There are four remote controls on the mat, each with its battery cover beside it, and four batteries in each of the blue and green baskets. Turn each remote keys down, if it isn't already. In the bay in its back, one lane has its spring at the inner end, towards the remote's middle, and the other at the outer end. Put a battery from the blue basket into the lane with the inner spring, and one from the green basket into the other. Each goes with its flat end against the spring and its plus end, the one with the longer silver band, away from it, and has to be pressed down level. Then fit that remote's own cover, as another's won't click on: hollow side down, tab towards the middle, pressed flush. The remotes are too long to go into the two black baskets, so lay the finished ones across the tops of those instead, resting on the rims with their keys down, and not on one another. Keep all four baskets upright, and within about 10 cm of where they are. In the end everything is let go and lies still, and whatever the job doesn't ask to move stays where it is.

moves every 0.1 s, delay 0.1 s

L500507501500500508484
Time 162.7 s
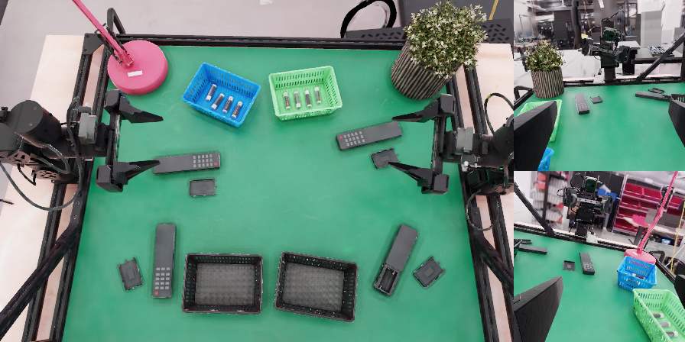C571 R556660322401503514513476596079 L452654319600497501501506400079

L500513502500499517483
L501517503500499521490
L501519502499499521500
L501519503499498521500
L500520502499499521500
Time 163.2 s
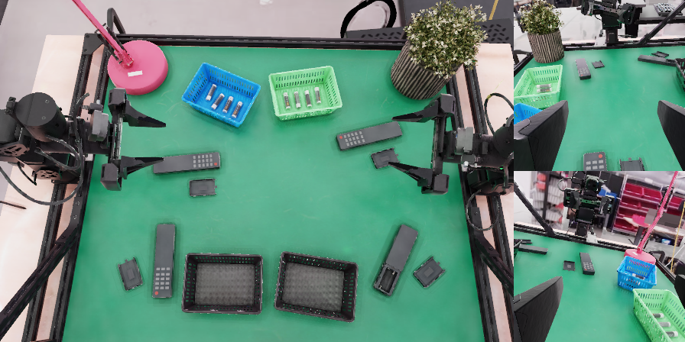C571 R556660322401503514513476596079 L453661321596528503501505400063

L500519503499499521500
L500519503499499521500
L500518503498499520500
L499520502498498521500
L499519502498498521500
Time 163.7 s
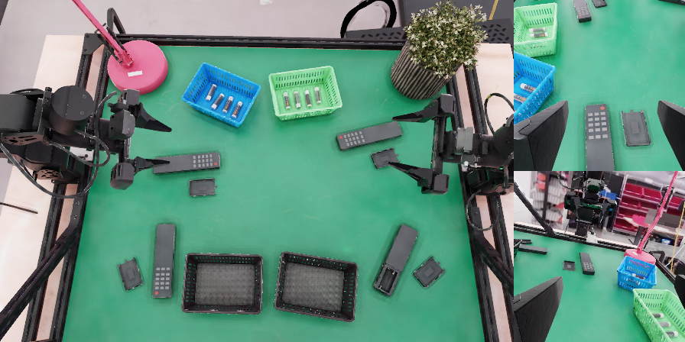C571 R556660322401503514513476596079 L453670322580560504502504400063

L500519503498498521500
L500518504498498520500
L499518502498498520500
L499518502498498521500
L499517503497498521500
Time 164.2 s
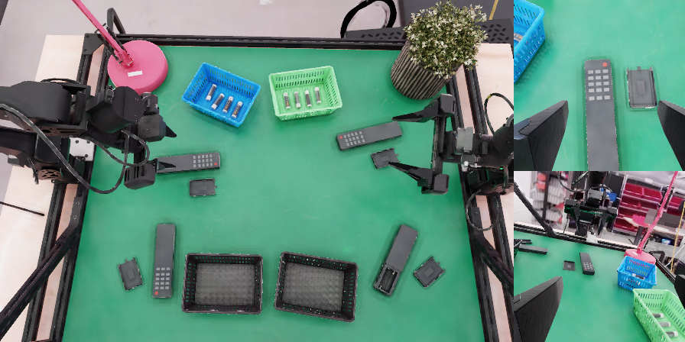C571 R556660322401503514513476596079 L453680324552585505505502400063

L499518503497498521500
L499518502497497521500
L499516502498497519500
L499513502498498515500
L499511501498499513500
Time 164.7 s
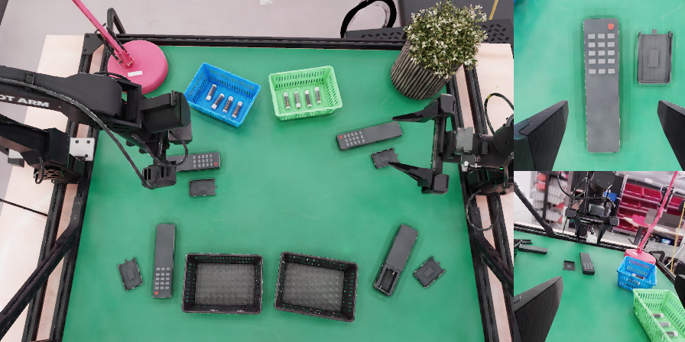C571 R556660322401503514513476596079 L453688325522598503509501400063

L499507500498499508500
L499505501499499506500
L499506501499499506500
L500506501499499507500
L499506501499499507500
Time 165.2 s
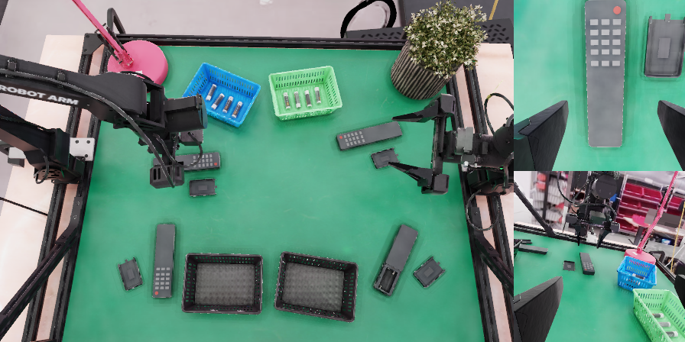C571 R556660322401503514513476596079 L452690326511599502510500401063

L499506500499499507500
L499506500499499506500
L500504500499499504500
L500502500
hold
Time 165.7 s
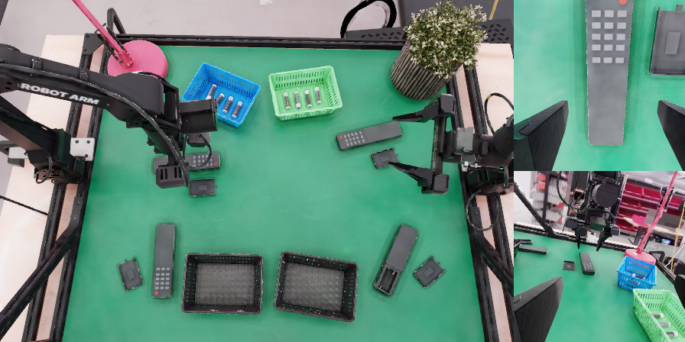C571 R556660322401503514513476596079 L452692326502600500512500401063

hold
hold
L496511500500501501491
L494518501500501501491
L494519502500501502494
L497511501
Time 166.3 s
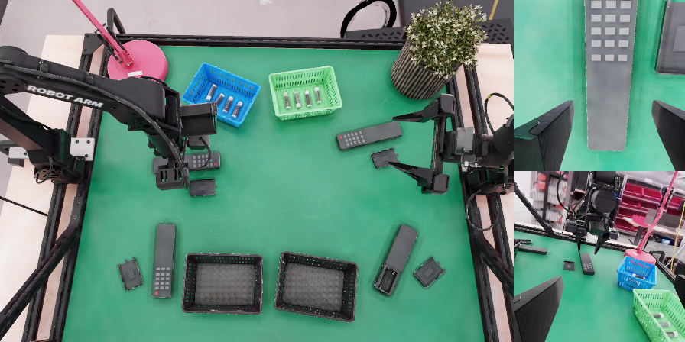C571 R556660322401503514513476596079 L451698326500600500511500401054

L499509501
L499510500
L499510500
L500508500
L500506500
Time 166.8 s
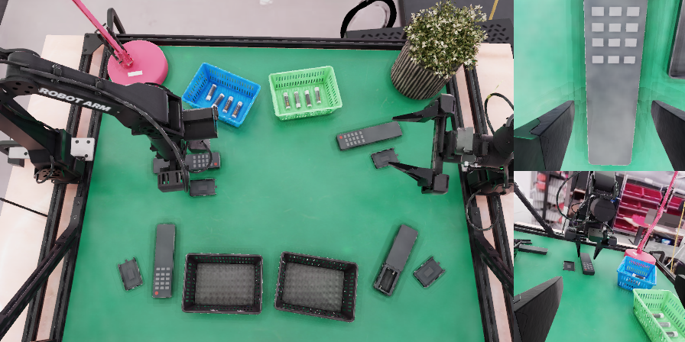C571 R556660322401503514513476596079 L450702326499600500511500401054

L499506500
L499505500
L499505500
L500505500
L499504501
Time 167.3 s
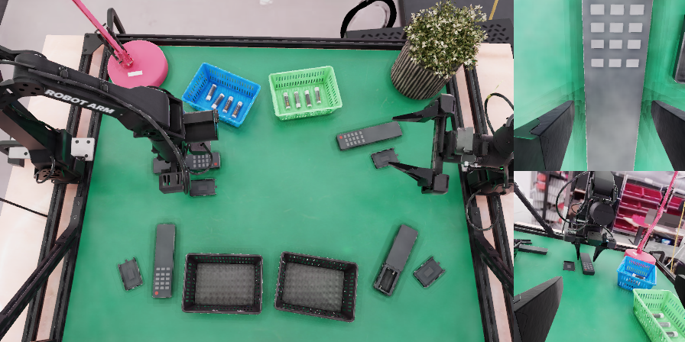C571 R556660322401503514513476596079 L450704326499600500511500401054

hold
hold
hold
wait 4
R488503503498499498479 L500501499500501500469
R476507507496499495479 L500500500500500500469
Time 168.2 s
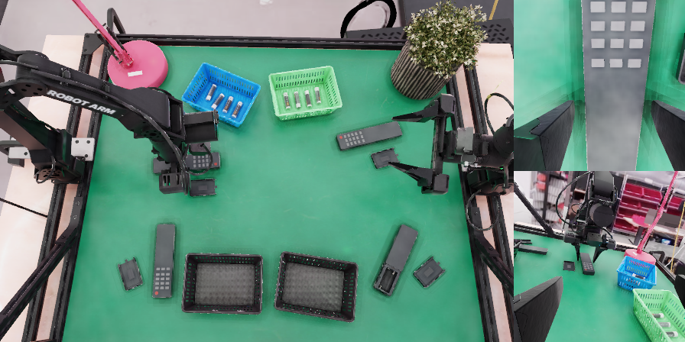C571 R554661323401505514513476596072 L450705326499600500511500401042

R469507508495498498487 L500500500500500500480
R468508507495498500500 L500500500500500500485
R469507508496499502500 L503487500500500497485
R469508508496498502500 L506473501499500494485
R469508508496498503500 L514473503499499488490
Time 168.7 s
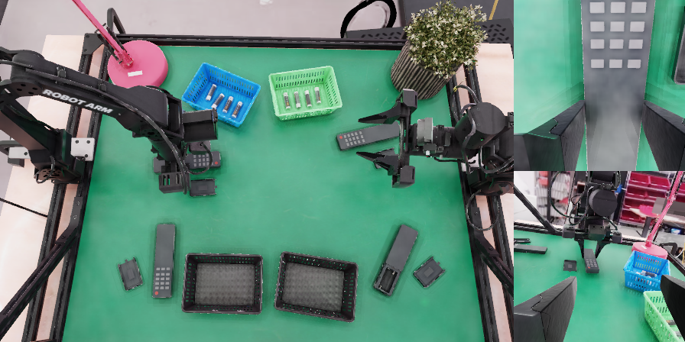C571 R539666327401508511510484598059 L451700327503600500511500401038

R469507508496498504500 L519481504499498483490
R469508508496498503500 L523485504499499480490
R469508508496499503500 L522485504499499479490
R468508508496498503500 L522485505499499479490
R468508508496498503500 L522485505499499480490
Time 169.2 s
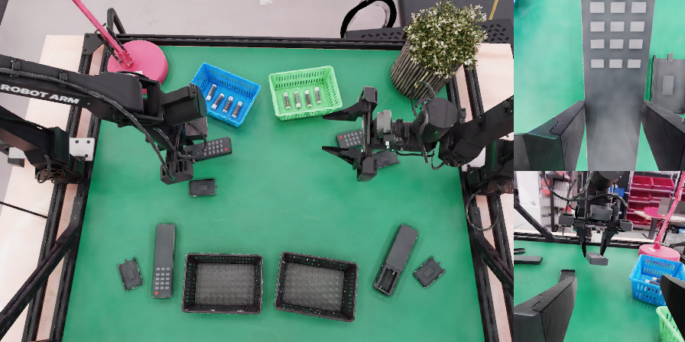C571 R525669330400504509508491599059 L460692328531595498512494401038

R469508508496498502500 L522485504500500480490
R469509507496498502500 L522485504500500480490
R469508508496498501500 L522485504500500480490
R469508508496498501500 L522485504501500480490
R481505505 L522485504501501479490
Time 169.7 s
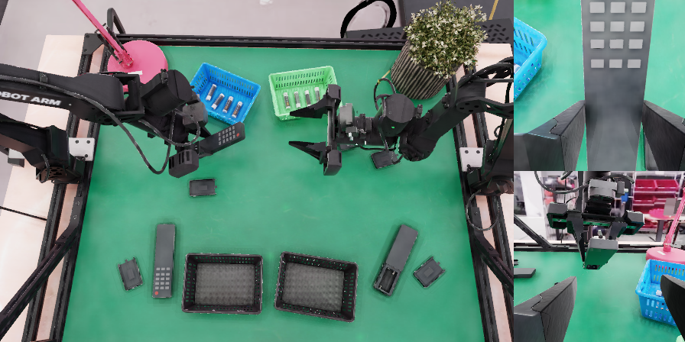C571 R508674335400501505505498600059 L472685331564577498509490401038

R494503501 L522485504501501479490
L522484505502501479490
L522484504502501480490
L521485504502501480490
L521484504502502480490
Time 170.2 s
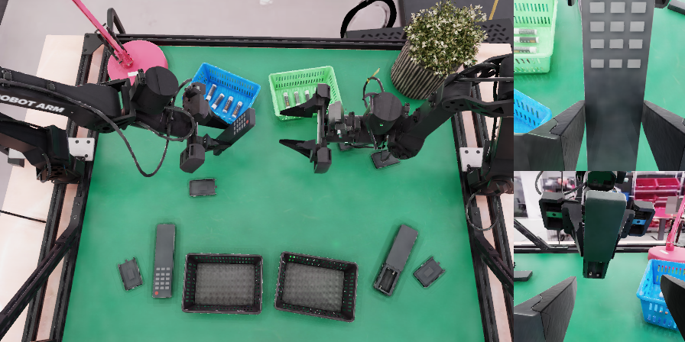C571 R506675336400500505505499600059 L483677333587549498504490401038

L521484505503502480490
L521483504504502480490
L519485504504501482490
L516488503503501485490
L513490503502501488490
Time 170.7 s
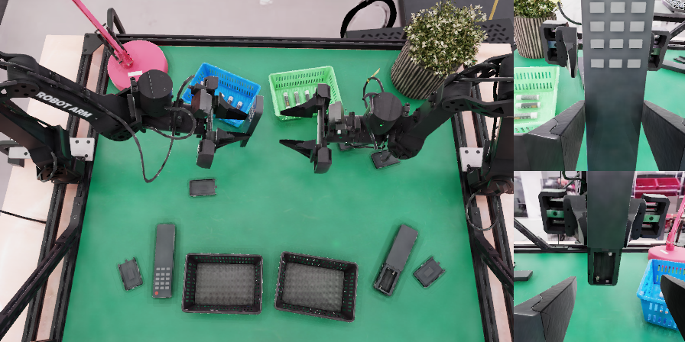C571 R506675336400500505505499600059 L493671335598520498499496400038

L508494501501501493490
L506495501502501494490
L507494501502501494490
L507494502502500494490
L506495502501500495490
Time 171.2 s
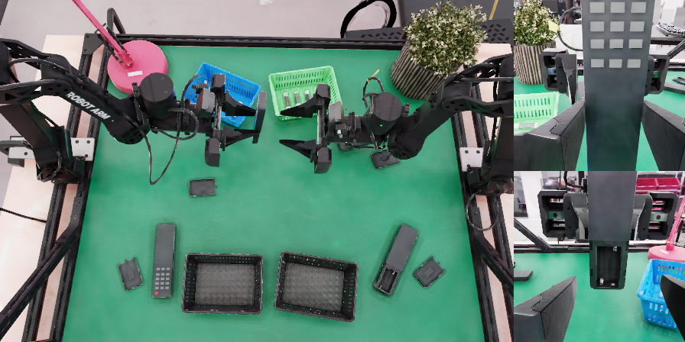C571 R506675336400501505505499600059 L497668335600509497497498400038

L504497502501500495490
L504496501501501496490
L504496500501501496490
L505496501501500496490
L503497501501500497490
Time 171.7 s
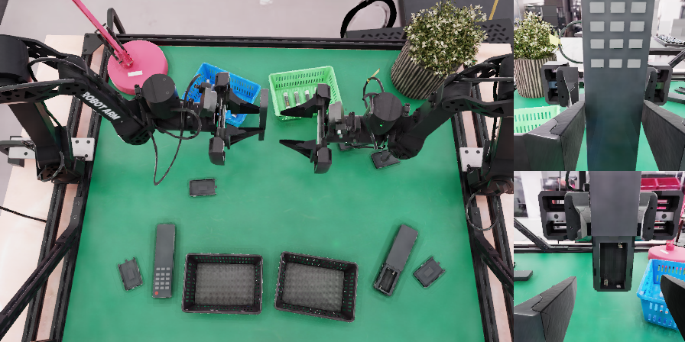C571 R506675336400501505505499600059 L499666336600501496496500400038

hold
hold
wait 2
R493498499
R488497500
R486497500
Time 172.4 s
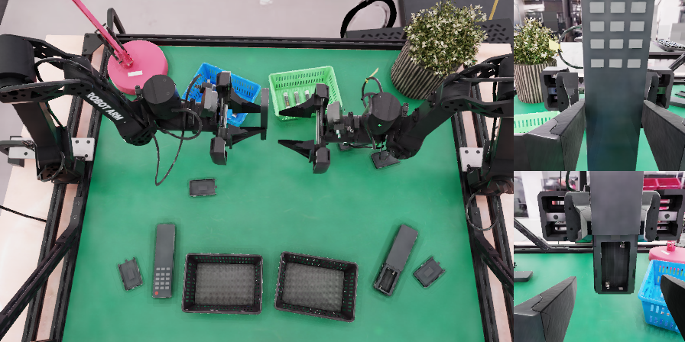C571 R504674335400500504504499600059 L499666336600500496496501400038

R492499500
R494499500
R493500499
R493500500
R494500500
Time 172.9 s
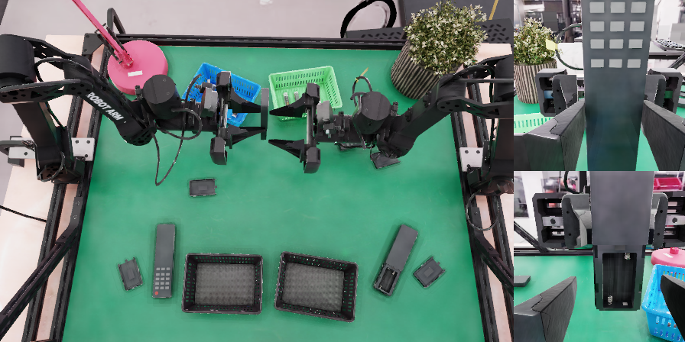C571 R500674335400501504504499600059 L499666336600500496496501400038

R495500500
R494500500
R495500500
R496499500
R498500500
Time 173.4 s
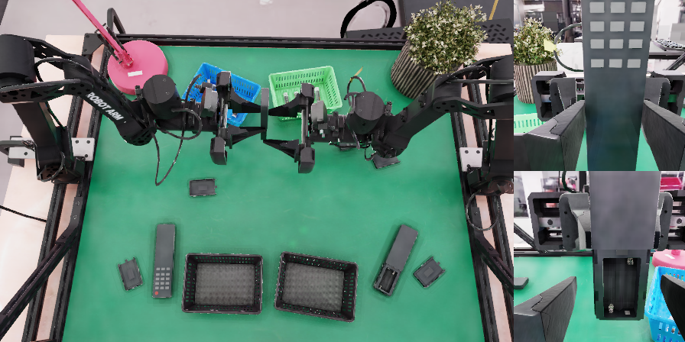C571 R498674335400501505505499600059 L499666336600500496496501400038

hold
hold
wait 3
R500500500500500500463
R500500500500500500463
R500499500500500501475
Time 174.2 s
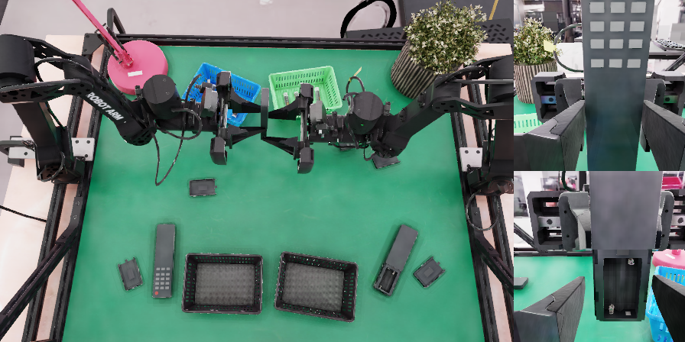C571 R497674335400501505505499600038 L499666336600500496496501400038

R500500500500500500486
R500500500500500500486
R500500500500500500486
hold
hold
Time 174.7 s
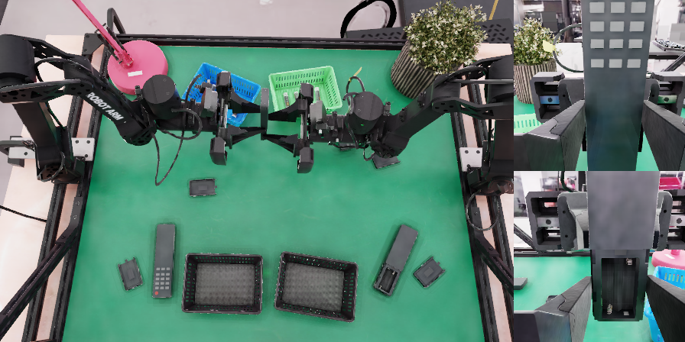C571 R497674336400501505505499600038 L499666336600500496496501400038

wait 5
L500501500500500500519
L500500500500500500519
L500500500500500500515
hold
hold
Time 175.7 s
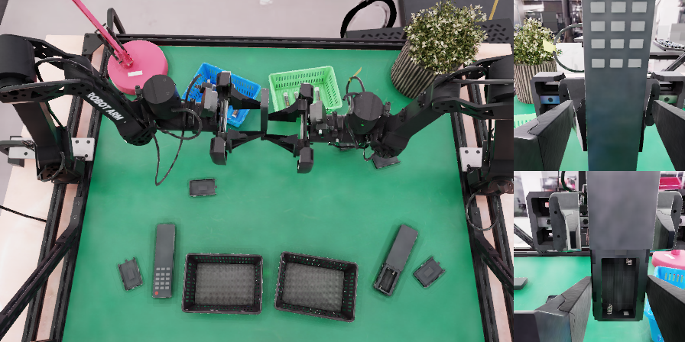C571 R497674335400501505505499600038 L499666336600500496496501400055

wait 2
L486499500
L471498501499499501500
R500505498499501492490 L466501505495497506500
R501510497497501484490 L467505508492496511500
R502511496496501480490 L470509510489494514500
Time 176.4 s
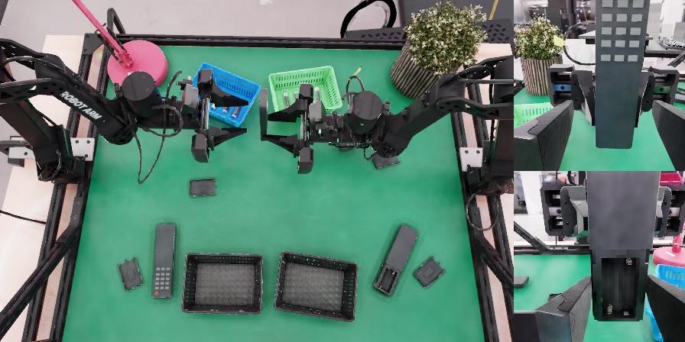C571 R498676334401512505506501600038 L487666338600508499500495400055

R503512496497501480490 L474509511488493515500
R502511496497500481490 L480510511488493515500
R503513496497500480490 L483510511488492514500
R502511496498500480490 L487508510488491514500
R503512496498501480490 L488509511488491514500
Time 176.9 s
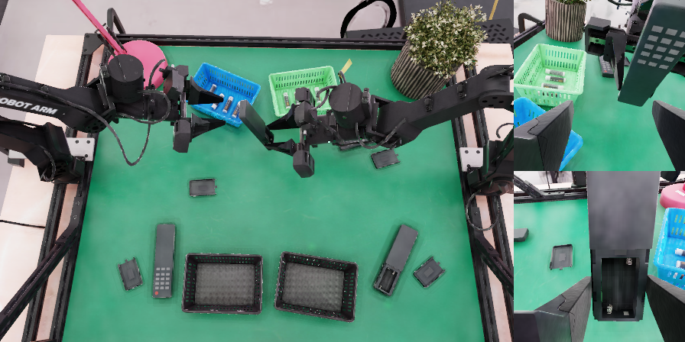C571 R499682333409542504507504600038 L478670343595531507514478403055

R503511496499501480490 L490509512488491514500
R503511496499500480490 L491509512489490514500
R503510496499499480490 L493508511489490514500
R503512497499500480490 L493509511489490514500
R503512496499499480490 L494509511490490514500
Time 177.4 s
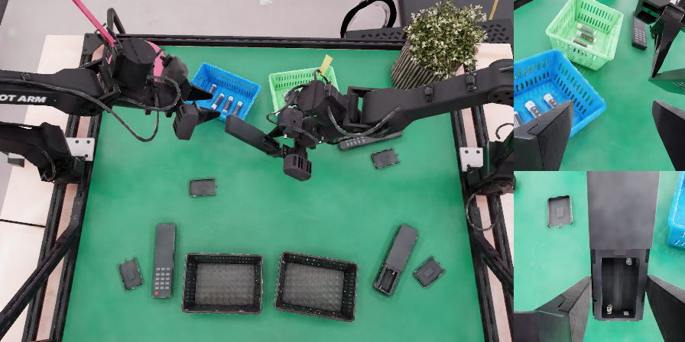C571 R501688330432573503508504600038 L473675349581557514539466414055

R503512496500499480490 L494509511491489515500
R504512496500499479490 L495509511491489515500
R504512495500499480490 L495509511491489515500
R503511496500499480490 L496509511491489515500
R503511496500499480490 L497509510492489515500
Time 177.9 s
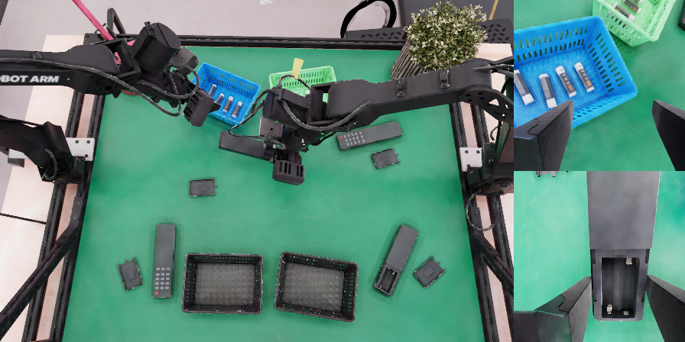C571 R503694328461592501507502600038 L470680354560578516562467429055

R504511497501498480490 L498509511493489516500
R504512496501498480490 L498509511493489516500
R504513496501498480490 L500509511493489516500
R503515496501498480490 L502509511494489516500
R502518498500498487490 L506509511495489515500
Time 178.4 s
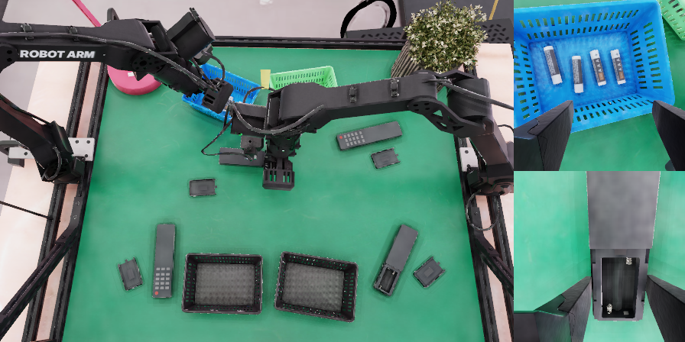C571 R504699326492600501504499600038 L470684359536592515580478445055

R501517499500499494490 L508508509496491513500
R501514500 L508506507497493510500
R500507500 L507504506498494508500
L507503505499495506500
L506503503499496505500
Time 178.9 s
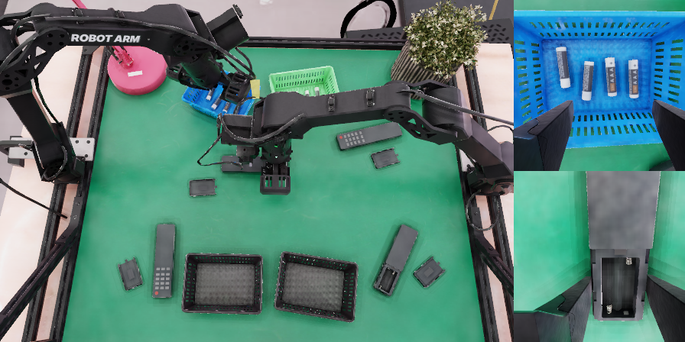C571 R505705326501600501502499600038 L474687363514598514590492458055

L505503502499497504500
L504502502499498504500
L504502503500498504500
L504503502500498504500
L504502502499497503500
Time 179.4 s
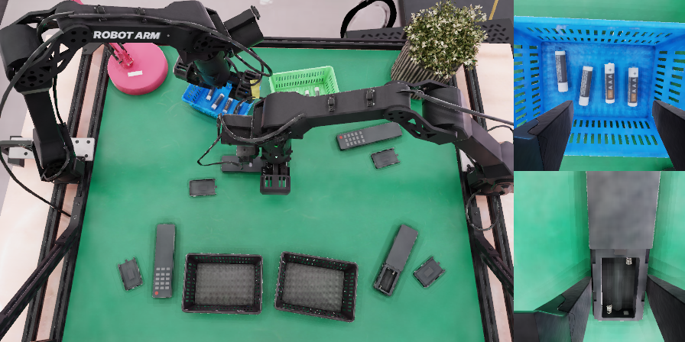C571 R505705326501600501502499600038 L476688364507599513592498462055

L502501502
hold
hold
hold
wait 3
L500511500500500501463
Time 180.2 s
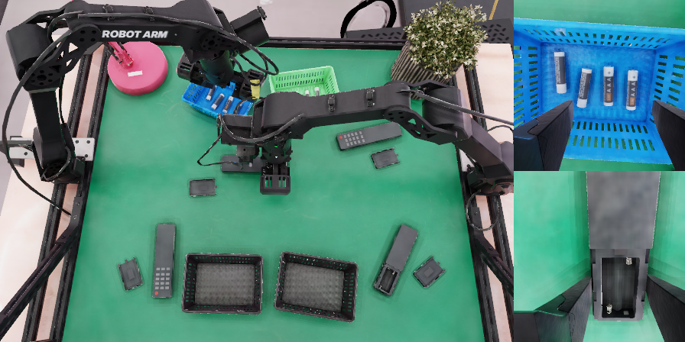C571 R505705326501600501502499600038 L476689364505599512593500463055

L500522501500500501463
L499517500500500501475
L499514500500500500494
L500515501
L500517501
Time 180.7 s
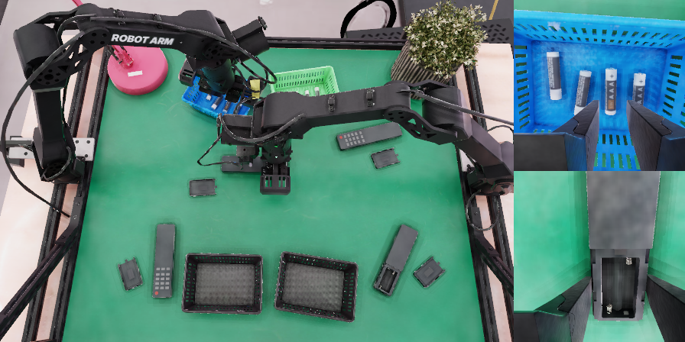C571 R505705326501600501502499600038 L476696365505599512593500464019

L500510500
L500507499
L500507500
L500509500
L500507500
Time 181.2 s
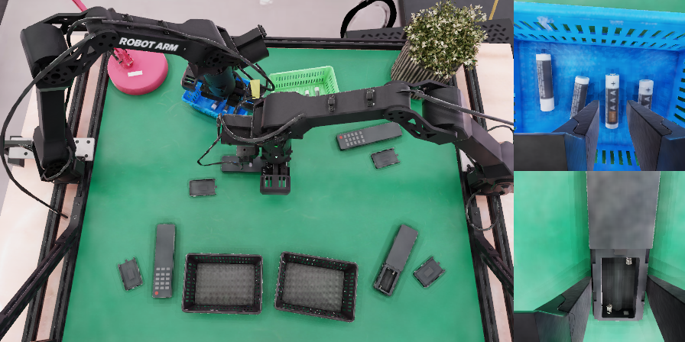C571 R505705326501600501502499600038 L476702365505599512593500464019

L500506500
L499505499
L499505499
L500505500
L500505500
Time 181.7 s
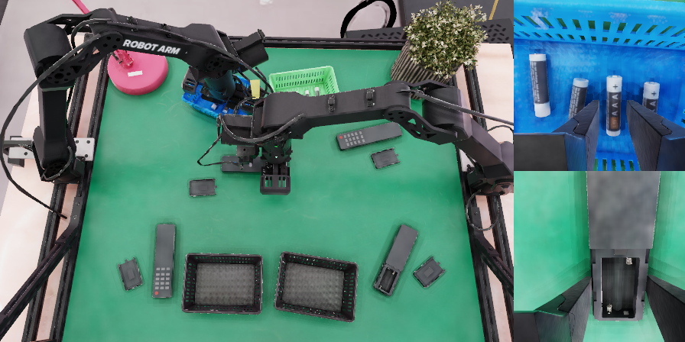C571 R505705326501600501502499600038 L476704365505599512593500464019

L500502500
hold
hold
hold
R501500500500501500515 L500500500500500500482
R500500500500501500515 L500501500500500500482
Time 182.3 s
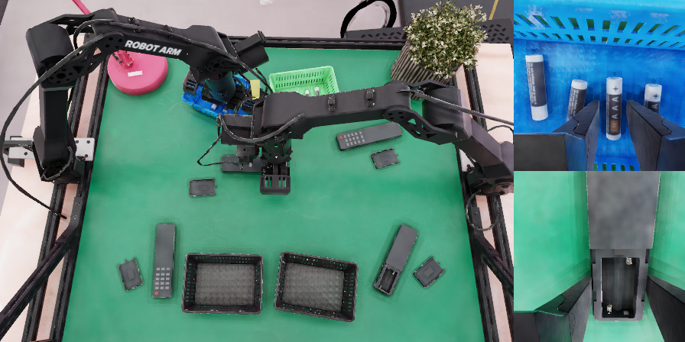C571 R505705326501600501502499600039 L476705365505599512593500464010

R500501500500500500512 L500500500500500500492
R500498500 L500500500500500500492
L500500500500500500492
hold
hold
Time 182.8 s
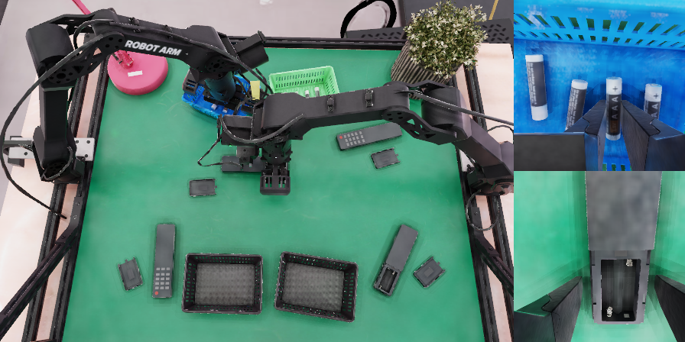C571 R505706326501600502502498600051 L476705365505599512593500464010

R502485501
R504471502500501500500
R516473505500505501500 L500486500
R527483508501508501500 L500472500
R532491509501509501500 L499464499500501500492
R532491510501509501500 L497465497500503501492
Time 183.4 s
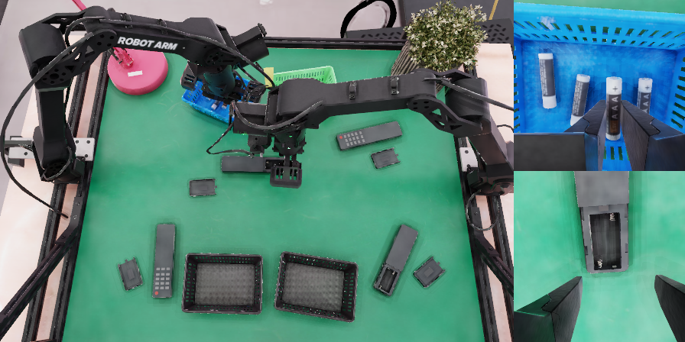C571 R514696328501600502511498599051 L476696365505599512593500464010

R533492511501510501500 L492470491500509501492
R532492512501511501500 L487474486499514502492
R532493516501515501500 L490484482498518502492
R530493518501517502500 L496490480498519502492
R526494520501519502500 L503495479499520502492
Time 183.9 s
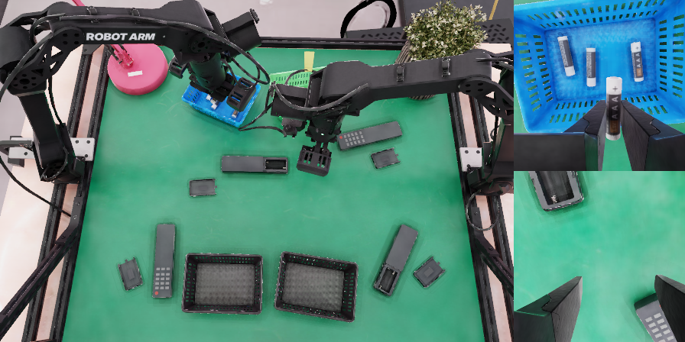C571 R531692335500600504533496594051 L472685358505599509582502442010

R522495522501520502500 L506497479499520502492
R518496522501520502500 L510498479499520502492
R516498522501521502500 L512499479498519502492
R513498523501521502500 L515499479498519502492
R511498523501520502500 L515501480499520502492
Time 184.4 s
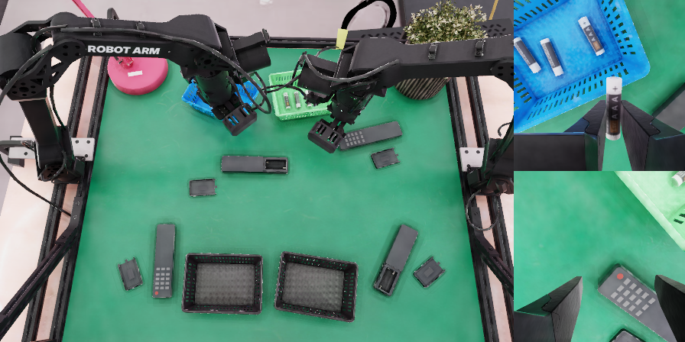C571 R540690345499600507564496577051 L477684347504600505557502418010

R509498523502520502500 L517502479499520502492
R507498522502520502500 L518503479499520502492
R502498522501521502500 L520505480499520502492
R499497523501521502500 L522507480498520502492
R492498523502520502500 L525511481498518502492
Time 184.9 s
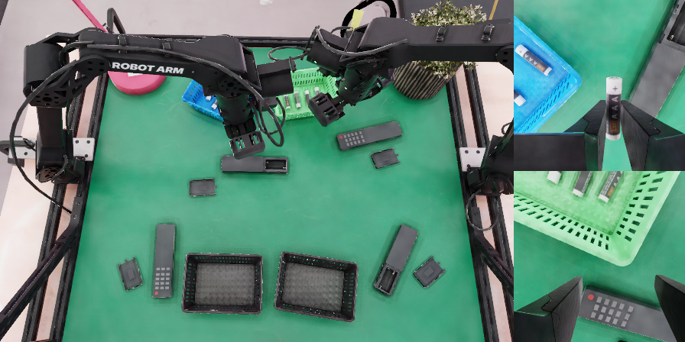C571 R542689355499599510585496553051 L486685338502600503529502404010

R486499523502520502500 L526514482499516502492
R479499519501517503500 L524515486499513501492
R478498514501512502500 L521513489499510500492
R480498510501509501500 L517512493499507500492
R488499506501505501500 L509507497500503500492
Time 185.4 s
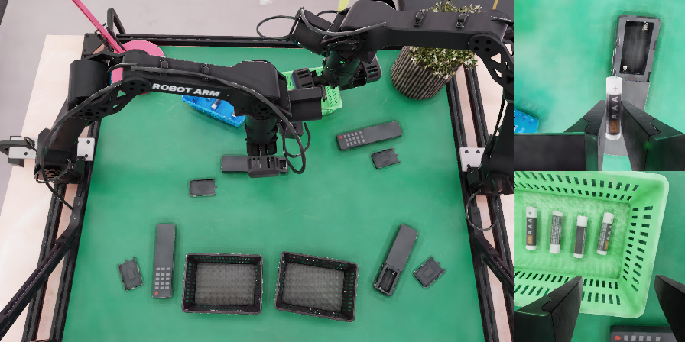C571 R533689365500599514597497526051 L498693330500600500505500400010

R490500505500504501500 L507506497500503501492
R490499505500504501500 L508506496500503501492
R489499505500504501500 L509506496500503500492
R491499504500503501500 L507504497500503500492
R493499504501502500500 L505503498
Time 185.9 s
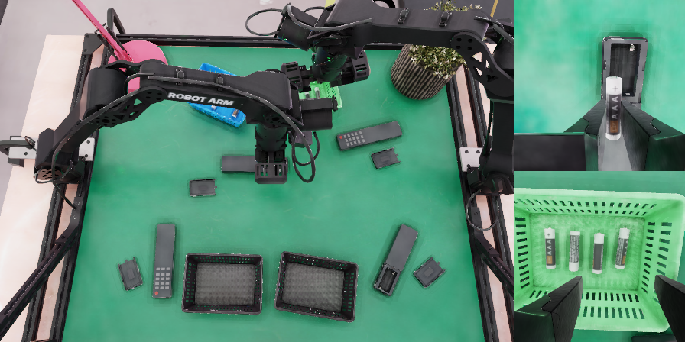C571 R529689367500599514598498519051 L502695328499600500500500400010

R495499503501502500500 L504504498
R495500502 L504504498500501500492
R495500502500502501500 L504503498500502500492
R495500503 L504502499
R496499503500502500500 L503503499500501500492
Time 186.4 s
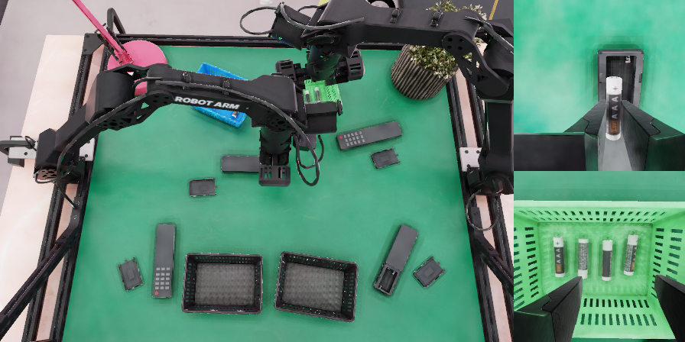C571 R526689368500599515599498516051 L504697328499600500497500400010

R497499501 L502502499
hold
hold
hold
hold
R498510500500502501467 L501511500500499501492
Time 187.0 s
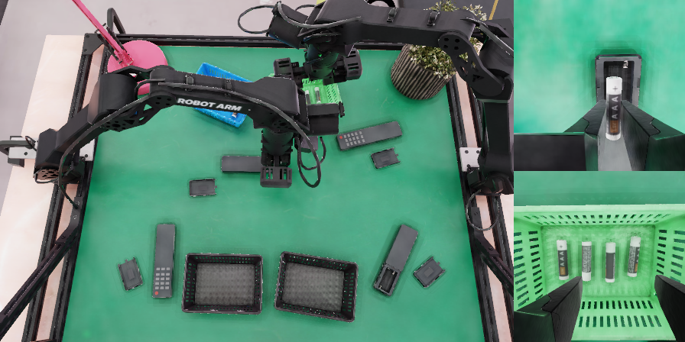C571 R526689368500599514599498515051 L504697327499600500497500400010

R497521500500503501467 L503521501500498501492
R497516500500502501478 L502516501
R499514499500501500495 L501505500
R499514500 L500499500
R499515500
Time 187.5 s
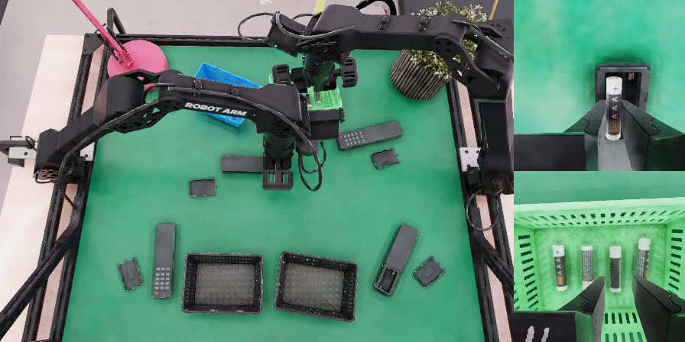C571 R525697368500599515599498513019 L505702327498600500498500400010

R500509500
R500507500 L501500500
R500508500
R500508500 L502500500
R500507500
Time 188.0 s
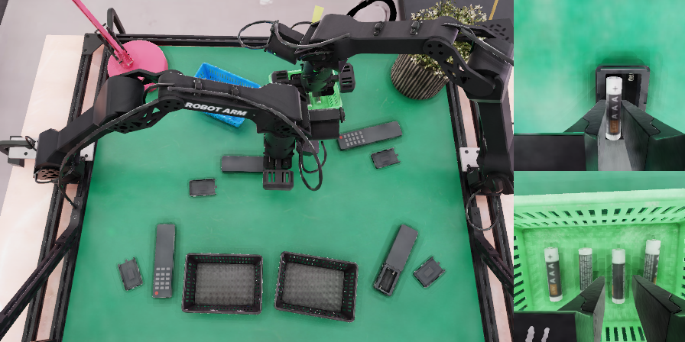C571 R525702368500599515599498513019 L505702328498600500498500400010

R500506500 L502500500
R500505501
R500505500 L502500499
R500505500
R500503500
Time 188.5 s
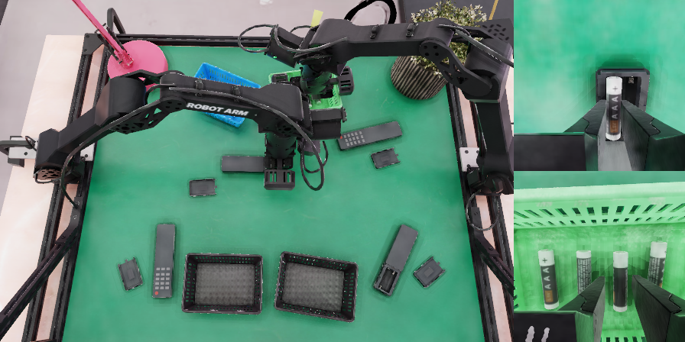C571 R525704368500599515599498513019 L506702328498600500498500400010

hold
hold
hold
hold
R500500501500500500481 L500501500500500500514
R501501500500500500482 L500500500500500500505
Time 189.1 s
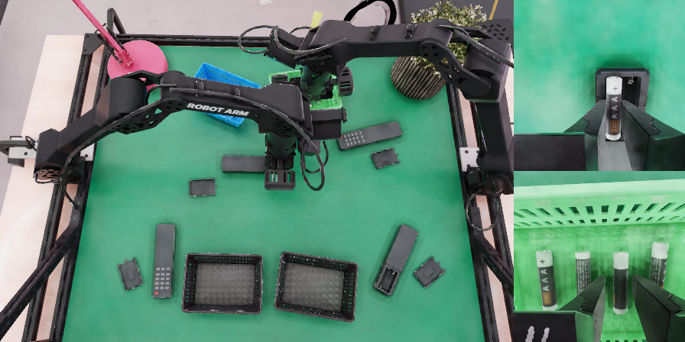C571 R525704368500599515599498513010 L506702327498600500498500400011

R500500500500500500491
R500500500500500500492
R500500500500500500492
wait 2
L500498500
L500496500
L500495500
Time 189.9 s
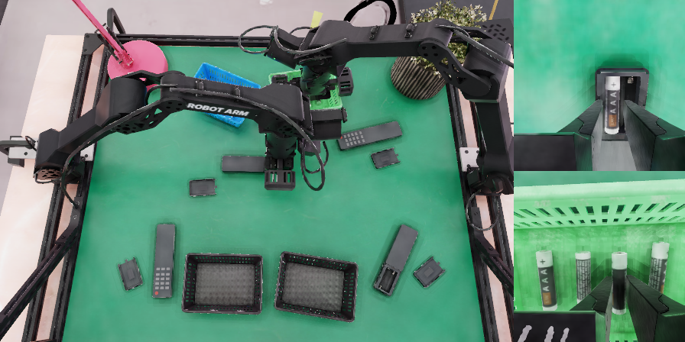C571 R525704368500599515599498513009 L506702327498600500498500400014

L500495500
L501496501
L501497501
L500499500
hold
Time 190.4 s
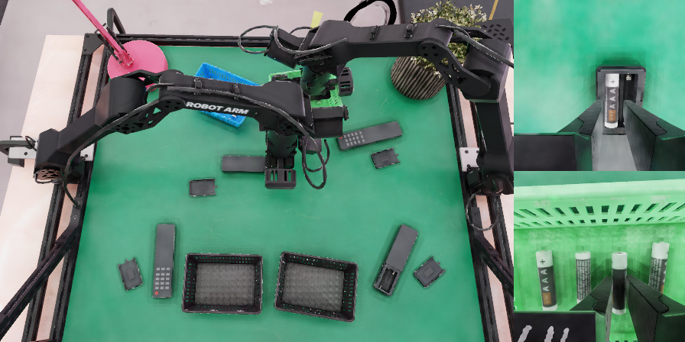C571 R525704368500599515599498513009 L506700327498600500498500400014

hold
hold
hold
L498500499500500499486
L496500499500500499486
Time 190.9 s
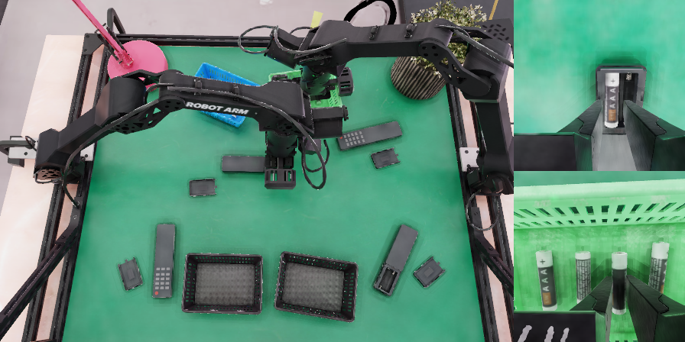C571 R525704368500599515599498513009 L506700327499600500498500400005

L497507499
L498512500
L499513500
L499512500
L499508499
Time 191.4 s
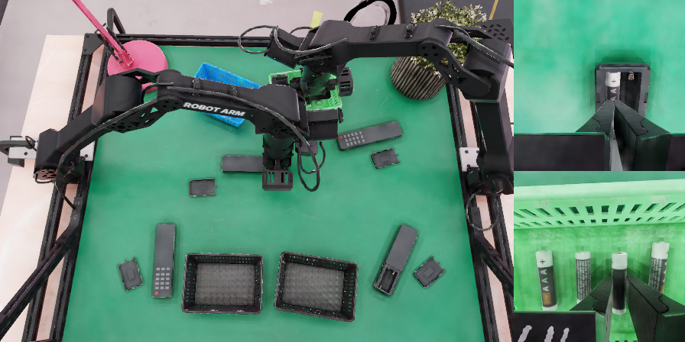C571 R525704368500599515599498513009 L505703327500600500498500400000

L499507500
L498498500
L498490500
L499480500
L500471500
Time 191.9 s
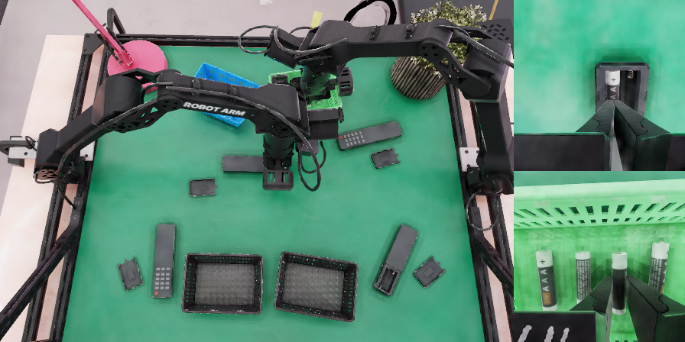C571 R525704368500599515599498513009 L505700327499600500498500400000

L500468500
L500468500
L500481500
L500494500
hold
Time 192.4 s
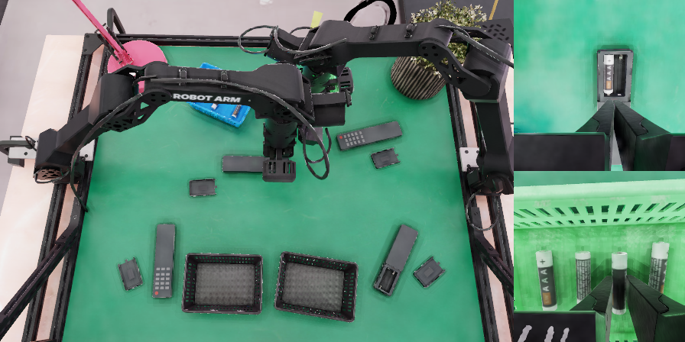C571 R525704368500599515599498513009 L505688327499600500498500400000

hold
hold
R500486500 L486500497499500500540
R500472500 L474499493499499500540
R499464500 L468499491500498500540
R498464499500498501492 L468498491500498500532
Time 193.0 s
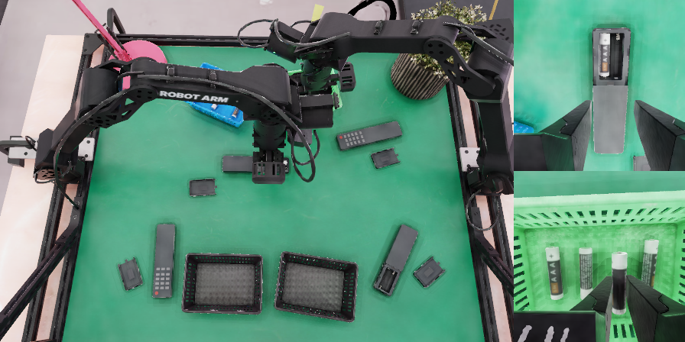C571 R525696368500599514599498513009 L497688325499600499499499400043

R496469492500492500492 L468497492500499500519
R494471487499488499492 L468497492500499500509
R491481481499483498492 L468497491
R491489479499481498492 L468497491500498500500
R491495478499480498492 L468498492
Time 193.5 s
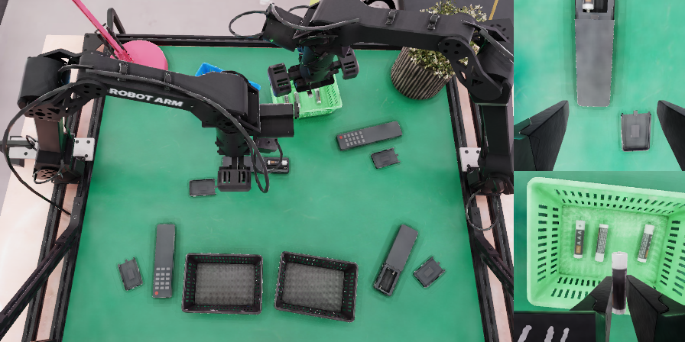C571 R522685362499599513594496534009 L480686321499600500501500400062

R491496478499480498492 L468498492500498500500
R490498479499481498492 L468497491
R491498479499481498492 L468497492500498500500
R491499478499480499492 L467498492
R491499478498480499492 L468498492500498500500
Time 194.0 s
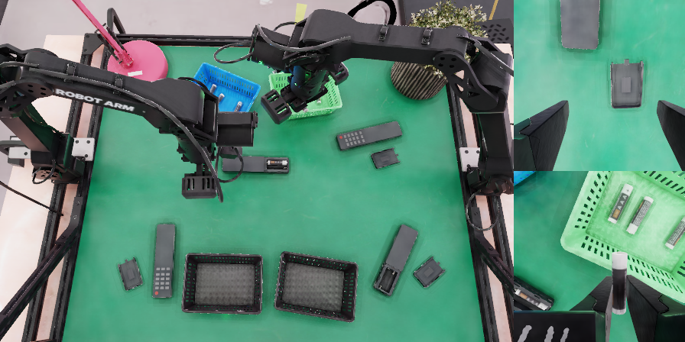C571 R517684351499599510577494563010 L464685318499600500504500400062

R490499478498480498492 L468498491
R490499479499481499492 L468497491500498500500
R491500478499480499492 L468498491
R491500478499480499492 L468498492500498500500
R491501478499480499492 L481499495
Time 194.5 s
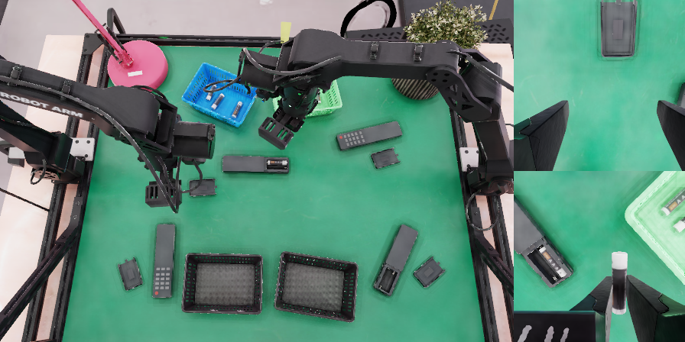C571 R513684340499600506551495586010 L448683313499600500507500400062

R491502478499480499492 L494499498
R491504479499481499492
R491507479499481499492
R491512480499482499492
R492513483499485499492
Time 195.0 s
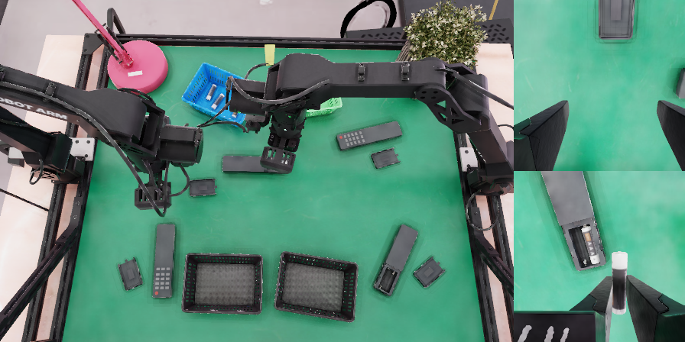C571 R509687330500600503520497598010 L446683313499600500508500400062

R494513487499488499492
R496511491499492500492
R497510495500495500492
R498510496500496500492
R498507497500497500492
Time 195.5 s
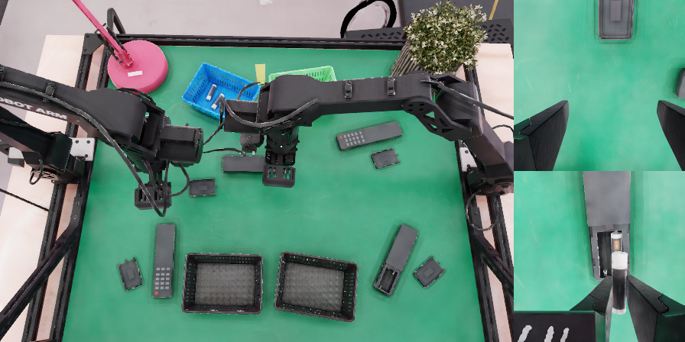C571 R507693326500600502508498600010 L446683313499600500508500400062

R499506497500497500492
R498504497
R499504498500498501492
R499503498
R499504498499498500492
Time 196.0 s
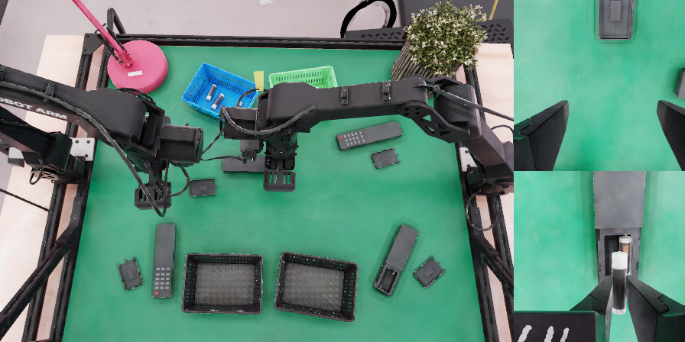C571 R507696325500600502503498600010 L447683313499600500508500400062

R498502498
R499501499
R499500499
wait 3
R499504499
R498508499
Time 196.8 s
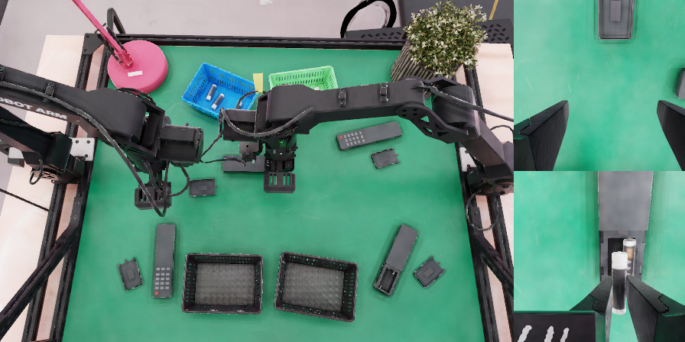C571 R507697324501600501502499600010 L447683313499600500508500400062

R499509499
R500508499500501499492
R499506499
R499506499
R499504499
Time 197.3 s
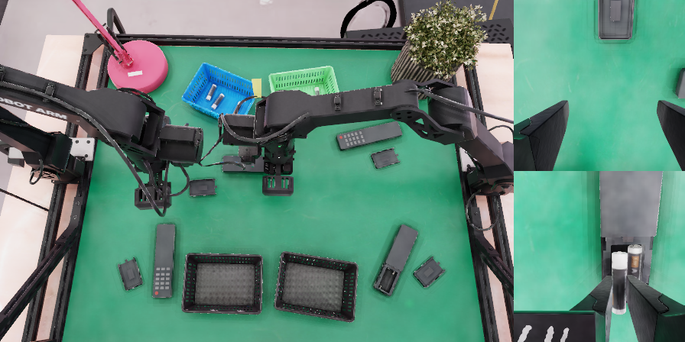C571 R506701324501600501503499600010 L447683313499600500508500400062

R500503500
hold
R499500500
R496500500
R497500500
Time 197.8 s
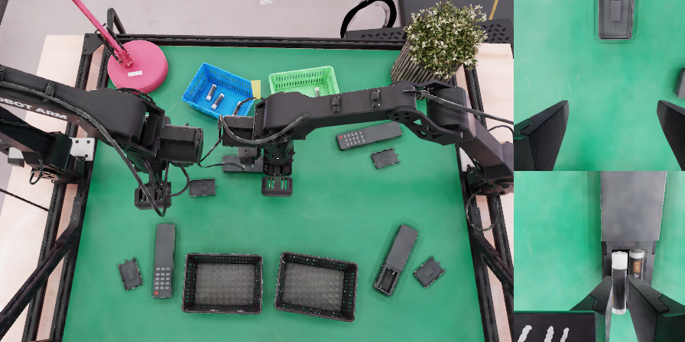C571 R506702324501600501503499600010 L447683313499600500508500400062

hold
hold
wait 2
R500500500500500500514
R500500500500500500505
hold
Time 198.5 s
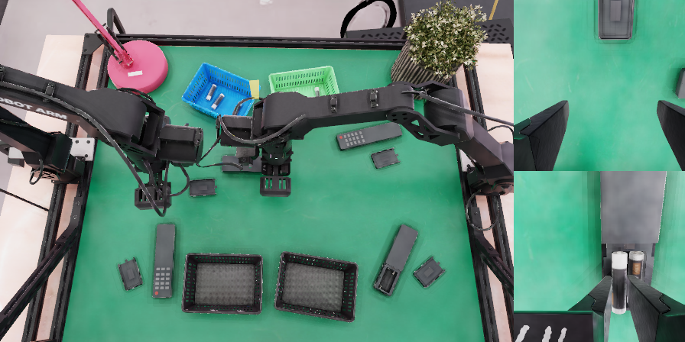C571 R505702324501600501503499600014 L447683313499600500508500400062

hold
hold
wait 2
R500495500
R500491500
R500493500
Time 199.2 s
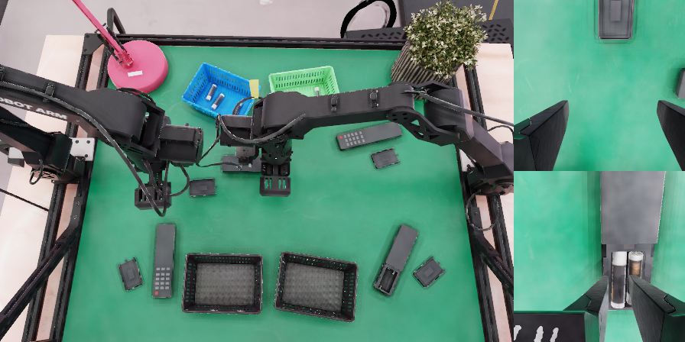C571 R505701324501600501503499600015 L447683313499600500508500400062

R499497500
hold
hold
hold
hold
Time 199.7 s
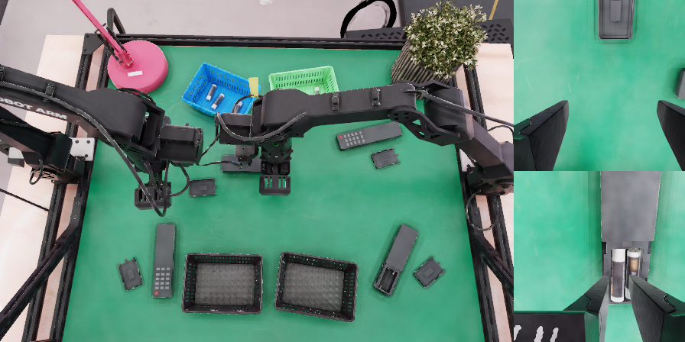C571 R505700324501600501503499600015 L447683313499600500508500400062

R503501501500500500486
R505501501500500501486
R503507501500500501495
R500511500
R500512500
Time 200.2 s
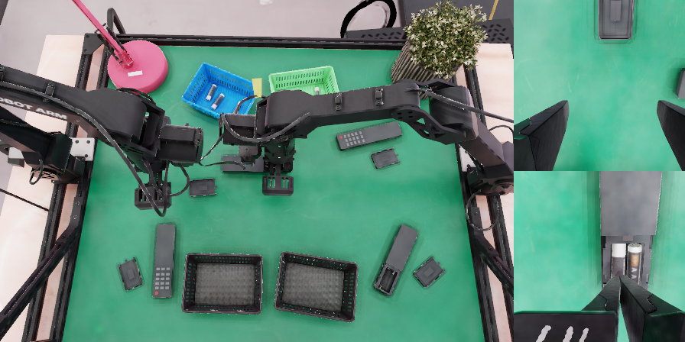C571 R506702324500600501503499600000 L447683313499600500508500400062

R500511501
R500508500
R501505500
R501497500
R501489500
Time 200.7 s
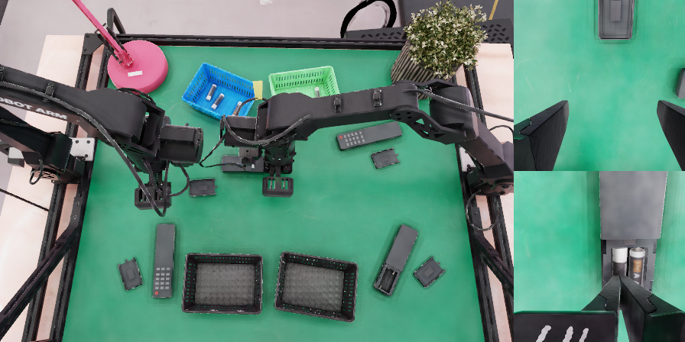C571 R506703324499600501503499600000 L447683313499600500508500400062

R500479500
R500470500
R500467500
R500468500
R500481500
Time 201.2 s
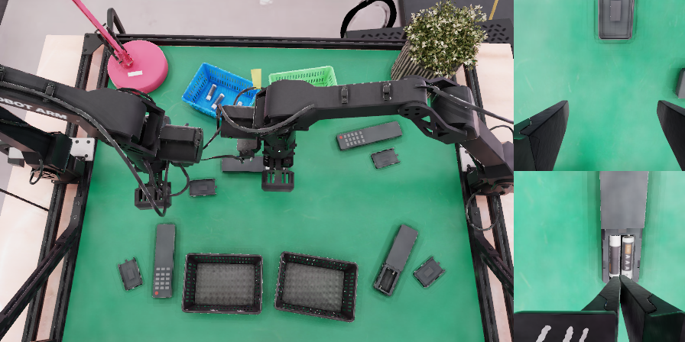C571 R506691324500600501503499600000 L447683313499600500508500400062

R499493500
hold
hold
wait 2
R507493500 L510509500
R513486500 L520518500
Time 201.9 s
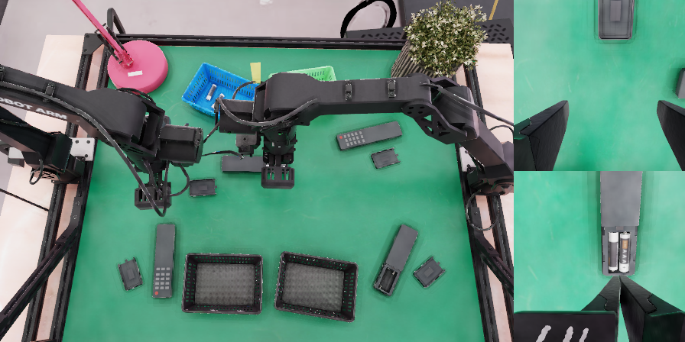C571 R506688324500600501503499600000 L447684313499600500508500400062

R510489500 L515513500
R509489499 L513512499
R510489499 L514513500
R510488499 L515514500
R506493500 L509508500
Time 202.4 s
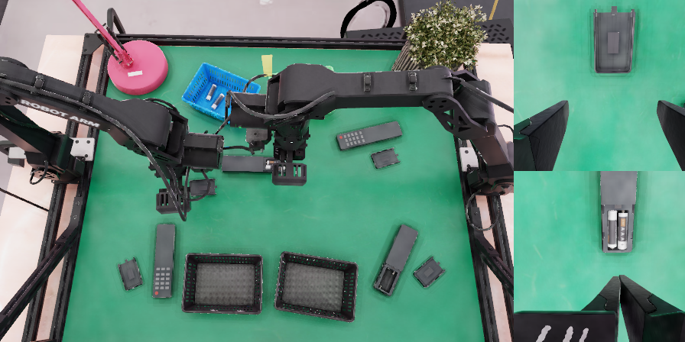C571 R511681324500600501503499600000 L456691313499600500508500400062

R505495500 L507507500
R505494500 L507507500
R505494499 L508507500500499500500
R505495499 L506506500
R504496500 L505505500
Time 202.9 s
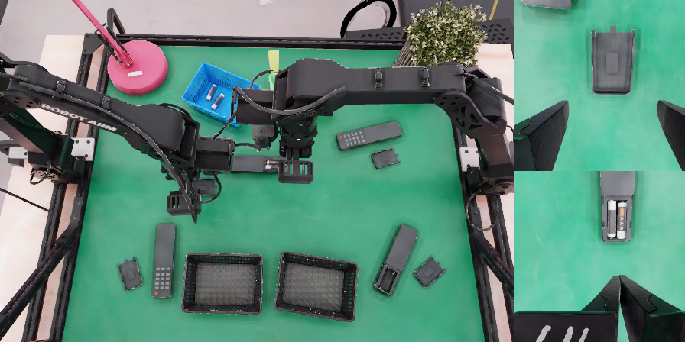C571 R514679324500600501503499600000 L459695313499600500508500400062

R503496501 L504504500
R503496501 L504503500
R503496500 L504503500
R503497499 L504504500
R502498499 L502503499
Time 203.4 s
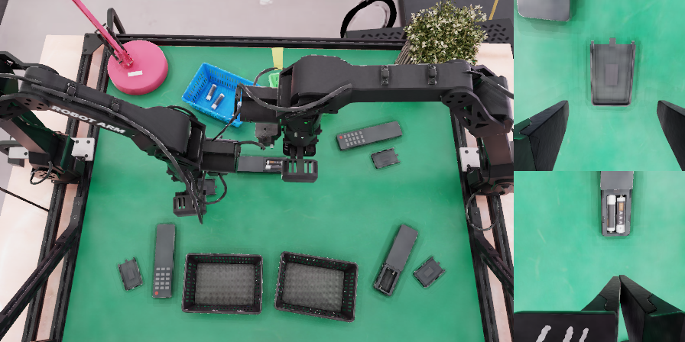C571 R515677324500600501503499600000 L461696313499600500509500400062

hold
hold
hold
hold
L500507500500500500490
L500513500500501500490
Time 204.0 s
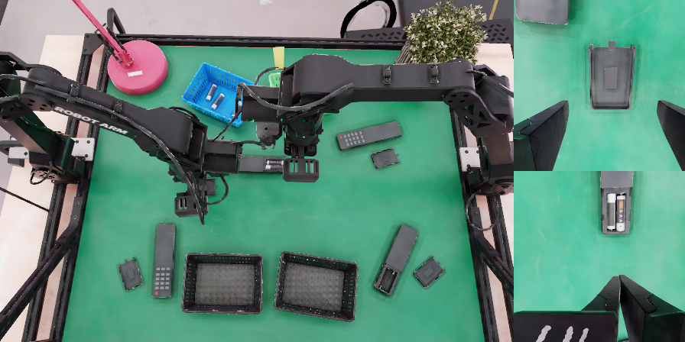C571 R515677324500600501503499600000 L461697312499600500508500400059

L499515500500501500494
L498509500
L499507500
L500507500
L500507500
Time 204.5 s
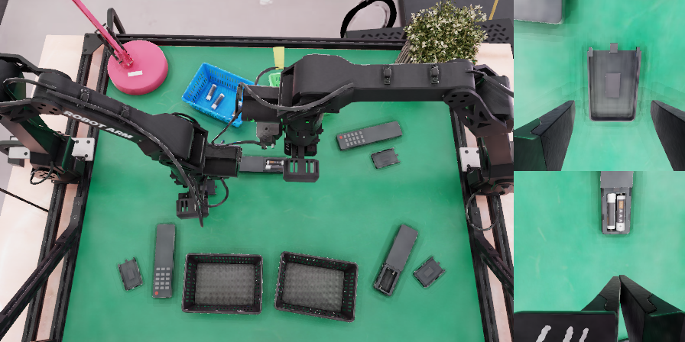C571 R515677324500600501503499600000 L461702312500600500508500400053

L499506500
L499506499
L499506500
L499506500
L499505500
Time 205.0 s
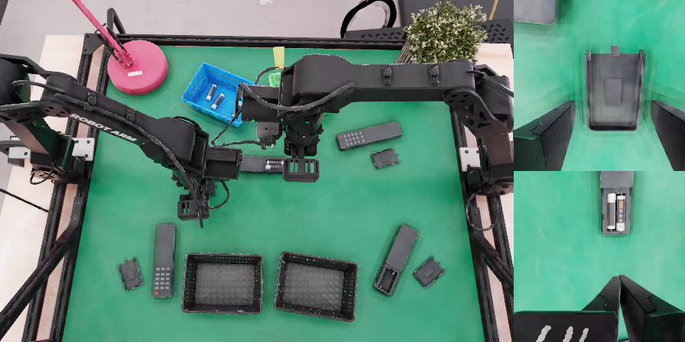C571 R515677324500600501503499600000 L461705312500600500508500400053

L500503500
hold
hold
hold
R501498501500501508540 L499500500500500500469
R503498501500502516540 L499500499500500500469
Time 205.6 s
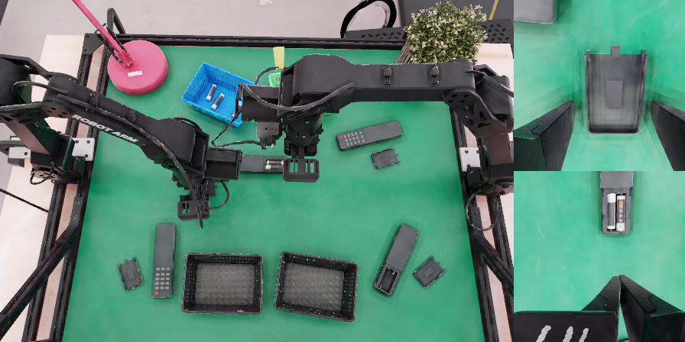C571 R516677324499600501503499600005 L461706313500600500508500400047

R504496500500502521540 L500501499500500500481
R504496500500501521530 L499501499500500501486
R504496500500501520516 L503487501499500498486
R504496500500501520507 L507474501499500494486
R504496500500501520500 L516475504498500487490
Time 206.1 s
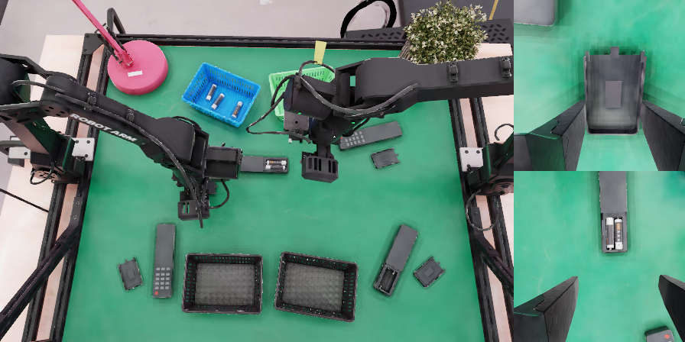C571 R518674324462593502506500600057 L462701313503600499508499400037

R504497500500501520500 L522483506498500482490
R504496501500501521500 L527486507498500480490
R504496501500501521500 L526486506498500480490
R505496501501501520500 L525487506498500480490
R505495500501500520500 L526487506498500479490
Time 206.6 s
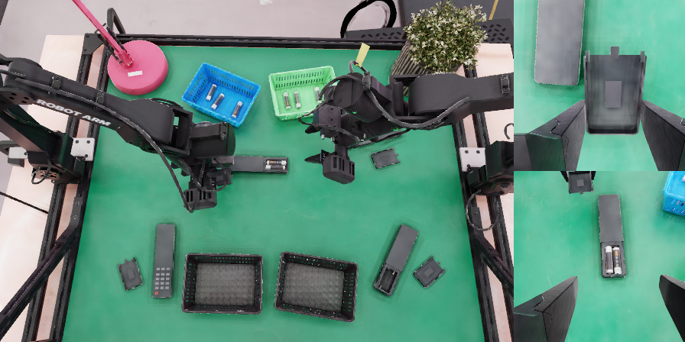C571 R520673324432573503507502600058 L474694315534594495506492401037

R505495500501500520500 L526486506499500479490
R505495500501500520500 L526486506500500480490
R504495500501500521500 L525486507500500480490
R505496500501500520500 L525486507500501480490
R505495501501500520500 L525485506500500479490
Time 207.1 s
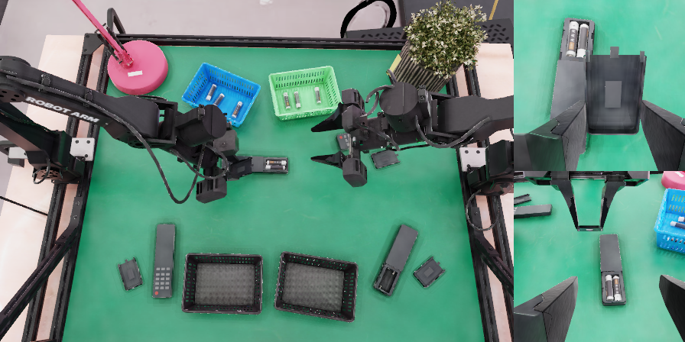C571 R522670324411545505507503600058 L487688318564576493502489401037

R505495501502500520500 L525485506501500479490
R506495500502499521500 L525486506501500480490
R506495500502499521500 L525486507502500480490
R506495500502499520500 L524486507502500480490
R506494500502499520500 L524486507502500479490
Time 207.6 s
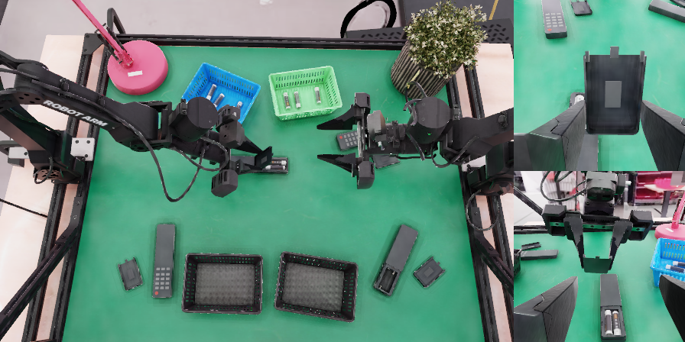C571 R524668325401514505505501600058 L498683321585553494498490400037

R504497500501500512500 L524486506502500480490
R501498500501500504500 L524486507502499480490
L515490504502499488490
R500502500 L513491503502499489490
L514491504502499488490
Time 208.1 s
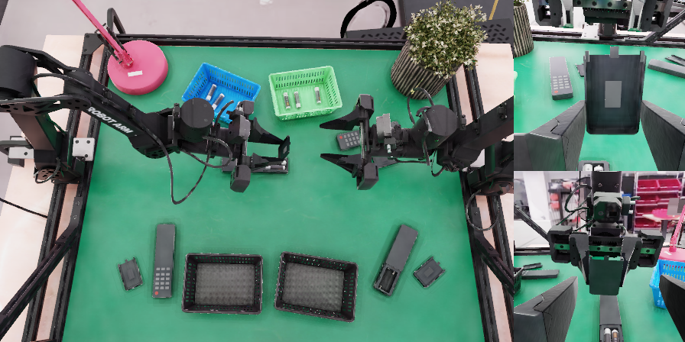C571 R525666325400500504504501600058 L509678323596526495496494400037

L515489505502499487490
L509493503501500492490
L507495503501500494490
L507494502501499494490
L508493502501499494490
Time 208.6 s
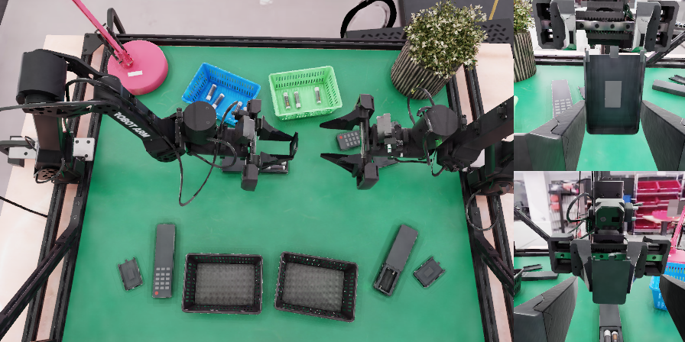C571 R525666325400499504504500600058 L514675325599510496496497400037

L507494502501500495490
L506496502501500495490
L505496502501499495490
L504496501501500496490
L504495501501500496490
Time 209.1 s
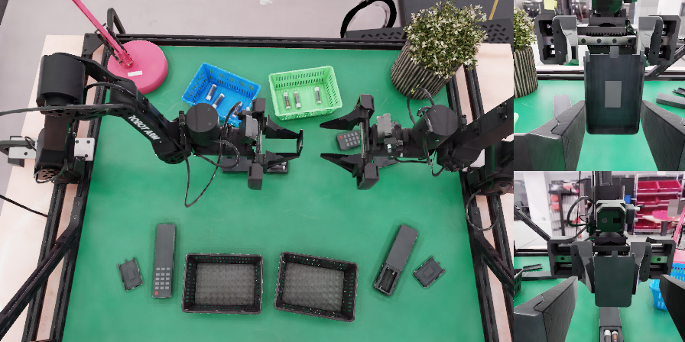C571 R525666325400499504504500600058 L516674325600504496496499400037

L503496501500500497490
L502496501
L501498501
L501498500
L501498500
hold
L500498501
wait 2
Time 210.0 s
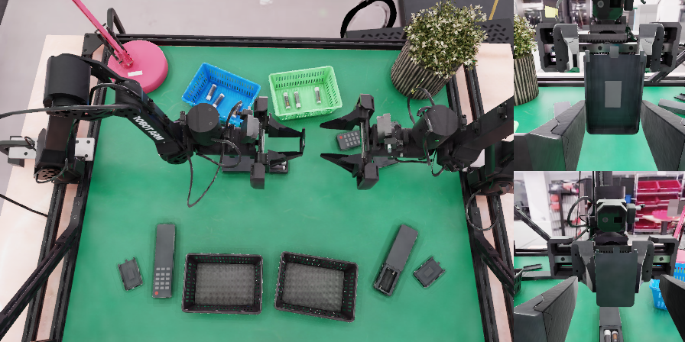C571 R525666325400500504504500600058 L517672326600500496496500400037

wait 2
R493500501
R487499501
R486499500499500500500
R492500500
R493500500
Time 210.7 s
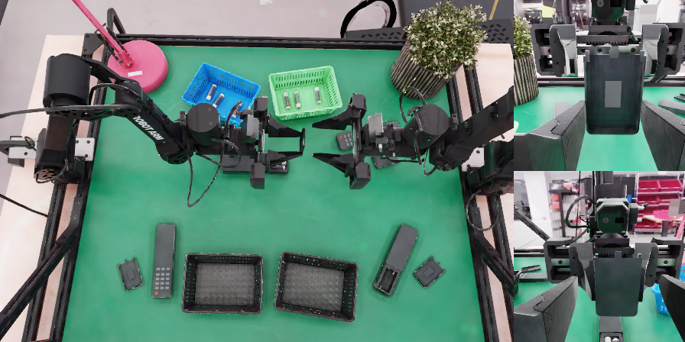C571 R521667325400500504504501600058 L517672326600500496496500400037

R493499500
R493498501
R494499500
R495500500
R495500500
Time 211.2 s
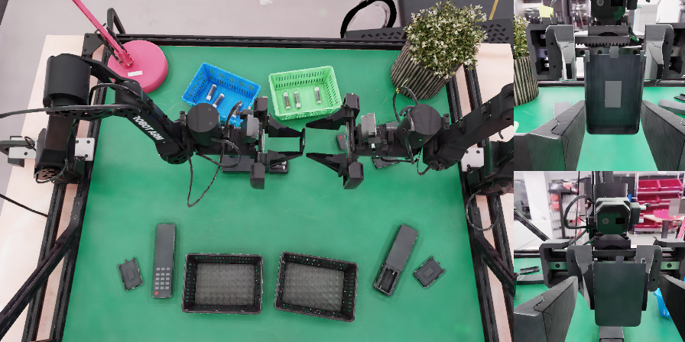C571 R518667325400500504504501600058 L517672326600500496496500400037

R494499500
R495498501
R498500501
hold
hold
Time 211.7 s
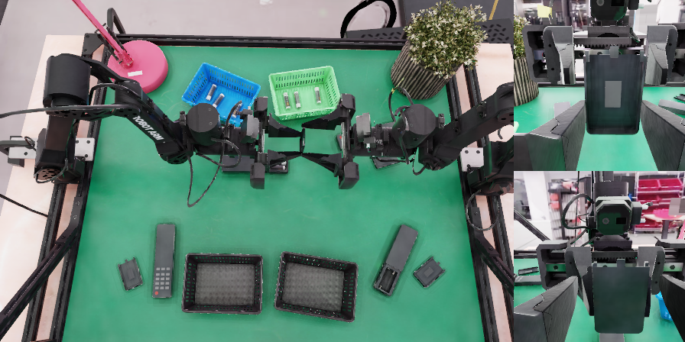C571 R516667325400500504504501600058 L517672326600500496496500400037

hold
hold
R500499499500500501464
R500499500500501501464
R500500500500500500476
R500500499500500500486
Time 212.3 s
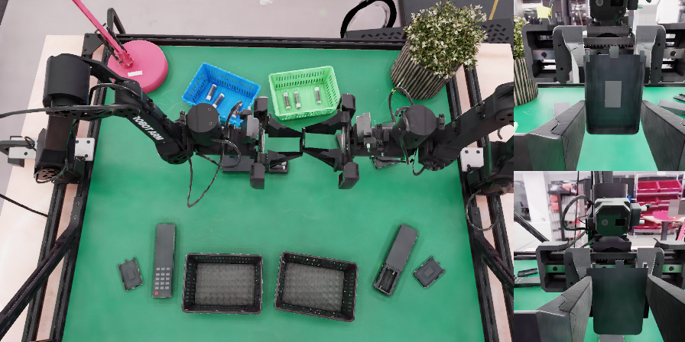C571 R516667325400499505505501600037 L517672325600500496496500400037

R500500499500500500486
R500501501500501500486
hold
hold
hold
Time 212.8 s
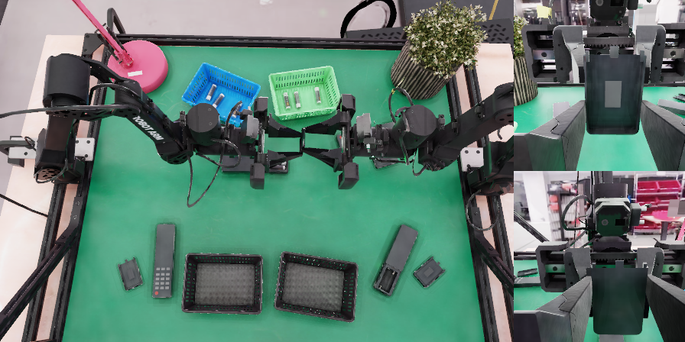C571 R516667325400499505505501600037 L517672325600500496496500400037

hold
L500500500500499500520
L500500500500500500520
L500500500500500500515
hold
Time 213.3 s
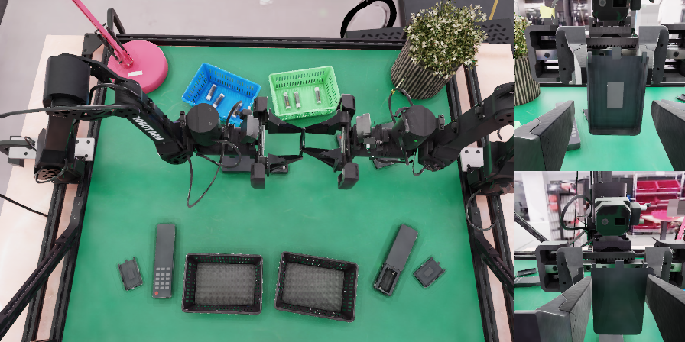C571 R516667325400499505505501600037 L517672326600500497497500400055

hold
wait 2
L486499499
L471499499498500502500
R498506500499500492490 L469501494492502506500
R496512499498500483490 L474504491486503510500
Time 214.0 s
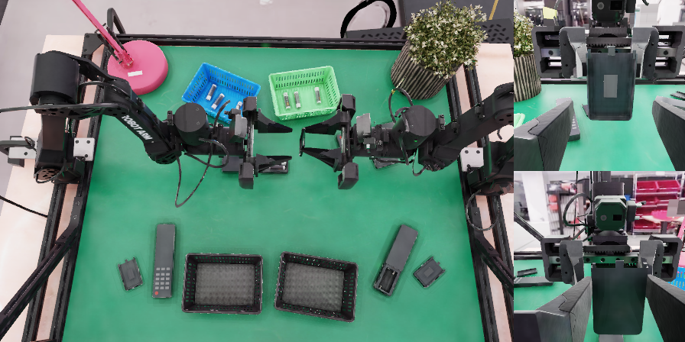C571 R516666325400500505505501600037 L511672325600502496496497400055

R495514500498500479490 L480506488483503512500
R496515500499501479490 L483507488483503513500
R496513500499501481490 L484507487484502513500
R496514500499500480490 L484507487484501513500
R496513500499500480490 L484507487484501514500
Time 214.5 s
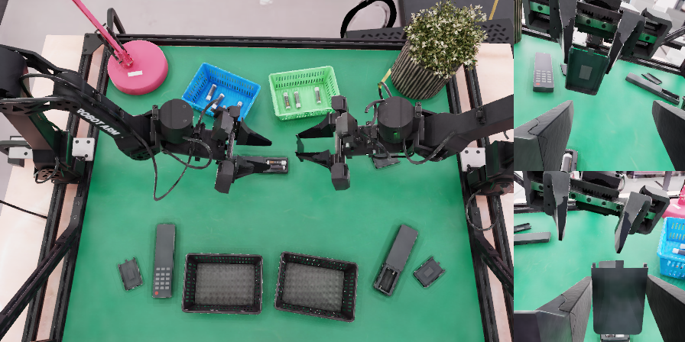C571 R514675325408538505507502600037 L500675319597523488496466406055

R496513500499500480490 L483507487485500514500
R496514500499500480490 L483507487485499514500
R496514500499500480490 L483508487485499515500
R496514500499500480490 L483507487486498515500
R496514500499500480490 L483506487486497515500
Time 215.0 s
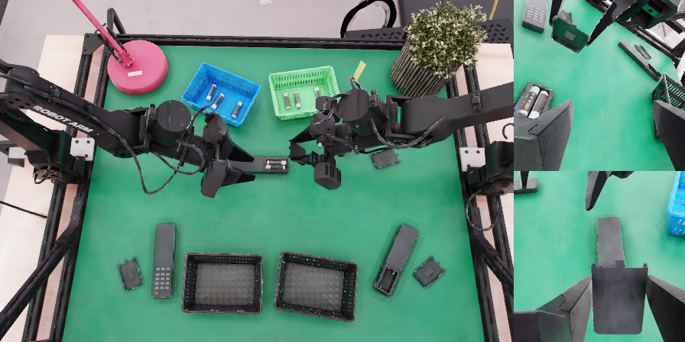C571 R512682325427568504507502600037 L491678313589543481509444418055

R496514500500500480490 L483506487487497516500
R496513500500499480490 L483507487487496516500
R497513499500499479490 L483507486488495516500
R497513500499499480490 L483507486489494516500
R496513499499499480490 L482506487490494517500
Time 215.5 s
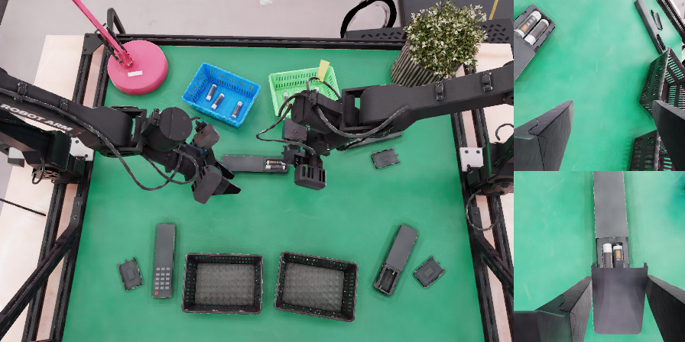C571 R511689325455589503507500600037 L483682306576561476532433433055

R496513500500499480490 L481507487490493517500
R497513500500499480490 L482507486491492517500
R497513500500499480490 L482507487492491517500
R496512501500499480490 L481507486493491517500
R497513500500498480490 L481507486494491517500
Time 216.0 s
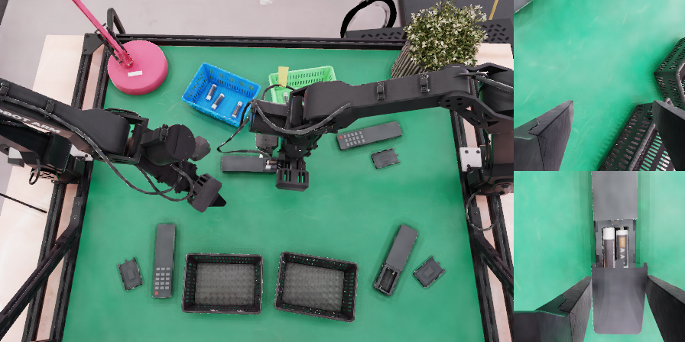C571 R509695325485599502505499600037 L474685300560576475557437447055

R498508500500498488490 L481507486495490518500
R499502500500499496490 L481507486496489518500
L480507486498488517500
L480508486499488517500
L480507486500488516500
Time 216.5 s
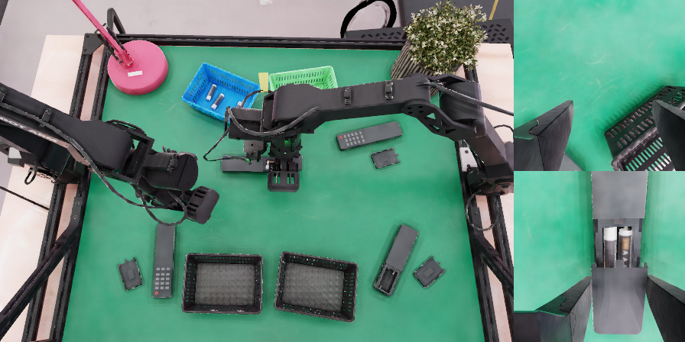C571 R509698325500600501503499600037 L463688292537591480584458466055

L480507486500487516500
L480507486502486516500
L480507486503486516500
L481507487504488514500
L484506489504489511500
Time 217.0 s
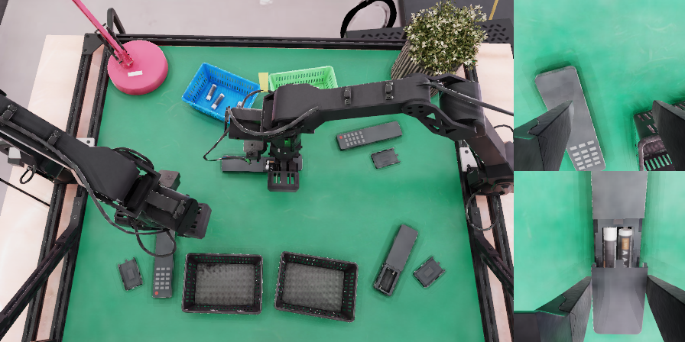C571 R509698325500600501503499600037 L453692285515598489598484486055

L487505491504491508500
L493502495503495504500
L495502496502496503500
L495502496503496504500
L493502495503496504500
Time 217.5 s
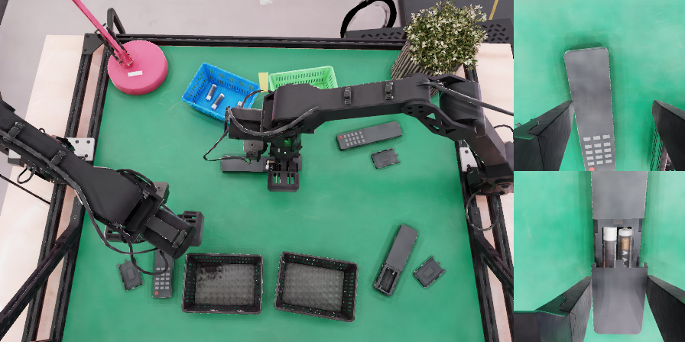C571 R509698325500600501503499600037 L449693282507600495600492495055

L494502496502496503500
L496502497502497503500
L497502497502497503500
L496501497502497502500
L496501498502497502500
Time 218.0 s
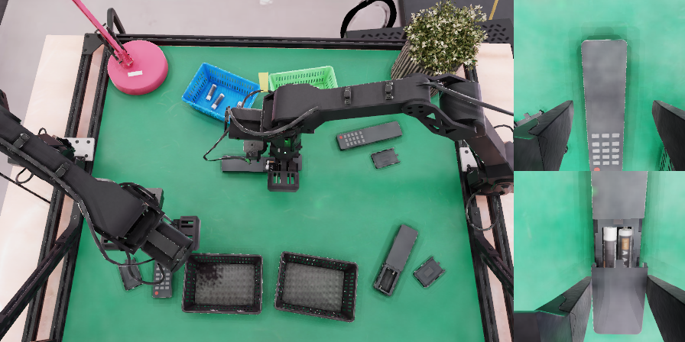C571 R509698325500600501503499600037 L446694280502600499600498501055

L498501498
hold
hold
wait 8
R489501500 L499509500
R481503501 L500516500
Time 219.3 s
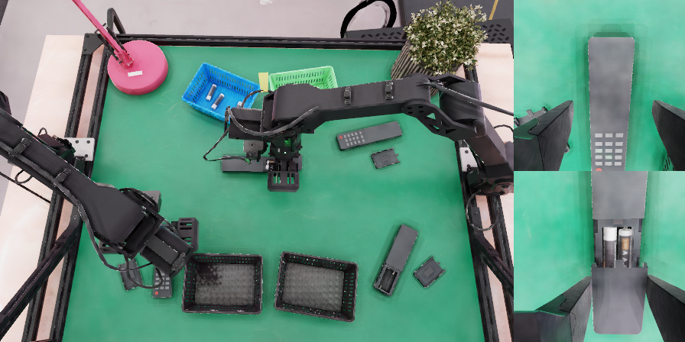C571 R507698325499600501503499600037 L445696280501600500600499503055

R480503501 L499516500
R490507500 L500514500
R497509500 L500514500
R500510500 L500512500
R500508499 L500509500
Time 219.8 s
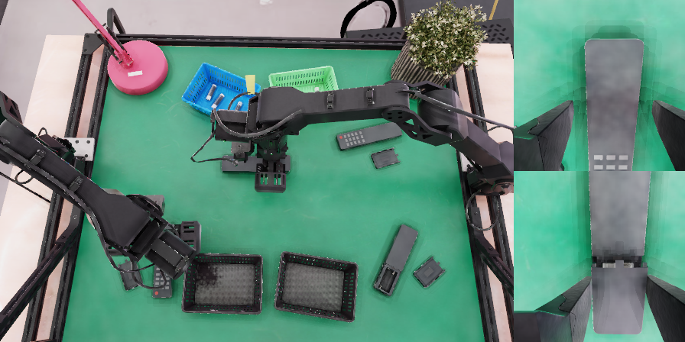C571 R502701326500600501503499600037 L445702279501600500600499503055

R500506499 L499507500
R500503500 L500505500
R499503500 L500502501
R497503500
R496503500
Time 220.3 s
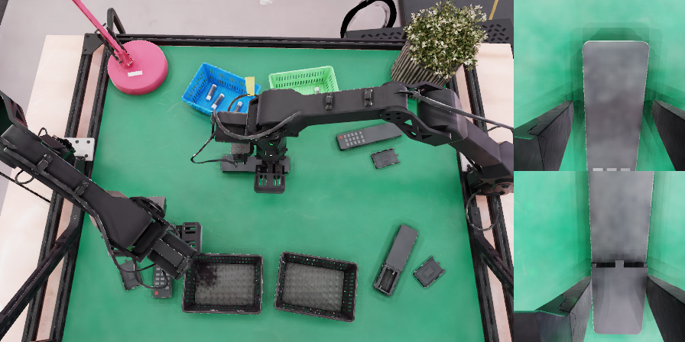C571 R502703326499600501503499600037 L446705280501600500600499503055

R498504500
R500505500
R500504500
R500503500
hold
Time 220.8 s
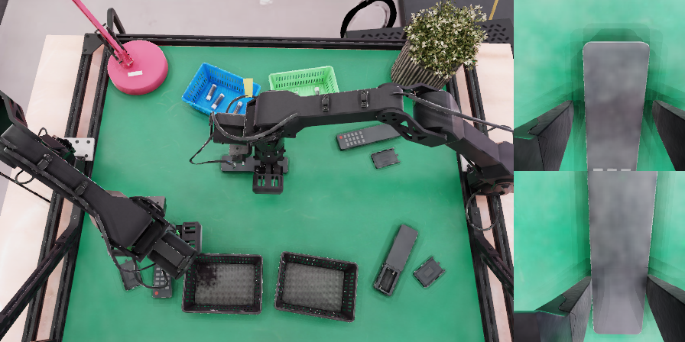C571 R501704326500600501503499600037 L445705280501600500600499503055

hold
R501502500
hold
R501502500
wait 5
R501487498500499499490 L500500499500501500467
R501472497500498499490 L500500499500501500467
R502466489500492501490 L500500500500500500479
R504467482500487501490 L500500500500500500486
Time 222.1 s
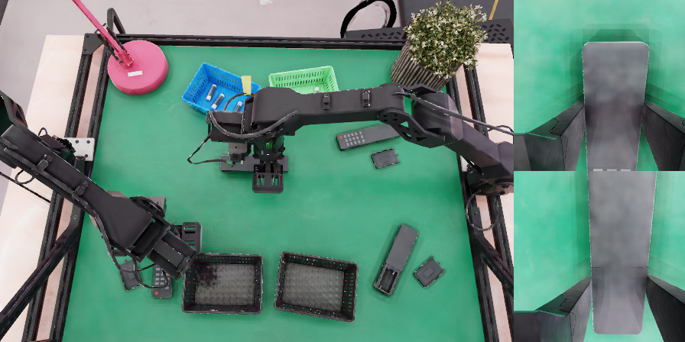C571 R502696324501600501499499600037 L445705280501600500600499503038

R507476475500482501490 L500500500500500500485
R508482472501480500490 L500500500500500500485
R509488471501479500490
R509490471501479501490
R510493471500479500490
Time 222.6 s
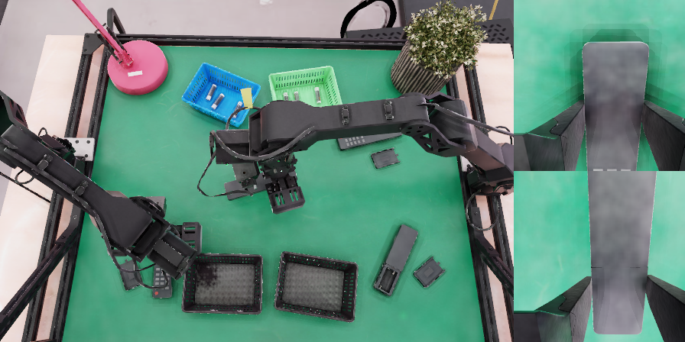C571 R506689310500600501465499594037 L445705280501600500600499503038

R508495471500479500490
R509496470501479500490
R509496470501480501490
R509496471500480501490
R509496471500479501490
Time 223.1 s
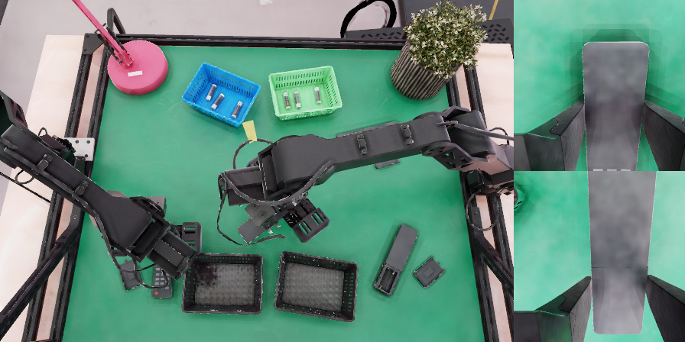C571 R509687297500600501437499578037 L445705280501600500600499503038

R509496471500479500490
R508496471500479500490
R509496471501479501490
R509496471501479501490
R509496471500479501490
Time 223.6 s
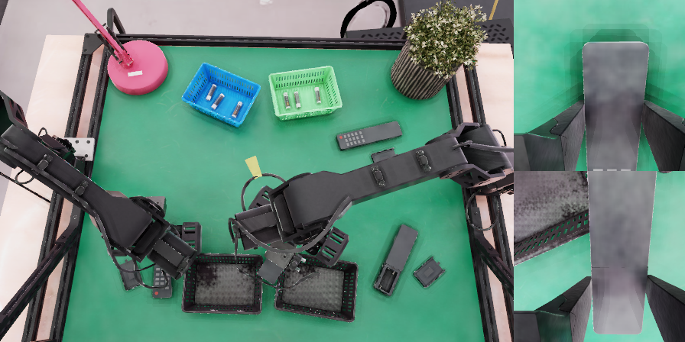C571 R514686283500600501414499550037 L445705280501600500600499503038

R508495472500480501490
R505497483500488500490
R504498485500490500490
R504500486500490500490
R504500485500489501490
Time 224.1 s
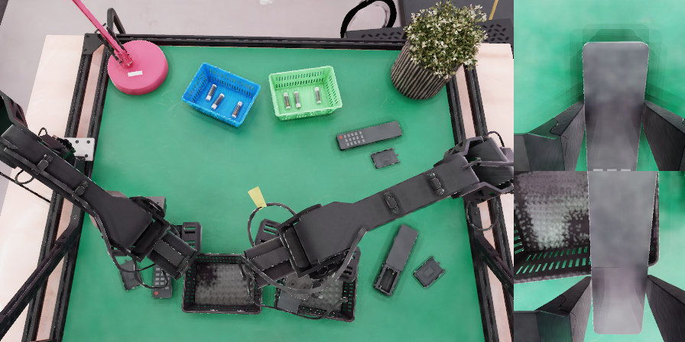C571 R517686271500600501403500524037 L445705280501600500600499503038

R503500488500491501490
R502502494500496500490
R501505498
R500506499
R500505499
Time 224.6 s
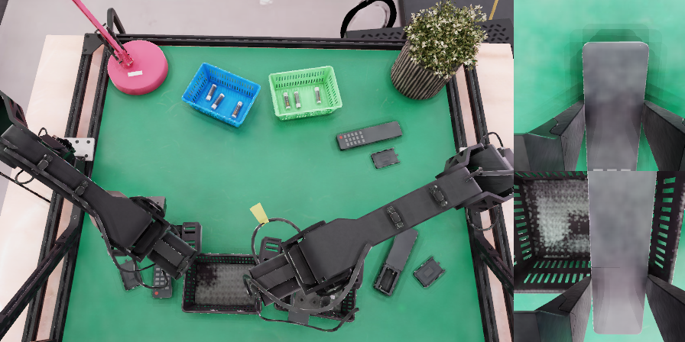C571 R518688268500600501401500516037 L445705280501600500600499503038

R501504499500499501490
R500503499
R500503499
R500502500
hold
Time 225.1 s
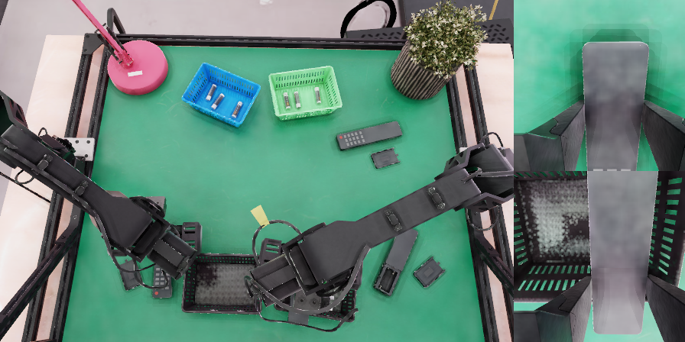C571 R518690268499600501401499516037 L445705280501600500600499503038

hold
hold
hold
R500500500500499500514 L502487503498502499490
R500500500500499500514 L505473505496504497490
R500486502499502501511 L512475512494509492490
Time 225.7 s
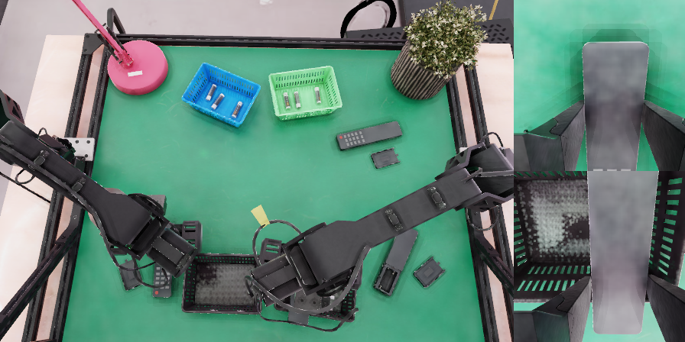C571 R518690268499600501401499515048 L447700281502600498600498500038

R499473504498504502500 L516484516492512488490
R497475511495509507500 L519489519492513486490
R496486518493513511500 L519489518493513486490
R495494520491514512500 L518489518495513485490
R495496521491514512500 L518489518496513484490
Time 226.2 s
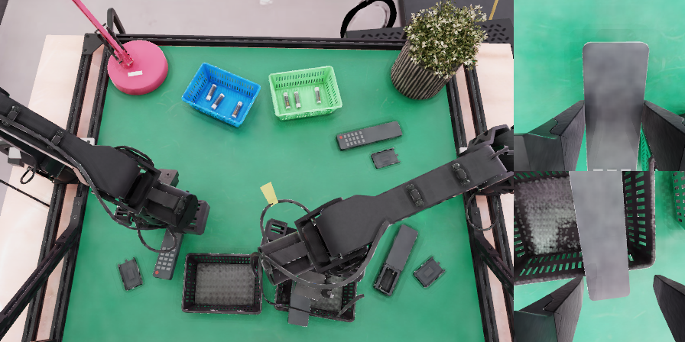C571 R517682273488599495405490529049 L454694289520597485596477483038

R496497521491514512500 L518489518497513483490
R496497521491515512500 L517489518498512483490
R496496521490515512500 L517489518500511482490
R496496521490514512500 L517490518502511482490
R496497521490513512500 L517489517503510482490
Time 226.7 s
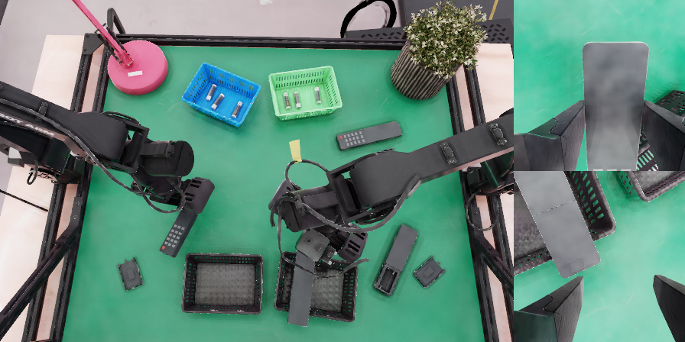C571 R515681285463592486421477556049 L464688299545585474577448463038

R496496521491513512500 L516489517504510482490
R496496521490513513500 L516489517505509482490
R496496522490513513500 L516490517506509482490
R495496522490513513500 L516490517508508482490
R495495523490513513500 L516490516508507482490
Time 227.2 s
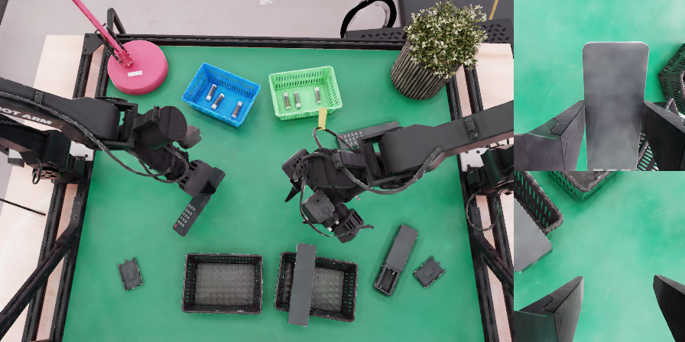C571 R513680296441579483442473577049 L472683307565571473551432447038

R496496523490512513500 L515490516509506482490
R496496523490511514500 L514490516510506483490
R495496524490511514500 L514491516512506483490
R495495524490511515500 L515491516512505484490
R496495524490510515500 L514491516512504484490
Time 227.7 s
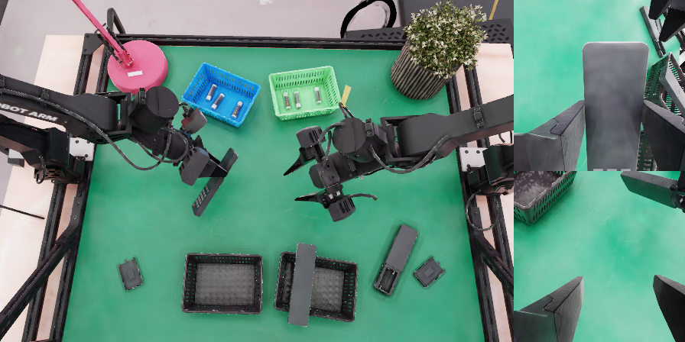C571 R511679308421559486466476591049 L480678315581553476524432431038

R496496524490510515500 L514491515513503484490
R496495525490510515500 L514492515514503485490
R496496526490509515500 L514491515515502485490
R496496525491508516500 L513491515515501485490
R496495526491508517500 L513491515515501486490
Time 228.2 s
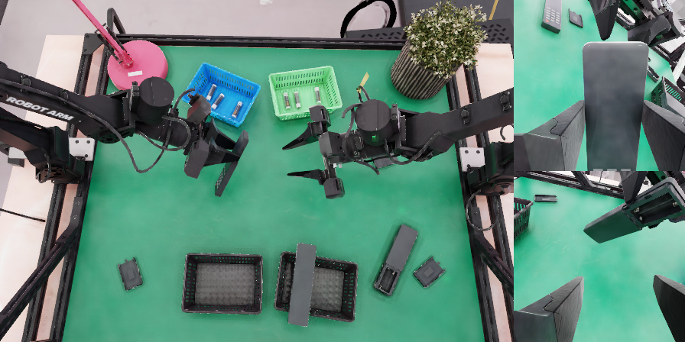C571 R508677320406534493488486598049 L487674322592534482504446416038

R496495527491508517500 L513491515516501486490
R496495527492507517500 L513491515516500487490
R496496527493506517500 L512491514516499487490
R497496525494505516500 L511493512514499489490
R498496517495503512500 L507494509510499492490
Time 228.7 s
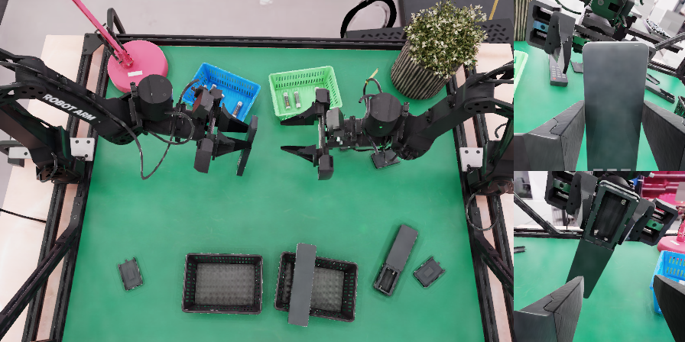C571 R506675332400507502502497600049 L493670329598518488495469405038

R499497507498502506500 L507495509510498493490
L508495509511498493490
L508494509511498493490
L505497505507499496490
L503498504505499497490
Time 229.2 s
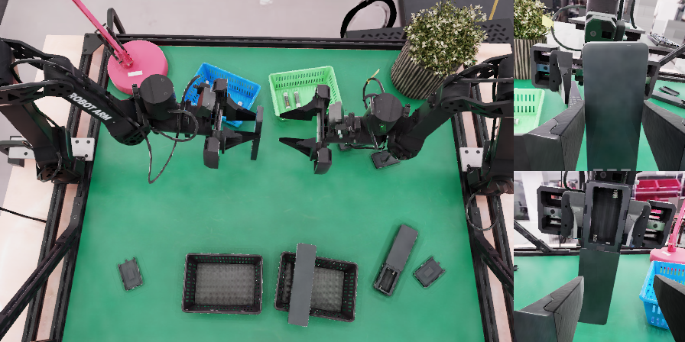C571 R506674335400499505505501600049 L497668333600507493494487401038

L504497504505499496490
L504497505505499496490
L504497505505499497490
L503498504505499498490
L503497503505499497490
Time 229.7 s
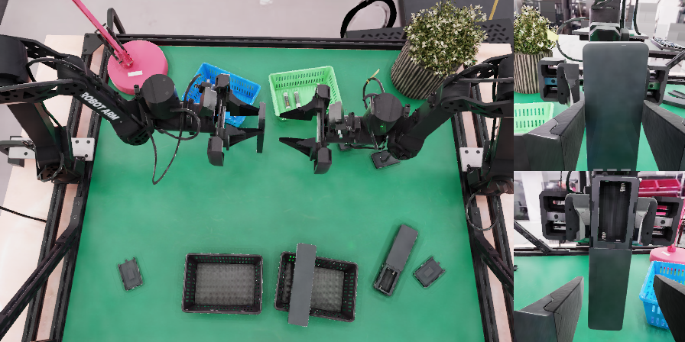C571 R506674335400499505505501600049 L498667335600503495495496400038

L503497503505499497490
L502498502503499498490
hold
hold
hold
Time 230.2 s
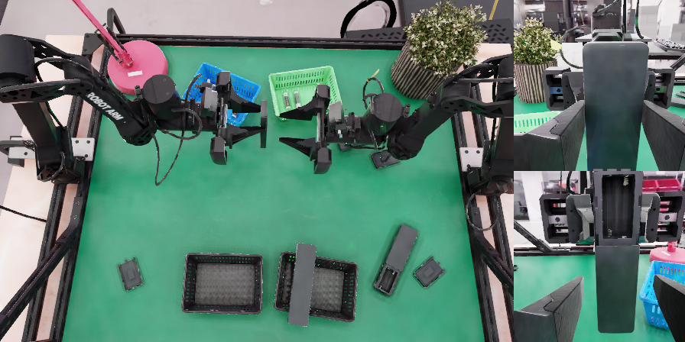C571 R506674335400499505505501600049 L499666336600500496496500400038

hold
R493500501500499500507
R487499501500499500507
R486499501
R493500500
R494500500
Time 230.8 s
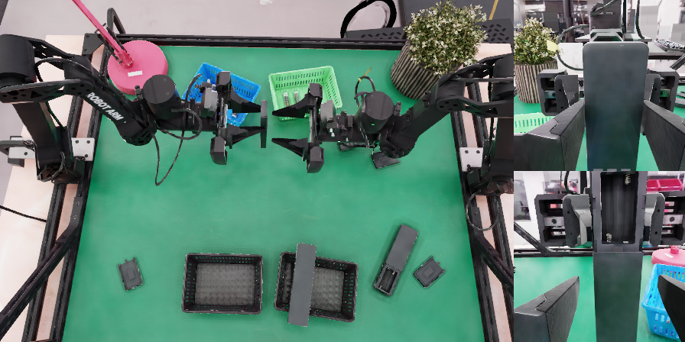C571 R502674335400499504504501600056 L499666336600500496496500400038

R494500500
R493500501
R495500501
R495499500
R495500500
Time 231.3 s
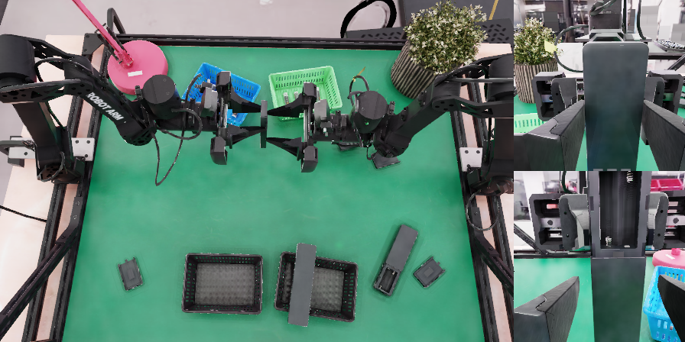C571 R499674336400499504504501600056 L499666336600500496496500400038

R495501500
R496500500
R498501500
hold
hold
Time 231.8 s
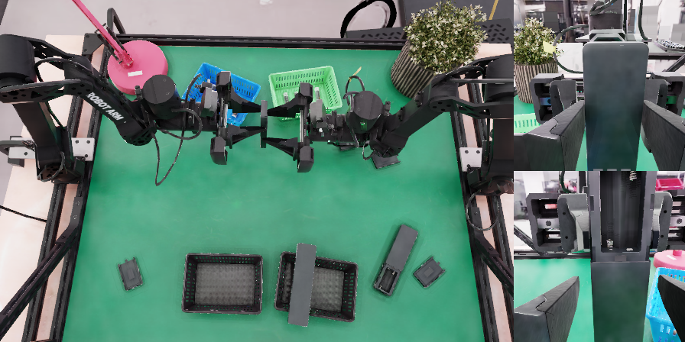C571 R497674336400500504504501600056 L499666336600500496496500400038

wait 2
R500499500500500500467
R500500500500500500467
R500500500500500500478
R500500500500500500485
R500500500500500500485
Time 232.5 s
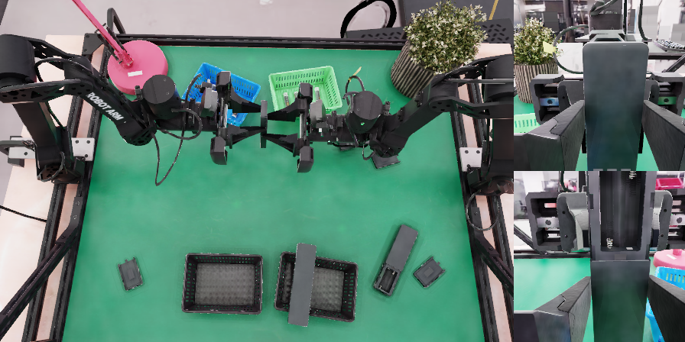C571 R497674336400500504504501600038 L499666336600500496496500400038

R500500501500500500485
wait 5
L500500500500500500519
L500500501500500500519
L500500500500500500515
hold
hold
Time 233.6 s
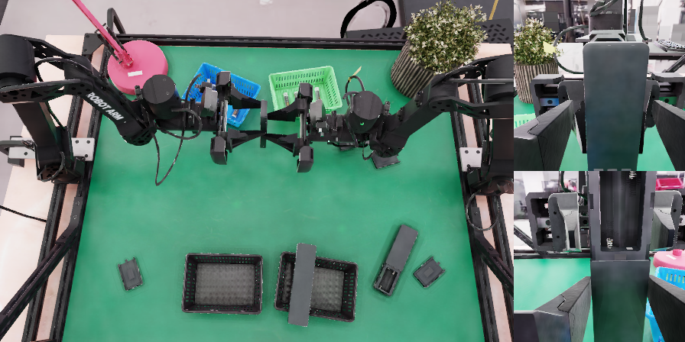C571 R497674336400500504504501600038 L499666336600500497497500400055

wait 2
L486499501499500501500
L472498503498499503500
R503505497497501492490 L473503507494497509500
R506510495493501484490 L481507510491495514500
R507512494492501481490 L488509511490494516500
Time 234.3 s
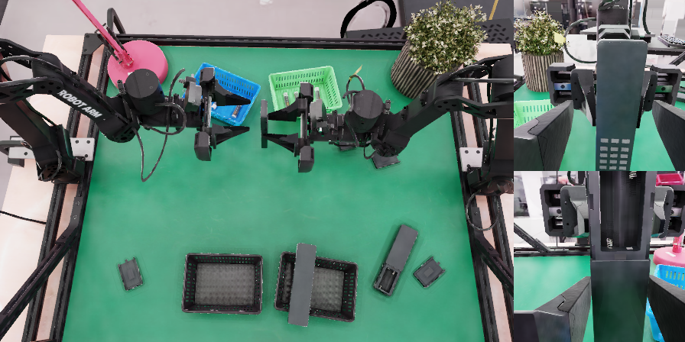C571 R498676335401511505505504600038 L490667338599511500500493400055

R507513494492501481490 L491509512490493516500
R507511493493501481490 L492509512490493516500
R507511493493501481490 L492509512491493517500
R508511494493502481490 L493509512491492516500
R508511494494502480490 L493510512490492516500
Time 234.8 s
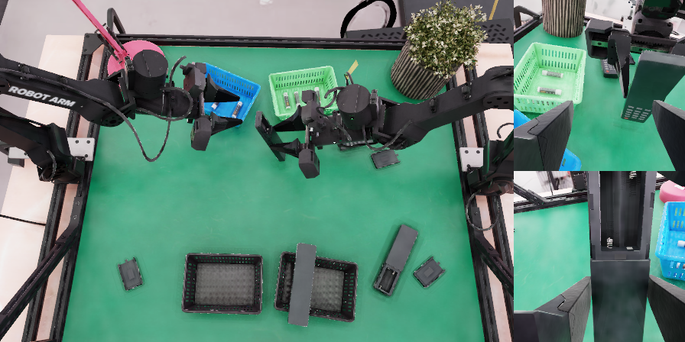C571 R503682332410543503510514598038 L486671344591540507516480403055

R507511494495502480490 L492510512490492516500
R507511493495502480490 L492509512491492516500
R508511494495502481490 L492508511491492516500
R508511493496502480490 L492509512491491516500
R508511493497502480490 L492510511491491517500
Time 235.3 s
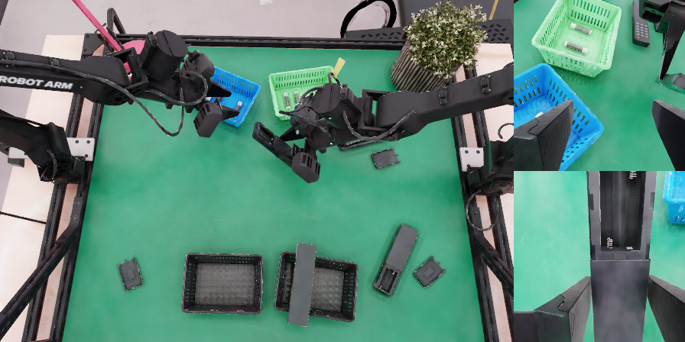C571 R506687329428569502519517597038 L482675350578562511535472410055

R509511493497502480490 L492509511491491517500
R509512494497502479490 L492509512492491516500
R508511494498502479490 L492509512492491516500
R508512494499502479490 L492509512492491516500
R509512494499503480490 L491510511491491517500
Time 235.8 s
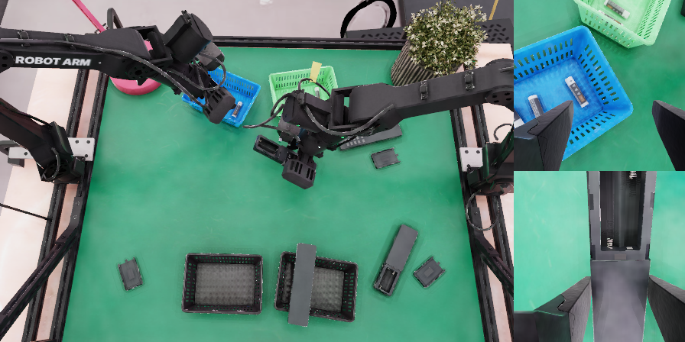C571 R511693325460592500528512595038 L478680356552585510558474423055

R509511493499502480490 L492509511492491517500
R509511493500502480490 L492508511493491517500
R508513493500502480490 L491509511493491517500
R508515494501502480490 L491509511492491516500
R505510496501501487490 L495505507495495510500
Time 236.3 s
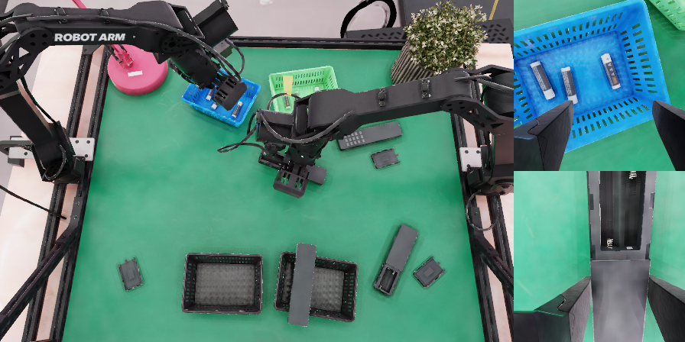C571 R515700322494600501534502594038 L474685361524597504575484436055

R502509499500500495490 L496504506497496508500
R500510500 L496505506497495508500
R501511500500500499490 L495505507497495509500
R501510500 L496504505497496508500
R500505500 L497504504497497507500
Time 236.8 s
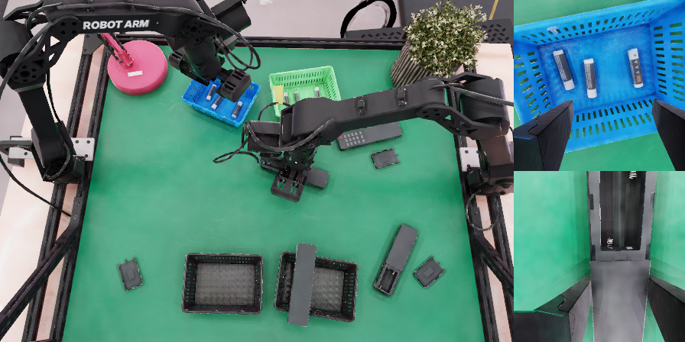C571 R516704321500600501534499594038 L472687364510599500581492442055

L497503504497497506500
L496503504498497506500
L497503504498497505500
L497503504498497505500
L497502504498497505500
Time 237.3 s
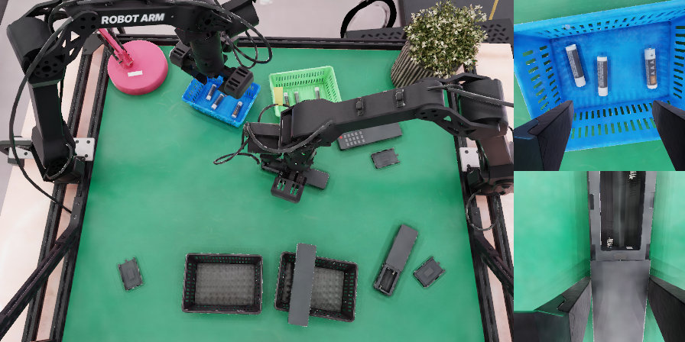C571 R516705321500600501534499594038 L470688366501600496584497447055

L498502502499498504500
hold
hold
hold
hold
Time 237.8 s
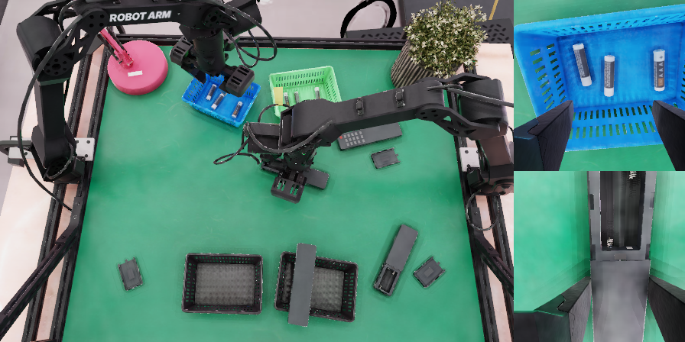C571 R516705321500600501534499594038 L470689367497600495585500448055

L500510500500500500463
L500521500500500500463
L500525500500500500475
L500521500500500500494
L500516500
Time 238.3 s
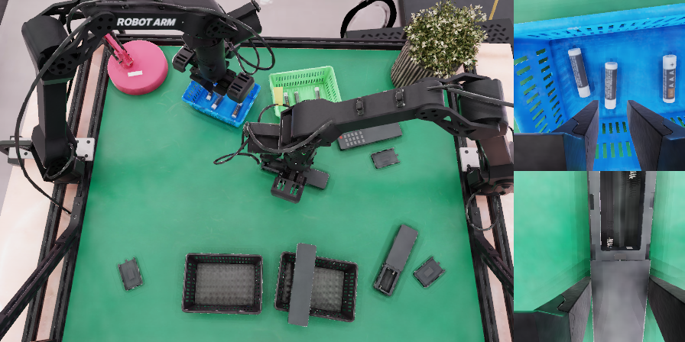C571 R516705321500600501534499594038 L470697367497600495585500448019

L500509500
L500507500
L500508500
L500508500
L500507500
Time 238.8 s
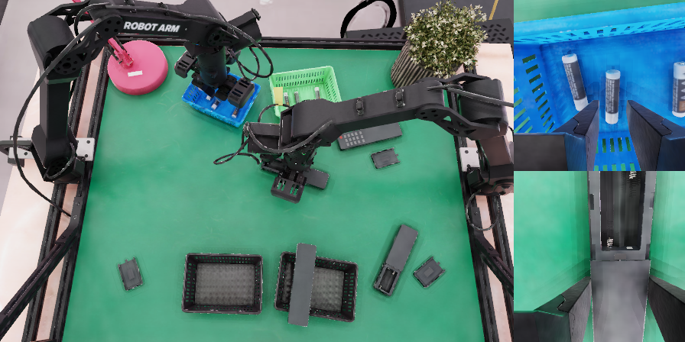C571 R516705321500600501534499594038 L470701367497600495585500448019

L500506500
L500505500
L500505500
L501505500
L500504500
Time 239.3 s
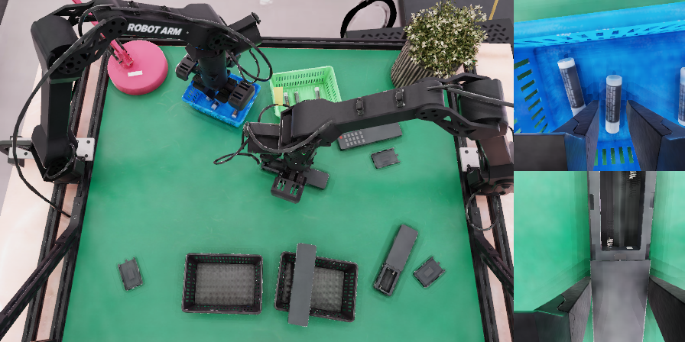C571 R516705321500600501534499594038 L470704367497600495586500448019

hold
hold
hold
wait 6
R500500500500500500515 L500500500500500500482
R500501500500500500515 L500500500500500500482
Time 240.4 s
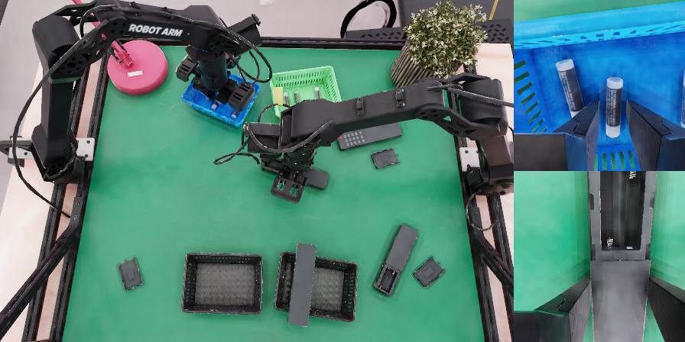C571 R516705321500600501534499594039 L470705367497600495586500448010

R500501500500500500513 L500500499500500500491
L500500500500500500491
L501499500500500500491
hold
hold
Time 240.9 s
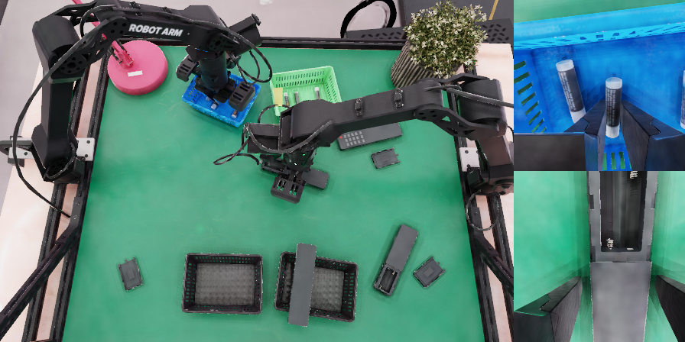C571 R516705321500600501534499594052 L470704367497600495586500448010

R502486500
R505472501500501499500
R515473505500504500500 L499486500
R525483509500507500500 L500471500
R530490512500509500500 L499463497500503499491
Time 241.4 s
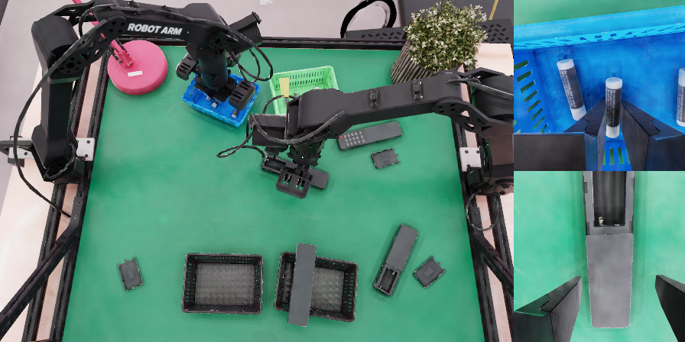C571 R522696323500600501538499592052 L470699367497600495585500448010

R532491511499508500500 L496464495500505499491
R531491514499510500500 L493476488500512498491
R530492516499511500500 L490487482501518498491
R526493521499515500500 L495497478501521498491
R523493524499517500500 L502499478501521498491
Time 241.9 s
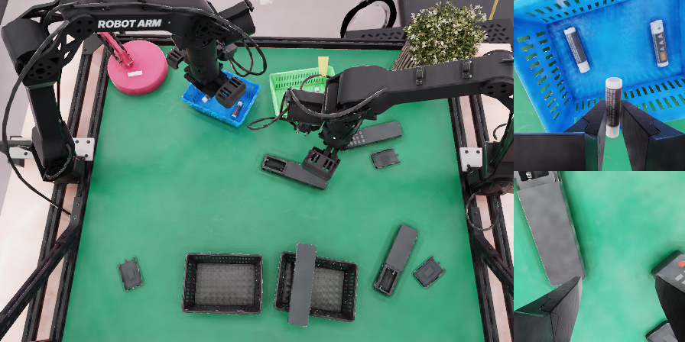C571 R537691331501600500555500584052 L467689360499600496572498431010

R516494528499519500500 L508500479501521498491
R512495529499520499500 L511501479501521498491
R506497530499520499500 L514501478501520497491
R503497529499520500500 L516501478500520497491
R498498530499520500500 L517501478501521498491
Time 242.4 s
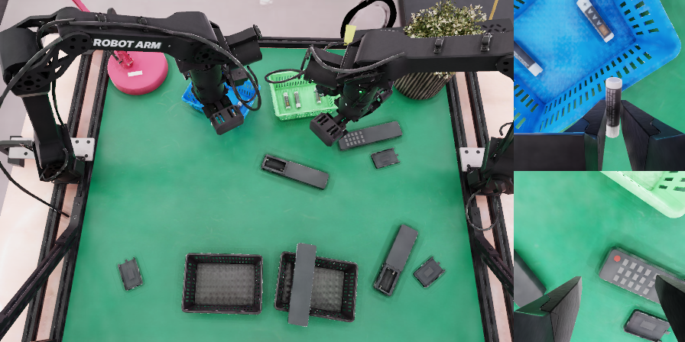C571 R542689345501600499580500560052 L472690349502600498543497410010

R495498530499520500500 L518500478501521498491
R489499529499520500500 L519501478501521497491
R484499528498520499500 L521502479501520497491
R478499525499517499500 L523503478501520498491
R473499522499514500500 L525503477501521498491
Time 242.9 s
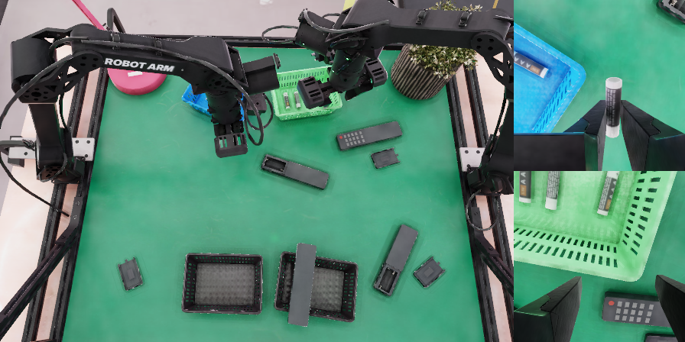C571 R536689359501600497596500530052 L482691338504600498509498400010

R469499517499511500500 L527504479501520498491
R468499515499510500500 L529505480501519497491
R471499512500508500500 L528506483500516498491
R475499510500507500500 L524507487500512499491
R479500508500505500500 L520505490500509499491
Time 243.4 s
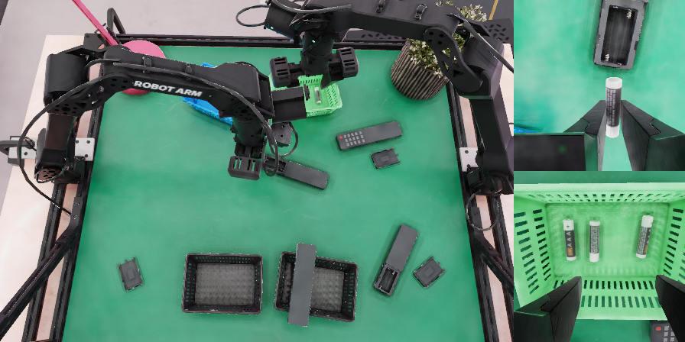C571 R521689366501600496599500514052 L495694329507600497478499402010

R488500505 L512503494500505499491
R496501502 L510502495500504499491
L509502496501504499491
L510502495501504499491
L508502496500503500491
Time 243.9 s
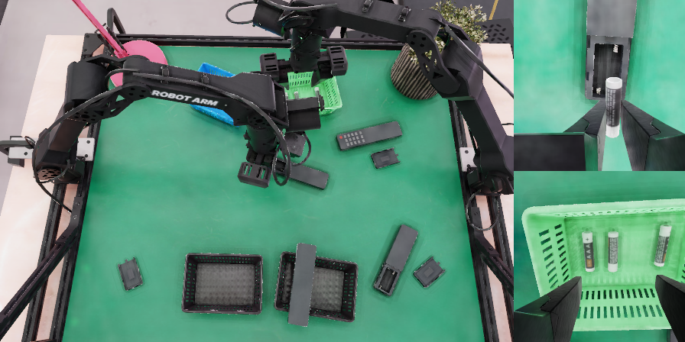C571 R519689368502600496599499512052 L501695326508600497471499404010

L507502497500503500491
L506501498
L505501498500502500491
L504501498
L504501498500502499491
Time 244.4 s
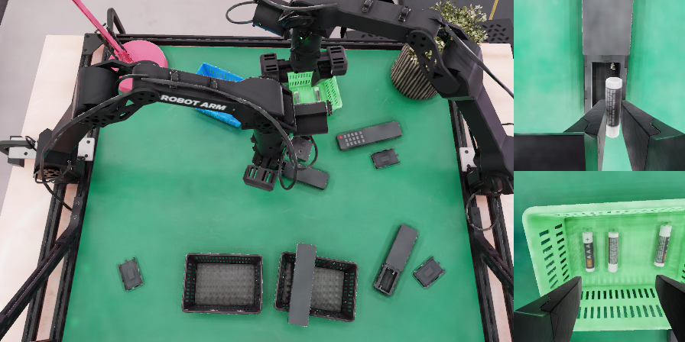C571 R519689368502600496599499512052 L503696325507600497468499405010

L505500497
L503500498
hold
hold
hold
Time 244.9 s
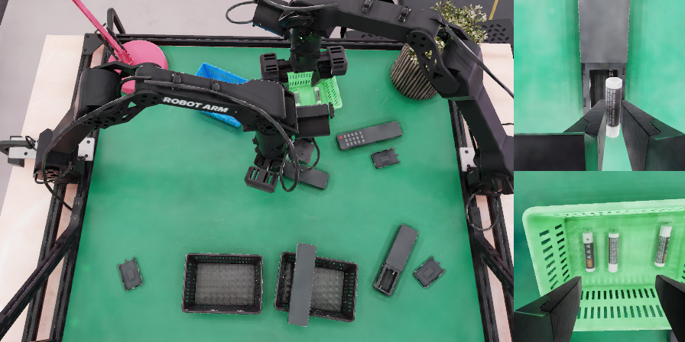C571 R519689368502600496599499512052 L504697325508600497466500406010

R499510500500500500466 L501510500
R499520500500501500466 L501521499500500501491
R499516499499500500477 L500517500
R500514500499500500495 L500506500
R500515500
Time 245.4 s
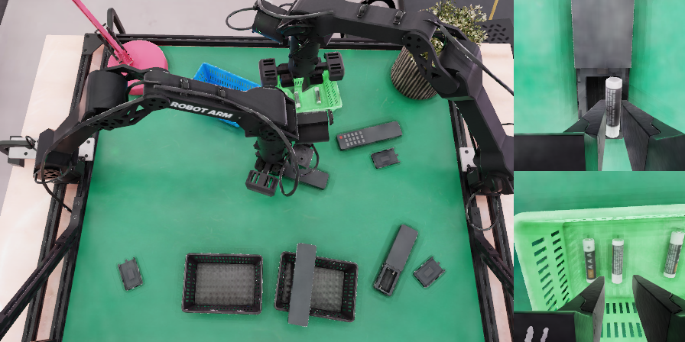C571 R519695367502600495599499512019 L504702324507600497466499406010

R501517500
R499510500
R500507500 L499500500
R500508500
R500509500 L498500501
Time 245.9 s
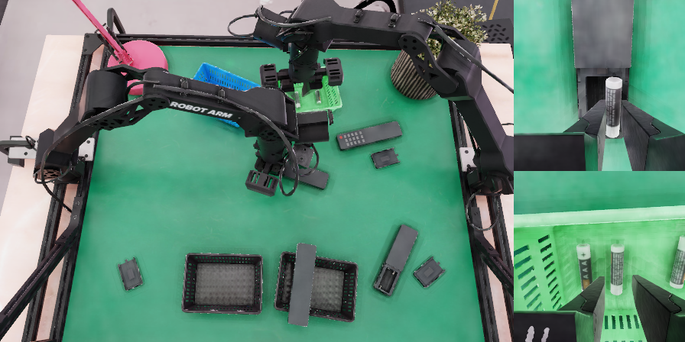C571 R519700368501600496599499512019 L504702324507600497466499406010

R500507500 L498500501
R500506500
R500506500 L499500501
R501506500
R501506500
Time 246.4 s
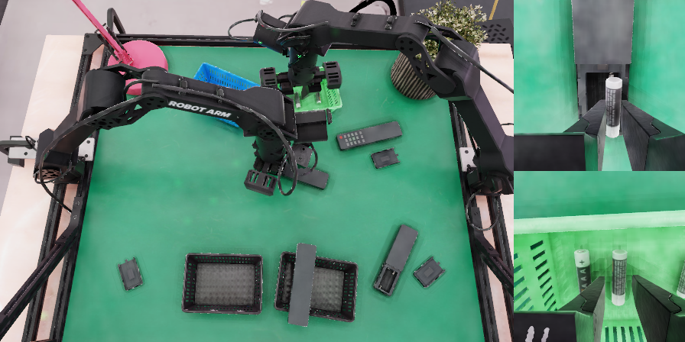C571 R519703368501600496599499512019 L504702325507600497466499406010

R500504500
R500502500
hold
hold
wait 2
R500501499500500499481 L499500500500500500514
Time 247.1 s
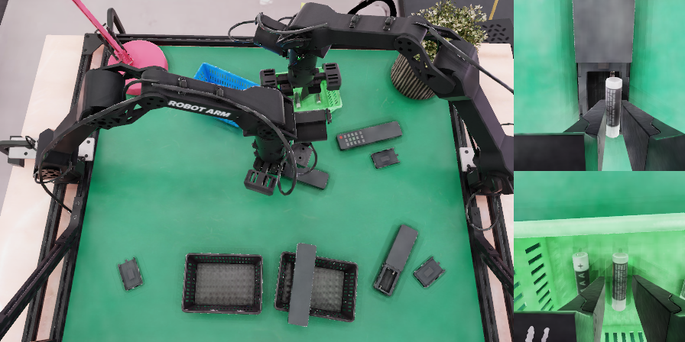C571 R519704368501600496599499512019 L504702325507600497466499406010

R500500499500500500481 L499500500500500500505
R500500501500500500491
R500500500500500500492
R500500500500500500492
hold
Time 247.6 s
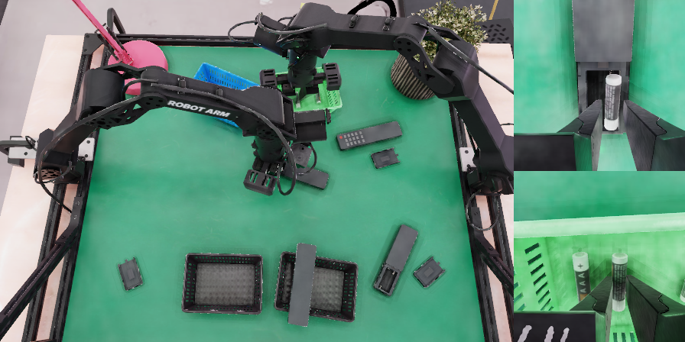C571 R519704368502600495599499512010 L503702325507600497466499406015

hold
L500498500
L500496500
L500495500
L500495500
L500496500
hold
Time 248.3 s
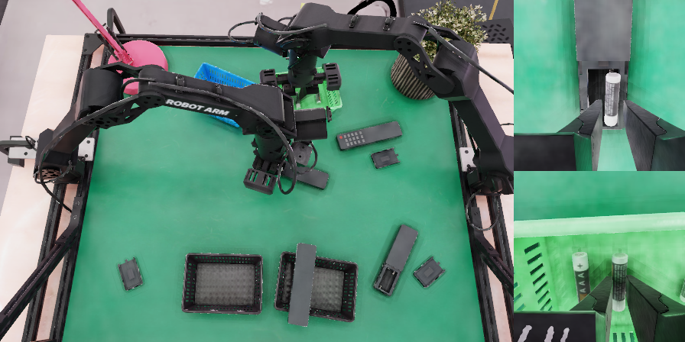C571 R519704368501600495599499512009 L503700325507600497466500406015

hold
hold
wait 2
L502501500502500505486
L505502500504500509486
L503506499503500507500
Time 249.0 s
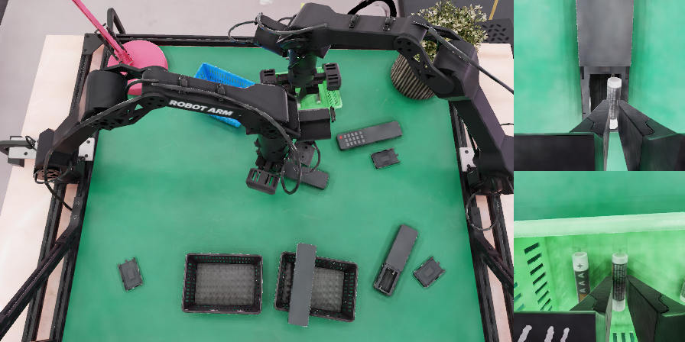C571 R519704368501600495599499512009 L504700325504600498466500406003

L500511500
L500513501
L500512500
L500508500
L499505500
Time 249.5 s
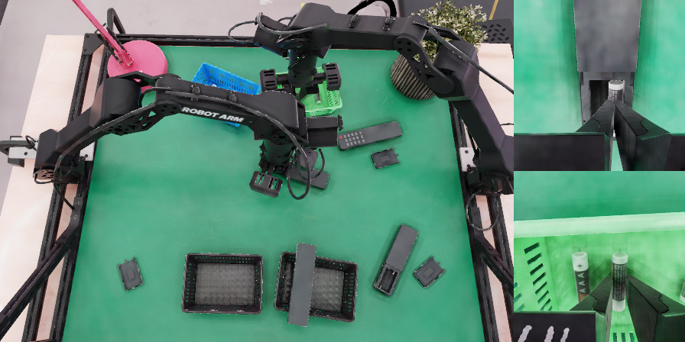C571 R519704368501600495599499512009 L505703325501600501466501406000

L498497500
L498490500
L499479500
L500470500
L501467500
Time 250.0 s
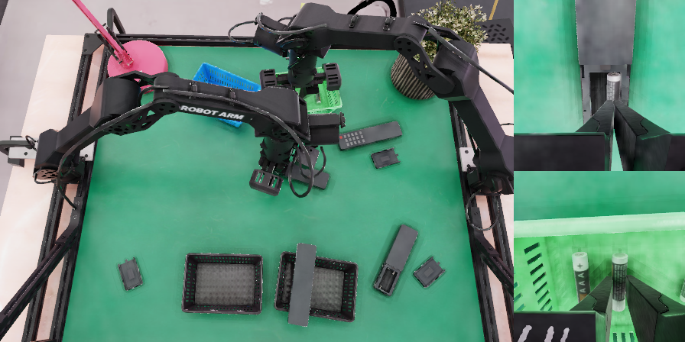C571 R519704368501600495599499512009 L505696325499600500466500406000

L500468500
L500481500
L500493500
hold
hold
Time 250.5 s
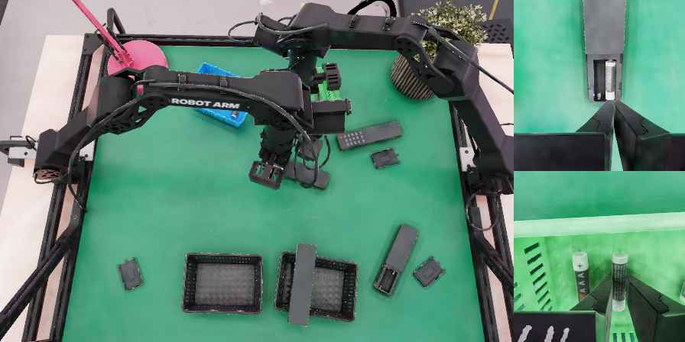C571 R519704368501600495599499512009 L505688325499600500466500406000

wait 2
R500486500 L489502491500504500540
R500472500 L479503482500507500540
R499464500 L474504477500508500540
R499464498501499500492 L474503477500508500532
R496468492501494501492 L474502478500508500519
R495470486502489501492 L473503478500508500509
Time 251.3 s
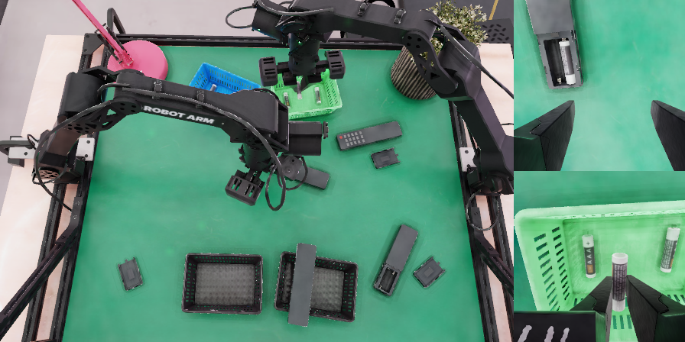C571 R518689367502600496599499514009 L493690315499600501455500411061

R493481480502484502492 L473503478500508500500
R492489477502481502492 L473504478500508500500
R491495475502480502492 L474503478499508500500
R491496475503481502492 L473503478500509500500
R491497474503481502492 L474503477500509500500
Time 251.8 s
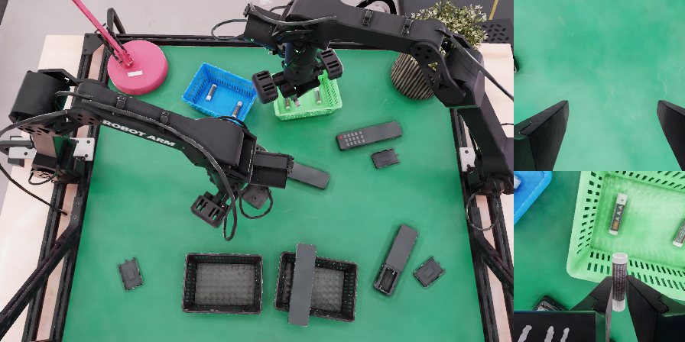C571 R514684357500600498591501541009 L481691305499600500444500417062

R491498475503480502492 L473503477500508500500
R491499475503480501492 L473503478500508500500
R492500475503481501492 L474503479500508500500
R492500475502481502492 L474503478500508500500
R491501475502480502492 L474503478500508500500
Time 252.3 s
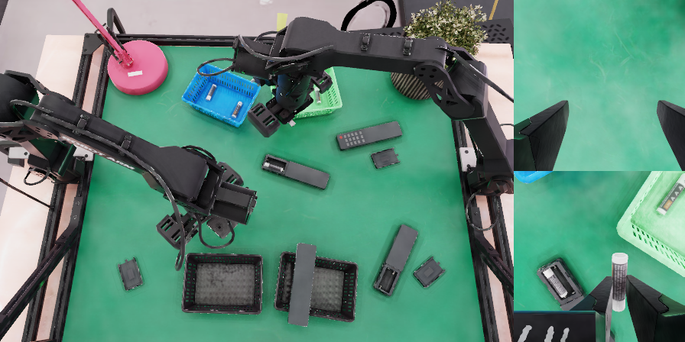C571 R510684343497600502570501571009 L466692293499600500431500428062

R491504475503480502492 L473504478500508500500
R491505476503480502492 L473503478500508500500
R492513476503482501492 L473503477500508500500
R492519477503483502492 L474503477500508500500
R494526482502486502492 L474503478500508500500
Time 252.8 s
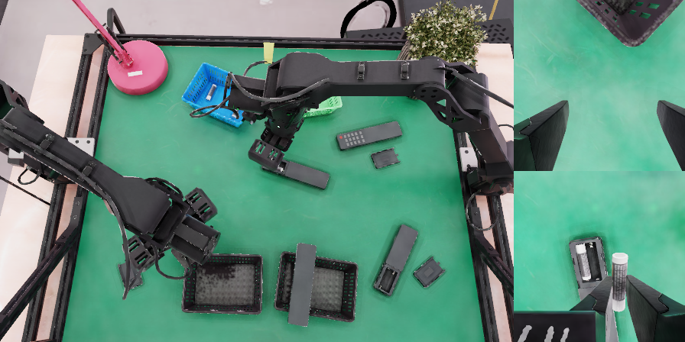C571 R506689331494600504543499590009 L452694281500600501421500438062

R495530486501489501492 L473503478500508500500
R497518494501495500492 L473504478500508500500
R498506497 L474504478500508500500
R499498500 L476503480500507500500
L479502483500506500500
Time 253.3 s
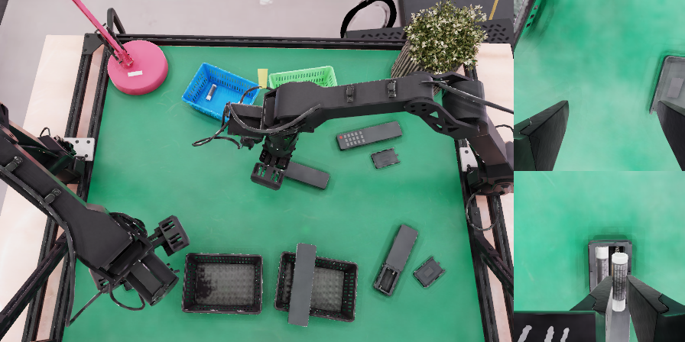C571 R505697327493600504534499594009 L440695272500600501414500449062

L484502486500505500500
L491501492499503500500
L493501494500502500500
L492501494500502500500
L491501493500503500500
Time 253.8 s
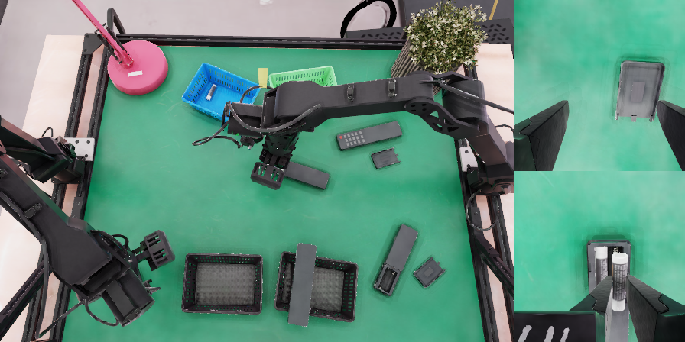C571 R505697327493600504534499594009 L433696266500600501411500455062

L493501495
L495500495500502500500
L496501496
L496501497
L496500497500501500500
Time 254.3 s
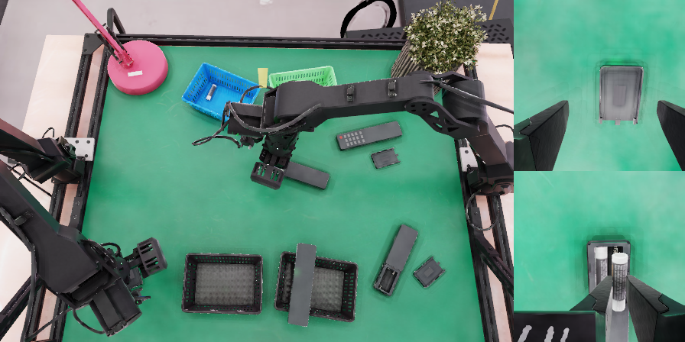C571 R505697327493600504535499594009 L431697264500600501410500457062

L496501497
L497500497
L498500498
hold
hold
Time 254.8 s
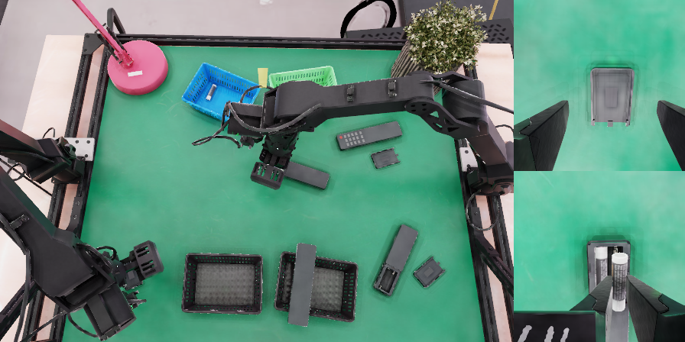C571 R505697327493600504535499594009 L429697263500600501409500458062

hold
hold
R500509500 L500507500500501500490
R500516500 L500513500500501500490
R500518500499501499492 L499514499500501500494
R500511500 L499508499
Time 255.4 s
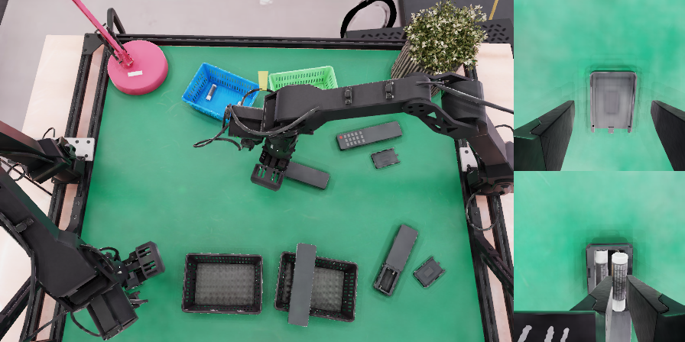C571 R505701327493600504535499594009 L429700263500600501409500458053

R500504500 L500507500
L500509501
L500509500
L499507499
L500506500
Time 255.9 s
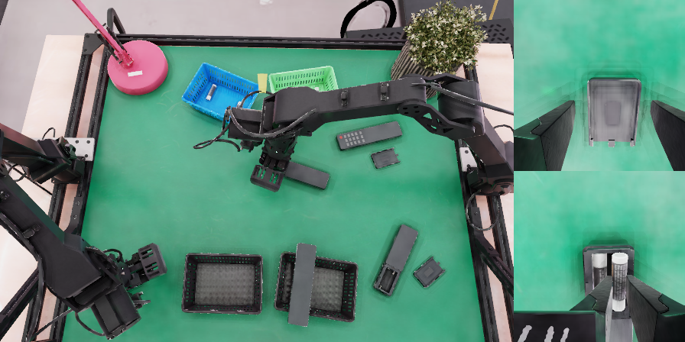C571 R505702327493600504535499594009 L429704263500600501409500459053

L500505500
L500503500
R502500499
R504500499
R503500498
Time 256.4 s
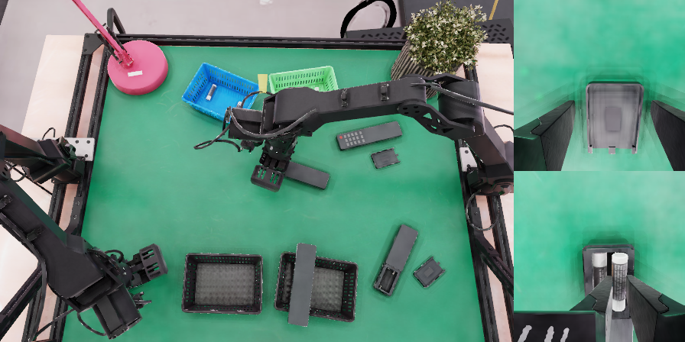C571 R506702327494600504535499594009 L429705263500600501409500459053

R502499499
hold
hold
hold
hold
R500500500501500500514 L500500500500500500469
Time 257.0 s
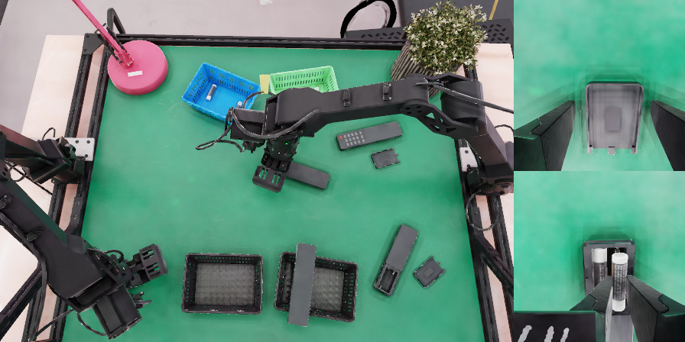C571 R506702327493600504535499594009 L429706263500600501409500459053

R500501500500500500505 L500500500500501500469
L500500500500500500481
L500500500500500500486
L500500500500500500486
L500500500500500500486
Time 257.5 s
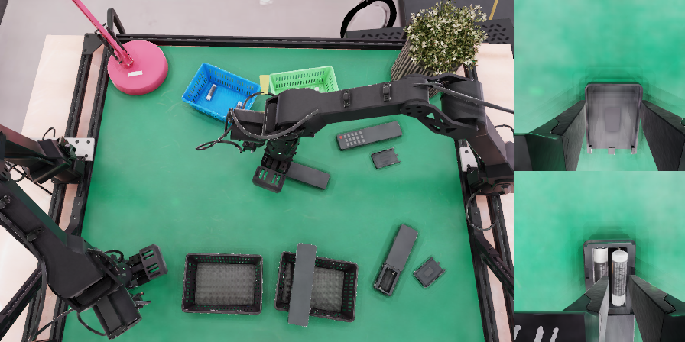C571 R506702327493600504535499593015 L429706263500600501409500459037

hold
R499497500
R499495500
R500494500
R500495500
R500496501
hold
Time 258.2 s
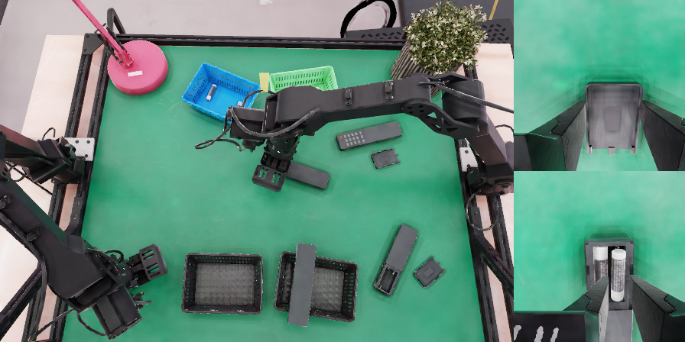C571 R506700327493600504535499593015 L429706263500600501409500459037

hold
hold
hold
R498501500499500496486
R496501501497500492486
R497506500498500494495
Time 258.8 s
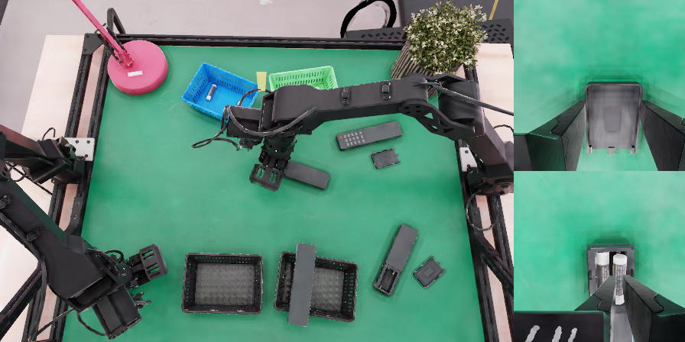C571 R505700327498600502536499593000 L429706263500600501409500459037

R499512500
R499514500
R500512500
R501507500
R501505500
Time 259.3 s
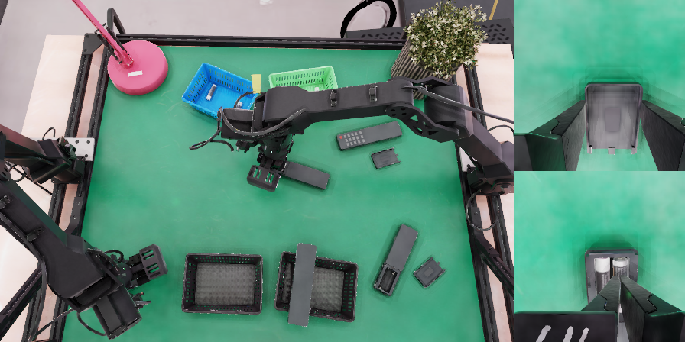C571 R504703327499600501535499593000 L429706263500600501409500459037

R501497500
R501489500
R501479500
R501470500
R500467500
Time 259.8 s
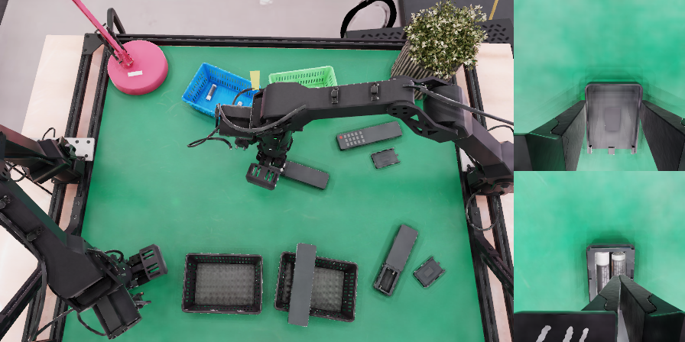C571 R504696327500600501535499593000 L429706263500600501409500459037

R500469500
R500482500
R500495500
R500501499
hold
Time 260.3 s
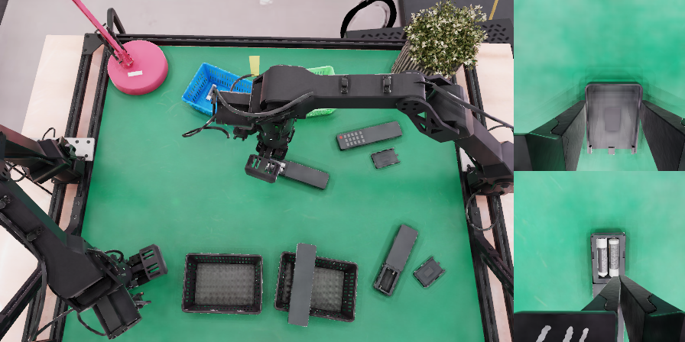C571 R504688327500600501535499593000 L429706263500600501409500459037

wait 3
R500498500500499508540 L503488503498499499490
R501495500501498517540 L507475506496497498490
R500493499501497521540 L515476513491492495490
R500493499501497521530 L522483519488489492490
R501493499502497520516 L525488522486487491490
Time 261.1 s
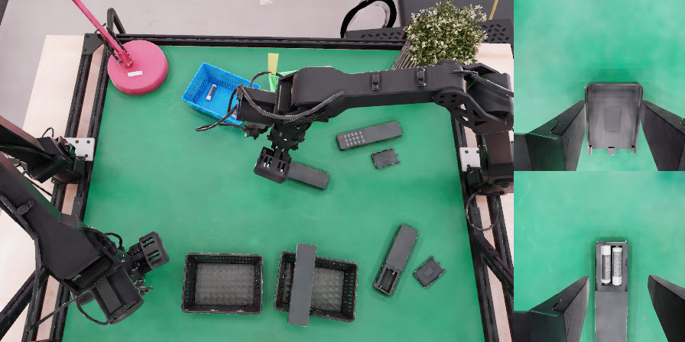C571 R504686327475597502532506595051 L435697267507599490413501450037

R502493500502497520507 L525488522487487490490
R501493500503497520500 L525488522487487490490
R501493500503497520500 L525488523487487489490
R501493499503497520500 L525488523487488489490
R501493499503497520500 L525488523488488488490
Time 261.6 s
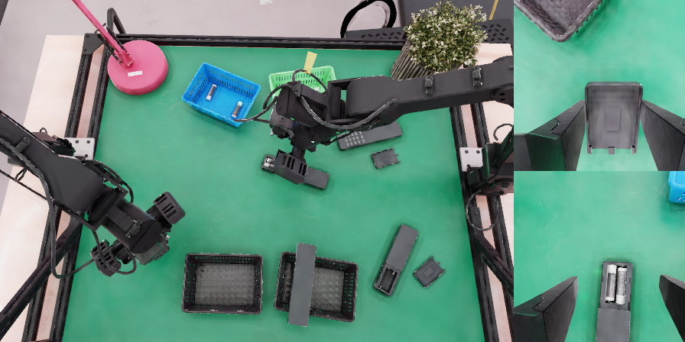C571 R505683326443582505524511597058 L448691279528592472427502431037

R501492499503497521500 L526487523489488488490
R502493499504497520500 L526487523489487487490
R502492499504497520500 L526487523489488487490
R502492499504497520500 L526487524490488486490
R502492499505497520500 L526486524490488486490
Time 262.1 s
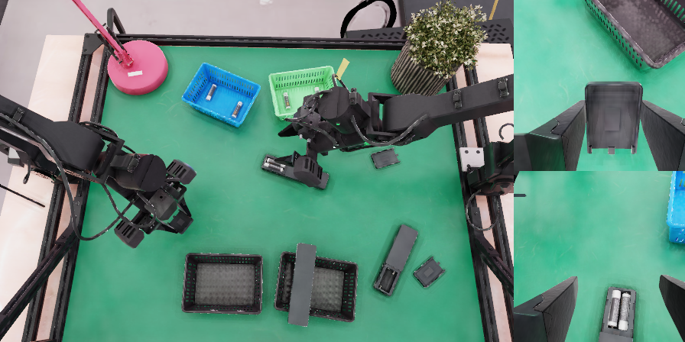C571 R505679326418557505514512598058 L461685291554576464444501417037

R502493500505498520500 L525487524491488486490
R502492500505498520500 L526487524491488485490
R502492499505498520500 L526487524492488485490
R502493499505498520500 L526486525493489484490
R503493499505498519500 L526487525493489484490
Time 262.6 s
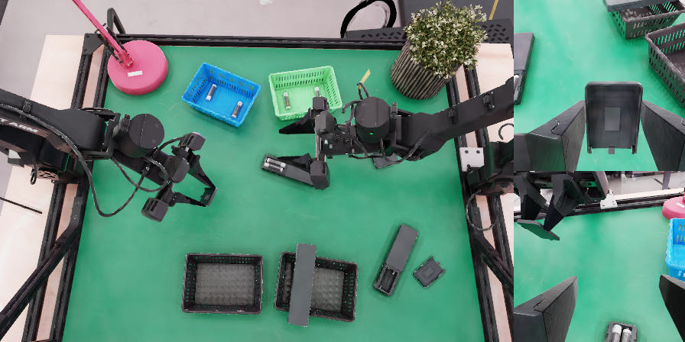C571 R505675326404528506508507599058 L473679301576556468460501408037

R503492499505499519500 L526487524494489484490
R503492499506499520500 L526487524494489484490
R502496499504499512500 L525486525496489484490
R501499500501500504500 L525486526496489484490
L515492515498493490490
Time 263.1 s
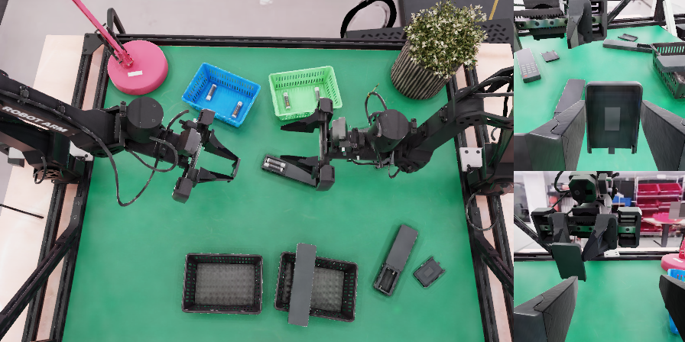C571 R506671325400499504504500600058 L486672313593529479478500402037

L513493513498494491490
L515493514499494491490
L516491516499494489490
L509495510499496494490
L507495508500497495490
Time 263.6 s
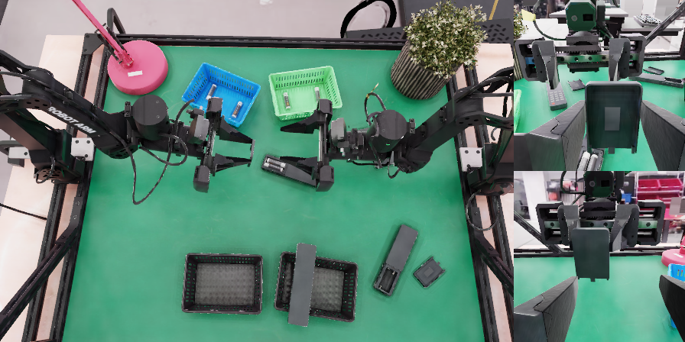C571 R506672325400500504504501600058 L493668321599512489489500401037

L508497508500497496490
L508495508500497494490
L506496507500497496490
L505497505500497497490
L505497504500498497490
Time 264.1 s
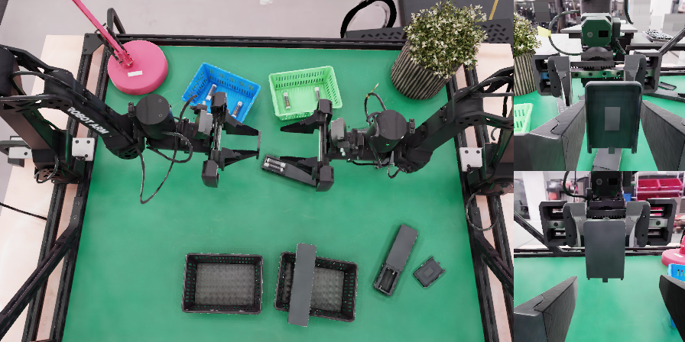C571 R506672325400500505505501600058 L497667324600505494494501400037

L504498504499499497490
L504498504499499497490
L503499503500498498490
L503498503
L502499502
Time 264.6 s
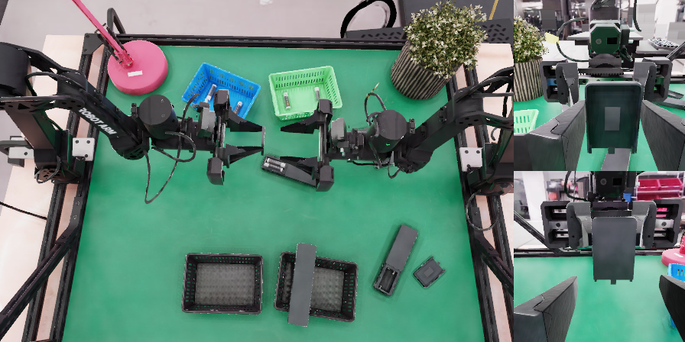C571 R506672325400500505505501600058 L498666326600501496496500400037

hold
hold
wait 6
R493500500
R488500502
R486500501
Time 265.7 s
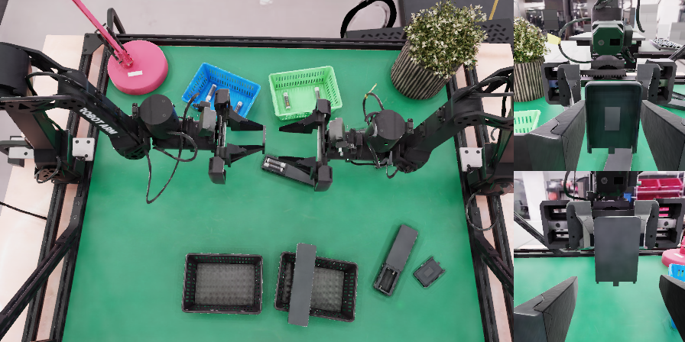C571 R504672326400500504504501600058 L499666326600501497497500400037

R492500501
R494500501
R494500500
R493500500
R494500501
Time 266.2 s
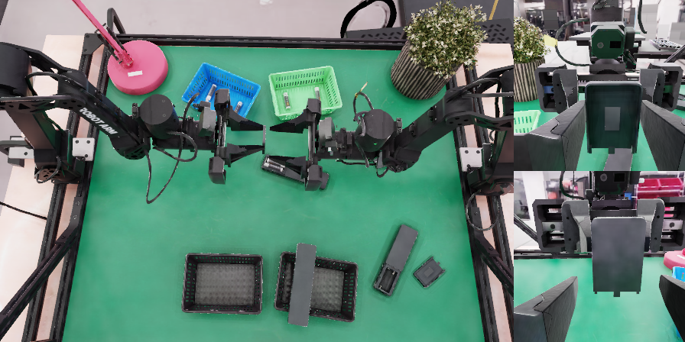C571 R500672326400500504504501600058 L499666326600501497497500400037

R495500501
R495499501
R495499500
R496499500
hold
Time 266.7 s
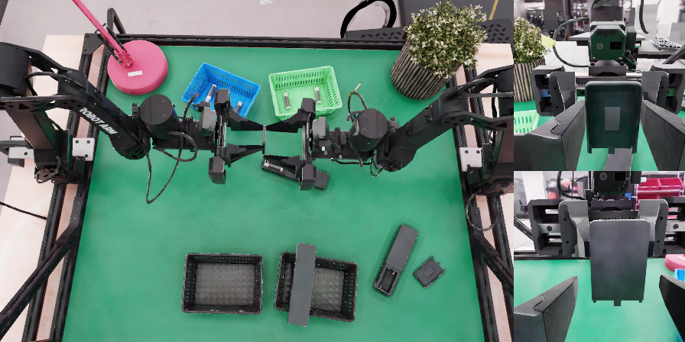C571 R498672326400500504504501600058 L499666326600501497497500400037

hold
hold
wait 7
R500500500500500501464
R500500500500500501464
R500500500500500500476
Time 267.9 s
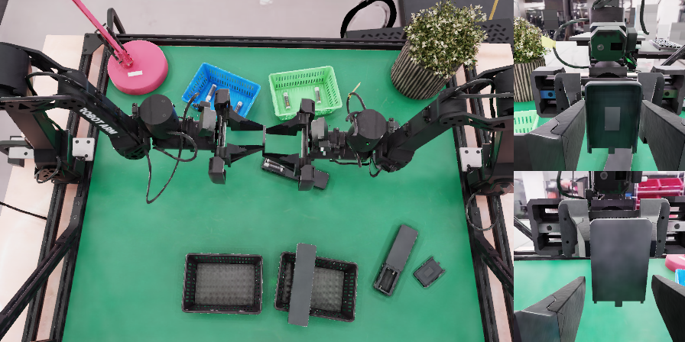C571 R497672326400499505505501600037 L499666326600501497497500400037

R500500500500500500486
R500499500500500500486
R500500500500500500486
hold
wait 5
L500499500500500499520
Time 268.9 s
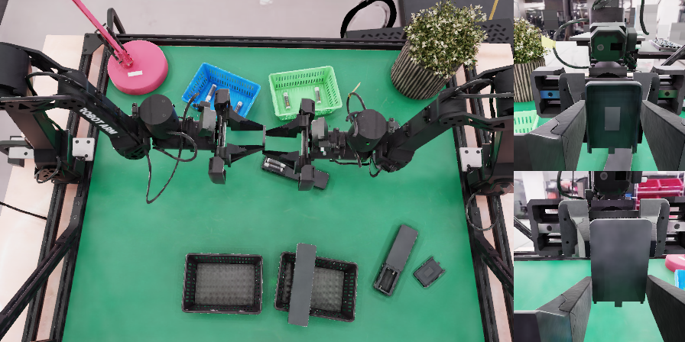C571 R497672326400500505505501600037 L499666326600501497497500400037

L500500501500500499520
L500500500500500500515
hold
hold
hold
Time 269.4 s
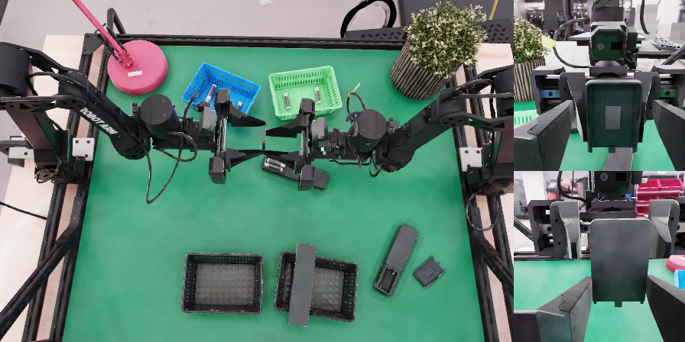C571 R497672326400500505505501600037 L499666326600501497497500400055

hold
L488499501
L475498501
R502505499497500492490 L470496501499500507500
R505510499495500484490 L472496500498500513500
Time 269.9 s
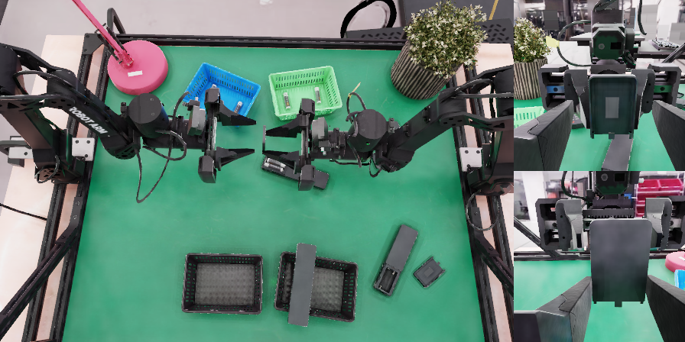C571 R498672326400501505505501600037 L491663327600502497497500400055

R507513499494501480490 L476499501498499517500
R507514498494501479490 L479498500498500517500
R506512498495501480490 L481498500498500518500
R506512499495502480490 L482497500498500518500
R507512499495502480490 L482497500497500518500
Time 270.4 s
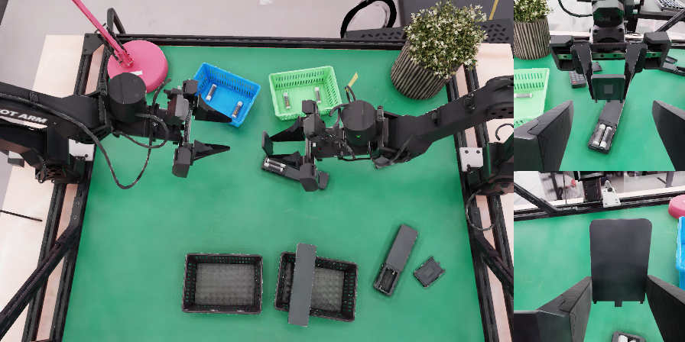C571 R501679325408538505509509599037 L481663327594533496498495400055

R507512498495502480490 L481497501497500517500
R507512498495502480490 L481497500496500517500
R507512498496502480490 L481496500496500517500
R507512498496502480490 L489498500497500510500
R507512499496503480490 L496499500499500503500
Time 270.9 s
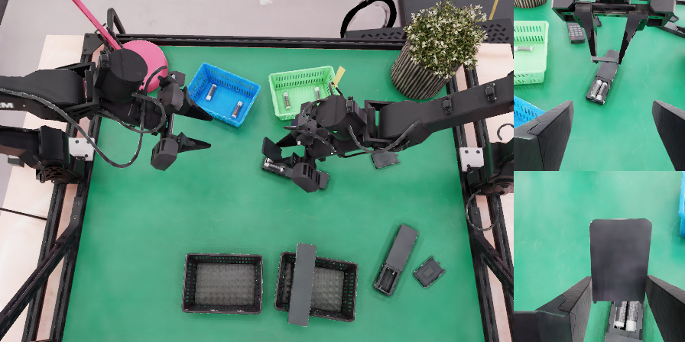C571 R505685324426567504516513598037 L472662327582557494500489401055

R507512498496503480490
R508512499497503480490
R508512498497503479490
R508512498497503479490
R508512498498503479490
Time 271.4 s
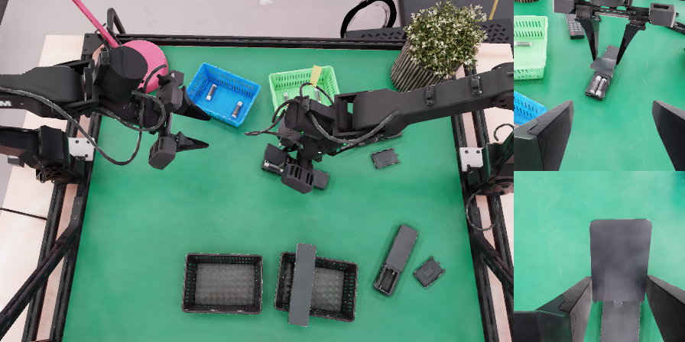C571 R509691323455589502526511596037 L472662327582557494500489401055

R507511498498503480490
R504507499499502488490
R504507500499502489490
R504507499499501488490
R504506499499502488490
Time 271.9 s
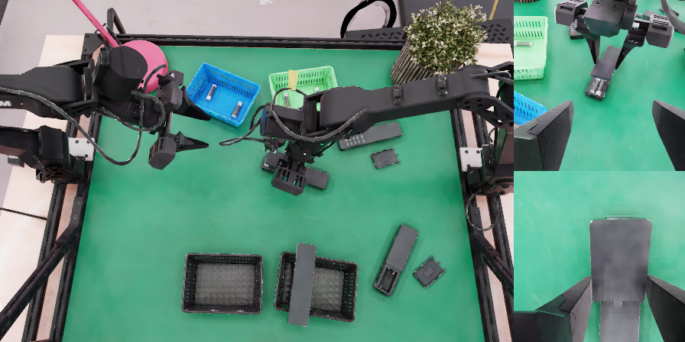C571 R512695323480598501532505595037 L472662327582557494500489401055

R505505499500501492490
R502503500500501494490
R503504499500501493490
R503505499500501492490
R503505499500501492490
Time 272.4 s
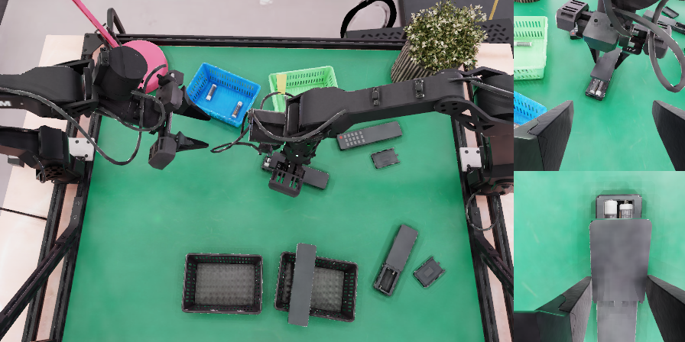C571 R513696322491600501534502594037 L472662327582557494500489401055

R503504499500501492490
R502502500500501495490
hold
hold
hold
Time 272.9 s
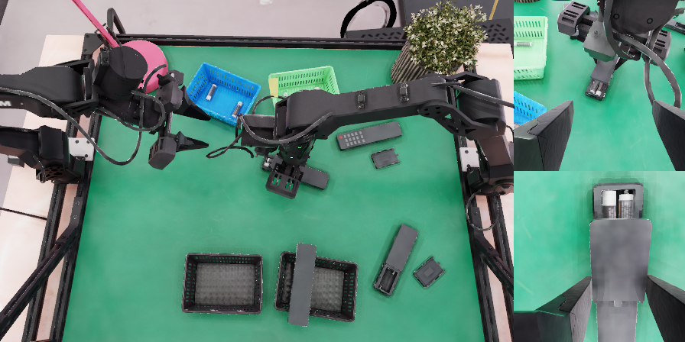C571 R514698322500600501535499594037 L472662327582557494500489401055

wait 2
R491502504
R484503506500499501490
R483503508501498501490
R490502504
R496506501
R500510500
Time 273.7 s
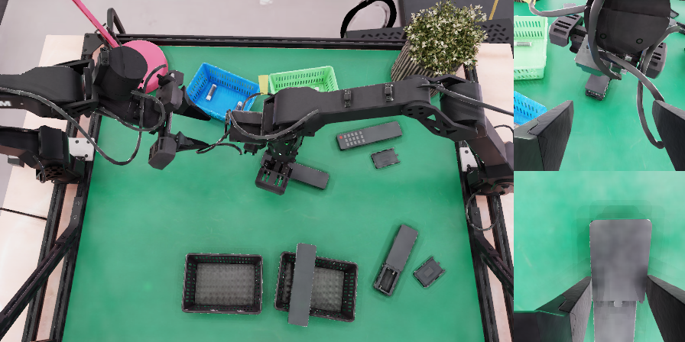C571 R508699324499600502534498594037 L472662327582557494500489401055

R500510500
R500508500
R500505500
R503504499
R505504498
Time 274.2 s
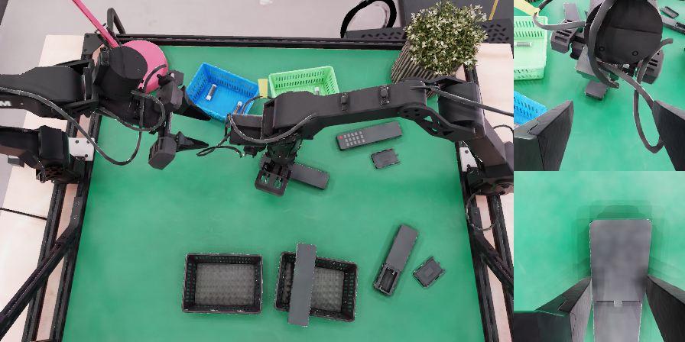C571 R508702324498600502534499594037 L472662327582557494500489401055

R504503498
R503505499
R501505500
R501504500
R501503500
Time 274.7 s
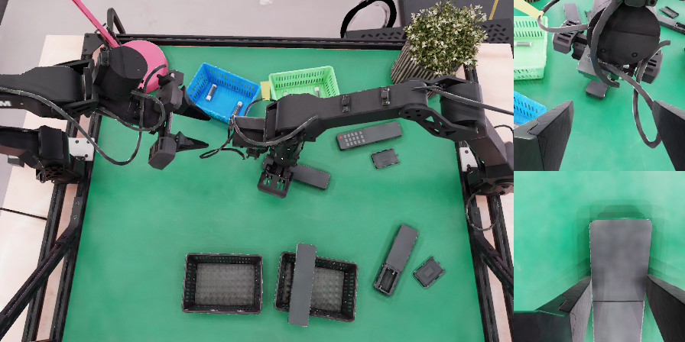C571 R509704324499600502534498594037 L472662327582557494500489401055

R501503500
R501502500
R501502500
R500502500
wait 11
R501488499 L499503506507503503495
R502473498499501500490 L498507511514507507495
R502465494499504500490 L498509515517509509500
R503463490499507501490 L498509515516509509500
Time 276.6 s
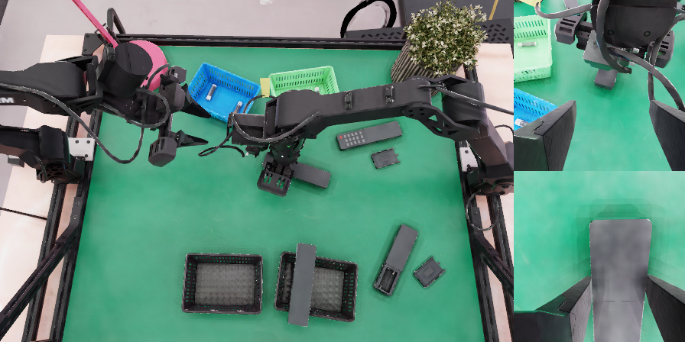C571 R510696324500600502535498593037 L472664330577563496492504400051

R505466486500509501490 L498509515515510509500
R506468484500511500490 L498508514515510509500
R508473478499514500490 L499508514514511509500
R510478474499517501490 L499508514513512510500
R511485471499519501490 L498509515512512510500
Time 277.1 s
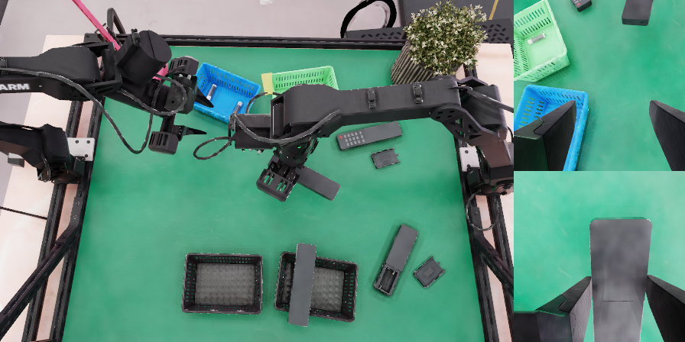C571 R513683314499600502555499584037 L471668338566575501472525407051

R512490470499520500490 L498509515512513510500
R512494470498520500490 L498509515512513510500
R512496470499520500490 L498508515512514510500
R513498470499520500490 L498508515511515510500
R512498469499520501490 L498507515510515510500
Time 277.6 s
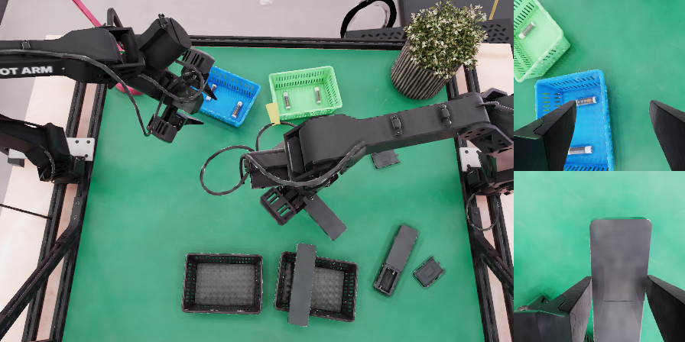C571 R519680299501600502580498560037 L470672345552585503446536424051

R512498469499520501490 L498508514508515510500
R512498470499521500490 L498509515508515510500
R513499470499520500490 L498509515507516510500
R512498470499520500490 L498508514507517510500
R512499470499520500490 L498508514506517509500
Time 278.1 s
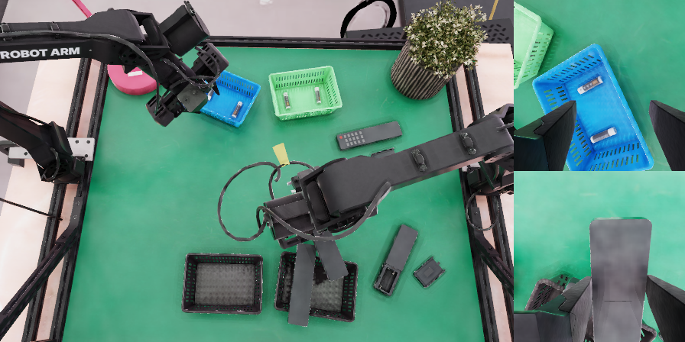C571 R525680284501600502596499528037 L469677352537593502422533447051

R512500469499520500490 L497509514505517509500
R513503469499520500490 L498508515504517509500
R513504469499520500490 L498508515503518510500
R511512473499518500490 L498508515502518509500
R509516477499516500490 L498508514502518509500
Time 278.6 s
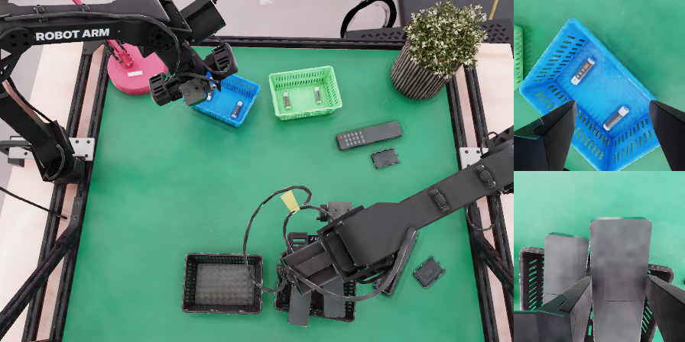C571 R531683269501600503600499494037 L468681359522598499405521476051

R505520487499509500490 L498508514501518508500
R502520494499503500490 L498508514500519508500
R500511499 L498508515499519508500
R499503500 L498508515499519508500
L499505509499511505500
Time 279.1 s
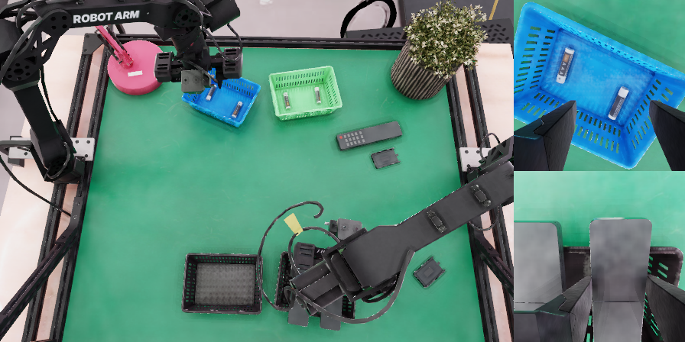C571 R532690266501600502599499486037 L467685366507600494401507508051

L499505507498509504500
L499505508498510504500
L499505509498512503500
L499502505499507502500
L500502504499505502500
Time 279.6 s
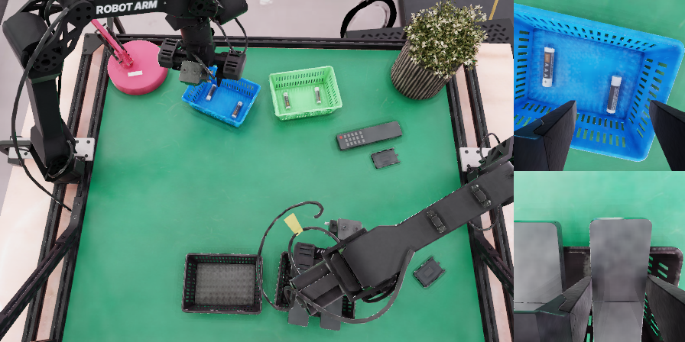C571 R532690266501600502599499486037 L466687370500600491403502524051

L499502504499506502500
L499503505498506502500
L499503505498506502500
L499503504498505502500
L499503504499506502500
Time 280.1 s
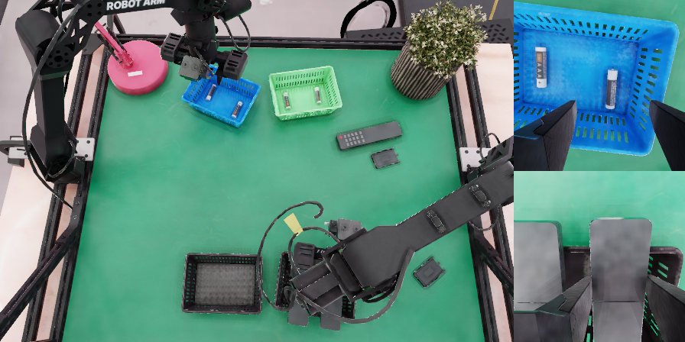C571 R532690266501600502599499486037 L466689372496599488406500533051

L500501503499504501500
L500501502
hold
hold
hold
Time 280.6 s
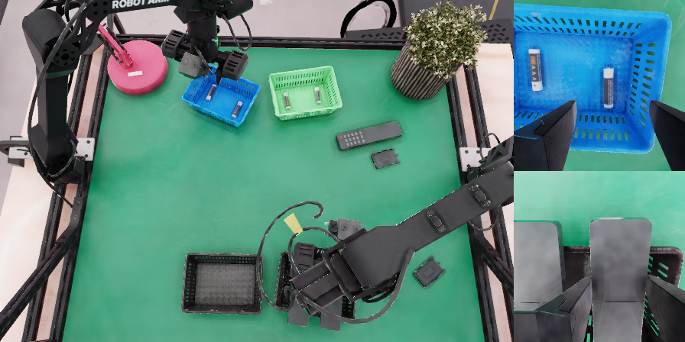C571 R532690266501600502599500486037 L466689373494599488407499537051

hold
L500510500500500500467
L500520500500500500467
L501516501500500500480
L501514500
L500514500
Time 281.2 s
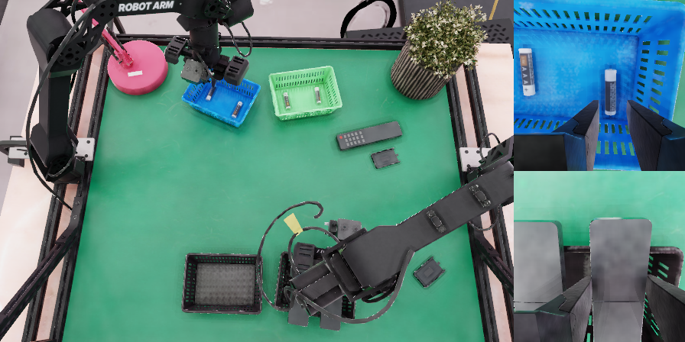C571 R532690266501600502599500486037 L466695373494599487407499537019

L500516500
L500509501
L500507500
L500508500
L500509500
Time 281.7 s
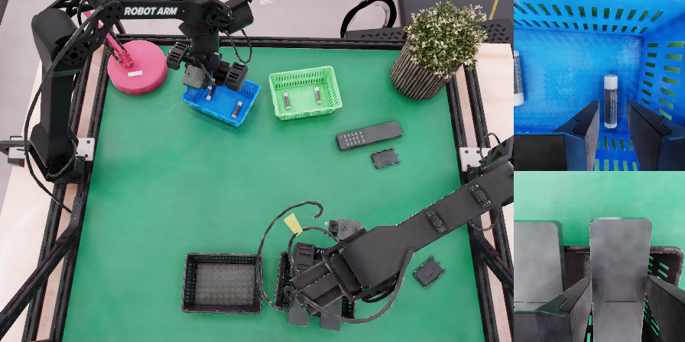C571 R532690266501600502599500486037 L466701373494599487407499537019

L501506501
L500505501
L500505500
L500505500
L501505500
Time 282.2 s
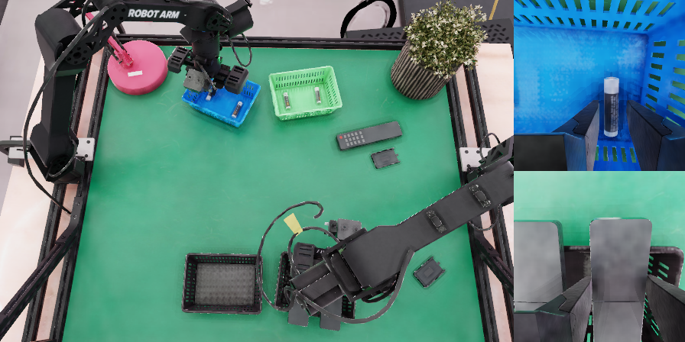C571 R532690266501600502599500486037 L466703373494599487407499537019

L501503500
hold
hold
hold
hold
R500500500500500500514 L500500500500500500481
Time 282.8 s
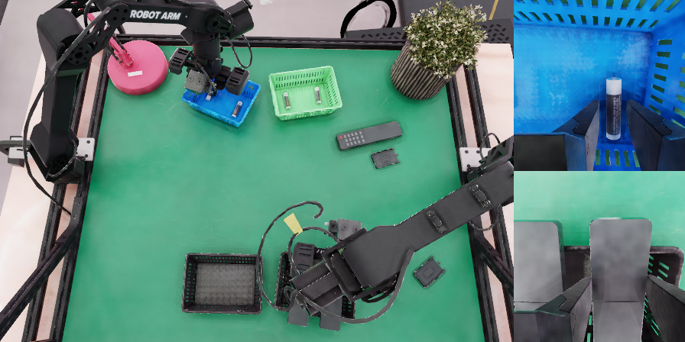C571 R532690266501600502599500486037 L466704373494599487407499537019

R500500500501500501514 L499501500500500500481
R500500500500500500511 L500500500500500500491
L500500500500500500492
L500500500500500500492
hold
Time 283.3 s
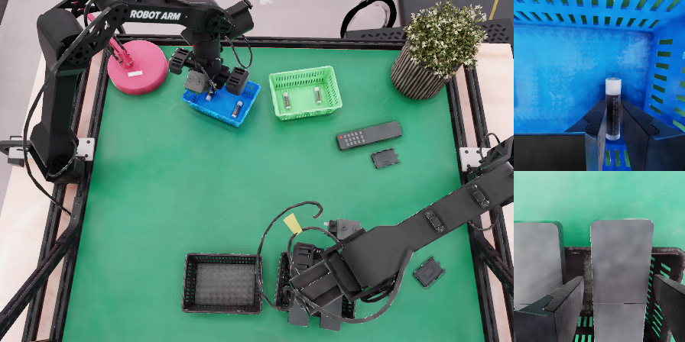C571 R532690266501600502599499486049 L466704373494599488407499537009

hold
R502487500501498500500
R502473500501495500500
R505478499500488500500
R507491499500482500500
R507499499500479500500
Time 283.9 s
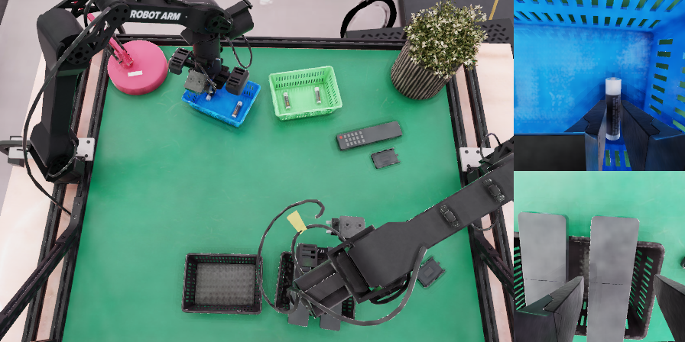C571 R533683266501600503600499497049 L466704373494599488407499537009

R508501499500479500500
R508501499500480500500
R507501499501480500500
R507500499500480501500
R508501499500479500500
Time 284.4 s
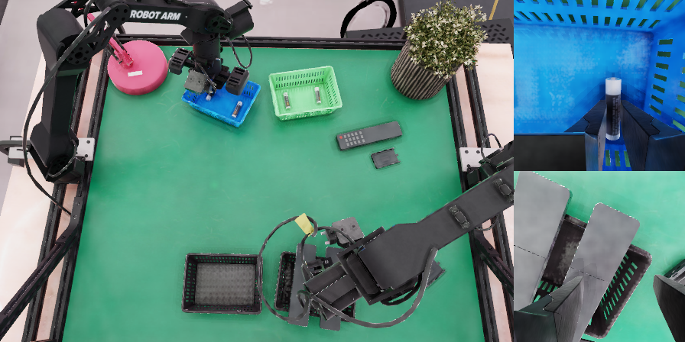C571 R537683265501600502593499536049 L466704373494599488407499537009

R508501499500479500500
R507501499500479500500
R508501499501480500500
R508501499501480500500
R508501499500479500500
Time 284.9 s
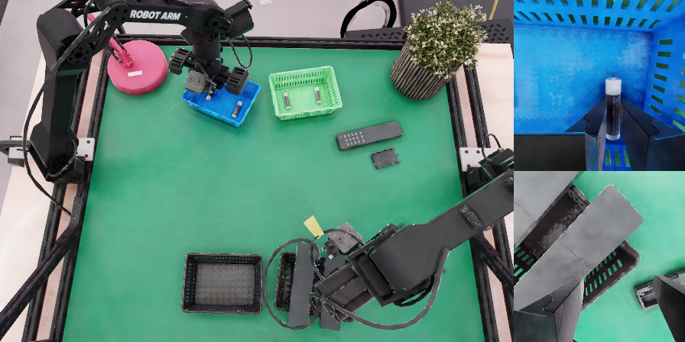C571 R541683264500600502577498564049 L466704373494599488407499537009

R508501499500479500500
R508501499500479500500
R508501499500480501500
R507501499501480500500
R507501499501480500500
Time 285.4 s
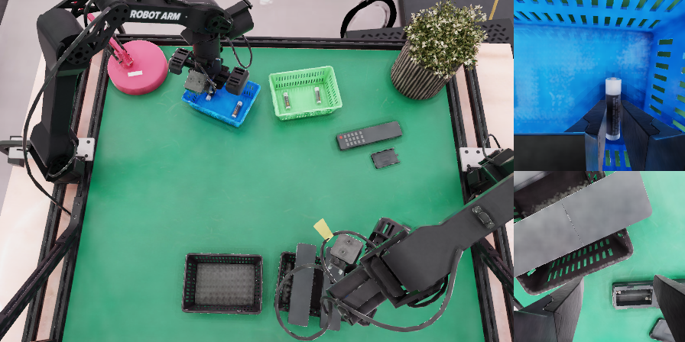C571 R545684264500600502547498588049 L466704373494599488407499537009

R508501499500479500500
R508501500500479500500
R508501499500479500500
R507501499500480500500
R507501499501480501500
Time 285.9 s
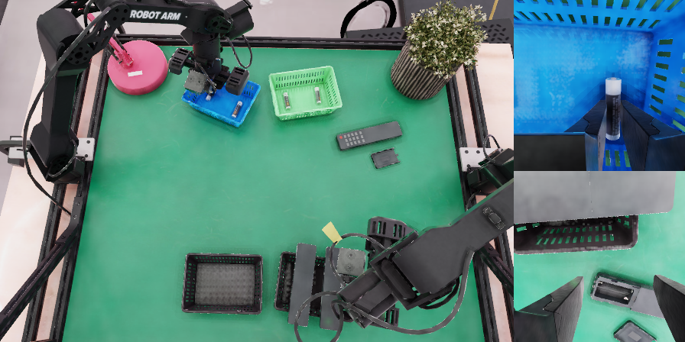C571 R549684264500600502513498599049 L466704373494599488407499537009

R508501499501480501500
R508502498500479500500
R507502499500479500500
R508502499500479500500
R508502499500480500500
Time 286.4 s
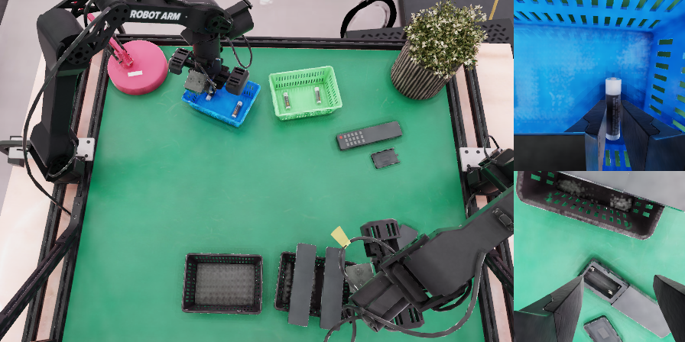C571 R553685263499600502477498597049 L466704373494599488407499537009

R508503499500480500500
R508503499500480500500
R508504499501479500500
R507504499501479501500
R508505499500479501500
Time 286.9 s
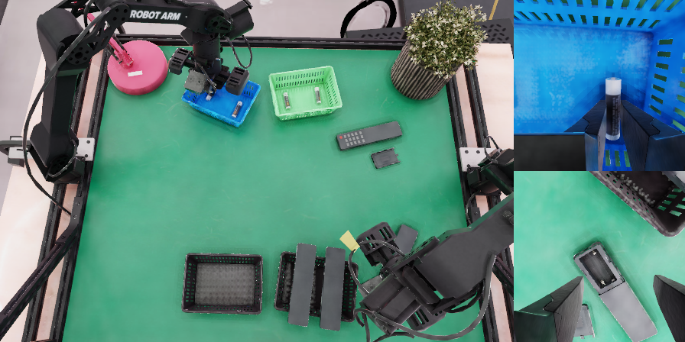C571 R557687263499600502444498583049 L466704373494599488407499537009

R508506499500480500500
R507509499500480500500
R507510499500482500500
R505508500500488500500
R503506500500491500500
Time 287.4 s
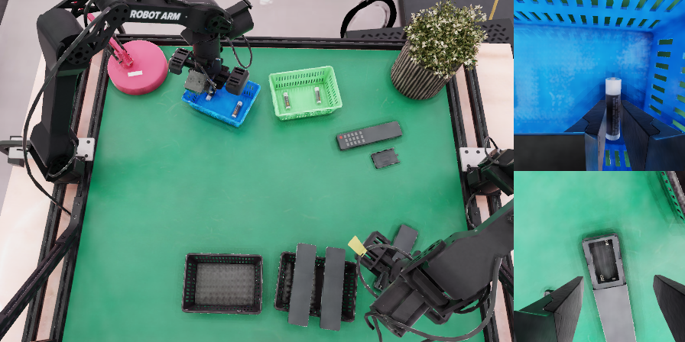C571 R560691263499600501421499561049 L466704373494599488407499537009

R502506499500493500500
R503507500501493500500
R502505500500495500500
R502505500500496500500
R502505500500495500500
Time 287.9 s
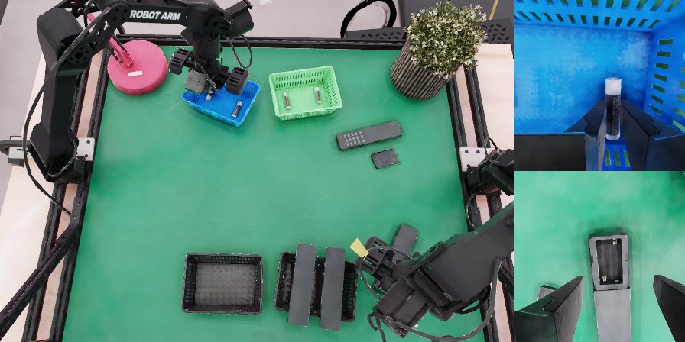C571 R561693263499600501416499554049 L466704373494599488407499537009

R502505499500495500500
R501504499500496500500
hold
hold
hold
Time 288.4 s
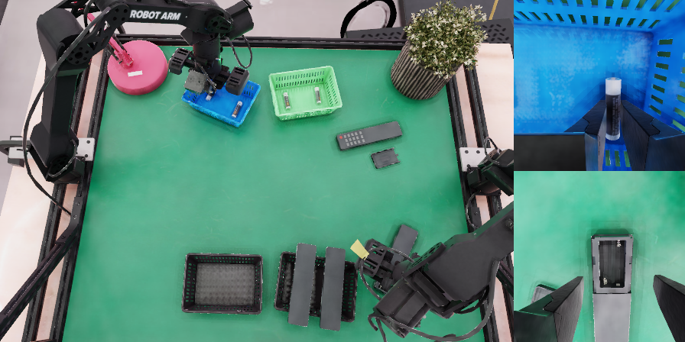C571 R562695262499600501413499549049 L466704373494599488407499537010

hold
R501508500
R501514499
R502516499
R501509499
R500508499
R500508499
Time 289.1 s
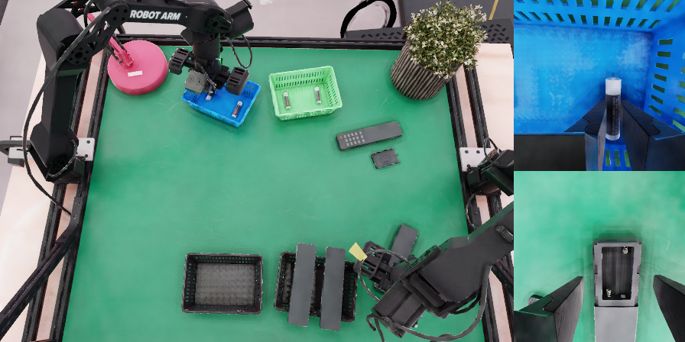C571 R562700262499600501413499548049 L466704373494599488407499537010

R501508500
R500506500
R500505500
R500505500
R501506500
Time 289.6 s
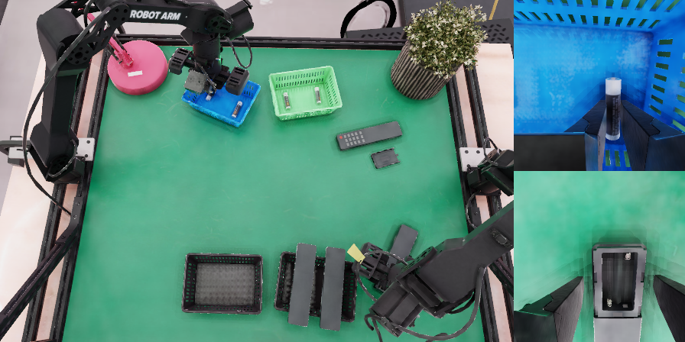C571 R562703262499600501413499549049 L466704373494599488407499537010

R500505499
R500503500
hold
hold
hold
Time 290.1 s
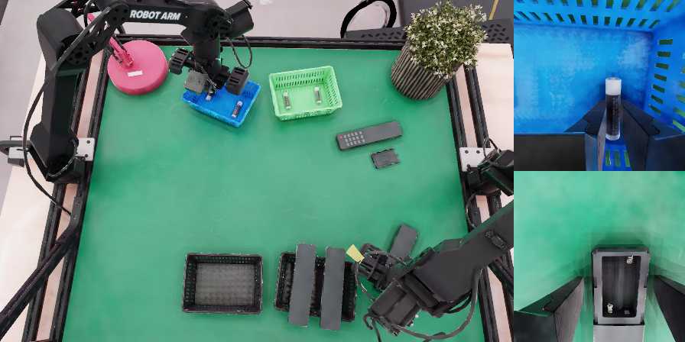C571 R562705262499600501413499549049 L466704373494599488407499537010

hold
R500500499500501500473
R500500500500501500473
R500500499500500500483
R500500500500500500485
R499500500500500500485
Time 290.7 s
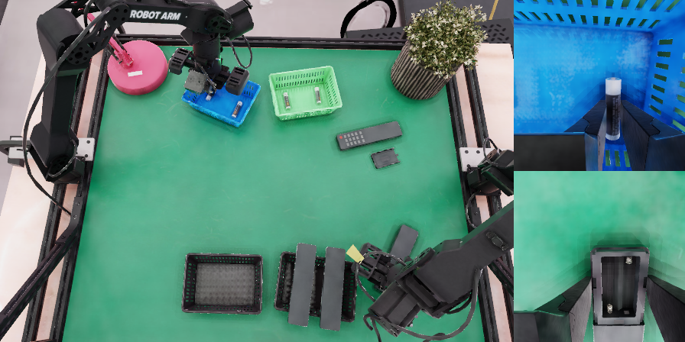C571 R562705262499600501413499549038 L466704373494599488407499537010

R500500500500500500485
R499486501
R498472503500498500490
R492466507500494500490
R489469511500490500490
R485472515500488501490
R484473517500486501490
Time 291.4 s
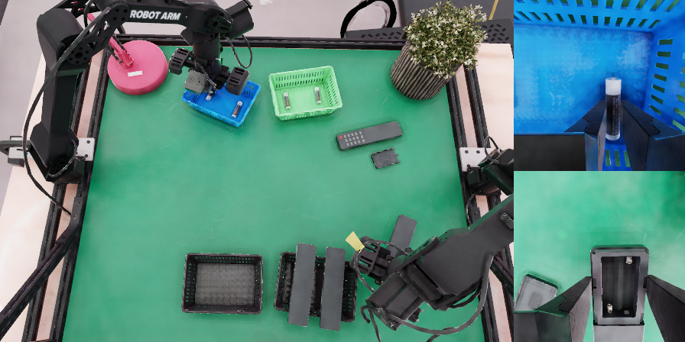C571 R558691266499600501408499539038 L466704373494599488407499537010

R481479520500484500490
R478484522501482501490
R477490524501480501490
R477494525501480501490
R476498526501480500490
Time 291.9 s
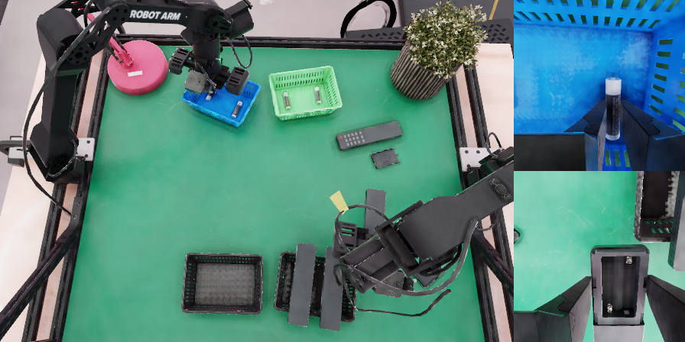C571 R549684276499600500401499512038 L466704373494599488407499537010

R476499525501480500490
R476500525501480500490
R476500525501479501490
R476500525500480501490
R476499525501480500490
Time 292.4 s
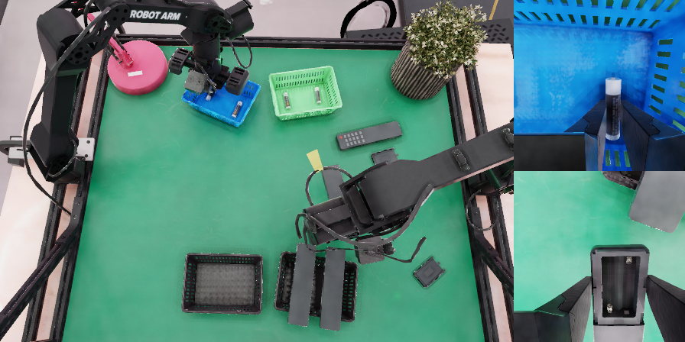C571 R536684290499600500404499474038 L466704373494599488407499537010

R476499525501480500490
R476500525501479500490
R476500525501479501490
R476500526501480501490
R476500525501480501490
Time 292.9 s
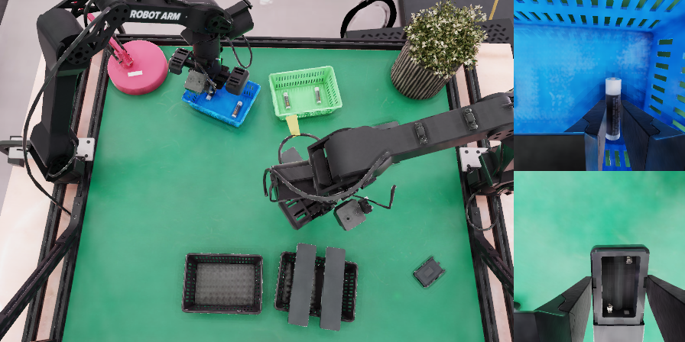C571 R524684302499600500419499441038 L466704373494599488407499537010

R476501525501480500490
R476504525501480500490
R477505526501480500490
R478510524501481500490
R478514523501482500490
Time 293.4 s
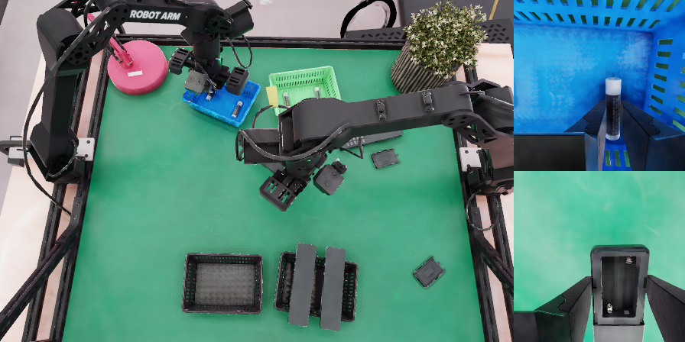C571 R512687315500600500444500417038 L466704373494599488407499537010

R481521520501484500490
R485523516501487500490
R491517509500492500490
R493513506500495501490
R494513506500496501490
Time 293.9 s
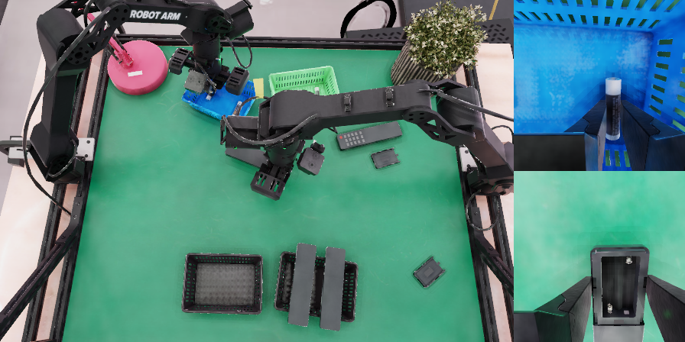C571 R506696322500600500460500408038 L466704373494599488407499537010

R495514506500496500490
R495512505500496500490
R497510502
R499508501
R500506500
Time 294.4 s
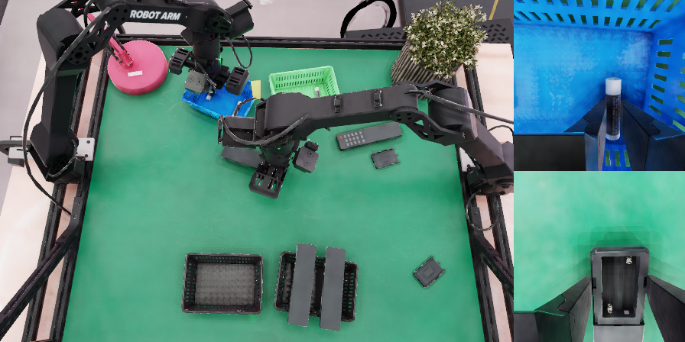C571 R505702324500600500465500406038 L466704373494599488407499537010

R500506500
R500505501
R500505500
R500505500
R500505500
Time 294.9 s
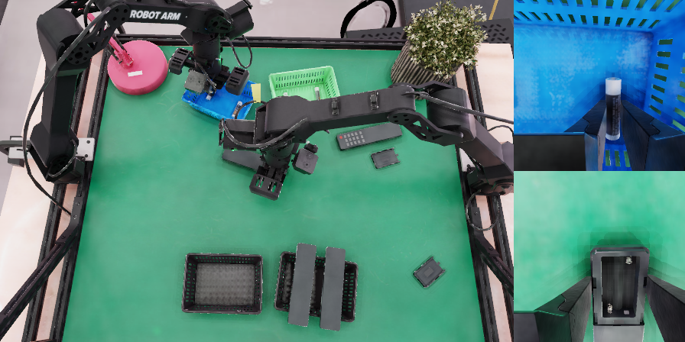C571 R505705324500600500465500406038 L466704373494599488407499537010

R500502500
hold
hold
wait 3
R500501501500500500516
R500500500500500500516
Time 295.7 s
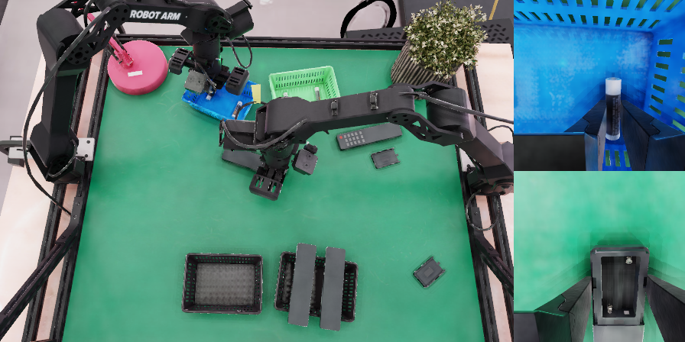C571 R504705324500600500465500406039 L466704373494599488407499537010

R500500500500500500512
hold
R498499500
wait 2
R502485501 L500486500
R504472502500501500500 L500472500
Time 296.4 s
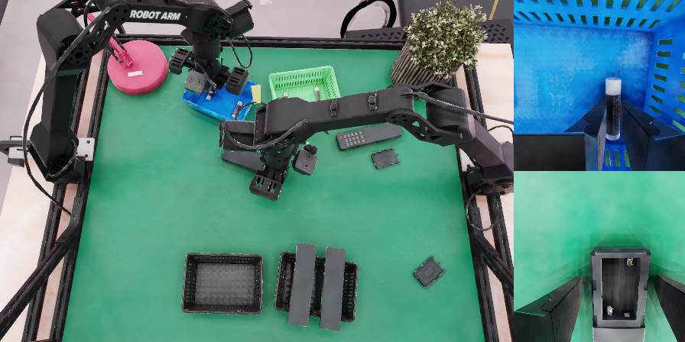C571 R504704324499600500465500406052 L466703373494599488407499537010

R514473507501505500500 L500463499501498500492
R524481513501510500500 L499464497501496500492
R529488516501512501500 L495470490502489501492
R530490518501512501500 L492475484502484502492
R529492521501514501500 L495484480503481502492
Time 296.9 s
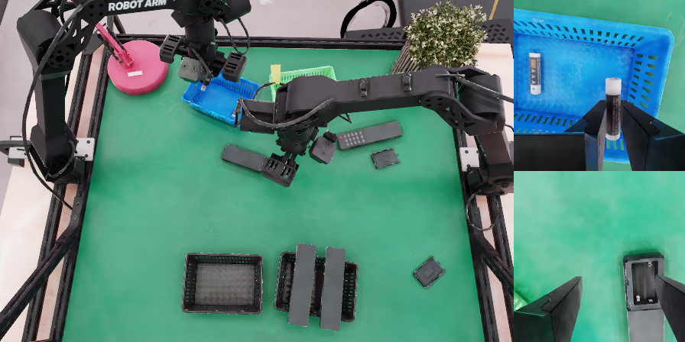C571 R515693329499600502452501412052 L465687369495599489403497524010

R527493524501516501500 L499490480504480502492
R524494526502518501500 L503495479503480503492
R523496527502519501500 L508496480503480502492
R521497529501520501500 L511497479503480501492
R520498530501520501500 L513497479503479501492
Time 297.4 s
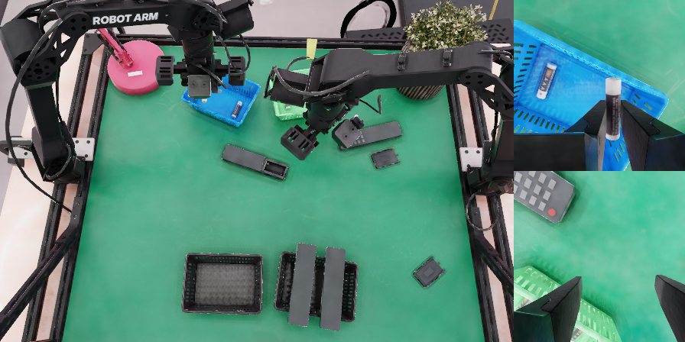C571 R527690342498600505427502431052 L466684358494599492401493490010

R518498531502520502500 L515498480503479501492
R517499530502520502500 L516499480503480501492
R514499530502521502500 L517500479503480500492
R512499531501521501500 L518499479503480500492
R507499531502521501500 L518500479502480500492
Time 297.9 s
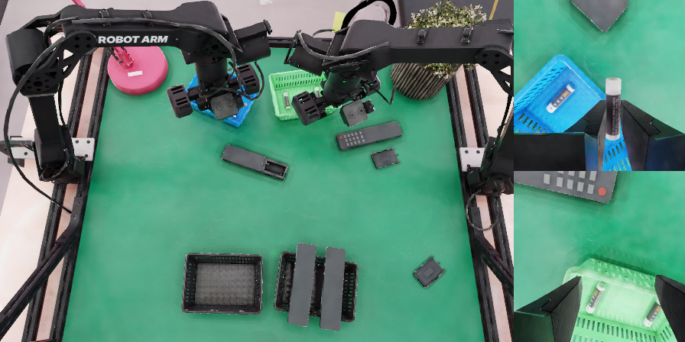C571 R535689356497600509409501458052 L473684349495600495409493458010

R501498531502520502500 L519501480502480500492
R492499530502520502500 L520503480502480500492
R484499530501520502500 L521503479502480500492
R489500518501512501500 L523505479502480499492
R497501506500504500500 L526507479502480499492
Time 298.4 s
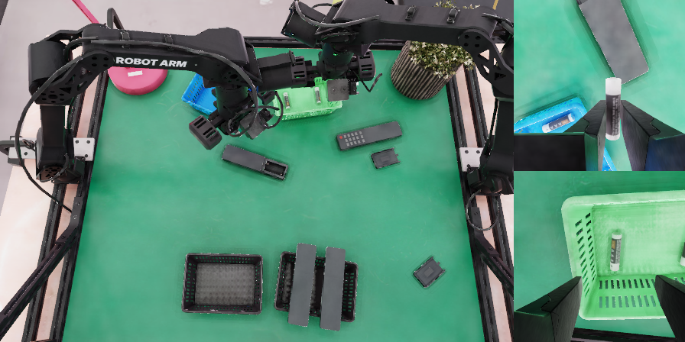C571 R532688371498599514400499493052 L484685337497600497432496427010

L527510481502481499492
L527513483502482499492
L525514486501486499492
L522512489501490499492
L518510492501492500492
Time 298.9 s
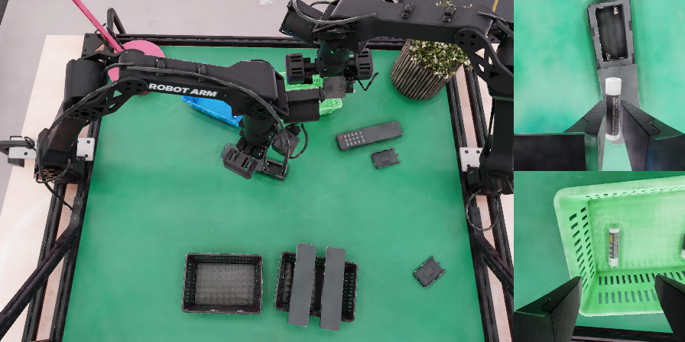C571 R532689371499599514400500492052 L496691329499600499453498412010

L510505495500495500492
L508505496500496500492
L509504496500496499492
L509505496500496499492
L507504497500497500492
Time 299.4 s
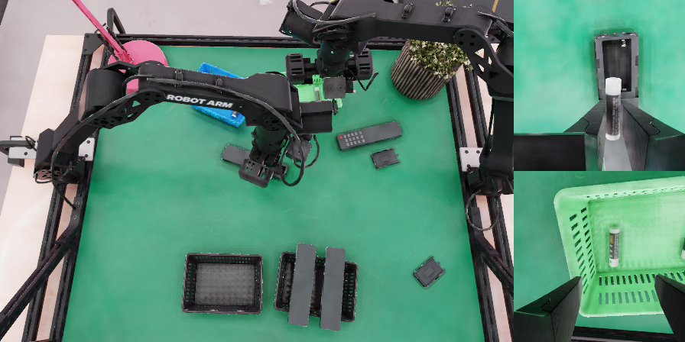C571 R532689371499599514400500492052 L501695326499600499461499408010

L506503497
L505502498501498500492
L505502498
L504502498500498499492
L504502498
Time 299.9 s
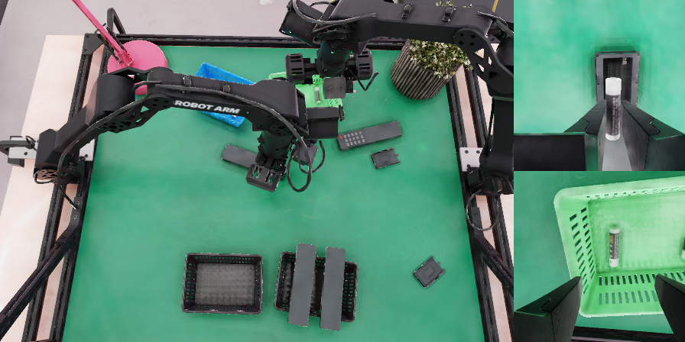C571 R532689371499599514400500492052 L504696325499600500464500407010

L504502498500498500492
L503501499
hold
hold
hold
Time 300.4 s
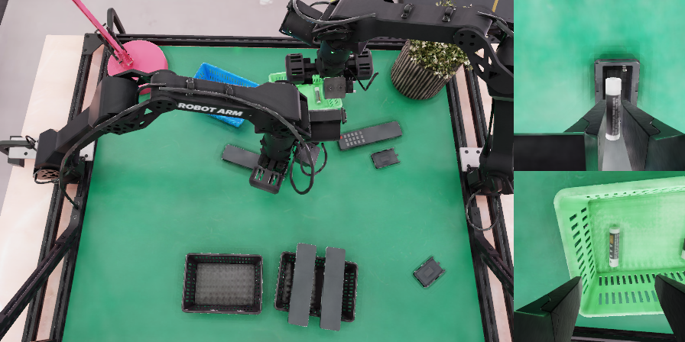C571 R532689371499599514400500492052 L505697325500600500465500406010

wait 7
R499510500500500500467 L500510500
R498520500500500500467 L500520502500499501492
R499516500500500500478 L500516501
R499513501500500500495 L499506500
R500514500
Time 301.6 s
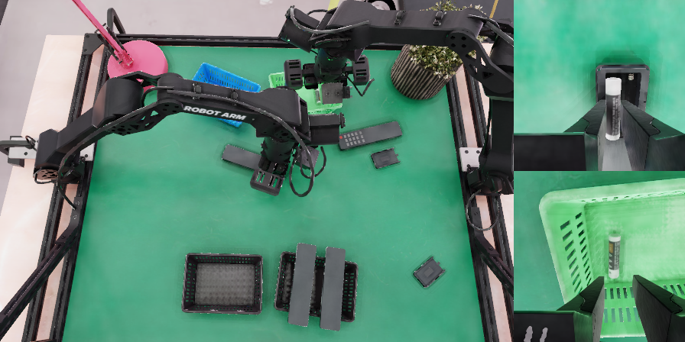C571 R532695371499599514400500492019 L505702325499600500466499406010

R500516500
R500510500
R500507500 L501501500
R500507501 L502500500
R499507501 L502500499
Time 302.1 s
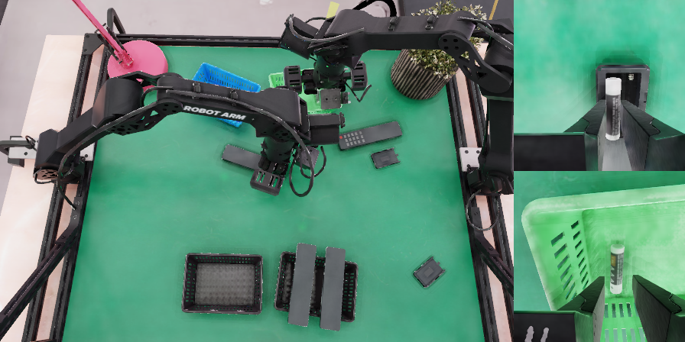C571 R532700371499599514400500492019 L505702325499600500466499406010

R500506500
R500505500 L502500500
R500505500
R500505500 L501500499
R500505500
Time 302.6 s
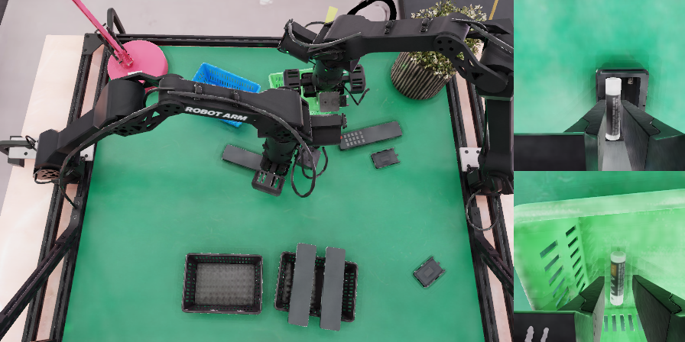C571 R532703371499599514400500492019 L506702325499600500466499406010

R500503500 L500501500
hold
hold
hold
hold
R500500500501500500481 L500500500500500500514
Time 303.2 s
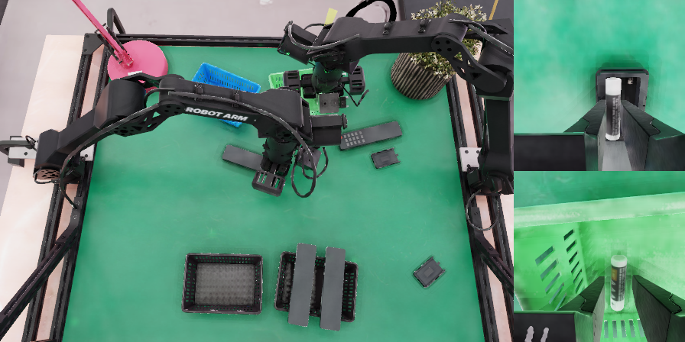C571 R532704371499599513400500492019 L506702325499600500466499406010

R500500500501500500481 L500500500500500500505
R500500500500500500491
R500500500500500500492
R499500500500500501492
hold
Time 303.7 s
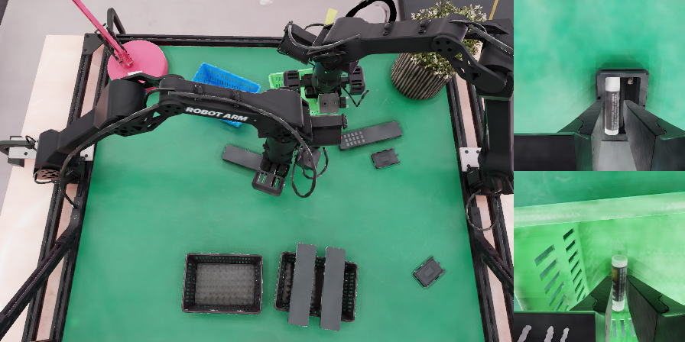C571 R532704371499599514400500492010 L506702325499600500466499406014

hold
L500498500
L500496500
L501495500
L501495500
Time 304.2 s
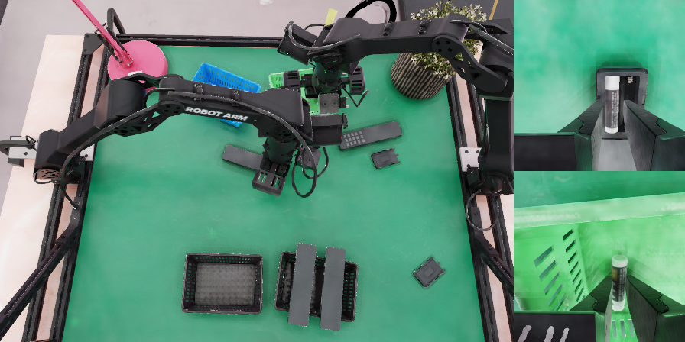C571 R532704371499599514400500492010 L506701325498600500466499406014

L500495500
L500498500
hold
hold
hold
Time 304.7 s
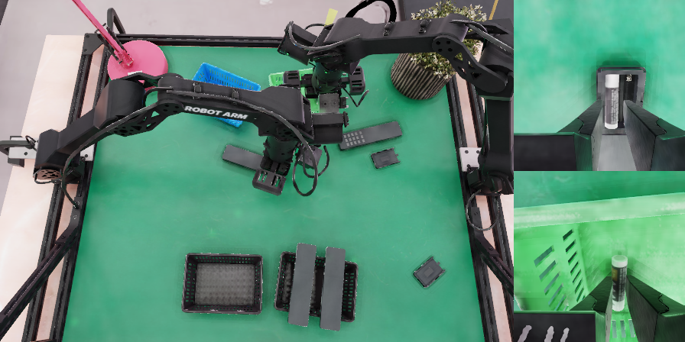C571 R532704371499599514400500492010 L506700325499600500466499406014

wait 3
L497500500500500500486
L494501501500500499486
L496506501
L499511500
L500512500
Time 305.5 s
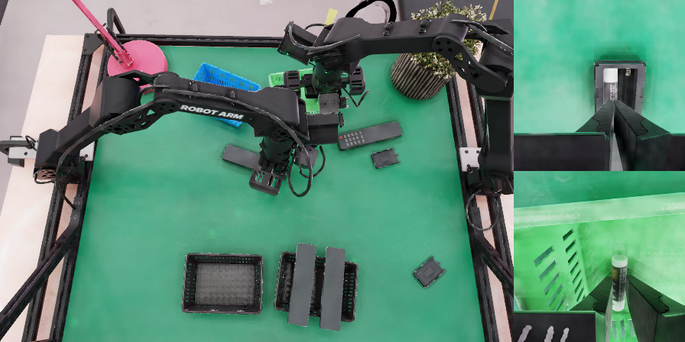C571 R532704371499599514400500492010 L505702325500600500466500406000

L500511500
L499508500
L498505500
L498497500
L498489500
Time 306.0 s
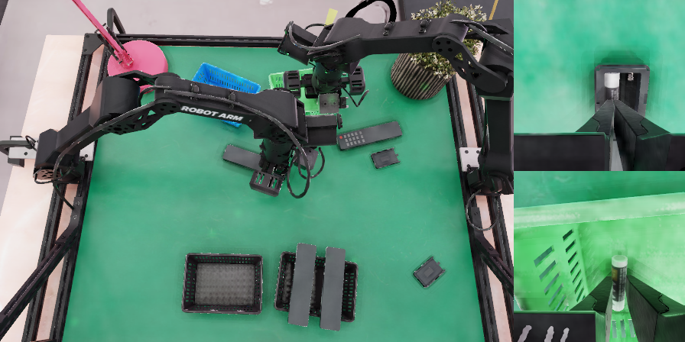C571 R532704371499599514400500492010 L505703325501600500466500406000

L499478500
L500470500
L500467500
L500468500
L500481500
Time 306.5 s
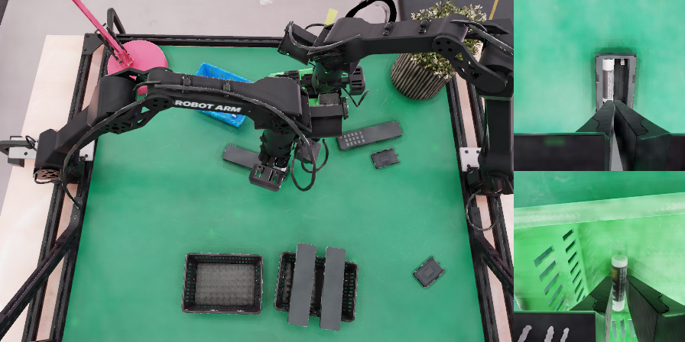C571 R532704371499599514400500492010 L505690325499600500466500406000

L501493500
hold
hold
hold
hold
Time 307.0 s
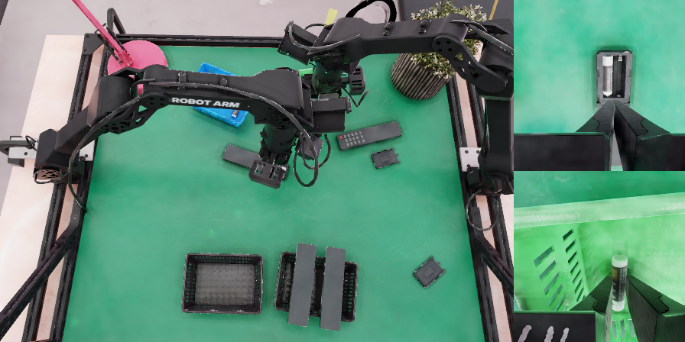C571 R532704371499599514400500492010 L505688325500600500466500406000

R500486500 L485499500
R501471500 L471499501
R499463499 L464498502
R498464497500498500492 L464497502
R494468490500493499492 L464497501
R491472483499489499492 L465497501
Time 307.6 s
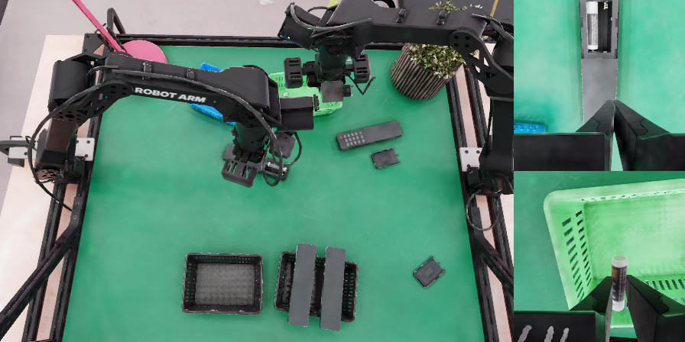C571 R530689370499599514401500489010 L488687326499600500466500406000

R487482475498484498492 L465497501
R485490471498481498492 L464497501
R484495469498480498492 L464498501
R483497469498480498492 L464498502
R483499469498480498492 L464498502
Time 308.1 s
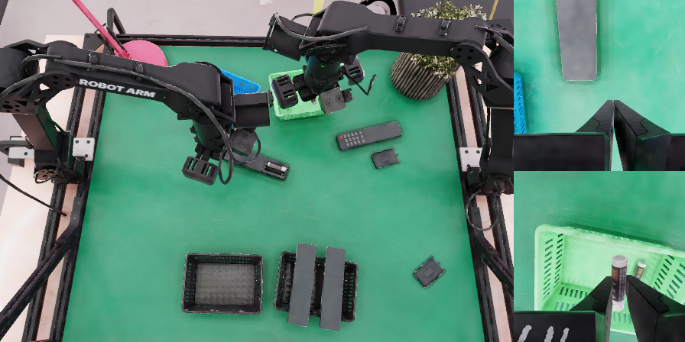C571 R523683356498600509409502458010 L470686326500600500466500406000

R483500469499479499492 L465497501
R484500468498479499492 L465497500
R484500469498480498492 L465497501
R484500469498480498492 L464497501
R484501468498480498492 L464498501
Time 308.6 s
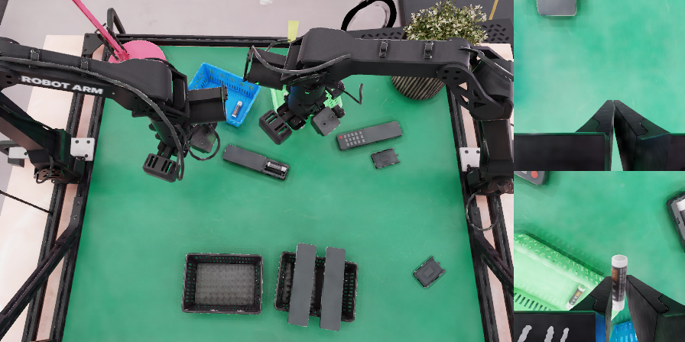C571 R515683341499600505430503429010 L453684327500600500466500406000

R484505469498480498492 L464498501
R484507469498480499492 L464498501
R491505481499488500492 L479498500
R492508486500491500492 L493500500
R492513487500491499492
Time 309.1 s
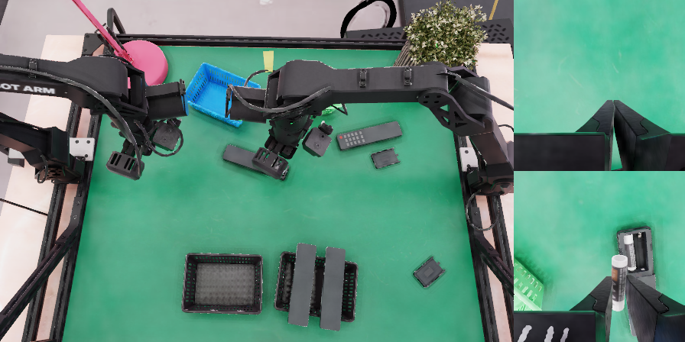C571 R508686329499600501451501413010 L440683327500600500466500406000

R492514486499490499492
R496508491499494500492
R497507496500497500492
R497509496500498500492
R497509496500497500492
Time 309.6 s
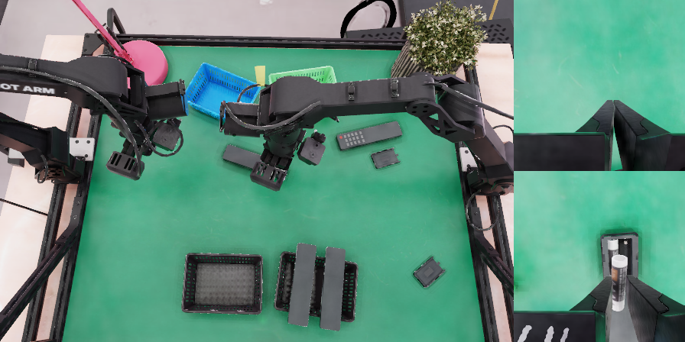C571 R506692324500600500461500408010 L440683327500600500466500406000

R498508496
R499507497500498500492
R499506498
R499505498500498500492
R498504497
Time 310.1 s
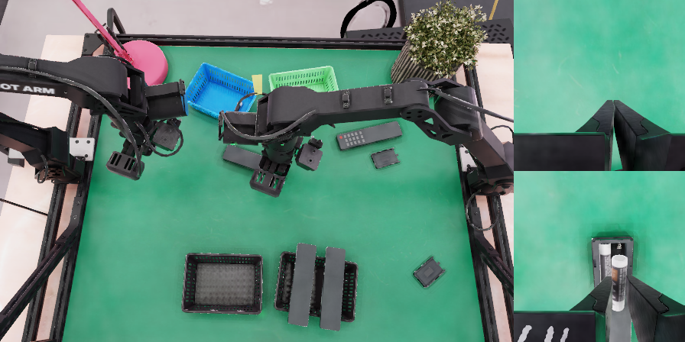C571 R505695323500600500463500407010 L440683327500600500466500406000

R499504498499499500492
R498504498499499500492
R499502499
hold
hold
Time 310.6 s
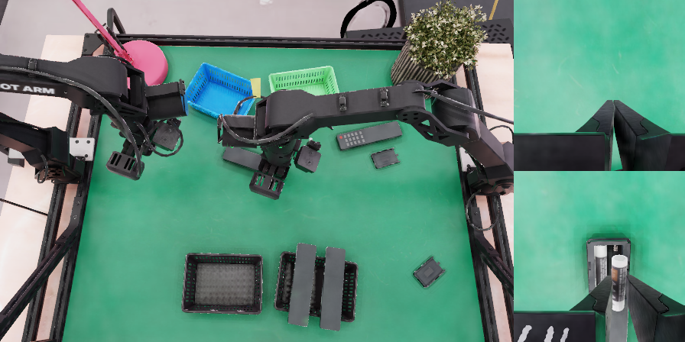C571 R505697322501600499465500406010 L440683327500600500466500406000

hold
R500505500
R500509500
R500511500
R500509500
R500507500
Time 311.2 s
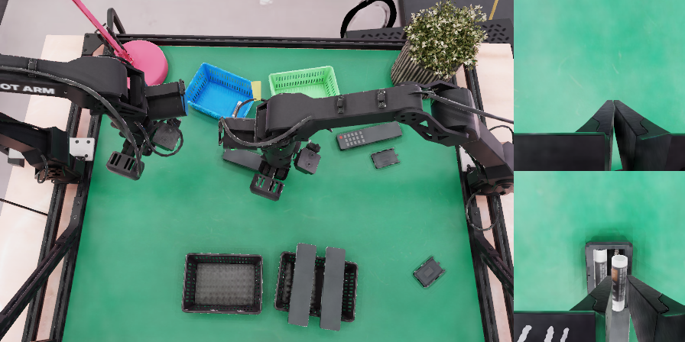C571 R505700322500600499465500406010 L440683327500600500466500406000

R500505500
R500505500
R500504500
R500502500
R499501501
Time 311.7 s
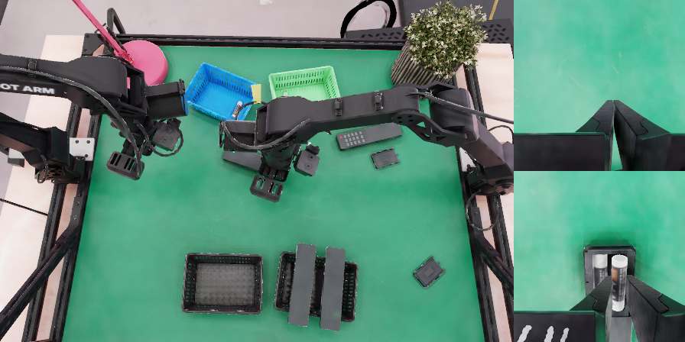C571 R505702322500600499465500406010 L440683327500600500466500406000

R496500501
R497500501
R498499501
hold
hold
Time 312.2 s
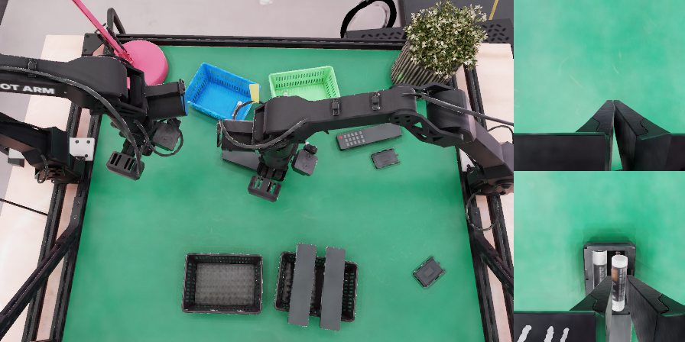C571 R504702322500600499465500406010 L440683327500600500466500406000

hold
hold
R500501500501500500514
R500500500501500500505
hold
hold
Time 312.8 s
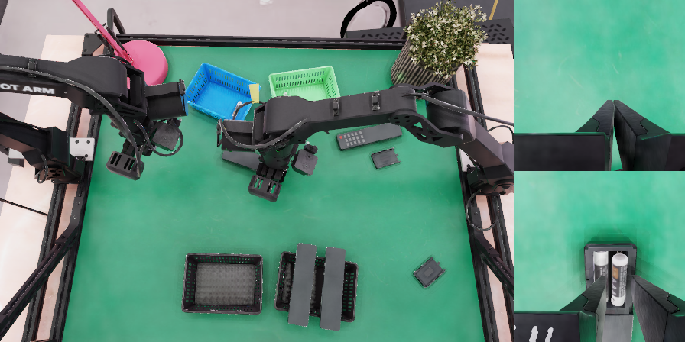C571 R504702322500600500465500406015 L440683327500600500466500406000

hold
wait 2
R500496500
R500492500
R499494500
R500497500
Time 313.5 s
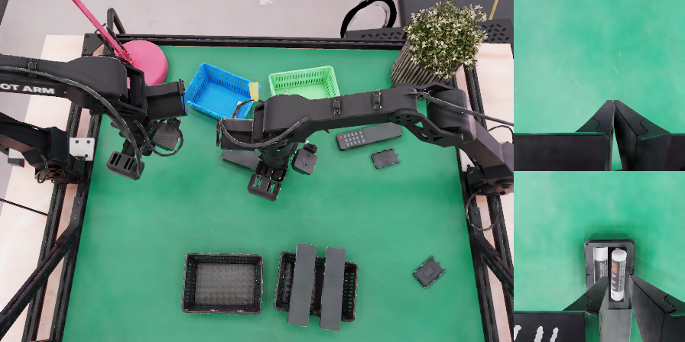C571 R504700322501600500465500406015 L440683327500600500466500406000

hold
hold
hold
R502501500500500500486
R504501499500500500486
R503506499500500500495
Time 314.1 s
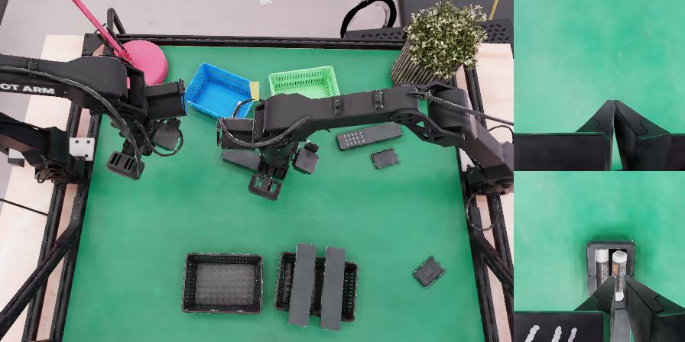C571 R505700322501600500465500406003 L440683327500600500466500406000

R501510500
R500512500
R500512500
R500508500
R501505500
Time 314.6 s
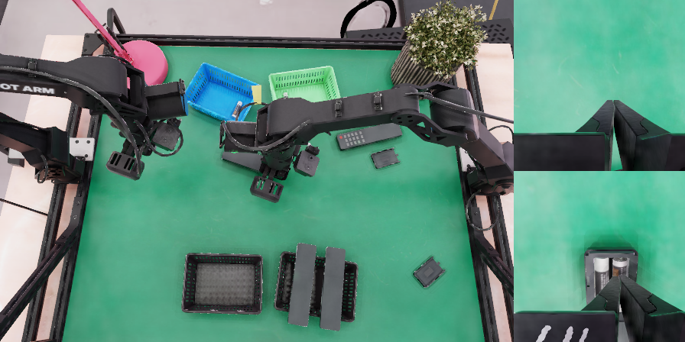C571 R505703322499600500466500406000 L440683327500600500466500406000

R502497500
R501488500
R501479500
R501470500
R501467500
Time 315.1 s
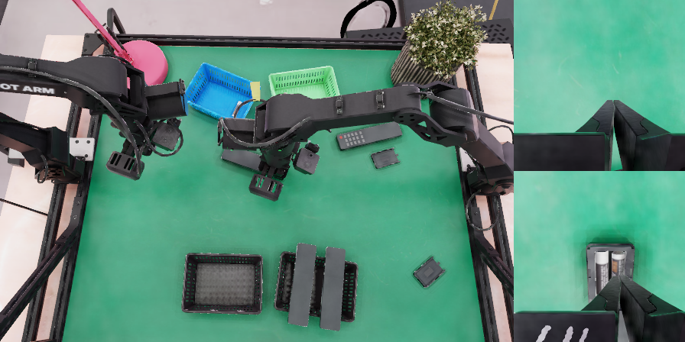C571 R504696322500600500466500406000 L440683327500600500466500406000

R500468500
R500481500
R500494500
hold
hold
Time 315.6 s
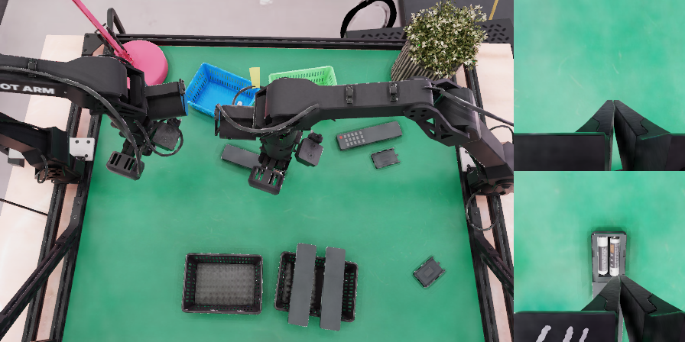C571 R504688322500600500466500406000 L440683327500600500466500406000

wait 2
R511501492499508500540
R521502485499516500540
R526504480499520500540
R526503480499521500534
R527503481499520500520
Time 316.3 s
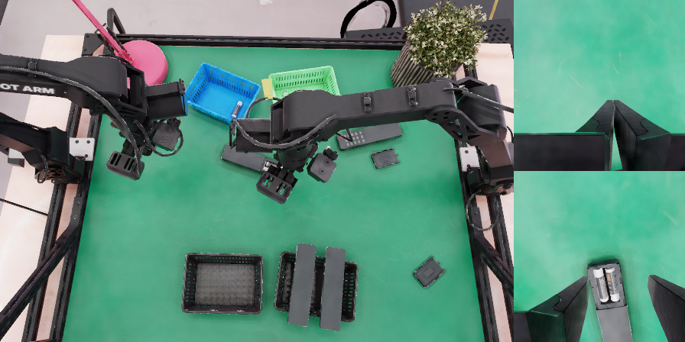C571 R514689315500600500444500417053 L440683327500600500466500406000

R526503481499520500509
R526503481498520500500
R526503481498521500500
R526503482499521499500
R526504481499521499500
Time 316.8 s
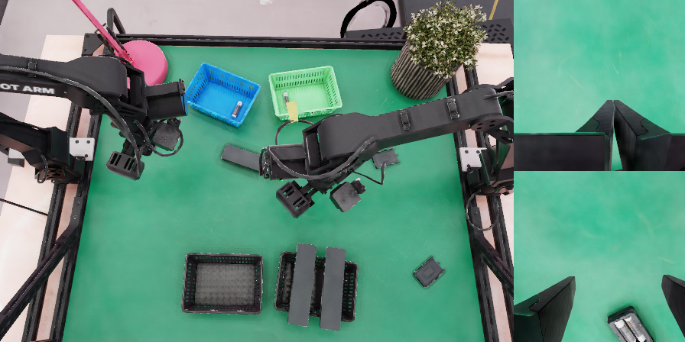C571 R527690306500600499418500442061 L440683327500600500466500406000

R527503480499520500500
R527503481499520500500
R526503481499520499500
R526503482499521499500
R526504481499521500500
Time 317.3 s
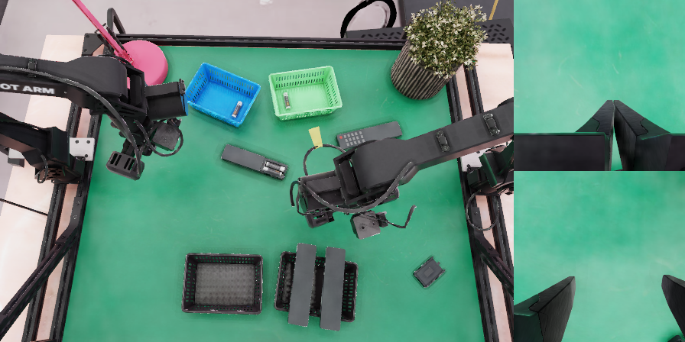C571 R540691296500600500403500474061 L440683327500600500466500406000

R527504481499520500500
R526503481499520499500
R526503481499520499500
R526503481499521499500
R527503480499520500500
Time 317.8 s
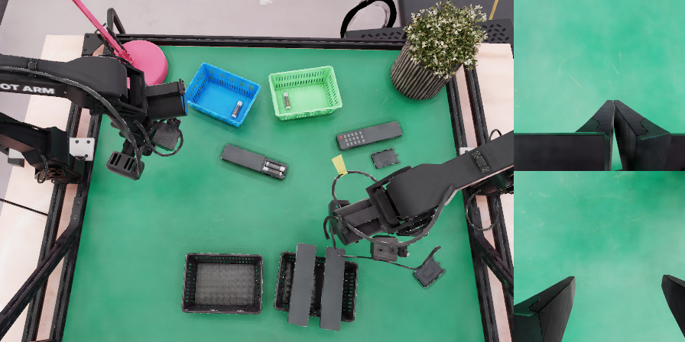C571 R553693287500600500400500510061 L440683327500600500466500406000

R527503481499520500500
R526504481499521499500
R526503481500521499500
R527503481500520499500
R526503481499520499500
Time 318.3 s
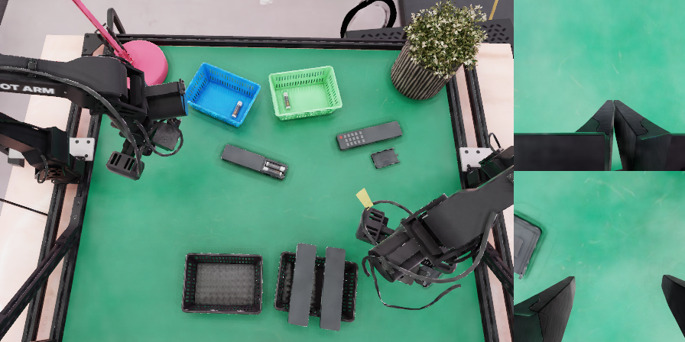C571 R567694277500600500410500544061 L440683327500600500466500406000

R526504482499520499500
R524503483500519500500
R520502485500516500500
R516502488499513499500
R509501494500507500500
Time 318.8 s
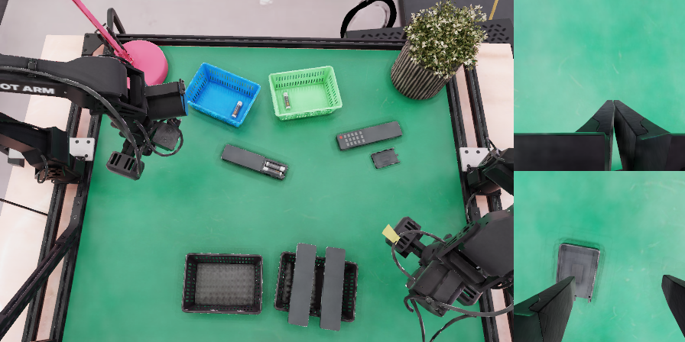C571 R577695270500600501426499567061 L440683327500600500466500406000

R508501494500506500500
R508501494500506500500
R508501494500506500500
R507501496500505499500
R505500496499504500500
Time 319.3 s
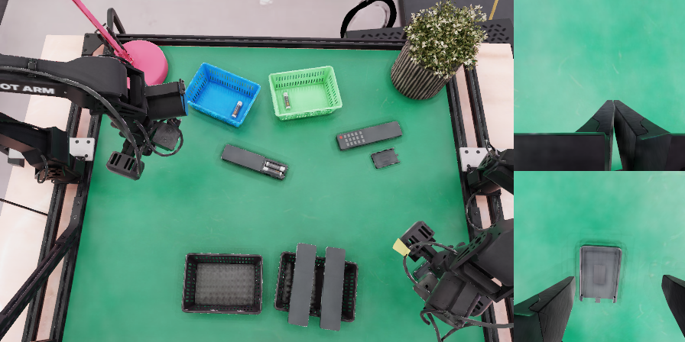C571 R581696267499600501434499575061 L440683327500600500466500406000

R505501497500503500500
R505501497500503500500
R504501497500503500500
R504500497500503500500
R503500498
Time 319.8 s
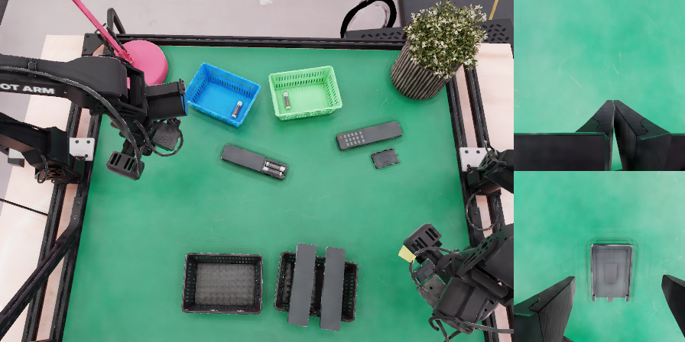C571 R583696265499600501438499579061 L440683327500600500466500406000

hold
hold
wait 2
R500507500500501500491
R500513500500501500491
R499514500500500500494
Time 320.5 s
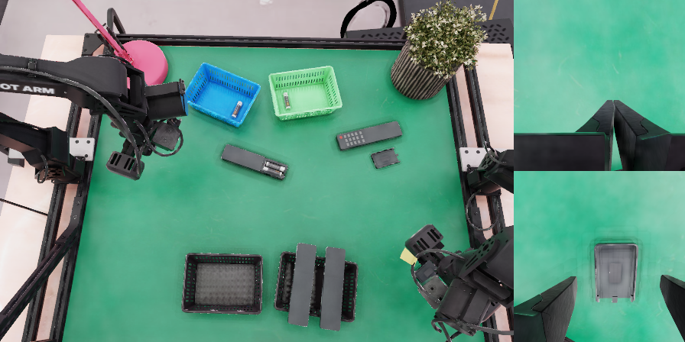C571 R583699265499600501439499579054 L440683327500600500466500406000

R499508499
R500507500
R500507500
R500507500
R500506500
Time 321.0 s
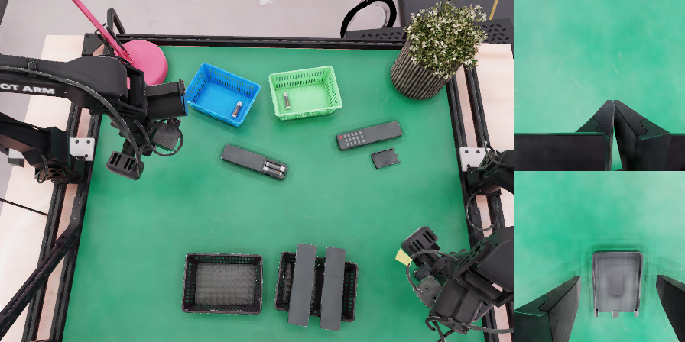C571 R583703265499600500439499580053 L440683327500600500466500406000

R500506500
R500505500
R499505499
R499504499
R500502500
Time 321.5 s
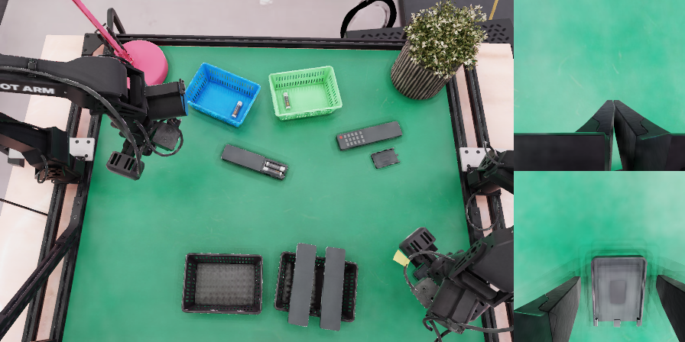C571 R583705265499600500439499580053 L440683327500600500466500406000

hold
hold
hold
R500500500500501500469 L511498497502499493540
R500500500500501500469 L522497493503498485540
R500500500500500500480 L528495491503498481540
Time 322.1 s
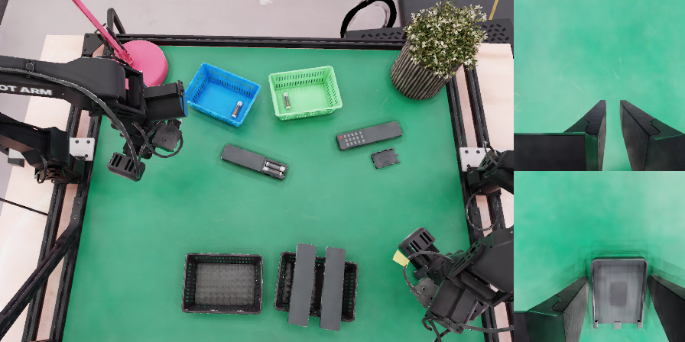C571 R583705265499600500440499580037 L444683326510599502467505406030

R500500500500500500486 L528496492503498481528
R496487502498501501486 L528496492503498481515
R493474504497501503486 L528495491502497481506
R482474508492503508490 L527495491500497481500
R475482513489505511490 L527495492500498480500
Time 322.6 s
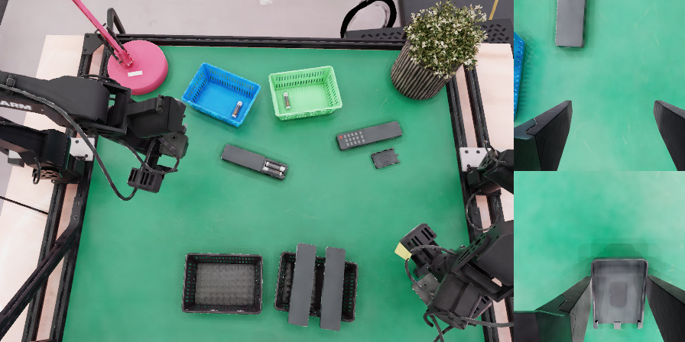C571 R581699266496600497441500581037 L456681322539592506474517405057

R470486516488507514490 L527495492499498480500
R470486516488506515490 L527495491499498481500
R470486516489506515490 L527495491498498481500
R469486517490507515490 L527495491498498481500
R470486516490507516490 L527495492497498481500
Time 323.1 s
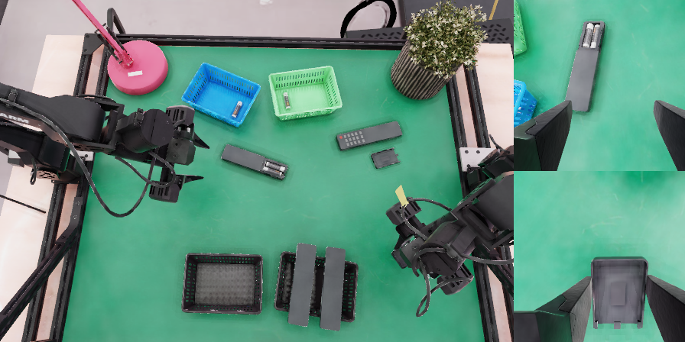C571 R566692274471593480449503586037 L470678317567574506484522404057

R470486516490507517490 L526495492496498481500
R470485516492507517490 L525496491495499481500
R470485516492508517490 L526495491495499481500
R470485517493508517490 L526495492495499481500
R470485517493508517490 L526494492494500481500
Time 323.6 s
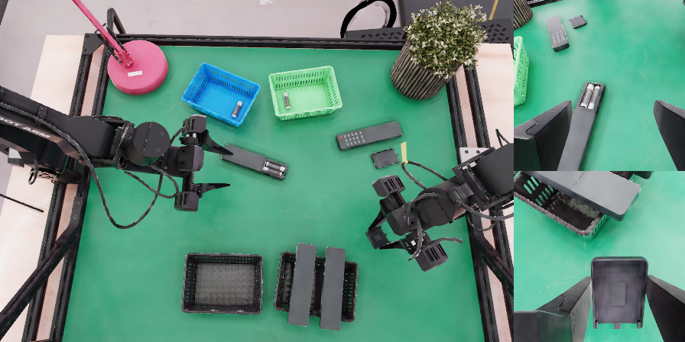C571 R550685282440575472462504592037 L484675312589546503494518402057

R470484517494508518490 L525494492494500482500
R471485517494509518490 L524495491493500482500
R471485517495509518490 L524495491493501482500
R471485517495509517490 L525494491492501482500
R471485517496509518490 L525495492492501482500
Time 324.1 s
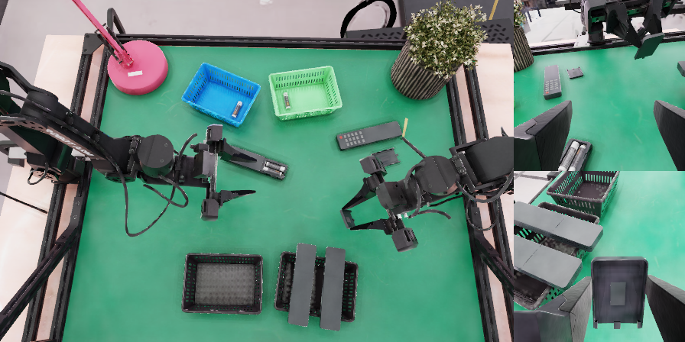C571 R535678291417550477474503597037 L497673308599516499497508400057

R471485517497510518490 L524495491492502482500
R471486518498510518490 L514497495495501489500
R471485518498510518490 L505498498498501497500
R483491511498506511490 L500500500
R486492509499506509490
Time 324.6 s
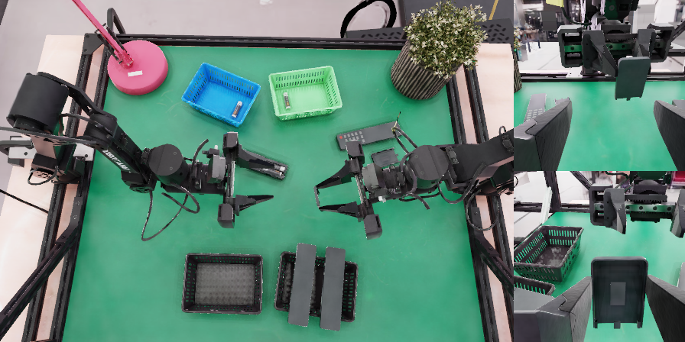C571 R521670299403522490490501599037 L503672306600501497497500400057

R484492509499506510490
R483490511499506511490
R490493507500504506490
R492496505500503505490
R491497505500503505490
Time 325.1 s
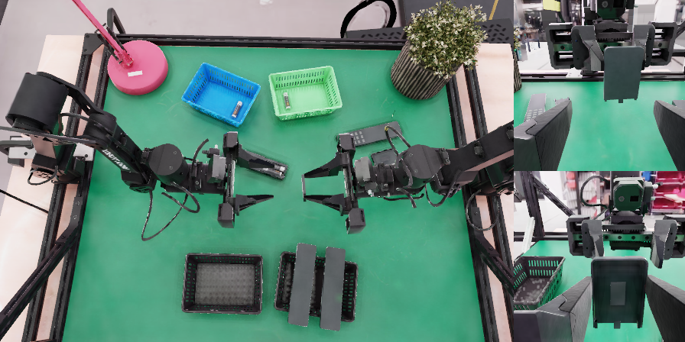C571 R516669302401512497497501600037 L503672306600501496496500400057

R491495505500503506490
R493496504500503504490
R494497504500503503490
R495498503500502503490
R495497503500502503490
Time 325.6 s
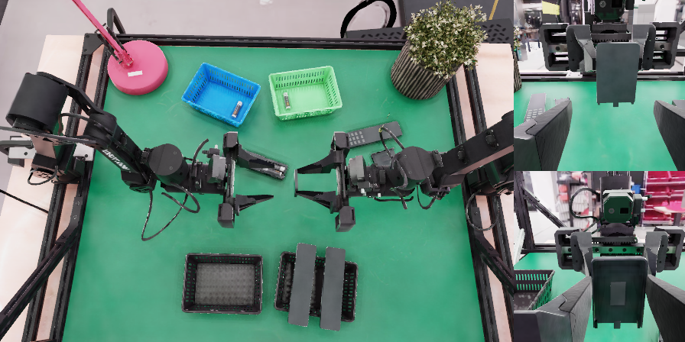C571 R512667304400504502502501600037 L503672306600501496496500400057

R496497503500502503490
R496498502500501503490
R497498502
R498498501
hold
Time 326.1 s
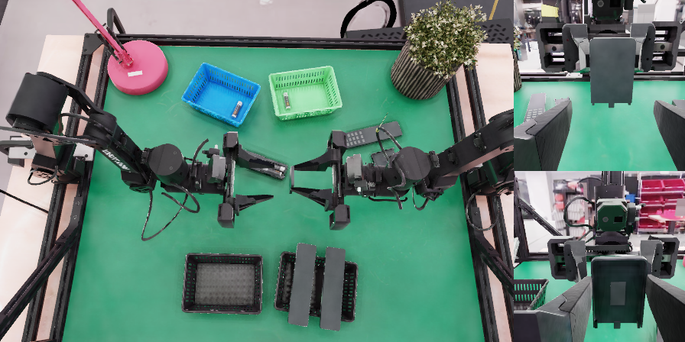C571 R510666305400500504504501600037 L503672306600501496496500400057

hold
hold
L507500500
L513500499
L513500499500499499500
L507501500
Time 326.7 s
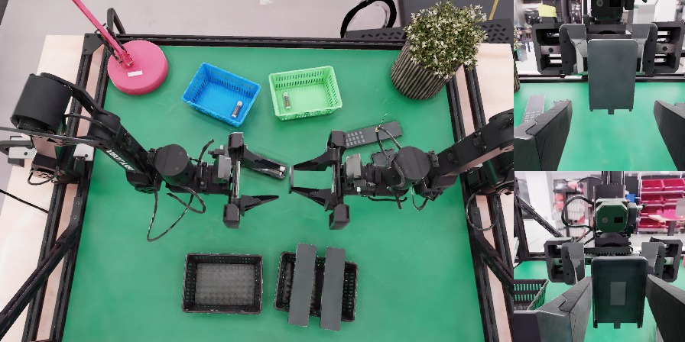C571 R510666305400500504504501600037 L507672306600500497497500400057

L506500499
L507500500
L507500499
L505501500
L505500500
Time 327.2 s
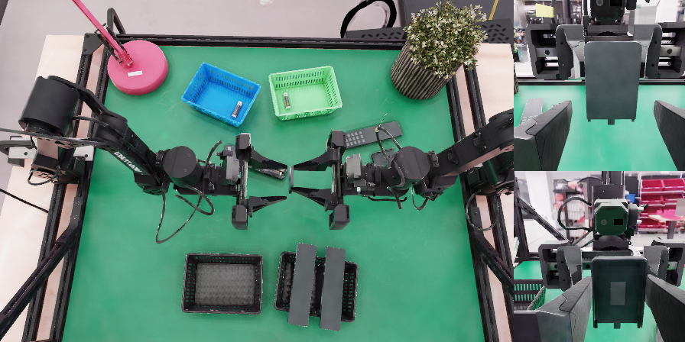C571 R510666305400500504504501600037 L510672305600500497497500400057

L505500500
L505500500
L504501500
L502500500
hold
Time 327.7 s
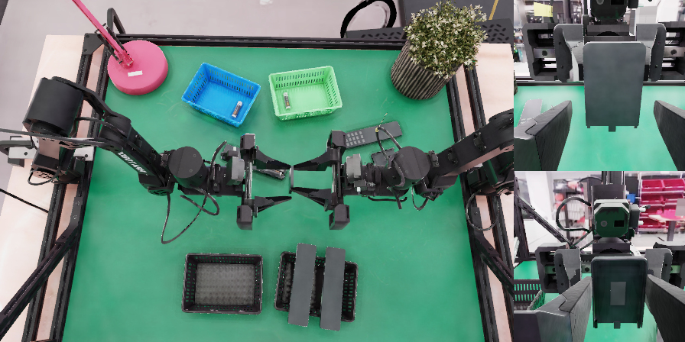C571 R510666305400500504504501600037 L512672306600500497497500400057

hold
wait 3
L500500500500500500465
L500501500500500500465
L500500500500500500477
L500500500500500500486
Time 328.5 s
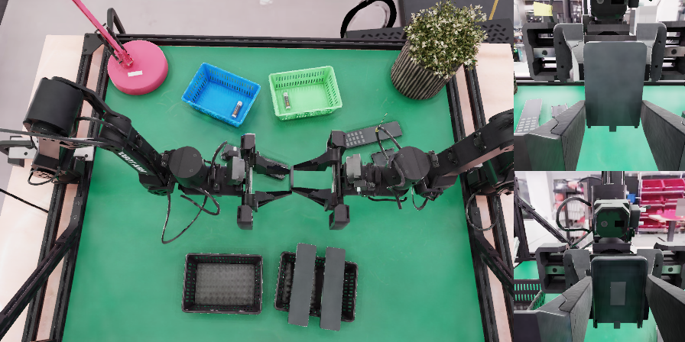C571 R510666305400500504504501600037 L512672306600500497497500400037

L500500500500500500486
L500500500500500500486
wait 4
R500500500500501500520
R500500500500501500520
R499500500500500500516
hold
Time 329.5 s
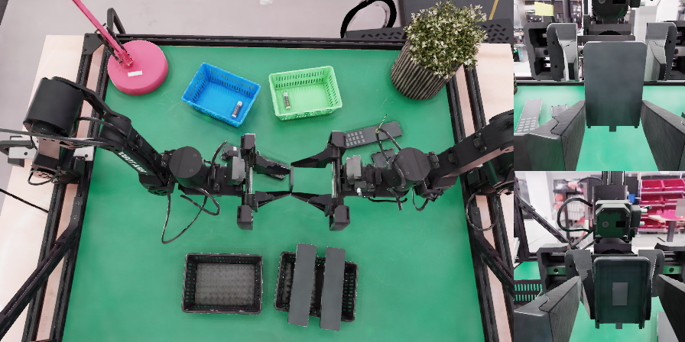C571 R510666305400500504504501600055 L512672306600500497497500400037

hold
hold
hold
R514499500
R529499501501501498500
R531504507505502492500 L498505504503500507490
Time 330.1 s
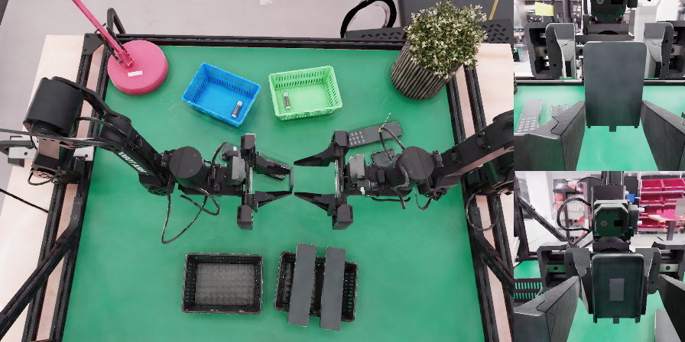C571 R515665305400500504504500600055 L512672306600500497497500400037

R526509513508504486500 L495509507506500515490
R521513515509504483500 L494511509508499518490
R518513515509504482500 L493511509507499518490
R517513516509504482500 L494511509507500518490
R517512516509503482500 L494511509506501519490
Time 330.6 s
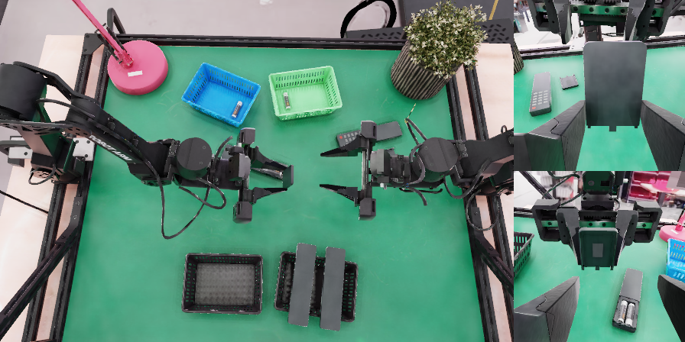C571 R526670312404527512508484598055 L509677310596528500497511401037

R517513516508503481500 L494511508506501519490
R517512516507502481500 L493511508506501518490
R517512517506502481500 L493510509505501518490
R518512517505502481500 L493510510505501519490
R518512516504501481500 L494511509504501519490
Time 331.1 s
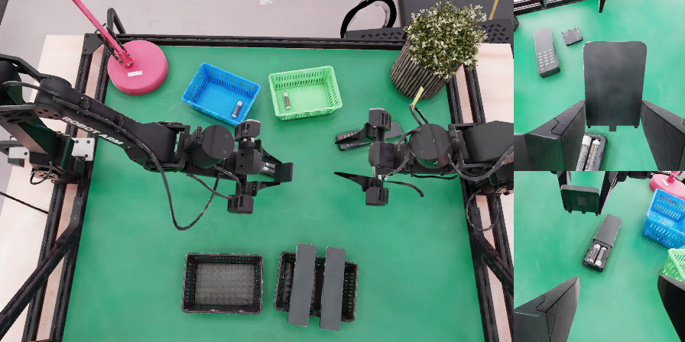C571 R535676321419554521504470595055 L506682314582557502490518402037

R518513516503500480500 L493511509504502519490
R518513516502500480500 L493510508503502518490
R519513516502500480500 L493510509503502519490
R520513517500500480500 L493511509502502519490
R519513517499499479500 L493511509502503519490
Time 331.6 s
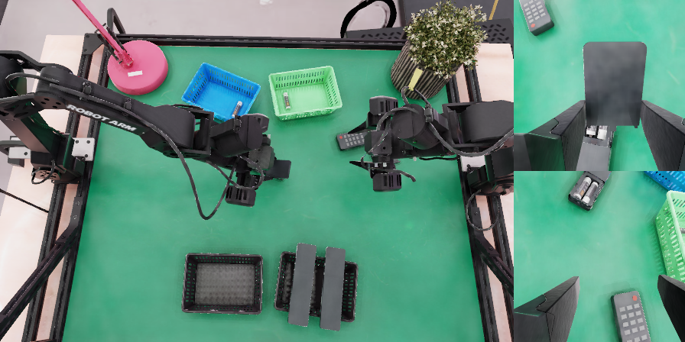C571 R545682329442578523494467594055 L502688318559581504480519404037

R519513517498499479500 L493511509502503519490
R520514517497499480500 L493510508501502519490
R520513517496499481500 L492511509500502519490
R520513517495498481500 L493510509500503519490
R518512515494498482500 L494510508499503518490
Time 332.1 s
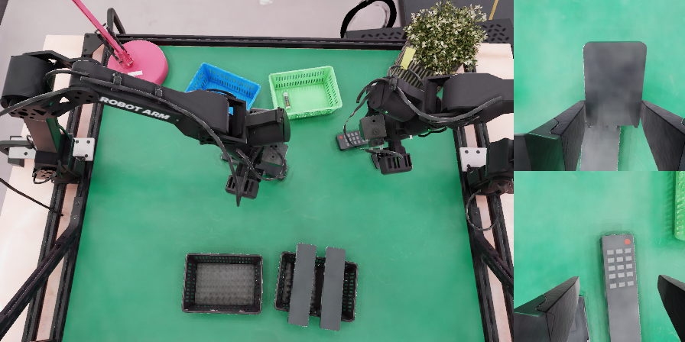C571 R555689337472595516482478596055 L499693323530595503471512405037

R516510513494499485500 L494508506499502515490
R512508510494499488500 L495506505499501512490
R507505505497500494500 L497503503500501506490
R505504504497500495500 L498504503499501505490
R506504505497499495500 L498504503499501506490
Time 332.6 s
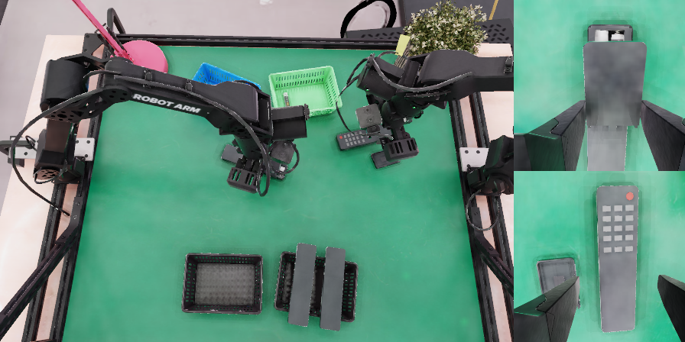C571 R560692342489599508478490597055 L497696325513599502467506406037

R507503506497500495500 L498503503499501506490
R506503504497499496500 L499502502500501505490
R504503503498500496500 L499502501499500504490
R503502503498500496500 L498502501499500503490
R504502502498500497500 L499502502499500503490
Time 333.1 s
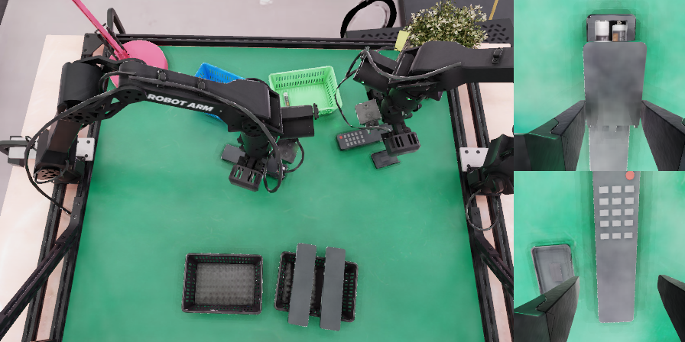C571 R563693344497600503477496597055 L496697326503600500466501406037

R504502503498500497500 L499503502500501504490
R504503502498499497500 L499502501500501503490
R502501501
hold
hold
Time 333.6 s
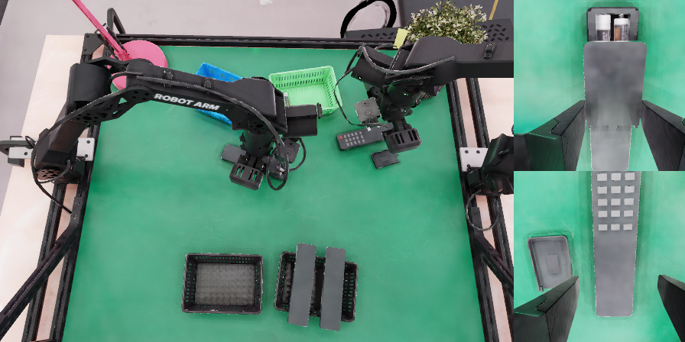C571 R564694345500600501476499597055 L495698327500600500465500406037

hold
R500510500 L510503497
R499518500 L518505493499500499490
R500517499 L517504493
R500514499 L508507497
R500513500 L502509500
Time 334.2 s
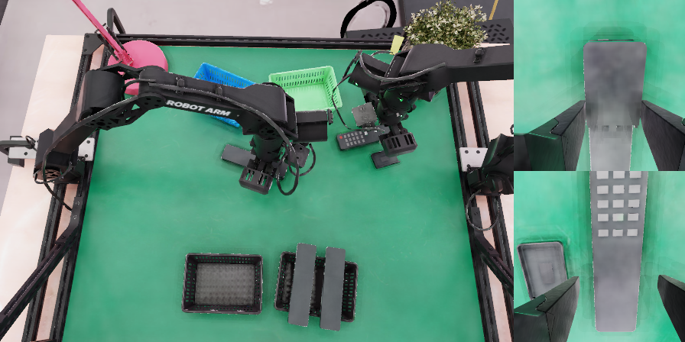C571 R564700345500600501476499597055 L501700325501600499465500406037

R499512501 L500509500
R500509500 L500507500
R501508500 L500505500
R500505500 L500504500
R500502500 L497503501
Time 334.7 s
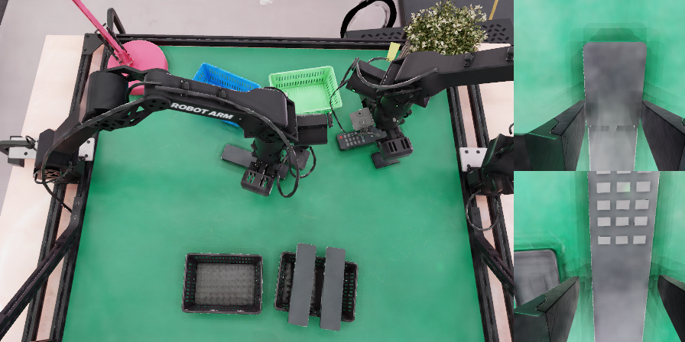C571 R564705345500600501476499597055 L501702325501600499465500406037

L495503501
L495503501
L496505500
L498506501
L498506500
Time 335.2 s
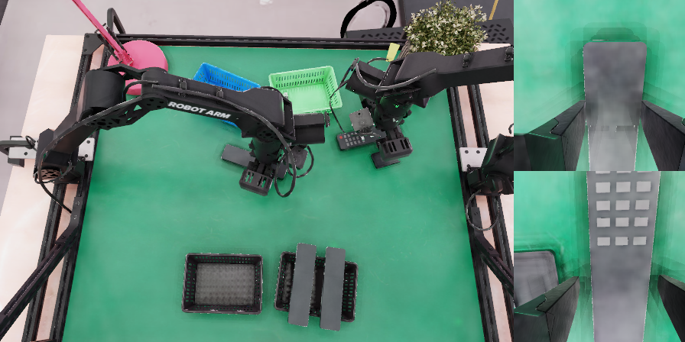C571 R564705345500600501476499597055 L500703325502600499465500406037

L498506500
L498505500
L498504500
L498504500
L499502500
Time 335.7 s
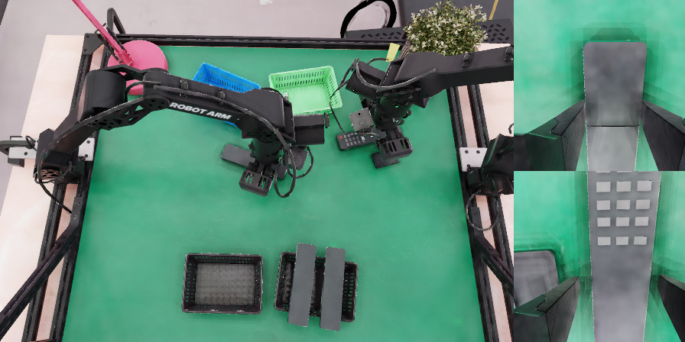C571 R564705345500600501476499597055 L500704325502600499465500406037

L498502500
hold
L499502500
hold
L499502500
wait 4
R500500500500500500467 L499487498
R500500499500500500467 L498473497500501500490
R500500499500500500478 L498468489500505500490
R500500500500500500485 L498469482500509499490
R500500500500500500485 L497475474500513499490
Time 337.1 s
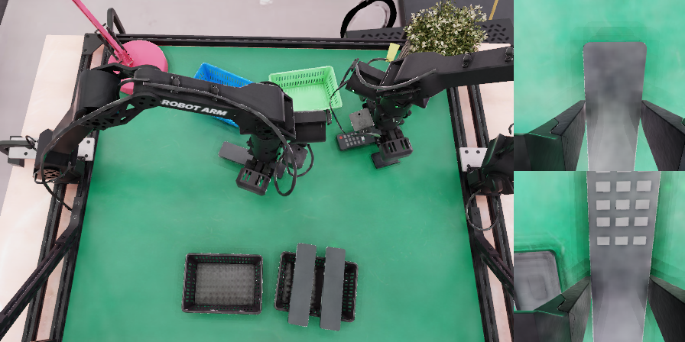C571 R564705344500600501476499597038 L499694321500600499460499409037

R500500500500500500485 L496479471500515499490
L495485468500516499490
L495489467500516499490
L495493466500516500490
L494495466500516500490
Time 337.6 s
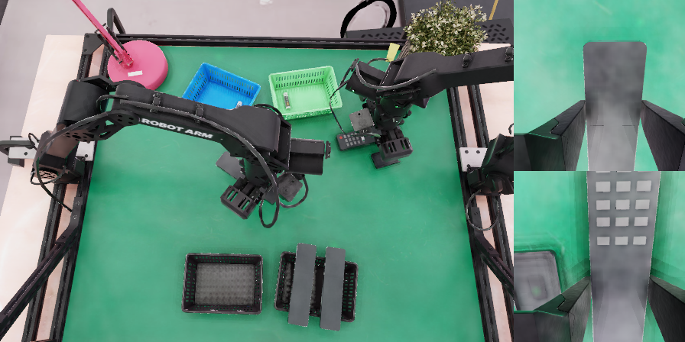C571 R564705344500600501476499597038 L496688306500600499437499423037

L494495465500517499490
L494496465500517499490
L495496465500517499490
L495496465500516500490
L495496466500516499490
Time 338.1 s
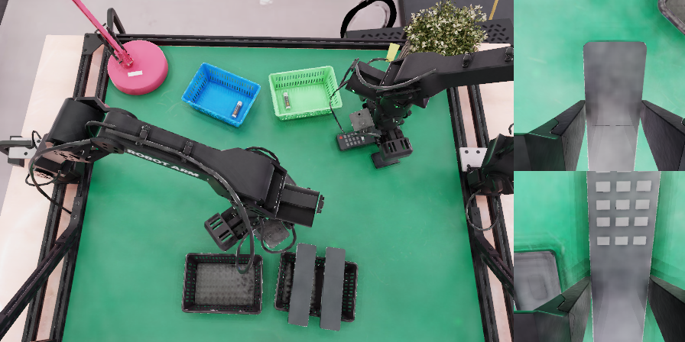C571 R564705344500600501476499597038 L493687288500600499417499444037

L494496466500517499490
L494496465500517499490
L495496465500517500490
L494497465500517500490
L494496465500517499490
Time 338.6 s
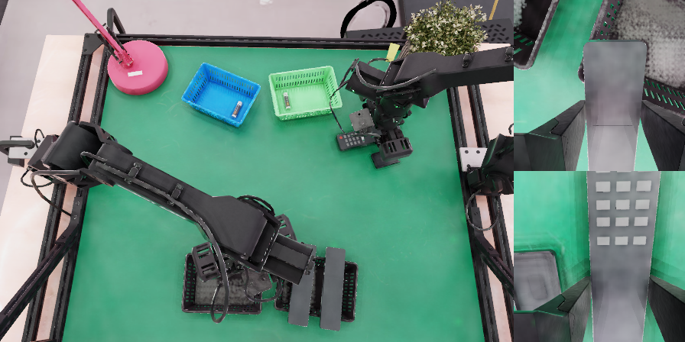C571 R564705344500600501476499597038 L489686271499600500404499471037

L494496465499516499490
L495496468500515500490
L497497479500510500490
L497499483500508499490
L498500484499508499490
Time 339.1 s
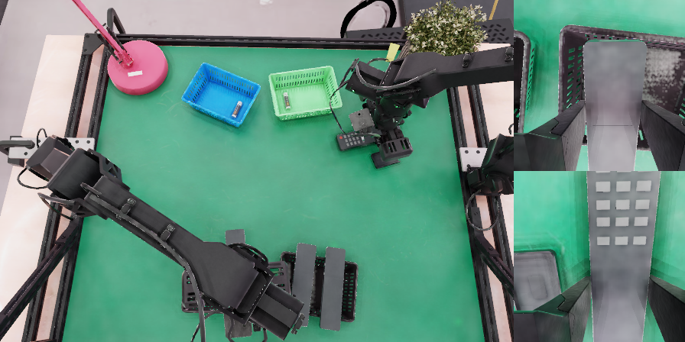C571 R564705344500600501476499597038 L487686258499600500400499492037

L498500484499508499490
L498499486500506500490
L500498493
L501502497
L501505500
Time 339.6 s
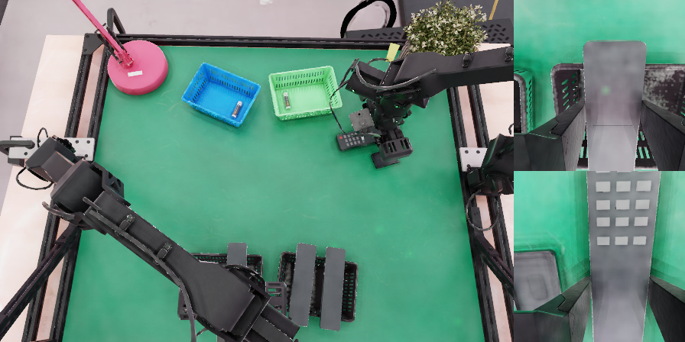C571 R564705344500600501476499597038 L485686252499600500400499501037

L500505499
L500503499499501499490
L501502499
L501503499
L500503498
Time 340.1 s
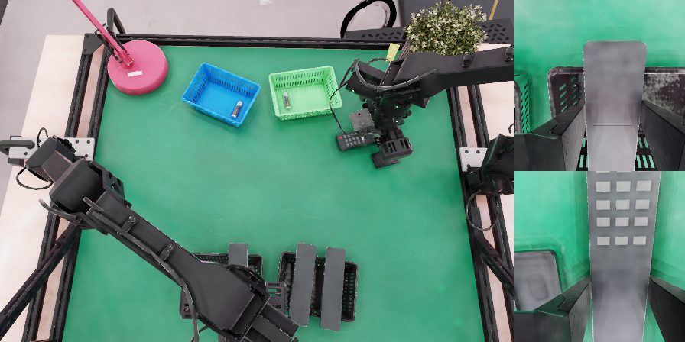C571 R564705344500600501476499597038 L486690252499600499400499501037

L500502499
hold
hold
hold
hold
R496486499501501503490 L501500500500500500514
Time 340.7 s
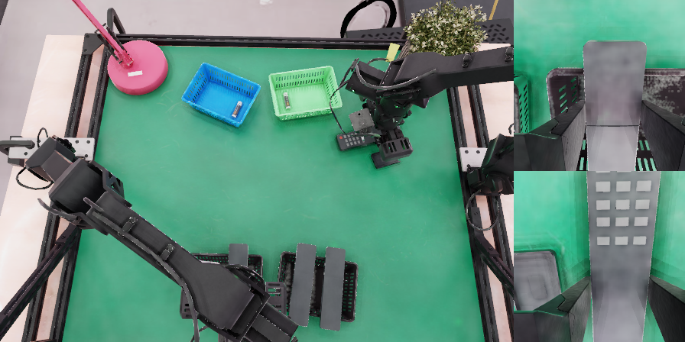C571 R564705344500600501476499597038 L486690252500600499400500501037

R492473498502501505490 L501500500500500500514
R481474496505503512490 L501486502499499499511
R474483492506504517490 L500471505498497498500
R470488491506504520490 L501474513495491494500
R471488492505504520490 L502485520492486490500
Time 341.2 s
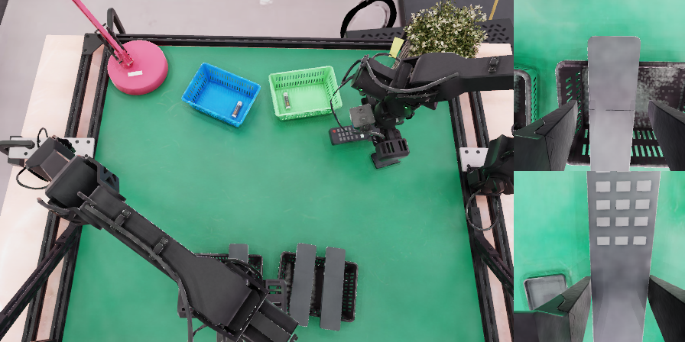C571 R554695342479597509482487598038 L486682254503600496400503497050

R471488492503504520490 L503494523490484489500
R470487492503504520490 L503494523490485489500
R471487491502504520490 L503494523490485489500
R471487491502503521490 L503495523490485489500
R471487491501502521490 L502494523490485489500
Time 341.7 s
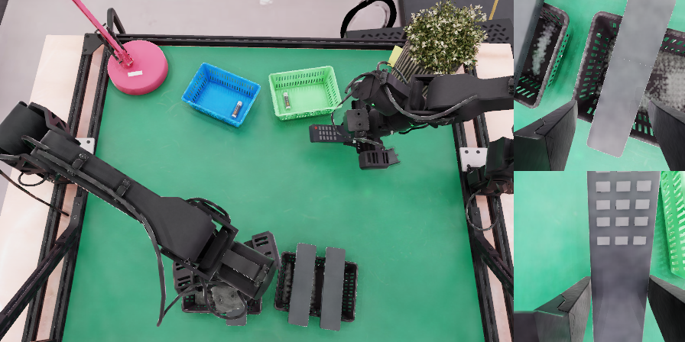C571 R540690338448584516495478597038 L487679266525595483407519468050

R472488492500502521490 L502494524490485490500
R472487492499502521490 L502494524490485489500
R472487491498501520490 L502494524489485489500
R472487491497500520490 L503493524489486489500
R472487491497500521490 L503493524489486489500
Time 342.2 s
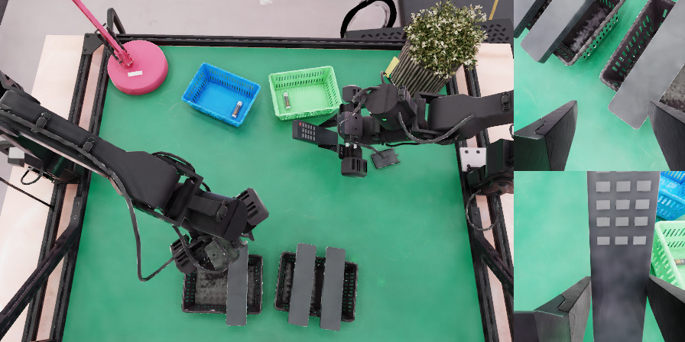C571 R525684334422560518506479598038 L488676278547585476423526442050

R472487491496499521490 L502494525489486488500
R473487491496498520490 L502494525489486488500
R473487492495498520490 L502494526489487488500
R473487491495497520490 L503493526489487488500
R473487490495496520490 L502493526489488487500
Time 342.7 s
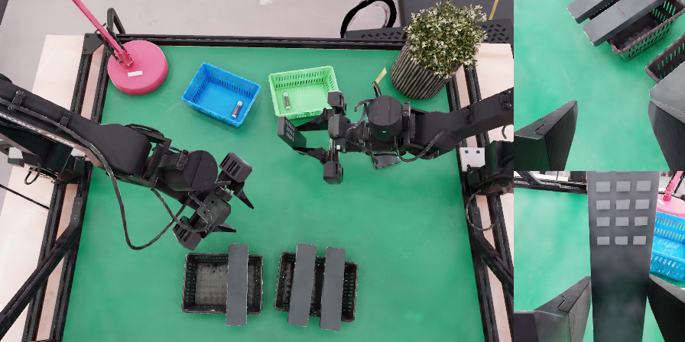C571 R511678330405530512509489599038 L489673291569567475445527421050

R473487491494496520490 L502493526489488487500
R473487491494496520490 L502493526489488487500
R474487491493495519490 L503492527489488486500
R484492494496496512490 L503492528489489485500
R495497498499499504490 L502493528489489486500
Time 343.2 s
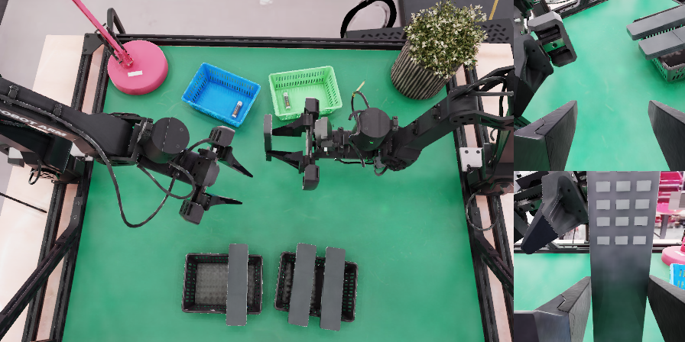C571 R498672325400500503503501600038 L491670304588544480469520407050

L502493528489490485500
L502492528490490485500
L501493526491492485500
L501494522492493487500
L501495519493495490500
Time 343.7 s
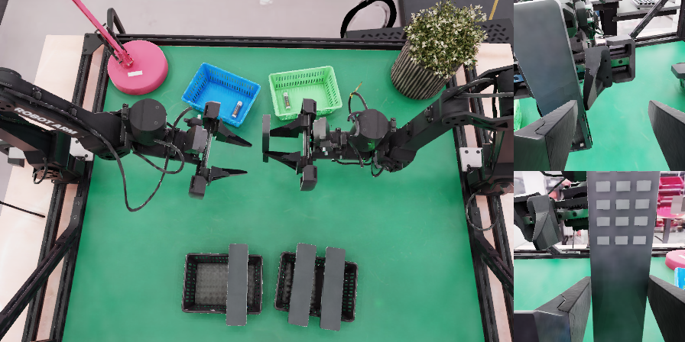C571 R498672326400501504504501600038 L491666318598518490488509401050

L501497510497497495500
L501498509498498496500
L501498508497498495500
L501498511497497494500
L501498507498498495500
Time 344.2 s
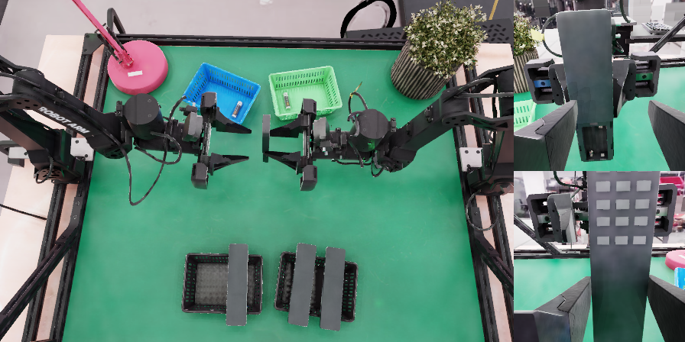C571 R498672326400501504504501600038 L492665323600508494493503400050

L500499507498499497500
L500499505498499498500
L500499505498499497500
L501499505499499497500
L501499506499499497500
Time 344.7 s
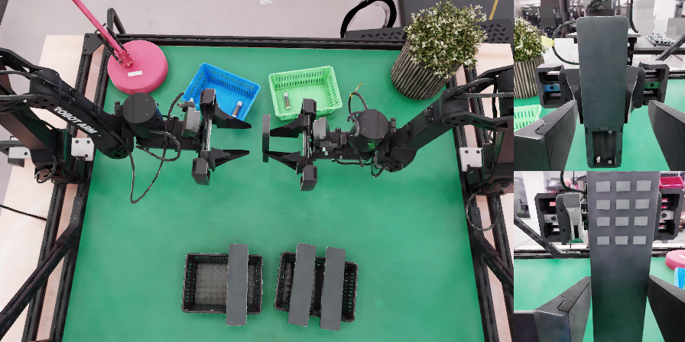C571 R498672326400501504504501600038 L492664326600502496496501400050

L501499503
hold
hold
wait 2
L507500500500500500506
L513501500500500500506
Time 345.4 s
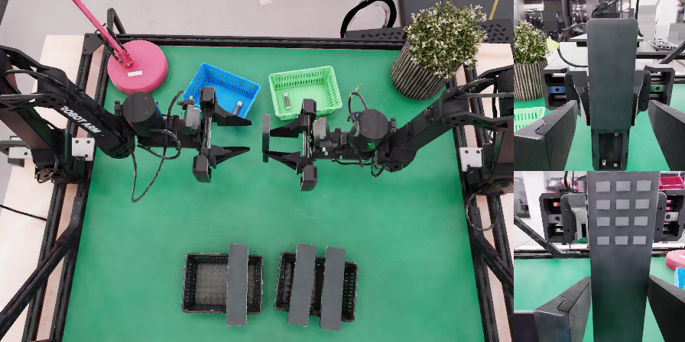C571 R498672326400501504504501600038 L493664326600501496496501400052

L514502500
L508501500
L506500500
L506501499
L507500499
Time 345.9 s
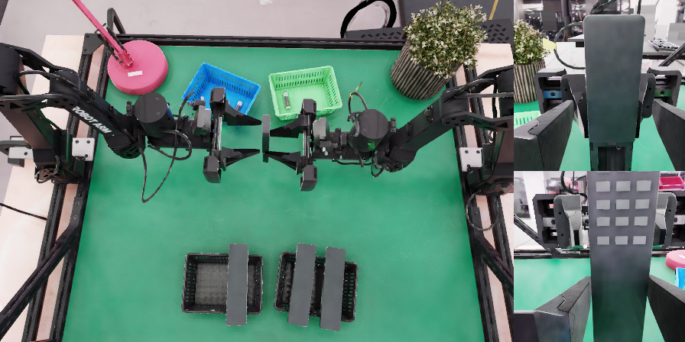C571 R498672326400501504504501600038 L497665326600501496496501400055

L506500500
L505500500
L505500500
L505501500
L504500500
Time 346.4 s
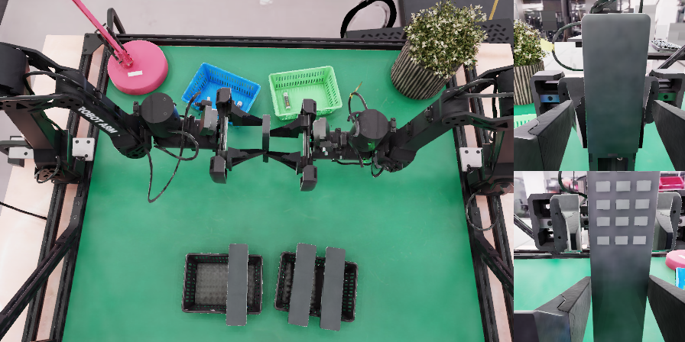C571 R498672326400501504504501600038 L500665326600501496496501400055

L502500500
hold
hold
hold
L500500499500500500467
L500500500500500500467
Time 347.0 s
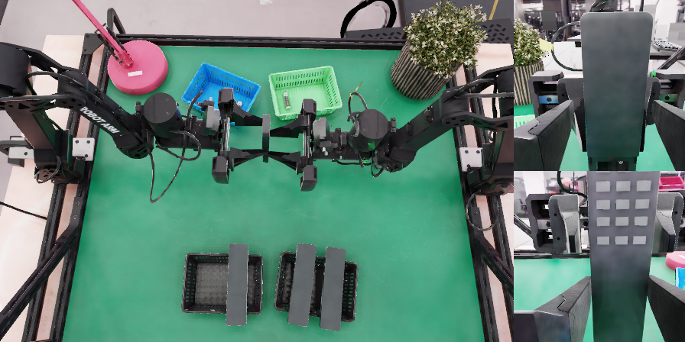C571 R498672326400501504504501600038 L501665326600501496496501400044

L500500500500500500479
L500500500500500500485
L500500500500500500485
L500500500500500500485
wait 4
R500500500500500500519
R500500500500500500519
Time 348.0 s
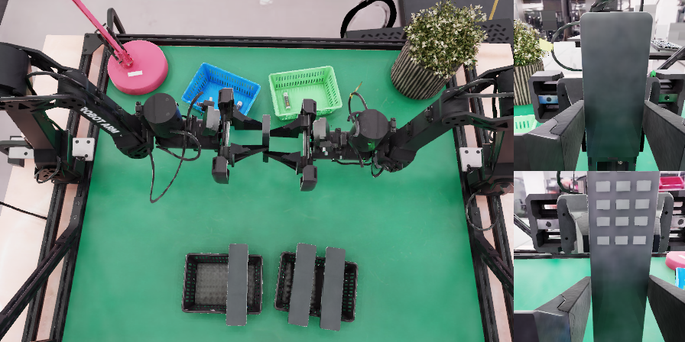C571 R498672326400501504504501600040 L501665326600501496496501400038

R500500500500500500515
hold
hold
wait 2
R514500501498500499500
R528499503497501497500
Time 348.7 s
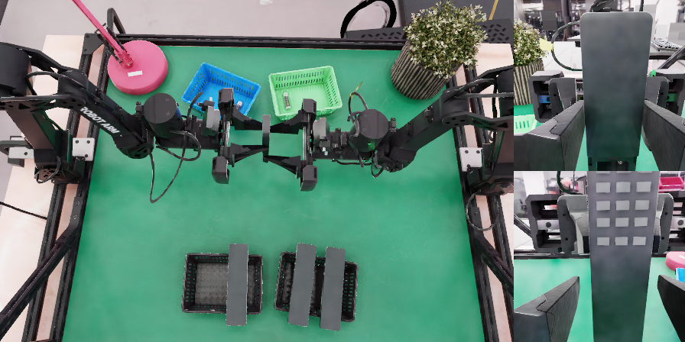C571 R500672326400501504504501600055 L501665326600501496496501400038

R524503510493503491500 L500504500492499504490
R513506514489505487500 L499507500485499508490
R505506516487506485500 L498509500482498511490
R503506516487507485500 L498508500482498511490
R502507516487508485500 L499508500483497511490
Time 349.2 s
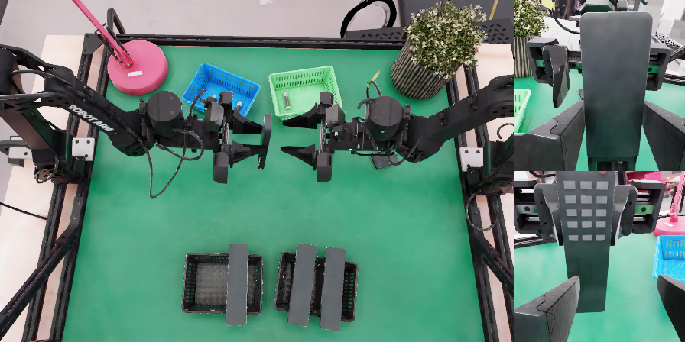C571 R507674332403522511514516598055 L500668326599514497500479402038

R502508516487508485500 L499508500483497511490
R501507516488508486500 L498508500483496511490
R502507517488509486500 L498508500482495511490
R502506517488510486500 L498508500482494511490
R502507516488510486500 L498509500483494511490
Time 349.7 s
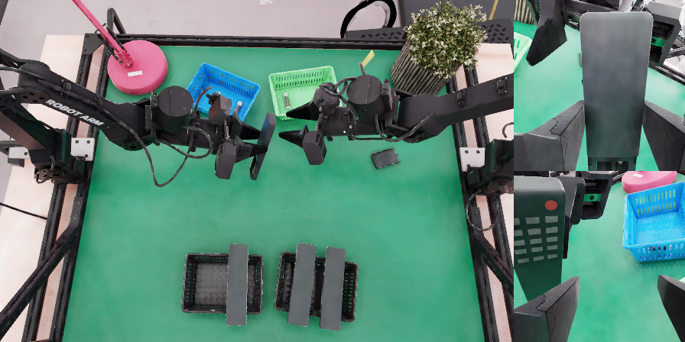C571 R508677339413546517533529590055 L499672326595530497512454412038

R502507516488511486500 L498508500484494510490
R502507516489511486500 L499507500484493510490
R502507516489512486500 L498508500484492511490
R502508515489512486500 L498508501484491511490
R502507516490512486500 L498507500485491511490
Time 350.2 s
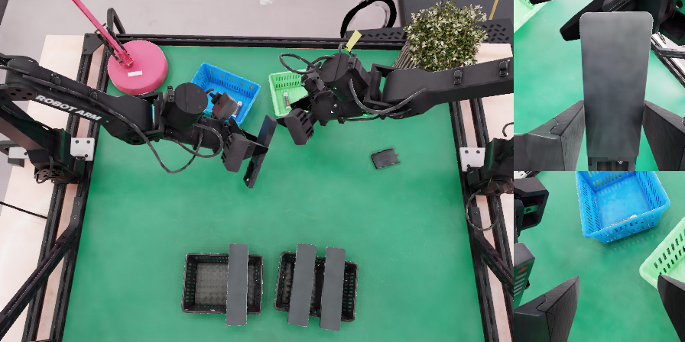C571 R509681347433571521559535573055 L498677326587549498535435433038

R503508517490512486500 L498508500485491511490
R503507516491513486500 L498508500485490511490
R502507516491513486500 L498509500485490511490
R503507516491514487500 L498508501486489511490
R503507516492514487500 L497508500487488511490
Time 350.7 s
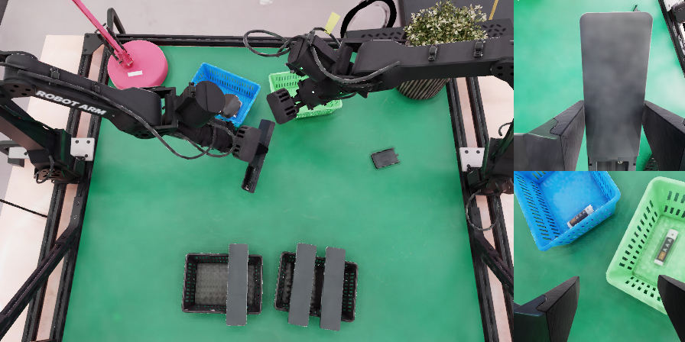C571 R510684355456587521581528552055 L497681326577564498557430458038

R503508516492514486500 L497508500487488511490
R503507516492514486500 L498509500487488512490
R503507516493514486500 L498508500488487511490
R503507516494514486500 L498509500489486511490
R503507516494514485500 L498509500489486511490
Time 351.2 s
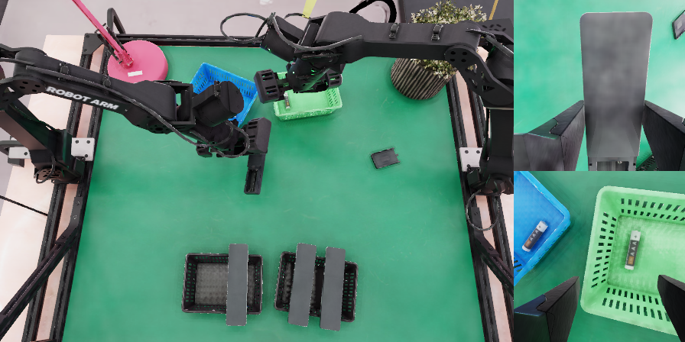C571 R511687362481596518595513530055 L496685326564577498575436484038

R502506516494514485500 L497508500490486512490
R502504510497509491500 L497508500490485512490
R501501503499503498500 L498508500491485511490
L498509501491485511490
L498509501492484511490
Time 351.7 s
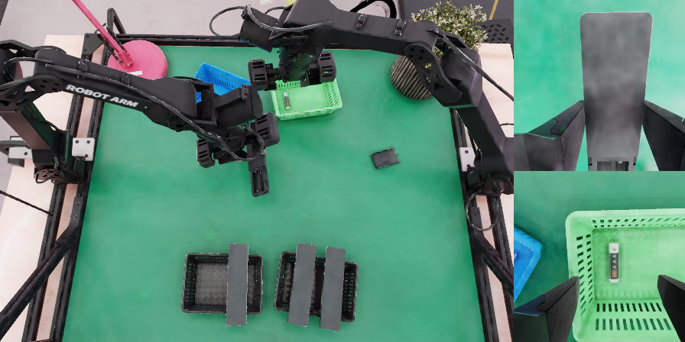C571 R512689367498599514599500514055 L495689326548588499587452515038

L497508500493484512490
L497508500493484512490
L497508500494484511490
L498508500495483511490
L497509500496483512490
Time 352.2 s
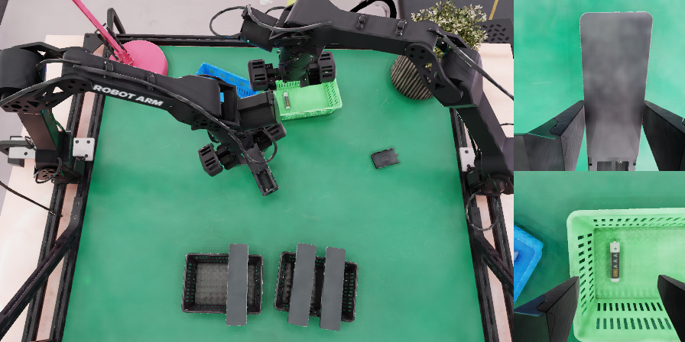C571 R512689367498599514599500514055 L493694326528596499585475546038

L498508499496483512490
L497509500497483512490
L498508501497483511490
L497511501498482511490
L497512500499483511490
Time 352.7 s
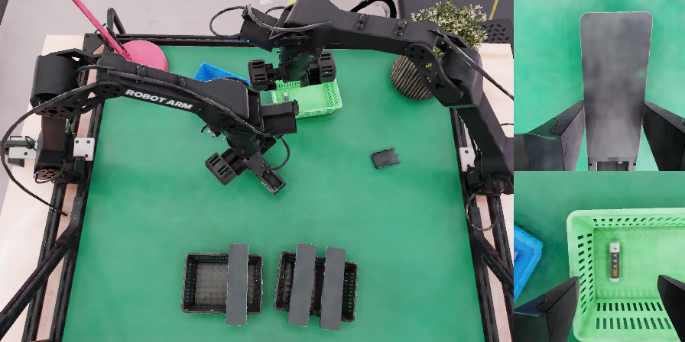C571 R512689367498599514599500514055 L492698326509600499571494571038

L498508500500489507490
L500506500500496503490
L500507500
L500508500500499501490
L500506500
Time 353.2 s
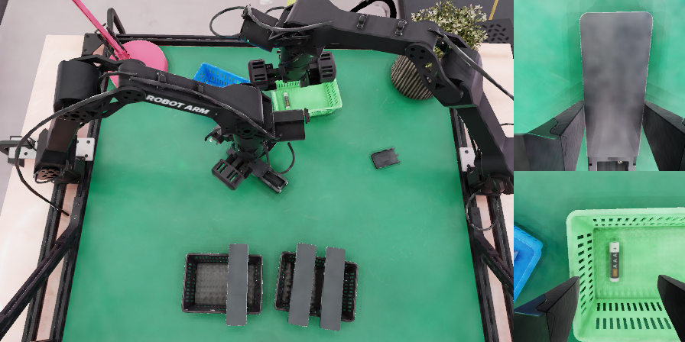C571 R512689367498599514599500514055 L492702325502600500563499577038

L500505500
L500505501500499501490
L499505500
L499505500
L500503500
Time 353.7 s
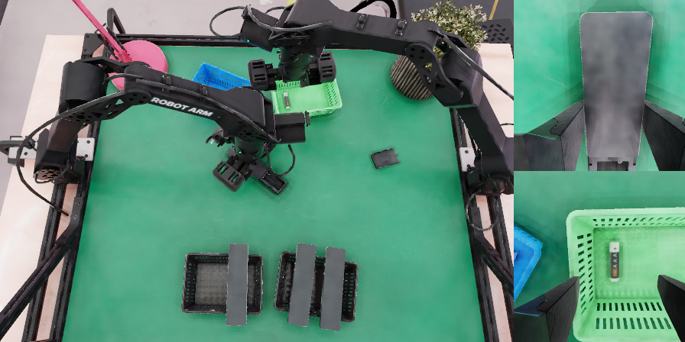C571 R512689367498599514599500514055 L491705326501600500563500578038

hold
hold
hold
R500511500500500500463
R501522501500500499463
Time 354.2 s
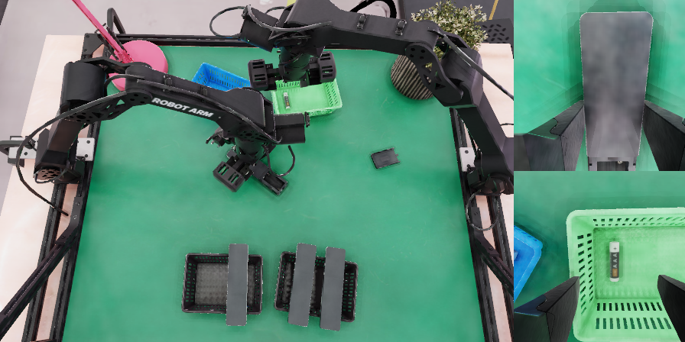C571 R512690367498599514599500514044 L491705326500600500563500578038

R500525501500500499475
R499521500500500500493
R500516500
R500510501
R500508500
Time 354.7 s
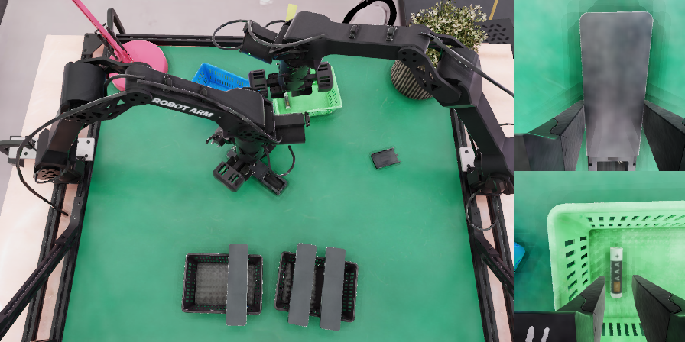C571 R512699367498599514599500514019 L491705326500600500562500578038

R500509500
R500509500
R500507500
R500506501
R500506501
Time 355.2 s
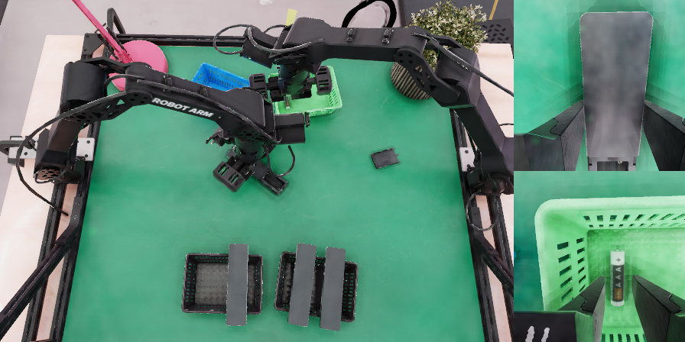C571 R512702367498599514599500514019 L491705326500600500562500578038

R500506500
R500506500
R500504501
R500502501
hold
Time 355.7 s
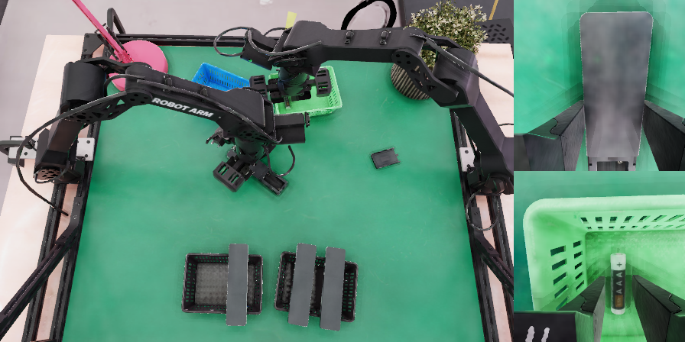C571 R512704367498599514599500514019 L491705326500600500562500578038

hold
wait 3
R500500500500500500481 L499500500500499500515
R500500500500500500482 L500500500500499500515
R500500500500500500491 L500500500500500500513
R499500500500500500492
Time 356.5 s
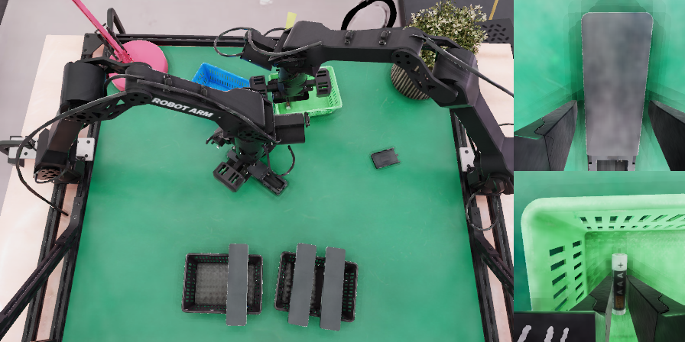C571 R512704367498599514599500514010 L491705326501600500562500579052

R500500500500500500492
hold
hold
L498486500
L497473501
R500486500 L486474504501504499500
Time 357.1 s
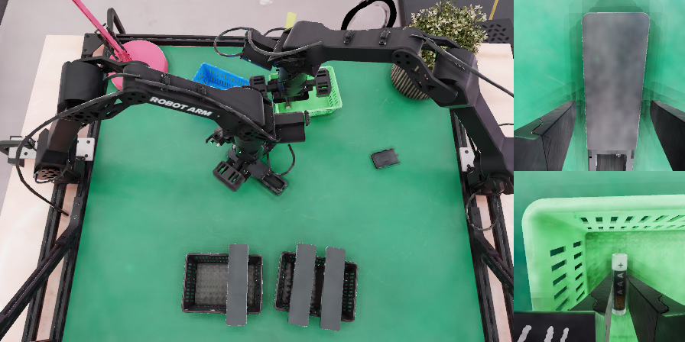C571 R512704367498599514599500514010 L491702326501600500562500579052

R500471500 L475483507501507499500
R502463497500499500492 L469491509501509500500
R505463495500498500492 L469492510501509500500
R511470487500495500492 L469493511501510499500
R517476481499493499492 L469492511501511499500
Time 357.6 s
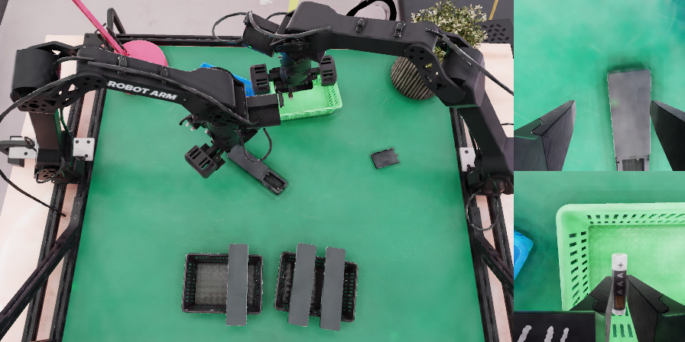C571 R514691366499599514599499516010 L478694330501600501571498570052

R518485474498490499492 L471493514502515499500
R516489470498488499492 L473494516502517499500
R510493466498486499492 L478495519502519500500
R504495464498485499492 L483496519503519500500
R500497464498486499492 L488497519503520500500
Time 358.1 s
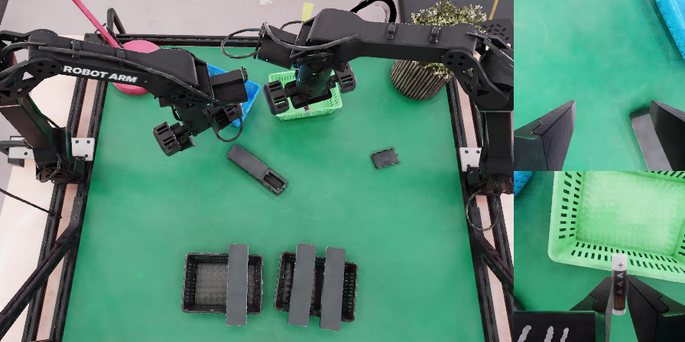C571 R520684352498599510594498535010 L465691338503600503588495548052

R497498463498486499492 L490498519503519500500
R495499464498485499492 L493498518503519500500
R494501464497485499492 L495498518503520500500
R491503465497486499492 L498499518503519501500
R489505465498486499492 L500499519503519501500
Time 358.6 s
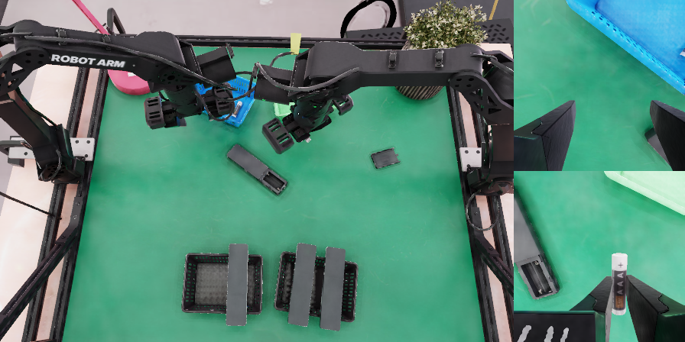C571 R518684332498600504580499559010 L461690348505600507599494512052

R485510468498487498492 L505498519503519501500
R483512470498488499492 L508498519503519501500
R480516475499490499492 L516499517503519502500
R479519480499492499492 L523499516503518502500
R486512488499496500492 L516500510502511501500
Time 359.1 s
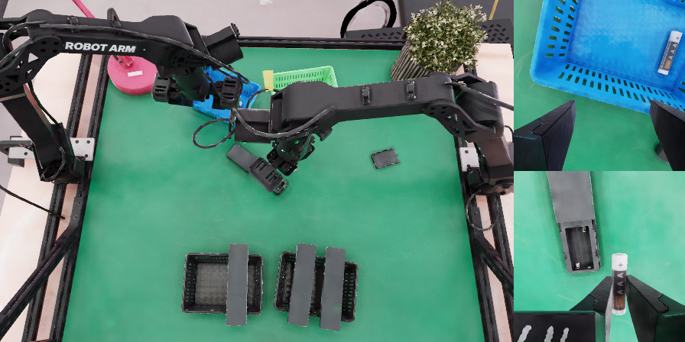C571 R510690319500600502568499573010 L466689356505599510598496483052

R488511491499496500492 L516500507501507501500
R486511490499496500492 L518500506501506501500
R485512489499496500492 L520499506501506500500
R491508493 L512500503501505500500
R496502497 L510500502501503501500
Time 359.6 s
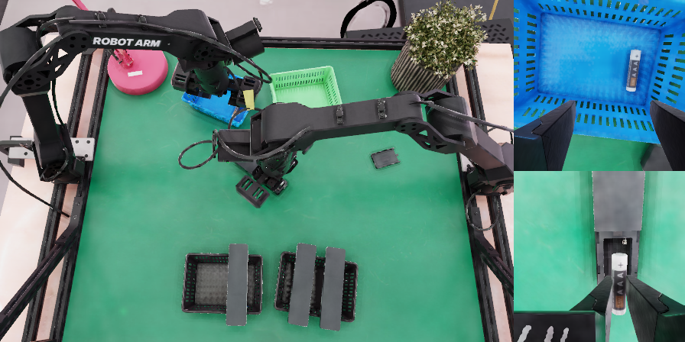C571 R503697314501600500563499578010 L475689359506599512595498469052

L510500503501503501500
L511499504501503500500
L508500502500503500500
L506500502
L505500502500502501500
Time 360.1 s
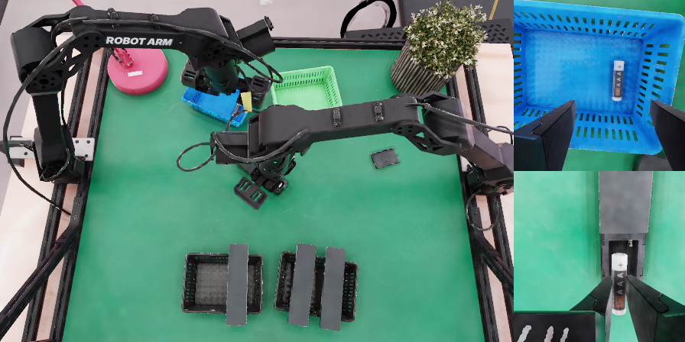C571 R503697314500600500563499578010 L480689361506599512594499465052

L506500501
L506500501501502500500
L505500502
L504500502500501500500
hold
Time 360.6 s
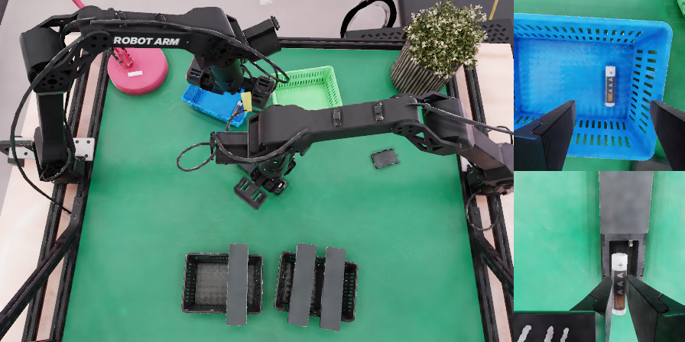C571 R503697314500600500563500578010 L482689361505599513593500463052

hold
hold
hold
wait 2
R500511500500499499492 L499511499500501500466
R500522499499498499492 L499520500500501500466
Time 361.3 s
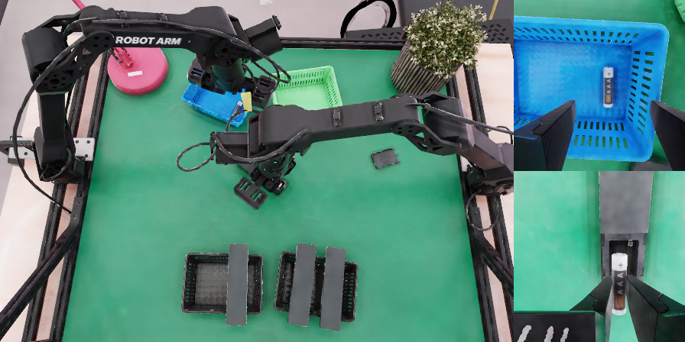C571 R503697314501600500563499578010 L482690361505599513593500462041

R500517500 L499516500500500500478
R500506500 L500514500
L500515500
L500516500
L500509500
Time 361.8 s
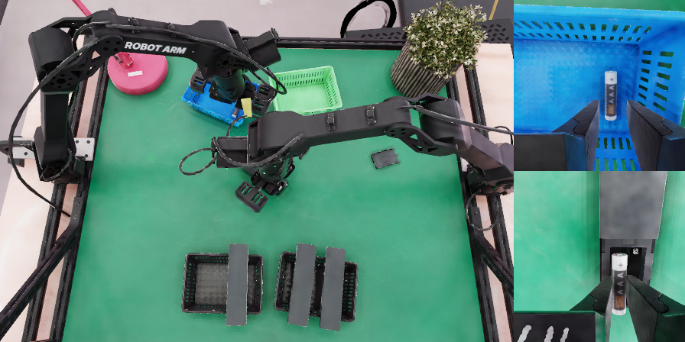C571 R503702314501600499562500579010 L482699361506599513592500462019

R499500501 L500507500
R498500501 L500508500
R498500501 L500509500
R499500501 L499507501
R499500502 L499505500
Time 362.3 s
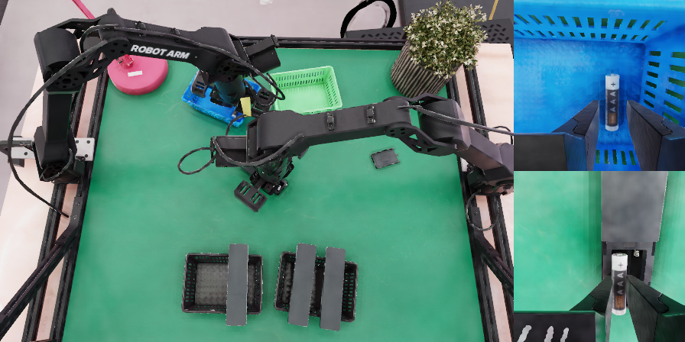C571 R503702314501600499562500579010 L482702361506599513592500462019

L499505500
L500505500
R499501501 L500505500
L500504500
hold
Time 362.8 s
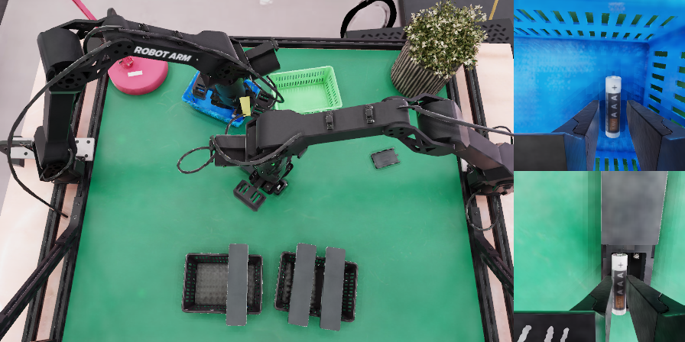C571 R502702315501600499562500579010 L482704361506599513592500462019

hold
hold
hold
R500500500500500500514 L499500500500500500481
R500500500500500500505 L500500500500500500481
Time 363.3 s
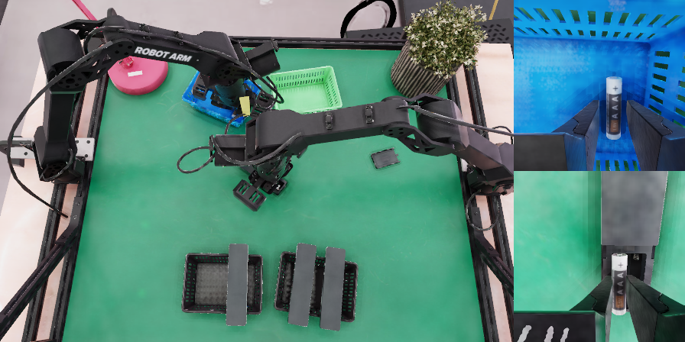C571 R502702315501600499562500579011 L482705361505599513592500462009

L500500500500500500492
L500500500500500500492
L500500500500500500492
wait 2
R500498500
R500496500
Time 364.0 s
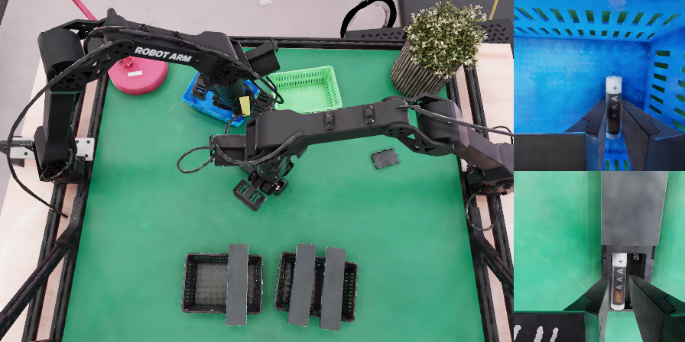C571 R502702315501600499562500579015 L482705361505599513592500462009

R500495500
R500495500
R500496500
R500497500
hold
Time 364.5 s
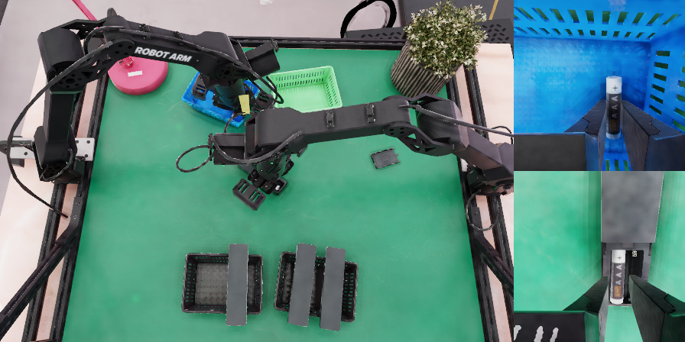C571 R502700315501600499562500579015 L482705361505599513592500462009

hold
hold
R503500499501501500486
R505501498501501501486
R503507498501501501495
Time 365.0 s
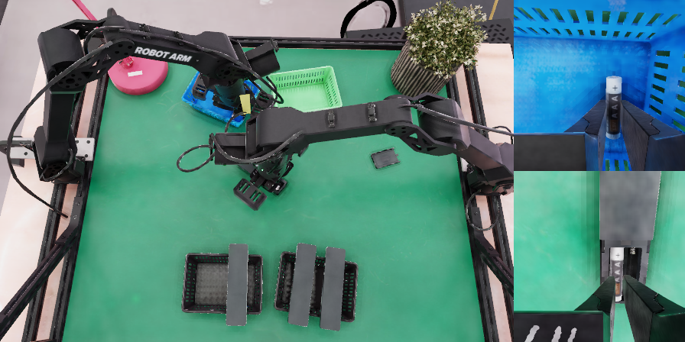C571 R503700314501600500562499578000 L482705361505599513592500462009

R500511499
R500512500
R501513501
R500509501
R501505501
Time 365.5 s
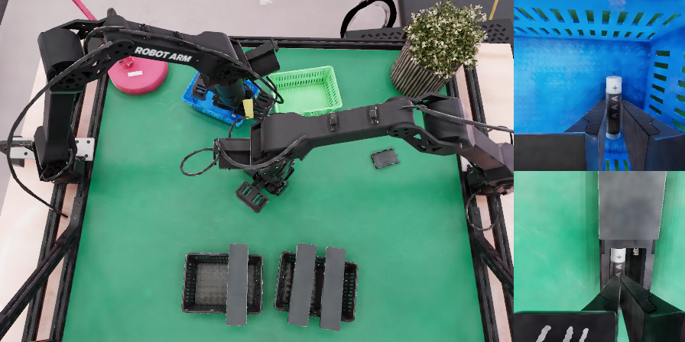C571 R503703314499600500562500578000 L482705361505599513592500462009

R501496500
R501489500
R501479500
R500470500
R499467500
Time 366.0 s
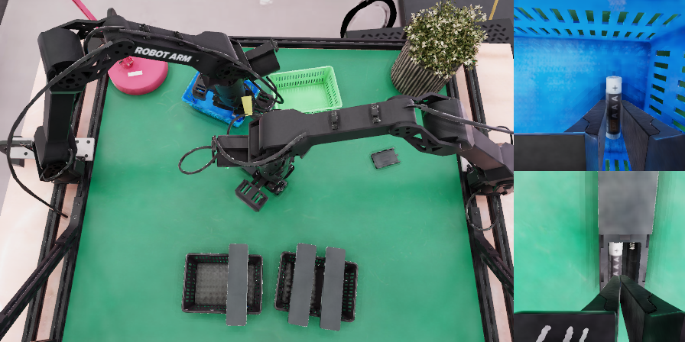C571 R503696314500600500562500578000 L482705361505599513592500462009

R500469500
R500481500
R500494500
hold
hold
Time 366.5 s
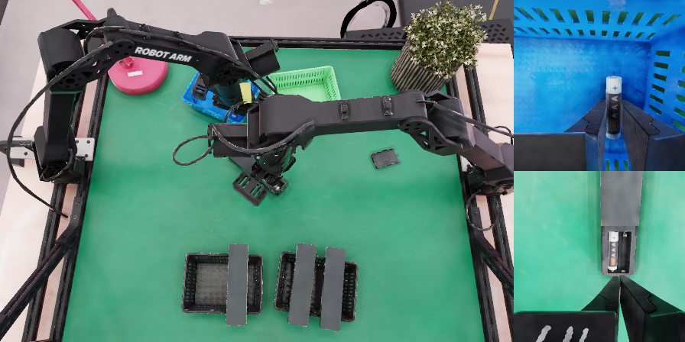C571 R503688314500600500562500578000 L482705361505599513592500462009

hold
R514502504500494500540 L500486500
R528505508501488500540 L500472500
R535506509501484500540 L501464499500502500492
R534505509501484500533 L501465497500503501492
R535505509501485500520 L505476492500510501492
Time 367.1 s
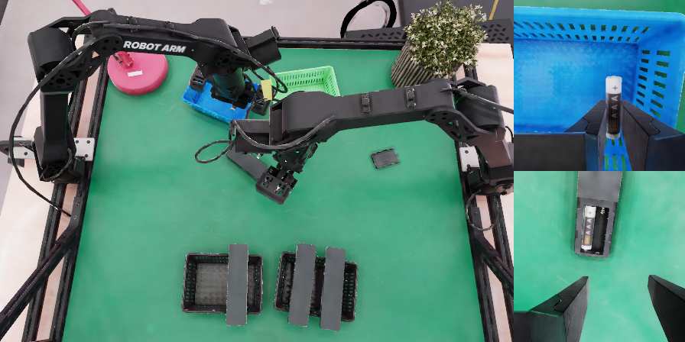C571 R515690317500600501547499588052 L482693361505599512592500460009

R535506509500485500510 L507486487500517502492
R535506509500485500500 L508495483500520503492
R535506509501485500500 L508499483499520503492
R535506508501485500500 L509501483499520502492
R535506508501485499500 L509501484499520502492
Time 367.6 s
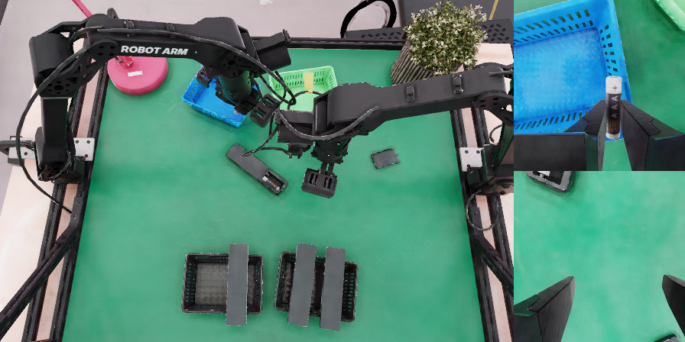C571 R533692321500600501523499597062 L486689353505599510574503433009

R535506509501485499500 L509501484500520502492
R536506509500485500500 L508501483500520502492
R536506508500485500500 L508500484500520502492
R535506508500484500500 L509500484500520502492
R534506509501484500500 L508501483499520502492
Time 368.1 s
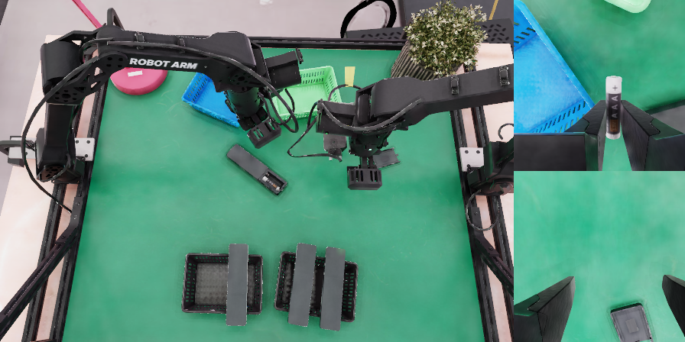C571 R551694326500600501496499600062 L490689345504600508547505412009

R535506509501485500500 L508501483499520502492
R535506509501485500500 L508501484500520502492
R535506509500485500500 L509501484500520502492
R521504505500491500500 L509502483499520502492
R507501501500497500500 L509501483499520502492
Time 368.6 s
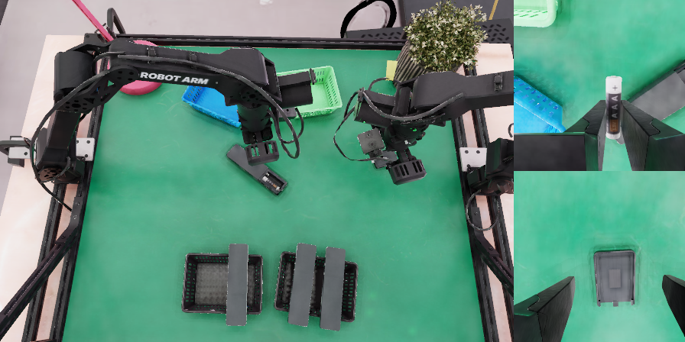C571 R567697330500600500471500596062 L495690337503600505514505401009

L508501484499520501492
L508501483499521501492
L508502484499520502492
L509502484500520502492
L508503483500520501492
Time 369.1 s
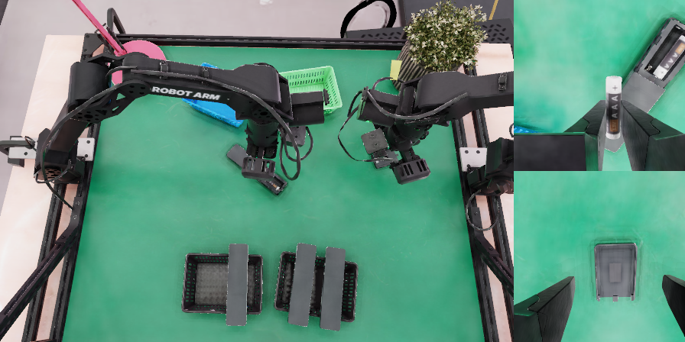C571 R567696329500600501473499596062 L499691328501600503479503402009

L508504483499520501492
L508505485499519501492
L508505487499517501492
L505505490500513501492
L504504492500509501492
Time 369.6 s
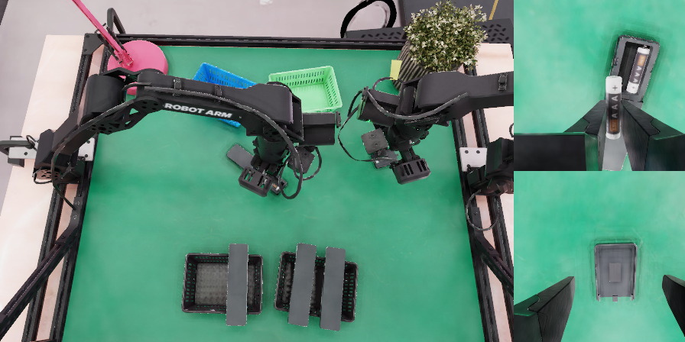C571 R567696329500600501473499596062 L503693321500600501450501414009

L503505494500507501492
L502506496500506500492
L502505496500505500492
L502504496500505500492
L501503497500504500492
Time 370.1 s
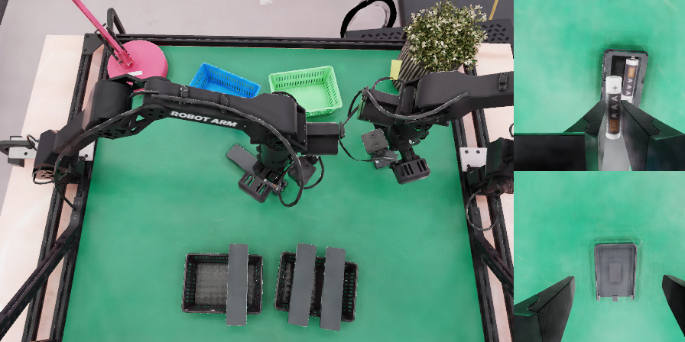C571 R567696329500600501473499596062 L504695319500600501442501418009

L501503497500504500492
L501504497500504501492
L501503498500503501492
hold
hold
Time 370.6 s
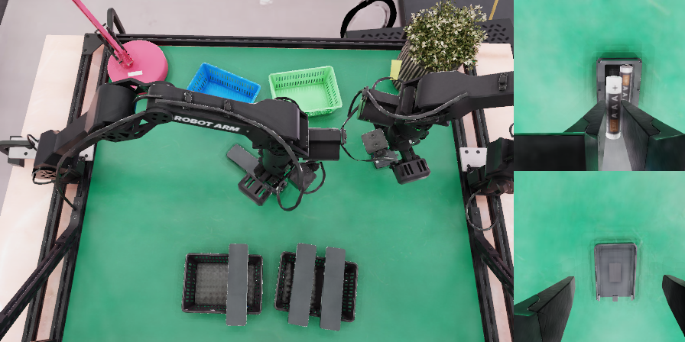C571 R567696329500600501473499596062 L504697317499600501437500422009

hold
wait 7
R499507500500499500490 L500509501
R500514500500499500490 L500516501
R500515500500499500494 L499518500
R500513500 L499510500
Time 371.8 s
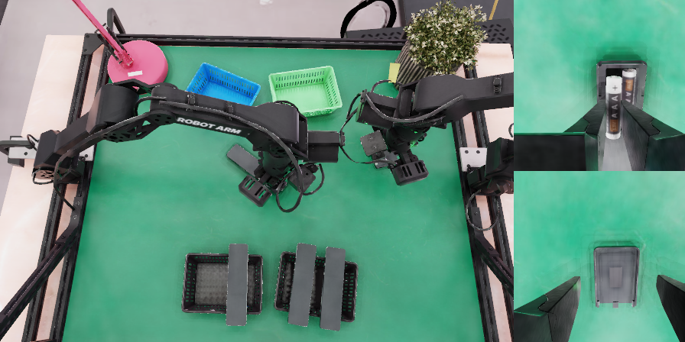C571 R567700329499600501472499596053 L504701318499600501437500422010

R499510500 L500502500
R500509500
R500507500
R501506500
R500505500
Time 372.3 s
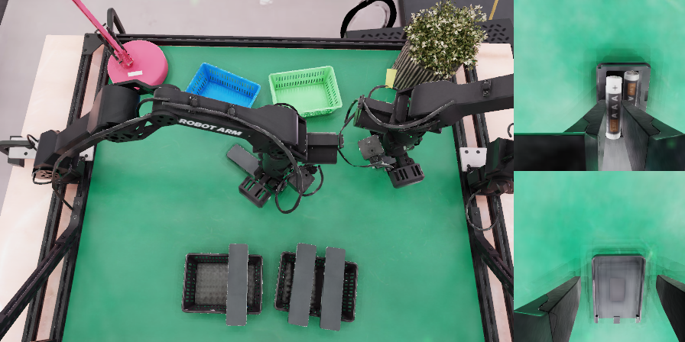C571 R567704329499600501471499596053 L504702318499600501437500422010

R500504500
R500502500 L502500498
L503500497
L502501498
L501501499
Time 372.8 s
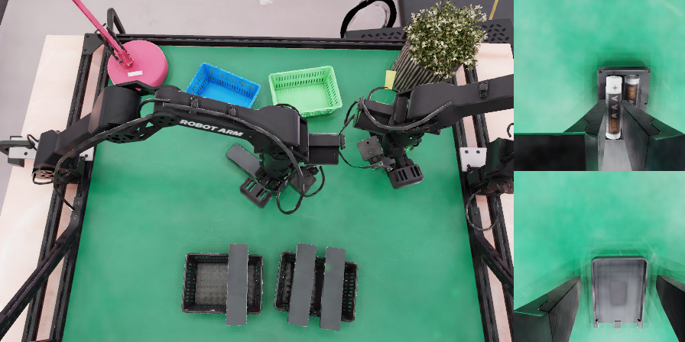C571 R567705329499600501471499596053 L505702317499600501437500422010

hold
hold
hold
hold
R500500500500500500469 L500500500500500501514
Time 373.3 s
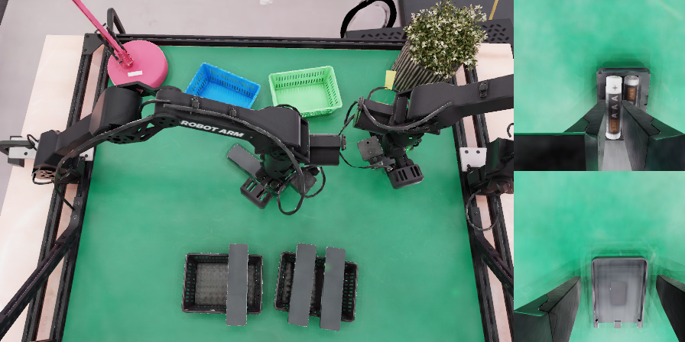C571 R567705329499600501471499596053 L505702317499600501437500422010

R500500500500500500469 L500500500500500501505
R500500500500500500480
R500500500500500500486
R500500500500500500486
R500500500500500500486
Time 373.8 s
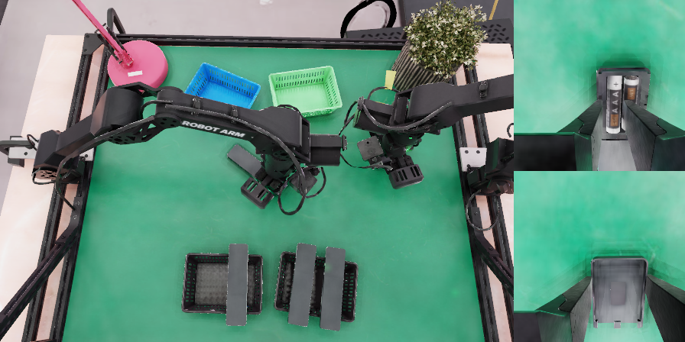C571 R567705329499600501471499596037 L505702317498600500437499422014

hold
L499498500
L499496500
L500495500
L501494500
L500496500
hold
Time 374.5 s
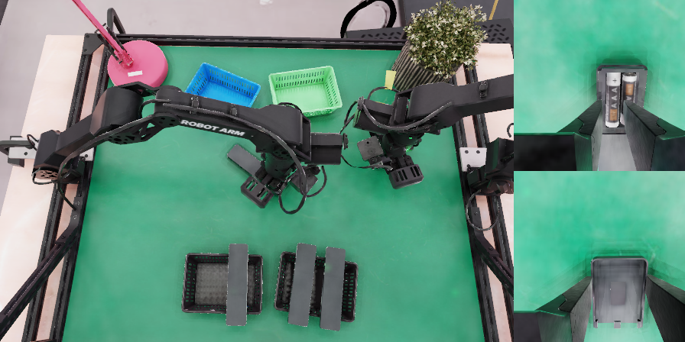C571 R567705329499600501471499596037 L505700317498600500437499422014

hold
hold
hold
L498501501500500499486
L496501502500501499486
L497506501
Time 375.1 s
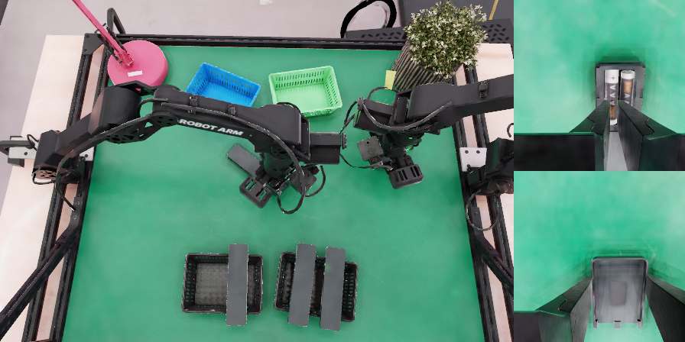C571 R567705329499600501471499596037 L504700317499600500437500422000

L500510500
L500513499
L500512500
L499509500
L499506500
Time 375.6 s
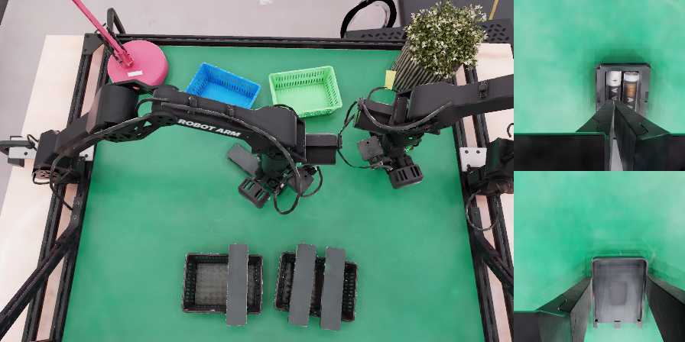C571 R567705329499600501471499596037 L504703317501600500437501422000

L499497500
L499489500
L499479500
L501470500
L501467500
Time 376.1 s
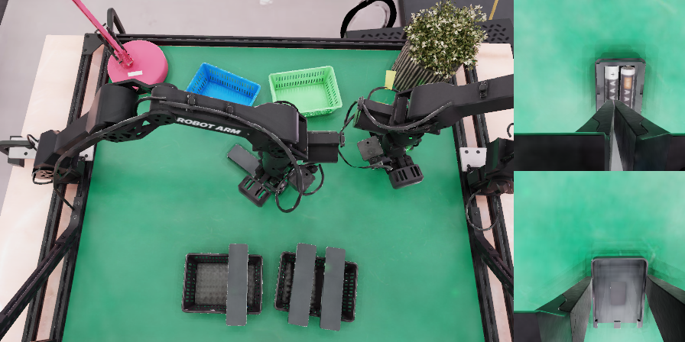C571 R567705329499600501471499596037 L504696317499600500437500422000

L500468500
L500481500
L500493500
hold
hold
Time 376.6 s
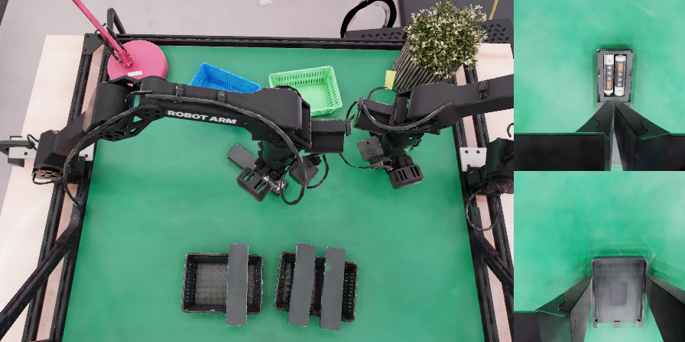C571 R567705329499600501471499596037 L504688317499600500437500423000

hold
R496487500500501502490 L500498503498496493540
R493473500500502505490 L501496506497492486540
R484473501501505512490 L502495507496490483540
R479481502501506517490 L501494506496490483528
R476485502501506520490 L500495506496491483515
R476485502501506520490 L500494507495491482506
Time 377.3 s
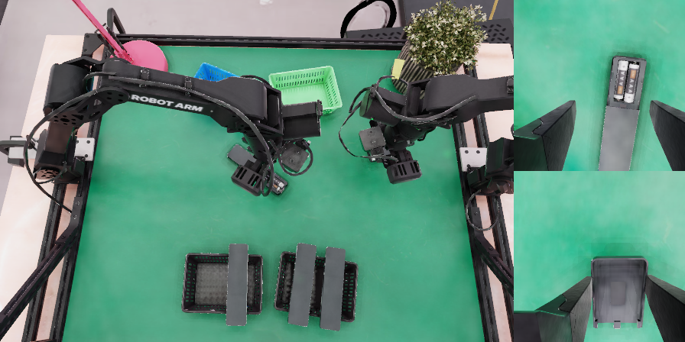C571 R560696330482598503478493597037 L504686320523597496449509415054

R477485502500506520490 L500494508495491482500
R476484502499506520490 L501493508495491482500
R476485502499505520490 L501494507495491483500
R477485502499504520490 L500494507494492482500
R477484502499504520490 L500493508494493482500
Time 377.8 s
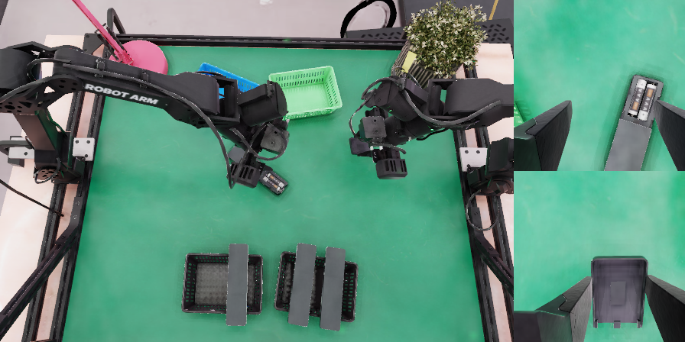C571 R547689332447585506492488599037 L504683324555583494468514406057

R476484502498504520490 L501493508495493482500
R476484502498503520490 L500492508495493482500
R476484502498503520490 L500493507494494481500
R476483502498502521490 L500493507494494481500
R476483502497502521490 L500493508494495482500
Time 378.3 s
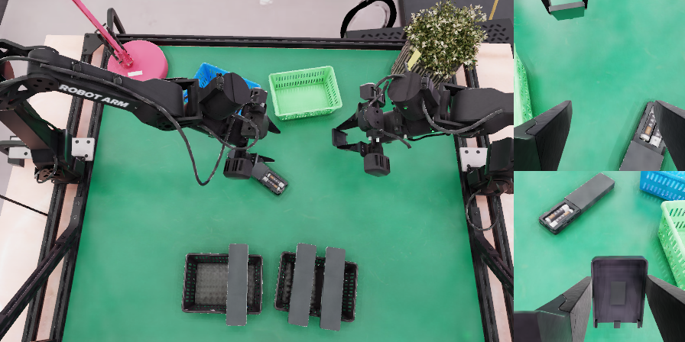C571 R535681333422562509503490599037 L505679328579561494484512402057

R477483502497501520490 L500492508494495481500
R477483502498501520490 L500492508495496481500
R476483501498500520490 L499493508495497481500
R476483501498499521490 L499493508495497481500
R478484501498498519490 L499493507495498482500
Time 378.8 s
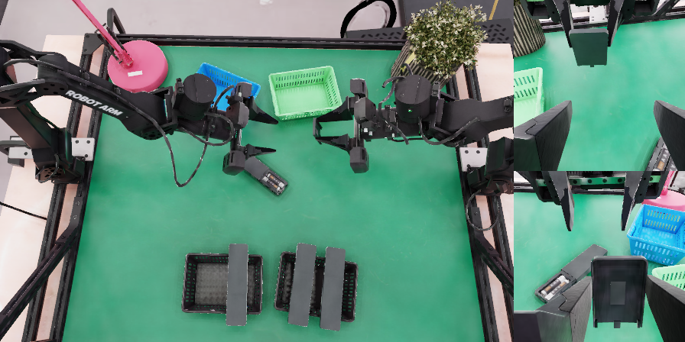C571 R522673334405531508507495600037 L504676332595531496494507400057

R482487501498499516490 L499494506496499485500
R485489501498499512490 L499496505497499488500
R492494501499499507490 L500497504498499493500
R493495501500499506490 L500498502499500495500
R493495500500499506490 L500499503499500495500
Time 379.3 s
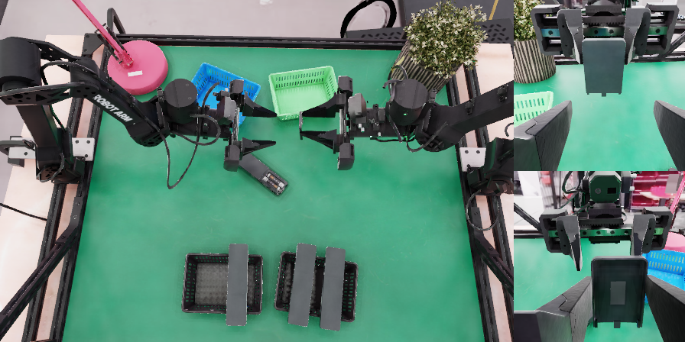C571 R516669335401513506506499600037 L504674334599513497496502400057

R492494500499499506490 L500498502499500494500
R494495500499499505490 L499498502499500495500
R495496500500499504490 L500499502499500496500
R496496500500499504490 L500499501499500496500
R496496500499499504490 L500498501499500496500
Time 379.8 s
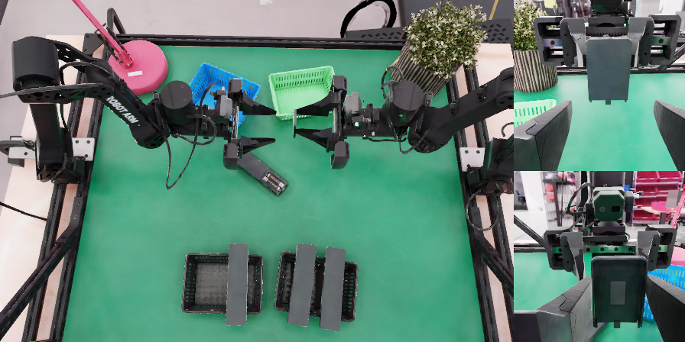C571 R513667335400505505505499600037 L504673335600505497497501400057

R495496500499500504490 L500498501499500496500
R496497501500500503490 L500499501
R498499500
hold
hold
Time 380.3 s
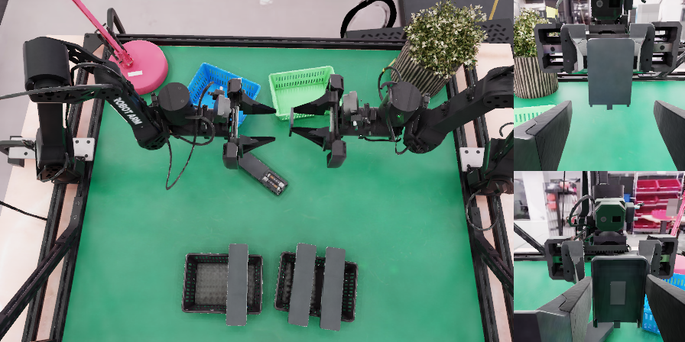C571 R511666335400500504504500600037 L504672336600501497497501400057

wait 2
L507500501
L512501500
L513501501
L507500500
L506500500
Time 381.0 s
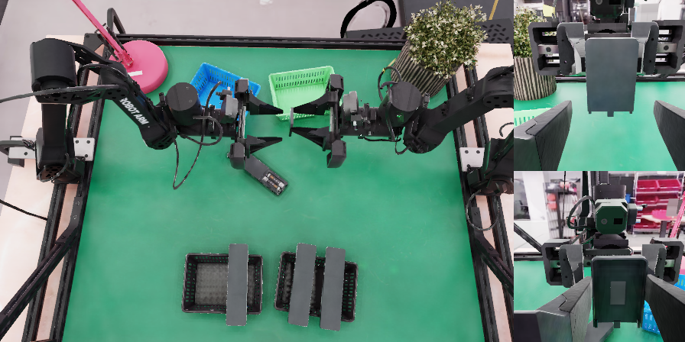C571 R511666335400500504504500600037 L508672336600501496496501400057

L507500500
L507500500
L505500500
L505500500
L505500500
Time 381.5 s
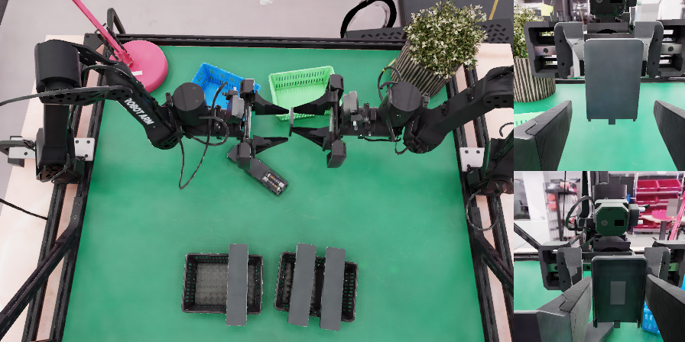C571 R511666335400500504504500600037 L511672336600501496496501400057

L505500500
L503500500
L502499501
hold
hold
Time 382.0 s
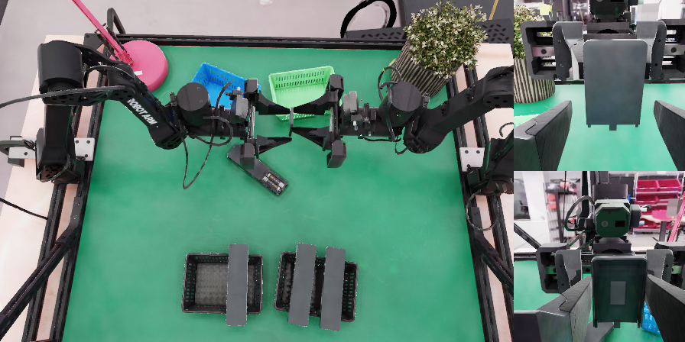C571 R511666335400500504504500600037 L512672336600501496496500400057

hold
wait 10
L500501500500500499465
L500500500500500499465
L500500500500500500477
L500500500500500500486
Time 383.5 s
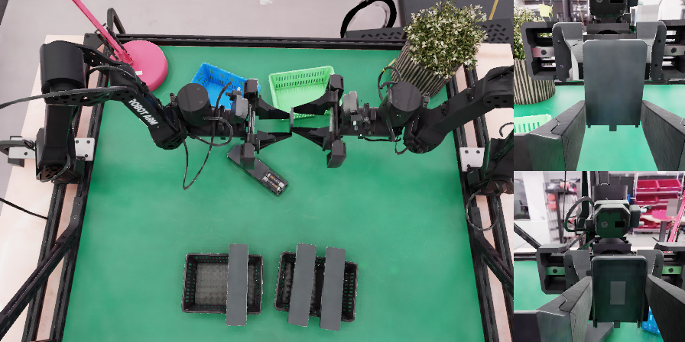C571 R511666336400500504504500600037 L512672336600500496496501400037

L500500500500500500486
L500500500500500500486
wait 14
R500500500500500500520
R500499500500500500520
R500500500500500500516
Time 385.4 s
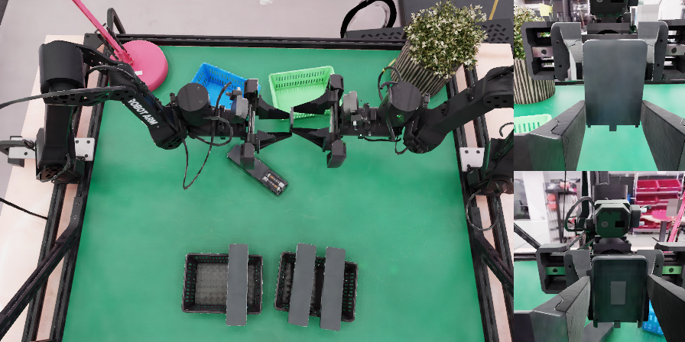C571 R511666335400500504504500600047 L512672336600500496496501400037

hold
hold
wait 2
R513499500
R526497499499500499500
R528494499497500492500 L497505497502500508490
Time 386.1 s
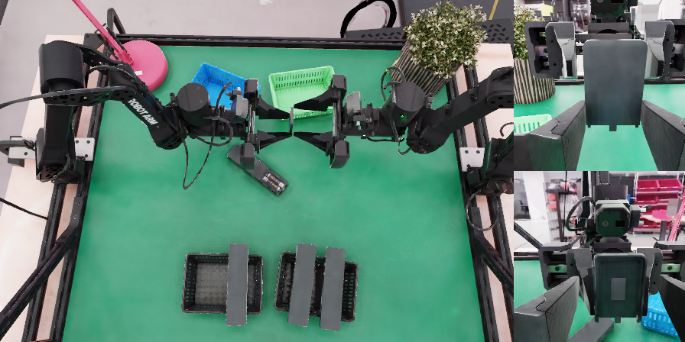C571 R516665335400500504504500600056 L512672336600500496496501400037

R524491499496500486500 L495510495503500516490
R519491500495500482500 L494514493505501520490
R516491500495500482500 L493513494505501519490
R513488499495500483500 L493512494506501519490
R513489499494501483500 L493511494506502519490
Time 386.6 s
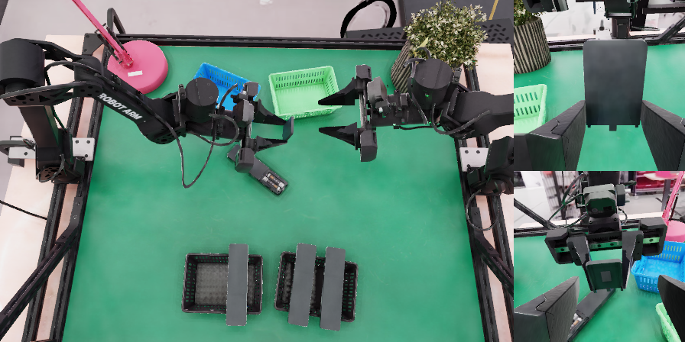C571 R525661335404528503506508599056 L509678333595531496494506400037

R513490500493501483500 L494511494506503519490
R514490500493500483500 L494511494506504519490
R514490500493500483500 L493511494506504519490
R513489499492500484500 L493511494506504519490
R508493499496500491500 L493511494506505519490
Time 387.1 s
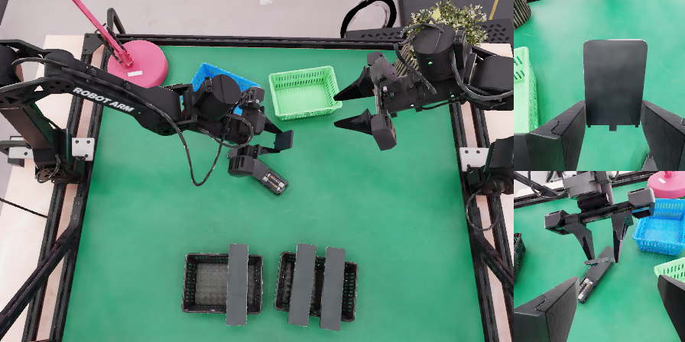C571 R532655335416555498510519598056 L506683330580561496484514402037

R502498500499500497500 L493510494505506519490
L493511494505506518490
L494511494505506518490
L494511494506507518490
L493510495506508518490
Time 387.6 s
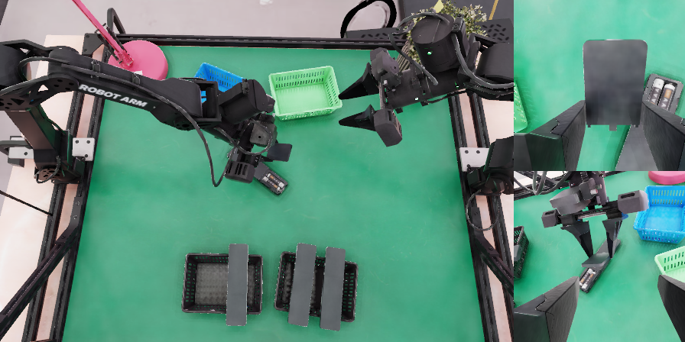C571 R533655335418557497510520597056 L503689327556583495469516406037

L493510494505508518490
L493511494504508519490
L493510494504509518490
L493510495504509518490
L495506497503506511490
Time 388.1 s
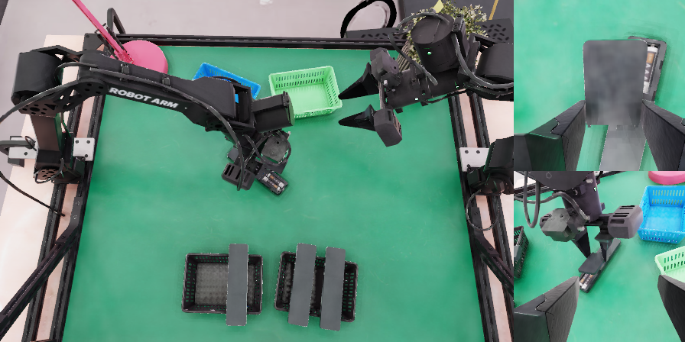C571 R533655335418557497511520597056 L499694324527596496451510413037

L496505497502505509490
L496505497502505510490
L496506497502506511490
L497504498501504507490
L499503498501503505490
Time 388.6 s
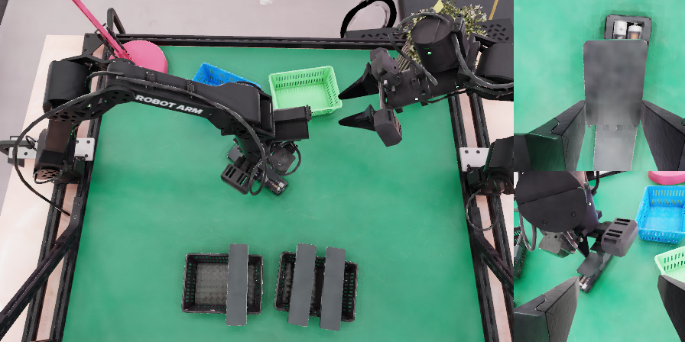C571 R533655335418557497511520597056 L497696323511599498442505418037

L498504498501504506490
L497504498501504507490
L497504498501504507490
L498503498501504507490
L498502499501502504490
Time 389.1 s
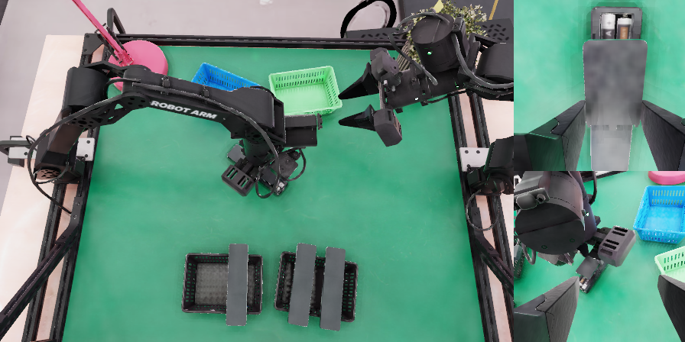C571 R533655335418557497510520598056 L496698322500600499438500422037

hold
hold
hold
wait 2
L508502494
L515503489499500499490
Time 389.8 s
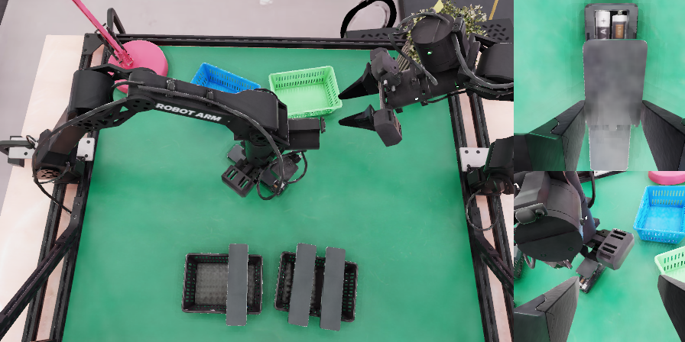C571 R532655335418557497510520598056 L496698322499600500437499422037

L516503489
L508502494
L502507498
L500510500
L500511500
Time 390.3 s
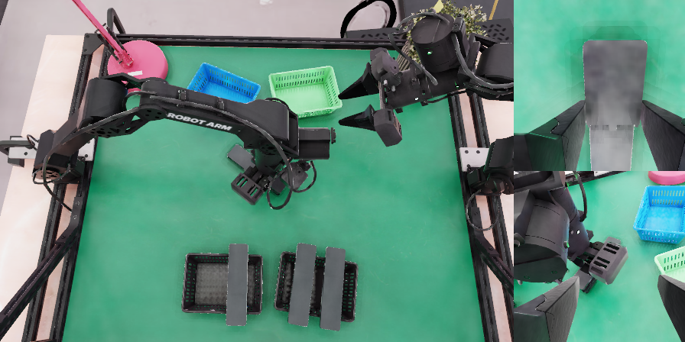C571 R532655335418557497510520598056 L501701318500600500437500422037

L500509500
L500505500
L498503501
L496503502
L496503502
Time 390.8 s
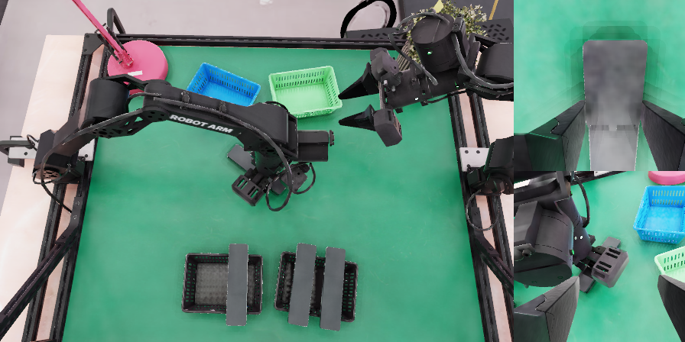C571 R532655335418557497510520598056 L501703319501600500437500422037

L498504501
L499505501
L499506501
L498505500
L498504500
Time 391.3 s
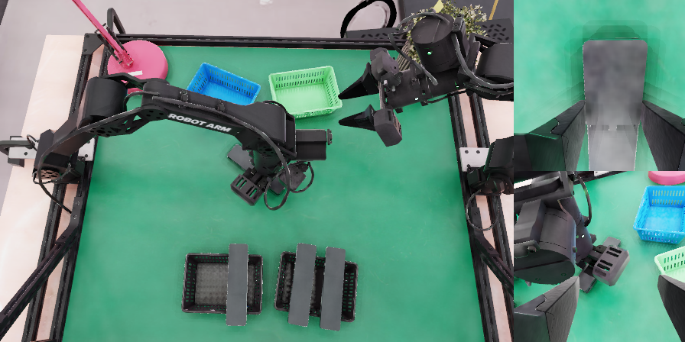C571 R532655335418557497510520598056 L500703319501600499437500422037

L498505500
L499503500
L499502501
L499502500
L499502500
hold
L499502500
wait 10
L499488499
L498474498
L498465494500502499490
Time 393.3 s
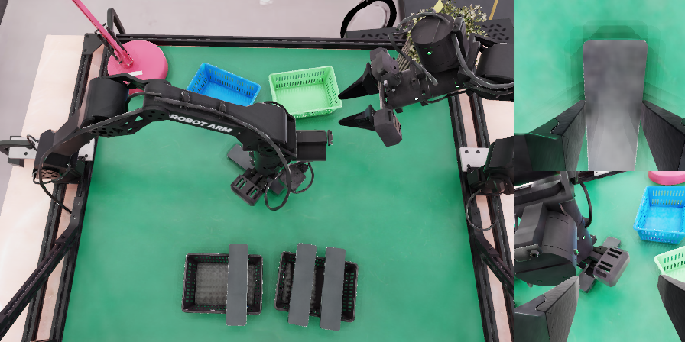C571 R532655335418557497510520598056 L499701319499600499437499422037

L498464490500504498490
L496467486500506499490
L494468485500507499490
L492471479500509499490
L491476475500510499490
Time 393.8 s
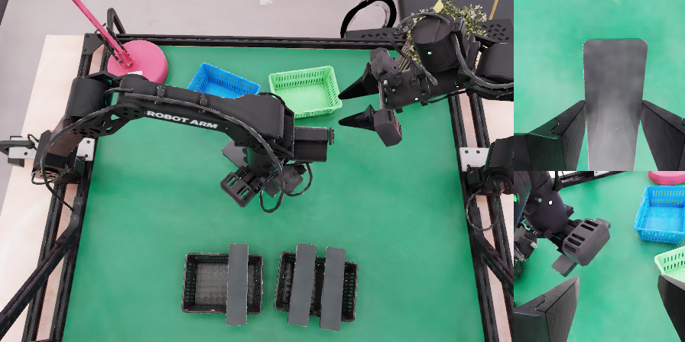C571 R532655335418557497510520598056 L497685312500600499430499429037

L489483471500511500490
L488488470499511499490
L487492469499512499490
L487495469500513499490
L487497468500513500490
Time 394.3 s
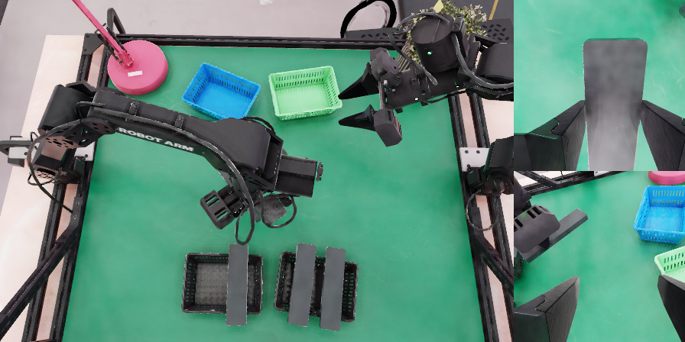C571 R532655335418557497510520598056 L491680298499600499418499443037

L487498468500512499490
L487498467500512499490
L487498467500513499490
L488497468499513499490
L487497468499513499490
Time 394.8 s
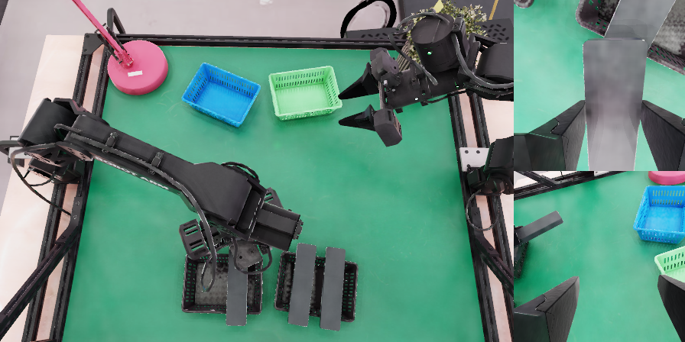C571 R532655335418557497510520598056 L483680281499600500407499464037

L487497468500512499490
L487498467500512499490
L488499468500512499490
L488500468499513500490
L488502468499513500490
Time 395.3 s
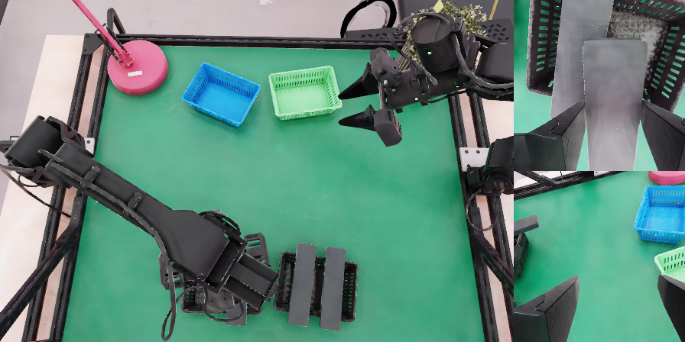C571 R532655335418557497510520598056 L477681266499600500402499483037

L488504471500511499490
L492503482500507499490
L495506486499505499490
L497508489499504500490
L496509488500504500490
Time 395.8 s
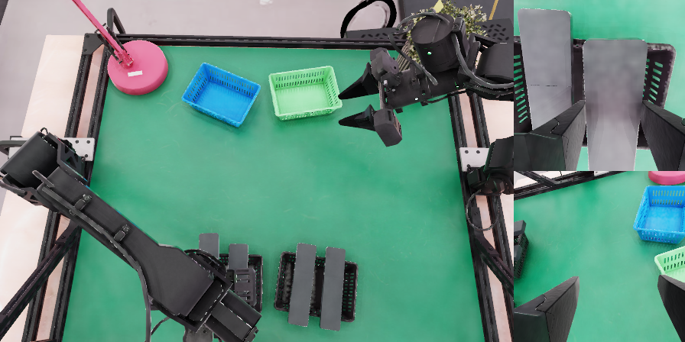C571 R532655335418557497510520598056 L472684255499600500400499498037

L496506490500504499490
L499505494
L500506497
L501505499
L500504500
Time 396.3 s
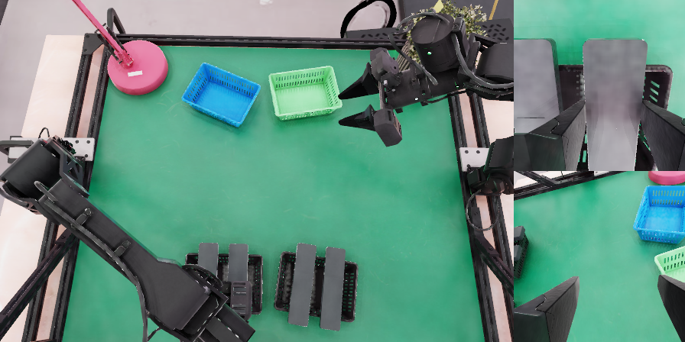C571 R532655335418557497510520598056 L471688253499600500400499502037

L500503499
L501503499
L501502499
L500502499
hold
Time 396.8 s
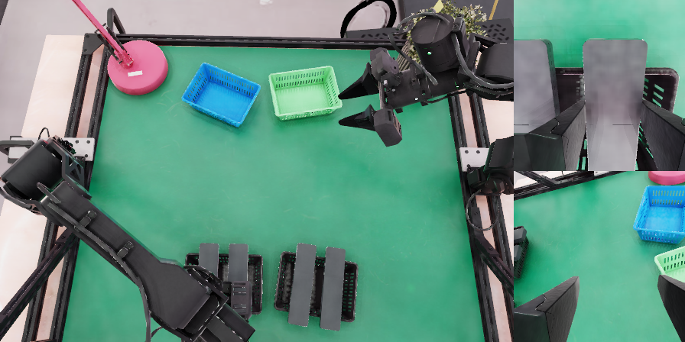C571 R532655335418557497510520598056 L471690253499600500400499502037

hold
hold
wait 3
L500500500500500500514
L500500500500500500514
L500500500500500500512
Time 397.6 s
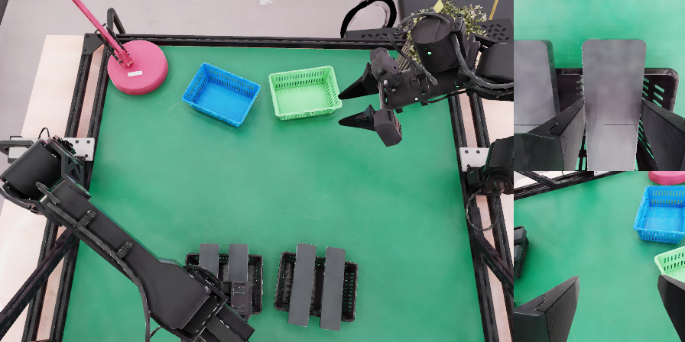C571 R532655335418557497510520598056 L471690252499600499400499502048

hold
hold
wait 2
L500482500
L500464500
L500455500
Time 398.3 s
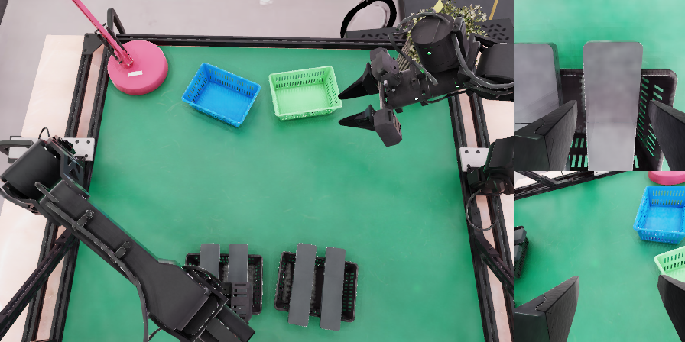C571 R532655335418557497510519598056 L471684252500600499400500502050

L500456501
L500474501
L500492501
hold
hold
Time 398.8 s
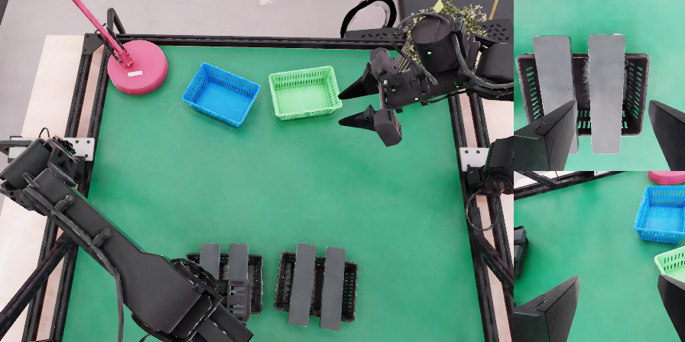C571 R532655335418557497510519598056 L471673253500600499400500502050

hold
hold
hold
hold
hold
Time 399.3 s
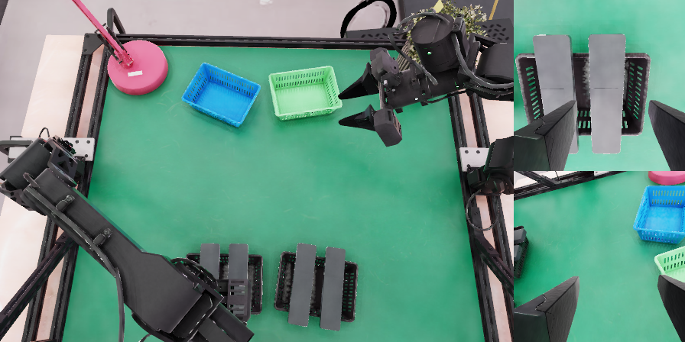C571 R532655335418557497510519598056 L471673253500600499400500502050

hold
hold
hold
hold
hold
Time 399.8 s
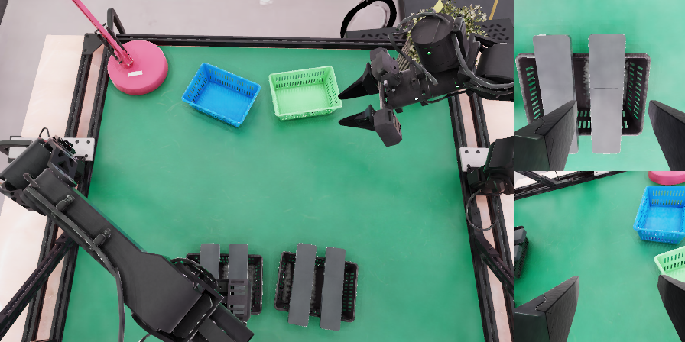C571 R532655335418557497510519598056 L471673253500600499400500502050

hold
hold
hold
hold
hold
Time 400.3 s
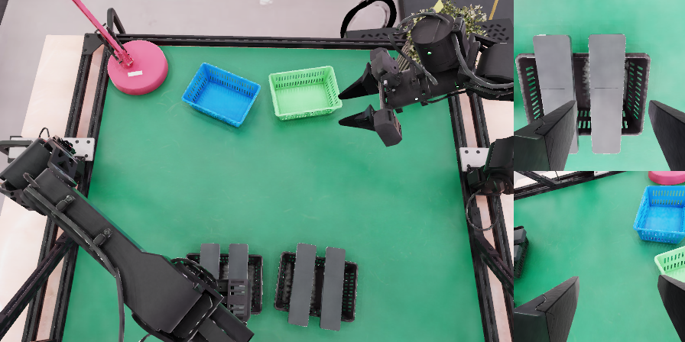C571 R532655335418557497510519598056 L471673253500600499400500502050

done
